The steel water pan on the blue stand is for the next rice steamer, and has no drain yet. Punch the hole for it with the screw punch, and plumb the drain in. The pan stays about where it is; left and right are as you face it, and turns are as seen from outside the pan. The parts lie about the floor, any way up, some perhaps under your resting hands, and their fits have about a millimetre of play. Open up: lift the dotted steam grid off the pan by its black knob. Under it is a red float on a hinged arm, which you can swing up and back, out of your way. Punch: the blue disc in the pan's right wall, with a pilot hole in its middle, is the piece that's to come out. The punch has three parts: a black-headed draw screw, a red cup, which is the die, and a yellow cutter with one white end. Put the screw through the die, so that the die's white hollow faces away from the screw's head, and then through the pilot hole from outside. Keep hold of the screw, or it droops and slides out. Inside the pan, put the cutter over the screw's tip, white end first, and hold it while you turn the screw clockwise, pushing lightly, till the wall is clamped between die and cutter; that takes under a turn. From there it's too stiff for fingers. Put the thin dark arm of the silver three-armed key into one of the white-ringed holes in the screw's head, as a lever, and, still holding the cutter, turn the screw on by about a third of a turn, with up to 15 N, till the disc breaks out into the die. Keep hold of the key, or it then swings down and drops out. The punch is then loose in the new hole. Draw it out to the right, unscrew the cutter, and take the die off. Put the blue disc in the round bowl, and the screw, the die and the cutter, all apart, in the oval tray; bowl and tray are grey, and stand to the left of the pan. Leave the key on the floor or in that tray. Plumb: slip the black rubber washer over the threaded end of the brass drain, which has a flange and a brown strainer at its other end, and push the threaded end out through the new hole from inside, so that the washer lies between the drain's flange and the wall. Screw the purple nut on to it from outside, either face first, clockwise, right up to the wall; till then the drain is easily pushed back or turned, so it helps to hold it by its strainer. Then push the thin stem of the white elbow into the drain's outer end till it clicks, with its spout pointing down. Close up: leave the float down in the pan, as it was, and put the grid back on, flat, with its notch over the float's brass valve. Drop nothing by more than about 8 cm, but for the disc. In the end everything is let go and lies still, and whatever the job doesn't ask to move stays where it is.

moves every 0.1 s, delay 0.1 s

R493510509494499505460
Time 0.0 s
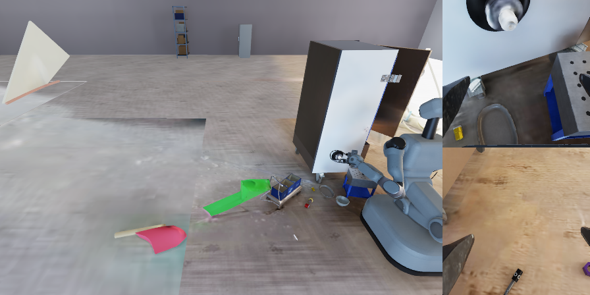C530 R949800690479559578596499527102e955743540 L780799690525559577595499470101e787759544

R485520517488499509460
R490513516492499506460
R489514515491498507478e541498532
R485522518487498510489e552496545
R492518513491498505500
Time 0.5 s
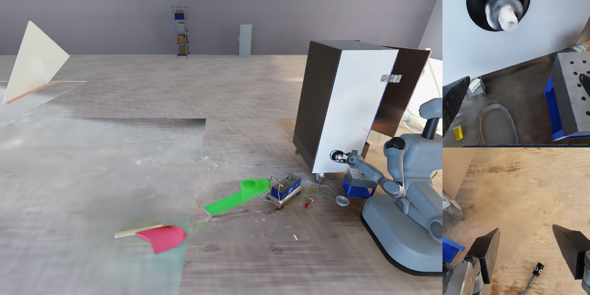C530 R942808696468568566595518527053e969747553 L780799690525559577595499470101e787759544

R491518513491499506500
R485522517487499509500e550478555
R493516514491499505500e542475546
R493519512490499505500
R483523514486498508500
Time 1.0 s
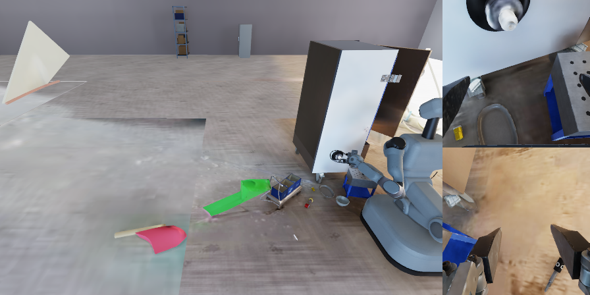C530 R935816703458574553591535524051e989741575 L780799690525559577595499470101e787759544

R490516515491498505500e524485549
R488516512492498504500e518486545
R477520510488498505500
R478517513489497504500
R474512510492497502500e506495545
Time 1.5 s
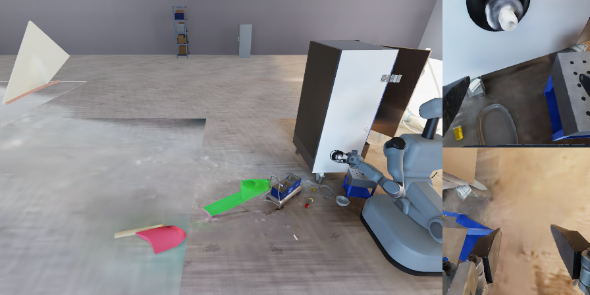C530 R925825709447577536585550519051e998738598 L780799690525559577595499470101e787759544

R471510504493497499500
R465507501494495499500
R475503501497496500500
R477500498499497497500
R472499493499497495500e497505519
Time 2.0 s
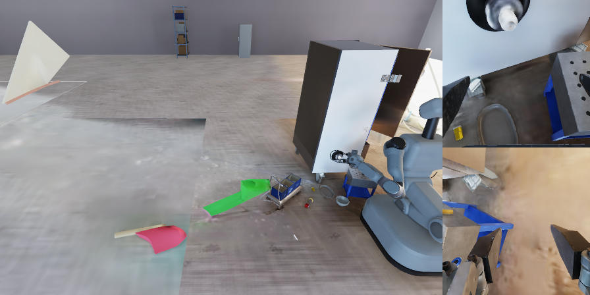C530 R912829710446580525584551519051e998739616 L780799690525559577595499470101e787759544

R459494490500495496500
R473496494500496497500
R472495492500496496500e496504518
R472495492501496493500e494506522
R460491488502494494500
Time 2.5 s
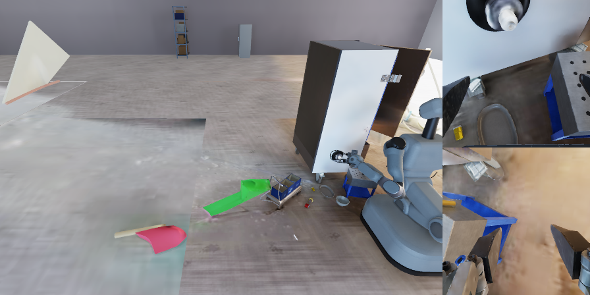C530 R898828707452585522587543523051e996742624 L780799690525559577595499470101e787759544

R473494491501496497500
R473494491501496497500
R472495491502496494500e488508528
R459491487502495495500e483510536
R475494492501496496500
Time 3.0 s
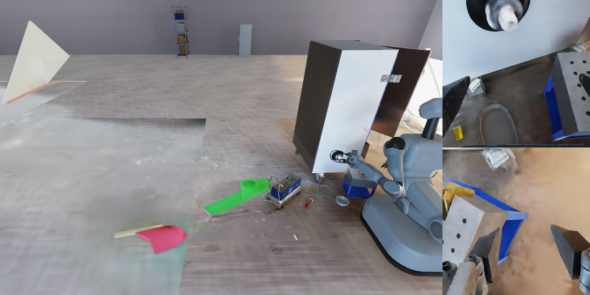C530 R883825702459589521589534529051e990749635 L780799690525559577595499470101e787759544

R474495492501496496500
R472495492501496493500
R460492487501495494500e471508544
R475494493501497496500e483494535
R477495493502496495500
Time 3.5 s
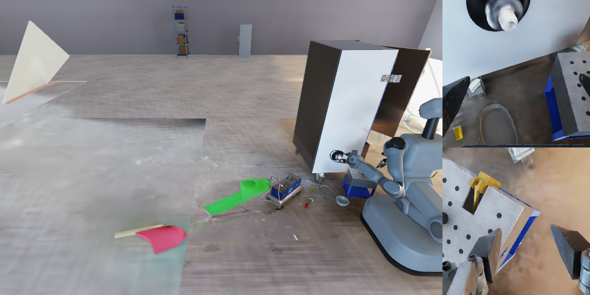C530 R869823697466592520590525535051e979754651 L780799690525559577595499470101e787759544

R473496491502496494500
R461493487501494494500e460502543
R476496493501497495500e474490536
R478495496502497495500
R475497492501496493500
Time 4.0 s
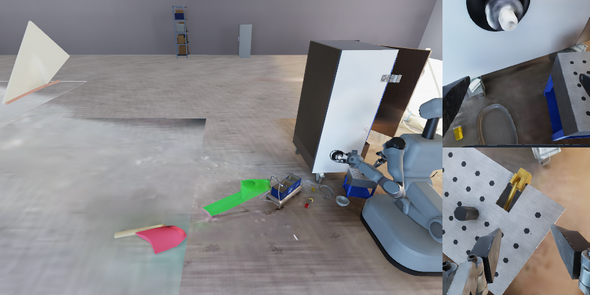C530 R856820693474595520590516542051e965754668 L780799690525559577595499470101e787759544

R465494489501495494500e453492537
R477496495501497496500e467482531
R483497499502498496500
R484498497501498496500
R482498494500498496500e471482521
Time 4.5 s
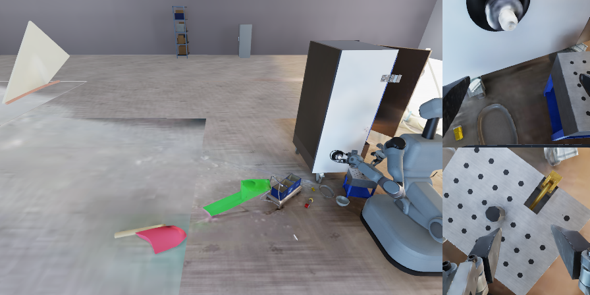C530 R844818689481596520588508547051e948750681 L780799690525559577595499470101e787759544

R488498498501499497500e477474522
R490497501502498497500
R493499499
R493500499e486479512
R495500500500500498500e487472514
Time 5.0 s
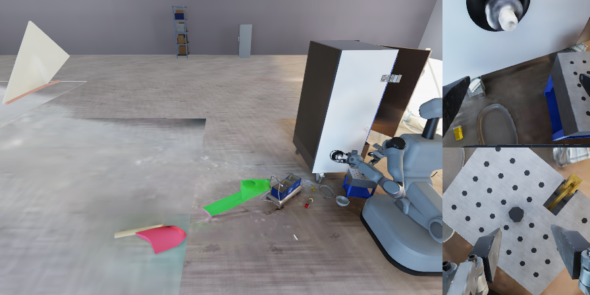C530 R838817687484597520587504549051e937744689 L780799690525559577595499470101e787759544

R496498502502499498500
R495499500501499498500
R495500499e487476510
R496499501e490476509
R501499505
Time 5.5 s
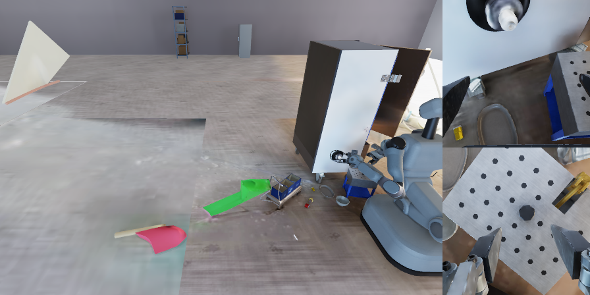C530 R835817686486597519586502550051e932735693 L780799690525559577595499470101e787759544

R502501501
hold
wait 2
R499512502500499500500
R498521503
R500521502500499499500e495496502
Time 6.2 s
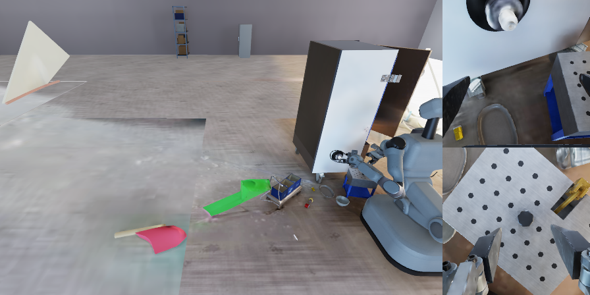C530 R834819687486597520586502551051e931732694 L780799690525559577595499470101e787759544

R499517502e494492503
R499513505
R500513504
R499509501
R498508500
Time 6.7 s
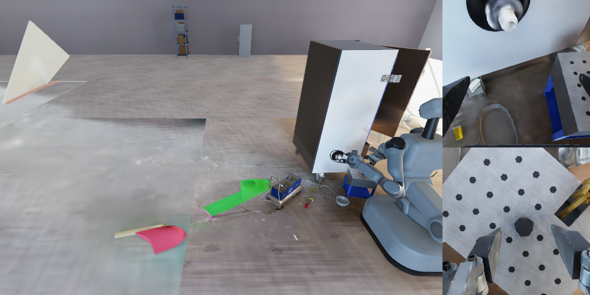C530 R834826689487597521586501551051e929732694 L780799690525559577595499470101e787759544

R498507501e497497501
R499507501e497497501
R499506502
R499506502
R498507501
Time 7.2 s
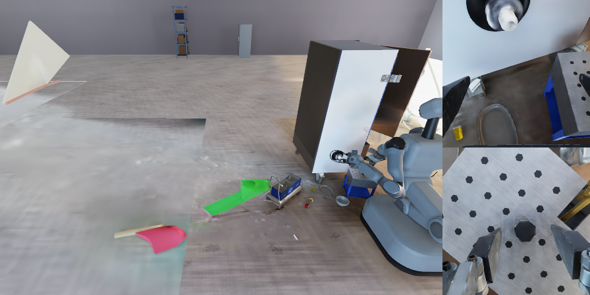C530 R834830689487597521586501551051e928732695 L780799690525559577595499470101e787759544

R499505500500499500460
R499502499500499500460
R500501499499500500460
R500501499499500500479
R500501499500500500481
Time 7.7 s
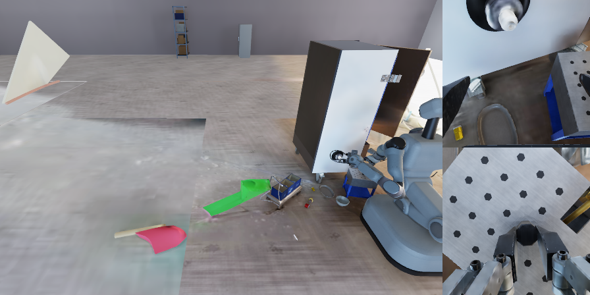C530 R833831690486597520586501552020e928732694 L780799690525559577595499470101e787759544

R500501499500500500481
R500501499500500500481
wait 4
R500494499
R500487499
R499473501
R498463502
R508461502
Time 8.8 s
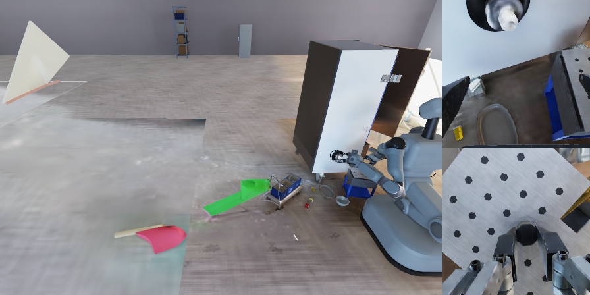C530 R834825689487597519586501551020e930730695 L780799690525559577595499470101e787759544

R520465500
R531477498
R532487497e533478495
R535493495e534478493
R524494497
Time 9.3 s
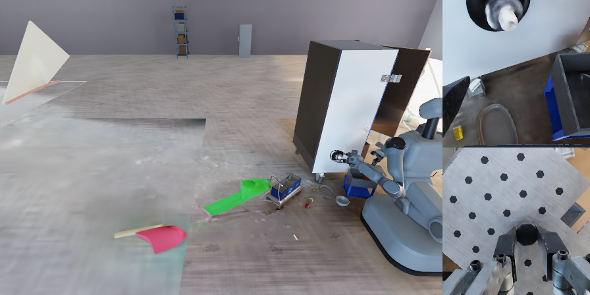C530 R847814688487597520586501551020e942721693 L780799690525559577595499470101e787759544

R524496499
R529496501
R538496503e538483484
R522496501e522484490
R522498506
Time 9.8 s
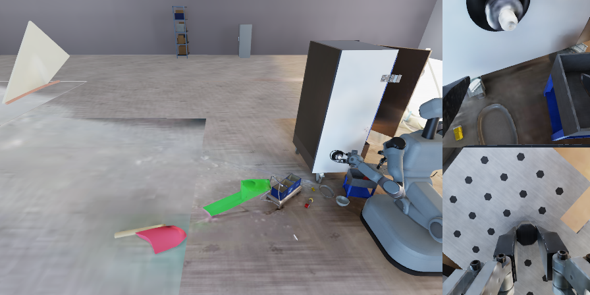C530 R862813688487597520586501551020e958715687 L780799690525559577595499470101e787759544

R527500510
R537501514
R522499509
R520500512
R523502517
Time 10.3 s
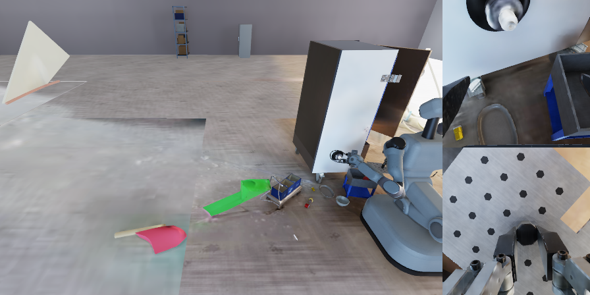C530 R875814692486597520585501552020e971711679 L780799690525559577595499470101e787759544

R533504523
R521502516
R520503517
R523504520
R532505526
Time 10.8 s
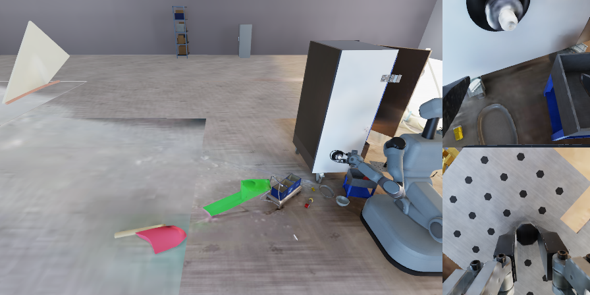C530 R886816699486597520585502553020e980709670 L780799690525559577595499470101e787759544

R520503518e507487491
R518506518e503487496
R521508523
R529512528
R519507519
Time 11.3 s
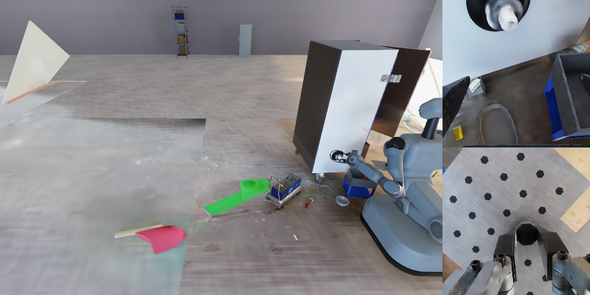C530 R898820709486597520585502553020e985706665 L780799690525559577595499470101e787759544

R515511517e496490504
R514517521e492489509
R522520529501502499490
R516513521
R509516518e490495512
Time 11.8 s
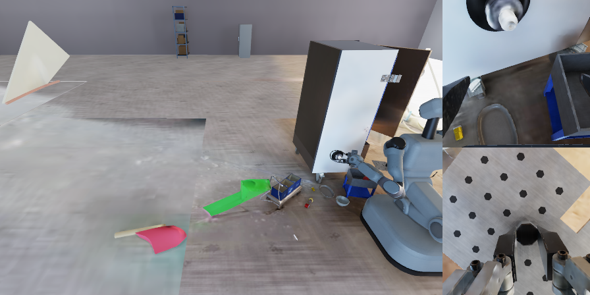C530 R906828718487597520586501551020e984704666 L780799690525559577595499470101e787759544

R506522521e484496518
R512526527
R510517520
R504519516
R500525520e481506518
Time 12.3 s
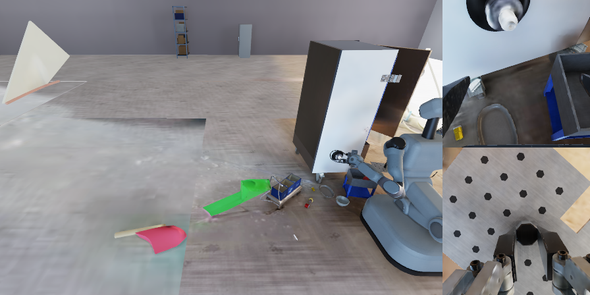C530 R910838726487597520586501551020e979706672 L780799690525559577595499470101e787759544

R502530523e478509521
R504519517
R503520516
R499526519
R499531522
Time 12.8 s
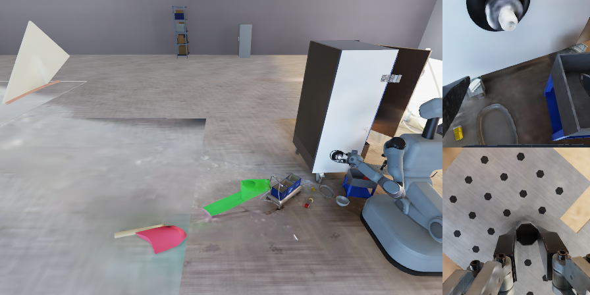C530 R910851734487597520586502551020e971711679 L780799690525559577595499470101e787759544

R501519518
R500519519
R498524521e480516512
R498530523e476521512
R502520517
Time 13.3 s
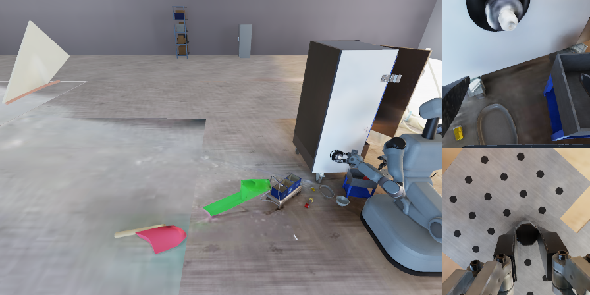C530 R909864742486597520586502551020e962720684 L780799690525559577595499470101e787759544

R504521516
R500525517
R499528516
R501515512
R502512509
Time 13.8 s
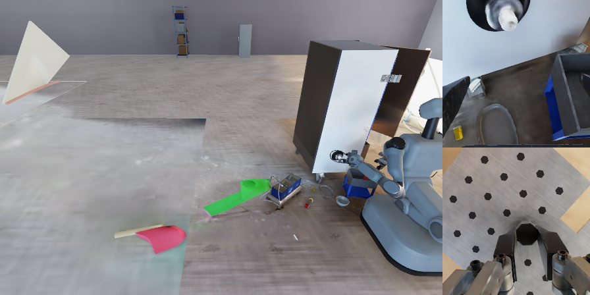C530 R909877747487597519586502551020e954730687 L780799690525559577595499470101e787759544

R500513507
R498515504
R499508504
R501505505
R500506504
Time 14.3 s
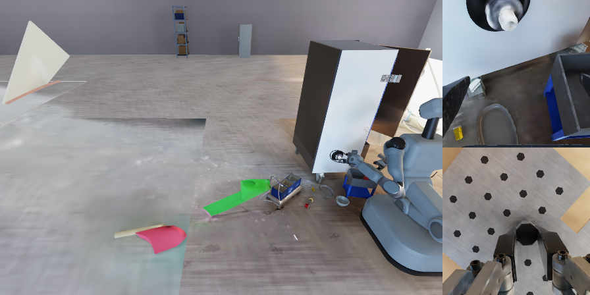C530 R910883749487597520586501551020e950735687 L780799690525559577595499470101e787759544

R499507502
R499506502
R499505503
R499504504
R499504503
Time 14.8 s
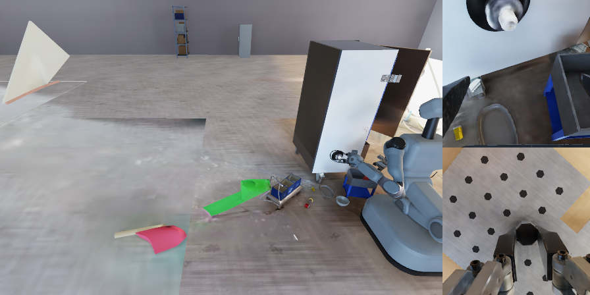C530 R910886749487597520586501551020e949738687 L780799690525559577595499470101e787759544

R499503503
R499501503501501500531
R499499503501501500531
R498499502500500500527
R498499501500500501509
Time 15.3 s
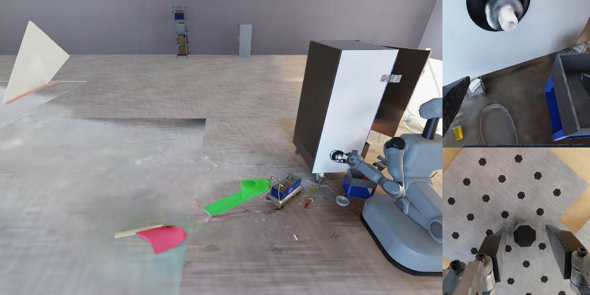C530 R910888749487597521586501550045e948739687 L780799690525559577595499470101e787759544

R498499501
hold
hold
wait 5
R501488497 L489508493499497500461
R503477494 L479516485497494499461
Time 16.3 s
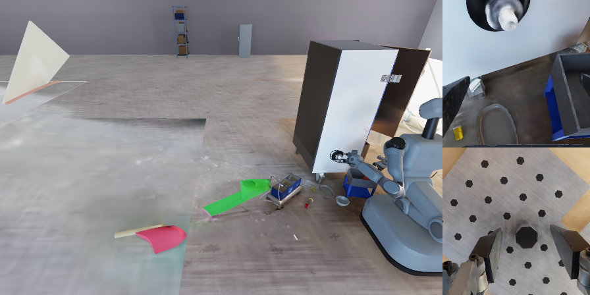C530 R910887749486597521586501550049e949738687 L779799690524559577596499471097e787759543

R503470495 L472522481496492499470e500480487
R494470489500498501460 L472521481497493499490e494477487
R487470484501496502460 L472523479496493500500
R484471481501495502461 L471522480496492500500
R482474479502494502481 L473520482497493499500e496484493
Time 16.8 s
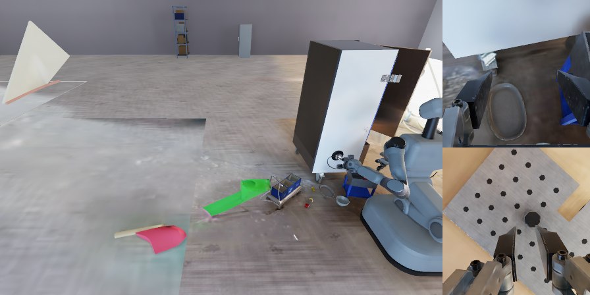C530 R908873745485596522585502552013e958727686 L767808681516563576598496482063e788752538

R479475478502493503495e518486492 L474519482497493499500e491481493
R477476476502493503500e517489491 L474522480496493500500
R483483484501496502500 L483515486497496499500
R481482485501495503500 L483514487497495499500e493490497
R482479484502494503500 L478516485497494500500e492488497
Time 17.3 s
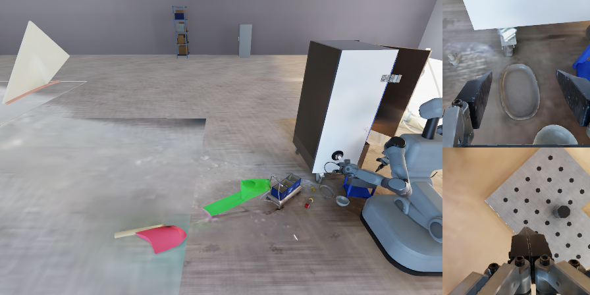C530 R899862735478595523579503561000e965720683 L755817674509566574600494493063e788747536

R479475480503494503500 L476521481496494500500
R484483484501496502500 L483515486498496499500
R484484483501495502500 L482514487498495499500
R484480482502494502500e511495492 L478517485497493499500e493493499
R479476478502494503500e513495491 L474520483497492499500e491492500
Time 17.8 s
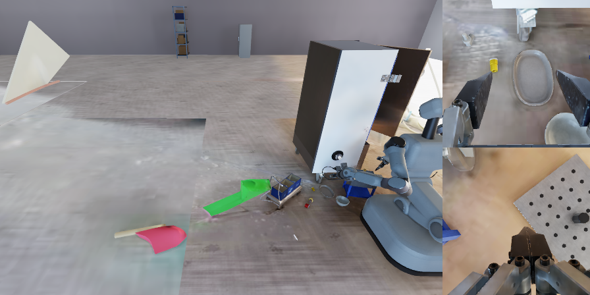C530 R890853728472593524573504568000e968715681 L746824667503569572600493503063e786745535

R484483484501496503500 L483515486497496500500
R483482485502495502500 L483516486497495500500
R482479484503495502500 L479518486497494499500
R477475479502494503500 L476522484497492498500
R485483484501495502500 L483516489497494499500
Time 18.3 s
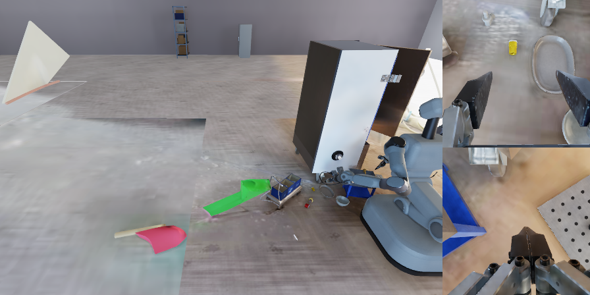C530 R881843719466591525567504574000e972713678 L735832660496573569599492514063e784744536

R485482486502495502500e506498495 L483516490497494500500e492499502
R483480483502495503500e507498494 L480520489497493499500e490500503
R478476478502494504500 L478525484496492499500
R485483485502495502500 L484518489497494499500
R484482486502495502500 L485517491498494499500
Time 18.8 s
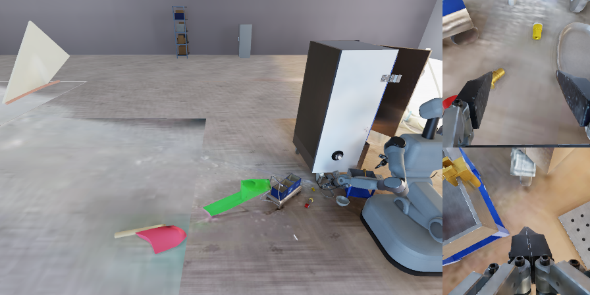C530 R873833710460588524560505580000e975710676 L726841654489576564596492526063e782746537

R482479483502495502500 L481521490497492499500
R478475479503494503500 L478526487496491499500e492508508
R485483486502495502500 L485518492497494499500e490503505
R485496485502493503500 L485520491497494499500
R482505484504490504500e500513500 L481525490496491499500
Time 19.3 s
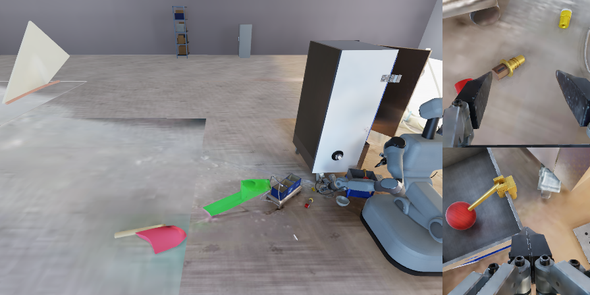C530 R864824703454585524552504585000e975709676 L717851649483579558592493538063e780750540

R480510476503489505500e498518501 L478529488495490499500
R483519482502491505500 L478529490496490498500
R485528489502492504500 L478529489496489498500e490513514
R488535492502493502500 L478530489495489499500e488512514
R488531498501496501500 L479530489495490499500
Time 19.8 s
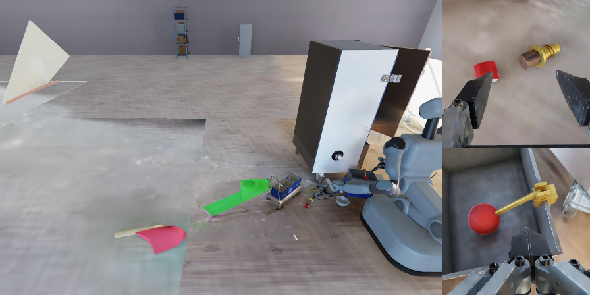C530 R854832696443579521536501593000e972717678 L706864643475584548584494554063e778758546

R488527502e487524506 L479530489496490498500
R487523505e488524505 L478530488495490498500
R482523506 L486518493497494499500
R478524508 L496506499e490496503
R482508504502500504500 Le489490498
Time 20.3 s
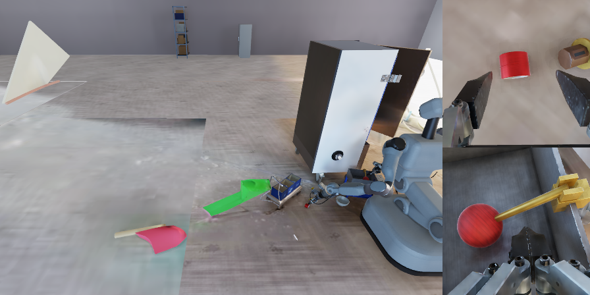C530 R846844697442579519534502594000e965728681 L698876639470587539575496566063e775764553

R487492499504500508500 L500501497
R493484495505500512500 L501502498
R491479492505500515500
R491475494505499518500e522513479 Le492493499
R491474496506499519500e521515478 Le490491499
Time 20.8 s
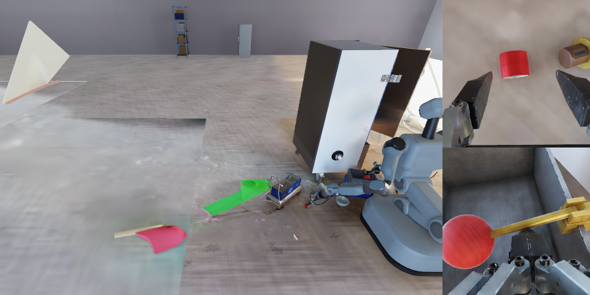C530 R841839697429565526534500594000e967733678 L698876639470587539575496566063e772762553

R492475502506500518500 L500501498
R493476506505500517500 L501501498
R495476512505500515500
R498479516505500512500
R501484518503501506500 Le492492500
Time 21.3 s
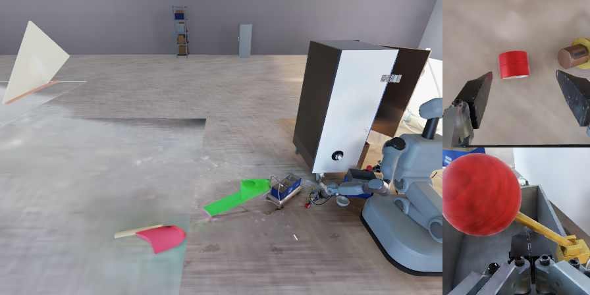C530 R838827698413539530532501595000e973738671 L698876639470587539575496566063e770760553

R502489517e505499496 Le490491500
R501490516e505498497
R500493512 L501501498
R501496510
R502497511
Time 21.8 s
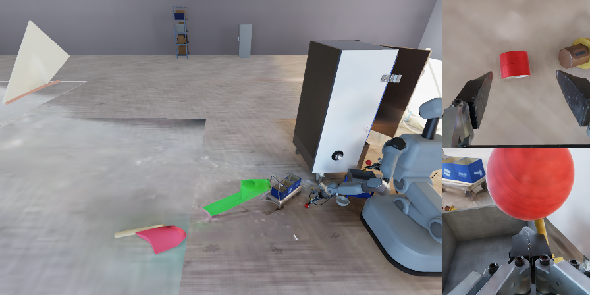C530 R838823703412536530533501594000e975738669 L698876639470587539575496566063e767758553

R502497512
R502498511 Le493494500
R502498510 Le492494501
R501498510
R501498510
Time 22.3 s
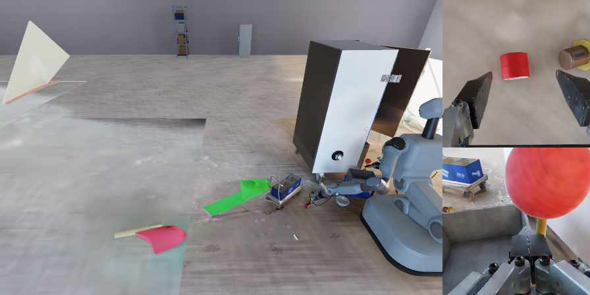C530 R839823706412536531533501594000e975737669 L697876639470587539575496566063e766756553

R501498507
R500498505
R500498504
R500498503
R500499503
R500499503
R500499503
R500499503
R500499503
R500499503
R500499502
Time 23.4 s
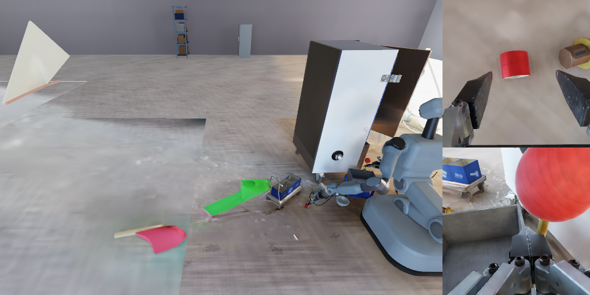C530 R839822708412536531533500594000e975736670 L698876639470587539575496566063e766756553

hold
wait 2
R506497495 L496512499501495499500
R511493489 L491523497502491497500
R520491485 L492524500502493497500
R522492484 L493517502501497499500
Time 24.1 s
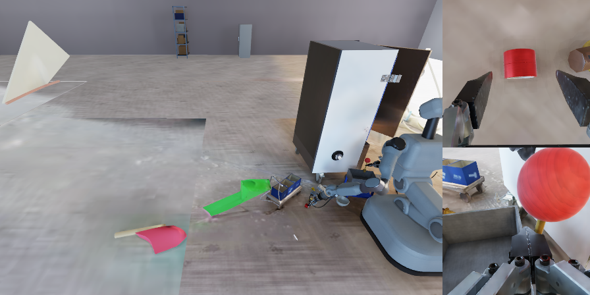C530 R843820707412536532534499594000e978735668 L696881638469587538571494571063e766760556

R521493487 L496512504
R511496490 L498506503
R509497491e510499488 L498505503
R509497491e511499486 L498505504
R511498492 L498505504
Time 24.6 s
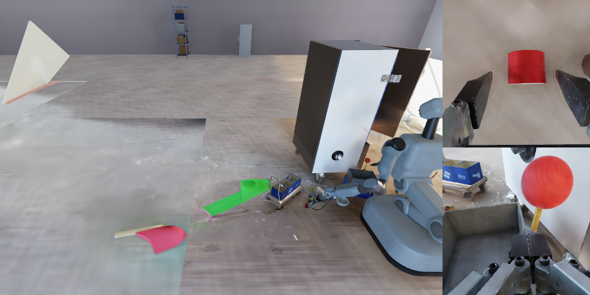C530 R851817704412536532534499594000e984730661 L694886639469587538569493572063e766763559

R507498491 L499504503
R506498492 L499504503
R505498493 L499503503
R505499493 L499503503
R505499493 L499503503
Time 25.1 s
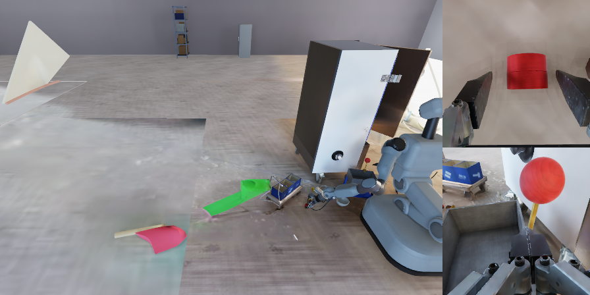C530 R854815702412536532534500594000e988729657 L693888640469587538569493572063e765765561

R505500493 L500503503
R503500494 L500501503
R501501495 L500501502500500500460
R500501495 L500500502500500500460
R500501495 L500500502500500500460
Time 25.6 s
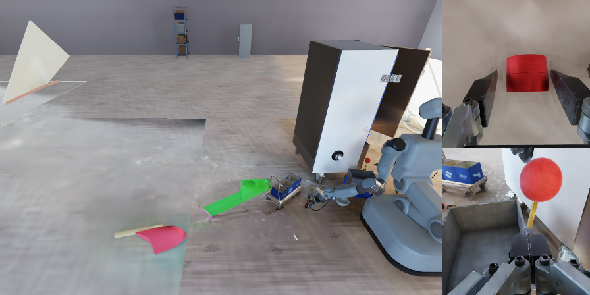C530 R856814702412536532534500594000e989728655 L693889640469587538569493572046e765765562

R500501495 L500500501500500499463
R500501495 L500500502500500499463
R500502495 L500500502500500500463
R500502495
R499501497
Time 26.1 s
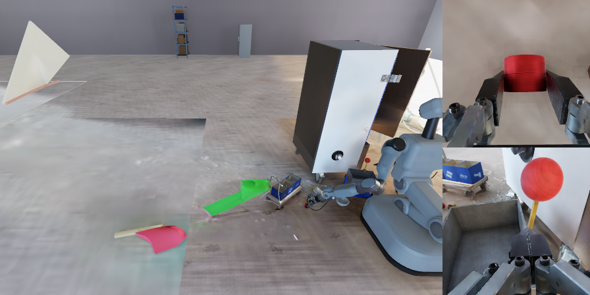C530 R856814701412536532534500594000e989728655 L692889640469587538569493572039e765765562

R499501497
R499501497
R499501497
R499501497
R500501497
R500501498
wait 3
R513508499501495497540 L501491500
R526515498503491493540 L501481500
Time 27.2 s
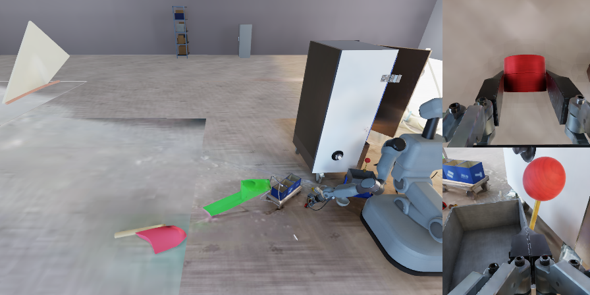C530 R856815700412536529532500595004e989727655 L693888641469587538569493572039e765765562

R532517506504492492539 L498479499
R531516505504492492519 L498478500
R532517503504491492507 L499477499
R531515504503492492500e506497490 L499478500
R531515505504492492500e505498491 L500488500
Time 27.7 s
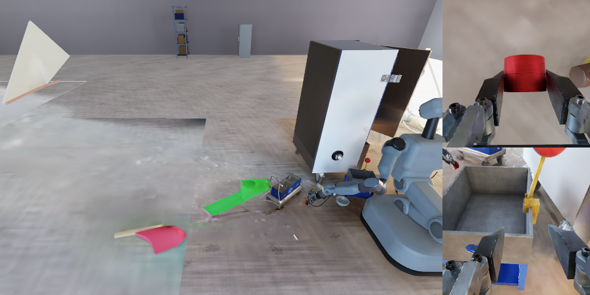C530 R870823698413547516514492599046e992723653 L693878641469587538569493572039e765761557

R532516505504491492500 L500496499e492491498
R529515505503492493500 Le491491500
R530515505504492493500 L499500497
R532517503504490492500
R530516504504492492500
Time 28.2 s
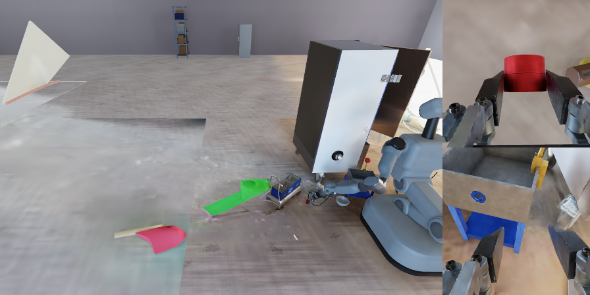C530 R885831698418557505495485599046e993721651 L693876641469587538569493572039e763757556

R530515505504492492500e502502496
R531516502504490492500e502504496
R528514505503492493500 Le493494501
R527515504503491492500 Le493494501
R529518503505489491500
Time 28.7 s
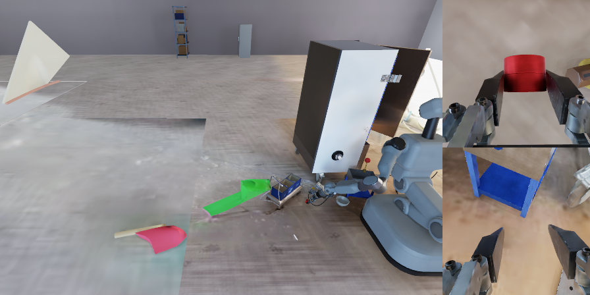C530 R900840697427568495476482595046e993721651 L693876641469587538569493572039e762756556

R523514504504492494500
R523515502503492493500
R526519502504488490500e497506503
R518513503503492493500e499506500
R515512504503493494500
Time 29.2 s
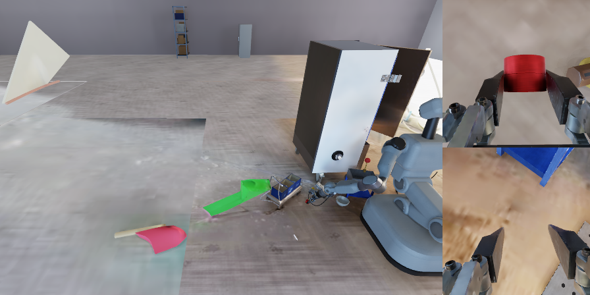C530 R913849697440579487456481588046e991722654 L693876640469587538569493572039e761756556

R521518501504488491500
R525522502505486489500 Le495496501
R524522503505487489500 Le495495501
R522522502505487490500
R521523502505486489500
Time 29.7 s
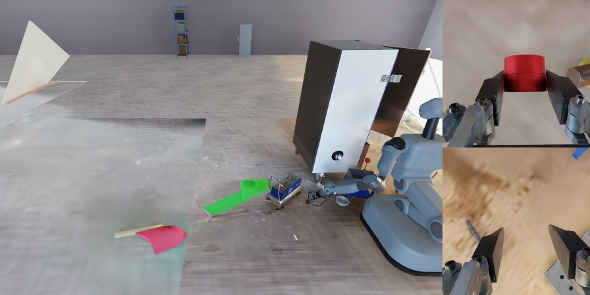C530 R924859697458589482435484574046e988724658 L693876640469587538569493572039e760755556

R520523502505486489500e493509507
R519522501505487489500e493510506
R510513500503493494500
R508511500502493495500
R512514500502491494500
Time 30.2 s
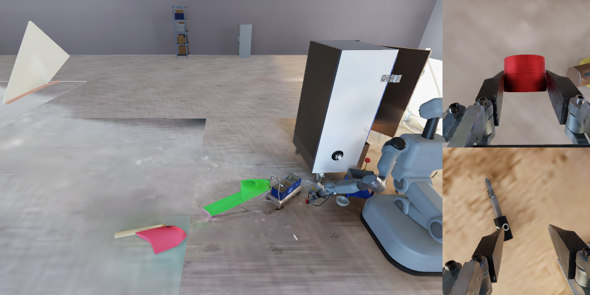C530 R933869697477596482419491558046e985727662 L693876640469587538569493572039e760755556

R511515500502492494500
R506508501502496497500
R505507500502497497500
R506507500502496496500
R505507498501496497500
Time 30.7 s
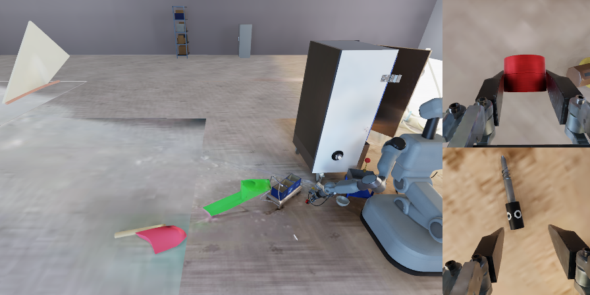C530 R938874697487598484412497548046e983728664 L693876640469587538569493572039e760755556

R504506499501496498500
R504506500501497498500
R503505500501497498500
R503505500501497498500
R504505500501498498500
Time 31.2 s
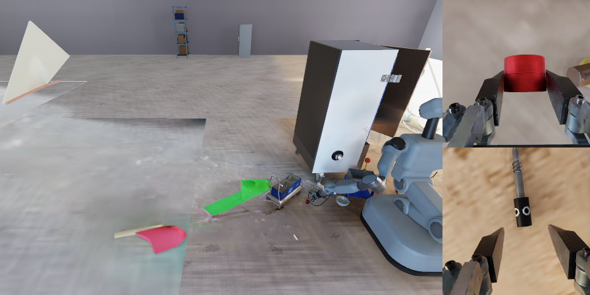C530 R941877697493599485409500542046e982729665 L693876640469587538569493572039e760754556

R502504500 Le496497501
Le496497501
hold
hold
hold
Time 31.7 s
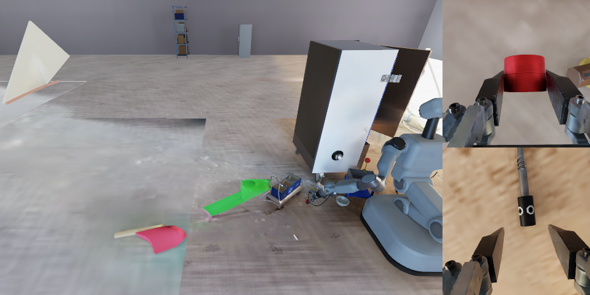C530 R941878697494599485409501541046e981730666 L693876640469587538569493572039e759754557

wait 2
R498512500500498500500
R497521500500496500500
R497520498499497500500
R501516498
R501514499
R500513498500499500500
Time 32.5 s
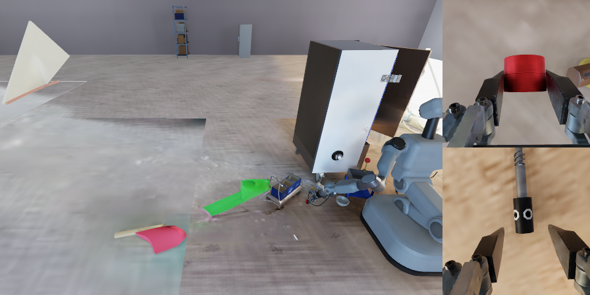C530 R940886697495599485407501538046e977735668 L693876640469587538569493572039e759754557

R500508499
R500506499
R500506499
R500507498
R500507498
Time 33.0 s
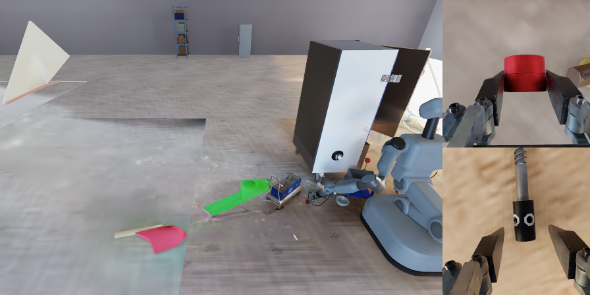C530 R940890696495599485407501537046e975738669 L693876640469587538569493572039e759754557

R500506499
R500506499
R501504500
R501502500500500500460
R500500500500500500460
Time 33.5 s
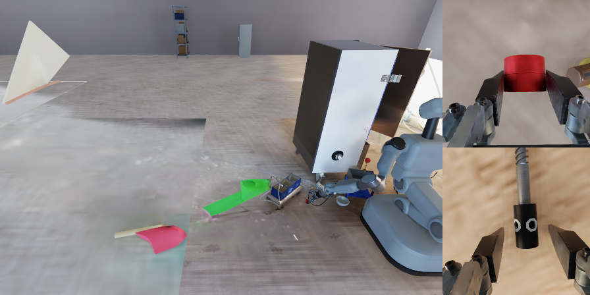C530 R940893696495599485407501537041e974740669 L693876640469587538569493572039e759754557

R499500500500500500465
R499500499500500500480
R499500499500500500479
R499500499500500500479
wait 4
R499482499
R498465499
R487464496499508501490
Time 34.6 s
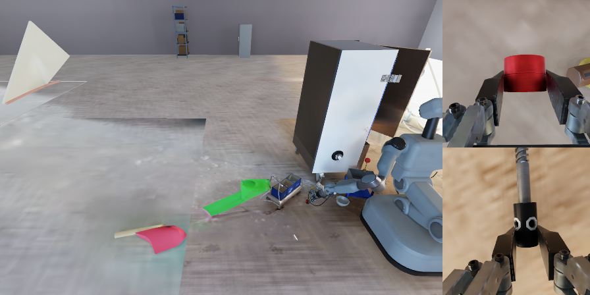C530 R940889695496599485407501537022e975738668 L693876640469587538569493572039e759754557

R474474489498514501490
R468486483497517501490
R469493485498518501490e505507490
R475498487497518500490e505511489
R479499486497519501490
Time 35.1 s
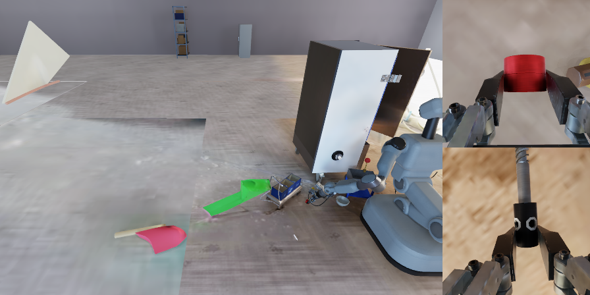C530 R929881690491598484421503561022e980734665 L693876640469587538569493572039e759754557

R483498493498519501490
R488498493497519500490
R491498496497519500490
R493498497497518500490
R494499497497519500490
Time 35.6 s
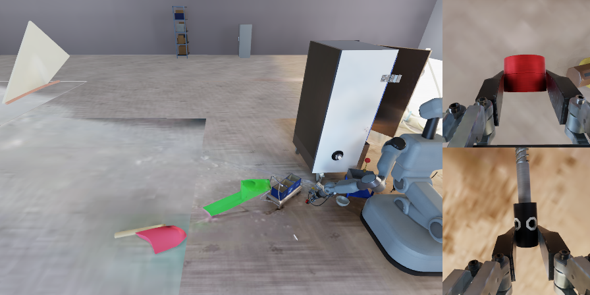C530 R923880686486597482446507584022e982738660 L693876640469587538569493572039e759754557

R492499498497519501490
R493499497498519501490
R494498498498519500490e507508485
R493498497497519500490
R492498497497519501490
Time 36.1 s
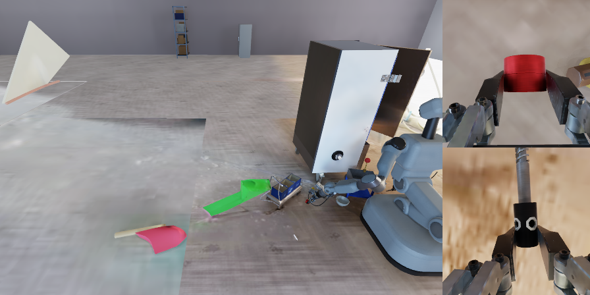C530 R920881684480597484478512597022e985740655 L693876640469587538569493572039e759754557

R493498498498519500490
R494499498497519500490
R492498498497518501490
R494498499498519500490
R494498498498519500490
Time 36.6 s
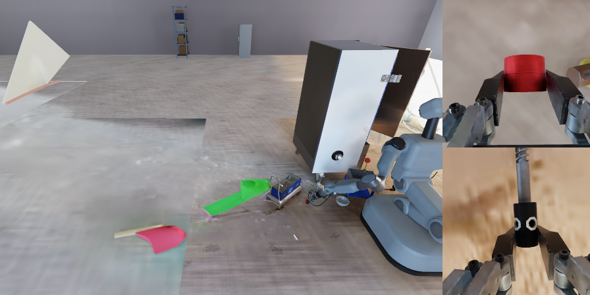C530 R917880683475596487512517598022e987743649 L693876640469587538569493572039e759754557

R492498496497519501490
R493498497497519501490
R494499498498519500490
R493499498498518500490
R492498497497518500490
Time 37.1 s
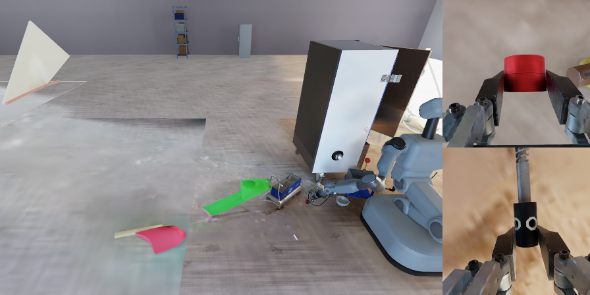C530 R915881681472596491545521587022e989746643 L693876640469587538569493572039e759754557

R493497498497519500490
R494498499498519501490
R494498498498519501490e503500493
R494498497497519500490e502498497
R494502498498518500490
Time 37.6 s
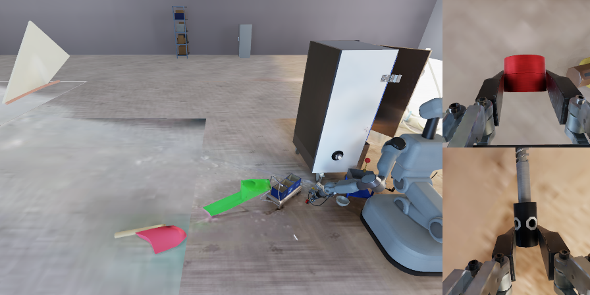C530 R912880680470595496572525564022e990749637 L693876640469587538569493572039e759754557

R493506498498518500490
R495513498498512500490
R495515501500505501490e494506508
R499515503500503500490e495502511
R503509502
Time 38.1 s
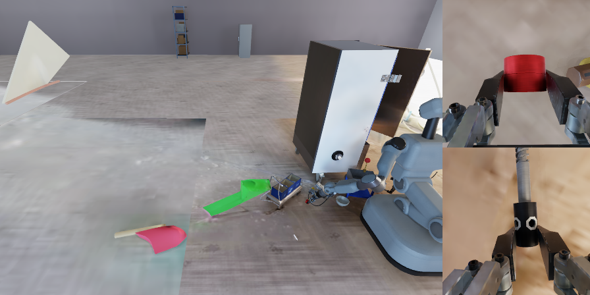C530 R910886678469595500584527547022e988752637 L693876640469587538569493572039e759754557

R500506503
R500506503
R499507502e497498510
R499507501e497497511
R500505503
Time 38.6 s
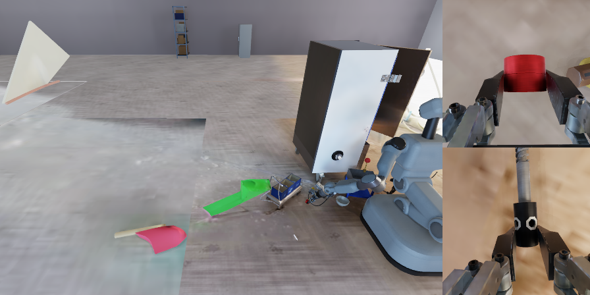C530 R910890678470595500585527546022e987752640 L693876640469587538569493572039e759754557

R499505503
R499505502
R499504502
R500502500500501501520e499496507
R499500501500501501520e500495506
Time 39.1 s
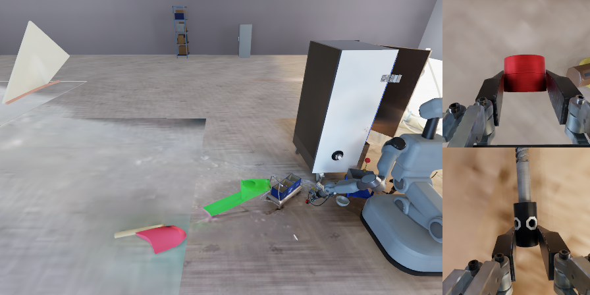C530 R910893679470595500585527546022e985753642 L693876640469587538569493572039e759754557

R500498502501500500517
R499499503501500500506
R500499502
hold
hold
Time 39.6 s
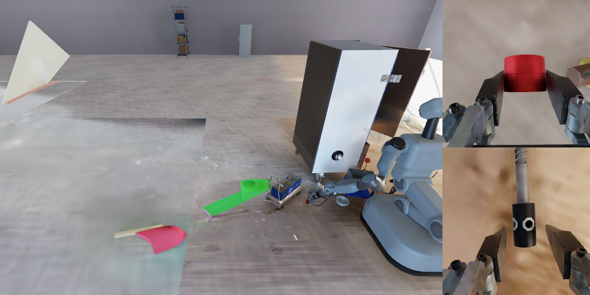C530 R910893679470595501585527546040e986752643 L693876640469587538569493572039e759754557

hold
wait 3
R505483500
R510467500
R516463499508501502506
R514467497514501504506
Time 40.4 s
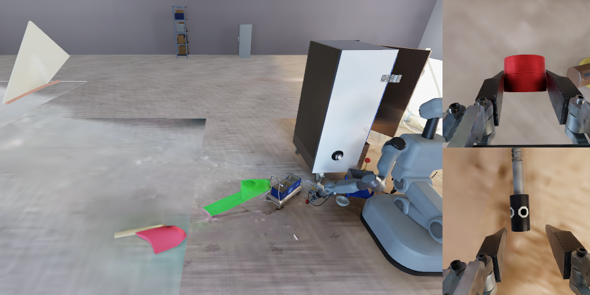C530 R914885679469595503585526546041e990746640 L693876640469587538569493572039e759754557

R516478487515501505500
R513486486516502505500
R512492485516502505500
R511496484516502505500
R508501486517502505500
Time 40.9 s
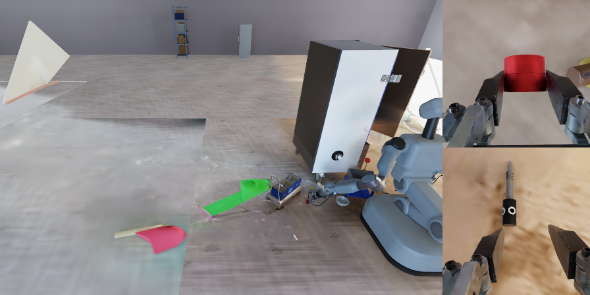C530 R921874678462586533584518551046e998736627 L693876640469587538569493572039e759754557

R507506485517502504500
R502511486516502504500
R498515486516502504500
R495519487515502503500e485538487
R495520488512502502500e484537484
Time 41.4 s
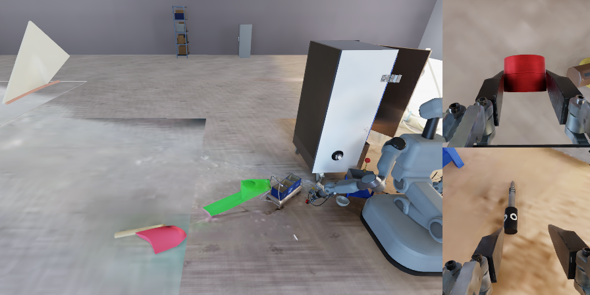C530 R920876675456567560585508553046e995744622 L693876640469587538569493572039e759754557

R497516493510503502500
R501510497506502501500
R501509497504501501500
R500507499506501501500
R497508497505501501500e490517482
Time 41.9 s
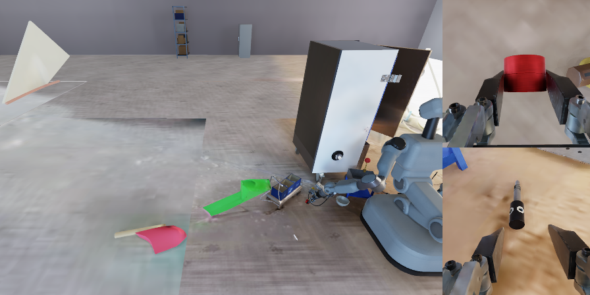C530 R918881672455555570586504551046e989757617 L693876640469587538569493572039e759754557

R499508497504501500500e491514479
R501507498505502500500
R499507499505501501500
R499508497504501501500
R503505499
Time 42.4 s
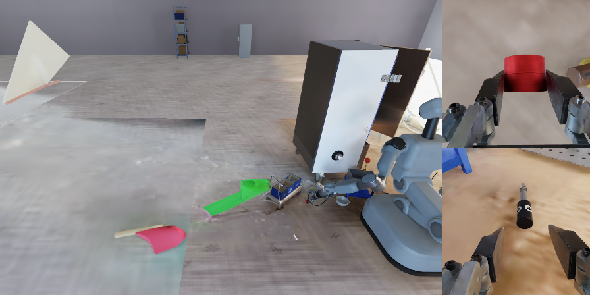C530 R915883671454548575586501552046e985764610 L693876640469587538569493572039e759754557

R504503499
R502501501
hold
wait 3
R495506509500501500500
R490510517499502500500
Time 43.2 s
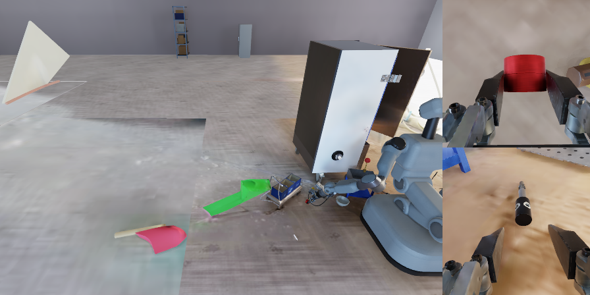C530 R916885671456547576586500550046e983766605 L693876640469587538569493572039e759754557

R489508518
R493506516e491509492
R495507512e491508488
R497506510
R499504506
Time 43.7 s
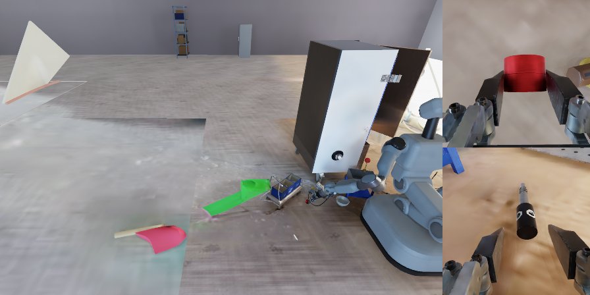C530 R911888678456547576587501549046e979770603 L693876640469587538569493572039e759754557

R499503506
R498503507e494504492
R497503508e493505490
R499504505
R499504505
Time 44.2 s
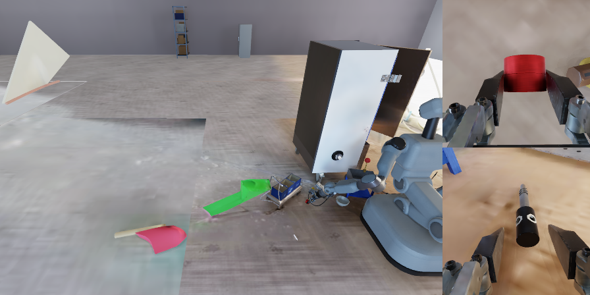C530 R910890681456547577587501549046e976773601 L693876640469587538569493572039e759754557

R497503505
R498501505e495503493
R500500503500501500460e496502492
R502501500499502500460
R501501500500501500465
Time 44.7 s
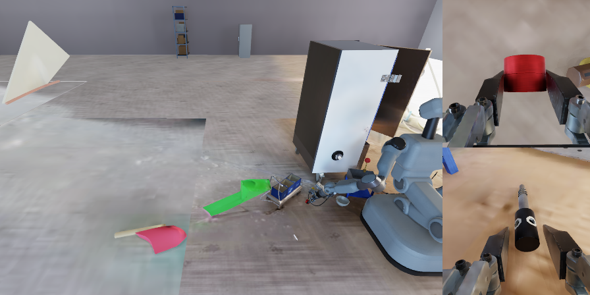C530 R909891682457548577587501548029e974774600 L693876640469587538569493572039e759754557

R500500501500500500480
R500500500500500500479
R500500500500500500479
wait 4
R500485501 L507494505502504505490
R500470501 L515487509505508511490
R499469501 L518490507504507508490
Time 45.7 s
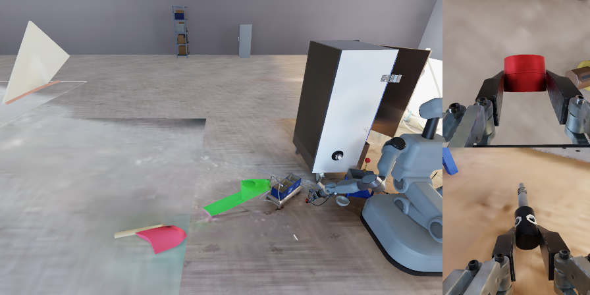C530 R910888682458549577588501548022e976772599 L693874642465584541572496569039e760753555

R494468501503496499490e513483489 L517491507503506507490
R493465499504494497490e514481488 L514487511504507511490
R497465501504495497490 L518489509504507509490
R494464501506492497490 L519489507504507509490
R492462501508490495490 L517486509505508511490
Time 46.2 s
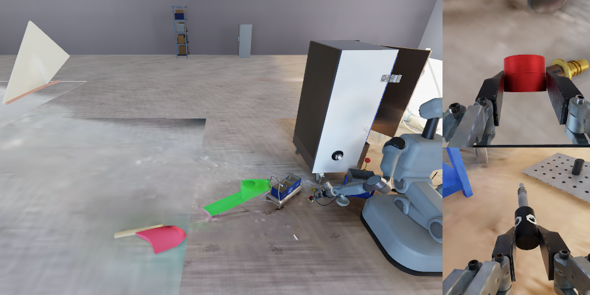C530 R908872682454546576583494555022e985762596 L701868646457575551580504560039e765751550

R494468501507491495490 L518490508504507509490
R492467500507491496490e512480497 L517490508504507509490
R493464500507490495490e513477497 L517487510505508511490
R495468500506491495490 L516490507504507509490
R494466500507491495490 L516490506504506509490
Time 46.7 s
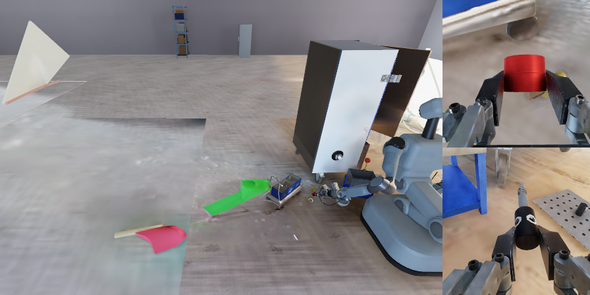C530 R905856682445542572571478567022e992751596 L708862651452561563586516549039e769751547

R493464499508490495490 L516487509504507511490
R494467500507491496490 L517490507504507508490
R493467501507491495490 L516489509504507509490
R491464500507490494490 L515487508504507511490e512506498
R492467501507491495490 L515491507504506509490e511507498
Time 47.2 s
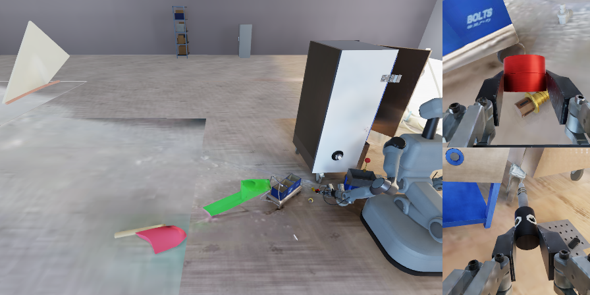C530 R902840681437540567556463574022e998739600 L716855655451547573587529540039e772752546

R489467501507491496490 L514490508505506509490
R488465501508490495490 L516487509505508511490
R489468503508491496490e505480504 L515491507504507509490
R485469503508491496490e503485502 L513491507504506509490
R481470500509490495490 L515488509504507511490
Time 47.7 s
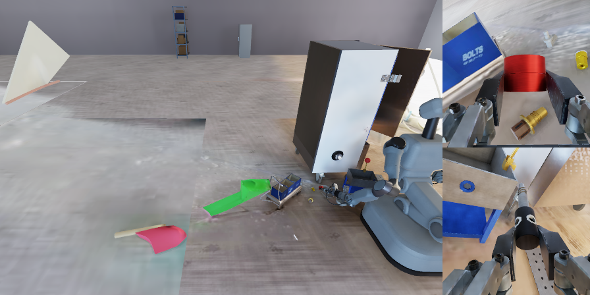C530 R897825681430537561539449577022e999728603 L724849659454532583585541531039e776755545

R482471501508491496490 L514490507504506509490
R478474502508492497490 L513490507504506508490
R473474504509491497490 L513489508504507509490
R471473504509492498490 L514489508504506510490
R469477505509493498490 L513490507504506510490e506508503
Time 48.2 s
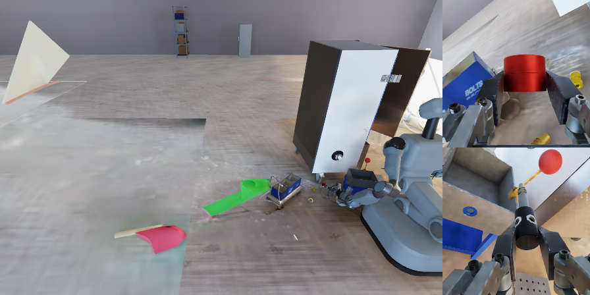C530 R887813681423535554522435573022e999725605 L731842664461518590580554524039e778758546

R465481505509493499490 L514490508504506509490
R463482506509493500490 L512489508504506509490
R477487505506496500490 L508493505503504506490
R476492505505497500490 L508493505503504506490
R469495505506497500490 L511490507504506508490e489501507
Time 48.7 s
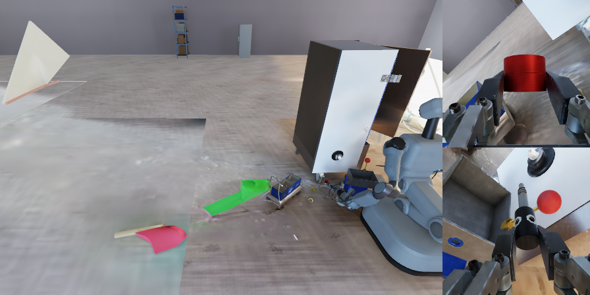C530 R872806683419530550513426566022e999735603 L737837667468507595574565520039e780761548

R462493506507497502490e482545492 L513489508504506509490e486501508
R475496504504498501490e486530494 L509494506502505506490
R477499506504499501490 L510495505502505506490
R470501506506498501490 L512490507504506508490
R462500506506497503490 L513488509504506509490e485501510
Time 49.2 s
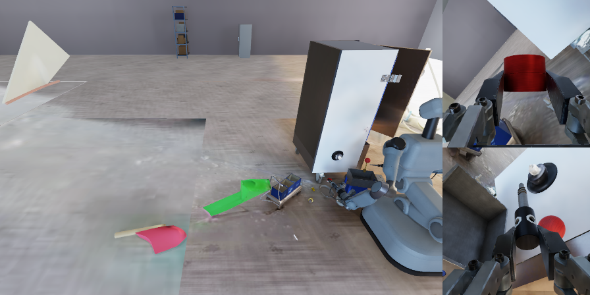C530 R857804685416525549510420558022e992751601 L743832670478497597566573517039e776762551

R476501504503498501490 L508493506503504506490e482498509
R476502504503499501490 L510494506503505506490
R469502505505498501490 L514492506503506508490
R462501504505497502490 L513489508504506510490
R476501504503498501490e480522501 L507492506503504507490e483498510
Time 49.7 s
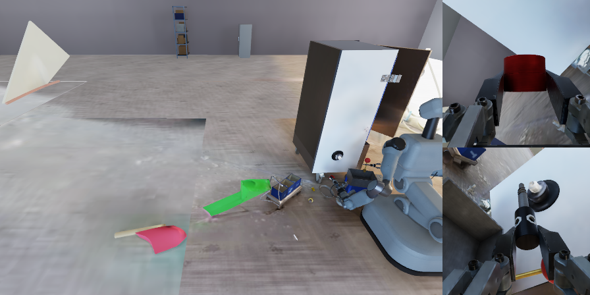C530 R841805687414518547510415552022e981767603 L750827673488489599557581516039e771762554

R476502504503499502490e478522500 L507493506502504506490e481496511
R470502505505499502490 L514492507503506508490
R463501505506498502490 L516490508504507509490
R475501504504498501490 L508493506503504506490
R475502504503498501490 L507492506503504507490
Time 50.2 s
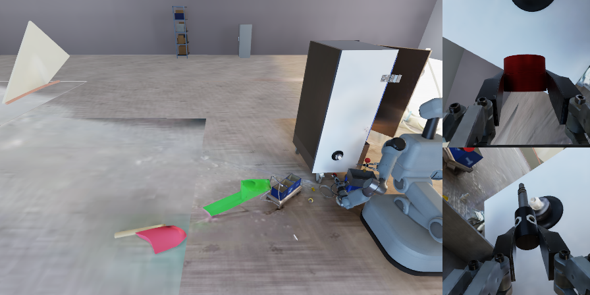C530 R826805689412513546511412546022e969779606 L755823676499482598547587516039e765762558

R469502505505498502490 L512490507503506509490
R462501504505497503490 L513488509504507510490
R476502503503498501490 L508491506503504506490
R490501502 L512489508504506509490
L519485510506509513490
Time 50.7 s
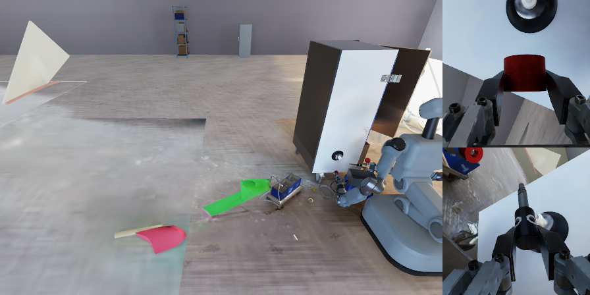C530 R813806691410508544512409540022e959786610 L761818679512478597536592517039e762762561

L520480514507510515490
L521481513507510515490
L522480513507511515490
L522480514507511515490e491498509
L520481513507510514490e493498507
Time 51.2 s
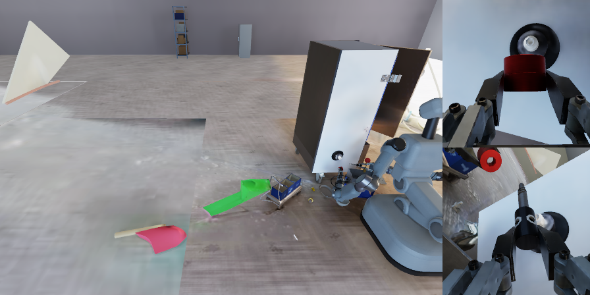C530 R813806691410508544511409540022e959786610 L773810685537474589514596522039e756760567

L515483511506507512490
L512486509505506509490
L508491505502503505490
L506493505502503504490
L507494504502503505490
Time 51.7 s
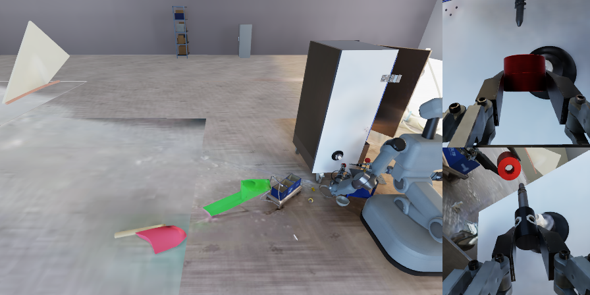C530 R813806691410508543511409540022e959786611 L780804688550475583501596529039e752759569

L506493505503503505490
L506494504502503504490
L505494504502503504490
L504494504502502503490e502502500
L504495504502502503490e503503499
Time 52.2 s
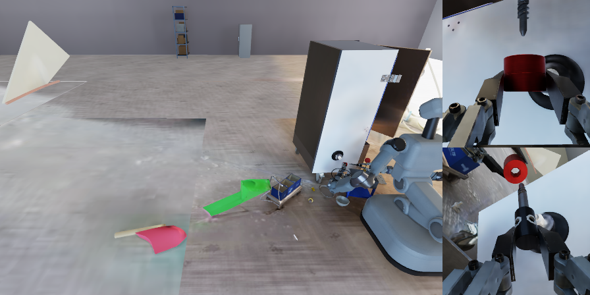C530 R813806691410508543511409540022e959786611 L783802690557476579496595532039e750758571

L504495503502502503490
L502496503
L501497502
L500499501
L500499501
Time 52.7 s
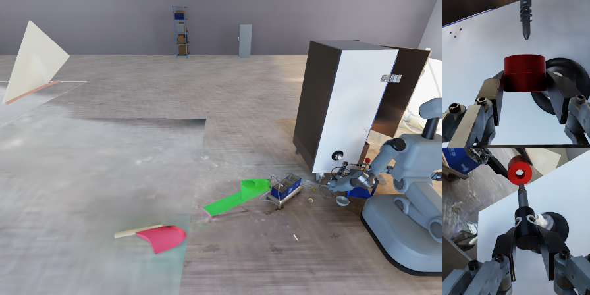C530 R813806691410508543511409540022e959786611 L784800691559476577494594533039e750758571

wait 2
R495499497
R491497495
R492497495
R493499497500501500490
R493501499
R492500498
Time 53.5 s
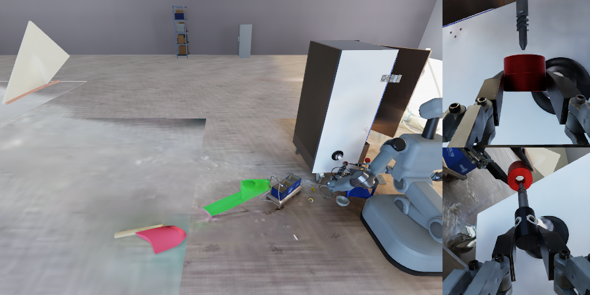C530 R810805690411508544512409539022e956787610 L784800691559476577494594534039e750758571

R496502499
R497502500
R495501501
R494501501
R495501501
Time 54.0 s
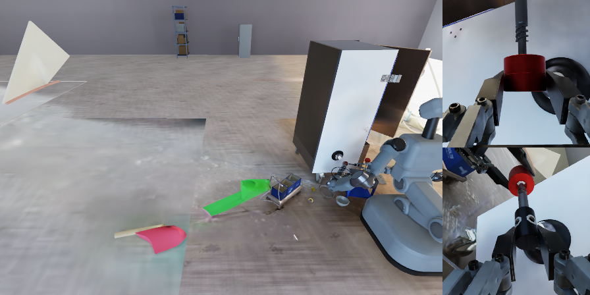C530 R807804690411508544512409539022e954788611 L784800691559476577493594534039e750758571

R498502500
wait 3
R500501500
R499502501
R497501501
R495500501
R494499501
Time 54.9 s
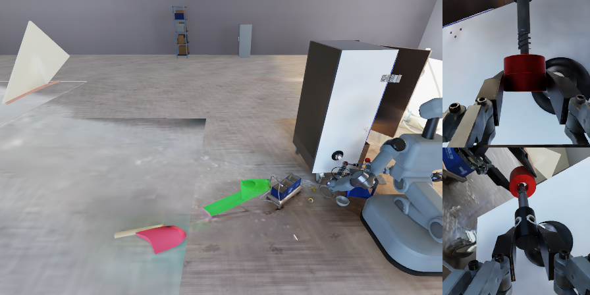C530 R805805690411508544512409540022e952789611 L784800691559476577493594534039e750758571

R494500501
R494500501
R494500501
R494500501
R493500501
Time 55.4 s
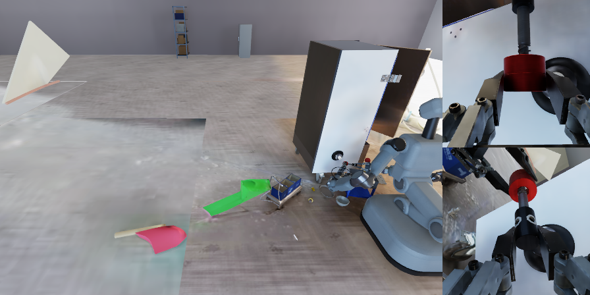C530 R802805691411508544512409540022e950790612 L784800691559476577493594534039e750758571

R493500500
R494500500
R494500500
R494500500
R494500500
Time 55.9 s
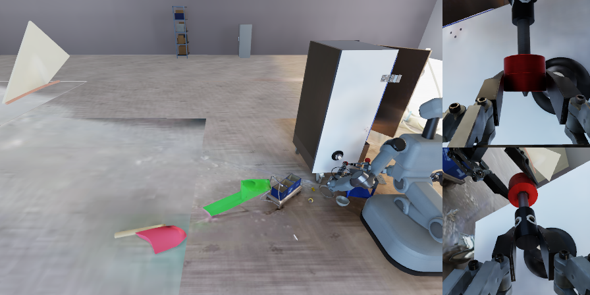C530 R799804691411508545512409539022e947791613 L784800691559476577493594534039e750758571

R494500501
R493500501
R493500500
R494500500
R494500501
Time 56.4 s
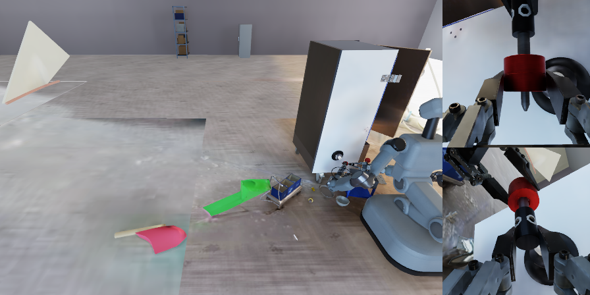C530 R796804691411508544512409540022e944792614 L784800691559476577493594534039e750758571

R494500501
R494500501
R494500501e498500508
R494500501e498500509
R494500500
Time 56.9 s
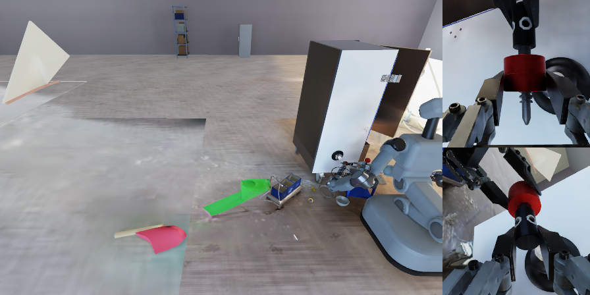C530 R793804692411508544512409540022e942793615 L784800691559476577493594534039e750758571

R494500500
R496500500
hold
hold
hold
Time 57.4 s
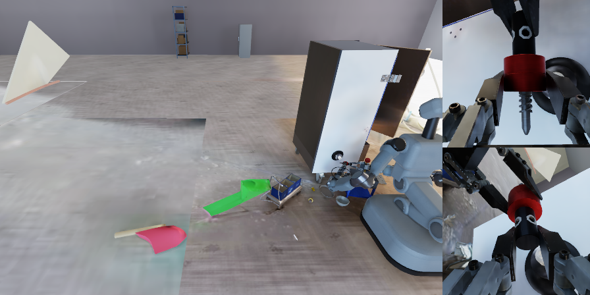C530 R791804692411508544512409540022e941793617 L784800691559476577493594534039e750758571

L500500500500500500520
L500500500500500500520
L500500500500500500518
L500500500500500500506
hold
hold
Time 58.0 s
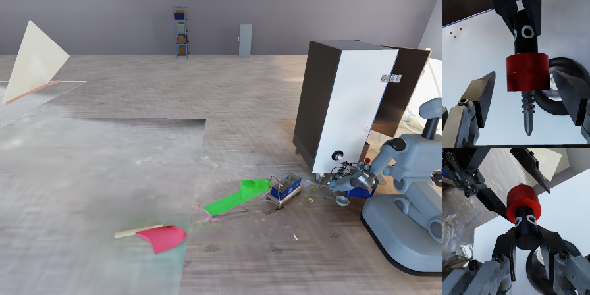C530 R791804692411508544511409540022e941793617 L784800691559476577493594534057e750758571

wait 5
L491504489
L482508477
L481511478
R515502499502500499490 L483513484497498499489
R530505498504501499490 L483513487495496496489
R538509498505501498490 L482516486494496495492
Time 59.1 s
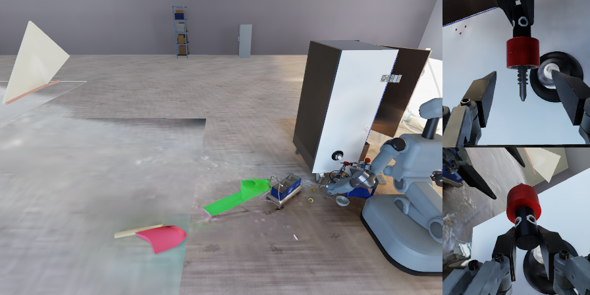C530 R794804692411507545511408537022e944792616 L777803683558476578495594533052e750757570

R524506497503500499490 L489512490496497497500
R524504498504501499490 L491512497495496495500
R530505497505501499490 L492514500493495492500
R538510497505501498490 L492517500492494491500e513508491
R524506498503501498490 L495511500495496495500e511506492
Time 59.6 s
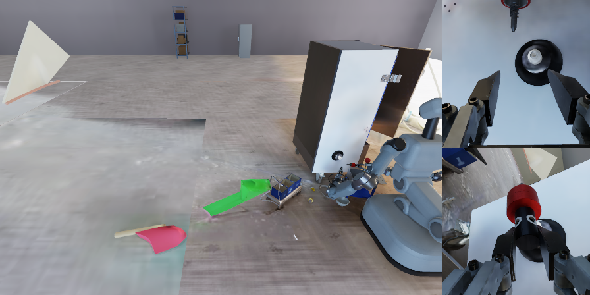C530 R810806691412505547510405529022e956787613 L771809681549478584503597523047e753758567

R524505498503501499490 L493509501495496495500
R530504497505500499490 L490511502493495493500
R539511498505501497490 L492515501492494491500
R524507498503501498490 L496510500495496495500
R523505497503501499490 L495510500495496495500
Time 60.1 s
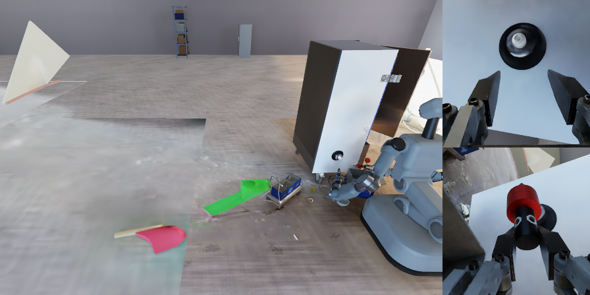C530 R824809690412504548507403521022e967780610 L768815682539482590513598514047e757760564

R530505497505501499490 L492513501493495493500
R539510498505501498490 L492515500492494491500
R525508498503500498490 L495509500495496494500
R525508498503501498490 L496509500495496495500e494494500
R531507497505501499490 L493512501493495493500e492492501
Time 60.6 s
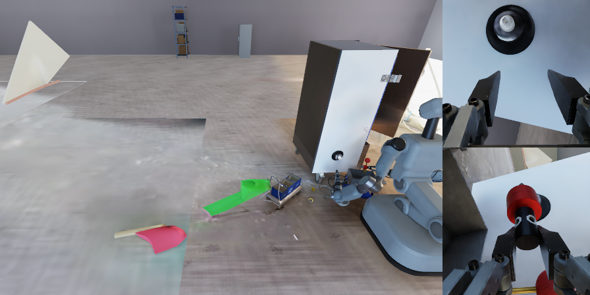C530 R837810689413501549506401514022e975774607 L764820683529488595523597505047e760760562

R539511498505501498490 L496516500492496491500
R525510499503501498490 L498511499495497494500
R525508499503501498490e508491491 L497510500495496495500
R531507497504501498490 L494513501493495493500e493493500
R540511498505502497490 L493514500492495491500e491491502
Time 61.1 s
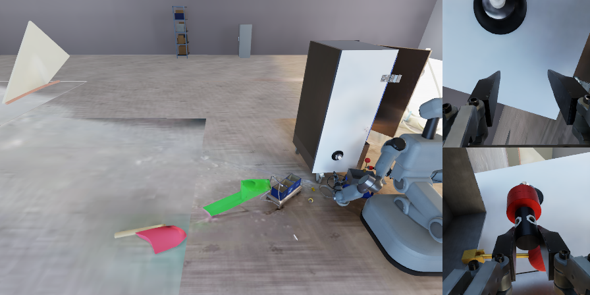C530 R851812687414498550505400505022e981768604 L760825685520495598535594498047e758759562

R526509499503501498490 L498510500494498495500
R525509499503501498490 L499510499495497495500
R532507498505501499490 L494513500493495492500
R540512498505501497490 L493515500492494491500e495494501
R526510499502501497490 L497509500495497495500e492494503
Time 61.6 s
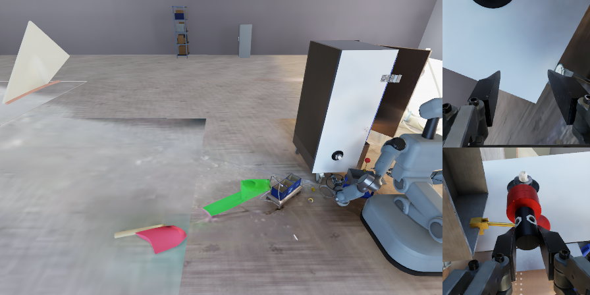C530 R866815686414495551503400496022e986762603 L756831686511505599547588491047e756756562

R526508499503501498490 L499510500495497495500
R532507498505501499490 L494513500493495492500
R541512499505502497490 L494515500492494491500
R527510500503502497490 L497509500495497495500
R525512497507502497490 L495510501494496494500e494495503
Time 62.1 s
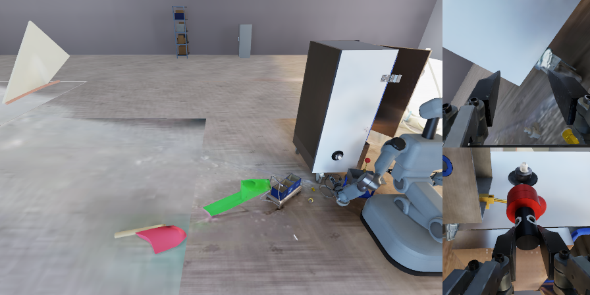C530 R881818685415494552501401489022e989757602 L753837686504514599558580486047e755754562

R529514495512502497490 L490516502491493491500e493494503
R528518496509502496490 L495513501493495492500
R517520496511503495490e490513492 L495515501492495491500
R510520495515504495490e484521491 L490520501489492488500
R504524493516504496490 L489520503489491487500
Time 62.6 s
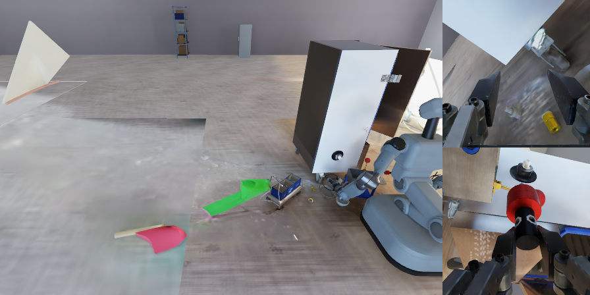C530 R890823683416487553495405468022e986760600 L748845687496529596572567483047e752753563

R502525494517504495490 L490519503489492487500
R498524495518504494490 L489520503489492487500
R497524495518504494490 L488519505489491488500
R497524495517504495490 L488519505489491488500
R497524495517504495490 L489518506489491487500
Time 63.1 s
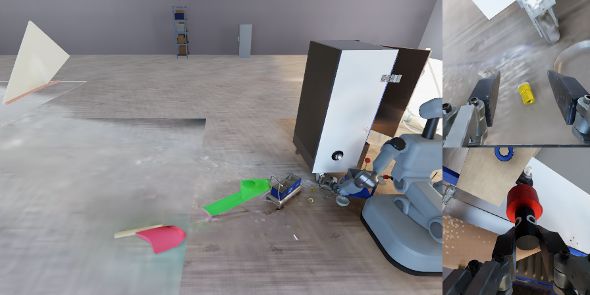C530 R888833678418476551486421440022e975773599 L742857688490550586588544485047e750752565

R500517498510503496490 L487518505489491487500
R503509502502502498490 L488518506489491487500
R504502502 L486519506489491488500
R503501501 L486519505490491488500
R503501501e496502493 L486518504490492489500e501511512
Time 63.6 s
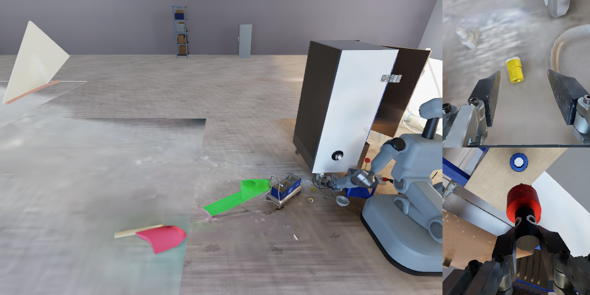C530 R887837677418473551481429432022e968779600 L736868690491569571598519494047e748754570

R503502501e496502493 L487515503491493490500
R503501501 L489511504494494492500
R502502500 L493507502497497496500
R502502500 L494507501497497497500
R502502500 L495508499496497496500
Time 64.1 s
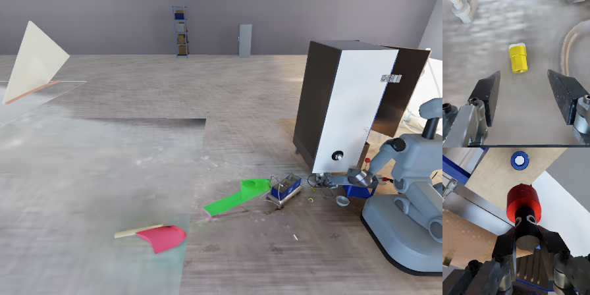C530 R887837677418473551481430432022e967779599 L731874691495578562600505502047e748758575

R502501500 L495507501496497496500
L495506500496497497500
Re497501495 L497506500497498497500
Re496502494 L497506500497498497500
L496507499497498497500
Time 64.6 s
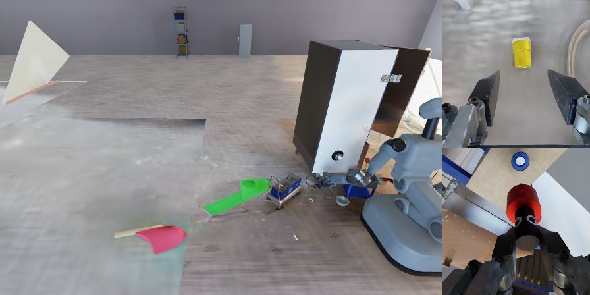C530 R887838677418473551481429432022e967780598 L729877692497582557600499507047e747760578

L497504500498498498500
L498503499
hold
hold
L500501498
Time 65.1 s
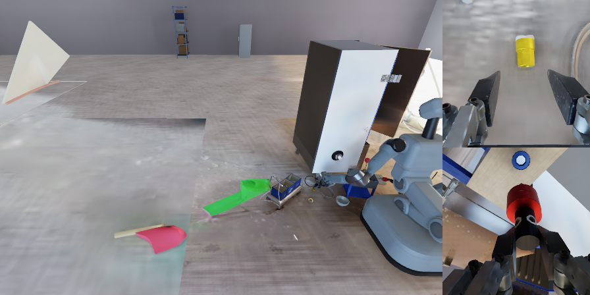C530 R888838678418473551480429432022e966780597 L729878692497584555600497509047e747761580

L500501498
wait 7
R493505496 L501510506
R487509494 L502518511
R487509494 L503517512
R489507496 L500513510
R490506499 L499512509
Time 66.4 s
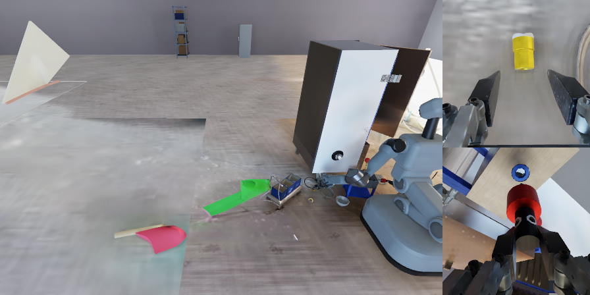C530 R884840675418473551481429432022e964782597 L729884695497584554600497509047e749765584

R489505500 L499510509
R493503500 L500506506
R495501501 L499504505
R496501502 L500505505
R494500502 L500505505
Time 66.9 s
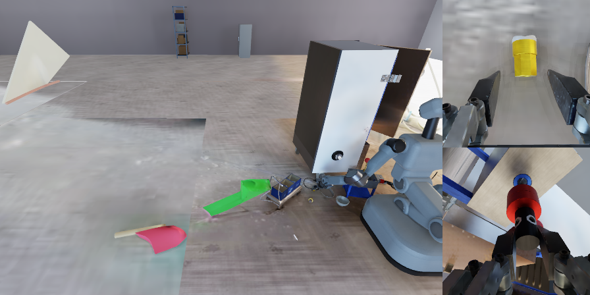C530 R880842675418474551480429432022e961783597 L729888697497584554600497509047e750768588

R494500502 L500505505
R495500502 L499505505
R495500502e494503497 L500504506
R496500501e494503497 L500503505
R499499502 L500501503501500500460
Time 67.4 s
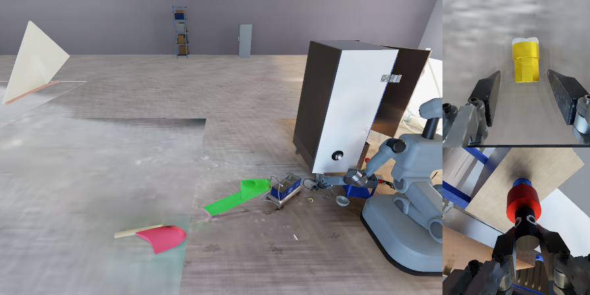C530 R878842676418473551481429432022e960784597 L729890699497584554600497509047e751770590

L500500501501500500460
L500499501500500500465
L500499501500500500480
L500500501500500500480
L500500501500500500480
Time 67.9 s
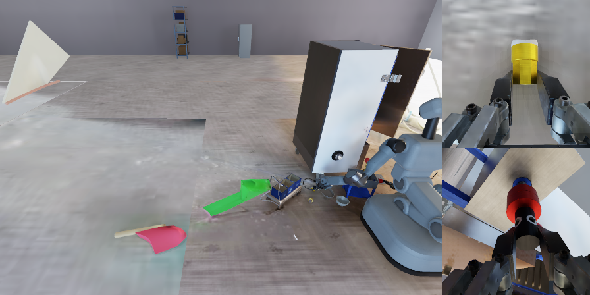C530 R877842676418473551481429432022e960784596 L729891699497584555600497509022e752770590

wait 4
R497500500
R495500501
R493500501
R493500501
R493499501
R493499502
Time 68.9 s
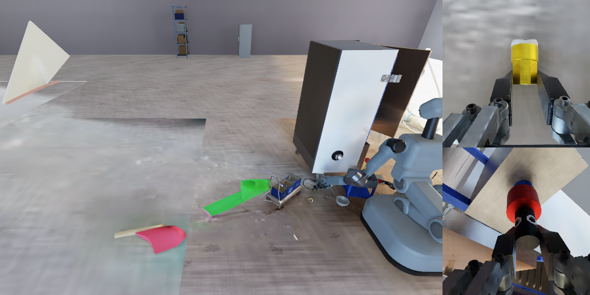C530 R876842676418474551480429432022e959784596 L729891700497584555600497510022e752771590

R492499502
R492499502
R491499502
R490499503
R490500503
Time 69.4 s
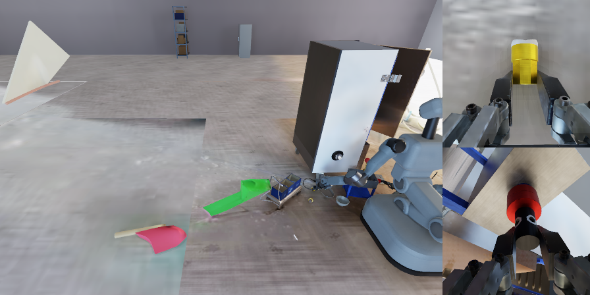C530 R873842677418474551480429432022e958785597 L729891700497584555600497510022e752771590

R492500502
R492500502
R494500502
R498499501
Re496502498
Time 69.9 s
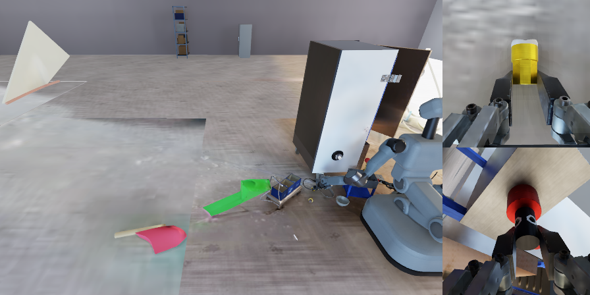C530 R870842678418474551480429432022e957786597 L729891700497584555600497510022e752771590

Re496502498
hold
hold
hold
L500482500
L500465500
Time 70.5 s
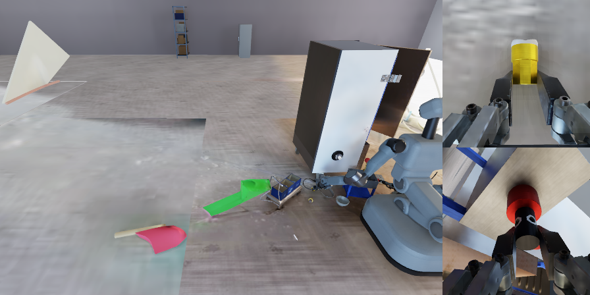C530 R870842678418474551480429432022e956786596 L729890699497584554599497510022e751769590

L505452505501505498490
L514450507501509495490
L519452508500513492490
L523454509500516491490
L521455510500517491490
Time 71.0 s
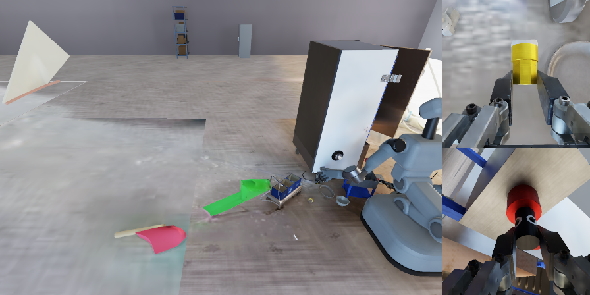C530 R870842678418473551480429432022e956786596 L735868702512584554599488495022e741756586

L522456509499517490490
L522457508499516491490
L522457508500516492490
L525460506500517492490
L526461506500517493490
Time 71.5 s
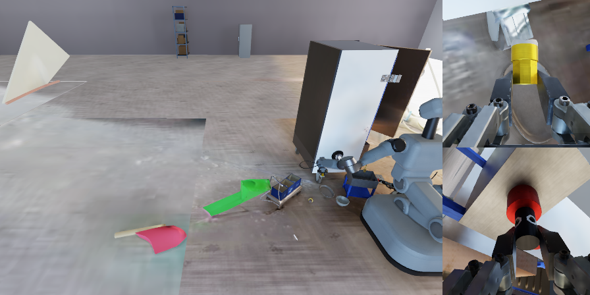C530 R870842678418473551480429432022e956786596 L747847706541580544590472467022e731741594

L528465504500518494490
L531469502501519495490
L533473500502519497490
L536476498502518498490
L538480496503518499490
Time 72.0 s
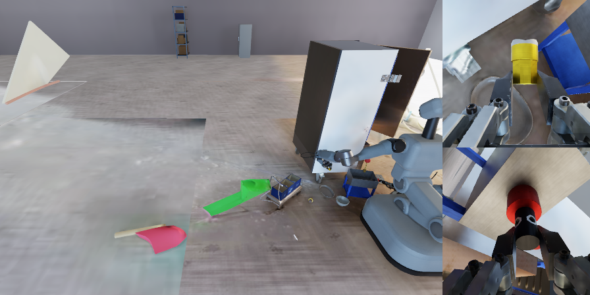C530 R870842678418473551480429432022e956786596 L762831707560575528572465440022e727733603

L537484495503517500490
L528489496502512500490
L529491495503512500490
L533493492504514502490
L530493493503512501490
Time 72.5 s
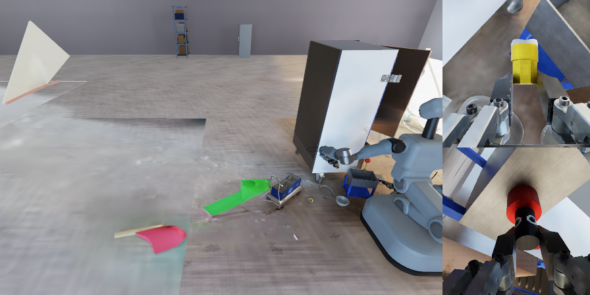C530 R870842678418473551480429432022e956786596 L777825705564575515554469422022e727732607

L531494492503512501490
L534497491504514502490
L533496491504512501490
L532496492504512502490
L534497490504514503490e505515505
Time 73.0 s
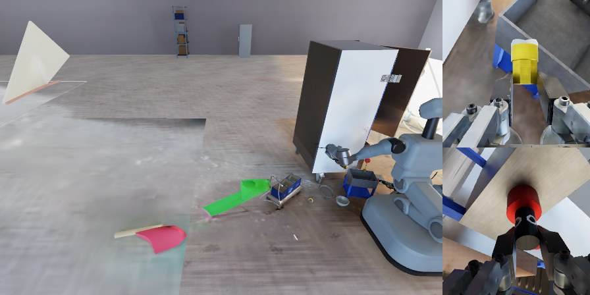C530 R870842678418473551480429432022e956786596 L792824701563577506537476410022e728736610

L533496491503512502490
L532496491503512502490
L534497490504513503490
L532496491504512501490
L532496490504512501490
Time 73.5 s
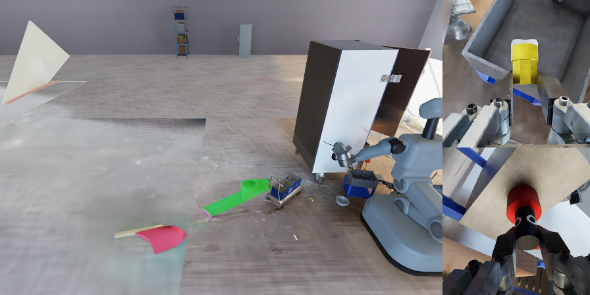C530 R870842678418473551480429432022e956786596 L808823696559580497518484403022e730743613

L534497490504514503490
L532496490503512502490
L531496491504512502490
L533498489504513503490
L533496489503512502490
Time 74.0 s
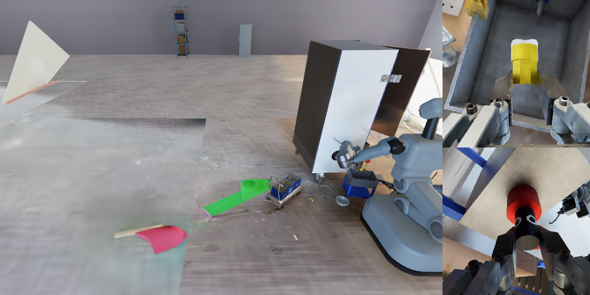C530 R870842678418473551480429432022e956786596 L822823692553584491497491400022e733749620

L531498490503512502490
L533502490504513503490e510509525
L531502490503512502490e508505524
L519511494502508501490
L510519496501504501490
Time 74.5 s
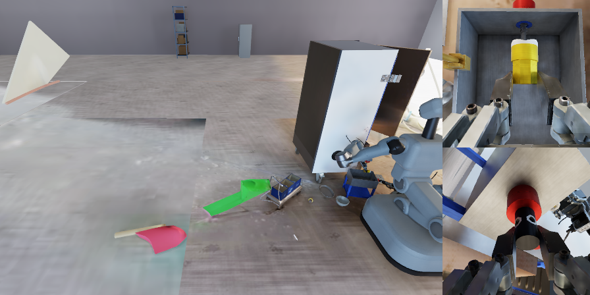C530 R870842678418473551480429432022e956786596 L837824688547587485477496403022e738755629

L507522496500503501490
L505513497
L502511499e499497503
L500512500e497495502
L499512499
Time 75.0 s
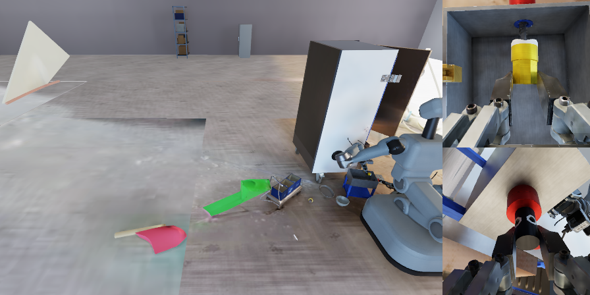C530 R870842678418473551480429432022e956786596 L840831687546588484474497404022e741758632

L500509499
L501508500
L500507499
L500507498
L500507499
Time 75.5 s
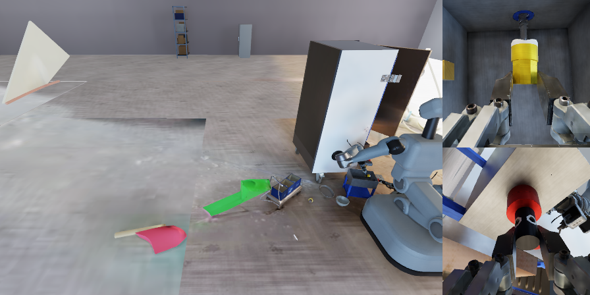C530 R870842678418473551480429432022e956786596 L840835687546588484474496404022e741758632

L501507499
L501505499
L501502499e498496501
Le497496501
hold
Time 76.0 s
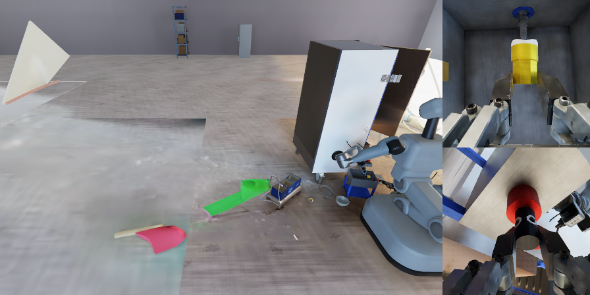C530 R870842678418473551480429432022e956786596 L840838687546588484474496404022e741758632

hold
hold
L500508499501499500490
L500516498501498500490
L500514495
L502512495499498501490
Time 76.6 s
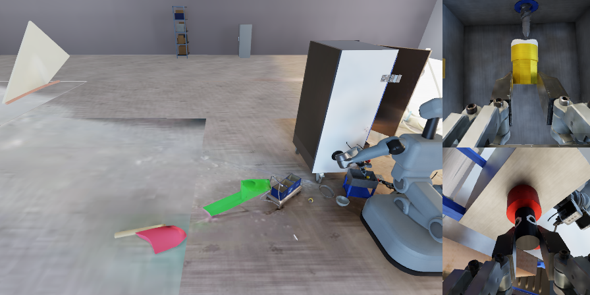C530 R870842678418473551480429432022e956786596 L840841687546588486475497403022e741758631

L503511498
L502512496500499500490
L504507497
L506503496
L507501497
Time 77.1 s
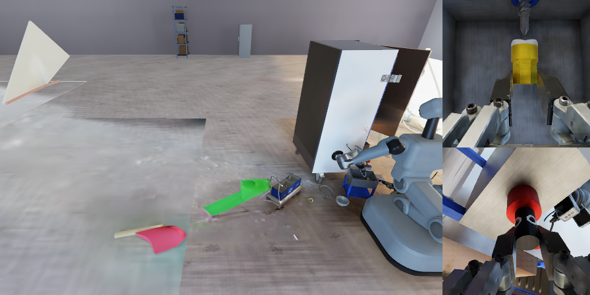C530 R870842678418473551480429432022e956786596 L841845686546588487477497403022e742760631

L507500497
L507500497
L507500498
L506500498
L503500499
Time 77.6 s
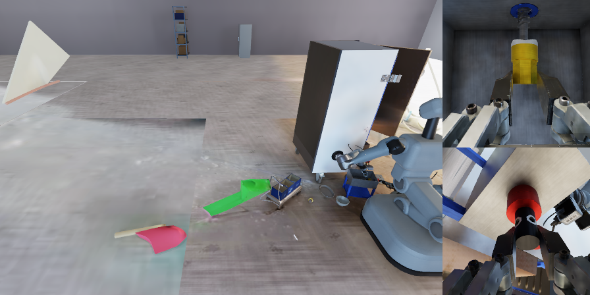C530 R870842678418473551480429432022e956786596 L844845685546588487477497403022e743762631

hold
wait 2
L503500500
L506500499
L505500499
L504499499
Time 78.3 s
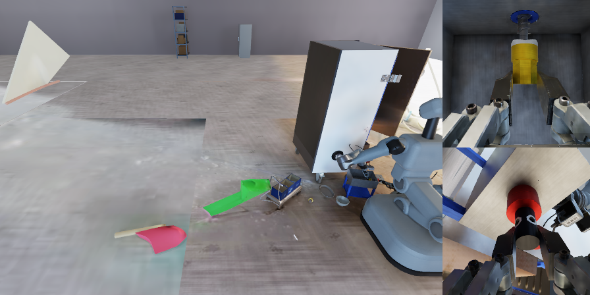C530 R870842678418473551480429432022e956786596 L846845684546588487477497403022e744762631

L505499498
L506499498
L506500498
L508499497
L500500500
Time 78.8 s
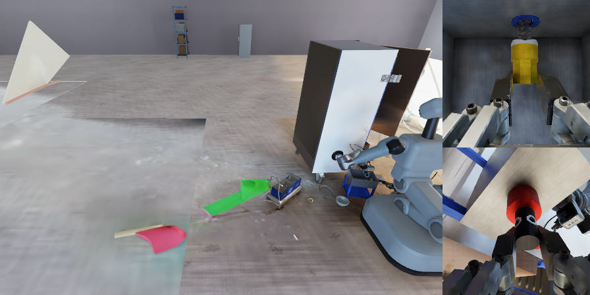C530 R870842678418474551480429432022e956786596 L847845684545588487478497403022e744763632

L500500500500500500490
hold
hold
hold
hold
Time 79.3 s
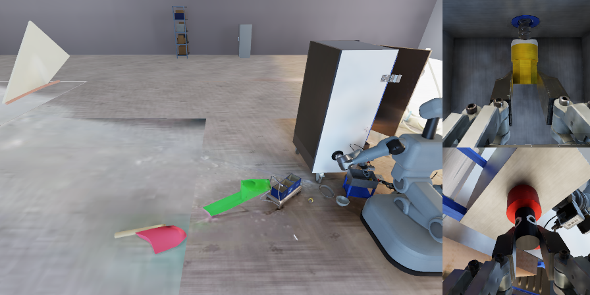C530 R870842678418474551480429432022e956786596 L847846684545588487478497403022e744763632

L499500500
L497500501
L497499500
L498498499
L498499499
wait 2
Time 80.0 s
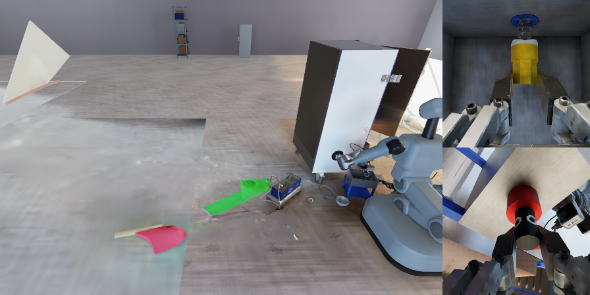C530 R870841678418473551481429432022e956786596 L846845684545588487478497403022e744763632

hold
L501500498
L504500498
L504500498
L505500497
L507500497
L509499497
L500500500500500500490
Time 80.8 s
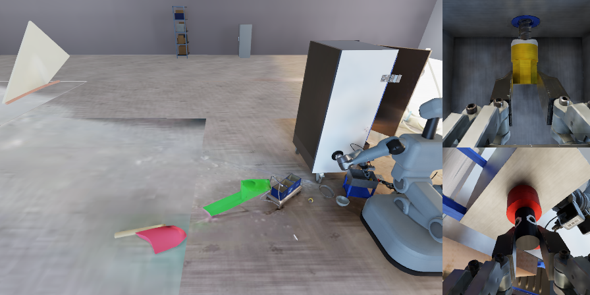C530 R870842678418474551480429432022e956786596 L847845684544589488478497402022e745763632

hold
hold
hold
hold
L499500500
L497500500
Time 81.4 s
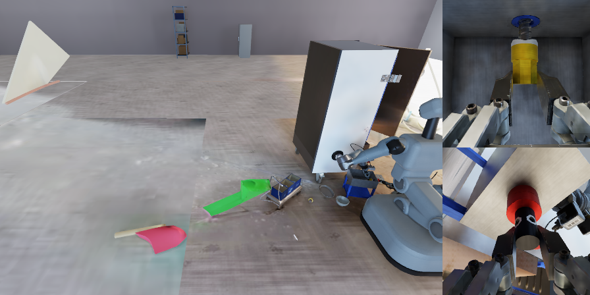C530 R870842678418474551480429432022e956786596 L846845684544589488478497402022e744763632

L498499499
L498498498499501499490
L499498498
L499499498
hold
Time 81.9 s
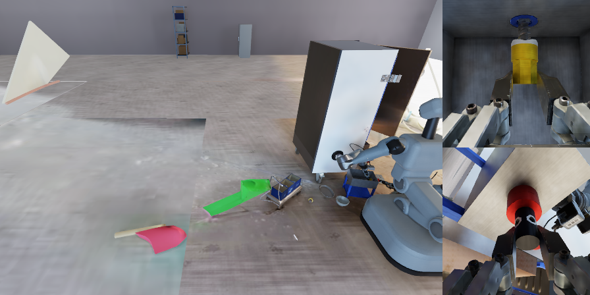C530 R870841678418473551481429432022e956786596 L846845684545588487477497403022e744762632

hold
L502500498
L504500498
L504500498
L505500498
L506500498
L507500497
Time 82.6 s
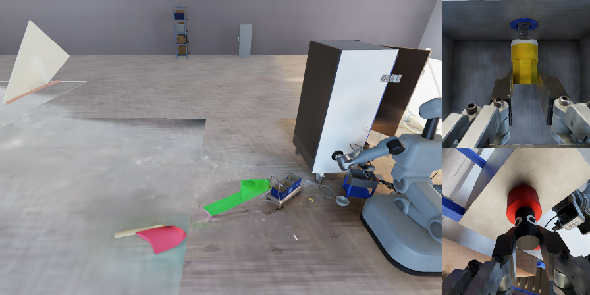C530 R870841678418473551481429432022e956786596 L847845684545588487478497403022e745763632

L506500497
L506500497
L507500497
L507499497
L508499497
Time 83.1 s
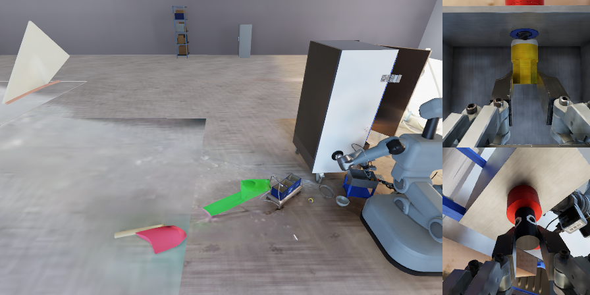C530 R870842678418474551480429432022e956786596 L849845683545588487478497403022e746764632

L507499497
L500500500500500500490
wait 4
R499500500494499502490
R500500500489499503490
R501500500480500505490
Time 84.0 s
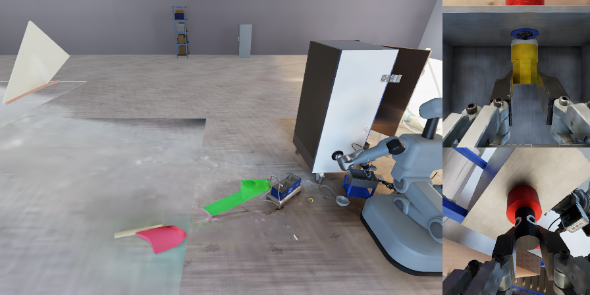C530 R870842678418475552482425436022e957785595 L849845683544589487478497402022e746764633

R500500500473500507490
R500500499470500508490
R500500500470500508490 L502500499
R500500500470500507490
R499500500471500507490
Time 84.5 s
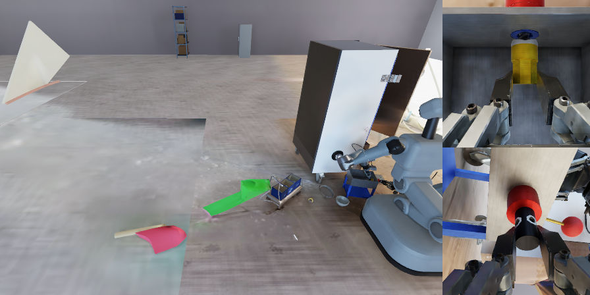C530 R870843679421492560494402480022e966778589 L849845683544589487478497402022e746764633

R499500499471500507490
R500500499471499507490
R500499499471499507490
R500499499471500507490
R499499499471500507490
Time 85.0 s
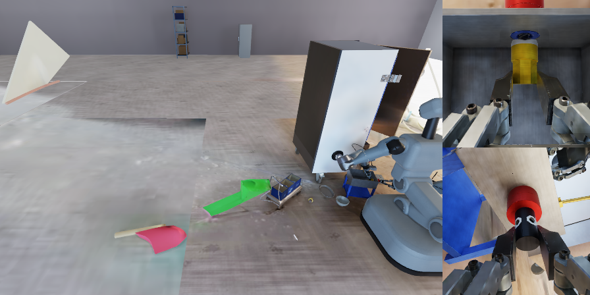C530 R870844679420514558509407535022e974770585 L850845683544589487478497402022e746764633

R499499499472499507490 L501500500
R499499499472499507490
R499499499472499507490
R499499500472499508490 L501500500e503505497
R499499500471499508490 Le503505497
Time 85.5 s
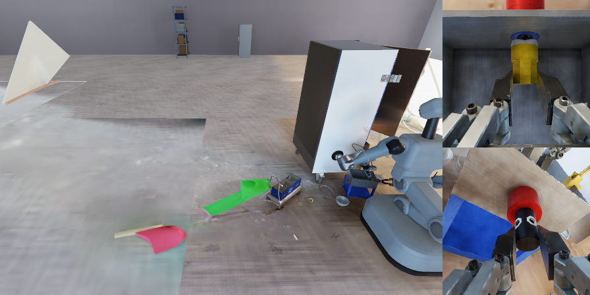C530 R870845678417531546521440578022e980765588 L850845683544589487478497403022e746765633

R499499500471499507490
R499499500472499507490 L501500499
R499499500472499507490
R499499500472499508490
R499499500471500508490
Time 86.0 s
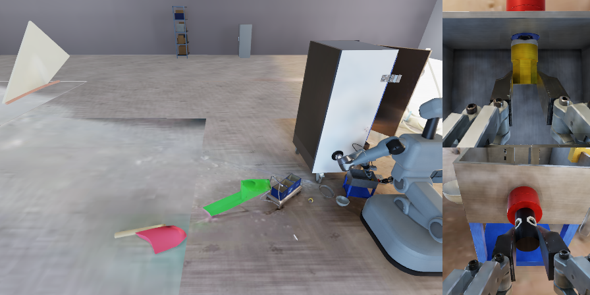C530 R870845677411539526525493597022e983764598 L850845683544589487478497403022e747766632

R499499500471500508490
R499499501472499508490
R499500501472499508490
R499500501471500508490e487516513
R499500501470500508490e485516512 L500500500
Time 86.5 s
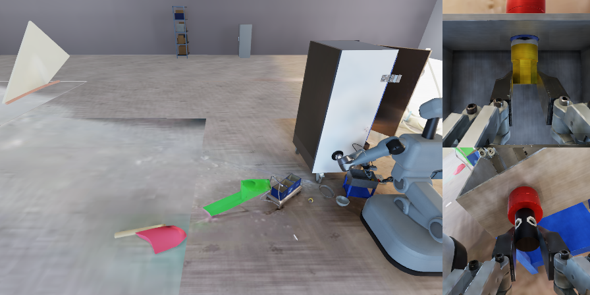C530 R870845676406534506522547586022e981768606 L850845683544589487478497403022e747766632

R499499501470500508490 L501500500
R499499501471500508490
R499500501471500508490
R499500501470500508490 Le503505497
R499500501470501508490 Le503505496
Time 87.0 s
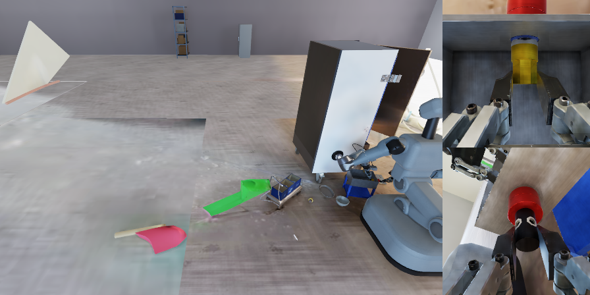C530 R869845675402519491512587548022e974775614 L851845683544589487478497402022e747766632

R499500501470501508490
R499500501481500505490e496501520
R499501501493500502490e503495517
hold
hold
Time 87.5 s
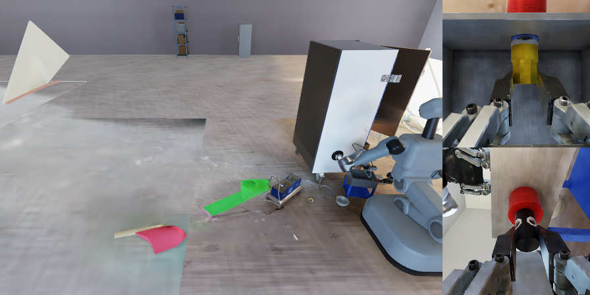C530 R869844675401506487504598517022e971777622 L850845683544589487478497402022e748767631

hold
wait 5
R500500500500500500514
R500500500500500500514
R500500500500500500513
R500501500500500500505
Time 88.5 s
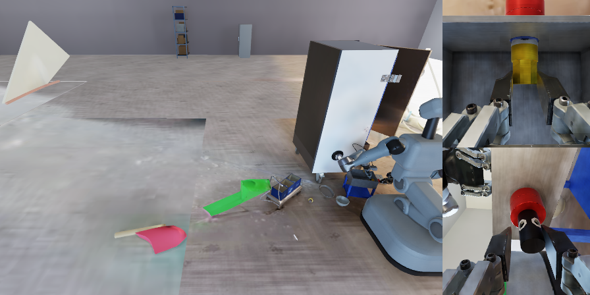C530 R869844675401506487503598517033e971777623 L851845683544589487478497402022e748767631

hold
hold
R502502500
R502502500513500496500
R501502500526500493500
R501499499531500492500
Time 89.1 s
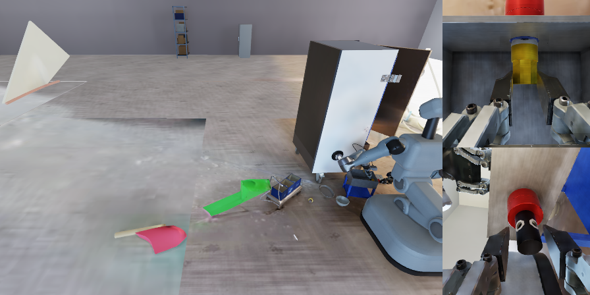C530 R869845676401511488507595530035e972776621 L851845683544589487478497403022e748767631

R500498499531500492500
R500497498531500492500
R499497499531499492500
R499497498531499492500
R499497499531500493500
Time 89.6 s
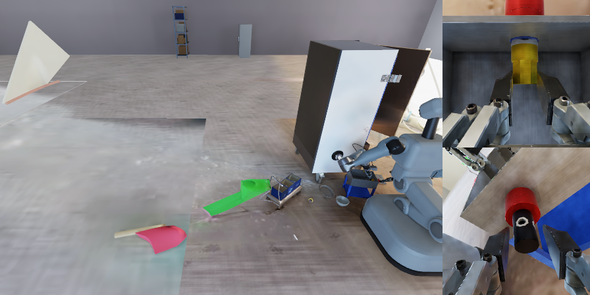C530 R869846677405530500520562576035e980769613 L851845683544589487478497403022e748767631

R500498498531500493500
R499498498531500492500
R499498498530500492500
R499497498530500493500
R500498498530500493500e499497477
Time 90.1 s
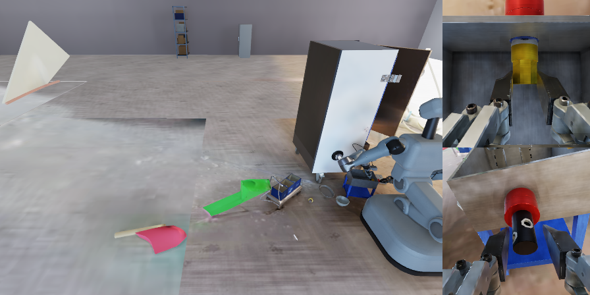C530 R869846678410539521525506597035e985763604 L851845683544589487478497403022e748767631

R501498498530500492500e496500475
R500498499530501493500
R500498500531500493500
R500500499530500493500
R502500500530501493500
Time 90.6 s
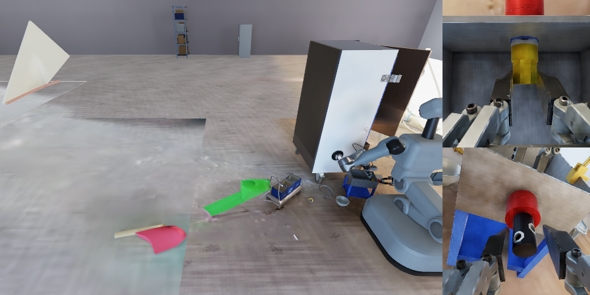C530 R869844679415533541520449583035e983764594 L851845683544589487478497403022e748767631

R502501499530501492500
R503502499530501492500
R503503501530501492500
R504504501529501492500
R504504500516501496500
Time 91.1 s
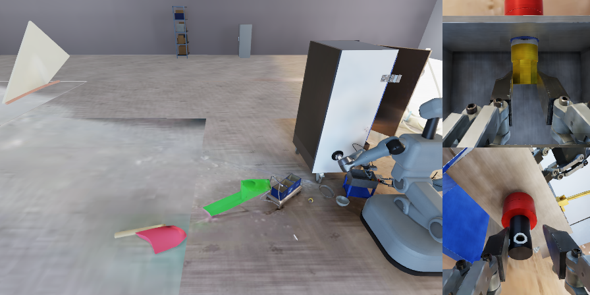C530 R869842679419517556510410541035e976768587 L851845683544589487478497403022e748767631

R503505499504501499500
R502502500
hold
R501500500500500499465
R501501500500500499465
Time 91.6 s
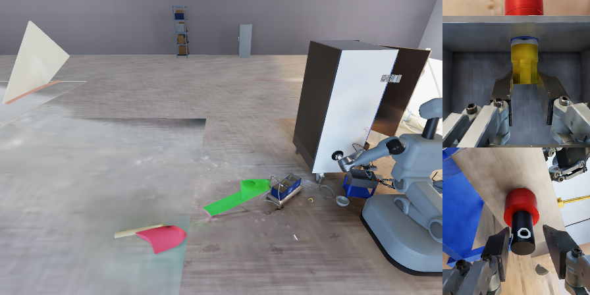C530 R870843679420514558508406533030e974770586 L851845683544589487478497403022e748767631

R500500499500500500476
R500500499500500500479
R500500499500500500479
R500500499500500500479
R500500499
R501500499
R501500500
R500500500
R500500500494500502490
R500500500488500503490 L501500500
R500500499480500505490
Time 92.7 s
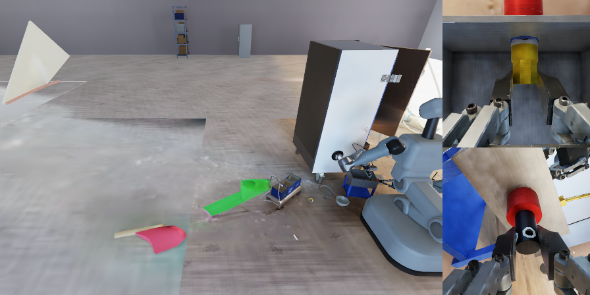C530 R870844679420516557510408539022e975769587 L851845683544589487478497403022e748767631

R501499499473500507490
R501499499471499507490
R500499499472499507490
R500499500472499507490
R501499500472499507490
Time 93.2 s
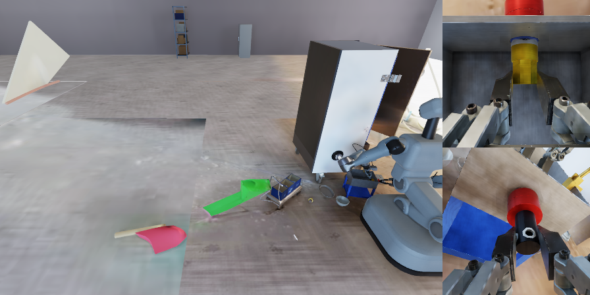C530 R869845678417531546521441578022e980765590 L851845683544589487478497402022e748767631

R501499500472499507490 L501499500
R501499500472499507490
R501499500471499507490
R501500500471499507490 L502499500
R501500500472499507490 Le503504497
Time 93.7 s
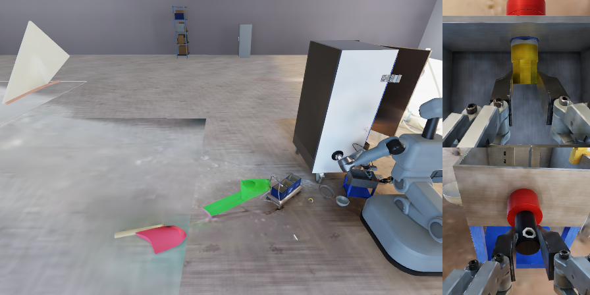C530 R869845677411538526525493596022e983764599 L851845683544589487478497402022e748767631

R502501500471500507490 Le503505497
R502501500471500508490
R502501500471499508490e489514512 L502500500
R502501500478499506490e490512509 L502500500
R502501500484500504490 L502499500
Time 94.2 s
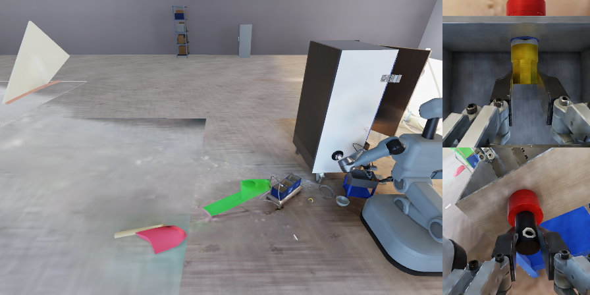C530 R869845677406534507522545586022e981768606 L851845683544589487478496402022e749768630

R502501500486500503490 L502500500
R502501499486499503490 L502500500
R502501499486500503490 L502500500
R500500500500500500490 L500500500
R500500500500500500490
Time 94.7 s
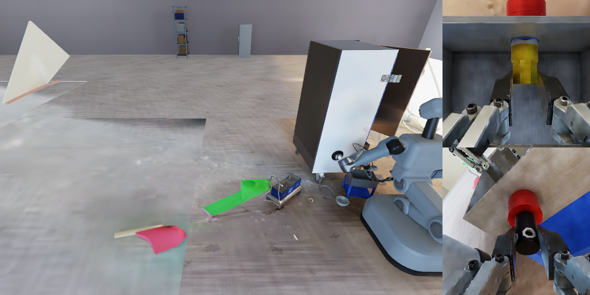C530 R868845676404529500519564574022e978771610 L851845683544589487478497402022e749768630

hold
hold
hold
hold
R500500500500500500516
R500500500500500500516
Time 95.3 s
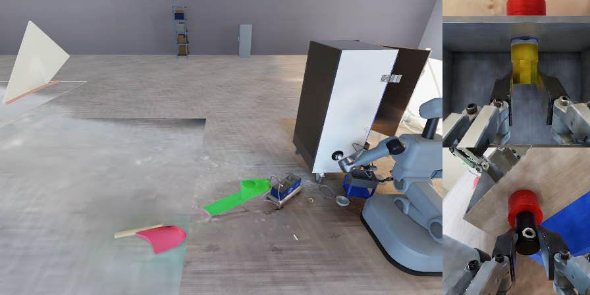C530 R868845676404529499519565574022e978771610 L851845683544589487478497403022e748768630

R500500500500500500514
R500500500500500500505
hold
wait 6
R515496500
R529491500
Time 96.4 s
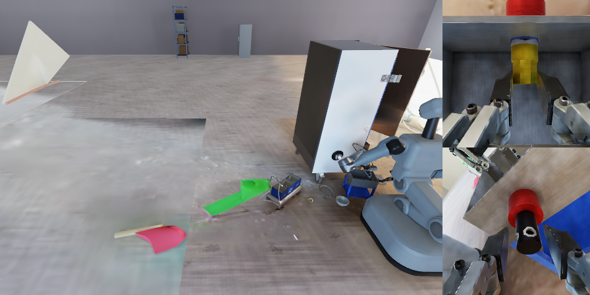C530 R869844676404528499519565574037e979771609 L851845683544589487478497403022e748768630

R529493501
R527495501500501499510
R531496500499501498510
R532498502499501497507
R531502504499502495500
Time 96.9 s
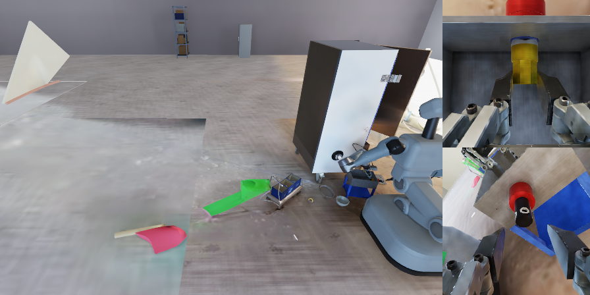C530 R884841676405530500520565573045e985764608 L851845683544589487478497402022e748768630

R533506503498503494500
R538508504498504492500e509486493
R525506503498502495500e505492494
R525505503498502495500
R531506504498503494500
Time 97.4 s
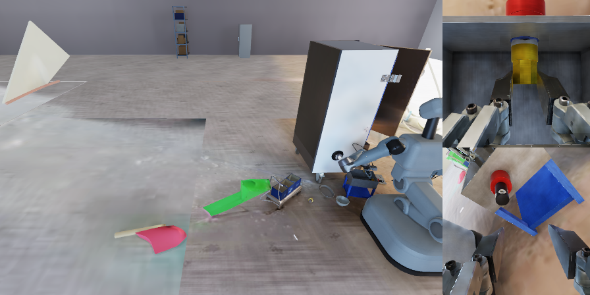C530 R898844677408539502529566570046e989757606 L851845683544589487478497402022e748768630

R540509505498504492500
R526507503498503494500
R525506503498503494500
R530506503498503494500
R539508504498503492500
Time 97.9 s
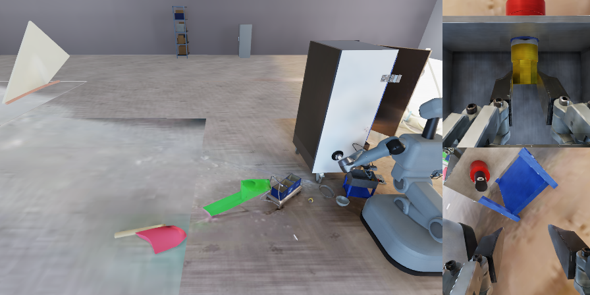C530 R913847679413549505540564565046e993751606 L851845683544589487478497402022e748768630

R526506503498502495500
R526506504498502495500e502496497
R531507504498503494500e502495497
R539508505498504492500
R527506502498503494500
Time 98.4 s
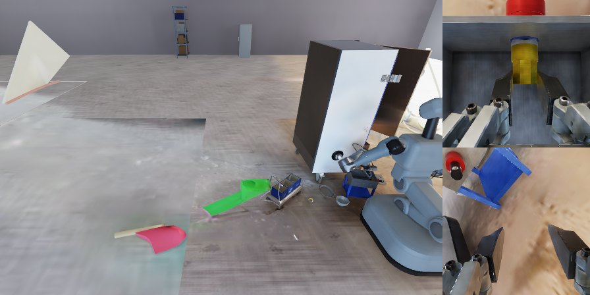C530 R928851680419558506549562561046e995747605 L851845683544589487478497402022e748768630

R526505503498503495500
R531507503498503494500
R540508504497503492500
R527505504498502494500
R526505503499503494500
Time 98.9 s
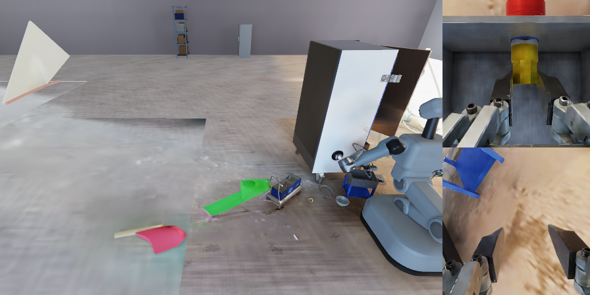C530 R943855681425566507558559556046e997743606 L851845683544589487478497402022e748768630

R531507501498503493500
R540509500497504491500
R527506501498503494500
R526506498498503494500e501497496
R531508494497503492500
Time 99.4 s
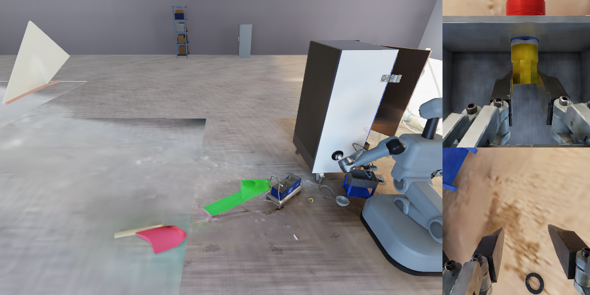C530 R957858681434574508567554550046e998740606 L851845683544589487478497402022e748768630

R537510493497504490500
R525506496498503493500
R524507493498503493500
R529509489497504491500
R535511485496505489500
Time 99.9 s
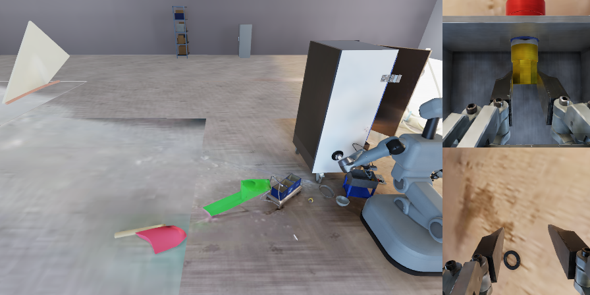C530 R972863677445583508577547543046e999737605 L851845683544589487478497402022e748768630

R521506491497503493500
R519506488497503493500
R525509485497504491500
R531511478496504489500
R518507486497502493500
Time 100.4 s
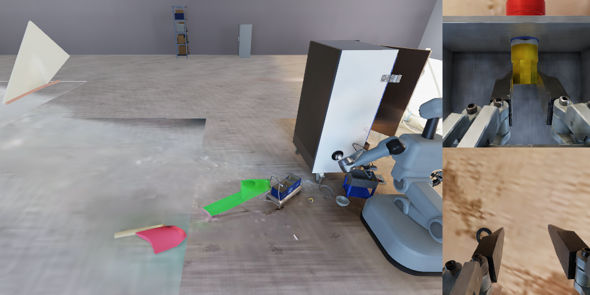C530 R986867670460591506587536535046e999731603 L851845683544589487478497402022e748768630

R517506485497503493500
R522509482497504490500
R527511475495504489500
R514506485497502494500
R516506486498503493500
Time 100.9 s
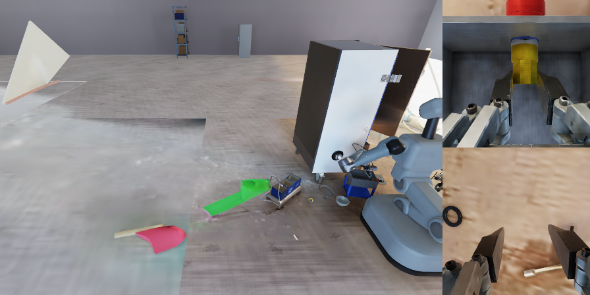C530 R997872661474597503593524527046e999726602 L851845683544589487478497402022e748768630

R522508482497504490500
R524510476495504490500
R514506485497502494500
R512505488498502495500e501494504
R513505488498502494500e501495505
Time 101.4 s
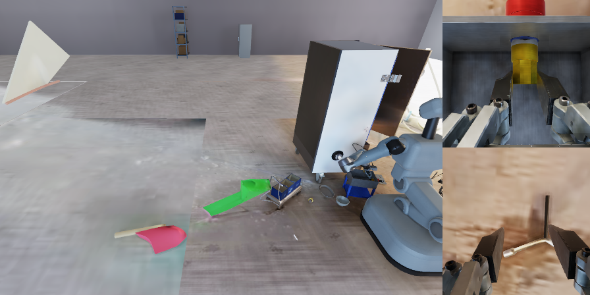C530 R999876652488599499597513520046e999724602 L851845683544589487478497402022e748768630

R513505488498502494500
R509504491499502496500
R507503491499501497500
R506503493499501497500
R505503495
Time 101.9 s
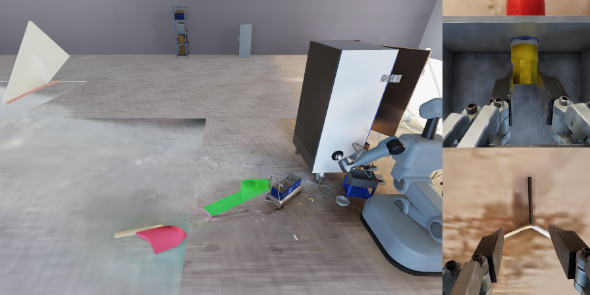C530 R999878648496600497598505517046e999723603 L851845683544589487478497402022e748768630

R504502495499501498500
R505502494
R504502495499501498500
R504502496
R502502497e501498505
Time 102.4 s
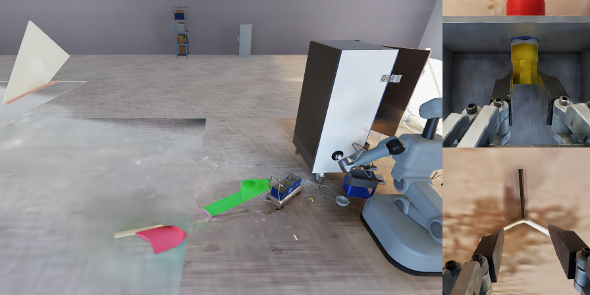C530 R999879646499600495599502515046e999724602 L851845683544589487478497402022e748768630

R501501498e501497505
R502499501
R502499502
R501499502
hold
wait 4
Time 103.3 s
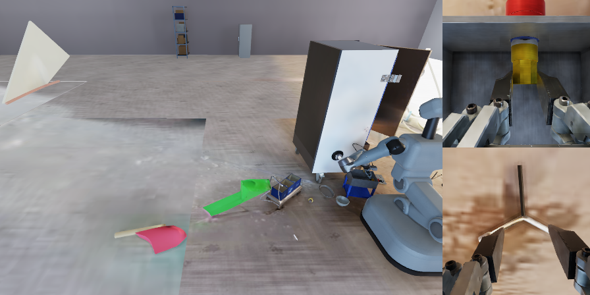C530 R999879645499600495599502515046e999724603 L851845683544589487478497402022e748768630

hold
hold
R499511502500499499473
R499520503500499499473
R497519502500500501480
R500514501500501500495
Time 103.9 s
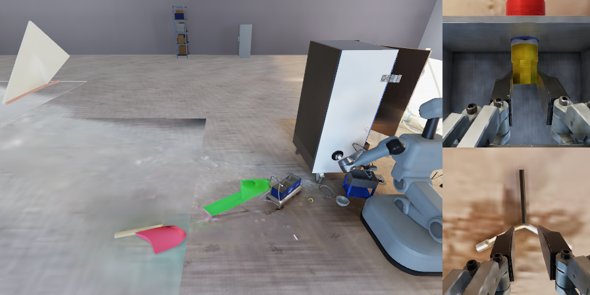C530 R999884646499600495599501516022e999729602 L851845683544589487478497402022e748768630

R502513502
R499514499
R500511499
R501508499e499505506
R500507499e500503507
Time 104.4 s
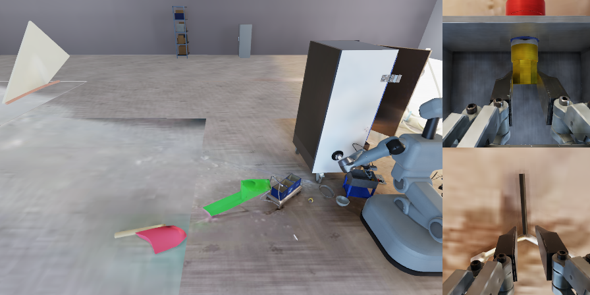C530 R999890647500600496599501515020e999736601 L851845683544589487478497402022e748768630

R502507499
R502507499
R499508499
R499506499
R500503499
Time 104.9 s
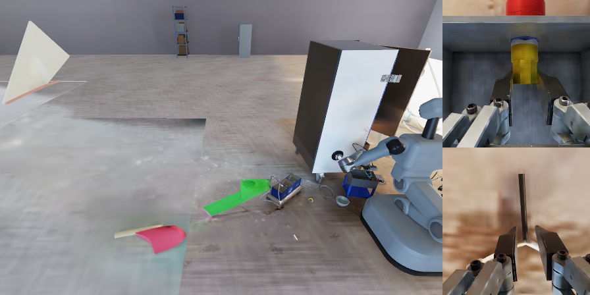C530 R999893647500600495599501515020e998738603 L851845683544589487478497402022e748768630

hold
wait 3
R499502499
R499502500
R499502500
R500502500
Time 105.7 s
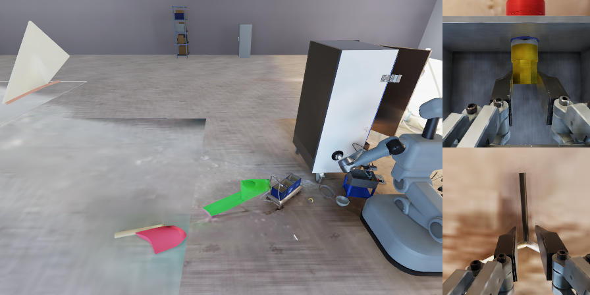C530 R999894647500600495599501515020e998739603 L851845683544589487478497402022e748768630

R500503499
R500503499
R500500500
hold
R500499500
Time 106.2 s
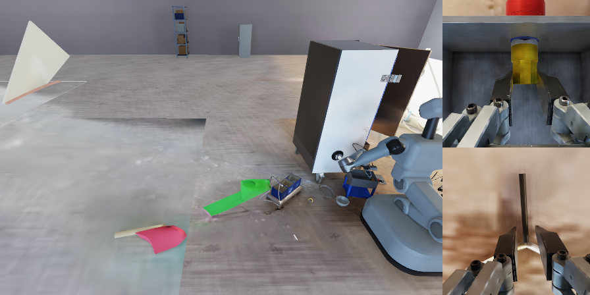C530 R999894647500600495599501515020e998740603 L851845683544589487478497402022e748768630

hold
hold
hold
hold
R500500499
R500500499
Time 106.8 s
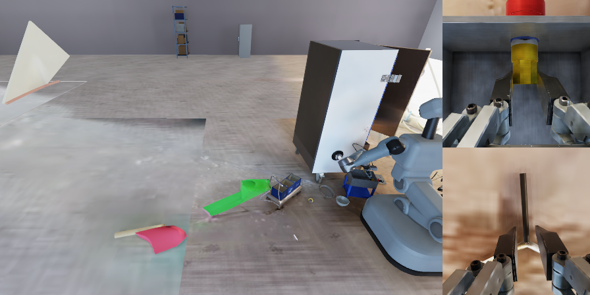C530 R999894646500600495599501515020e998739603 L851845683544589487478497402022e748768630

R500500499500500501490
R500499500500500501491
R501499500500500500493
hold
hold
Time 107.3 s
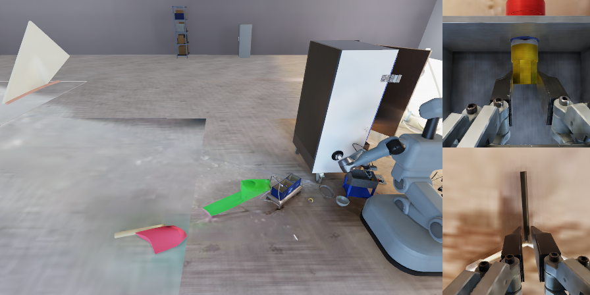C530 R999894646499600495599502515010e998739603 L851845683544589487478497402022e748768630

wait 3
R500501500
R500502500
R500502500500500500491
R500501501500500500491
hold
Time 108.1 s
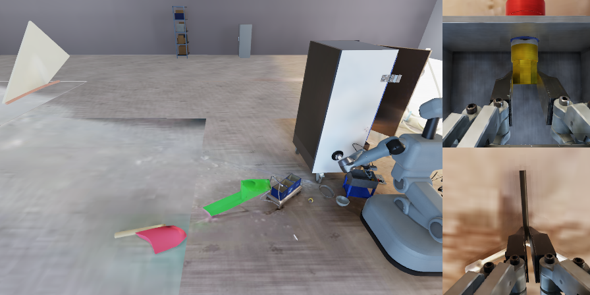C530 R999894646499600495599502515005e998739603 L851845683544589487478497402022e748768630

hold
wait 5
R499482500500499500496
R499464500
R493462504501491499496
R481471506502483498496
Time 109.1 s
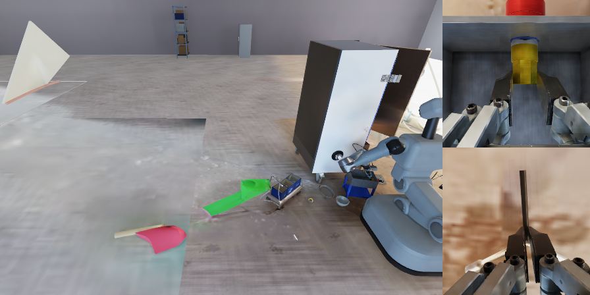C530 R999885647500600495598501517005e999731604 L851845683544589487478497402022e748768630

R470483505502480499496
R472489504501480498496
R473493505501480498496
R474492506501480498496
R475492507502480498496
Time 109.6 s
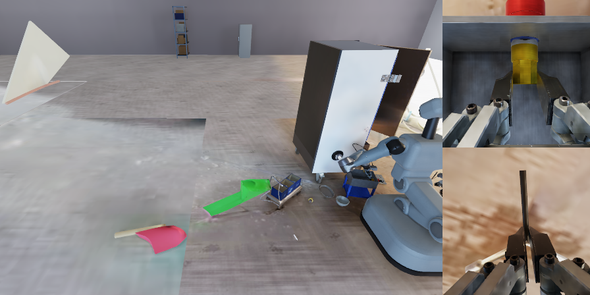C530 R999878650506600499586495550005e999721606 L851845683544589487478497402022e748768630

R475491508502480498496
R474492507501481499496
R474491507501481498496
R475491507502480498496
R474492507502480498496
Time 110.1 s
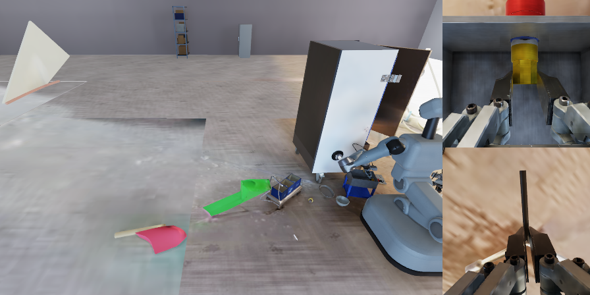C530 R992874654510599505563490577005e999718607 L851845683544589487478497402022e748768630

R475492507501481498496
R474492506501481499496
R474492507502480499496
R475492506502480498496
R475491506502481498496
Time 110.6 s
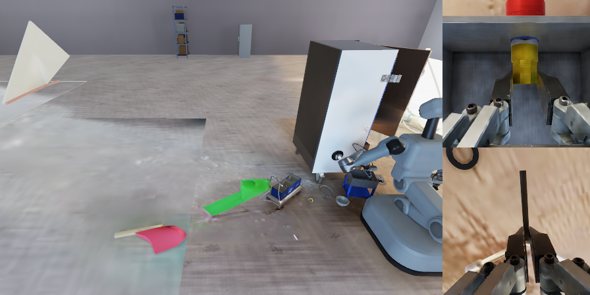C530 R981870658511599512531485594005e999718607 L851845683544589487478497402022e748768630

R474491506502481498496
R474491506502481499496
R473492506502481499496
R473492507503481499496
R471491507504481499496
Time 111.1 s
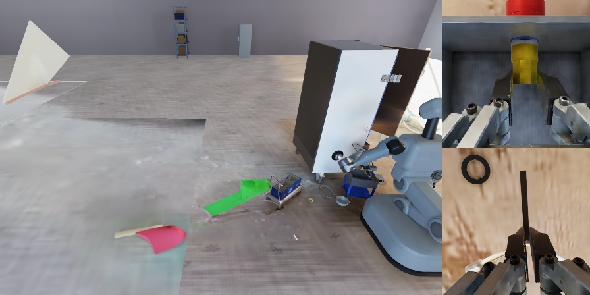C530 R970866662510597520496480598005e999718608 L851845683544589487478497402022e748768630

R473491506504482500496
R476493504503485501496
R482494504503488500496
R491496502502494500496
R491497501501495500496
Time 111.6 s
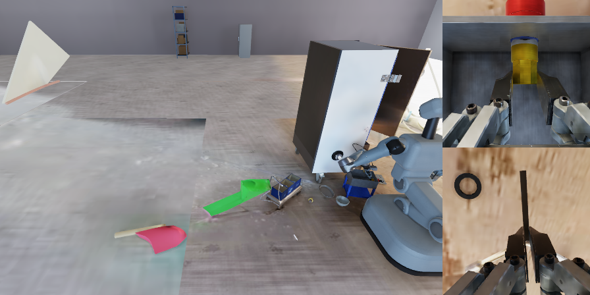C530 R959862666505596528470474592005e999719608 L851845683544589487478497402022e748768630

R491497502502494500496
R490497502502494501496
R491497501501495501496
R493497501501496500496
R493497501501496500496
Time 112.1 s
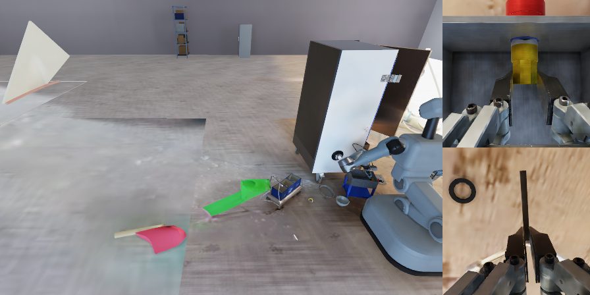C530 R955861667502595531462472588005e999719608 L851845683544589487478497402022e748768630

R493498501501496500496
R493498501501496500496
R495499500
R497499499
hold
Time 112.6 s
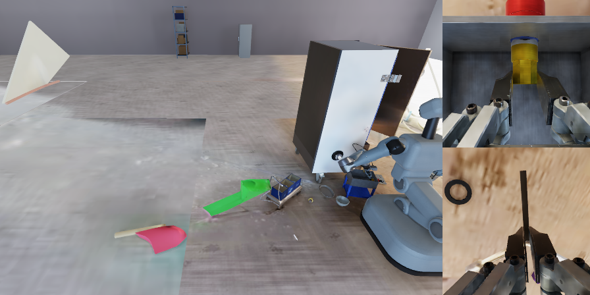C530 R953860668501594533457471585005e999719608 L851845683544589487478497402022e748768630

hold
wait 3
R489496504503492501496
R478492508507485502496
R471491508508483502496
R471491505508483502496
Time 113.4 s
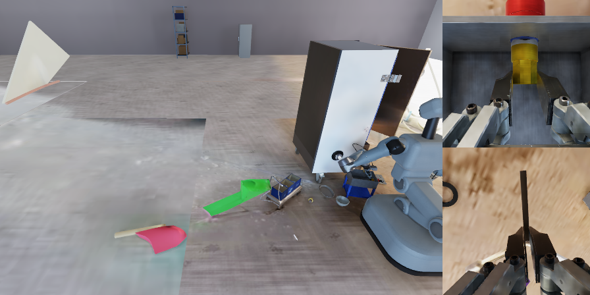C530 R947858670494592539446464576006e999718608 L851845683544589487478497402022e748768630

R470491506509483504496
R471491506509483504496
R473492507509484504496
R472491508510485505496
R472491508511485506496
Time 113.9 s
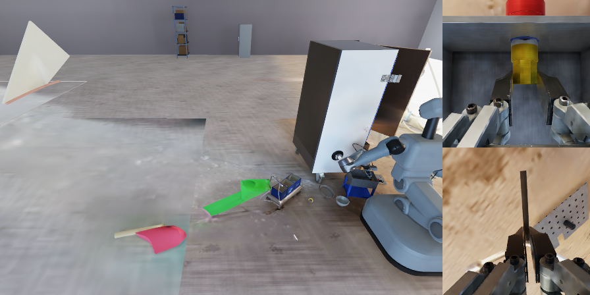C530 R931852675475583550429449549006e999719608 L851845683544589487478497402022e748768630

R472492507511485506496
R474493507511486507496
R473492508511487508496
R475492510511488508496
R474491510512488509496
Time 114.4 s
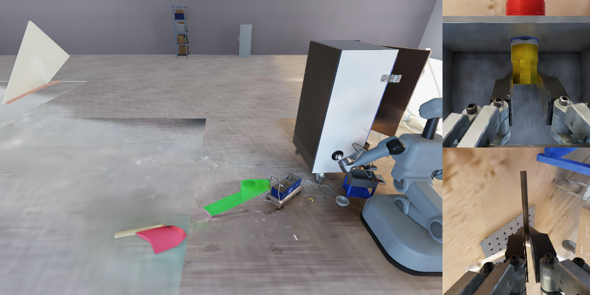C530 R915847679451567555428433517006e999724606 L851845683544589487478497402022e748768630

R475492510512488509496
R475493510512488509496
R475492511512488510496e491530492
R475492511512489510496e489532492
R477492512512490509496
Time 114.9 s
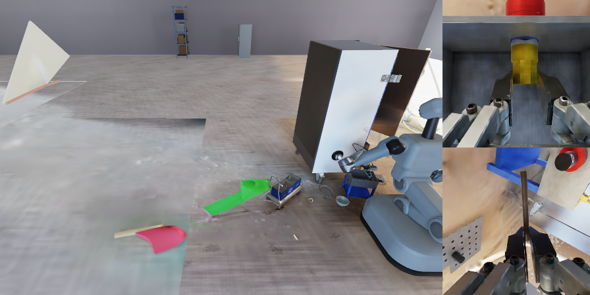C530 R899840682427544553441421485006e999736605 L851845683544589487478497402022e748768630

R476492512512489509496
R476490514512489510496
R476491513512489510496
R487497508507493505496
R489498508506495504496
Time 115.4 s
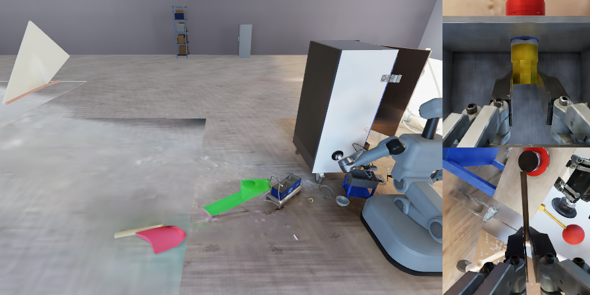C530 R886835686412520544461418458006e992752606 L851845683544589487478497402022e748768630

R486495506507493506496
R482494508508493507496
R492498507504496503496
R494499505503497502496
R493497503504497503496
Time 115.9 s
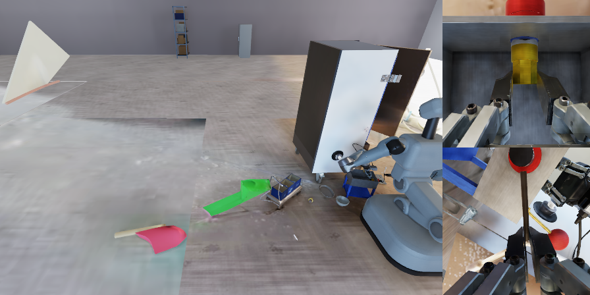C530 R880833688407509536472420447006e987761610 L851845683544589487478497402022e748768630

R491497504504497504496
R493498504503497503496
R495498504503498502496
R495498503503498502496
R494498503503497502496
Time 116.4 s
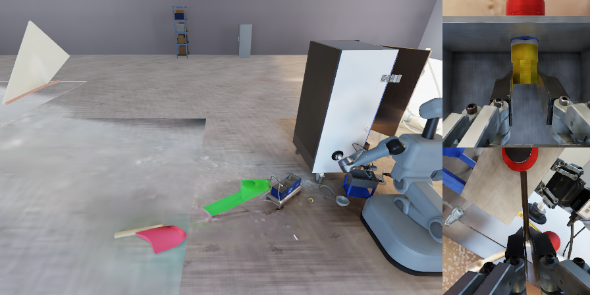C530 R877831689405503531479422441006e984765613 L851845683544589487478497402022e748768630

R494497504503497502496
R497498503
hold
hold
hold
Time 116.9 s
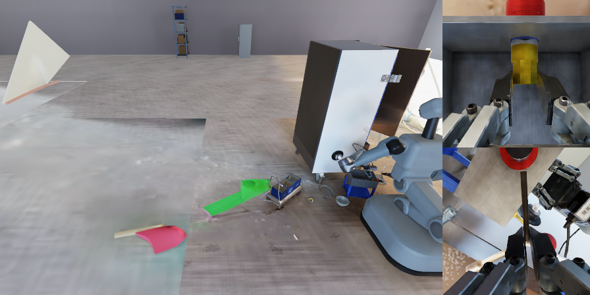C530 R875831690404500528482423438006e982767615 L851845683544589487478497402022e748768630

hold
R500499502500501500496
R502500502500502499496
R501502500
R500503497
R499503497
R500502498
R500502499
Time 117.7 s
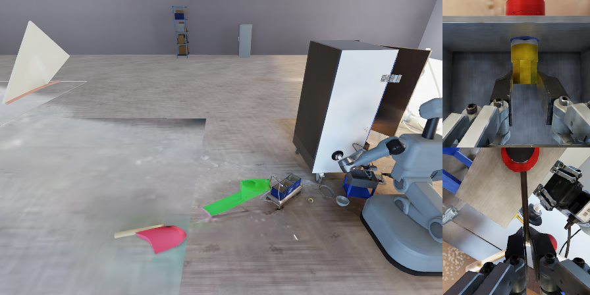C530 R875831689404500529481424438006e982766614 L851845683544589487478497403022e748768630

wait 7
R501501499
R501501499
R500501498
R500501498
hold
R500501499
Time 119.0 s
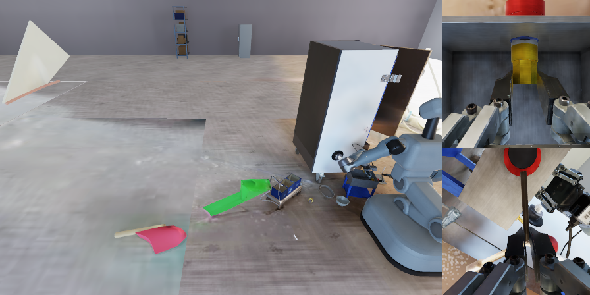C530 R875832689405501530480424439006e982767614 L851845683544589487478497403022e748768630

R499500500
R499500500
R499499500
R499499499
R499499499
R499498498
R499499499
hold
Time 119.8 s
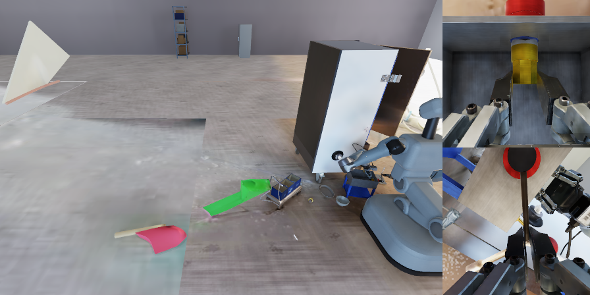C530 R875833688405501530480424439006e982767613 L851845683544589487478497403022e748768630

R500500501
R500501501
hold
R500500500
hold
R500499499
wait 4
R500500499
R500501498
R500502498
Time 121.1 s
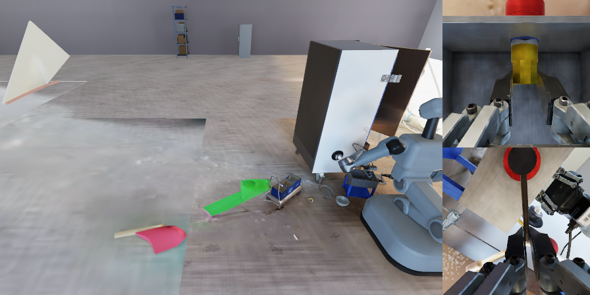C530 R874833688405501530480424438006e982767613 L851845683544589487478497403022e748768630

R500502498
R499502498
R499503497
R499504496
R499504496
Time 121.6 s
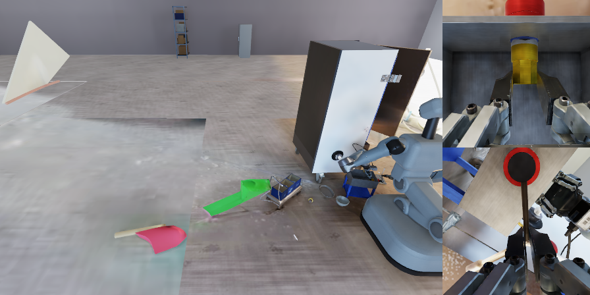C530 R874834687404501530480424438006e982767613 L851845683544589487478497403022e748768630

R498504496
R498503497
R499502498
hold
hold
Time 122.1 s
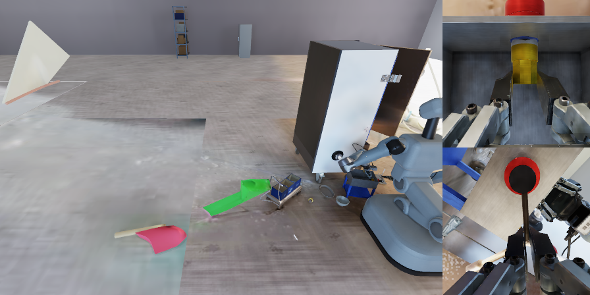C530 R874835685405501530480424438006e981768613 L851845683544589487478497403022e748768630

hold
R500501501496500501496
R501502503493500502496
R501504504492500502496
R500504505492500502496
R500505505492500502496
R500505505492500502496
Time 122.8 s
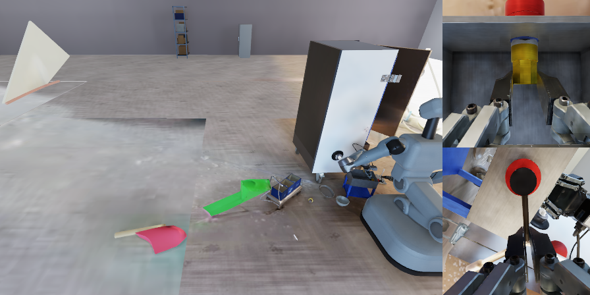C530 R874837686404501529483416448006e980769614 L851845683544589487478497403022e748768630

R499506505491500502496
R499507505491500502496
R499508504492500502496
R499508503492500501496
R499509503491500501496
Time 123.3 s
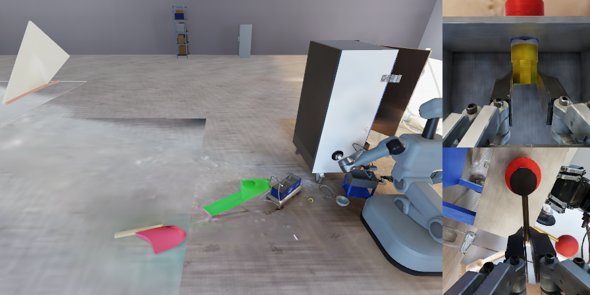C530 R874838687404500528488409461006e979771615 L851845683544589487478497403022e748768630

R499509503491501501496
R499510503492501501496
R499510502491500500496
R499511502491500500496
R499512502491500500496
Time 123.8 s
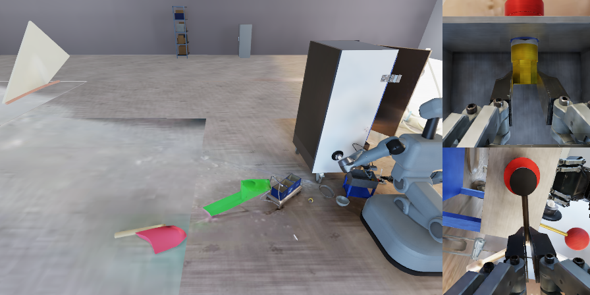C530 R874840688404500528493404475005e977772616 L851845683544589487478497403022e748768630

R499512501491500500496
R498512501491500500496
R498512500491500500496
R498511500491500500496
R499511500491500500496 L500500500
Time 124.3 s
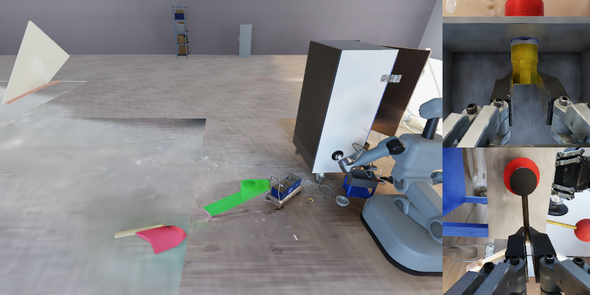C530 R874842688404500528497401489005e976773617 L851845683544589487478497403022e748768630

R499511499491500500496
R499511499491500500496
R499510499491500499496
R499510498491499499496
R499509498492499500496
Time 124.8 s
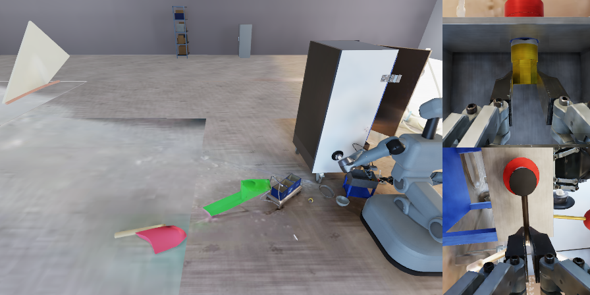C530 R874843688404501528500400504005e975774618 L851845683544589487478497403022e749768630

R499509498492499501496 L500500500
R499509498491500501496e501498509
R499509497488500501496e503496511
R499508496486498501496
R500507496486498502496
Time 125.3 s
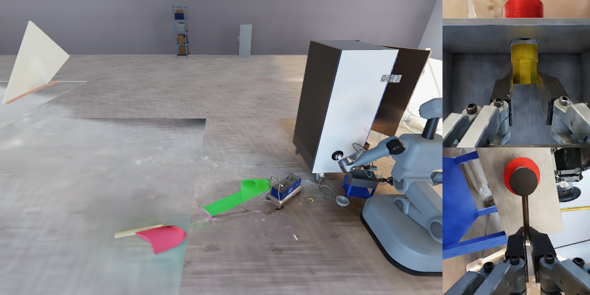C530 R874846688404502528505402522005e975773621 L851845683545589487478497403022e749768630

R500507496486499503496
R501506496486499503496e501496512
R501506497486499503496e504492520 L500500500
R501506496486499503496
R501505496485499503496
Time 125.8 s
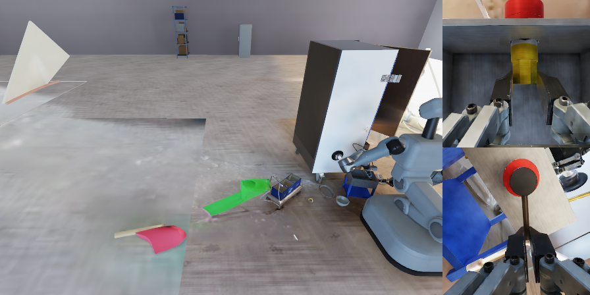C530 R874848687404502527511411545005e975772627 L851845683545589487478497403022e749768630

R501505496486498502496e499482549
R501505496487498502496 L500500500
R501504497492498501496
R501502498497499500496e495495517
hold
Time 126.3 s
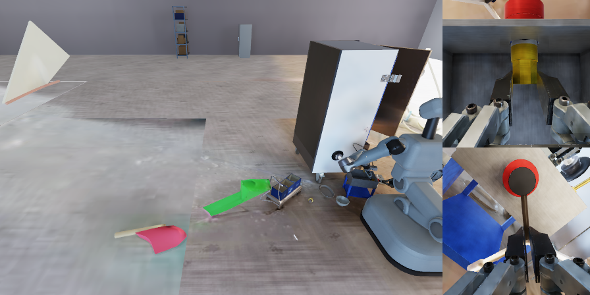C530 R873850686403503526514423562005e974766645 L851845683545589487478497403022e749768630

hold
hold
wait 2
R502504503
R503507507
R504510510e484502520
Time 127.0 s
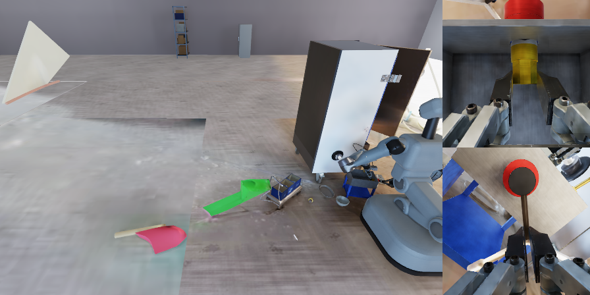C530 R873851686403503525514424563005e972766647 L851845683544589487478497403022e749768630

R505511512e482501523
R504510512
R504511513
R515501515501498496496
R524490516502496492496
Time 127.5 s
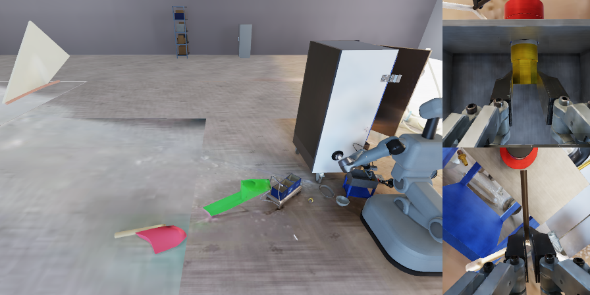C530 R876855691403504525513423563006e965765657 L851845683544589487478497403022e749768630

R532482521502498491496
R517485513501499495496
R513485510501498495496
R519483510501497493496
R529478519502498492496
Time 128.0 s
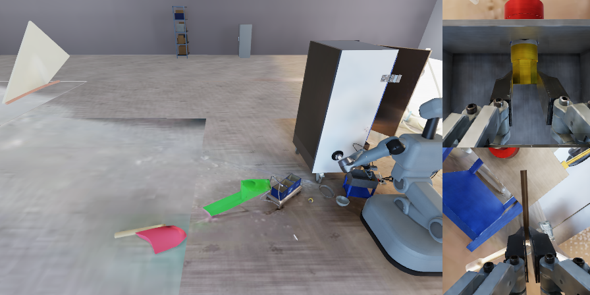C530 R888850697404517521499422562005e973752662 L851845683544589487478497403022e749768630

R518483514501499495496e508471510
R516485511501498494496
R522484510501497492496
R529478518502498492496e502458517
R518484513501498495496e497470516
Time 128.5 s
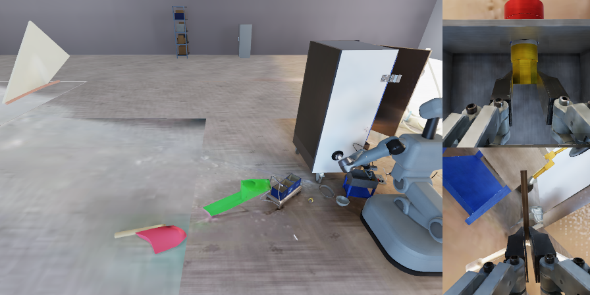C530 R901843703406530518487421560005e979735666 L851845683544589487478497403022e749768630

R517486510501498494496
R522484511500498492496
R528478518501498491496e486459522
R518484512501497494496
R520487510501498493496
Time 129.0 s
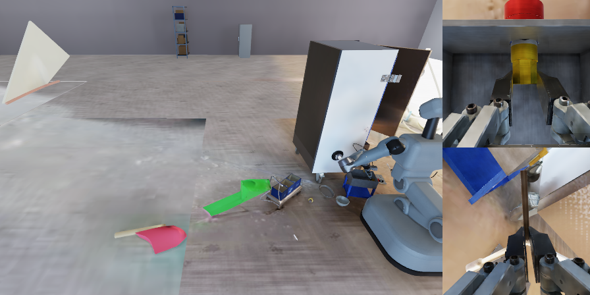C530 R912835710410541515475423559005e976718673 L851845683544589487478497403022e749768630

R526488510501499491496
R530482516503500490496
R519487511502500494496
R521494507503505492496
R528500504505510489496
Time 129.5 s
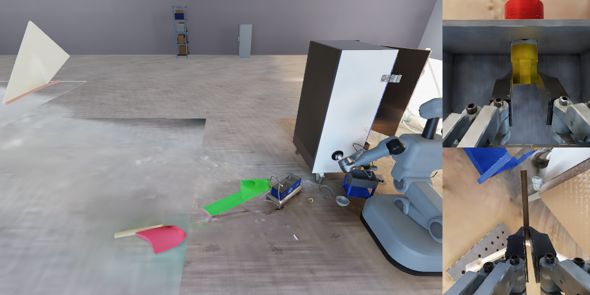C530 R924830715417554516463426557005e976706674 L851845683544589487478497403022e749768630

R525506497506515490496
R514514490505517493496e527494470
R503521481504517496496e530508467
R497522484506518498496
R491525482506518499496
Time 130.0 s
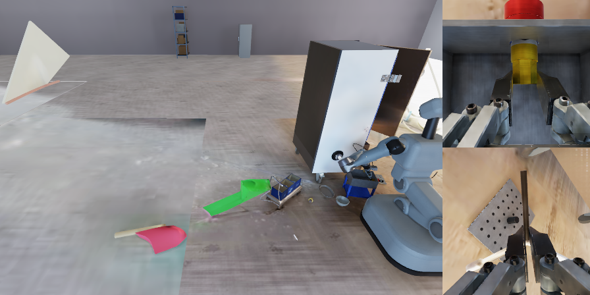C530 R936838713435563544468426559006e985702663 L851845683544589487478497403022e749768630

R491527479506518500496
R490528478505518500496e510539485
R489530477504517499496e506543487
R490519485502511500496
R487518484500510499496
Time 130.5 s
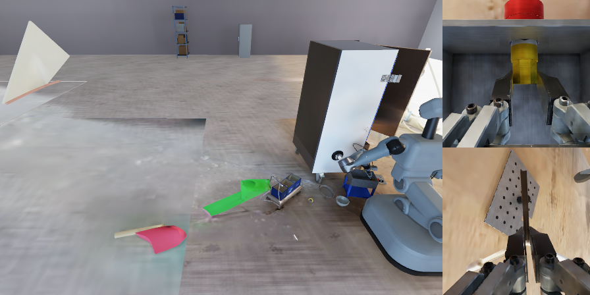C530 R934852703455559566483421559006e990719657 L851845683544589487478497403022e749768630

R488520486501513497496
R483522479499511499496
R481521478496509498496
R480520479494509495496
R476518478493509496496
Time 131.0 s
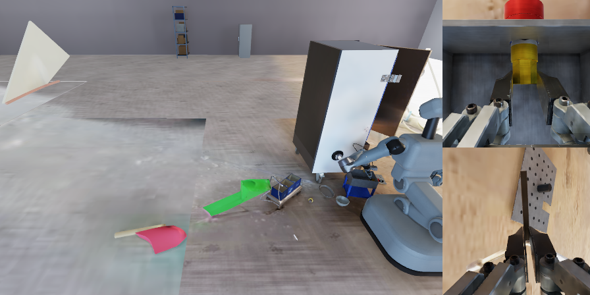C530 R930863695473564572490424564006e987732657 L851845683544589487478497403022e749768630

R474516477490507496496e492518502
R473516477487505495496e490513506
R476510484490503497496
R474507485489501497496
R475510480484502495496
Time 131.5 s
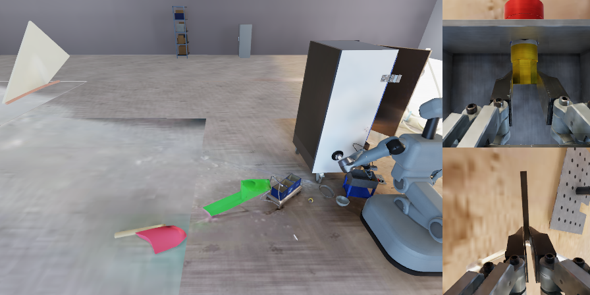C530 R921872683487579560490438578006e981739661 L851845683544589487478497403022e749768630

R468506482482500496496
R468504484483499496496e470494536
R471504486483499495496e463493539
R470505484482498495496
R473505485482499495496
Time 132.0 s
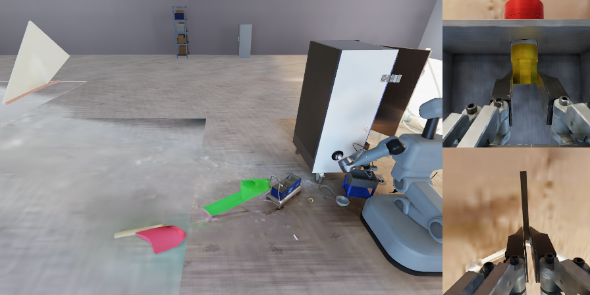C530 R909877671496595531486469594006e969738674 L851845683544589487478497403022e749768630

R471505487483499495496e455492533
R473509489484499495496e450494531
R476513490486498496496
R487510496491499497496
R492512501496500499496e472499511
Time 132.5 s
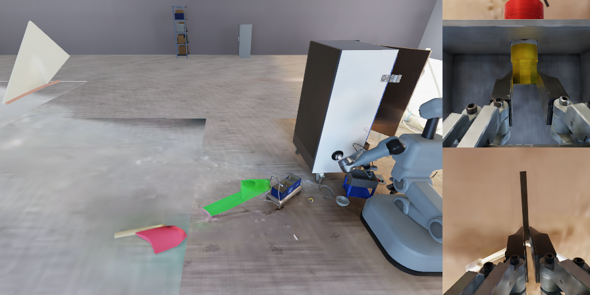C530 R897882661504600501483500599006e949737687 L851845683544589487478497403022e749768630

R495516501e471501510
R497516502499499499496
R500509502
R499508500
R499508499e484501504
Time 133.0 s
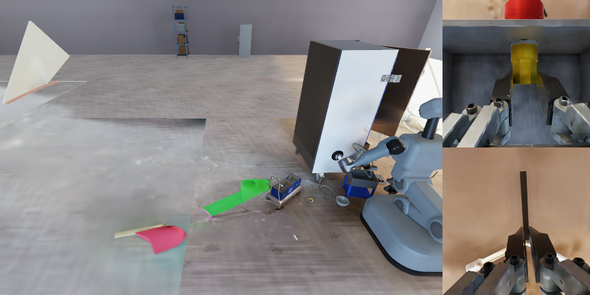C530 R896888661506600498483503598006e939738690 L851845683544589487478497403022e749768630

R498509499e482500505
R498507503
R500506504
R499506500
R498507499
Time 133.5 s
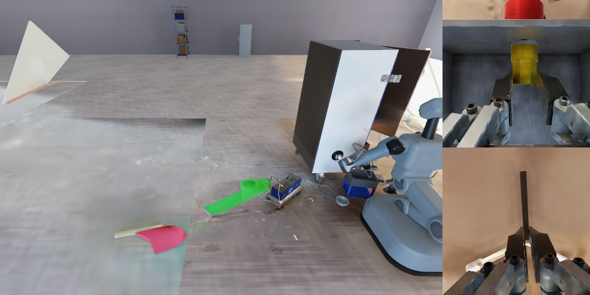C530 R896892661506600497483503599006e935739691 L851845683544589487478497403022e749768630

R498505499
R498502499500500501520e493500501
R498501500500500501520e494499502
R499500501500500500516
R498500501500500500505
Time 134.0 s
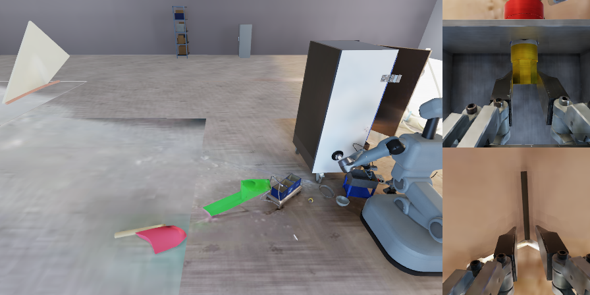C530 R896893661505600497483504599022e933739691 L851845683544589487478497403022e749768630

R498499501
R498499501
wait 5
R498483500
R498467500
R496462493498504506526
R495465484495507510526
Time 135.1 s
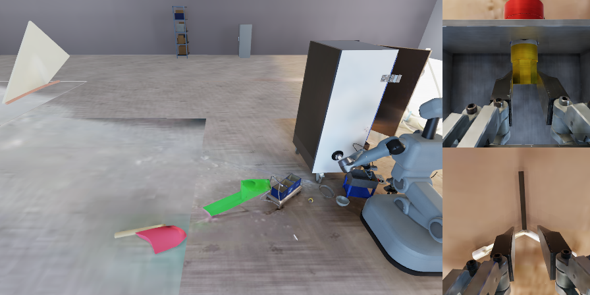C530 R895885661504600497484504599027e936734692 L851845683544589487478497403022e749768630

R496474478493509512519
R495481477493509514505
R498486476492510514500
R499486476492510513500
R498486478493510513500
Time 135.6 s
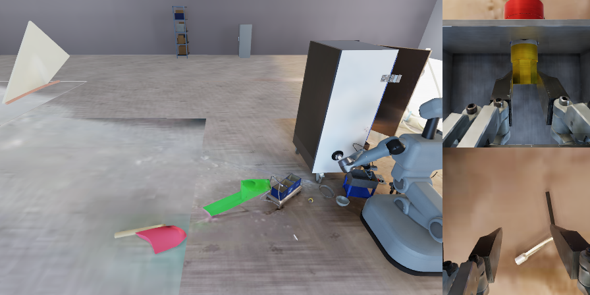C530 R891874650479597486498514599049e954726688 L851845683544589487478497403022e749768630

R498486479492510514500
R498487483492510514500
R499487487492510513500
R499488491493510513500
R499488495493510513500
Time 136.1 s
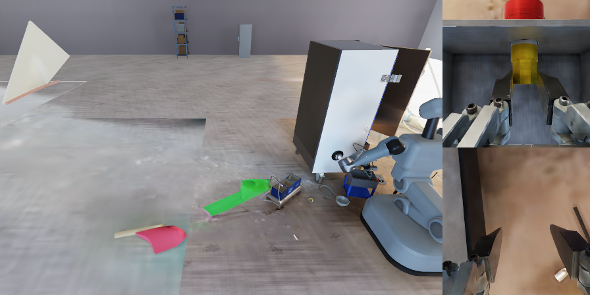C530 R888866642452585480510528595049e970724678 L851845683544589487478497403022e749768630

R499488501492510513500
R499489507492511513500e523504476
R500490516493511513500e521506477
R499489521494511513500
R499489529494510513500
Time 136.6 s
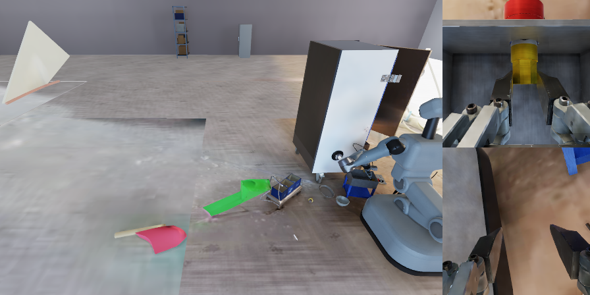C530 R885858644429567479517545588049e980726668 L851845683544589487478497403022e749768630

R499489531493510513500
R500490535494510513500
R500490534494510513500e507517485
R501492532494509511500e507518484
R501493528495508510500
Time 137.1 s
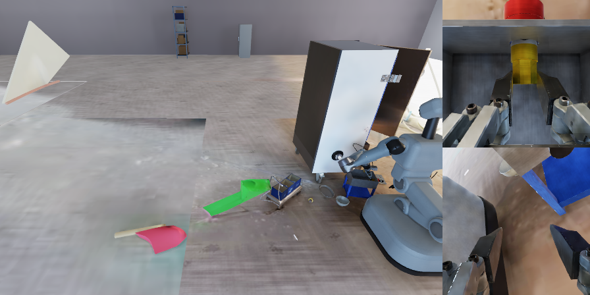C530 R883850659412545486518560578049e983731663 L851845683544589487478497403022e749768630

R500495522496507508500
R501499512498504504500
R501499509499503503500
R500497510498503504500
R500497510498503504500
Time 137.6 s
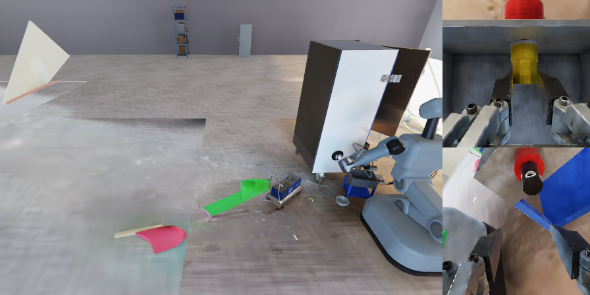C530 R882847668406534492518567572049e983736660 L851845683544589487478497403022e749768630

R500499508499502503500e502508492
R500499506499502502500e503508491
R501499506498503502500
R501499507498503503500
R501499506499502502500
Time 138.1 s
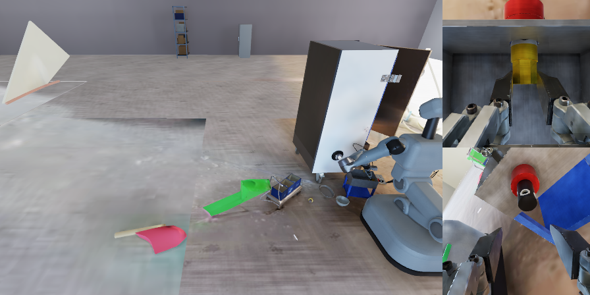C530 R882845672404528495517570569049e984739658 L851845683544589487478497403022e749768630

R501500504499501501500
R501500502
hold
hold
hold
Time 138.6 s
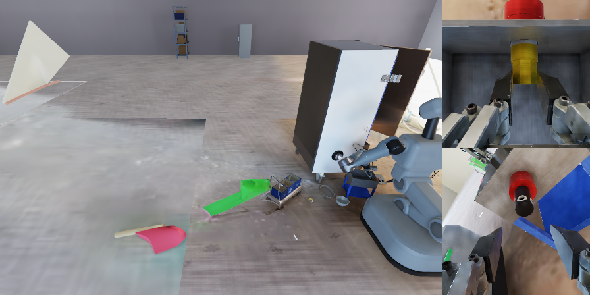C530 R882845673404526496517571568049e983740658 L851845683544589487478497403022e749768630

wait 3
R490500503
R482500505
R483498504
R487498504
R488500504
R487499504
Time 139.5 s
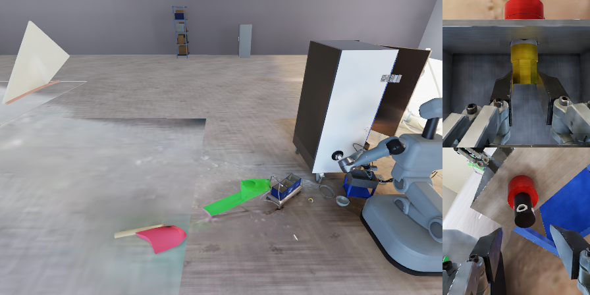C530 R876845675404527496517571568049e981741660 L851845683544589487478497403022e749768630

R493499503
R495499503
R494499503
R493499503e500503498
R493499503e500504498
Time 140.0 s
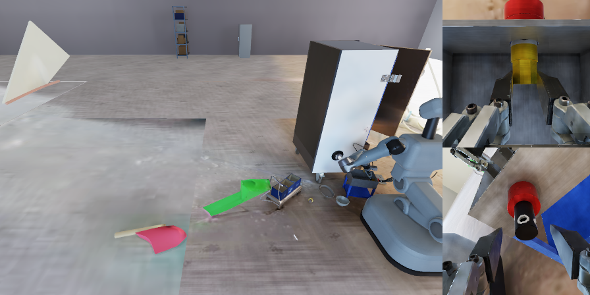C530 R872845676404526496516571568049e980742661 L851845683544589487478497403022e749768630

R494500502
R495500501
R496500500501499500460
R499500500501499500460
R500500501500500500461
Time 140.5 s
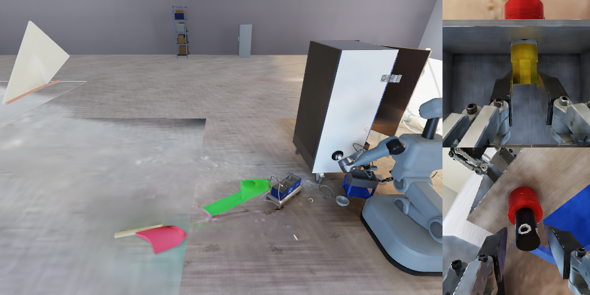C530 R869845676404526495516571568031e979743661 L851845683544589487478497403022e749768630

R501500501500500500480
R501500501500500500479
R501500501500500500479
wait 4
L500500500500500501516
L500500500500500501516
L500500500500500500514
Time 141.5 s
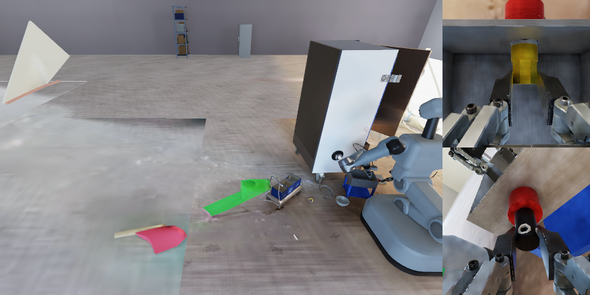C530 R869845676404526495516571568022e979743661 L851845683544589487478497402027e749768630

L501500499500500500505
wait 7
R502500499
R505500499
R505500499
R508500498
R500500500
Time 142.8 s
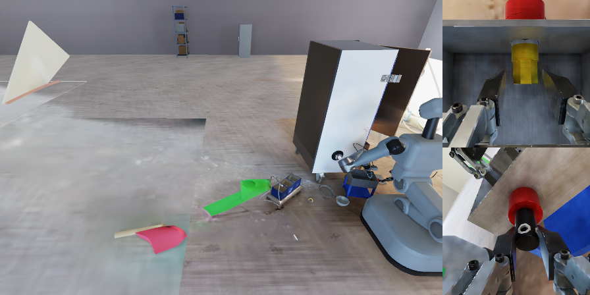C530 R870844676404526495516571568022e979743661 L851845683544589487478497402037e749768630

R500500500
R495499501
R497499500
R497499500
R497499500
R497499500
R497499500
R498499500
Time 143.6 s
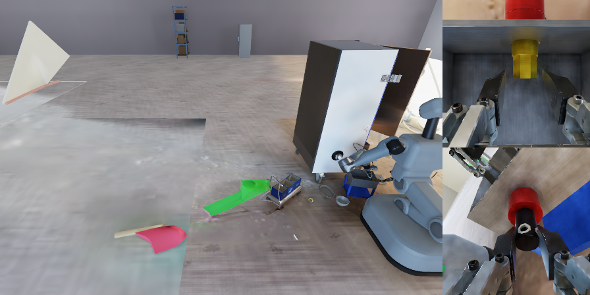C530 R871845676404527495516571568022e980743661 L851845683544589487478497402037e749768630

R498499500
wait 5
R501499500
R501498499
R503498499
R506500498
R508500497
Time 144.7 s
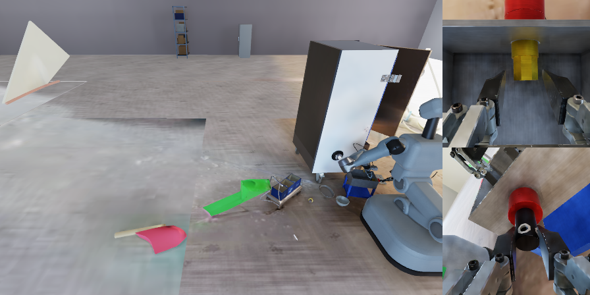C530 R870844676404526495516571568022e980742661 L851845683544589487478497402037e749768630

R508500497
R508500497
R508500497
R505500498
R503500498
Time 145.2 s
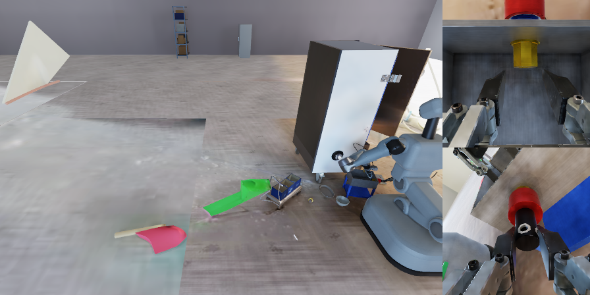C530 R873844676404526495516571568022e981742660 L851845683544589487478497402037e749768630

R502500499
R501500499
R501500498
R502500498
R502500499
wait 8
R506500498 L493487502498500497500
R512501496 L487473503497501494500
R512501496 L485475507499500495500
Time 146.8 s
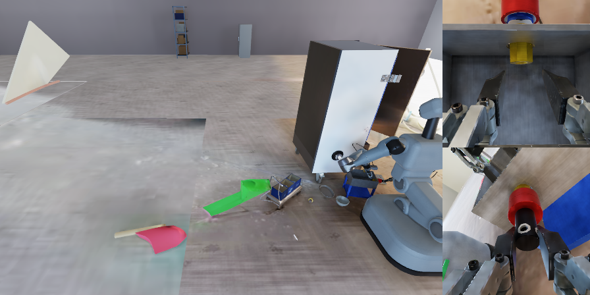C530 R875844675404526495516571569022e982741659 L850842682546587485478495403037e747767630

R512502496 L487475507499500495500
R514502495 L486471504498501494500
R513502496 L485476506499501495500
R517499494499500500490 L489479503507503495512
R523495493498499501490 L490479499513505495512
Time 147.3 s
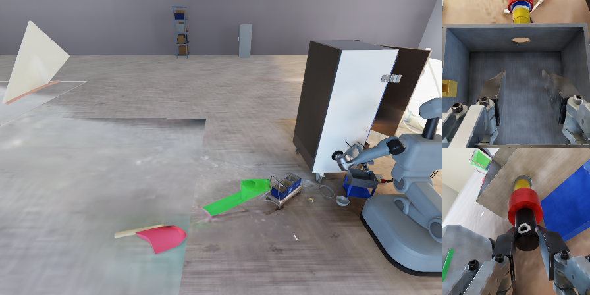C530 R882844673403526495515571569022e984740656 L844829685554582484476497403038e741760627

R518483494494497501490 L494484495514505496508e480473480
R507471498490496502490e511486490 L498491495512504497500
R498461501490495504490e511486491 L500495493511504498500
R498474501494497503490 L499497495507503499500
R497474501493496503490 L500496495508503498500
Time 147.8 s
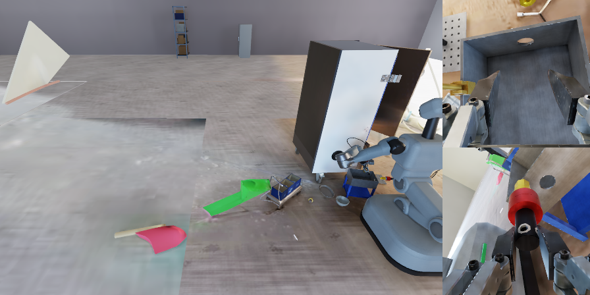C530 R887832670403521485508580560022e989734652 L841823683558581497469519407048e733749619

R496469497490495503490 L499495498511504498500
R496463499490495503490 L498495494512504498500
R489465497488494504490 L499494494514505497500
R482467497486493505490e496501506 L498495491514506498500
R484477497489494504490e496505505 L499496493510504499500
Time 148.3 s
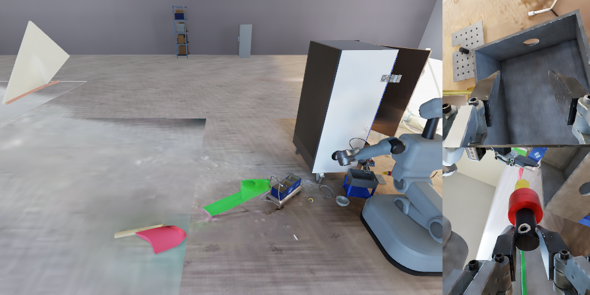C530 R884816668404511473498590544022e989730654 L841821682562578511464540416048e729739613

R479482498490495504490 L500495493510504498500
R472484497487494504490 L499494495514505497500
R475487497490494504490 L498497493510504498500
R476489498490494503490 L499497491509504498500
R471488498487494503490 L499495493513504498500
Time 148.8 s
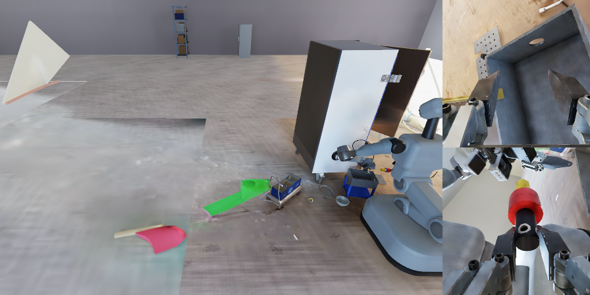C530 R873807667407497462487596525022e984733660 L840818680566572523461559429048e725727611

R472488497489494504490e485518510 L499497492510504498500
R487496498495497502490e494512501 L499497491511505498500
R498501501 L498495493516505498500
L497497490517505497500
L497497490517506497500
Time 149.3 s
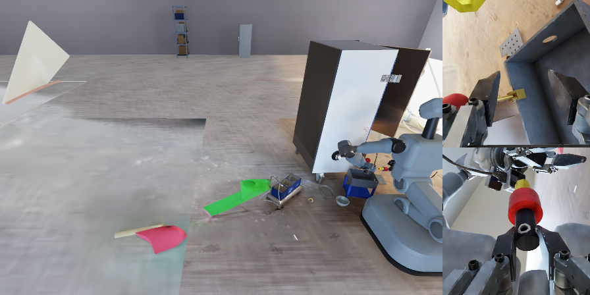C530 R866803665410489458483598513022e979738664 L841814678572560535459577451048e724718611

L495498492517506498500
L495497493517505498500
L495497492517505498500
L495498492516505498500
L495497493517505497500
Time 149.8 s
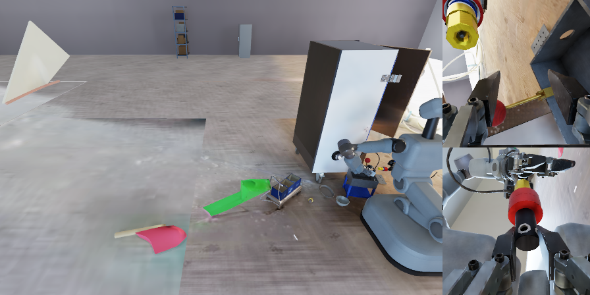C530 R866803666410489458483598513022e979738664 L840810673579543544460590484048e724716611

L495497494517505497500
L495499494517505498500
L495498495518505498500
L495497494517505498500
L495497494517505498500e504518486
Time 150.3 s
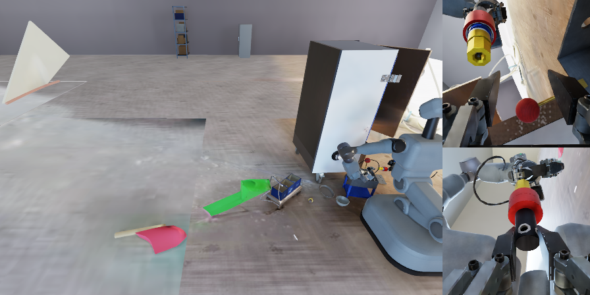C530 R866803666410489458483598513022e979738664 L839806669586522546466592519048e725722608

L495497495518505497500e505521485
L494497497518505497500
L494497497518505498500
L495496497518505498500
L496499500511502499500
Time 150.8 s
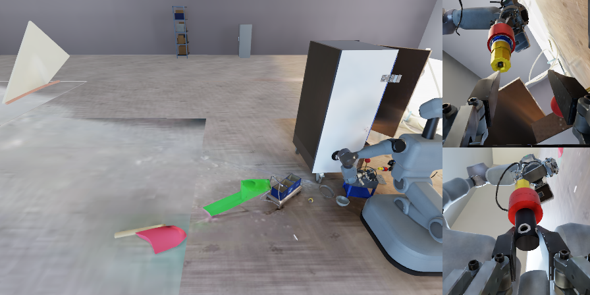C530 R866803666410489458483598513022e979738664 L838803664591502540476583551048e727731603

L496500502510502499500
L497497499512503499500
L496497501512503499500
L497497500511503499500
L497497500512503498500
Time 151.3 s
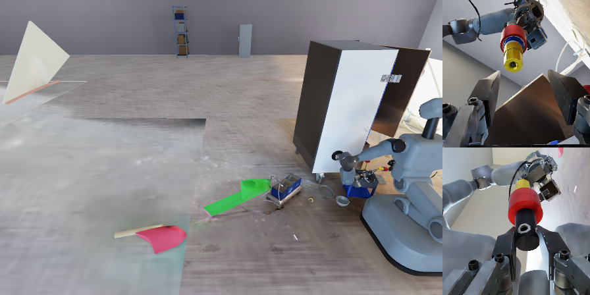C530 R866803666410489458483598513022e979738664 L837801663594492534482571567048e729737601

L497497499512503498500e507517491
L497499501508501500500e506511492
L496501503
L498501502
L499501502
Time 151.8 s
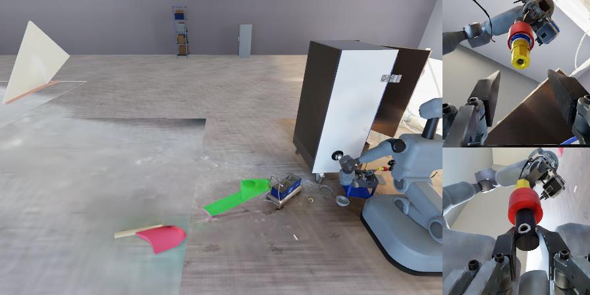C530 R866803666410489458483598513022e979738664 L836800662594486530485562577048e731743598

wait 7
L505499501506501500500
L510498502512501501500
L514496504515500501500
L515496505514500501500e512521489
L514496505509500500500e512519487
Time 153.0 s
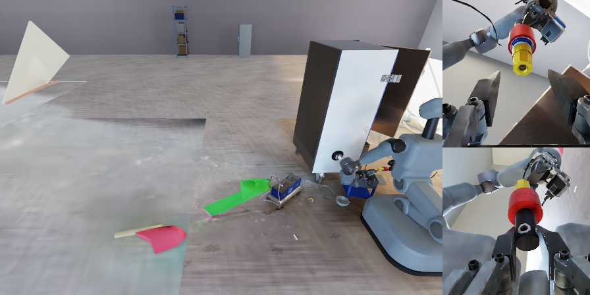C530 R866803666410489458483598513022e979738664 L841800662595483526485548586048e733747597

L511497505503499499500
L509498502
L506497500
L506498500e506507490
L506498500e508509488
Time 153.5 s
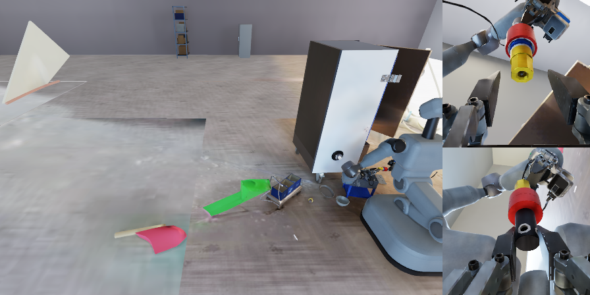C530 R866803666410489458483598513022e979738664 L845800664595481525485544589048e737752594

L506497501
L506497501
L506498501
L505498501
L503499500500500500460e505505493
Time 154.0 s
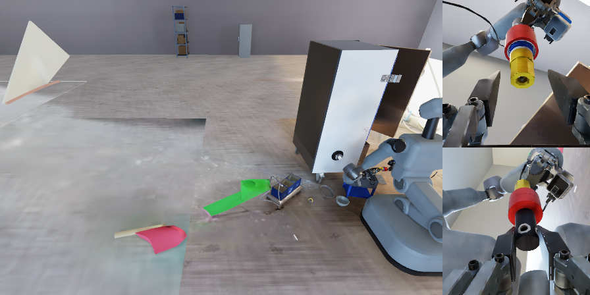C530 R866803666410489458483598513022e979738664 L848799665595481525485544589048e739755591

L502499499500500500460e505504493
L501498499500500500464
L500499500500500500479
L500499499500500500479
L500499499500500500479
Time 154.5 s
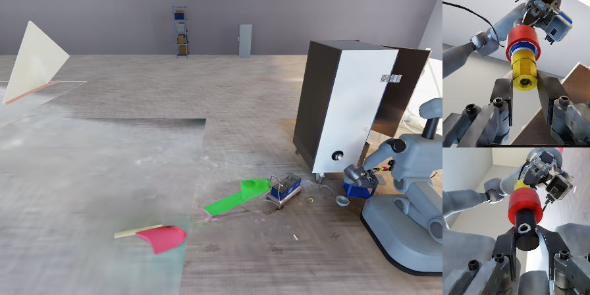C530 R866803666410490458483598513022e980738664 L849799664595481525485544589022e740755590

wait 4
R500501500513502500490 L500500500489498499490
R500501500525504501490 L499500501477496498490
R500499500530504501490 L500498500472496498490
R500499499529504501490 L500498499472496498490
R500498499529505502490e521492473 L500497499472496498490
R500498499529505502490e520494470 L500497499472496498490
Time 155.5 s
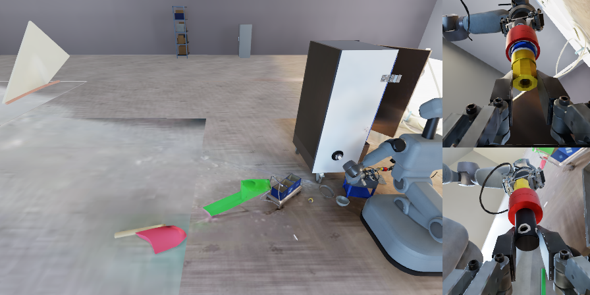C530 R865804666407507463484582555022e986732657 L848799665592493538481577561022e735746589

R500498500529505502490 L500497499473496498490
R500498500529505501490 L500497499472496498490
R501499499529505501490 L501497499472497499490
R501499500529505502490 L501497499473497499490
R500499500529505502490e512497473 L501497499473496498490
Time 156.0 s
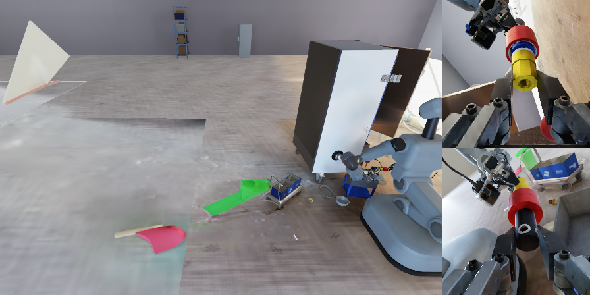C530 R865804667405520478488540591022e994728645 L848799666589513543480597513022e728730595

R500499500529505501490e511499472 L501498498472496498490
R501498500528505502490 L501497499473496498490
R501498500528505502490 L501497499473497499490
R501499500528505502490 L501498498472497499490
R501499500529505502490 L501498499473497498490
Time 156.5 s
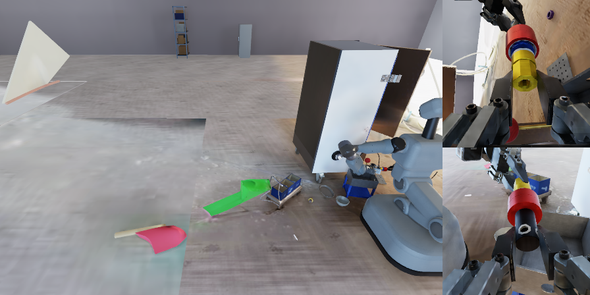C530 R865804668403525498495487599022e999727633 L847799667586532539483591461022e724714609

R501500500529505502490e504505480 L501498498473497498490
R501499501528506502490e502508481 L501498499473497499490e505468538
R501499502528506502490 L501497500473497499490e507470535
R501499501528505502490 L501498499473497499490
R501499501528506502490 L501498499474497498490
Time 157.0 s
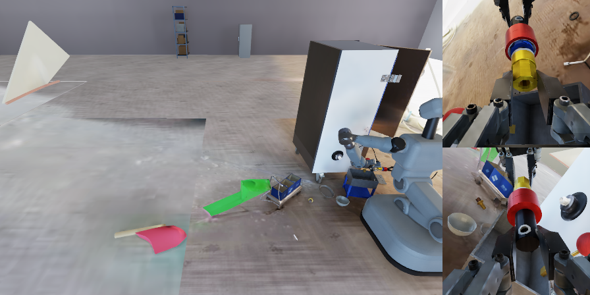C530 R865803668403518518503437577022e999730626 L846800667585547524490559420022e726699627

R501499502528506503490 L501497500474497498490
R501500502528505503490 L500498499473496498490
R501500502529505502490 L500498499473497499490
R501500502529505502490 L500499499473497499490
R501500502528505502490e493523494 L500499500473497498490e511492524
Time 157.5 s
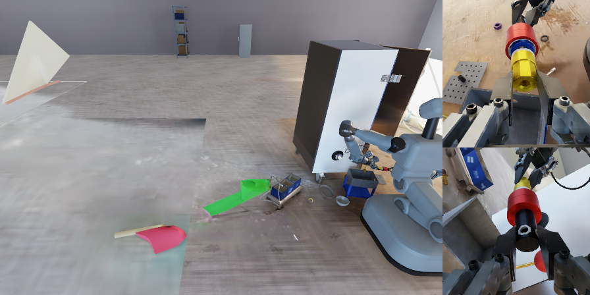C530 R865802668405501531510406533022e998737625 L846800667585553505498512401022e731690640

R501500502529505502490e492525493 L500500499473497498490e509497521
R501500503529506502490 L500499500473497498490
R501500503529505502490 L500499500473497498490
R501500502529505502490 L499500499473497499490
R501501502530505502490 L499500499473496499490
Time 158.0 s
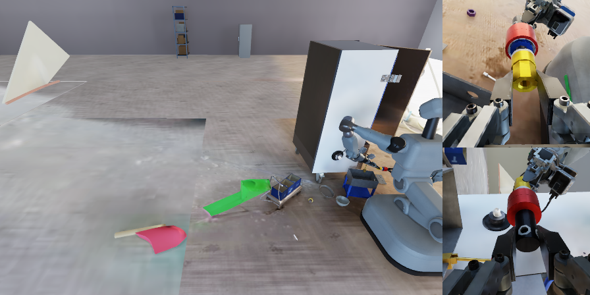C530 R865801668408481534513403480022e993749624 L846800667587548485505462408022e737688652

R501501502530505502490 L499501499472496498490e507513517
R501501503530505501490 L499501499472496498490e506517517
R501501503529505501490e485524493 L499501500472497499490
R501501503517503501490e491516492 L499501500484499499490
R501501504504502501490 L500502500496500500490
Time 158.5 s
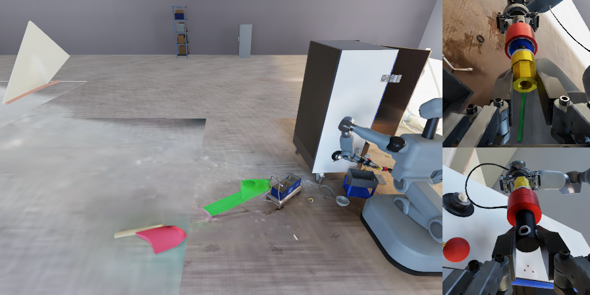C530 R865801667411463526512426434022e987759624 L845801666589535471510423437022e742692662

R501500502
R501499502
R501499502
R501499502
R501499502
R501499502
R501499502
R501499502
R500499502 L498500501
L496499502
L495499502
R501501502 L494500502
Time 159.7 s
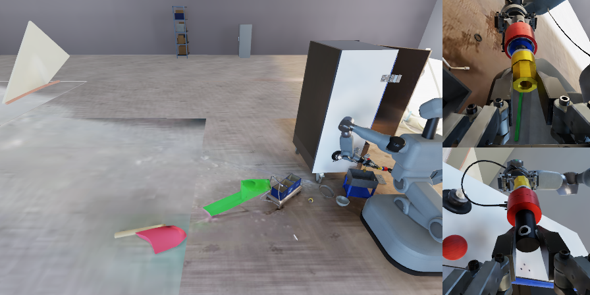C530 R865801667411461526512427433022e986761623 L845800667589534470509422438022e742693663

L493500501
L494500501
L493500501
L492500500
L493501500
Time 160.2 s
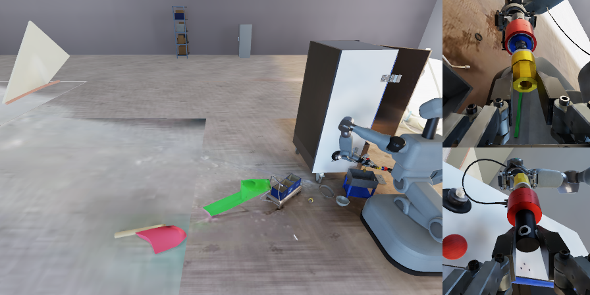C530 R865801668412461526512427433022e986761623 L843800667589534470509422438022e741692661

L496501501
L498500501
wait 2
L491499501
L484497500
L478498501
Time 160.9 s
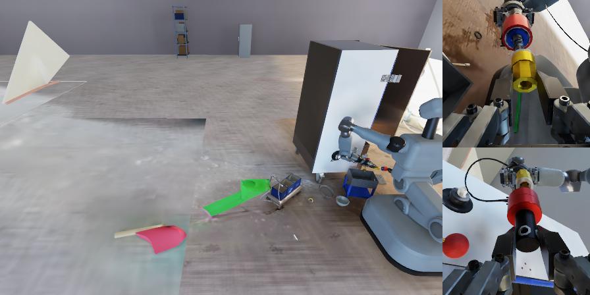C530 R866801668411462526511427433022e986761623 L840800666589534469509422439022e740692659

R500499498 L476498503
R500499497 L471506508502495503490
R500499498 L467513511503492504490e483502469
R499499498 L469514510503492504490e484504470
R499499498 L470515512503491505490
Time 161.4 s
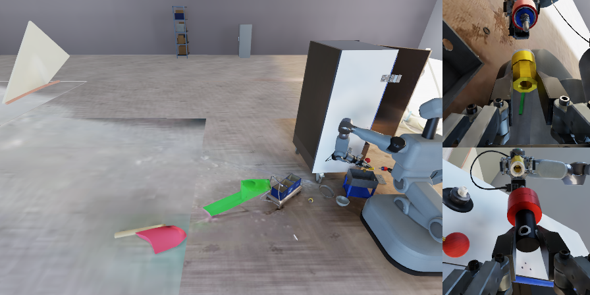C530 R866801668411462527511427433022e986761623 L827801666589537475514423438022e735691649

L469518514504489506490
L466521513504488507490
L477514510503492505490
L477513511503493504490
L472516513504491505490
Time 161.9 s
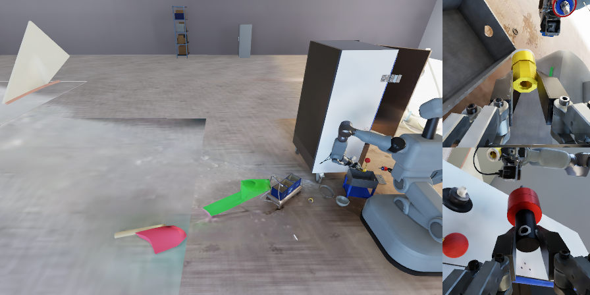C530 R866801668411462526512427433022e986761623 L813809670589545490530428438022e730692638

L465521513503489507490e493504477
L476514510502492505490e495503483
L476514510503492505490
L471516512504490506490
L465520512503489506490
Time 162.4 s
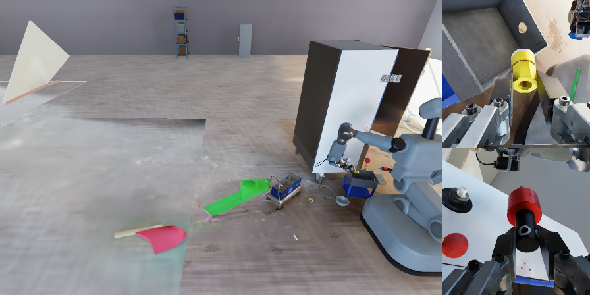C530 R866801668411462526512427433022e986761623 L801816675585553505545434440022e728692632

L475514509502493504490
L475514510503492505490
L471516513504490506490
L465520511503489507490
L475514508503492505490
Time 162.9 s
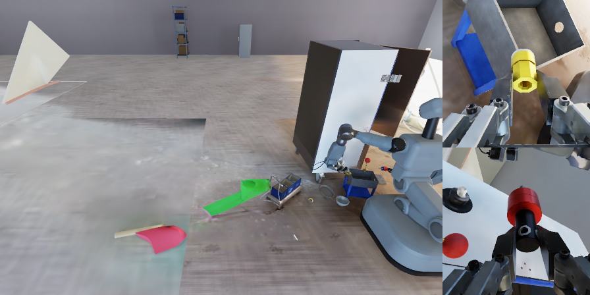C530 R866801668411462526512427433022e986761623 L787824678578560520560441446022e727693629

L476515509503492505490
L473519513504489506490
L471521512504488507490
L474523512504487507490
L475526514504485508490
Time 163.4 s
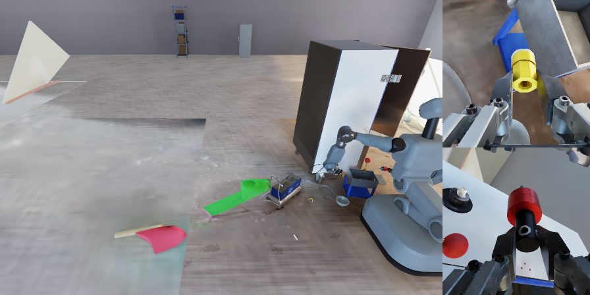C530 R866801668411462526512427433022e986761623 L775833683566565536574450454022e726697626

L483519509503489506490
L488519511503489506490
L486525516505486509490
L489529514505483509490
L493528515505483508490
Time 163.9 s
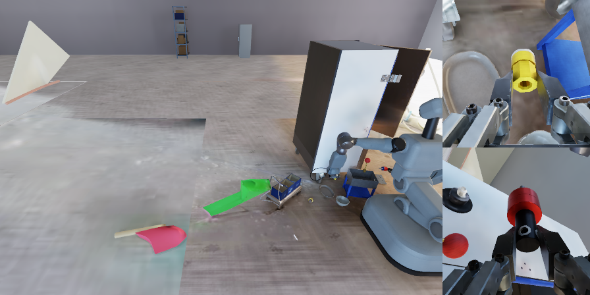C530 R866801668411462526512427433022e986761623 L767845688546571554589465471022e724708616

L496528517505483509490
L496526520506483509490
L499525520507483508490
L498527517506482509490
L498530515505482509490
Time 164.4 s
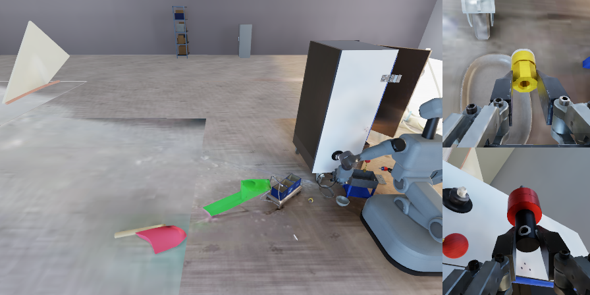C530 R866801668411462526512427433022e986761623 L765860695515570570598482496022e729735596

L498529516505483509490
L497532514504484508490
L497532512504487507490
L495524507502491505490
L494520503501495503490
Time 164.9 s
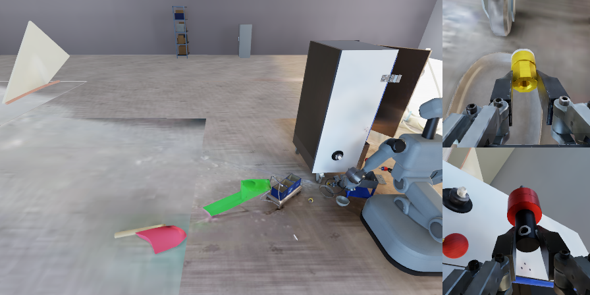C530 R866801668411462526512427433022e986761623 L767874701488564576598495520022e745763589

L493518502501497502490
L495518500
L495511500
L496508501e508507498
L497508500e509508498
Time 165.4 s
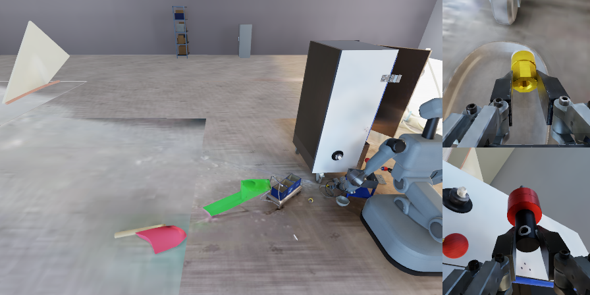C530 R866801668411462526512427433022e986761623 L766881702484563576597496523022e751770590

L495509499
L494509498
L495507500
L497506500
L497507500
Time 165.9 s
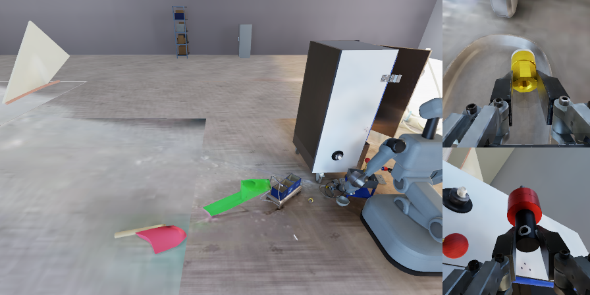C530 R866801668411462526512427433022e986761623 L766885702484563576597496523022e753772590

L497506500
L496503500500499501516
L496501500500499501516
L497500500500499500514
L497501500500499500505
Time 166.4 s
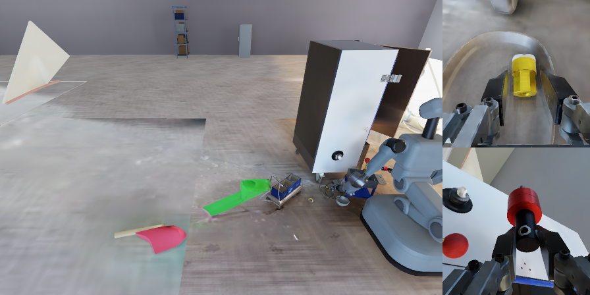C530 R866801668411462526512427433022e986761623 L766886702484563576597497524034e754773590

L497501500
L497501500
L497501499
L497501499
L498500499
L498500499
L498500500
L497501500
L497501499
L498500499
hold
L498500500
L497501499
L497501499
L497501499
L498500499
L498500500
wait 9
R488494507495499502490 L502492490
R476488514490499504490 L505484481
R473484514491499505490 L508484478
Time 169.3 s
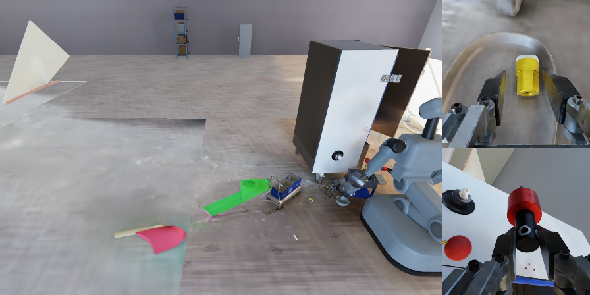C530 R863800670412462528513424437022e985762623 L765885700482563575597497525037e753771589

R474484513490499504490 L511478483502503496528
R472485515489499504490e492511499 L511470487504505494528
R474484512491499505490e491512498 L509472488503505494520
R474484513490500505490 L512472493504506492505e487476488
R473485516488499505490 L511469497506507490500e486475489
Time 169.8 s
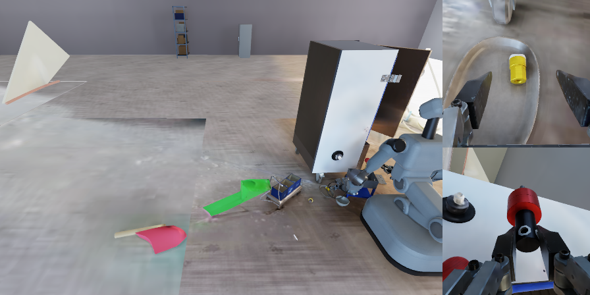C530 R850794677414462534519414452022e981767625 L769873693492561579597488519064e746760583

R474483513490499505490 L507472498505506491500
R475483515491499505490 L508472498505506491500
R473483516489499505490 L510469499506507490500
R474483515491499504490 L508473498505506492500
R475483513491499505490 L508473498505506492500e493481494
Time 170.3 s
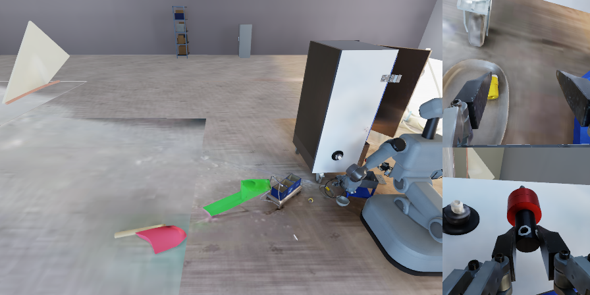C530 R836787685417463541526408471022e975772628 L773858693511552585595470506064e739748581

R473483516489500505490e484514501 L511470497506507490500e495482491
R474483514490499505490e484514501 L506473498505506491500
R475483513490499505490 L506473498505507492500
R473485515489500504490 L509469498506508491500
R475483513491499505490 L508473498505506492500e502492487
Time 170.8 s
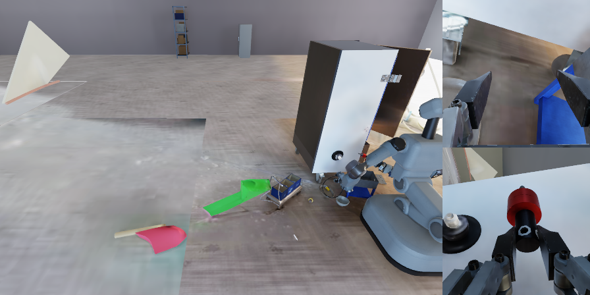C530 R823781692419466547533406489022e967778630 L777844693528540587589455492064e735740579

R475482514491499505490 L508473498505506491500e506496483
R473484517489500504490 L508470497506507490500
R475482514491500505490 L505473499505506492500
R487488507496500503490 L506473498505506491500
R497497504 L509468497506508489500e505499490
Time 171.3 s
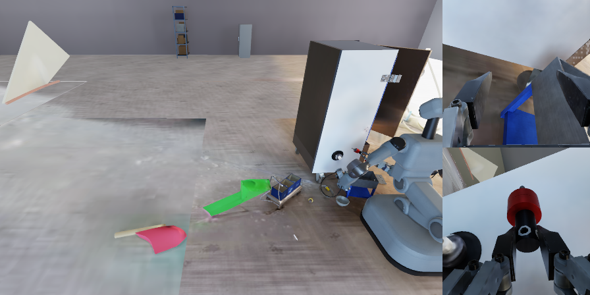C530 R811774698421468552540409506022e958783632 L781829693543525587578442477064e736736576

R501499503 L506476497504506492500e506502489
R501498502 L504475499505505492500
R501498502 L509468498506507490500
R501499502 L506475499505506492500
R501499502 L507475499505506492500
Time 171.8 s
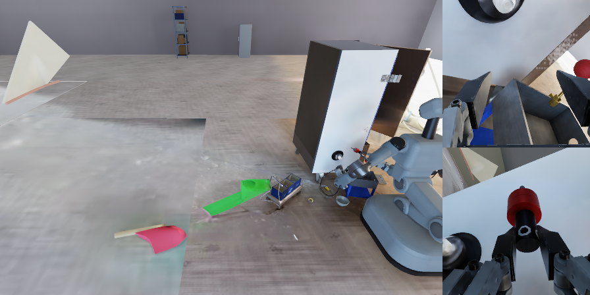C530 R811774699421469552540409506022e957784633 L785814692556508582564433463064e737736574

R501499502 L508469498506507490500
R501499502 L506474499505506492500
R501499502 L506474499505506492500e503507499
R501499502 L509468499506508489500e504510499
L506473500505506491500
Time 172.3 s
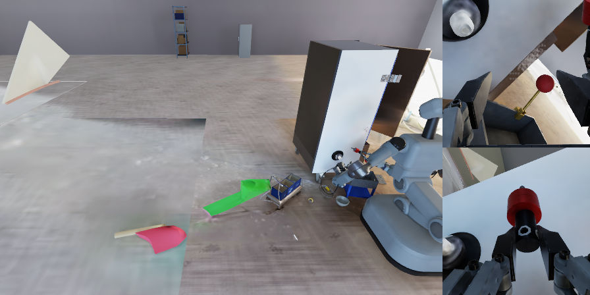C530 R811774699421469552540409506022e957784633 L789800692565490575547428450064e737737574

L505474501505505492500
L507473499506506491500
L508474499506506492500
L505487499502504495500
L504489499502503496500
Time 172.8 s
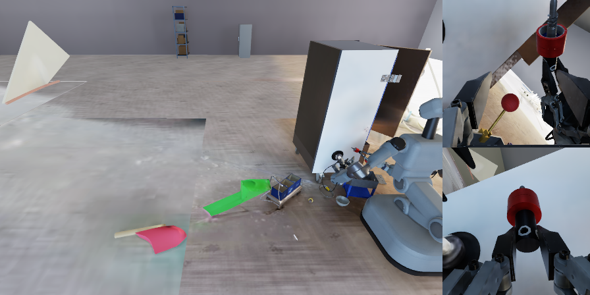C530 R811774699421468552540409506022e957784633 L792787692569474567532427439064e738741575

L504487498502503495500e504507498
L504487499502503495500e505508498
L504489499502503497500
L504490499502503498500
L503492499502502498500
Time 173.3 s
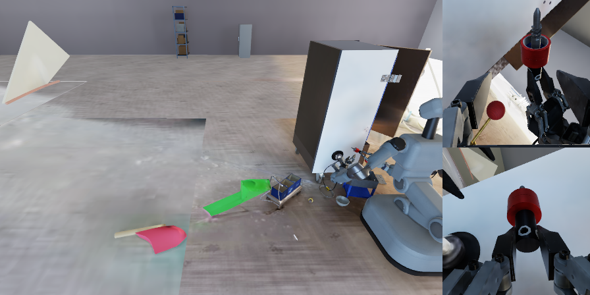C530 R811774699421468552540409506022e957784633 L794782692570467563524427436064e739743575

L503492499502502497500
L503493499501502497500
L503495499
L503495498501502498500e505506496
L502496498e505507496
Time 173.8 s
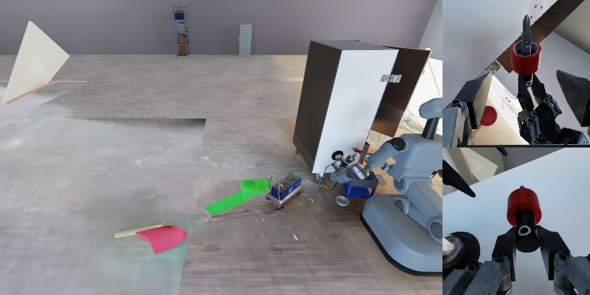C530 R811774699421468552540409506022e957784633 L795779692570463561520428433064e739744576

hold
hold
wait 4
L508497508
L515494514500499499500
L515492511
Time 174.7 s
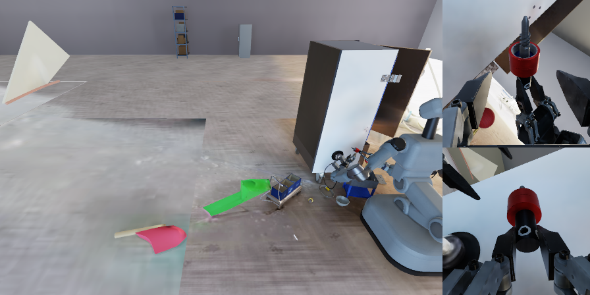C530 R811774699421468552540409506022e957784633 L797777694570462560519428433064e740746576

L513493508
L511495509
L510494508
L506496505
L506497503e504506498
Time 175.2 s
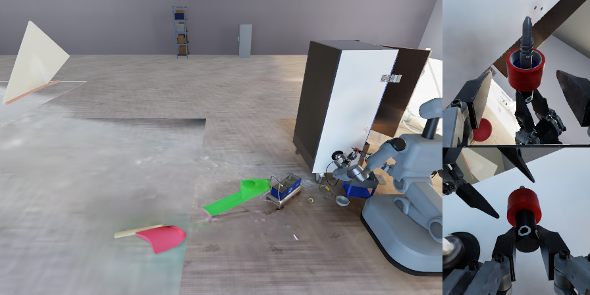C530 R811774699421468552540409506022e957784633 L802774698570461560519428433064e741749577

L506498504e504506498
L505497505
L504497504
L505498503
L506498504
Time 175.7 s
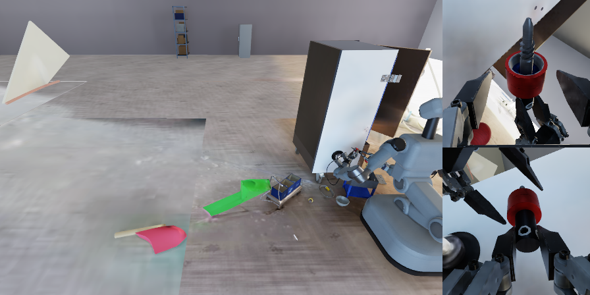C530 R811774699421468552540409506022e957784633 L804773700570461560519428433064e742751577

L505498503
L503499501500500500460
L501500500500500500460
L501500499500500500460
L501501500499500500463
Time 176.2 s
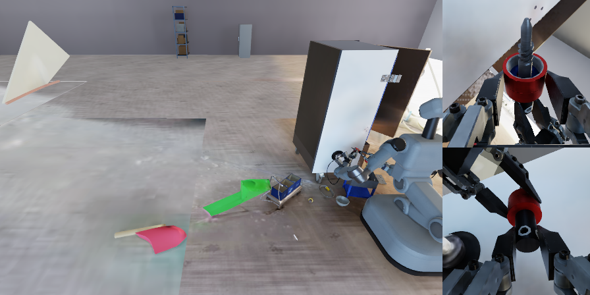C530 R811774700421468552540409506022e957784633 L805773701570461560518429432039e742751578

L501501500499500500463
L500501500500500500463
hold
hold
hold
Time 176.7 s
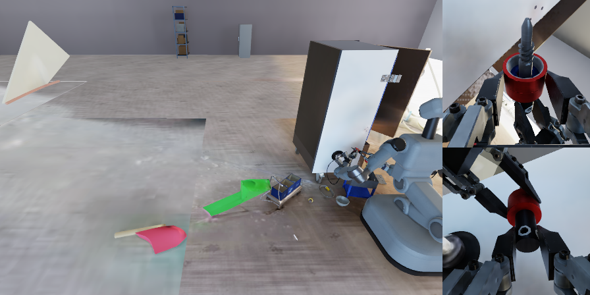C530 R811774700421468552540409506022e957784633 L805773701570461560518429432039e742751578

hold
L497498500
L493496501
L489494502
L487493502
L486493502
L486494502
L486494502
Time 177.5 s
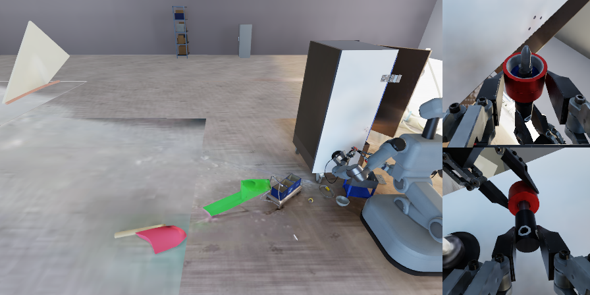C530 R811774699421468552540409506022e957784633 L800770702570461560518428433039e740748578

L485493503
L486493503
L486494502e501500497
L483493503e501500497
L479490504
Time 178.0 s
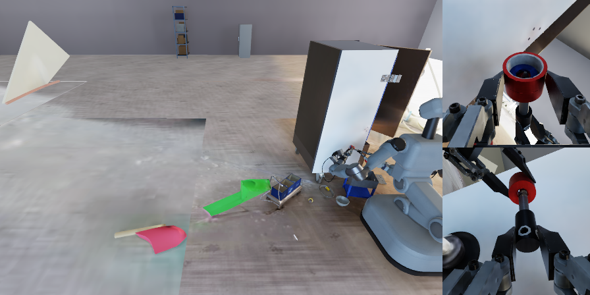C530 R811774699421468552540409506022e957784633 L793767703570461560518428433039e739746578

L479501498498498499490
L481514492495496499490
L489528487493495499490
L495531485493495499490e514506480
L499534484493494499490e517509479
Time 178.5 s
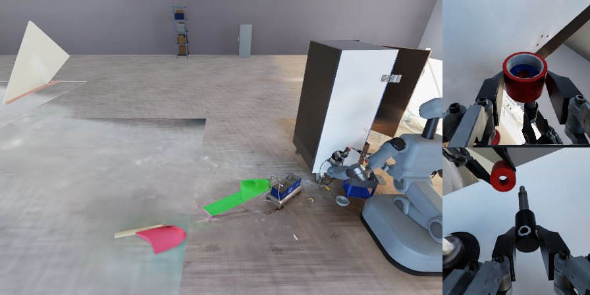C530 R811774699421468552540409506022e957784633 L785773700566465566521424438039e741745574

L499522489495496499490
L500522490495496499490
L499528487494495499490
L500536483493495498490
L500523489495496499490e512506488
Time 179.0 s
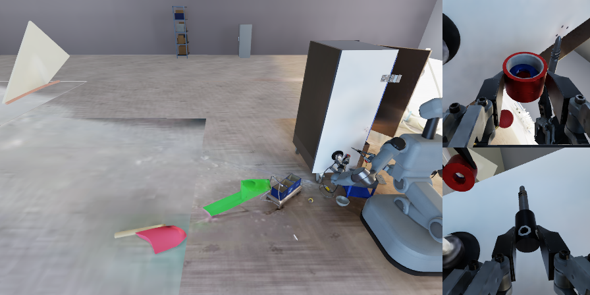C530 R811774699421468552540409506022e957784633 L784787693559471575524418449039e747748566

L500523489495496499490e513506488
L499526487495495499490
L499534484493494499490
L499524489495496499490
L500523489495497499490
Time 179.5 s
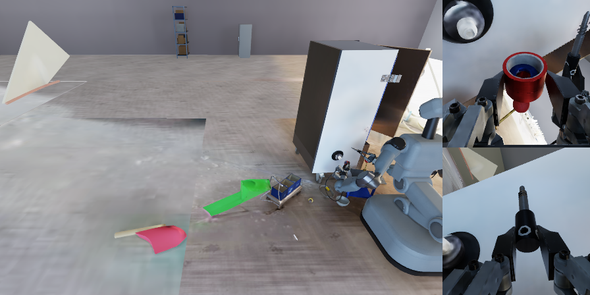C530 R811774699421468552540409506022e957784633 L784801687552477582526413459039e753750560

L499528487494496499490
L500535483493494498490e518508487
L499524488495496499490e515506490
L499523489495496499490
L498527488494495499490
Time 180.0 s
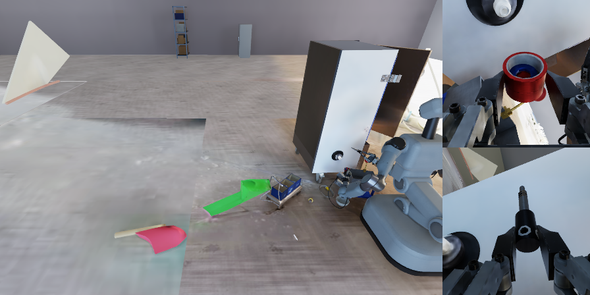C530 R811774699421468552540409506022e957784633 L784814680546484587527409469039e759753556

L500535484493494499490
L500523488495496500490
L499523489495496499490
L498528487494496499490
L499535483493495499490
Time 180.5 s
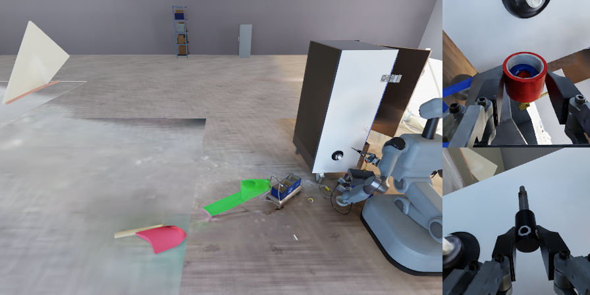C530 R811774699421468552540409506022e957784633 L784827674539492592527406481039e764755553

L499523490496496499490e514507495
L500523490495496499490e515508495
L498528488494495499490
L497533484493494499490
L499523489496496499490
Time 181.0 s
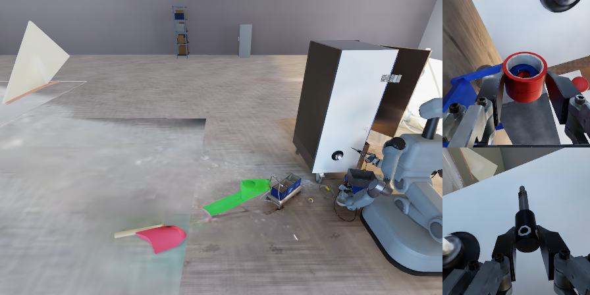C530 R811774699421468552540409506022e957784633 L784841667531501595526404493039e771759551

L499523490496496499490
L498528488494495499490
L499534484493494499490
L499523489495496499490
L499520492495496496490
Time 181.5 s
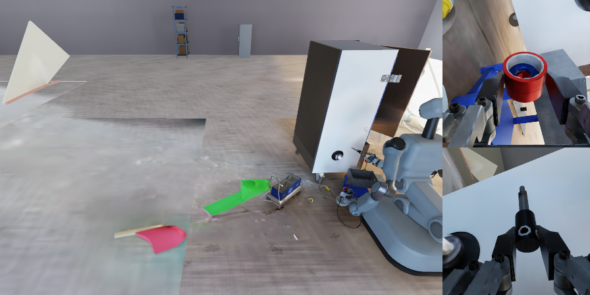C530 R811774699421468552540409506022e957784633 L783855660523510597525403504039e776762551

L498520492495495494490
L500521491495496493490
L500517493496497494490
L499513496496496491490e509504499
L500511497495495488490e509503498
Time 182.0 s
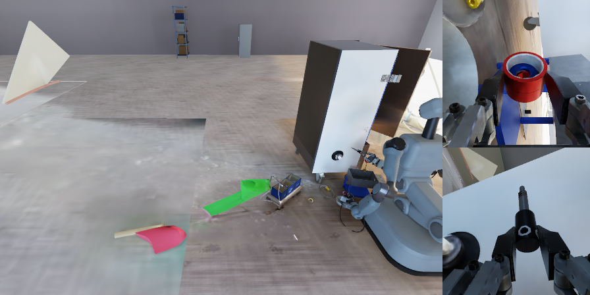C530 R811774699421468552540409506022e957784633 L783864656518516597513402513039e780765551

L498507498496495490490
L498504500497496488490
L500503500496496483490
L500503501496495482490
L501501502497495482490
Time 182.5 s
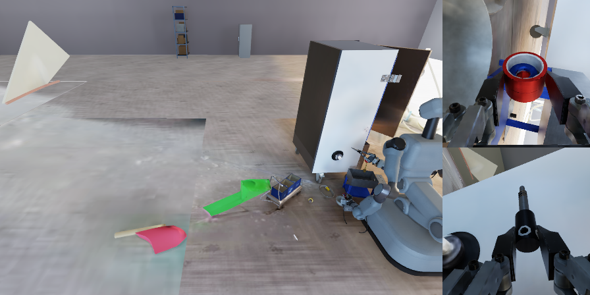C530 R811774699421468552540409506022e957784633 L784868655514519597486403521039e782765551

L501500502497495482490
L500500503497496482490
L500500503497496482490e490497502
L500500502496495482490e487496503
L504500502496496482490
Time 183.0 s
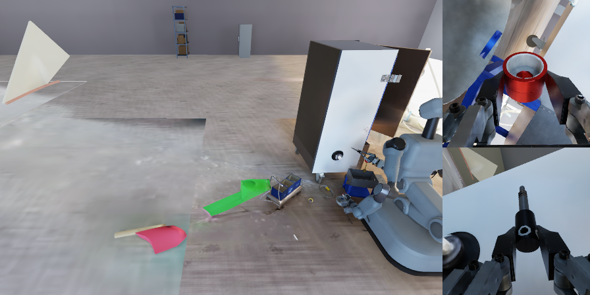C530 R811774699421468552540409506022e957784633 L784869656512521597453415524039e781765551

L505500501497497482490
L502501501497496482490e485497505
L501501502496496482490e480496508
L505501502498499489490
L504498502500500497490
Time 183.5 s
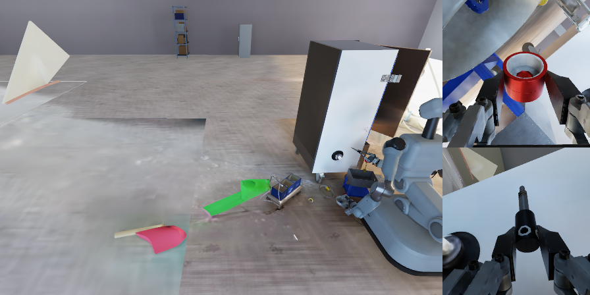C530 R811774699421468552540409506022e957784633 L785869656511524596428435525039e775763553

L501499501
hold
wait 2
L501496508493501499490
L502493516485501498490
L503484523484502498490
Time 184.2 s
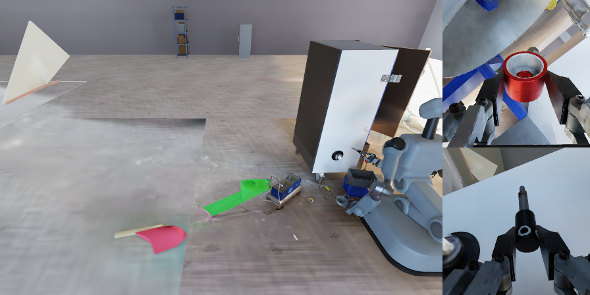C530 R811774699421468552540409506022e957784633 L785870657512533594427439530039e773761552

L507482525485503497490
L505484524484502497490e494485494
L503485525484502497490e518499487
L497487526485501498490
L491490527485501499490
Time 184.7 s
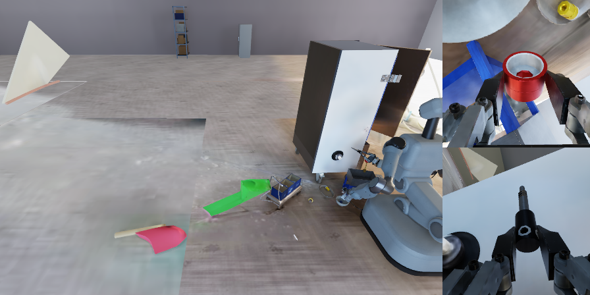C530 R811774699421468552540409506022e957784633 L787866666517561577426456551039e769754549

L488495529485501498490e520530511
L484499529485501498490e509534522
L477505529485500499490
L474510528485501499490
L473514526484501499490e484531549
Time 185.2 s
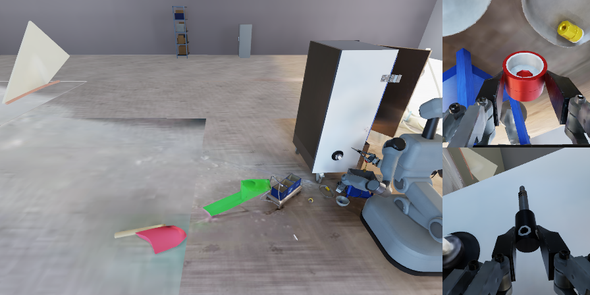C530 R811774699421468552540409506022e957784633 L780868677521581555426477563039e772766558

L473516524483501498490e487531554
L476519523486500498490
L478521520489500499490
L488518509492501499490e505518532
L493516505496501500490e518520519
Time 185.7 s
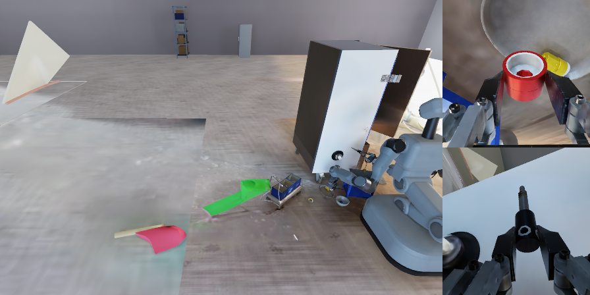C530 R811774699421468552540409506022e957784633 L770876686524592532427495568039e765777580

L498516504
L497515503499499500490
L497509501e517512508
L500507501e521514507
L500506503
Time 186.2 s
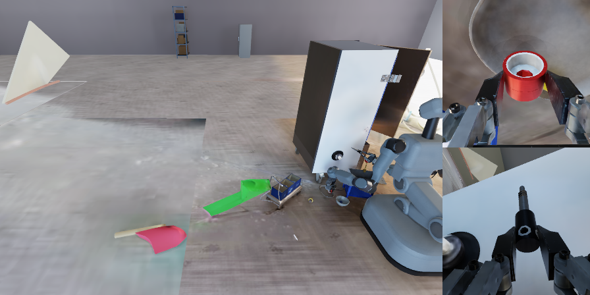C530 R811774699421468552540409506022e957784633 L769883686524593529427498569039e772784586

L497506503
L498506502
L499506501e513508506
L500506501e515508506
L501505502
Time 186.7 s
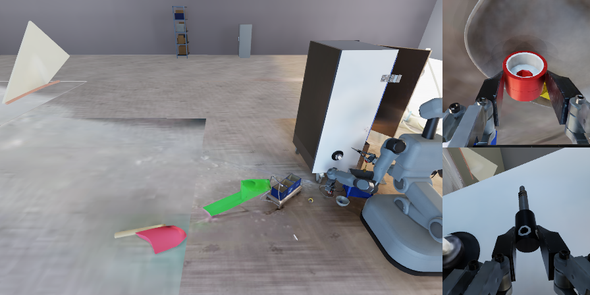C530 R811774699421468552540409506022e957784633 L768886687524593529427498568039e777787588

L498503502
L499502501500500500516
L499500502500500500516
L499500501500500500514
L499500501500500500505
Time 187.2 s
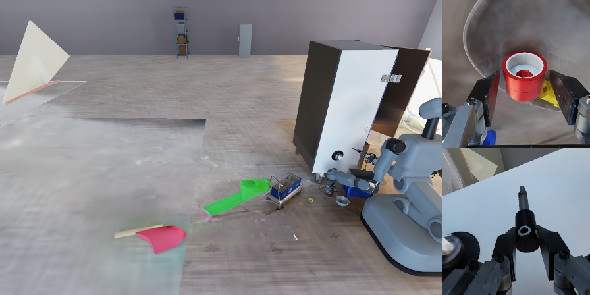C530 R811774699421468552540409506022e958783633 L768887687524592529427498568051e779788589

hold
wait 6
R500503498505500495490 L496486496
R500507496510501490490 L492472492
R500506498508501492490 L491475494
R499504497508501493490 L498475492506502502493e509496477
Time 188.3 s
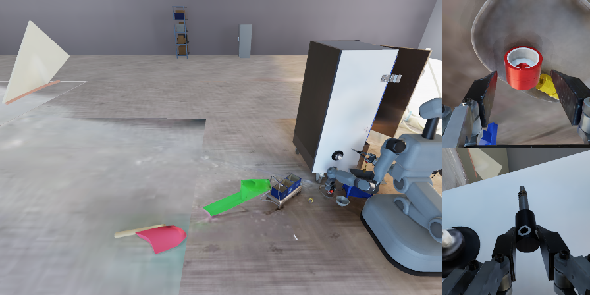C530 R811776699419471551533406498022e959782634 L766881686525593529427498568053e778786585

R500506497510501490490 L505470488509503503493e518494466
R501506498508501492490 L504475487507502503495
R500505497509501491490 L506474491511503504500
R499507495512501488490 L511472489516505505500
R501508496514502487490 L515471482517505505500
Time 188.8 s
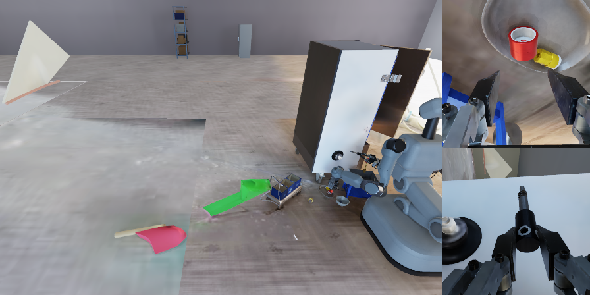C530 R811779697415476548517403481022e962779637 L768869681522588543431482570047e784782571

R500508496514502488490 L514469483517505505500
R500508495513502488490 L514469484517505505500
R500508496513502487490 L514470484516505505500
R500511494513501487490 L514470485516505505500e505462461
R500514492513501487490e504498498 L513470486517505506500e497458464
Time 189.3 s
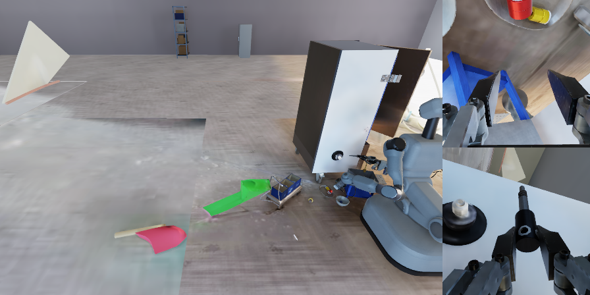C530 R810784695412485546493410458022e965776640 L775854674520572566441455567047e796771551

R501524489511502488490e502503491 L515476486514506505500
R502530486509502490490 L515480489512505503500
R502531487508501492490 L510481494510503503500e491475485
R501518493504501496490 L511479494512503504500e486471485
R500506499e498506489 L516475493515506505500
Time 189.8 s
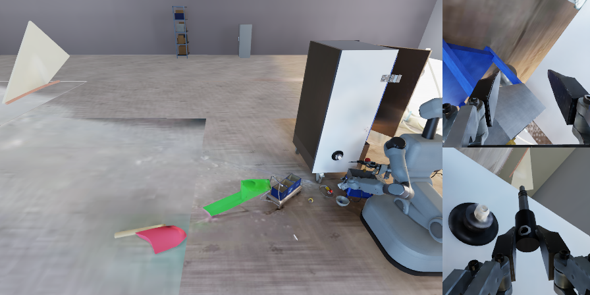C530 R811796689411493545477422442022e966776639 L780842671520555581451434557047e796756539

Re498506488 L518473494516506504500
L514473497516505504500e495483492
L514473500516505504500e487484495
L517475499515506505500
L516474502516505504500
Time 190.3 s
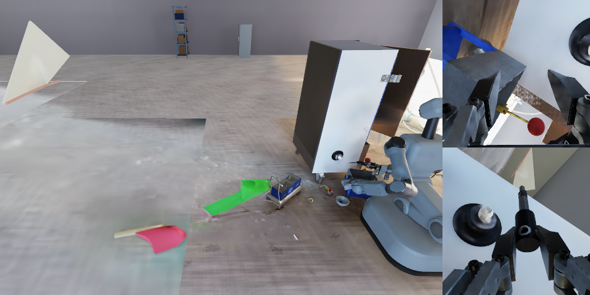C530 R811797689411493546476422442022e965778635 L788828671526530592463415538047e793748535

L514472505517504504500e486497502
Re499503492 L514472508517505505500e475496504
Re499504491 L517474506515506505500
L509486503509503502500
L507486504509502502500e478498506
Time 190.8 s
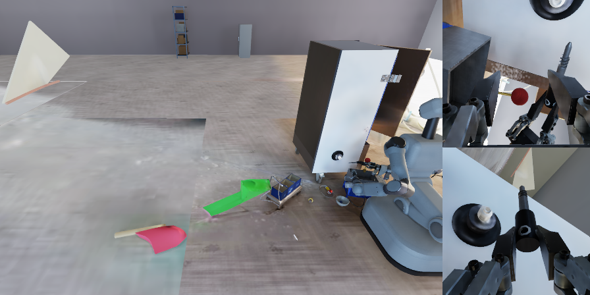C530 R811797689411493546476422442022e965778634 L795814674533506594473405516047e789748536

L509483504510503503500e470496508
L511484504509504503500
L506492502505502501500
L504492502505501501500e478496508
L504491502506502501500e473494509
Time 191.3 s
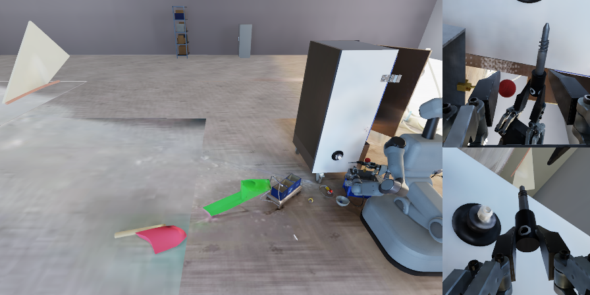C530 R811797689412493546476422442022e965779633 L798807676537494593478403503047e781748539

L506492501505502501500
Re500502494 L504495501504501501500
Re499502494 L503494502504501501500e488498505
L503494502503501501500e485497506
L504494501503501501500
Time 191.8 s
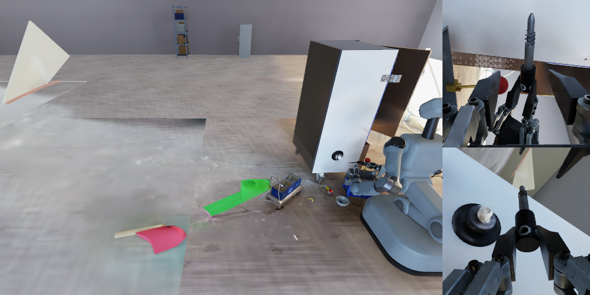C530 R811797689411493546476422442022e965779632 L800804677539488591480402496047e773747542

L503494501503501501500
L502495501
L500497501
L500498500e494499503
Le494499503
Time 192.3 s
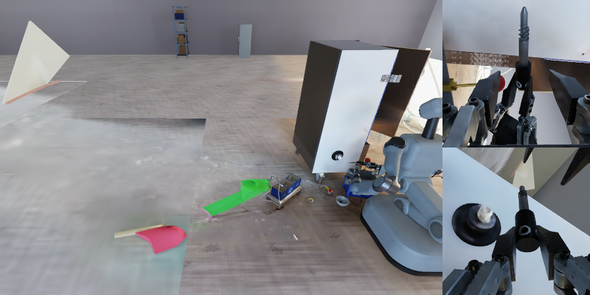C530 R811797689412493546476422442022e965779632 L801802678541486590481402493047e771747543

hold
hold
hold
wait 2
L504498510501500500489
L508498518501500500489
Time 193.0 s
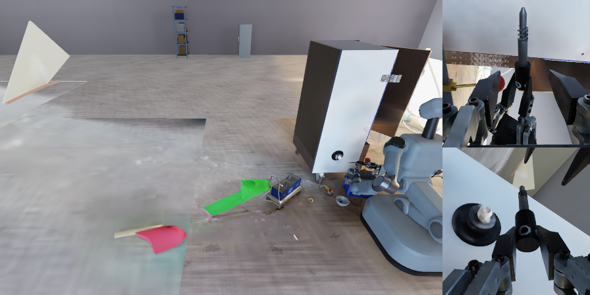C530 R811797689412493546476422442022e965779632 L801802678541486590481402493046e770747544

L508496518501500500492
L506497514
L505498513
L505498512
L503498507
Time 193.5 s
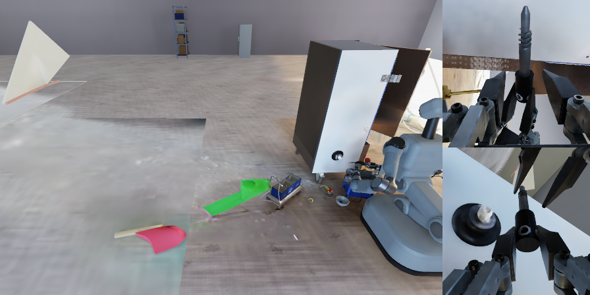C530 R811797689412493546476422442022e965779632 L805801685541485590481402492037e770752547

L502499506
L502499507
L503498507
L503499506
L502499506
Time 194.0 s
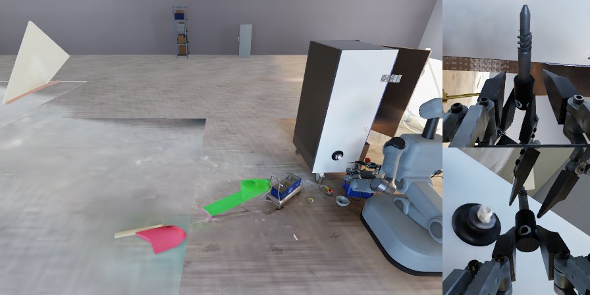C530 R811797689412493546476422442022e965779632 L806800688541485590481402492037e770754548

L502499507
L502499505
L501499502501500500464
L500500501500500500464
L500501501500500500475
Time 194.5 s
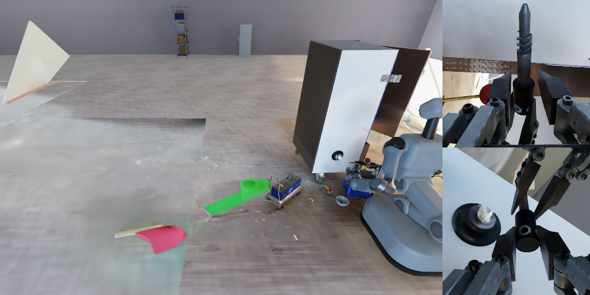C530 R811797689412493546476422442022e965779632 L807800690541484590481402492019e771755549

L500501501500500500490
L500501500500500500490
L500501500500500500490
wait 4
R500500500500500500524
R500500500500500500524
R500500500500500500521
R500500500500500500506
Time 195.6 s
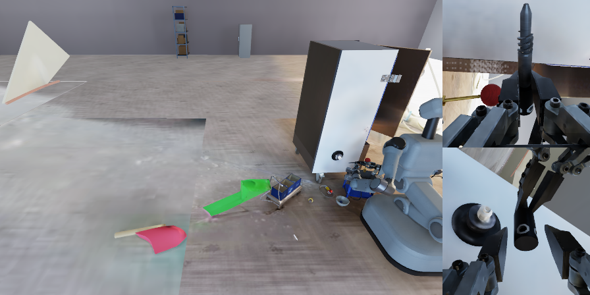C530 R811797689412493546476422442041e965779632 L807800690541485590481402492012e771755549

hold
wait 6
R514501493 L497500496
R527503487 L495501491
R525505488 L495502491
R524505489498501499520 L493506493497498498490
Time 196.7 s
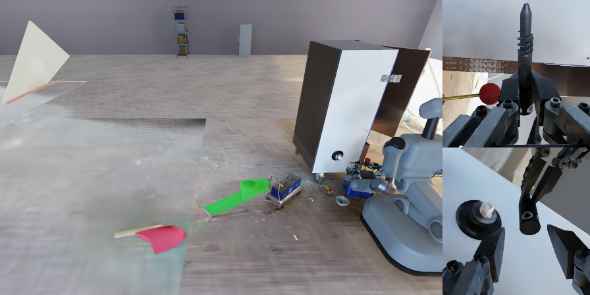C530 R817797686412493546476422442044e970776629 L806800688541484590481402491012e771754548

R530505490497501499520 L490508494495496496490
R528508491497501499515e519487479 L491508494495496497490
R527509497495503498500e516488478 L491508498494495496490
R531513501492505497500 L489509501492494494490
R536516504491506495500 L489510502492493493490
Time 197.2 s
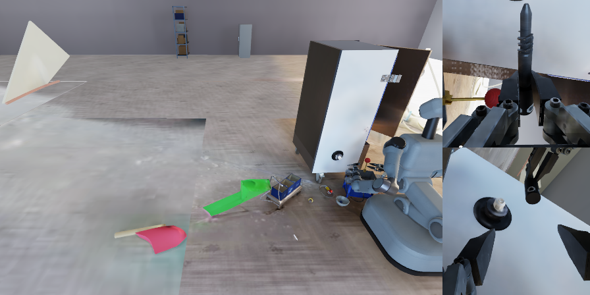C530 R830801683413498549473419448064e979769621 L802804686533490594474403499012e773752545

R522510502495504497500 L493505501495496496490
R521508501495504498500 L493506501495496496490
R528512502492505497500 L490509502493494495490
R536516503491506495500e516479483 L489510502492493494490
R522509502495504497500e509488486 L493505501495496496490
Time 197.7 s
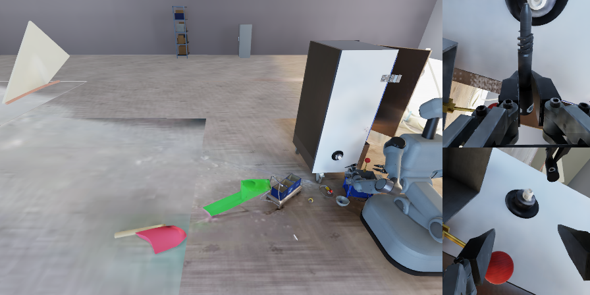C530 R845808684418510556464415462064e987761616 L797808688523499597464407508012e776751543

R522510502494504498500 L493506501495496496490
R529513503492505497500 L490509502493494494490
R536516503492505495500 L489510502492493493490
R522510501495503497500 L493505501495496496490
R522510502495503497500 L493506501495496496490
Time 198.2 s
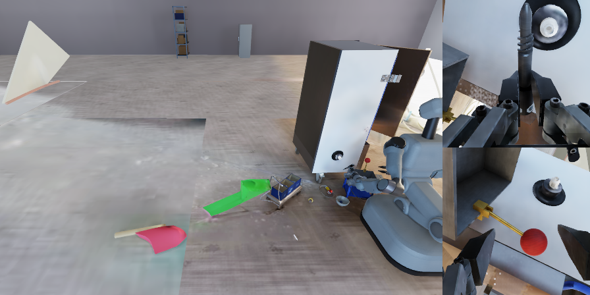C530 R859814686423521561457413475064e992752612 L794812689515508599454412514012e778750541

R528513502492505497500 L489510501492494494490
R536516503491506495500e510479490 L488510502492493494490
R522510501495503497500e506488492 L493505501495496497490
R522510502495504497500 L493507501495496496490
R529513503492505497500 L490510502493494494490
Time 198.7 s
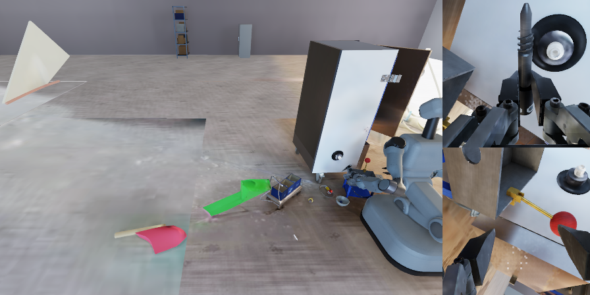C530 R871819687429532563451414489064e996744609 L790816689507519598446418520012e780750541

R536516503491506495500 L489511503492493494490
R523510502495503497500 L493505503495496496490
R521510500495503497500 L492506503495496496490
R529514500492505496500 L489512502493494494490
R536517500491506495500 L489512504493493494490
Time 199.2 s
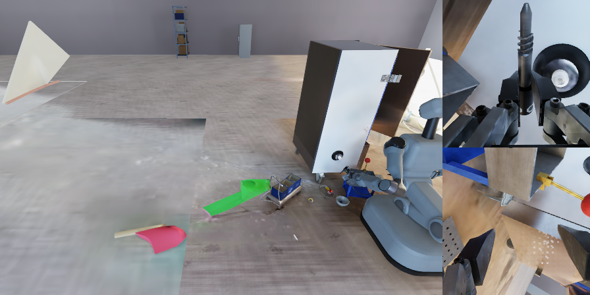C530 R885826688437544564446416504064e999736609 L786822690500531595436427524012e781751541

R522510500494504497500 L493507503496496496490e513509500
R522512498494504497500 L493507503495496496490e516511501
R528515496491505496500 L488513502493494494490
R535519496490506495500 L487513504492493493490
R533518495490507495500 L487517504492492493490
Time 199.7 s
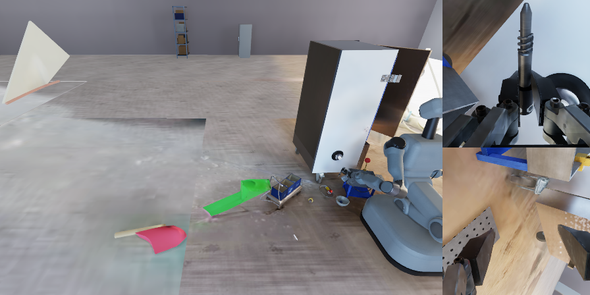C530 R899833687446556562442421521064e999728609 L781828691495543590426438525012e786756542

R532520492489507494500 L488517505492492493490e520522509
R529518492490506495500 L488518504492493494490e524523510
R528517491490506495500 L485519504492493494490
R530519489489507495500 L485523503491492493490
R527517490491506495500 L487521503492493493490e517523516
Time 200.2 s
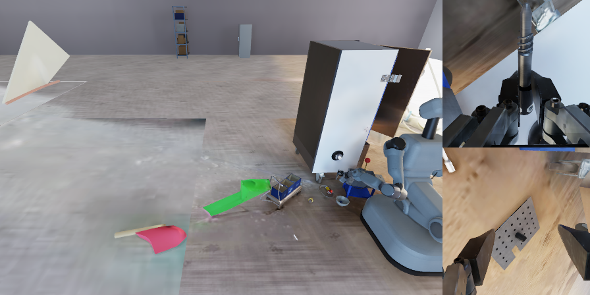C530 R914843683459572556440432542064e999723609 L776838693490557581416451524012e792766547

R526517488490506495500 L488522504492493493490e522526520
R528520485489507495500 L484526504491491493490
R524517488491506495500 L486523504492493494490
R523517486490506495500 L488524503492493493490e512522524
R525519484489507495500 L486527502490492492490e517525530
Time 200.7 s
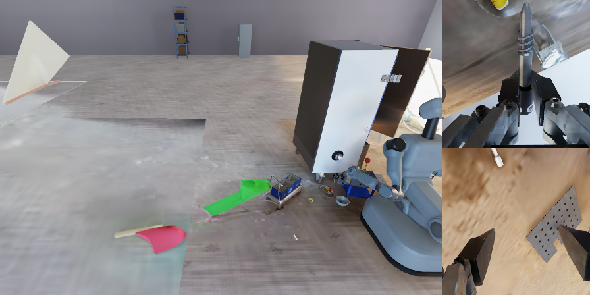C530 R927853676471584546441446560064e999720609 L771849694489570570408466519012e797777557

R522516487491506495500 L487523503492493493490
R522516486491506495500 L485523504492493494490
R522518484489508495500 L486529502490492492490e507520533
R520517486491507495500e499508494 L488524504492493493490e513519533
R519516487491506495500e498510494 L488524504492492493490
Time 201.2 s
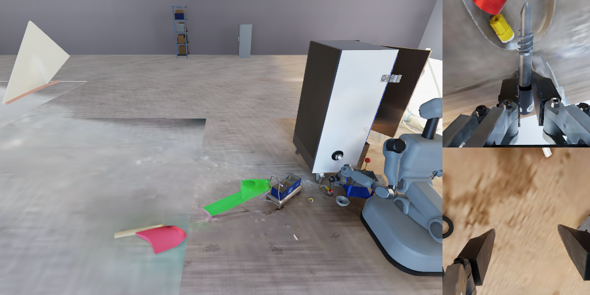C530 R938862667483593532446464576064e999721609 L765862696491582556403481512012e801787571

R523519480489507495500 L486528502490491492490
R520516484491506496500 L487524502492493494490e501513532
R520517484491506495500 L489526502493494494490e506512532
R522519482489508495500 L491531502492493493490
R520517486491507496500 L490527501493494495490
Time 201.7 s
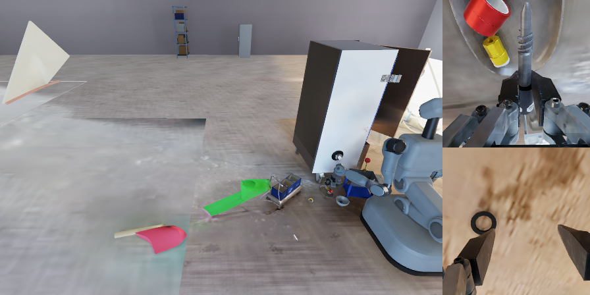C530 R947871657493599516453483586064e999726608 L760874697495590543400494501012e803793586

R520515489492505496500 L494521500497497497490
R518514488492505496500 L498518499498498498490
R516512490493505496500 L499516498
R513510492494504497500 L499512499
R509507495496503498500 L499508498e506502506
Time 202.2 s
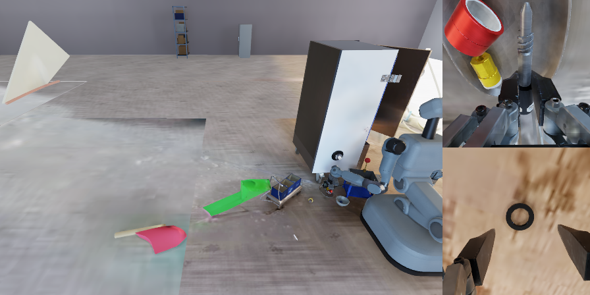C530 R955878649500600502460499592064e999732608 L758883698497592538400497497012e803795594

R505503499 L499509499e507502506
R502501501 L500509500
R502500501 L499509499
L499508498
L499507499
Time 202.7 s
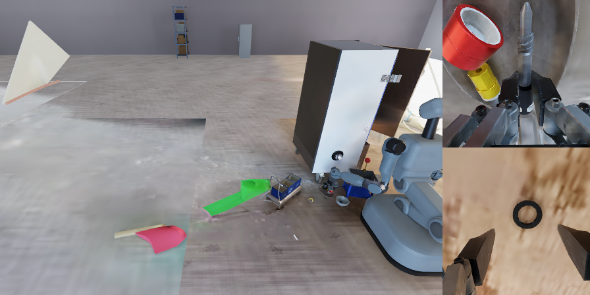C530 R957879648502600499462501593064e999733608 L758887698497592538400498497012e805796596

L499508499
L499508499
L499506499
L499503499500500500516
L499501499500500500516
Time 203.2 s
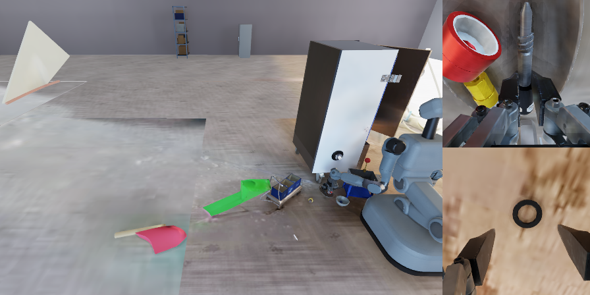C530 R957879649502600499462502593064e999733608 L758889698497592538400497497012e805796597

L499501499500499500514
hold
hold
hold
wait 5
R500510502501500500489 L500486494
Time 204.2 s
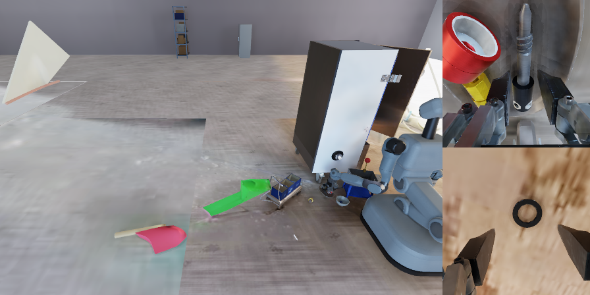C530 R957879649502600499462502593064e999733608 L758890698496592538400497497026e805796597

R500519503501500499489 L499472489
R498518502500500500492 L498473491500501501500
R499516500 L492474490500507503524
R501518501 L489472486499511504524
R499516500 L487477486499510504517
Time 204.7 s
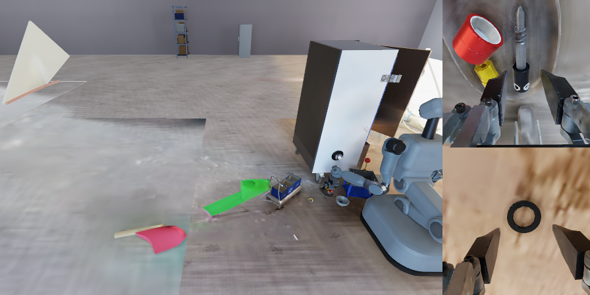C530 R958886650502600500462501593054e998739608 L756879693497593538400497502040e802794590

R499515500 L487479488499513504500
R500516500 L483479486498517505500e472489483
R499511499 L477476483498519507500e471487483
R499505499 L478476483498518507500
L477478483498518507500
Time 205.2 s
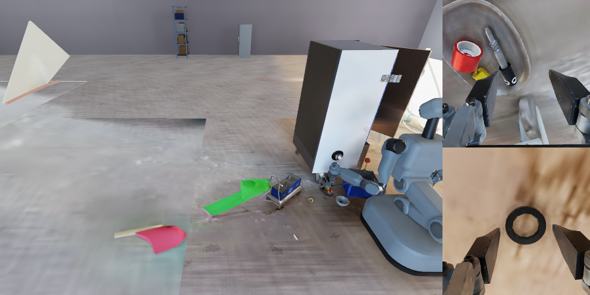C530 R958893650502600499463501593054e996745608 L748867686499593536405488528050e788788581

R498501499 L479479484499519507500
R498500499 L481482484499519507500
R498500499 L482484484498519506500
R498501499 L484487487499519506500
R498501499 L484489487499519506500
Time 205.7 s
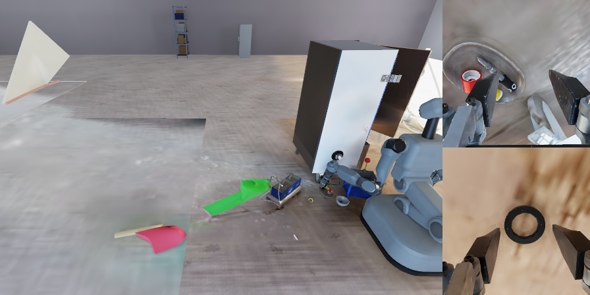C530 R958893650502600500463501593054e996745608 L737858678500594535421479558050e774779574

R498500499 L487493487499519506500
R498500499 L486494488500519506500
R498501499 L488497489500518506500
R498501499 L488499489500518506500
R498500499 L490500490500519505500
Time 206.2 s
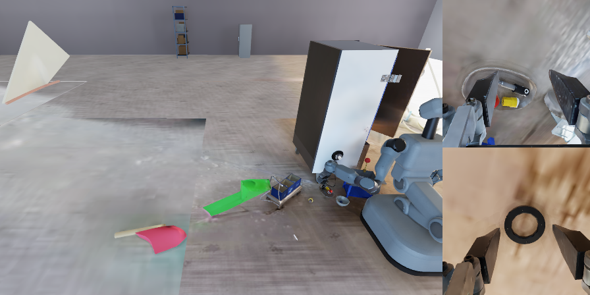C530 R958893650502600500463501593054e996745608 L730855673502594535448471580050e765771569

R498500499 L490502490500519505500
R498501499 L490504491501518505500
R498501499 L492506491501518505500
R498500499 L493507491500519505500
R498500499 L494508492500519505500
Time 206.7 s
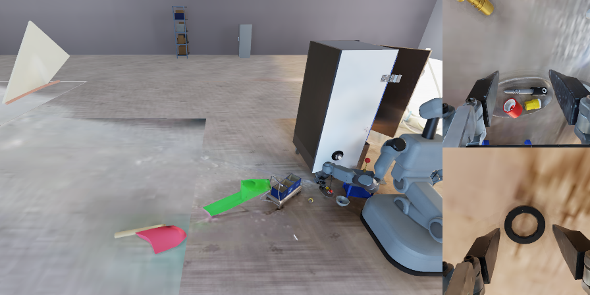C530 R958893650502600500463501593054e996745608 L725855670505593537480465592050e759764567

R498501499 L494508492500517505500
R498501499 L496507491500514504500
R498500499 L497505493500512503500
R498500499 L497505494500512502500e481478501
R498501499 L497506494500512503500e477473503
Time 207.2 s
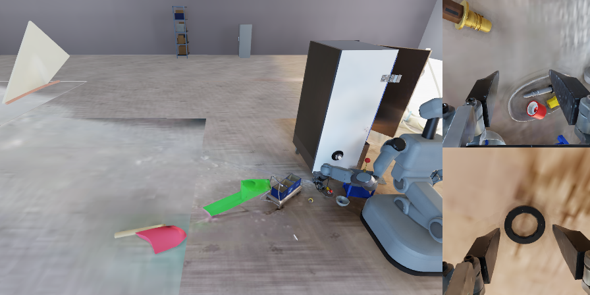C530 R958893650502600500463501593054e996745608 L722858669508592537508462592050e754758567

R498501499 L496507491499512503500
R498500499 L500507491499508502500
R498500499 L499503495499503501500e489485502
R498501499 L502502497e490487502
R498501499 L500501497
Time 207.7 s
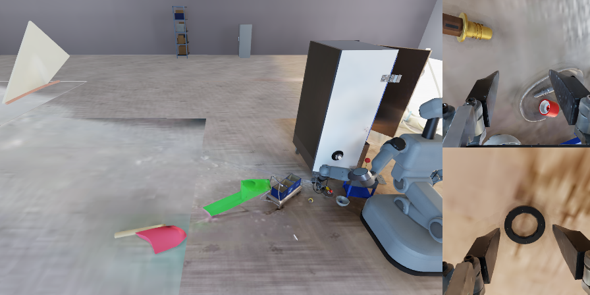C530 R958893650502600500463501593054e996745608 L721859668510593537521462590050e747750568

R498500499 L502502496
R498500499 L501502497
R498501499 L501501498
R498501499
R498500499
R498500499
R498501499
R498501499
R498501499
R498500499
R498500499
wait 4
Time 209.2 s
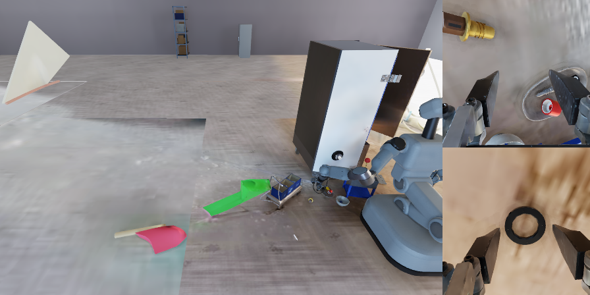C530 R958893650502600500463501593054e996745608 L721859667510593536521463590050e745748568

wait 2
L497503498501508502500
L495505496502516504500
L493506494501518504500e479473512
L493507493501518504500e475468516
L491507491500519505500
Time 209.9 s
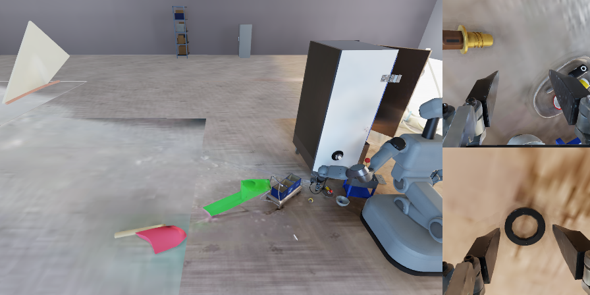C530 R957893650502600500462501593054e996745608 L719860667513592536542462582050e741742571

L494509488500518504500
L493507492501518505500e482475520
L493507493501518505500e479470525
L492508490500519505500
L493508489500518504500
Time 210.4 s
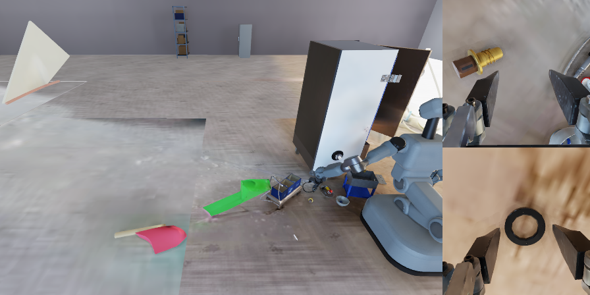C530 R957893650502600500462501593054e996745608 L715863665517593534571465561050e732730581

L492507492501518505500e487481526
L492506494501518505500e487481529
L492507490500519505500
L492508490501518505500
L491506495502518505500
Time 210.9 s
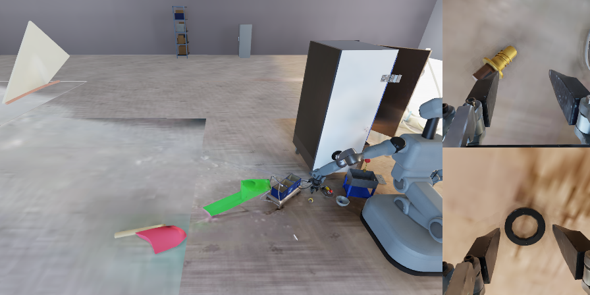C530 R957893650502600500462501593054e996745608 L712867661519594529590471533050e727723592

L492505496501518504500
L492505497501518504500
L491505497502518505500
L492505496502518505500
L492505496502518505500
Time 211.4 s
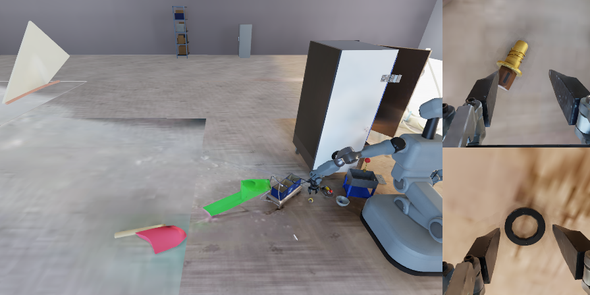C530 R957893650502600500462501593054e996745608 L708870659521595525598479499050e726724597

L492505498502518504500
L492505497502517504500
L493505498502516504500
L495504497501514504500
L495503499501511503500
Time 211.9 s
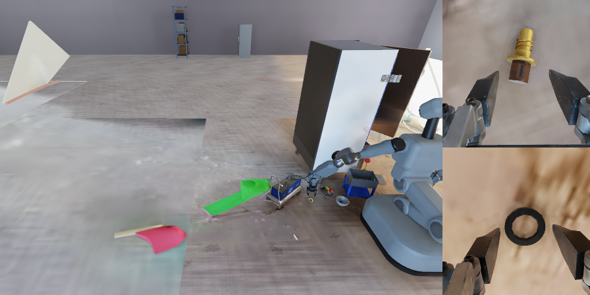C530 R957893650502600500462501593054e996745608 L705872658521596521594487468050e726727599

L495503499501510502500
L495503499502511502500
L496503498502511503500
L497502498501507502500
hold
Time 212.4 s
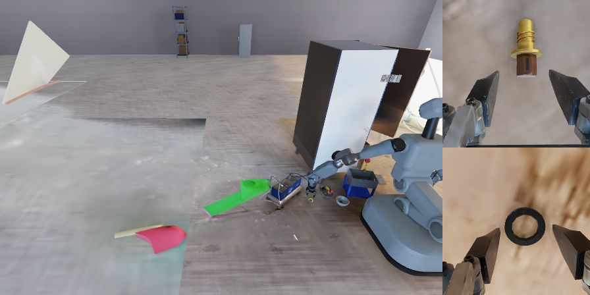C530 R957893650502600500462501593054e996745608 L703874657520596519586492450050e727728599

hold
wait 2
R500501500
R500502500
R500503500
R501503500
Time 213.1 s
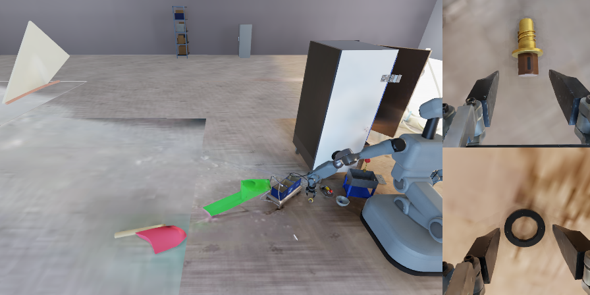C530 R957893650502600500462501593054e996745608 L703874657520596519586493449050e727729599

R501503500
R501503501
R501502501
R501502501
R500500500
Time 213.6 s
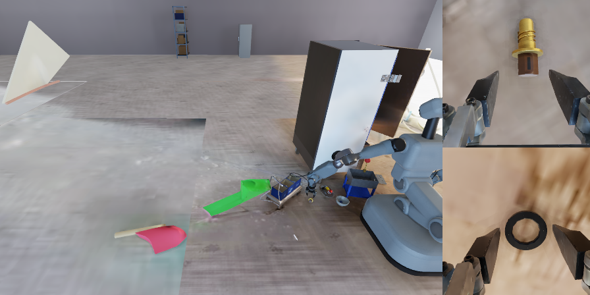C530 R957894650502600500462501593054e995746608 L703874657520596519585493449050e727729599

hold
R500499500
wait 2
R502500500
R502500500
R503500500 L503511498499500502500
R504500500 L505520496499500503500
R504500500 L507519496
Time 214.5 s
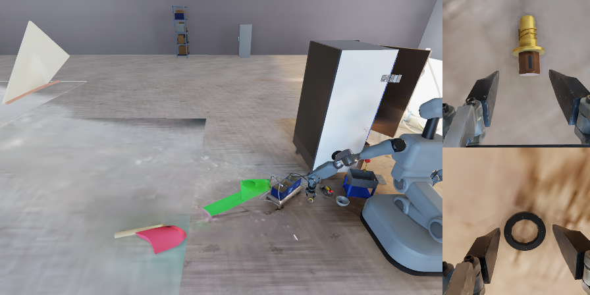C530 R957894650502600500462501593054e996746608 L704876656518597519585494448050e727731599

R503500500500500499460 L503515500500500502500
R502500500500500500460 L499513503
R501500499500500500460 L501512503
R501500499500500500460 L500506501
R501500499499500500460 L499505501
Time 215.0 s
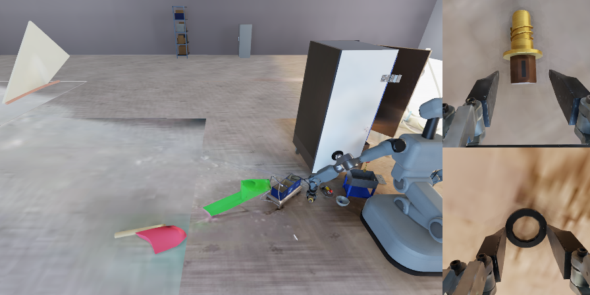C530 R957894650502600500462501592041e996746608 L706883656517597518585495448050e730738597

R501500500499500500460 L499506501
L501506501
L500506501
L500506501
L500506501
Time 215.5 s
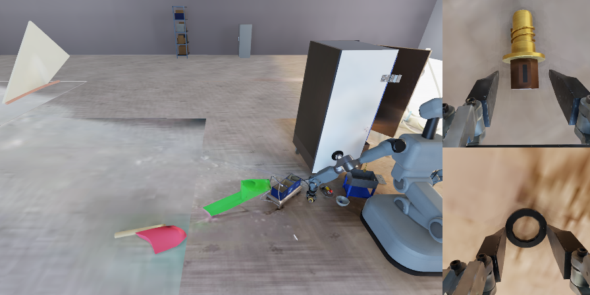C530 R958894650502600499462502592041e996746608 L706886657516597518585495448050e731741598

L500504500
L499501500500500500460
L499500500500500500460
L499500500500500500461
L500500500500500500476
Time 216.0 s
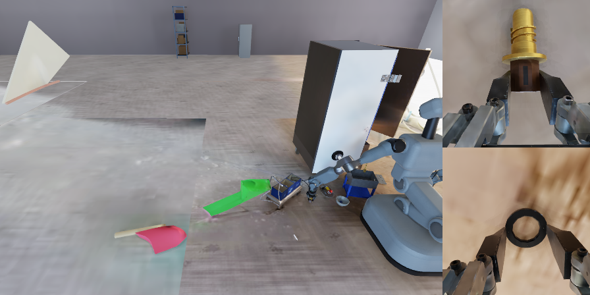C530 R958894650502600499462502592041e996745608 L706887657516597518585495448026e731742598

L500500500500500500476
L500500500500500500476
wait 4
R500483500 L500483500
R499466500 L500465501
R489457508502501502490 L505457513502506499490
R476458512502501506490 L516460522505511497490
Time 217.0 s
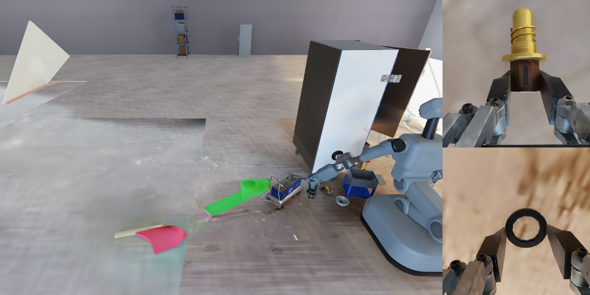C530 R958886650502600499463502593041e998740608 L705879658517597519585496447026e728734598

R470465515502501507490 L520471524506512496490
R473473516502501507490 L517480522505511497490
R472477517503501507490 L516483522505511496490
R484485512502500504490 L509488517504507498490
R482485512502500505490 L507487520505506498490
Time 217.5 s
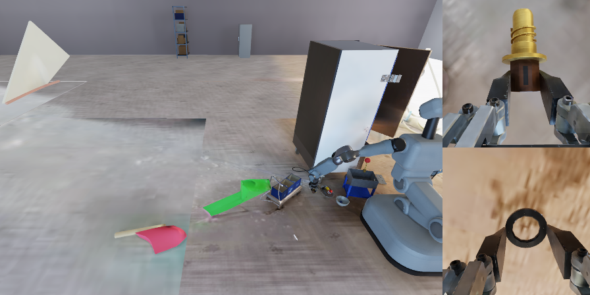C530 R945871657491600502465495594041e999732609 L714867668527594523573496432026e725724603

R478481513502501506490 L512485522505509497490
R474477518503501507490 L513481527506511497490
R482484512502501504490 L507486520505507499490
R483484512502501504490 L508487518504506498490
R478481513501501506490 L513485519505509497490e501506498
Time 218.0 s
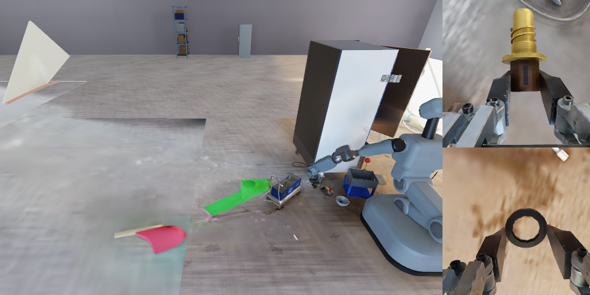C530 R935863663482598505468489594041e999731609 L719860677534591525562498422026e725724604

R474477518502501507490e499503497 L515481526507510497490
R484485512502501504490e499503497 L508487519505506498490
R482486509502501505490 L511487517504507498490
R477482511501501506490 L516485517505509497490
R473477517502501507490 L519481522507510497490
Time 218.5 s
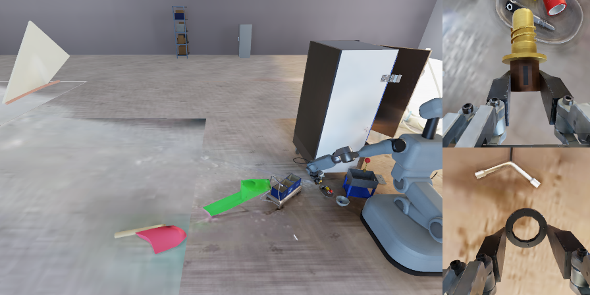C530 R924855669472596507471484595041e999731609 L726854685542587526550502413026e726726604

R482484513502501504490 L513487514504507498490
R483485511502501504490 L516487512504507498490
R478482512502501506490 L521484514505509497490
R472477517503501507490 L526481516506511496490
R482485511502501504490 L516486513505507497490
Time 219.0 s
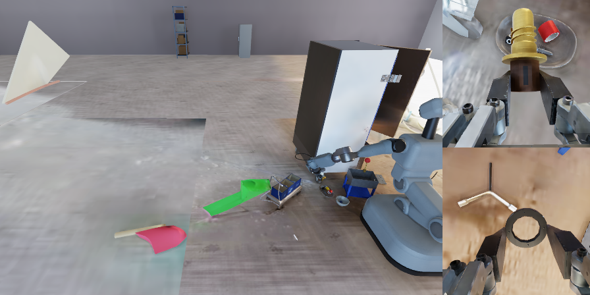C530 R913845676463592511475479595041e999733610 L735847691550583525535507407026e726727605

R481485510502501505490 L519487509505507498490
R476483511501501507490 L525484508505509497490
R470479515502501508490 L531480510506511496490e500501498
R481486510502501504490 L520486507504507498490
R480487508502501505490 L523487505504506498490
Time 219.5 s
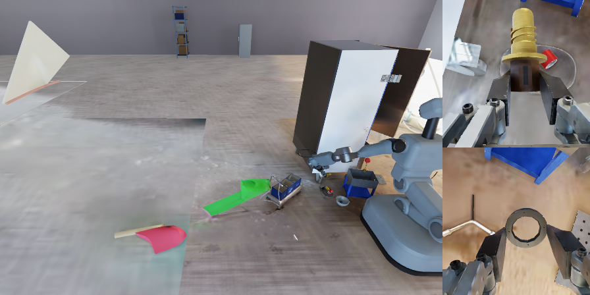C530 R902837681454588514480474594041e999738610 L746840695558578523521513403026e726727605

R474485508502502507490 L529486501505508497490
R468482510503502508490e492520496 L536482502506510496490e500500495
R479488507502501505490e494516496 L524488501504507498490e501504494
R478489504502501506490 L525487501504507498490
R473488505502502508490 L530486499504508497490
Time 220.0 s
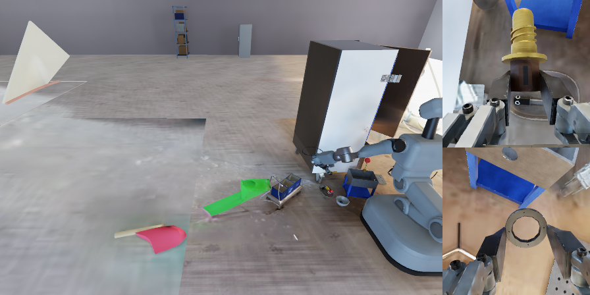C530 R890830685445582518485469594041e996744610 L759834695564574521509519402026e726727604

R465485504502502509490 L537483499505509496490
R477490503501501506490 L525488500504506498490
R476492502502501506490 L525488499504507498490e503509492
R471492502502502508490 L530486499505508498490e504515490
R464490499502502509490 L537482500506509496490
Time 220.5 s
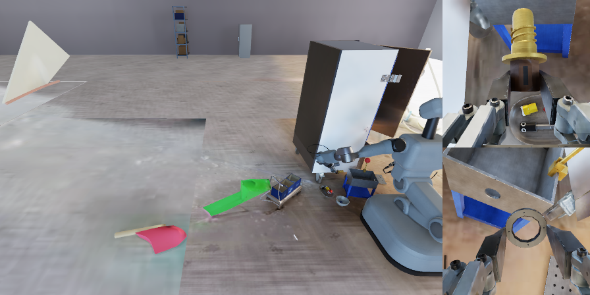C530 R876825688436573523492464593041e993752610 L773828693569570516497526403026e726727603

R476494498501501506490 L525486500504506497490
R476495497501501506490 L525487500503507498490
R470494498502502508490 L531486499504508498490e504515495
R463493496502502510490e481526489 L537482499506510496490e506520494
R476497496501501506490e486519491 L526487501504506497490
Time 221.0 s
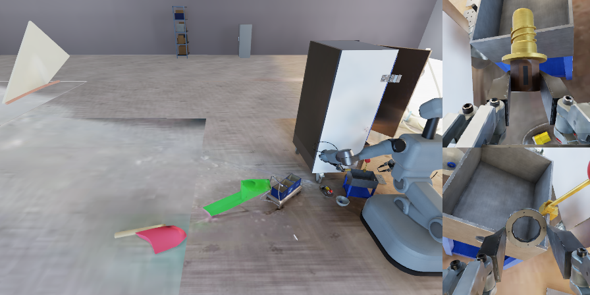C530 R861820688427563527500460592041e987761608 L787822692574566511485532407026e727731601

R477498497501502506490 L524486501504506498490
R472496498502502508490 L530485498504508497490
R463496493501502510490 L537483497505510496490e507520499
R477499496501502506490 L526488499504506498490e507520497
R476499495501501506490 L512493502502502499490
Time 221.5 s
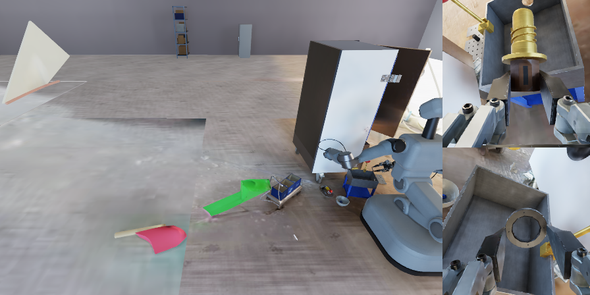C530 R846817687420551531508458590041e978771605 L801816690578563505474539412026e729738601

R470497496502502508490 L502496503
R465497493501502509490 L501498502
R477500494501501506490 L500498501e504509496
R482500496501501505490 L500498501e505511495
R482500497501501505490 L500498503
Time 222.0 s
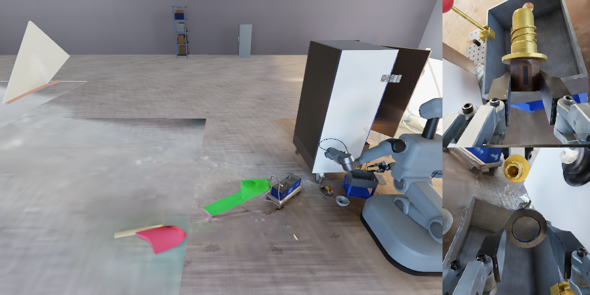C530 R833815686415540535516456588041e970778602 L803815690578562504473540412026e730741600

R482499496500501504490e484511492 L500499502
R486500497500501503490e486509492
R489500498500501503490
R492501499 Le504508496
R493501498500500502490 Le504509496
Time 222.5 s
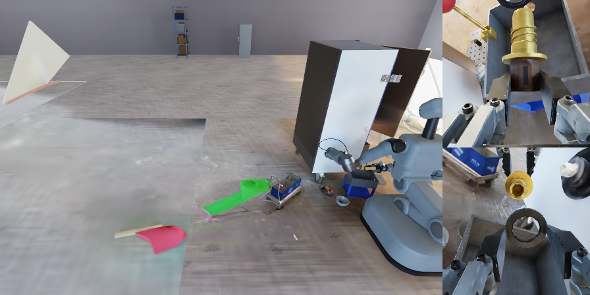C530 R825814685413534537520456588041e964782600 L803815691578562504473540412026e731743599

R494500498 L500498502
R495501499500501501490 L499498502
R494500498501501502490
R494501498
R496502498
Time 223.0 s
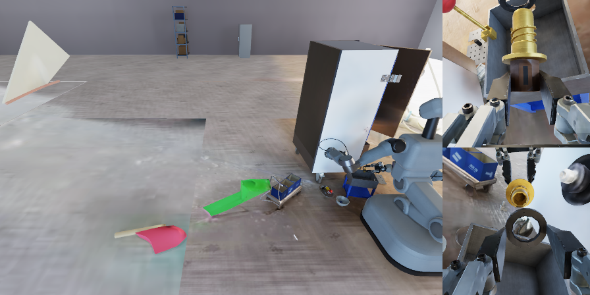C530 R822813685413531538522456587041e962783600 L803815691578562505473540412026e732745599

hold
hold
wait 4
R494494499500501500490
R487489498500502500490
R484487498
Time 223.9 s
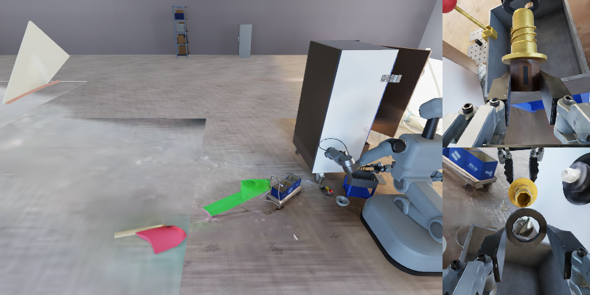C530 R820813685413531539523456587041e960784599 L803815691578562505473540412026e732745599

R487492498
R491496500500501499490
R493497500
R494497501
R495500502
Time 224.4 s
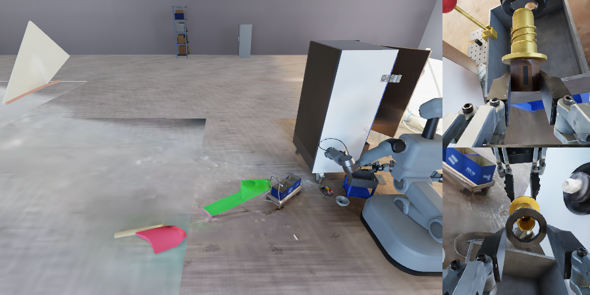C530 R815810685414532540524456586041e956787600 L803815691578562505473540412026e732745599

R495502503
R494503502
R496502502
hold
hold
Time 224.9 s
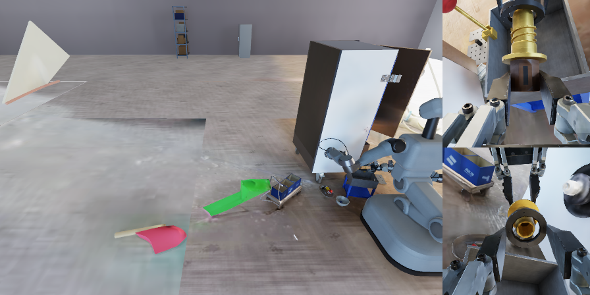C530 R813810686414531540524456586041e953788601 L803815691578562505473540412026e732745599

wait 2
R498501500
R496501502
R494502502
R496502502
R497502501
R496502502
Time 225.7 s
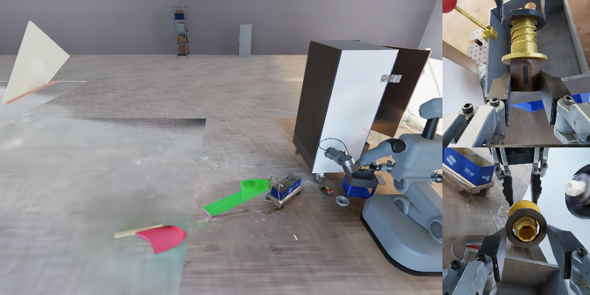C530 R811811687414531540524456586041e952789602 L803815691578562505473540412026e732745599

R495501502
R495502502
R495502502
R495502502
R495502502
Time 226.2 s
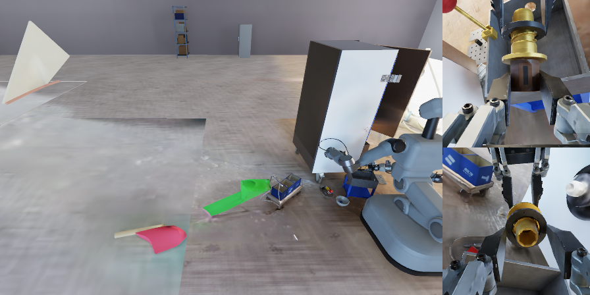C530 R809812688414531540524456586041e949790603 L803815691578562505473540412026e732745599

R495502502
R495502502
R495502502
R495502502
R496502502
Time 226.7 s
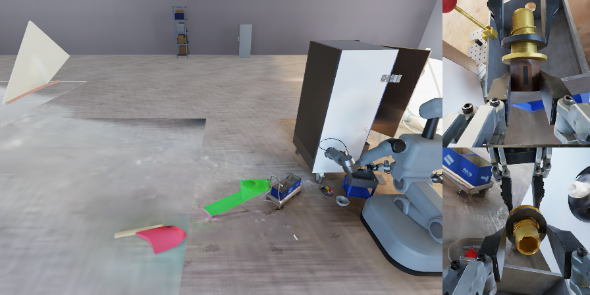C530 R806813689414531540524456586041e947791604 L803815691578562505473540412026e732745599

R495502503
R495502503
R495502502
R498502501
hold
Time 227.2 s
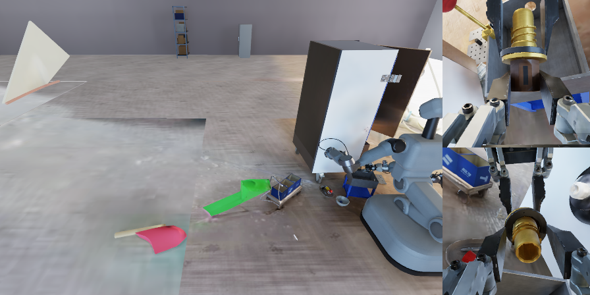C530 R804813690414531540524456586041e945792605 L803815691578562505473540412026e732745599

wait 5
R500501500500500500516
R500501500500500500516
R500501500500500500514
R500499499500500501505
hold
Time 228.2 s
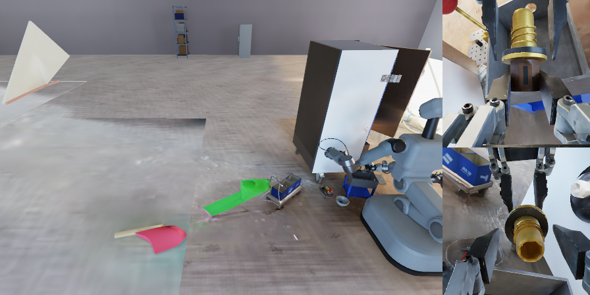C530 R804814690414531540524456586055e945792605 L803814691578562505473540412026e732745599

hold
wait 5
R513495495
R526491489
R523491490
R523490490501499499511 L488503498496499505490
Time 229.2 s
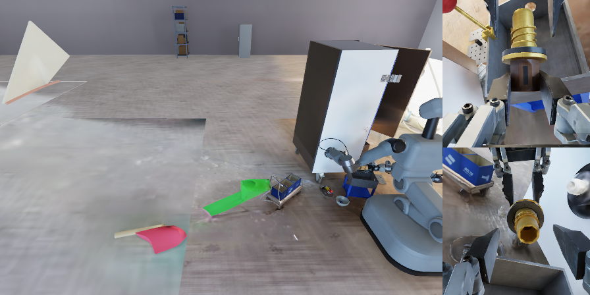C530 R810812687414531540524456587055e951789602 L803815691578562505473540412026e732744599

R529490489501499499511 L477506496492498510490
R525493491500500499508 L479504496493498509490
R524498495501499496500 L488503496493499508490
R530503499501497493500 L492505495492499508490
R537508501501497491500 L493504496493499509490
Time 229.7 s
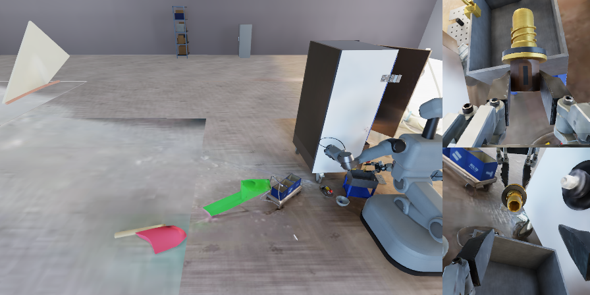C530 R823810683414535538520455587066e962783599 L795817690569573499472526408026e729739602

R524503502501498494500 L496503497495500506490e493480511
R523504502501498494500 L514501497496500504490e495488512
R530506502502497492500e518485499 L528502497496499505490
R537509504502497490500e522481500 L538501495496500505490
R523504502501498494500 L527499497498501502490
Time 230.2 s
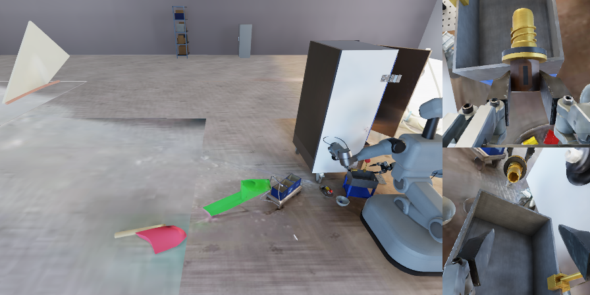C530 R838815683418546535510451587066e973775600 L800820689560580494472514405026e728736607

R523505501501498494500 L527499498498501502490
R530507501501497492500 L531502498497500504490e505515514
R537510503502497490500 L541499497497500503490e507518518
R523505503501498494500 L526499498
R523505502501498494500 L527499497498501502490
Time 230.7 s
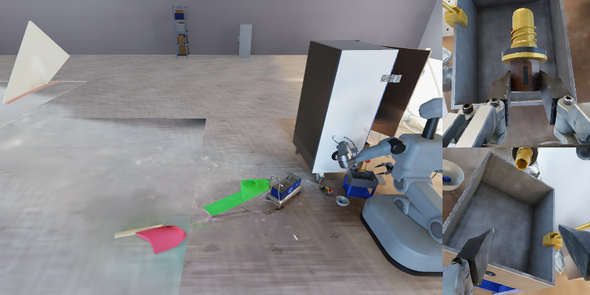C530 R853819683424556532499449586066e983765601 L815820688556583491472508404026e731745613

R530506501501497492500 L530501497497500504490
R537509503502497490500 L541499496496500503490e511519524
R523505502501498494500 L526499498498501502490e504505520
R523506501501497494500 L524501499498501502490
R529509501501497492500 L529505498497499504490
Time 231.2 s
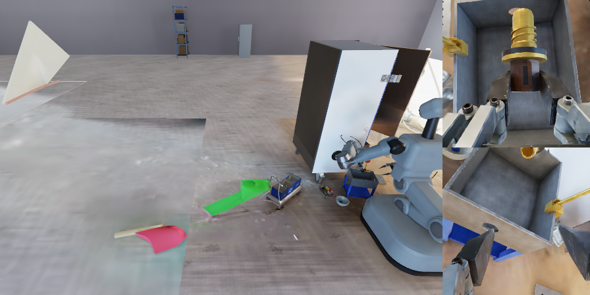C530 R866823684430564530489449585066e990756602 L828821687551585487472502404026e735752621

R537511504501497490500e511480500 L538505496497500503490
R524507502501498493500e506489499 L525502496e507505521
R525508503501498493500 L513509498499501501490e501496515
R530510502501497492500 L504519500
R538512505501497490500 L507523498498500501490
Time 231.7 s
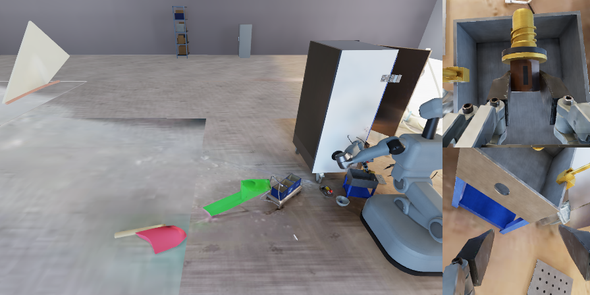C530 R880827684437573528478450584066e994748603 L840825687547587485472499404026e740758629

R525508504501498493500 L504515498
R524509504501498493500 L502516498
R530510504501497492500 L500521499e500499502
R538513506501497490500 L500526497e500499502
R525508505501498494500 L498517498
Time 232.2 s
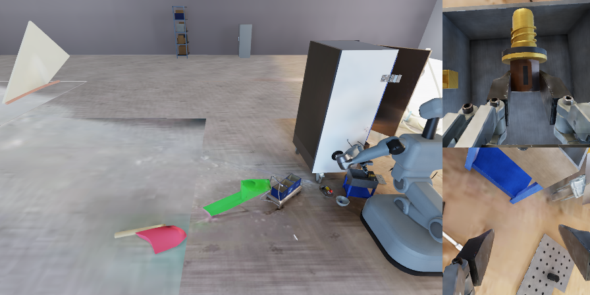C530 R895832685447581526467452582066e998740604 L842835686547587484472497404026e742760631

R524508505501498494500 L499506500
R530511506501498492500e502494499 L500501500
R537514507501498490500e502494499
R524510504501498494500
R524510504501498494500
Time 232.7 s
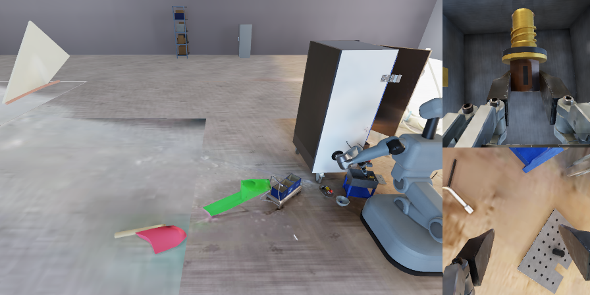C530 R909838687457586525458456579066e999736605 L841838686547587484472497404026e742760631

R530512506501498492500 Le497495503
R537515507500497490500 Le497494504
R524510505500498494500
R524510506501499494500
R529513506501497492500
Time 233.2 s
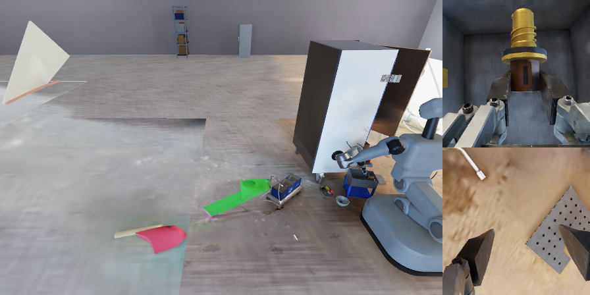C530 R923843690466591525450460577066e999734606 L841838686547587484472497404026e741759632

R535516507501497491500
R524511506501499494500
R523511505500499494500
R528513508501497492500
R534516509501497491500
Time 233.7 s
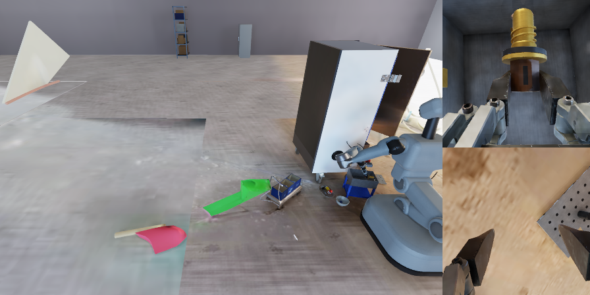C530 R936849693477594525441466574066e999734607 L841838686547587483472497404026e741759632

R522512505500499495500
R522512506500499494500
R528514508501498492500 Le498495503
R533517509501498492500 Le497495503
R522512506500498495500e496510499
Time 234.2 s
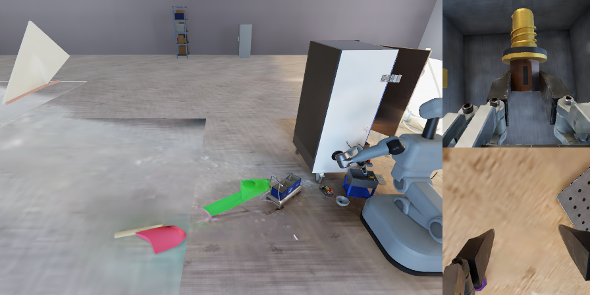C530 R950856696488596526434473571066e999737607 L841838686547587483472497404026e741758632

R522512507500498494500e496512499
R528514509501498493500
R534516509501498492500
R523511506501499494500
R521512506501499494500
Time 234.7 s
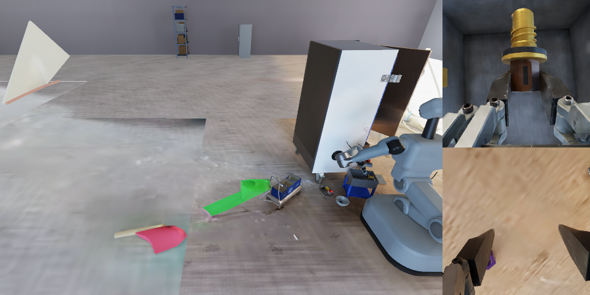C530 R964863699498596526429480567066e997742608 L841838686547587483472497404026e741758633

R526514509501498493500
R533517509500498492500
R523511507500499494500
R522512506501498494500
R527514508501497493500
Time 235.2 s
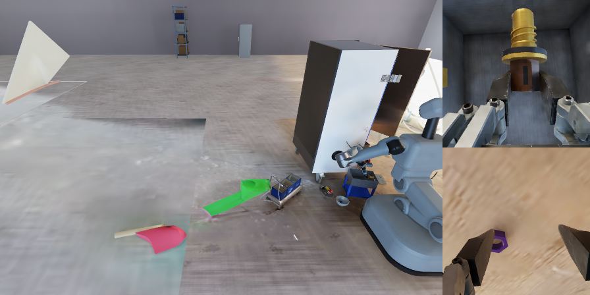C530 R976869703509596528425488565066e996746610 L841838686547587483472497404026e741758633

R531517507500498492500
R522511506500499495500
R517510505501499496500
R518509506501499495500
R516509505500499496500
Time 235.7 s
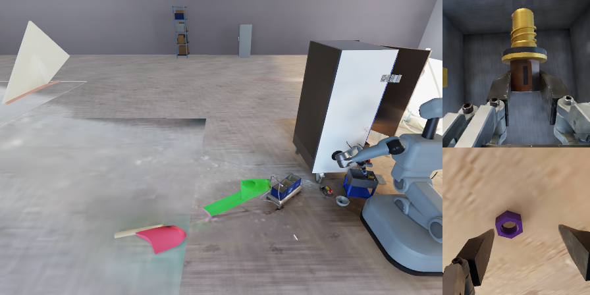C530 R988875706518594529421496561066e994750612 L841838686547587483472497404026e741758633

R512506505500499497500
R511505504501499497500
R507505503
R506504502500500498500
R506503503
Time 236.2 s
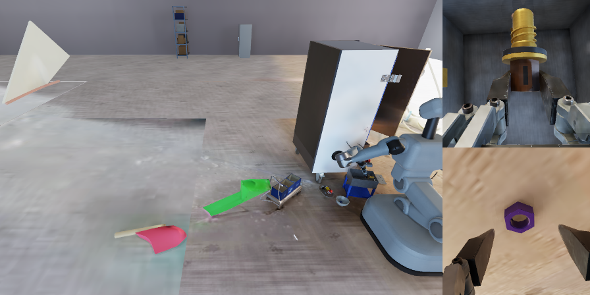C530 R994878707522593530420499560066e993752613 L841838686547587483472497404026e741758633

R505503502500499498500
R506503502
R504503502
R503502502e497505498
Re497505498
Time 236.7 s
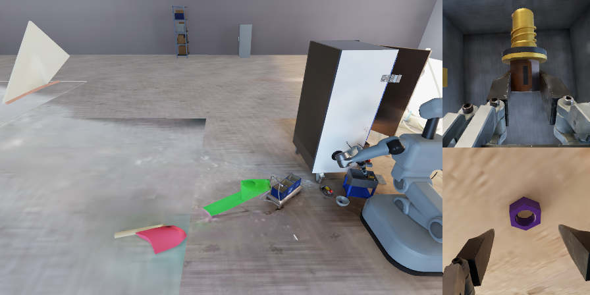C530 R996879708523592530420501559066e992753614 L841838686547587483472497404026e741758633

hold
hold
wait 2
R502511504500500499500 L501508499500499500490
R504519507 L501515498500498500490
R503518506500499500500 L501516495
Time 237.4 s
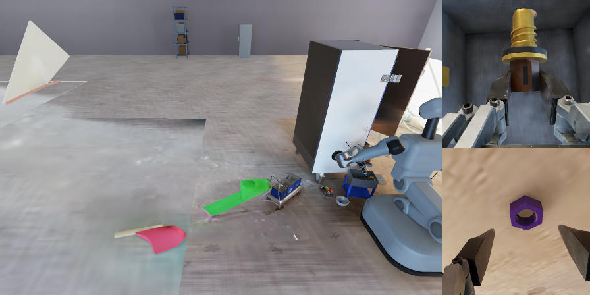C530 R997882709524592530419501559066e990756614 L841840687547587485473497404026e741758633

R506514505 L504512495500499500490
R506513505 L506509497
R502512504 L506508495
R502506502 L503505497
R502505503 L503503498
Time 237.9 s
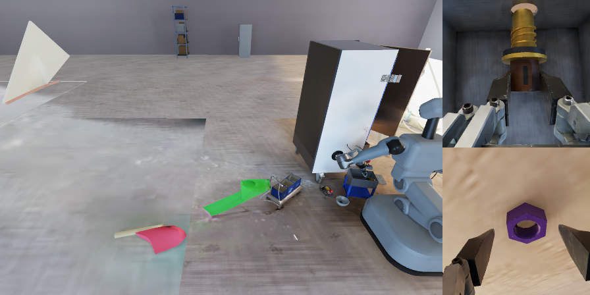C530 R999889711524592530419501559066e987761617 L843844685547587485475498403026e742760632

R501505503 L504501498
R500506503 L505501498
R501506503 L505500498
R501506503 L506500498
R501505502 L506500498
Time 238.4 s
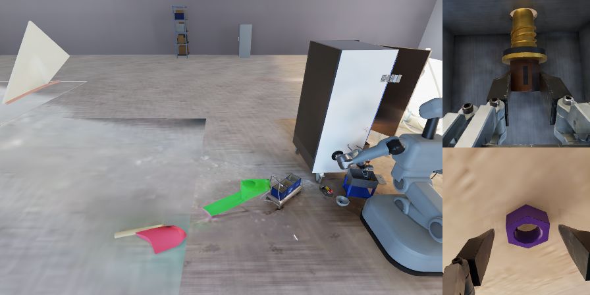C530 R999891712524592531419501559066e985762619 L845845685547587485475497403026e743761632

R501503502 L504500498
R500501502500500500460 L502500499
R500500502500500500460
R499500501500500500460
R499500501500500500460
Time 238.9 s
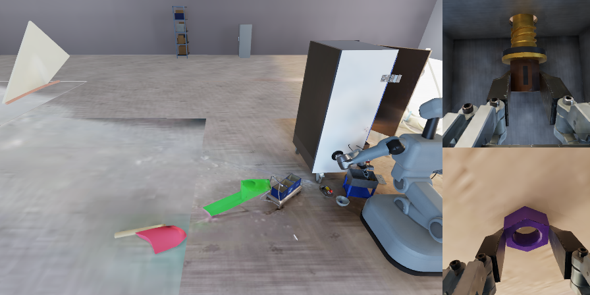C530 R999892713524592530419502559042e985763619 L846845684547587485475497403026e744762632

R499500501500500500460
R499500501500500500460
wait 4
L502500499
L505500499
L506500498
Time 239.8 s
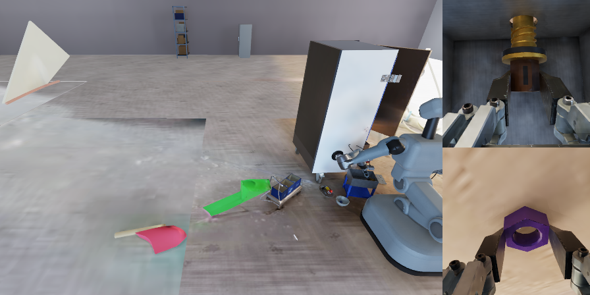C530 R999892713524592530419502559042e984763620 L847845684547587485475497403026e744762632

L504500499
L504499500
L505499500
L505499499
L505499500
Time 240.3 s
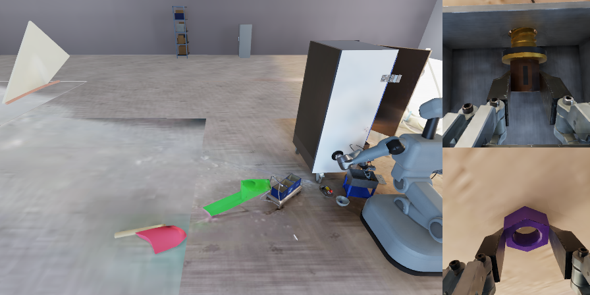C530 R999892713524592530419502559042e984763620 L849845683547587485475497403026e745763633

L506500500
L506499499
L505499500
L505499500
L505500500
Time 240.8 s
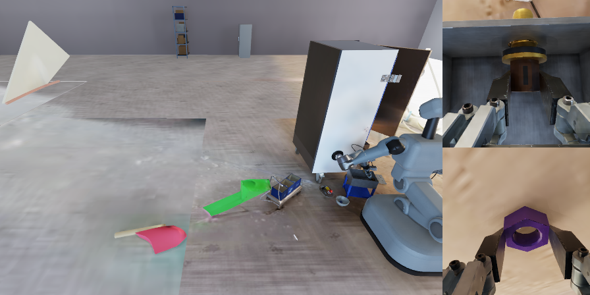C530 R999892713524592530419502559042e984763620 L852845682547587485475497403026e746764633

L505499500
L506499499
L505499499
L504499500
L500500500
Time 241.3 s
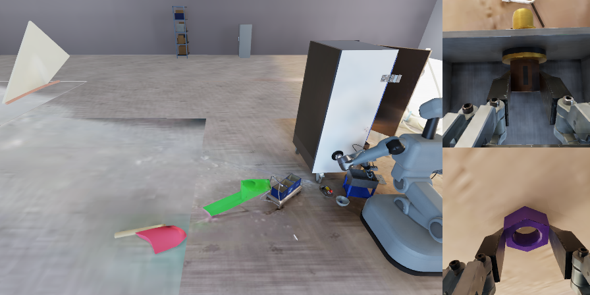C530 R999892713524592530419502559042e984763620 L853845682547587485475497403026e747765634

hold
hold
hold
hold
R500483500
R499466500
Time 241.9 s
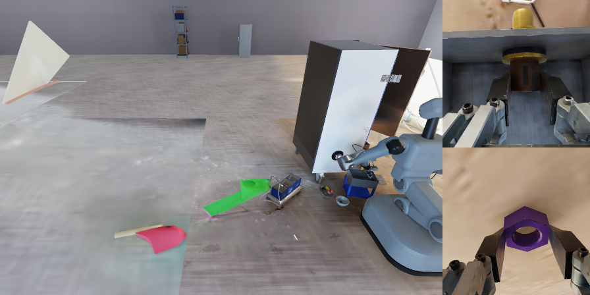C530 R999892713524592530419502559042e985762619 L853845682547587485475497403026e747765634

R486460498505496504490
R469465495509493509490
R460479487509493510490
R461486489509493509490
R466492490507494509490
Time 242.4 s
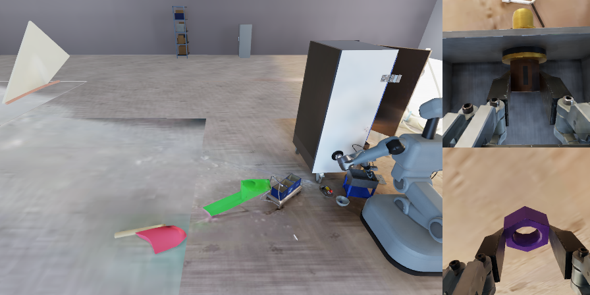C530 R989877711512590542416487553042e994750610 L853845682547587485475497403026e747765634

R469491489507494509490
R468489491509494509490
R470491489507494508490
R469492489507494508490
R468489490509494508490
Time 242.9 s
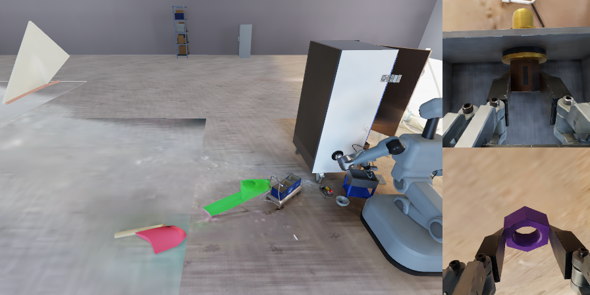C530 R972872706493584554415467541042e997743604 L853845682547587485475497403026e747765634

R470491489507495508490
R470492489507494508490
R468490490509494509490
R470492488507495508490
R469493487506494508490
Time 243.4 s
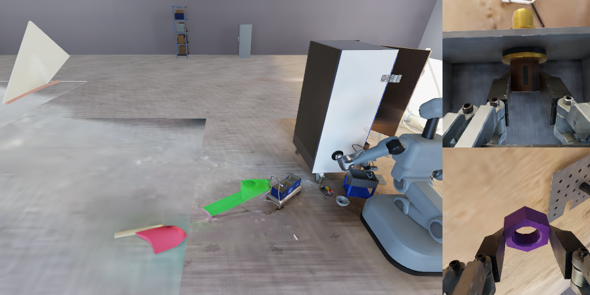C530 R956867702475572564418449526042e997740600 L853845682547587485475497403026e747765634

R466491489508494509490e495507488
R470493489508495508490e494509487
R471493489507495508490
R471490491508494509490
R472492490508495508490
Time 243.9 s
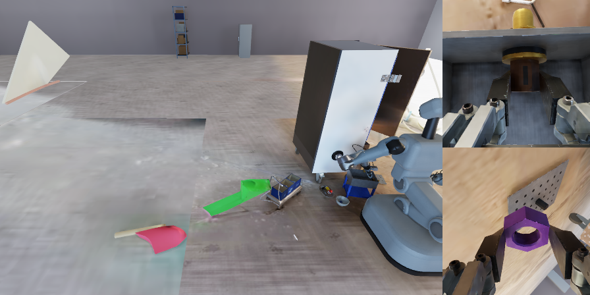C530 R939862698458558570425434510042e995744595 L853845682547587485475497403026e747765634

R472494487507495508490
R468492488508494509490
R471493489507495508490
R472493489507495508490
R470491490509494509490
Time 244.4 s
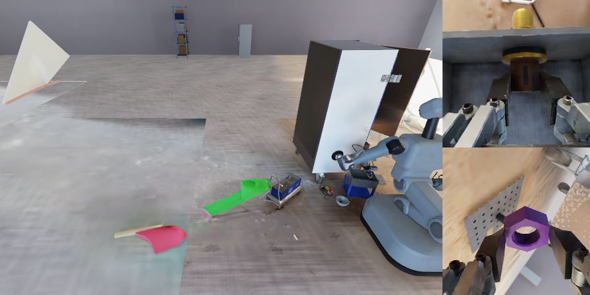C530 R923857692444540572436423493042e991751592 L853845682547587485475497403026e747765634

R472493491508495508490
R472493491507495508490
R470491491508494508490
R472492491508495508490
R472493491508495508490
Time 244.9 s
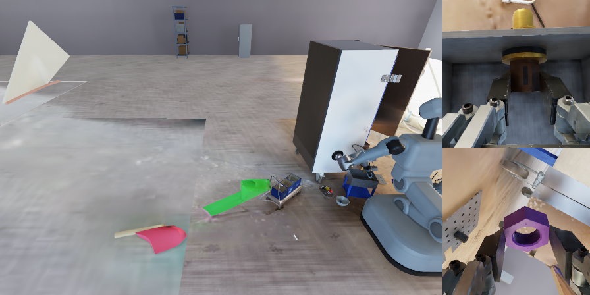C530 R907851687432520570451417475042e984760591 L853845682547587485475497403026e747765634

R470492490508495508490
R472492491508495508490
R472492491508495508490
R472493492508495508490
R473494491507495507490
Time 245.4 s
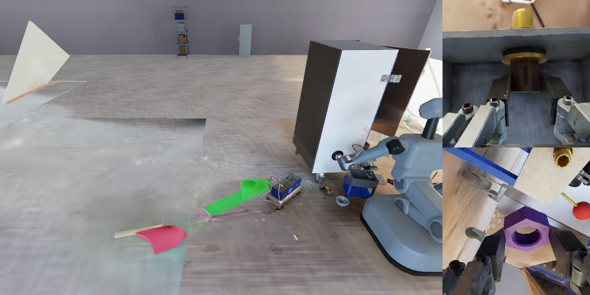C530 R891846682424499565466415459042e976770591 L853845682547587485475497403026e747765634

R485498495504497504490
R489498496503497503490
R487496495504497504490
R485495495504497504490
R489497496503498503490
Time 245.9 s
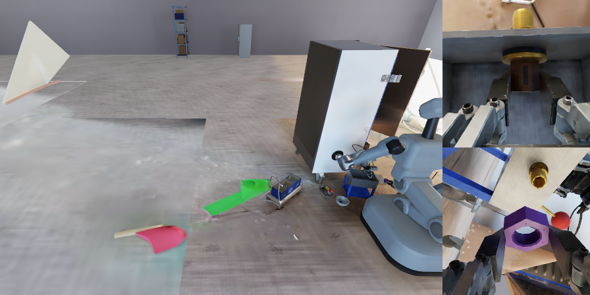C530 R882843679421487560477416451042e969777593 L853845682547587485475497403026e747765634

R493498498503499502490
R493499497502499502490
R494499497502498501490
R494498497502498501490
R495497499502499502490
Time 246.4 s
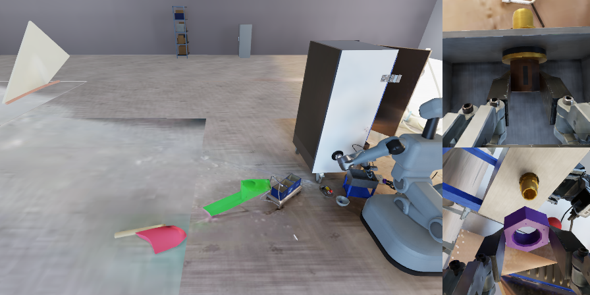C530 R878842678420482557481417447042e966780594 L853845682547587485475497403026e747765634

R494498498
R497499498
hold
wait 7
R491502500501499500490
R484503500
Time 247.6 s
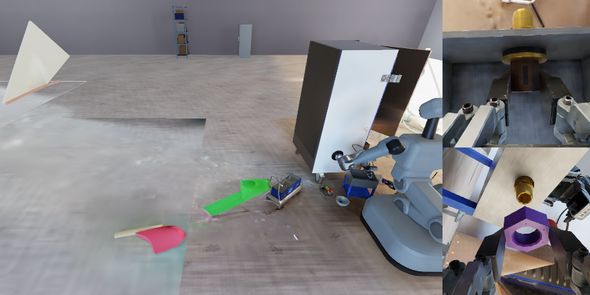C530 R876842677420480556483418446042e964781595 L853845682547587485475497403026e747765634

R486502501500499500490
R489501501
R490501502
R488500502500499500490
R490500501
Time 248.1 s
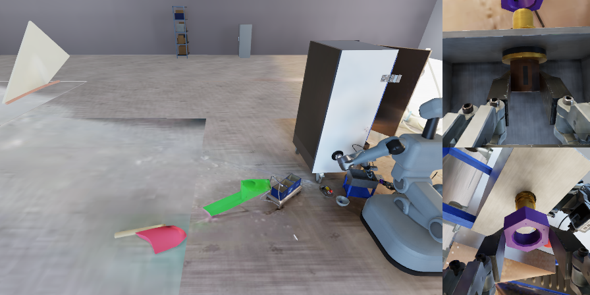C530 R870843677419480555483418445042e962783595 L853845682547587485475497403026e747765634

R495499502
R495499502
R494499503
R492499502
R492499502
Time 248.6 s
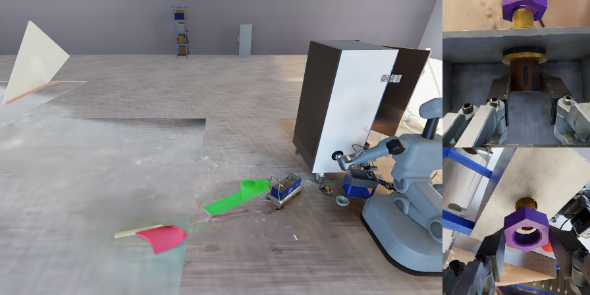C530 R868843677419481555483418445042e961783596 L853845682547587485475497403026e747765634

R494499502
R497499502
hold
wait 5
R497500501
R495500501
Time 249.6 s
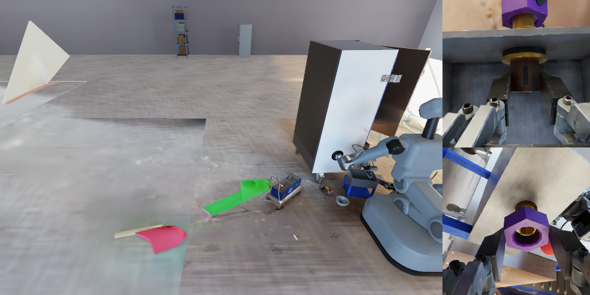C530 R866843678419480555483418445042e960784596 L853845682547587485475497403026e747765634

R494500501
R495500502
R495500502
R496500502
R494500502
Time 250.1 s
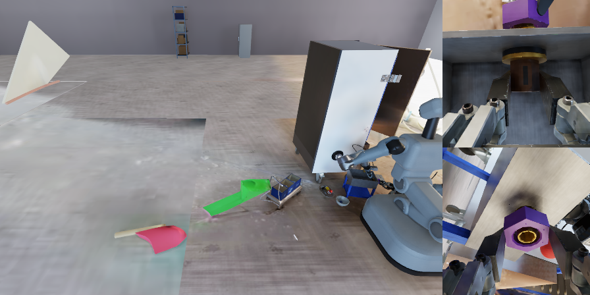C530 R863843679419480555483418445042e959785597 L853845682547587485475497403026e747765634

R500500500
R500500500
hold
hold
hold
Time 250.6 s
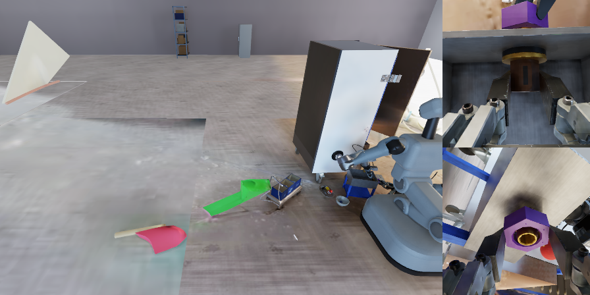C530 R863843679419480555483418445042e959784597 L853845682547587485475497403026e747765634

R501500500494500501490
R500500500489500503490
R501499500480500505490
R500500500473500507490
R500499499470500507490
R500499499470500507490
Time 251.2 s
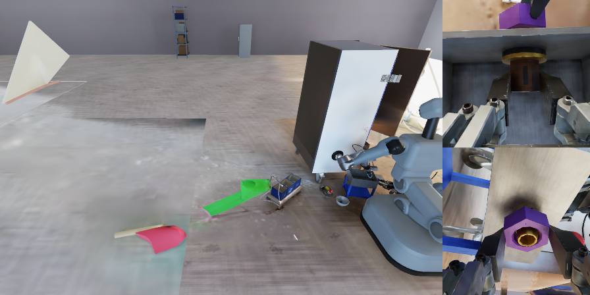C530 R862843679420492559492404475042e964780593 L853845682547587485475497403026e747765634

R501499499471500507490
R501499499471500507490
R501499499471500507490
R501499500471500507490
R500499499471500507490
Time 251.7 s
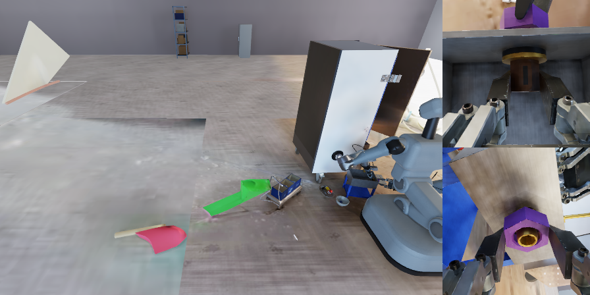C530 R862843680420513558506405529042e972773590 L853845682547587485475497403026e747765634

R500499499471499507490
R500499499471499507490
R501500499471499507490
R500500500471499507490
R500500500472499506490
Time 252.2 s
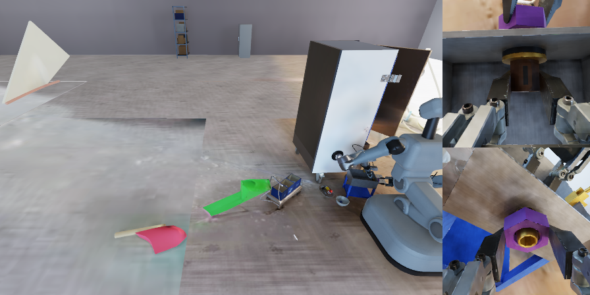C530 R862844680416529546519436575042e978769592 L853845682547587485475497403026e747765634

R500500500472499506490
R501500500471499507490
R501500500471499507490
R501501500471499507490e497505512
R500501500471499507490e494508511
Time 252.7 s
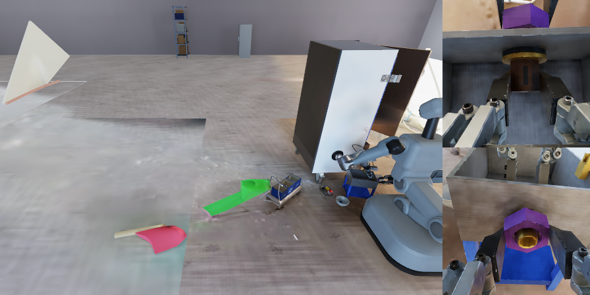C530 R862844679411537527524487596042e981768600 L853845682547587485475497403026e747765634

R500501500471500507490
R500502500471499507490
R500502500471499508490
R500502500470500508490
R500502500470500507490
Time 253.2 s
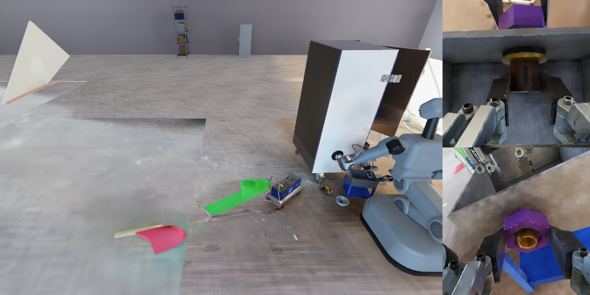C530 R862844679406533507521542588042e977772607 L853845682547587485475497403026e747765634

R499502499470499507490
R499502499470499508490
R499502499470500508490e482514514
R500502499470500508490e483513515
R500501499470500508490
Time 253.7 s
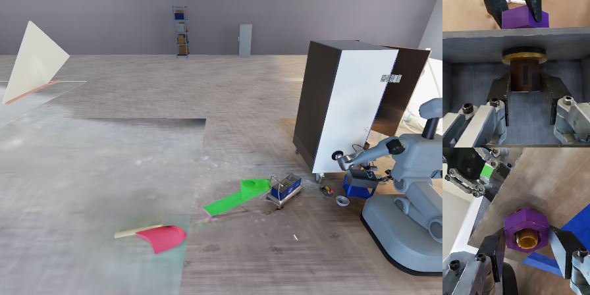C530 R862844679402519493512584553042e970778615 L853845682547587485475497403026e747765634

R499501499470499508490
R499501499481499505490
R499501499492500502490e502496514
R500501498497500501490e506494510
R500501498
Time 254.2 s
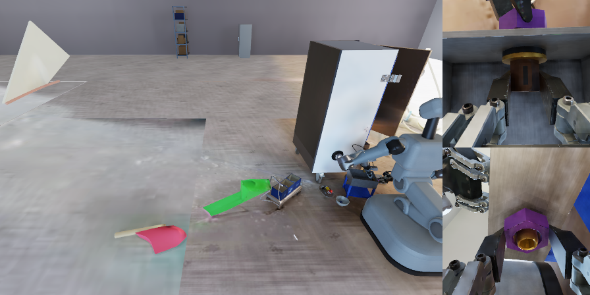C530 R861844679401506489503597523042e966781622 L853845682547587485475497403026e747765634

hold
hold
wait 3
R500500499500500500522
R500500499500500500521
R500500499500500500519
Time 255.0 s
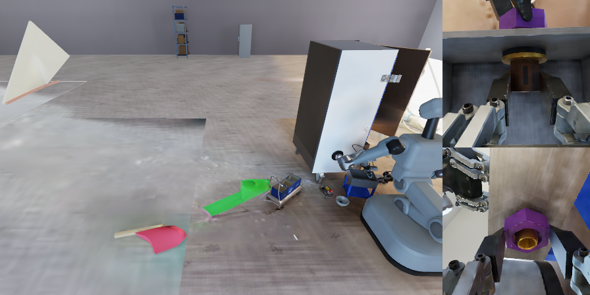C530 R861844678401506488503597522049e967780624 L853845682547587485475497403026e747765634

R500500500500500500507
hold
hold
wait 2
R501500500514500496500
R501500500527500493500
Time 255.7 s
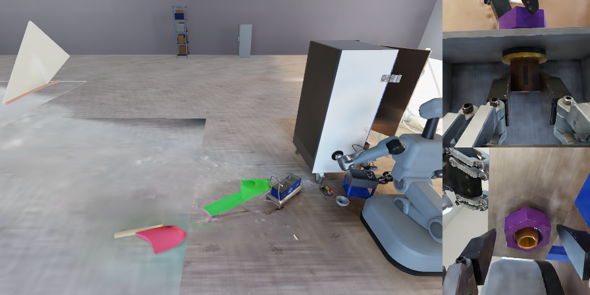C530 R861845678401508488504597526062e967779623 L853845682547587485475497403026e747765634

R500496501532500492500
R498495501532500492500
R498494500532500493500
R499494499532500493500
R499495499532500493500
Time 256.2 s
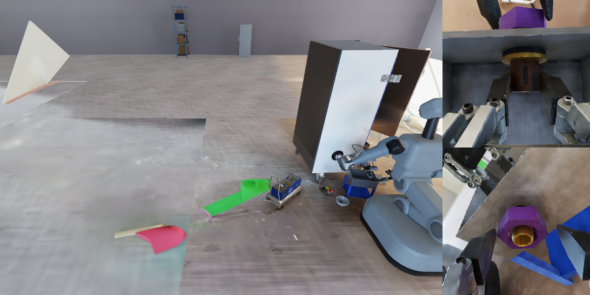C530 R862846679404528498517566573062e975774615 L853845682547587485475497403026e747765634

R499495499532500493500
R498495499532500493500
R498495499531500493500
R498495499531500493500
R499496499531500493500e501496477
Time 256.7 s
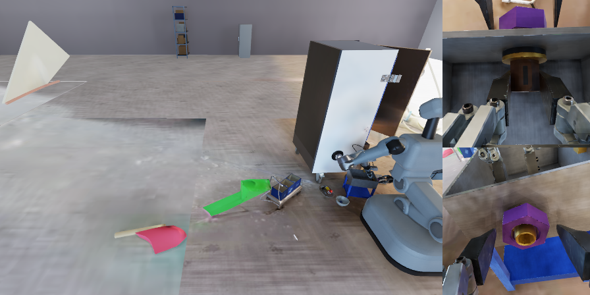C530 R862846679409538517523511597062e981768606 L853845682547587485475497403026e747765634

R499497498531500493500e498499475
R499497500531501493500
R499496500531501493500
R499497499531500493500
R499498499530500493500
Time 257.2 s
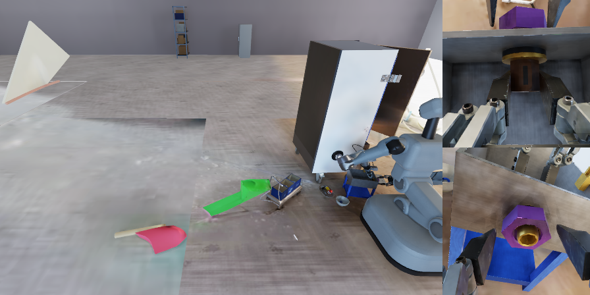C530 R862845680415535539519452586062e980768596 L853845682547587485475497403026e747765634

R501499501530501493500
R502500501531501493500
R502502500531501493500
R503504500530501492500
R502504499530501492500e483513492
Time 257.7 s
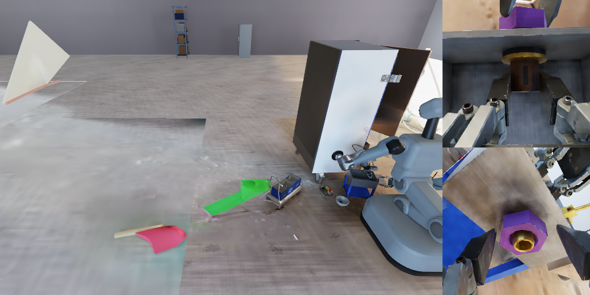C530 R861843680418518555509411544062e974772589 L853845682547587485475497403026e747765634

R502504500530501492500e481514495
R503504501530501492500
R504504502531501492500
R503504502531501492500
R502505501517500495500
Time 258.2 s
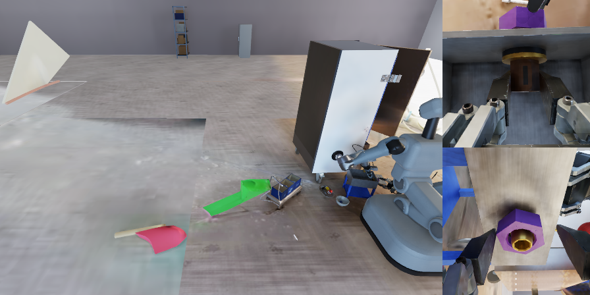C530 R861842679420496560495401488062e966778589 L853845682547587485475497403026e747765634

R503505502504500498500
R501501501
hold
R501499501500500500460
R501499501500500500460
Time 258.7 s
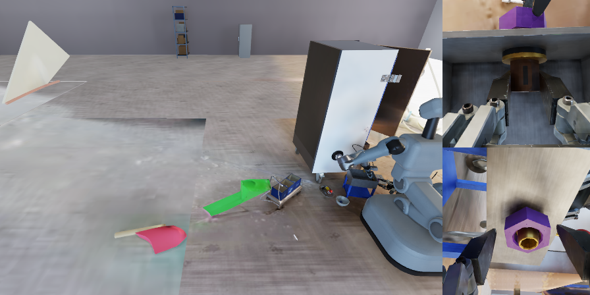C530 R861843679420494560492403479057e963780590 L853845682547587485475497403026e747765634

R501499501500500500460
R501500501500500500460
R501500501500500500460
R501500501500500500460
hold
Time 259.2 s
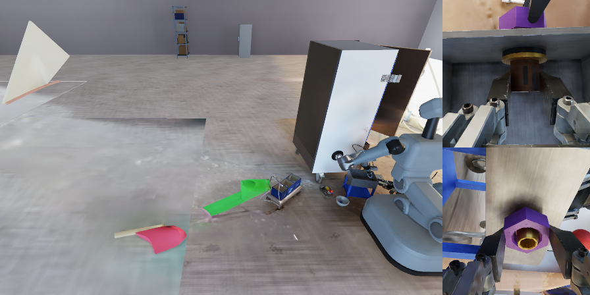C530 R862843679420494559492403479042e964780590 L853845682547587485475497403026e747765634

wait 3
R500500500495500502490
R500500500489500503490
R500500500480500505490
R500500499473500507490
R500500499470500507490
R500500499470500506490
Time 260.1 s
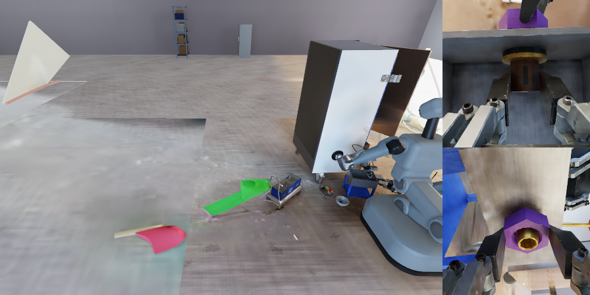C530 R861843680420505559502401512042e968777588 L853845682547587485475497403026e747765634

R500499500471500506490
R500500500471500507490
R500500500472499507490
R500500500471499506490
R500500499471499506490
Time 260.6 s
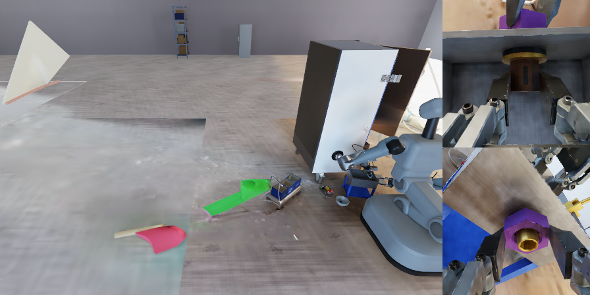C530 R861844680417524551516423562042e973771587 L853845682547587485475497403026e747765634

R501500500472499506490
R500500500472499507490
R500501500471499507490
R500501500471499506490
R500501500471499506490
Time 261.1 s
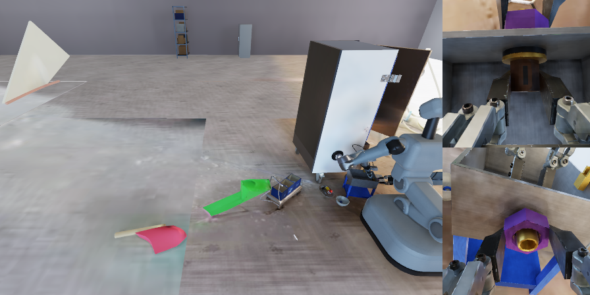C530 R861844680413536533523470592042e977770594 L853845682547587485475497403026e747765634

R500501500471499507490
R500502500471500507490e493509512
R500502499471500507490e491511511
R501502500471499507490
R501502499470499507490
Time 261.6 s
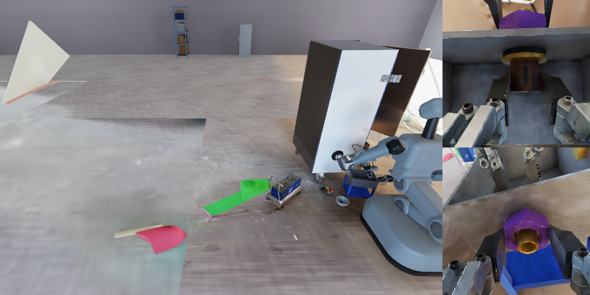C530 R861844680407535514523524594042e976773602 L853845682547587485475497403026e747765634

R501502499470499507490
R500502499470499508490
R500502499470499508490
R501503498470500508490
R501502498470500507490
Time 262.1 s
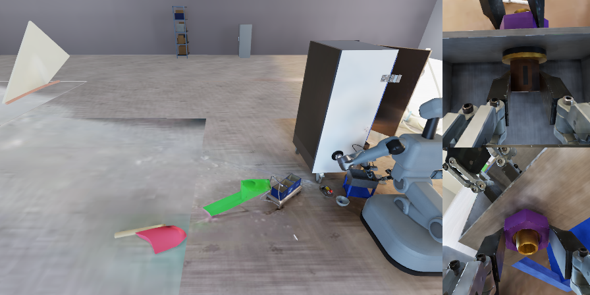C530 R860844679403524496515572567042e970778612 L853845682547587485475497403026e747765634

R500502498469499508490
R500502498469499508490
R501502498477499506490
R501502497484499504490
R501501497492500502490e502497510
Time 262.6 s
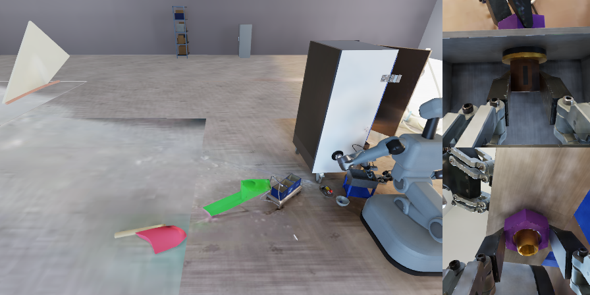C530 R860844679401508488505596527042e964782620 L853845682547587485475497403026e747765634

R501501497497500501490e505495507
R501501497
R501501497
R501501497
R501501497
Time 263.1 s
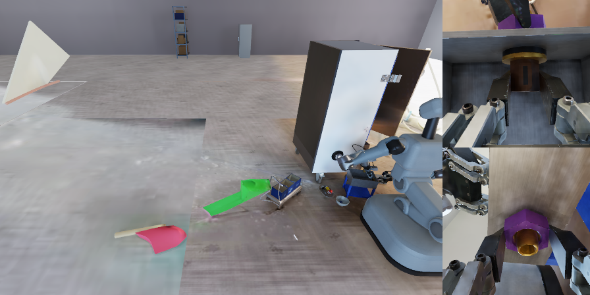C530 R860844679401506488503597522042e965782622 L853845682547587485475497403026e747765634

R501501497
R501501497
R501501497499500500521
R501501497499500500521
R501501497499499500519
R499500498500499500507
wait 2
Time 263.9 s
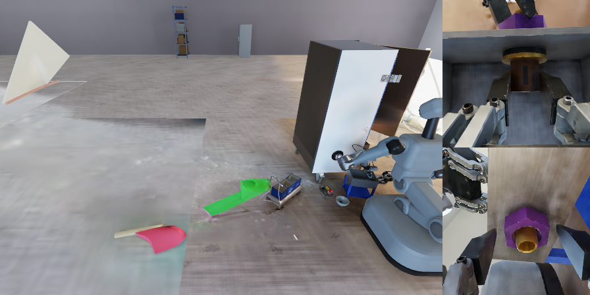C530 R860844679401506488503598522062e965781622 L853845682547587485475497403026e747765634

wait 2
R499500499513500496500
R499500499527500493500
R500496499532500493500
R499495499532500493500
R498495498532500493500
R498495498532499493500
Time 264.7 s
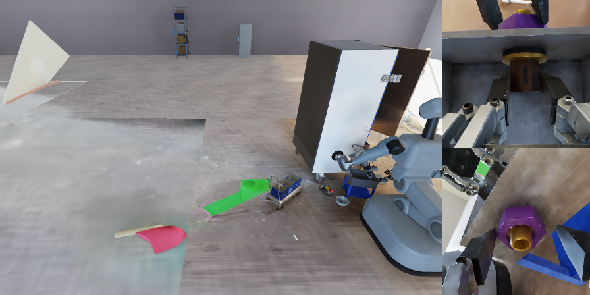C530 R861846679403524495515575565062e972777615 L853845682547587485475497403026e747765634

R498495497531499493500
R499495498531500493500
R498496497531500493500
R498496496531500493500
R498496497531500493500
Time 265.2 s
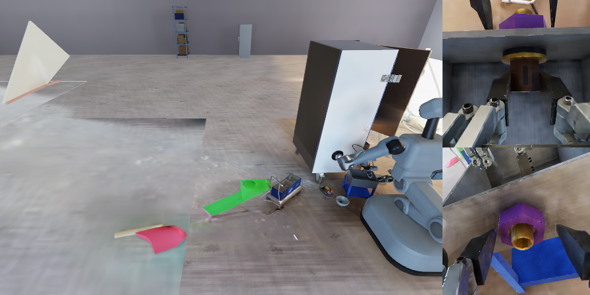C530 R861846680408536513523523595062e978771606 L853845682547587485475497403026e747765634

R499497497531500492500
R498497497531500493500
R498497496530500493500e495500476
R499499497530500493500e492503474
R499498498530500493500
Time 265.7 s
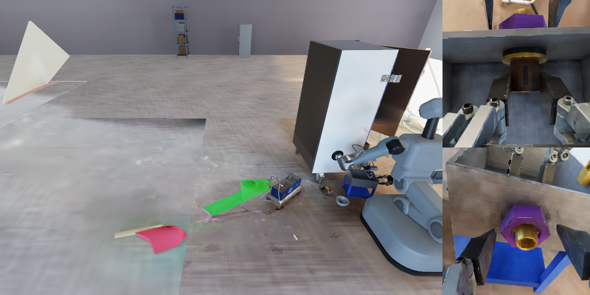C530 R861845680413536535521463591062e978769596 L853845682547587485475497403026e747765634

R500500499530501493500
R501501499530501493500
R501503498530501492500
R502504499530501492500
R502504499530501492500
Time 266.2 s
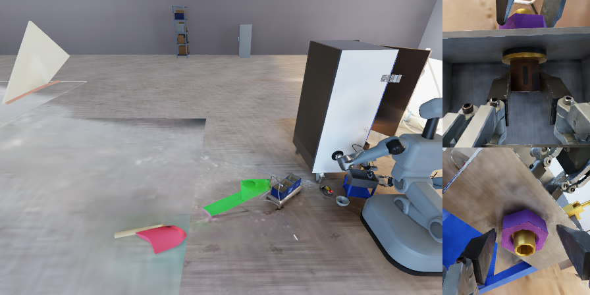C530 R860843680418522552512417554062e973772588 L853845682547587485475497403026e747765634

R502505499530501492500
R502506498530501492500
R502506500530500491500
R502506501530500491500
R502505501531501492500
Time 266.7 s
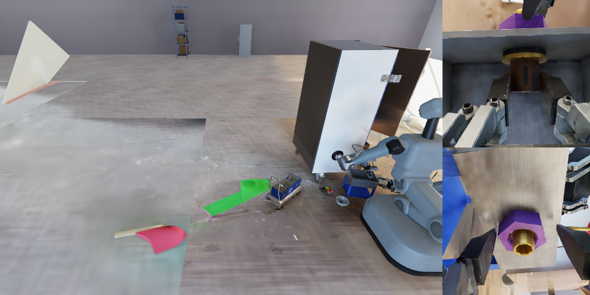C530 R860842680420501559498400500062e966777587 L853845682547587485475497403026e747765634

R502506500517501495500
R502507500503500498500
R501502501
hold
R501501500500500499460
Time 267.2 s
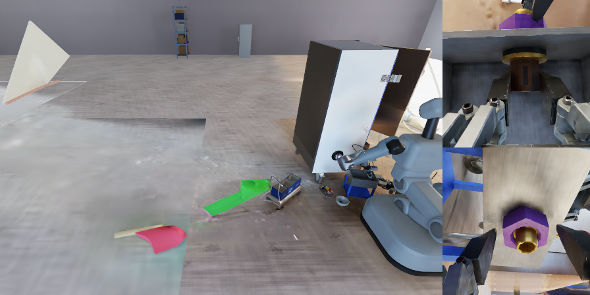C530 R860843680420493559493402479062e962781590 L853845682547587485475497403026e747765634

R501502500500500499460
R501501500500500500460
R500501500500500500460
R500501500500501500460
R500501500500501500460
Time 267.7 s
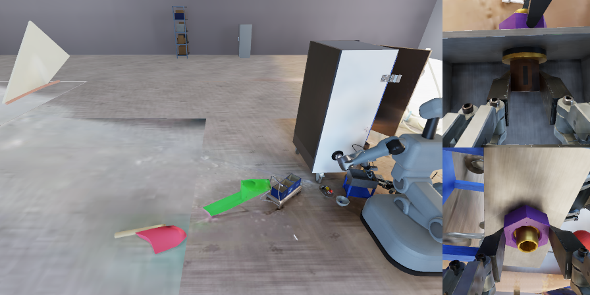C530 R860843680420494559492403479042e962781590 L853845682547587485475497403026e747765634

hold
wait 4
R500501500494500501490
R500501500489500503490
R500500499480499505490
R500500499473499506490
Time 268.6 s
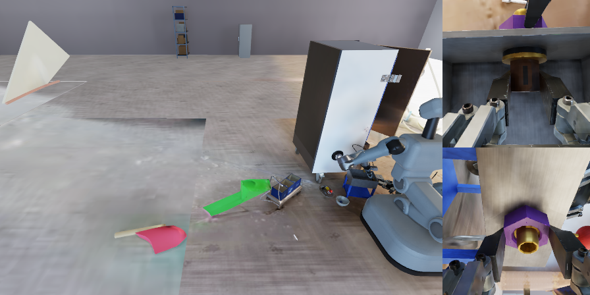C530 R860843680420498560496400491042e964780589 L853845682547587485475497403026e747765634

R500500499471499506490
R500500499471500507490
R500500499470499507490
R500500499470499507490
R501500499471499506490
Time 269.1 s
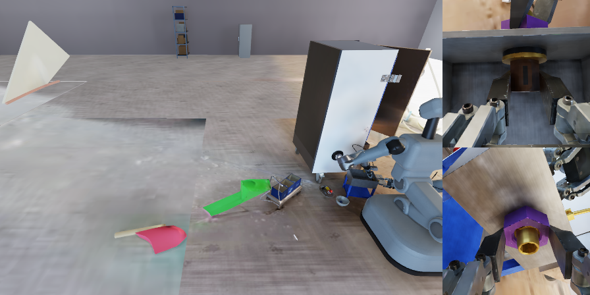C530 R860844680419518556511411544042e970774586 L853845682547587485475497403026e747765634

R501500499472499506490
R501500499472498506490
R500500499471498507490
R500500500471499507490
R500500500472499506490
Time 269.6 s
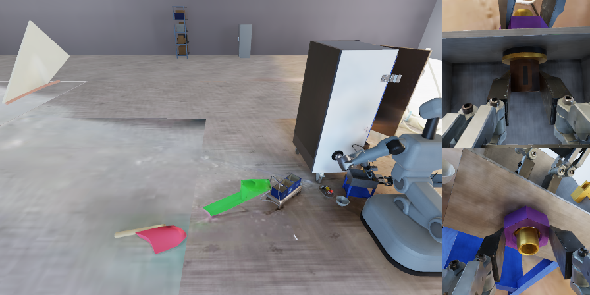C530 R860844680415532541521450584042e975771590 L853845682547587485475497403026e747765634

R501500500472498506490
R501500500471498507490
R501501500478499505490e497505510
R501501500485499503490e496505505
R501501500487500503490
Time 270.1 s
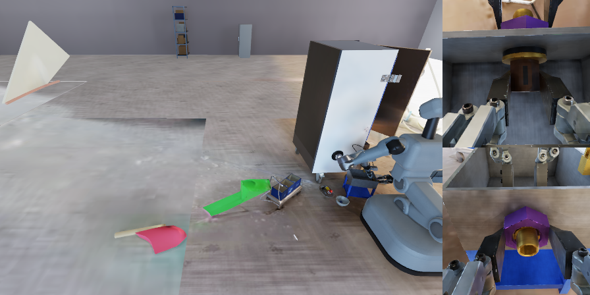C530 R860844680410537523524496597042e976772598 L853845682547587485475497403026e747765634

R501501500487499503490
R501501500486499503490
R501501500486500503490
R501501500486500503490
R500500500500500500490
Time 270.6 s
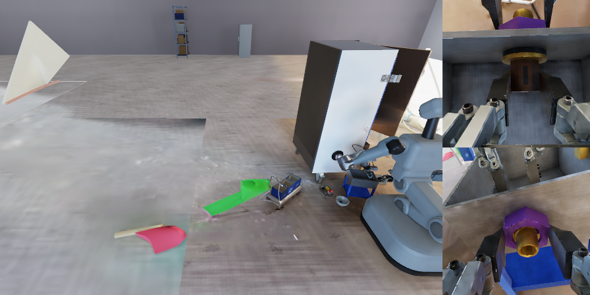C530 R859844680408536514523521595042e975774601 L853845682547587485475497403026e747765634

R500500500500500500490
R500500500497501501490
hold
hold
hold
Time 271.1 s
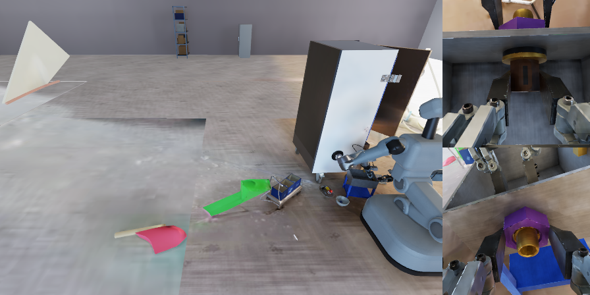C530 R859844680408536514523524594042e975774601 L853845682547587485475497403026e747765634

R500500500500500500518 L500500500500499501518
R500500500500500500518 L500500500500499501518
R500500500500500500516 L500500500500500500516
R500500500500499500506 L497502501500500501505
L497503502
L496503502
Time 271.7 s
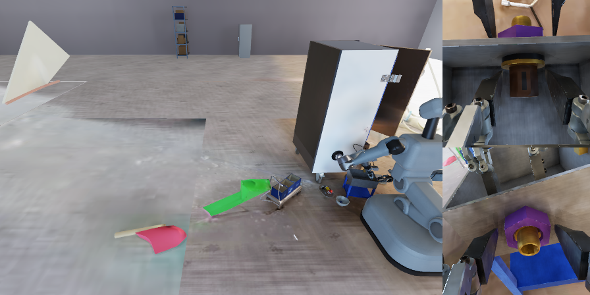C530 R860845680408536513523524594058e975774601 L855845682548587485475497403042e747766634

L496503502
L496503502
L496502502
L496503502
L497502502
L497502502
L497501502
L497501501
L498501501
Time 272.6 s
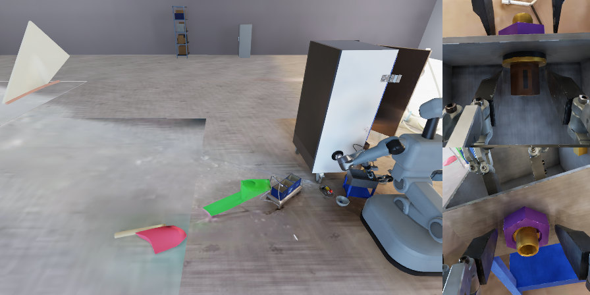C530 R860845680407536513523524594059e975774602 L854845682547587485475497403042e747765634

hold
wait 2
R514494497 L493488502499500498500
R528489495 L487475503499500496500
R528491497 L487475507500500496500
R526490497 L488474505499500496500
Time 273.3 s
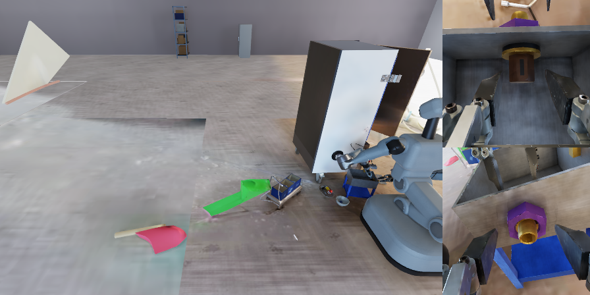C530 R866842679407536513523524594059e979770600 L850840683550585484475496403042e744762633

R529486496499501500500 L486470504499500495500
R527490498 L488475507500500496500
R512483506492503501460 L485475505501504503500
R501474514485505502460 L480470502502507508500
R495469521483505502460 L480469505505509512500
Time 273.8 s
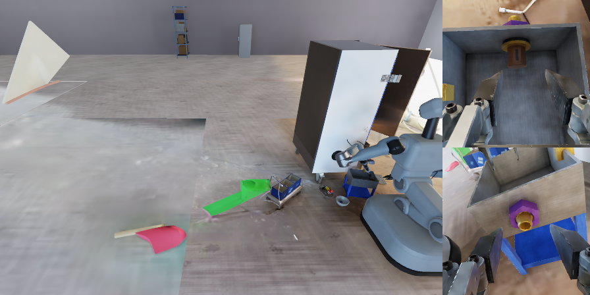C530 R876835679408536513526534590039e985763599 L843827684550585480471495404042e739755633

R491469523483506502471e497506507 L482475501506510514500
R489470523483506502483e494509507 L485477499505511514500
R488470523483506503500 L485477499505511515500e500477531
R488474524484506503500 L484478501505511515500e500471534
R488478524483506502500 L481479500506511516500
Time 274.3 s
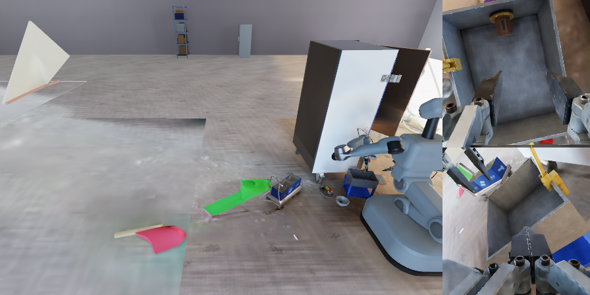C530 R871821689407536510532563571000e984765604 L833815684523596481457493410042e739745645

R489484523483506502500e497505521 L479482501506510516500
R490487524483506502500e503498528 L476484500506511516500
R491498521482506501500 L469489501506510517500
R490501521482506501500 L466493502506509517500e505447522
R493505517485504500500e510481539 L465504503506507513500
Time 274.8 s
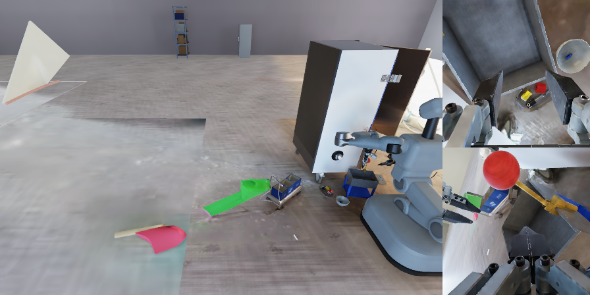C530 R864814700406534509534584542000e983766616 L821808685492599490445487418042e739723660

R495507515487503500500e506484534 L466512504505504509500
R495508515488504500500 L466516500504502507500
R498507509493502499500 L481510501502502504500e498486498
R497505508493502500500e501493517 L483513499501501503500e498485498
R495505511490504501500e500491521 L475517506504500503500
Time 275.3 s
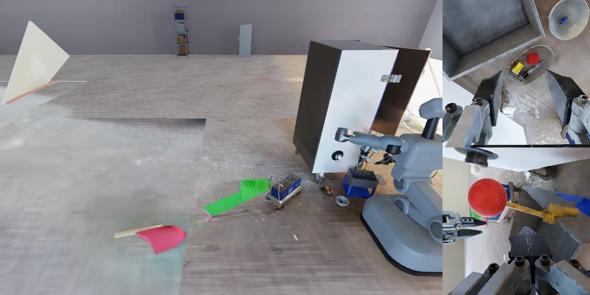C530 R861816706406533507534591522000e985761630 L807813686478598499442486420042e738714659

R495507515489504500500 L469523502503499503500
R497506510493502499500 L481516500
R492506509494502500500e496496518 L481516500502500502500e497497494
R487508510491503501500e493497521 L476519504504500503500e496497492
R484511512491503500500 L469523501503499504500
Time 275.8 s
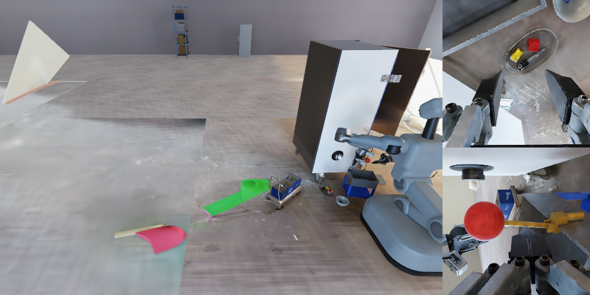C530 R857817711406533507533594505000e983758638 L795822689474596505443488419042e735713654

R490508509494502499500 L480515501
R488508505 L480516499501500502500
R482509504e492497518 L476519504503500503500
R476510502e490497522 L470525500503499504500
R486507502 L480517500
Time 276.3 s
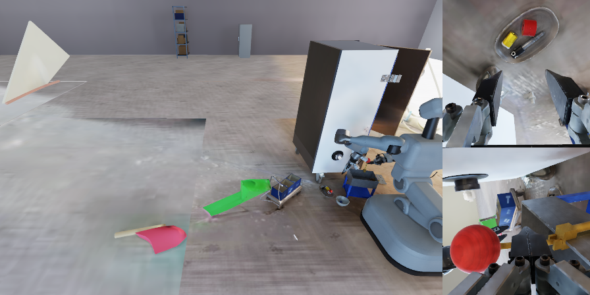C530 R848821714406533507533594497000e978760646 L783831691469594510444490418042e732714650

R489506499 L479516499501499502500
R488506498 L476519503503500502500
R483506495e494497513 L469524501503500503500
R489505496e497492514 L480517499e496510489
R495500493 L479516500502499503500e497512489
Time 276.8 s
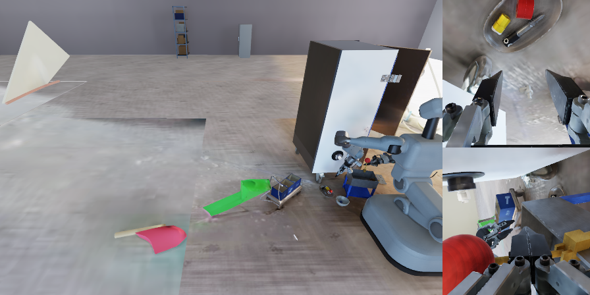C530 R841824713406533506533594497000e976760651 L771840693465592515444492417042e731716645

R497497490 L476519503503499503500
R497497486 L470524501503499503500
R498499489e504492503 L479516501502499502500
R496500488e503492504 L478516499502499503500
R496500487 L475519504503500503500
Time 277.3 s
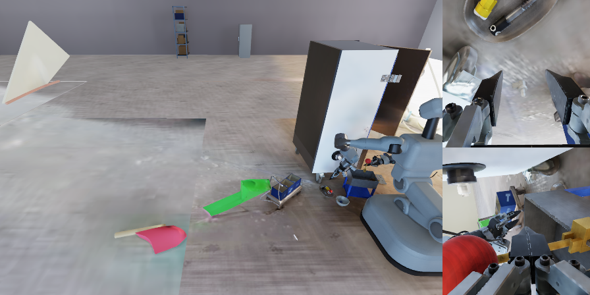C530 R840823709406533507533594498000e977757652 L760848694460590519446494416042e730720642

R495499484 L469524501503500503500e499513491
R496500488 L479516500502500502500e498512491
R496503487499500499500 L479517499502499502500
R497506487499500496500e502495503 L477519505503500503500
R496507483499499495500e502494504 L469523503503499504500
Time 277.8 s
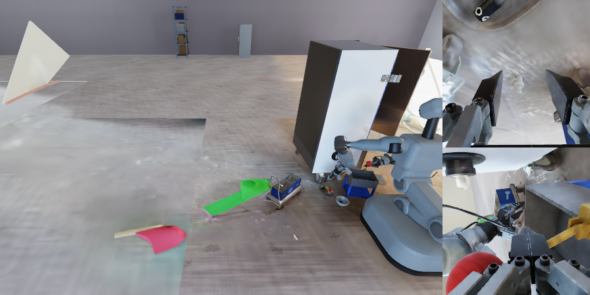C530 R838823704406535507534594497000e978756652 L749857696457587524446496416042e729724640

R497505488500499497500 L479516501502499503500e500511495
R498506491499500495500 L478516500502499503500e500512493
R499510490499500491500 L475520503503499502500
R497510488499500490500 L468523502504499503500
R497505492499500494500 L478515501502499503500
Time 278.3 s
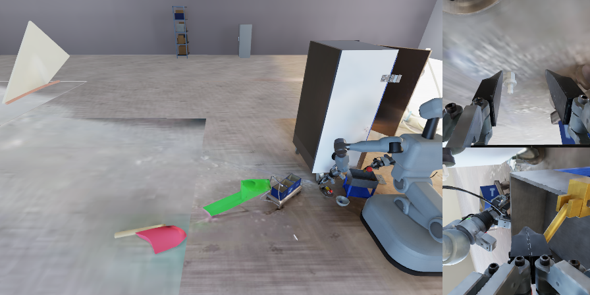C530 R837827699411545507545589496000e978754653 L736866698452583528447498415042e730730639

R498506492499499494500 L478514503501500502500
R500511493499500492500 L475517509502501502500e502513496
R499513492499500490500 L466519508503501503500e503516494
R499509494500500494500 L479513504
R499508497500500494500 L482504512499503500500
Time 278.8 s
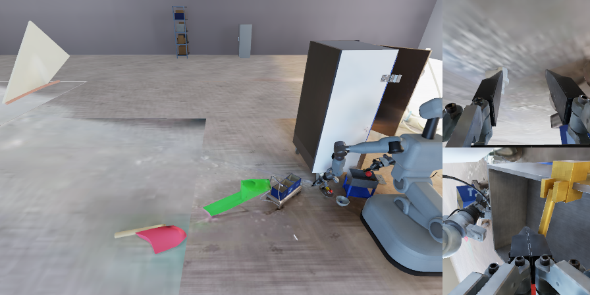C530 R836832696418557505557582495000e976754656 L724874701449580532446500416042e732735639

R501513498499500491500 L484499525498506498500
R500513497499500490500 L478494532499506498500
R500508498500500494500 L483495521499503499500
R500507499500500495500 L488494517499503499500
R500508501499500494500 L494494517498504498500
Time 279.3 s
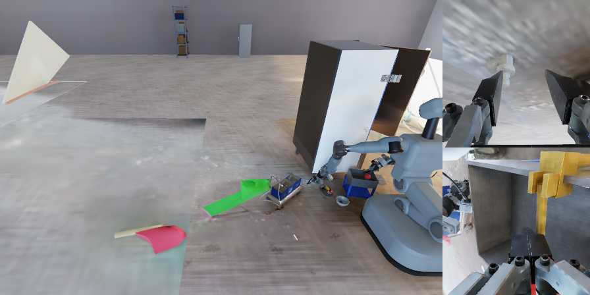C530 R836837694426567505566575495000e973755659 L717874710454582533439498421042e732734640

R500507501499500494500 L493492519498504498500
R500506502500500494500 L494493516499503499500
R501506502500500495500 L495494512499502499500e499501497
R500504501500500497500e496505500 L497496509e499501496
R501504501500501497500e497505499 L496497507500501499500
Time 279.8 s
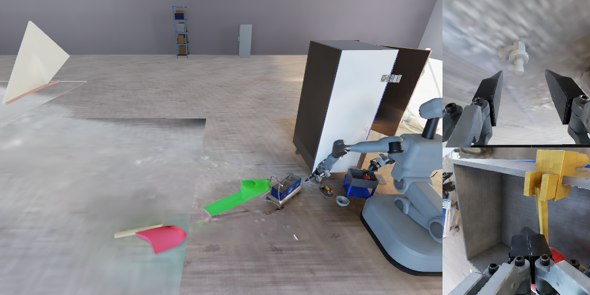C530 R836839694432573504573568495000e970755662 L715871718458585533435498424042e732733640

R501504501 L497499504
R501503501499501498500 L498498505499501499500
R501503501499500498500 L499497506
R501503502500500497500 L498496508500502499500
R501502503 L500499505
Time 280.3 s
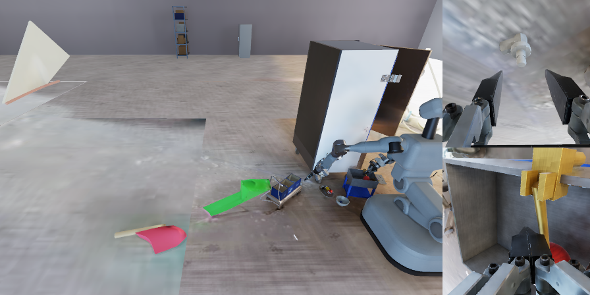C530 R836841694434575503575566494000e969757663 L713870720460586533433497426042e731733640

R501502502 L499499502
R501502501
hold
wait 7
R501502500
R501503501
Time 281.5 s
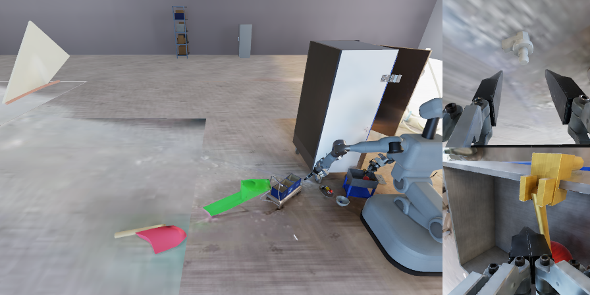C530 R836841695435576504576565494000e968757663 L713870721461586533432498426042e731732640

R501504502
R501504502
R502505502
R500500500
R500500500500500500500
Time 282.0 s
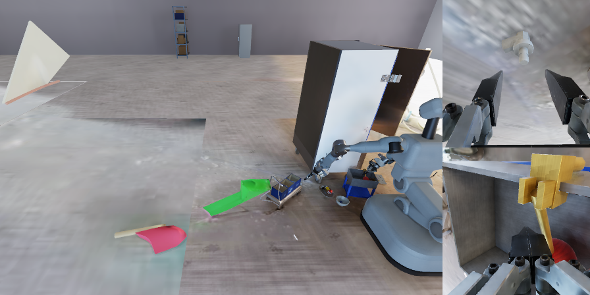C530 R836842695435576503576565494000e968757663 L713870721461586533432498426042e731732640

R500499500
hold
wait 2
R502491499 L495512504500502500495
R504483498 L489523508500503499495
R509474499 L486524505
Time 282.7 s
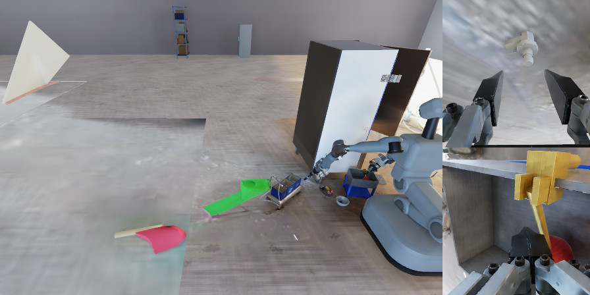C530 R837841694435576503576565493000e969756663 L713873723463586535431499428040e732734641

R513473500 L485517501
R514477500 L490512501499500501500
R506486499 L495507500
R504488499e506498494 L495506500
R505488499 L496507501
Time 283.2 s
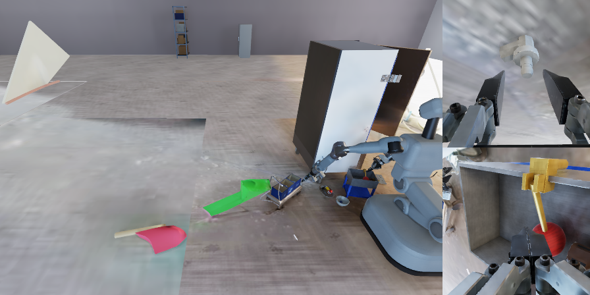C530 R843832694435576503576565494000e975751661 L709879725463586535430498429038e736739645

R506488500 L497507500
R505489499 L496505500
R504490500 L497505500
R502492500 L498504500
R502493500 L498504499
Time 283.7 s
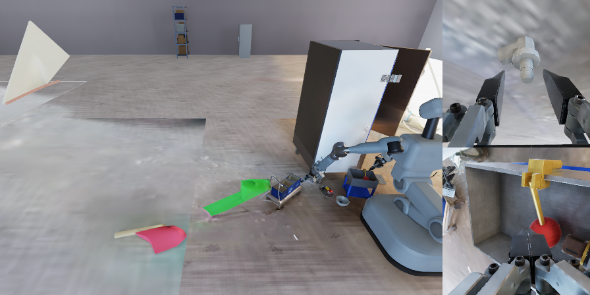C530 R846828694435576503576565494000e978749658 L708881725463586535430498429038e737742647

R502492500 L498504499
R502492501 L499504500
R501493501 L499503500
R500496501 L499502499500500500463
R499497500 L499501499500500500463
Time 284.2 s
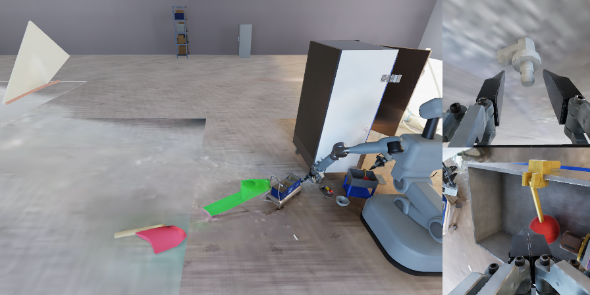C530 R847826694435576503576565494000e979748658 L708883726463586535430498429032e738743647

R499497500 L499501499500500500474
R499497500 L499501499500500500489
R499498500 L499501499500500500489
R498498500 L499501498499500501489
R498498501 L499501498
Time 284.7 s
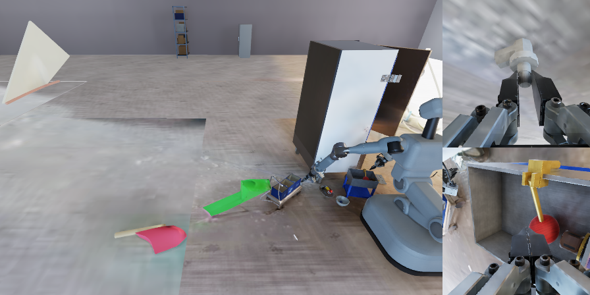C530 R848826694435576503576565494000e979748658 L708883726463586535430498429012e738743647

R499498500
R498498500
R498498500
R498498500
R498498500
R498498500
R499498500
R499498501
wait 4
R498491495506495503540 L501484499
R496482490513491506540 L501467499
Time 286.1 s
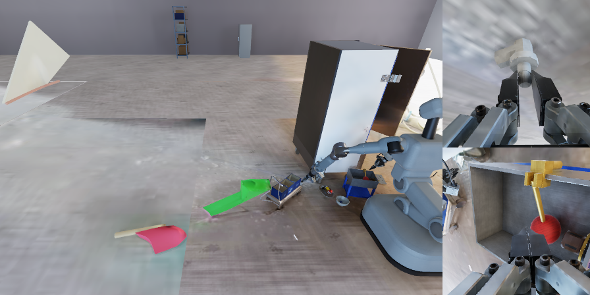C530 R847825694434575504575566496004e980747657 L708882725462586534430497429012e737741647

R496481486513490507539 L508460498500499496490
R496484483510491506519 L519465495499498492490
R498487488508493504507 L520472494498498492490
R498488489508493504500 L522475493498498492490
R497488490509493505500 L526476489497497490490
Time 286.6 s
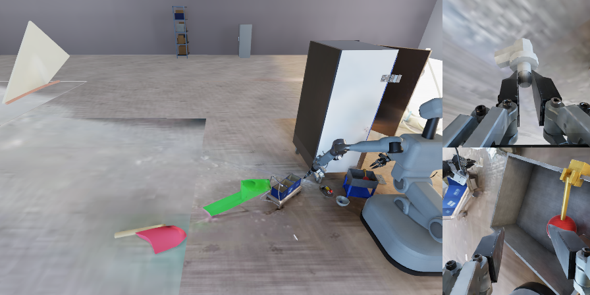C530 R845816690426567509567571522046e985744652 L712867721468590530432500427012e730729639

R498489489509493505500 L528476486496497489490
R499494491505496503500 L518483494498498493490
R499495493505496503500 L517483494499498493490
R498493494507494504500 L522480488497497491490
R498492494508493504500 L524474487496497490490
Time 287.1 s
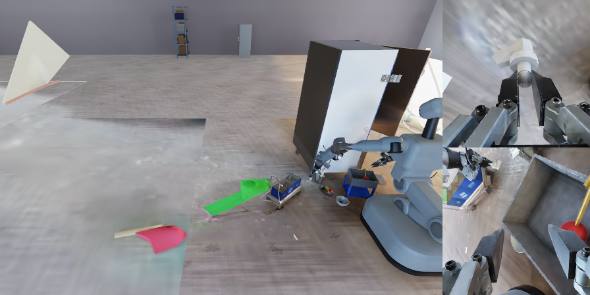C530 R843810688421560510559571539046e988743649 L722858714481596522436505423012e727722631

R499496495505496502500 L518483495499498493490
R499497496505496503500 L517483495499498494490
R498496497508494504500 L521480488497497491490
R499497498509493504500 L525474488497497489490
R500499499505496503500 L515483494498498494490
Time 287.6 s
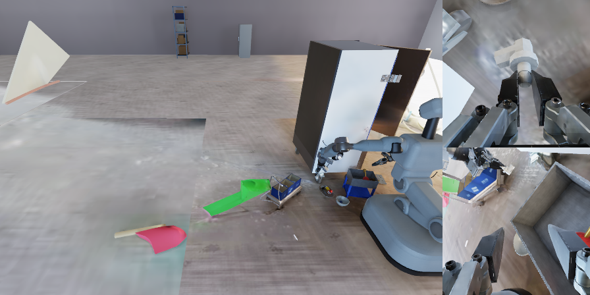C530 R842806686416553509549568555046e989742647 L733848707495599515441510420012e725717624

R500500501505496503500 L516483493498498494490
R499500502508494504500 L522479488497497491490
R499500502509494504500 L524474487497497490490
R500501501505497502500e500505496 L516483493498498494490
R499502502505496503500e499506497 L516484494498498493490
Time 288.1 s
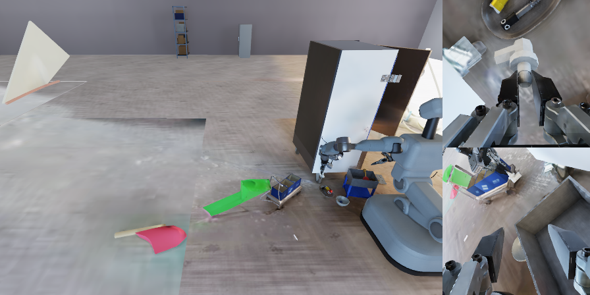C530 R841805687412547508539562568046e989742647 L742839701508599509446512417012e724713618

R498501504508494504500 L522480489497497490490
R499502508509494504500 L523475487496496490490
R499502504505496503500 L515484493498498494490
R499503505506495503500 L517485495498498493490
R498503506510493504500 L524482491496497490490
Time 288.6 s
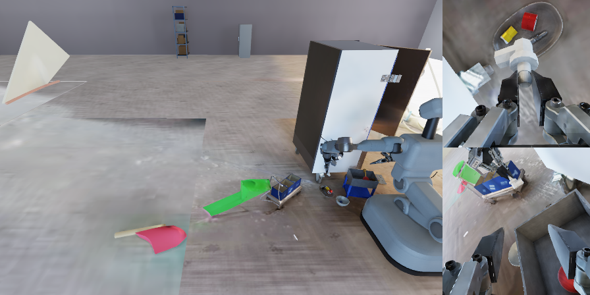C530 R839804689408540505528555578046e988744647 L751831695523597503452514413012e724711613

R499504509509494504500 L524480492497497490490
R499504509509493505500 L526481493496496489490
R498503509511492505500 L529482492495496487490
R499505509509494504500 L523485496496497490490
R500504505504498502500e496506500 L523487497496496490490
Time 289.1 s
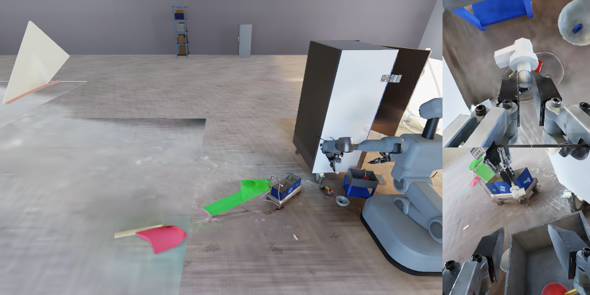C530 R838804693405531499513542590046e985746651 L765822690542591497461515409012e724710612

R501503501 L530486498495495487490
L522490498496497490490
L522493498495497490490
L529491498494495487490
L522495498496497491490
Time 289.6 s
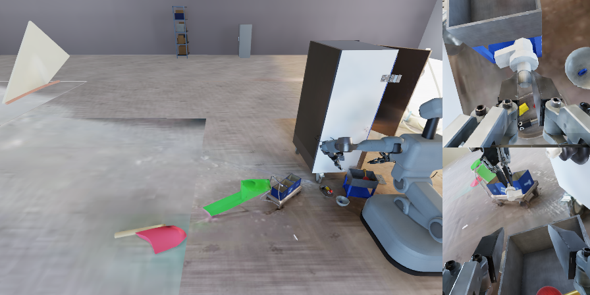C530 R838805693405530499511540591046e984747651 L779816689560580493471514406012e724711614

L521496499496497491490
L530493501494496486490
L522497500495497490490
L520499501495497491490e501512507
L529495504494495487490e502517509
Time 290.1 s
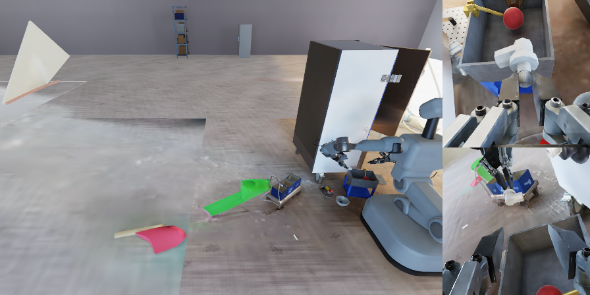C530 R838805693405530499512540591046e984747651 L791814689575566491478511403012e724714619

L522498502495496491490
L521499502495497491490
L529494506494495487490
L523498503496497490490
L518500501496497492490
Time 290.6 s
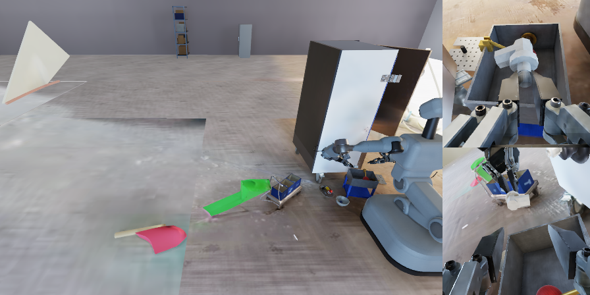C530 R838805693405530499512540591046e984747651 L805811691587548491487505401012e725721624

L521497504496496490490
L523498502495497490490
L512500501497498495490
L509499501498498496490e502511499
L511498502498498495490e502512499
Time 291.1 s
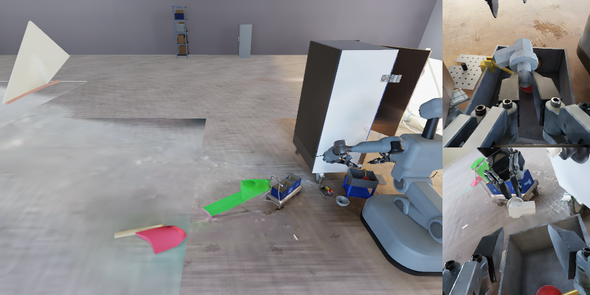C530 R838805693405530499512540591046e984747651 L814811692593535493492501400012e727726628

L512499502497498494490
L508499503498498496490
L506499502499499497490
L506498502499499497490
L506499501499499497490
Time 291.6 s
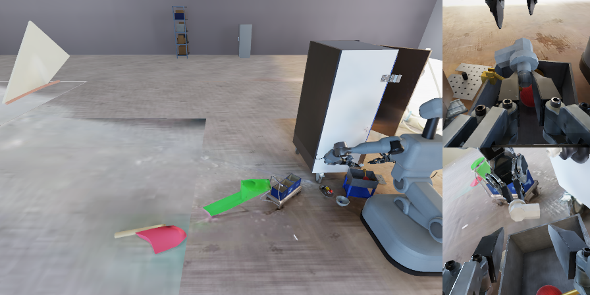C530 R838805693405530499512540591046e984747651 L819810692596528494494498400012e728730628

L505499501499499498490
L505499501499499498490
L504499501e501508495
L501500501e501507495
L500500501
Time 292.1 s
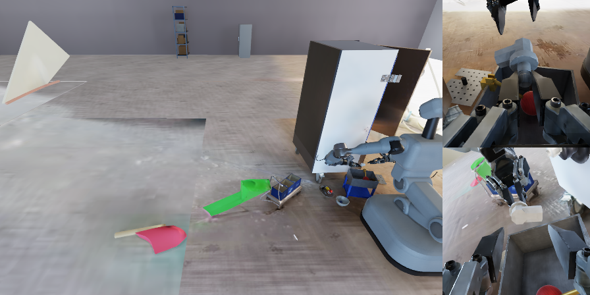C530 R838805693405530499512540591046e984747651 L821810692597524494495497400012e728733628

hold
hold
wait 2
R490504501500500500518
R483506502500501500518
R483505501500501500513
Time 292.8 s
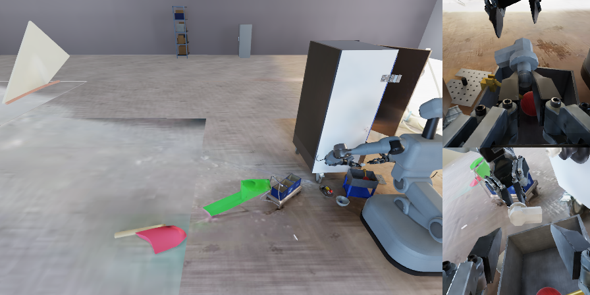C530 R836805694405530499512540591056e983748651 L822810693597524494495497400012e728733628

R488506500
R489506500
R489505500
R494504500
R495503500
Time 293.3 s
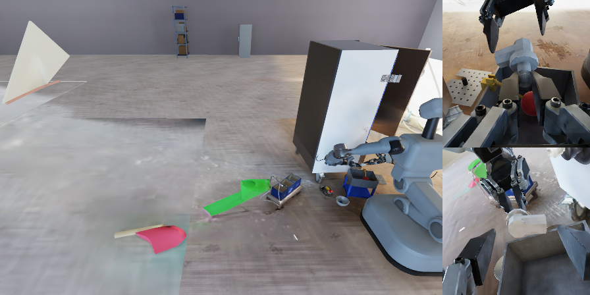C530 R829807694405530500512540591063e979752654 L822810693597524495495497400012e728733628

R495504500
R493503500
R493504500
R493503500e495508499
R495503499e496507498
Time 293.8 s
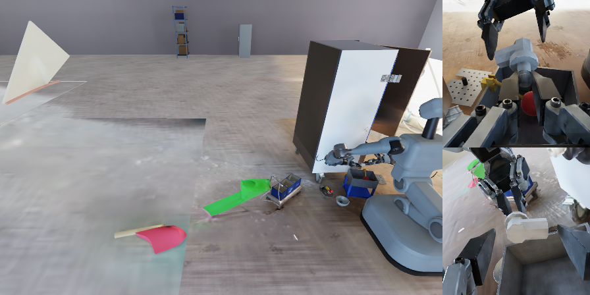C530 R827808694405530500512540591063e977753655 L822810693597524495495497400012e728733628

R497501501500501500460
R499500501500500500460
R499499500500500500460
R499499500500500500462
R499499500500500500462
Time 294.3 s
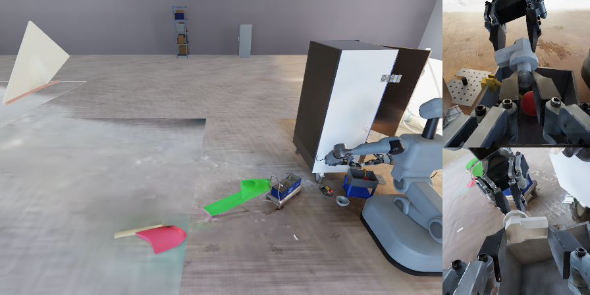C530 R826809694405531500513540591040e977755655 L821810693597524495495497400012e728733628

R499499500500500501462
hold
hold
hold
hold
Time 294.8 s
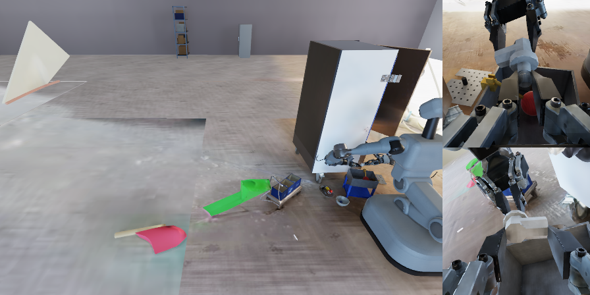C530 R826809694405531500513540591040e976755655 L821810693597524495495497400013e728733628

L500499500499500499524
L500499500499500499524
L500500499500500500520
L500501499500500500506
hold
hold
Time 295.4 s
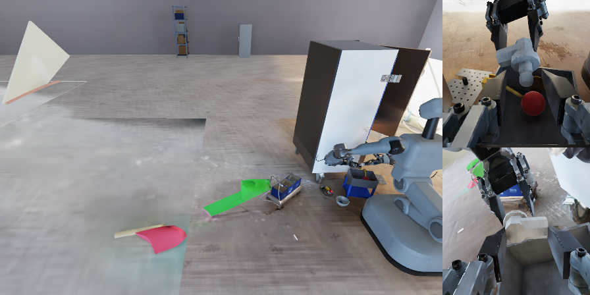C530 R826809694405530500513540591040e977755655 L821810693597524495496496400035e728733628

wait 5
R505498500 L486496500
R510497500 L471493500
R509498500 L475496502
R511497499499500500490 L475501505501498503500
R516495498498500501490 L470502505501498504500
R514497500 L474502506501498504500
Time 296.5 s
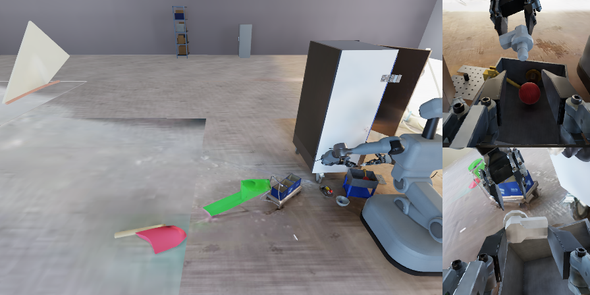C530 R830808693405530500513541590040e979753652 L811809693597525495496496400035e727731626

R520498497495502502490 L484510508501497507500e499500493
R529497493490504504490 L488519509501496510500e499500493
R535501494489504503490 L487520509501495510500
R533499492489503503490e517493474 L487521508502496510500
R534497493489504504490e516492472 L487523508502496511500
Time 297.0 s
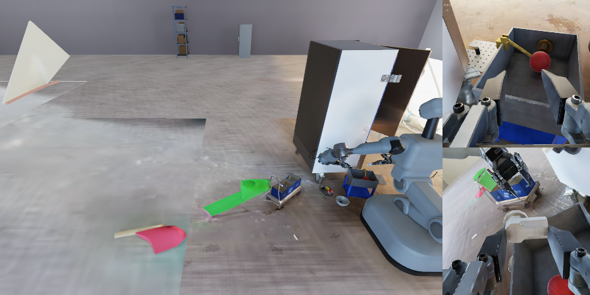C530 R843806691403525500514554583040e987748645 L801816697592539502503498400035e726729623

R534499493489505504490 L489522507501495510500
R534500493489504504490 L489522507500495510500
R535501492488504504490 L487525507500495512500
R531503494490504503490 L489521507501496510500
R530508492489504503490 L488523508502495511500
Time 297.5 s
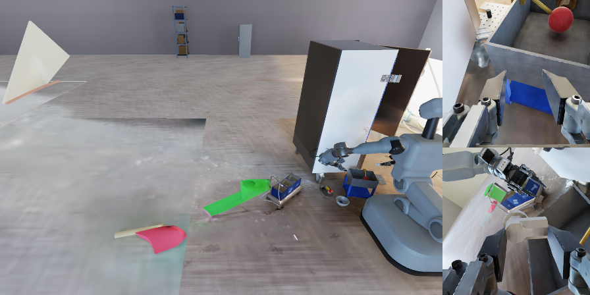C530 R860805687402517503515570569039e993743634 L795828701582556511512502401035e726727622

R531510491486504504490 L485529510501494514500
R524512493490503502490 L490520505500496509500e500504496
R521517492489504503490e501504487 L498506502501499503500e500504496
R522520490485505506490e500508487
R522532488483506505490
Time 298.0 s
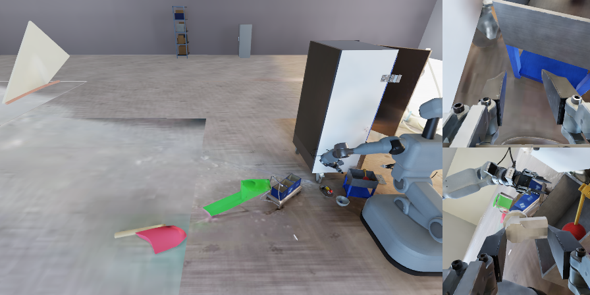C530 R872809683401510507512584552039e996742628 L790837704573567516517506402035e726728621

R516536490484506504490
R508525491490503503490
R506526492491502503490
R504531493488504504490
R503533490488503502490
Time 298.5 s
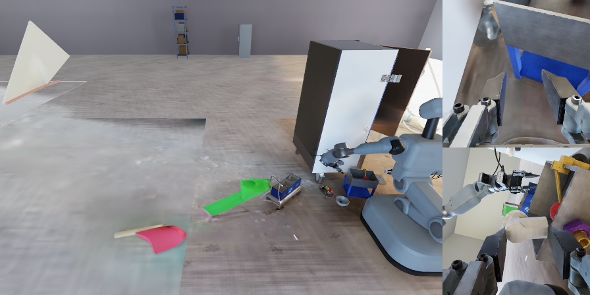C530 R877822680401503514508594532039e993748626 L790837704572567517517506402035e726728621

R503533490489503503490
R503531494489504504490e487524493
R502534490489503503490e486524491
R503520495494502501490
R503515498495502501490
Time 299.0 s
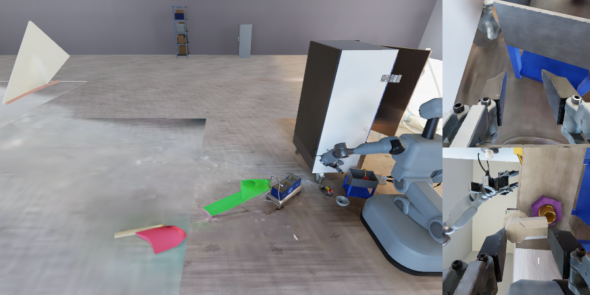C530 R878836676402500519503599513039e987759624 L790837704572567517517506402035e726728621

R502514499495502502490
R501516496495502501490
R501514496495501501490
R501512495496500501490
R500509497497501501490
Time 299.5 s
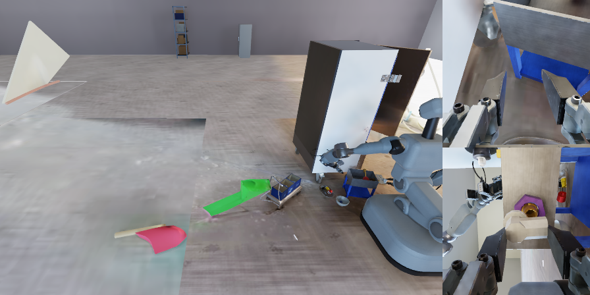C530 R878842675402499522500600506039e984763623 L790837704572567517517506402035e726728621

R501508497
R501507496497500500490
R500507497497500501490
R500507497
R500506497
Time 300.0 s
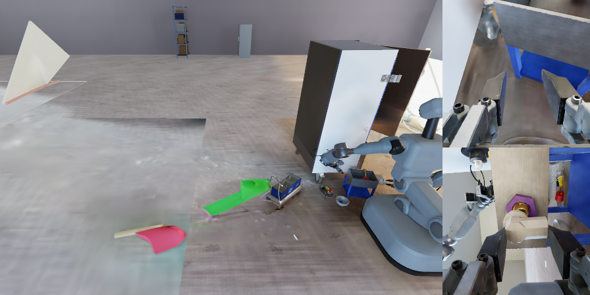C530 R878845675403498523499600502039e982766623 L790837704572567517517506402035e726728621

R501504498
R500502498
R499501498
R499500498
R500500498
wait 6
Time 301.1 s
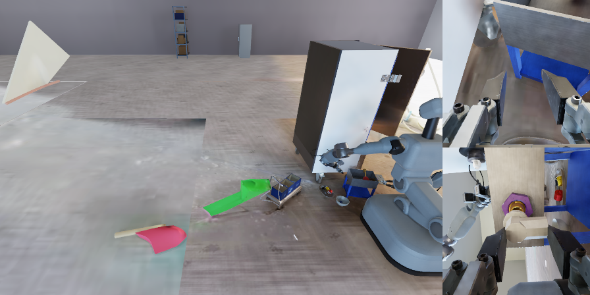C530 R879847674403499523499600501039e981767623 L790837704572567517517506402035e726728621

hold
R497500500499501500490
R495501501
R493501501
R493501503
R494500503
R496500503
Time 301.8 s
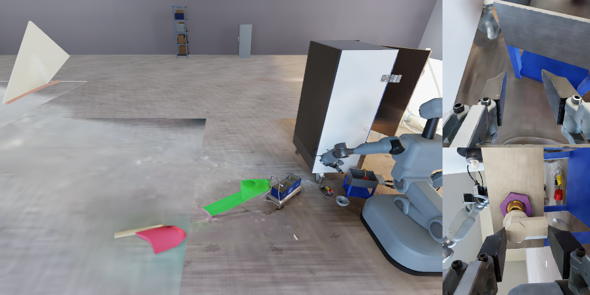C530 R876847674403499523499600500040e981767623 L790837704572567517517506402035e726728621

R498500503
R499499503
R500500503
R500500503
R500500503
R500500503
R500500503
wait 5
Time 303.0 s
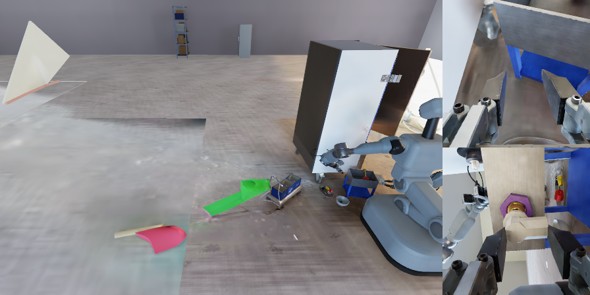C530 R876847675403499524499600500040e980767624 L790837704572567517517506402035e726728621

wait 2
R498500501
R495500501
R495499501
R495498501
R495499501
R493499501
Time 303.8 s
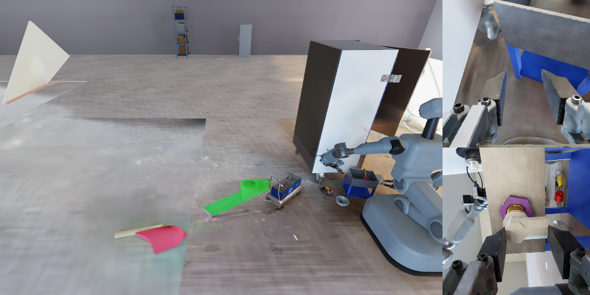C530 R874847675403499524499600501040e980768624 L790837704572567517517506402035e726728621

R493500501
R494500501
R494500501
R494500502
R493500502
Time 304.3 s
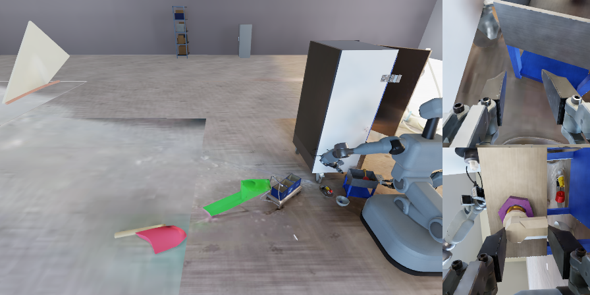C530 R871847676403499524499600501040e979769624 L790837704572567517517506402035e726728621

R494500501
R494500501
R496500501
R500500500
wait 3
R500500500500500500518
R500500500500500500518
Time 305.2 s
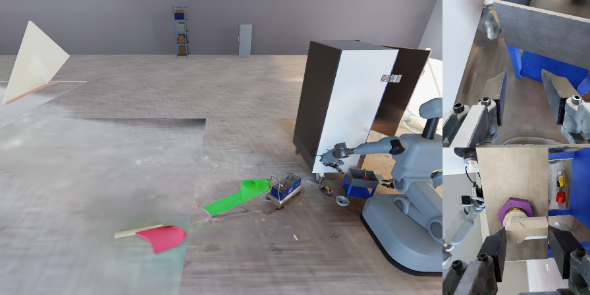C530 R870847676403499524499600501040e979769625 L790837704572567517517506402035e726728621

R499500500500500500516
R499500500500500500505
hold
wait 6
R515500496
R529500492
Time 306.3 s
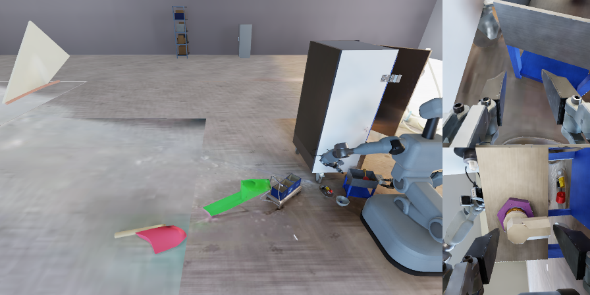C530 R870846676403498524498600501056e979769624 L790837704572567517517506402035e726728621

R530503492
R530505494500499497495
R532504497500498496495
R529504500500499496500
R517506515502498492500e506492499
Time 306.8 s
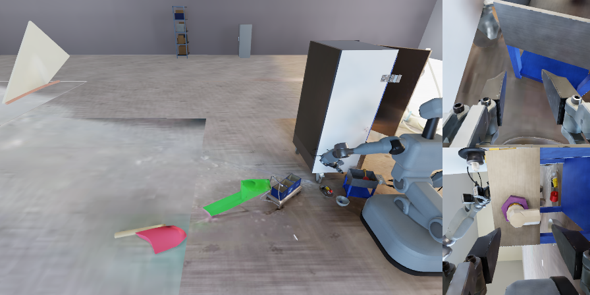C530 R885847675403502523502600502052e983764624 L790837704572567517517506402035e726728621

R508508526503496488500e505492504
R508504532504498489500
R507504531504497489500
R506507531504496487500
R507504530504497488500
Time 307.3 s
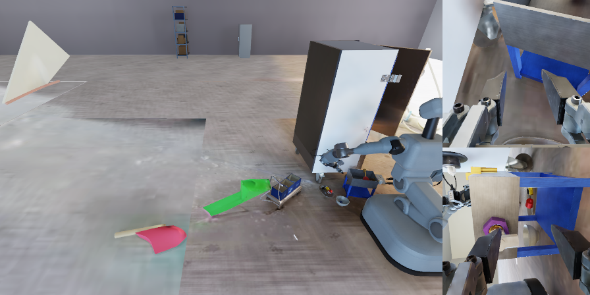C530 R890852687404520518522597507052e986760627 L790837704572567517517506402035e726728621

R507504530503497488500
R507507531503496487500
R505504530504497489500
R505504530504497488500
R506508530504496486500
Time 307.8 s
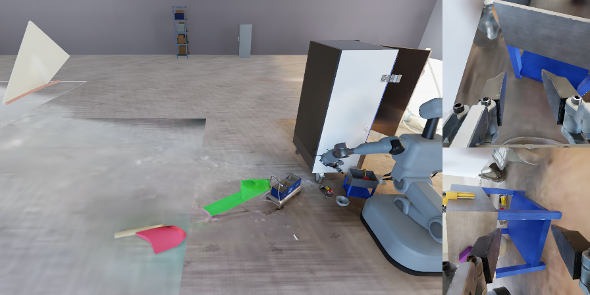C530 R894856703410540515542589515052e986757634 L790837704572567517517506402035e726728621

R505504530504496489500
R505505529503496488500
R509510531504496484500
R506505523503497489500
R505505520503496489500
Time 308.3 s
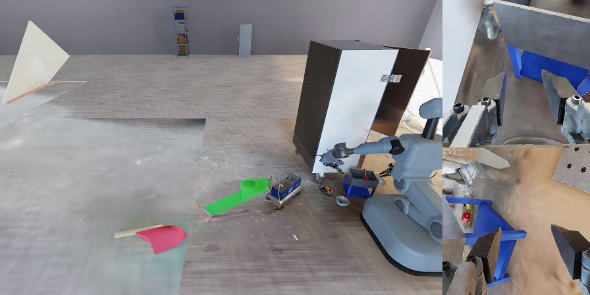C530 R897860718421559513561576524052e984755642 L790837704572567517517506402035e726728621

R509512522504495483500e495490522
R508509528505495482500e494488526
R507508525505494482500
R508511520505494481500
R508510520505495482500
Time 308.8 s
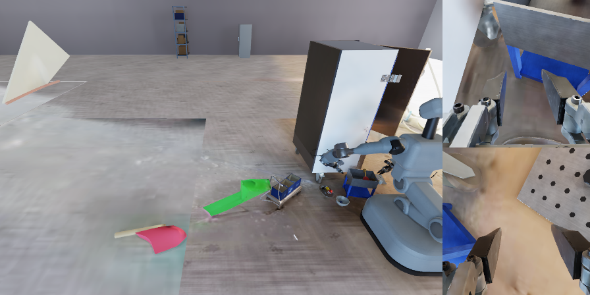C530 R903865730441580513578552534052e981751652 L790837704572567517517506402035e726728621

R507510518505495482500e489491524
R508510518505494481500e487489526
R505506510503496489500
R504505508502497491500
R510509508502497488500e490491518
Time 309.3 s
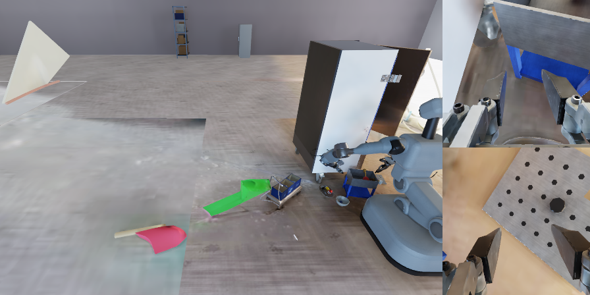C530 R907869739463592516586527543052e976748662 L790837704572567517517506402035e726728621

R505507511503496488500e487489522
R504504507502497493500
R506505503501499495500
R507505504501499494500
R504504505501498494500e490488516
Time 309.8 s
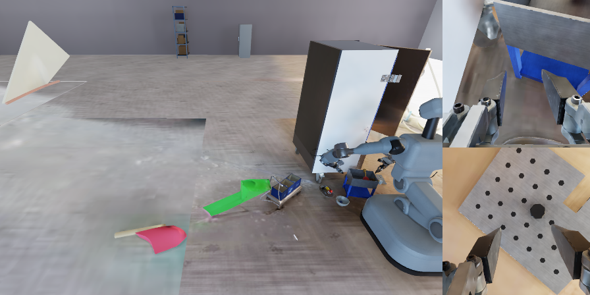C530 R909872743476595519587512547052e972746668 L790837704572567517517506402035e726728621

R503504505501498494500e489485519
R507504506502498493500
R506504504501498494500
R505504503501499495500
R504502502500499497500e493491510
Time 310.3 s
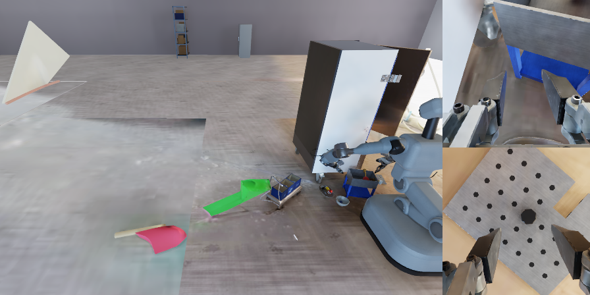C530 R911873746485597520587503550052e968742673 L790837704572567517517506402035e726728621

R502502499e496491508
R503501500
R503501499
R502501499
R502501499
R502501499
R502502499
R502502499
hold
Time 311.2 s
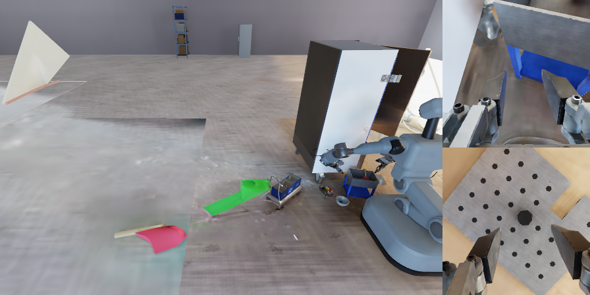C530 R911873747487597520586501551052e966741676 L790837704572567517517506402035e726728621

hold
hold
R499512500
R499522501
R500522500
R503518501
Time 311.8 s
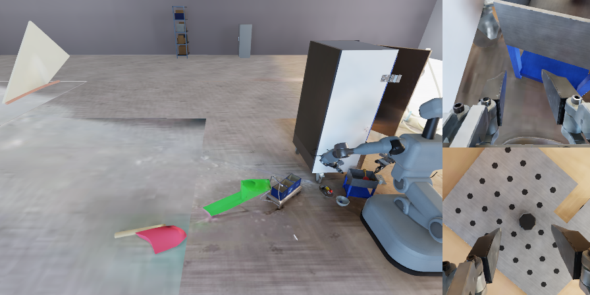C530 R910878747486597520586502551052e963743677 L790837704572567517517506402035e726728621

R501514503e487500508
R500514502e487499509
R502508503
R503505503
R501506502
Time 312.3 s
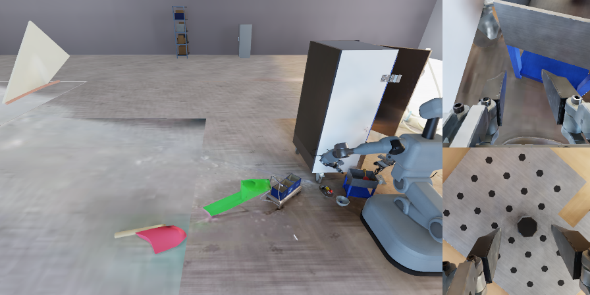C530 R910884748487597520586501551052e958745679 L790837704572567517517506402035e726728621

R499508500
R500508500e491498506
R500507500e491497507
R501506503
R502503503
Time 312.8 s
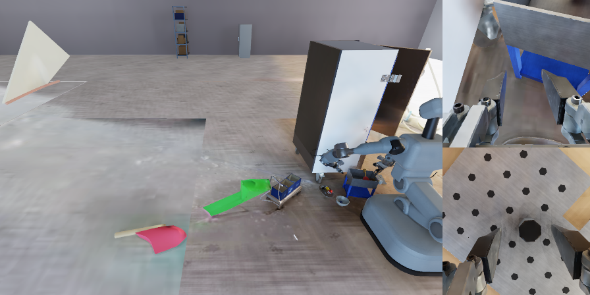C530 R910888748486597520586502551052e954745681 L790837704572567517517506402035e726728621

R502502501501500500460
R501501499500500500460
R501501498500500500460
R501501498500500500479
R501501498500500500481
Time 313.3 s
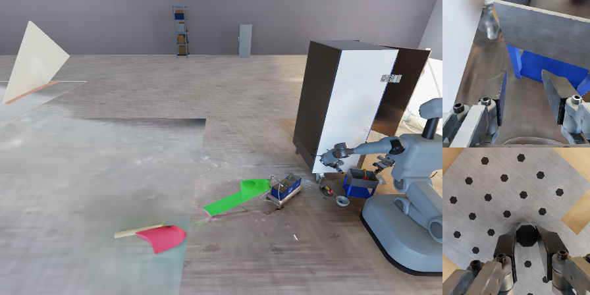C530 R910888749486597521586501551020e954745681 L790837704572567517517506402035e726728621

R501501498500500500481
R501501499500500500481
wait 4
R501494499
R501487499
R500472501
R497460505
R495453501
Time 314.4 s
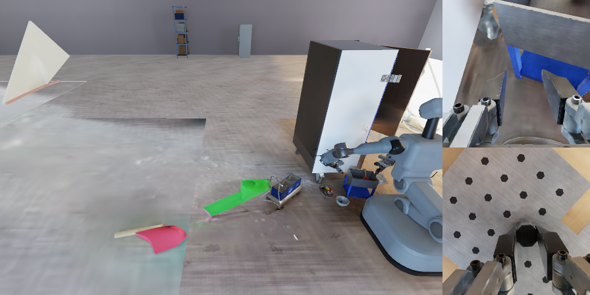C530 R912882747487597520586501551020e959741680 L790837704572567517517506402035e726728621

R493451495
R493448483e526462494
R493445475e528459490
R494444471
R494445468
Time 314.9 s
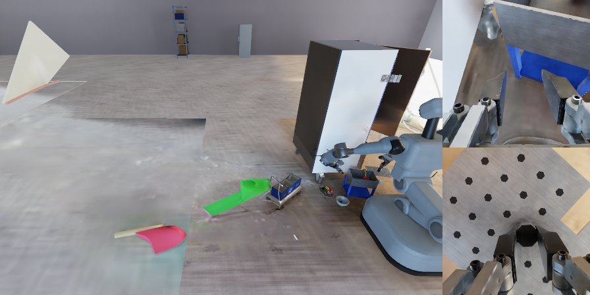C530 R912859740488597521587501550020e972724676 L790837704572567517517506402035e726728621

R493445469
R492444470
R486445469e517466483
R482447467e512466486
R475453464
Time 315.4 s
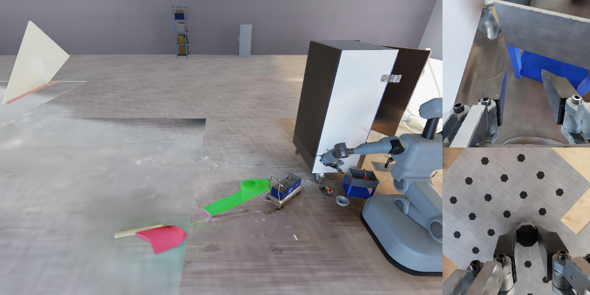C530 R910834724487597520587501550020e983710667 L790837704572567517517506402035e726728621

R472459462
R467470467
R468477475e490483510
R471482478e486482515
R481487485
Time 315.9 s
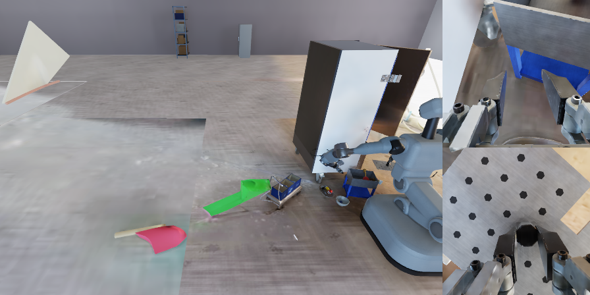C530 R897819708487597520587502550020e983701666 L790837704572567517517506402035e726728621

R480491485
R475491483
R466490478
R476493485
R476494486
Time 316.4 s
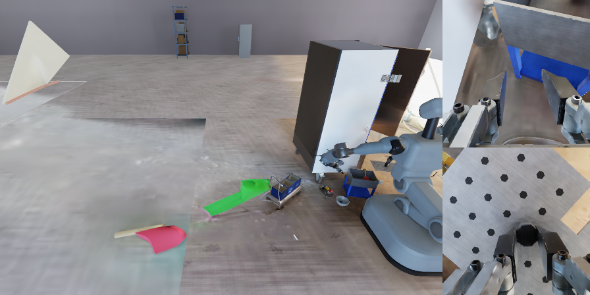C530 R886815699487597520586501551020e976699674 L790837704572567517517506402035e726728621

R473494485
R466493479
R477494486
R475495489
R469495490
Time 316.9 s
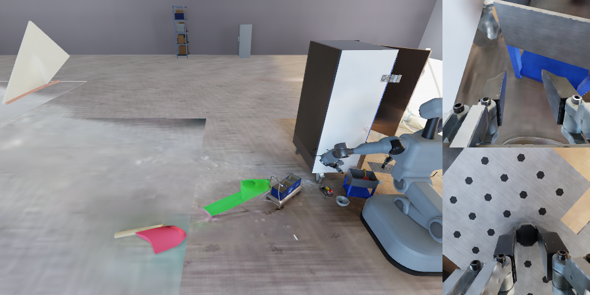C530 R874814691487597520586501551020e965700682 L790837704572567517517506402035e726728621

R461495488
R474496494501498501490e480513512
R474498498e480517511
R468499499
R459498499
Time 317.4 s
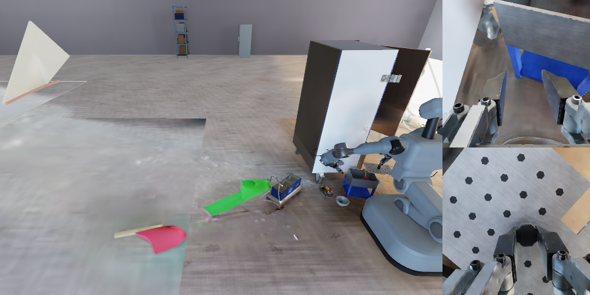C530 R860813687487597520585501552020e952705690 L790837704572567517517506402035e726728621

R472498502
R473499504e478515507
R468500506e473520508
R460501504
R473500505
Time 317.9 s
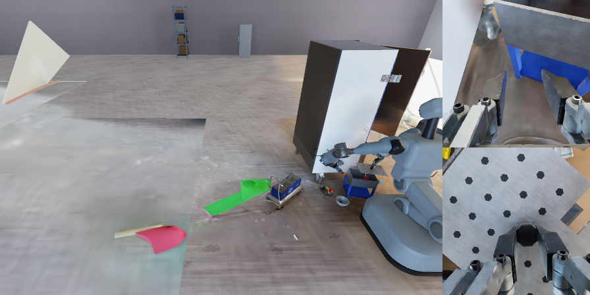C530 R844814688486597520585501552020e937712696 L790837704572567517517506402035e726728621

R478507505
R478512505
R481512503e484522501
R491513503e495523499
R496514501
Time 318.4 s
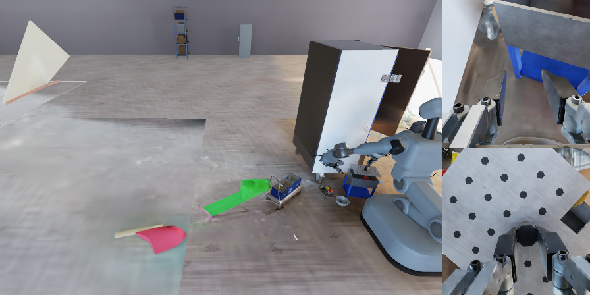C530 R834819689486597521585501552020e927718697 L790837704572567517517506402035e726728621

R498513500
R498507500
R499505500
R498505501
R499506500
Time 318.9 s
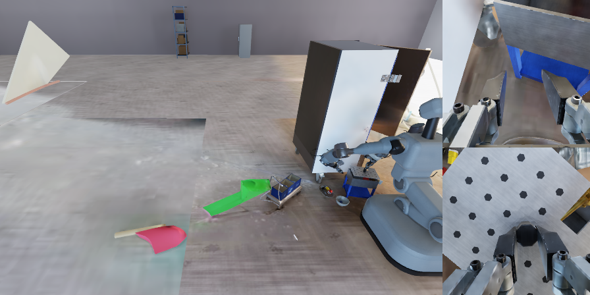C530 R834824689486597521585501552020e927723697 L790837704572567517517506402035e726728621

R498505500e500510498
R498505500e501511498
R499505500
R499504502
R499502501
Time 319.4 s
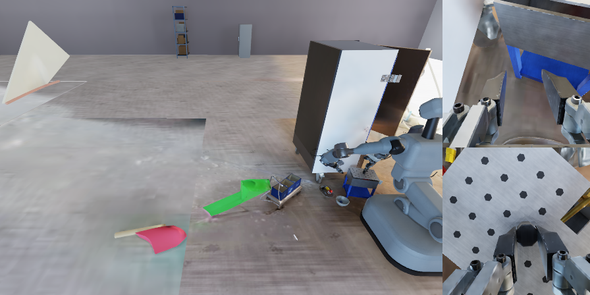C530 R833827689486597521585501552020e927727696 L790837704572567517517506402035e726728621

hold
R499498501
R499498501
R499498501
R499498501
R499498501
R499498501
R499498501
R499499501
R499499500
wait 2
R500502500
R500505500
R500505500
R501507499
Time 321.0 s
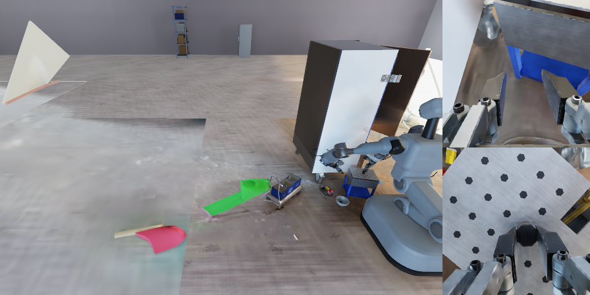C530 R833828690486597521585501552020e927728696 L790837704572567517517506402035e726728621

R500507499
R501507498e501511497
R501507498e501512497
R501507499
R500505500
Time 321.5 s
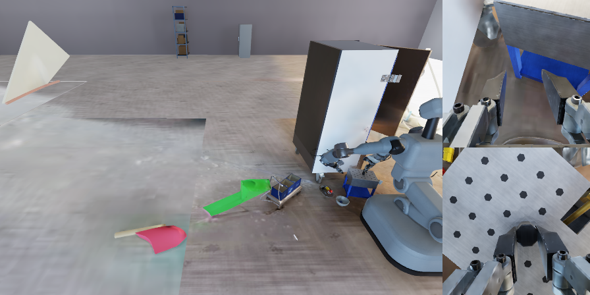C530 R833831689486597521585501552020e927731695 L790837704572567517517506402035e726728621

R501504500
R500500500
hold
hold
hold
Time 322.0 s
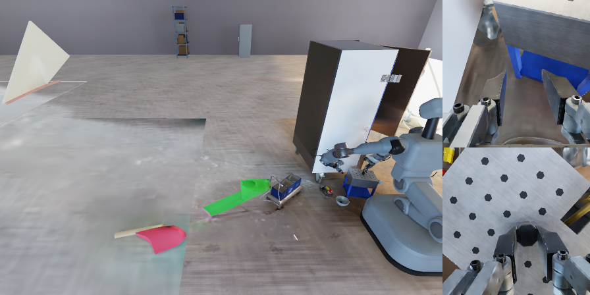C530 R833831690485597521585502552020e927731695 L790837704572567517517506402035e726728621

hold
R500501500500500500530
R500501500500500500530
R500501500500500500526
R500501500500500500509
R500500499
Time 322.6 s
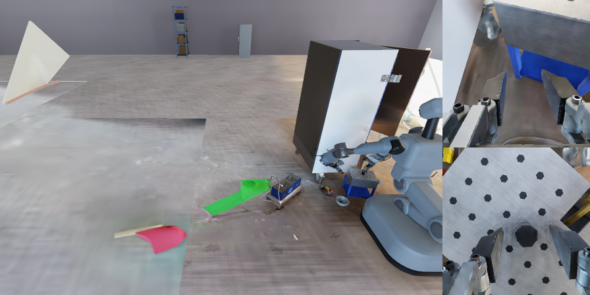C530 R833831690486597521585501552048e928730695 L790837704572567517517506402035e726728621

R500500499
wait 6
R503484496
R506467492
R514461495502499502500
R524466497502499504500
R533484501501499503500
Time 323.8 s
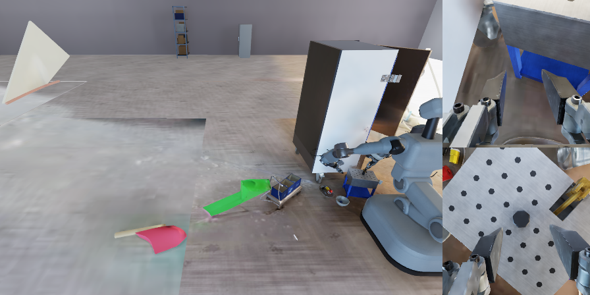C530 R837820688484596521585502552049e933726695 L790837704572567517517506402035e726728621

R534499505501499503500
R537508505501499502500
R526506502
R525507502500500501500
R529509505501500502500
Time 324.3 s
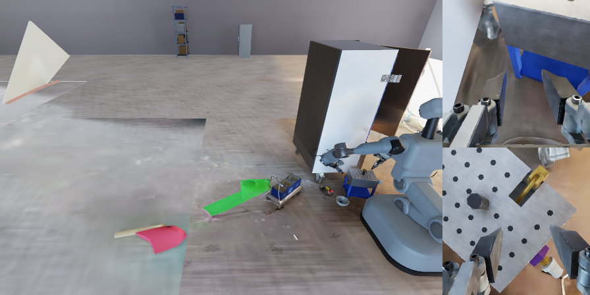C530 R852819690480595523584505554049e953722689 L790837704572567517517506402035e726728621

R539512506
R525508501499500501500
R525508503500500501500e529503480
R530509506
R537513504500500501500
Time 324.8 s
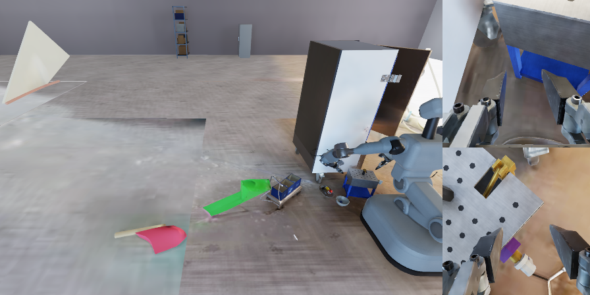C530 R866823693477594525584506554049e968721680 L790837704572567517517506402035e726728621

R524509502
R526510501
R529510504500500502500
R539512506e533498463
R528509504e521499475
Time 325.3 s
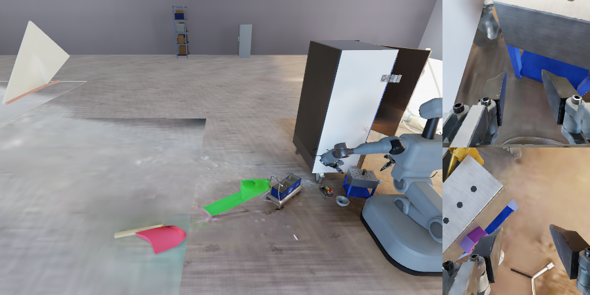C530 R880828695474593525583508555049e982719667 L790837704572567517517506402035e726728621

R525509503500500501500
R529510506
R541513507500501501500
R527508505
R528509505
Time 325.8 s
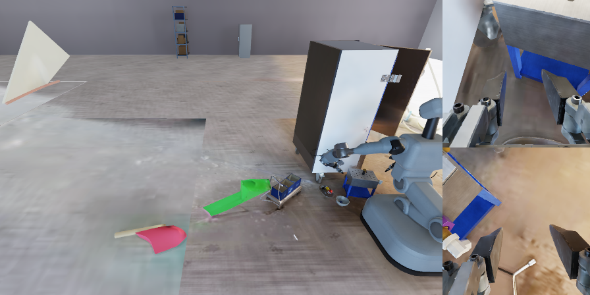C530 R894832698472592526583510555049e992717654 L790837704572567517517506402035e726728621

R530510507500500501500
R538512508
R528509505500501500500
R522507504
R521507504501500501500
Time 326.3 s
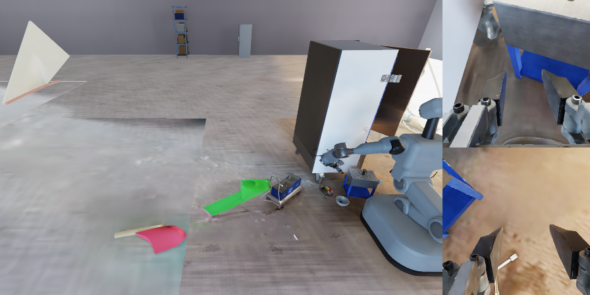C530 R907836700470592526582511555049e997715644 L790837704572567517517506402035e726728621

R521507505
R517506503
R513504503
R512503503
R510502503
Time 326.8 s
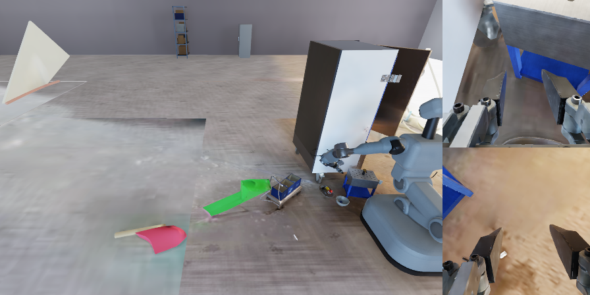C530 R914839701469591527582512556049e999714639 L790837704572567517517506402035e726728621

R509503502
R508503501
R509503501500500501500
R508502501
R507502502
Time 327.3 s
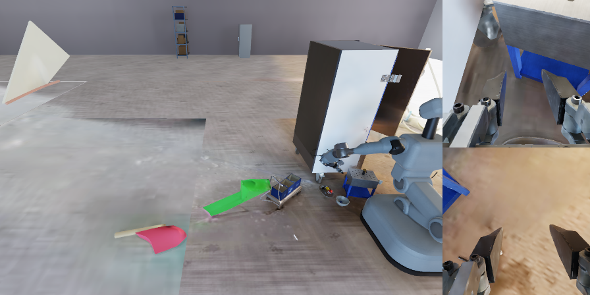C530 R917840702468591526582512556049e999714638 L790837704572567517517506402035e726728621

R503500501
hold
Re499496503
Re499496503
hold
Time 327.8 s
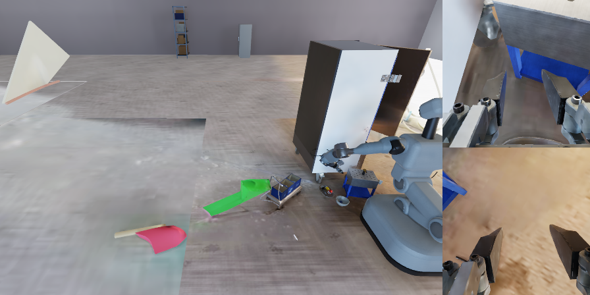C530 R918840702468591527582512556049e999713637 L790837704572567517517506402035e726728621

hold
hold
hold
hold
hold
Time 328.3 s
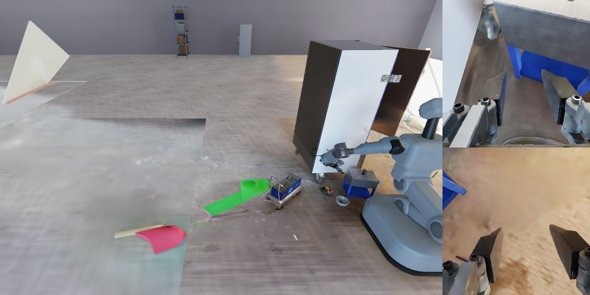C530 R919840702469591527582512556049e999713638 L790837704572567517517506402035e726728621

hold
hold
hold
hold
hold
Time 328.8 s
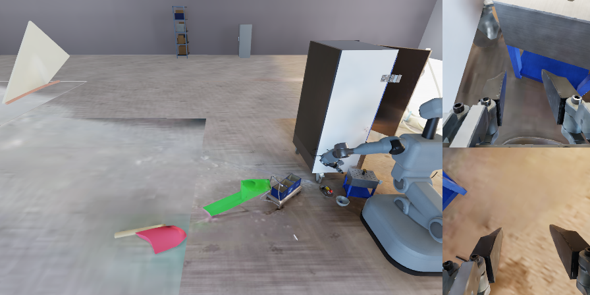C530 R919840702468591527582512556049e999713638 L790837704572567517517506402035e726728621

hold
hold
hold
hold
hold
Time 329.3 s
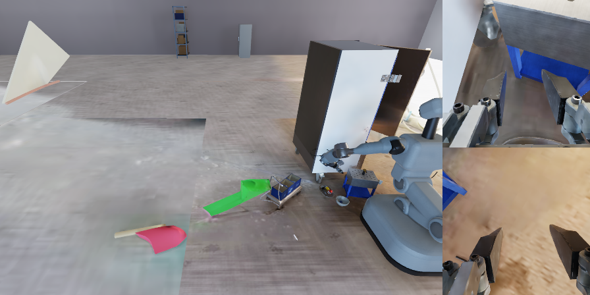C530 R919840702468591527582512556049e999713638 L790837704572567517517506402035e726728621

done
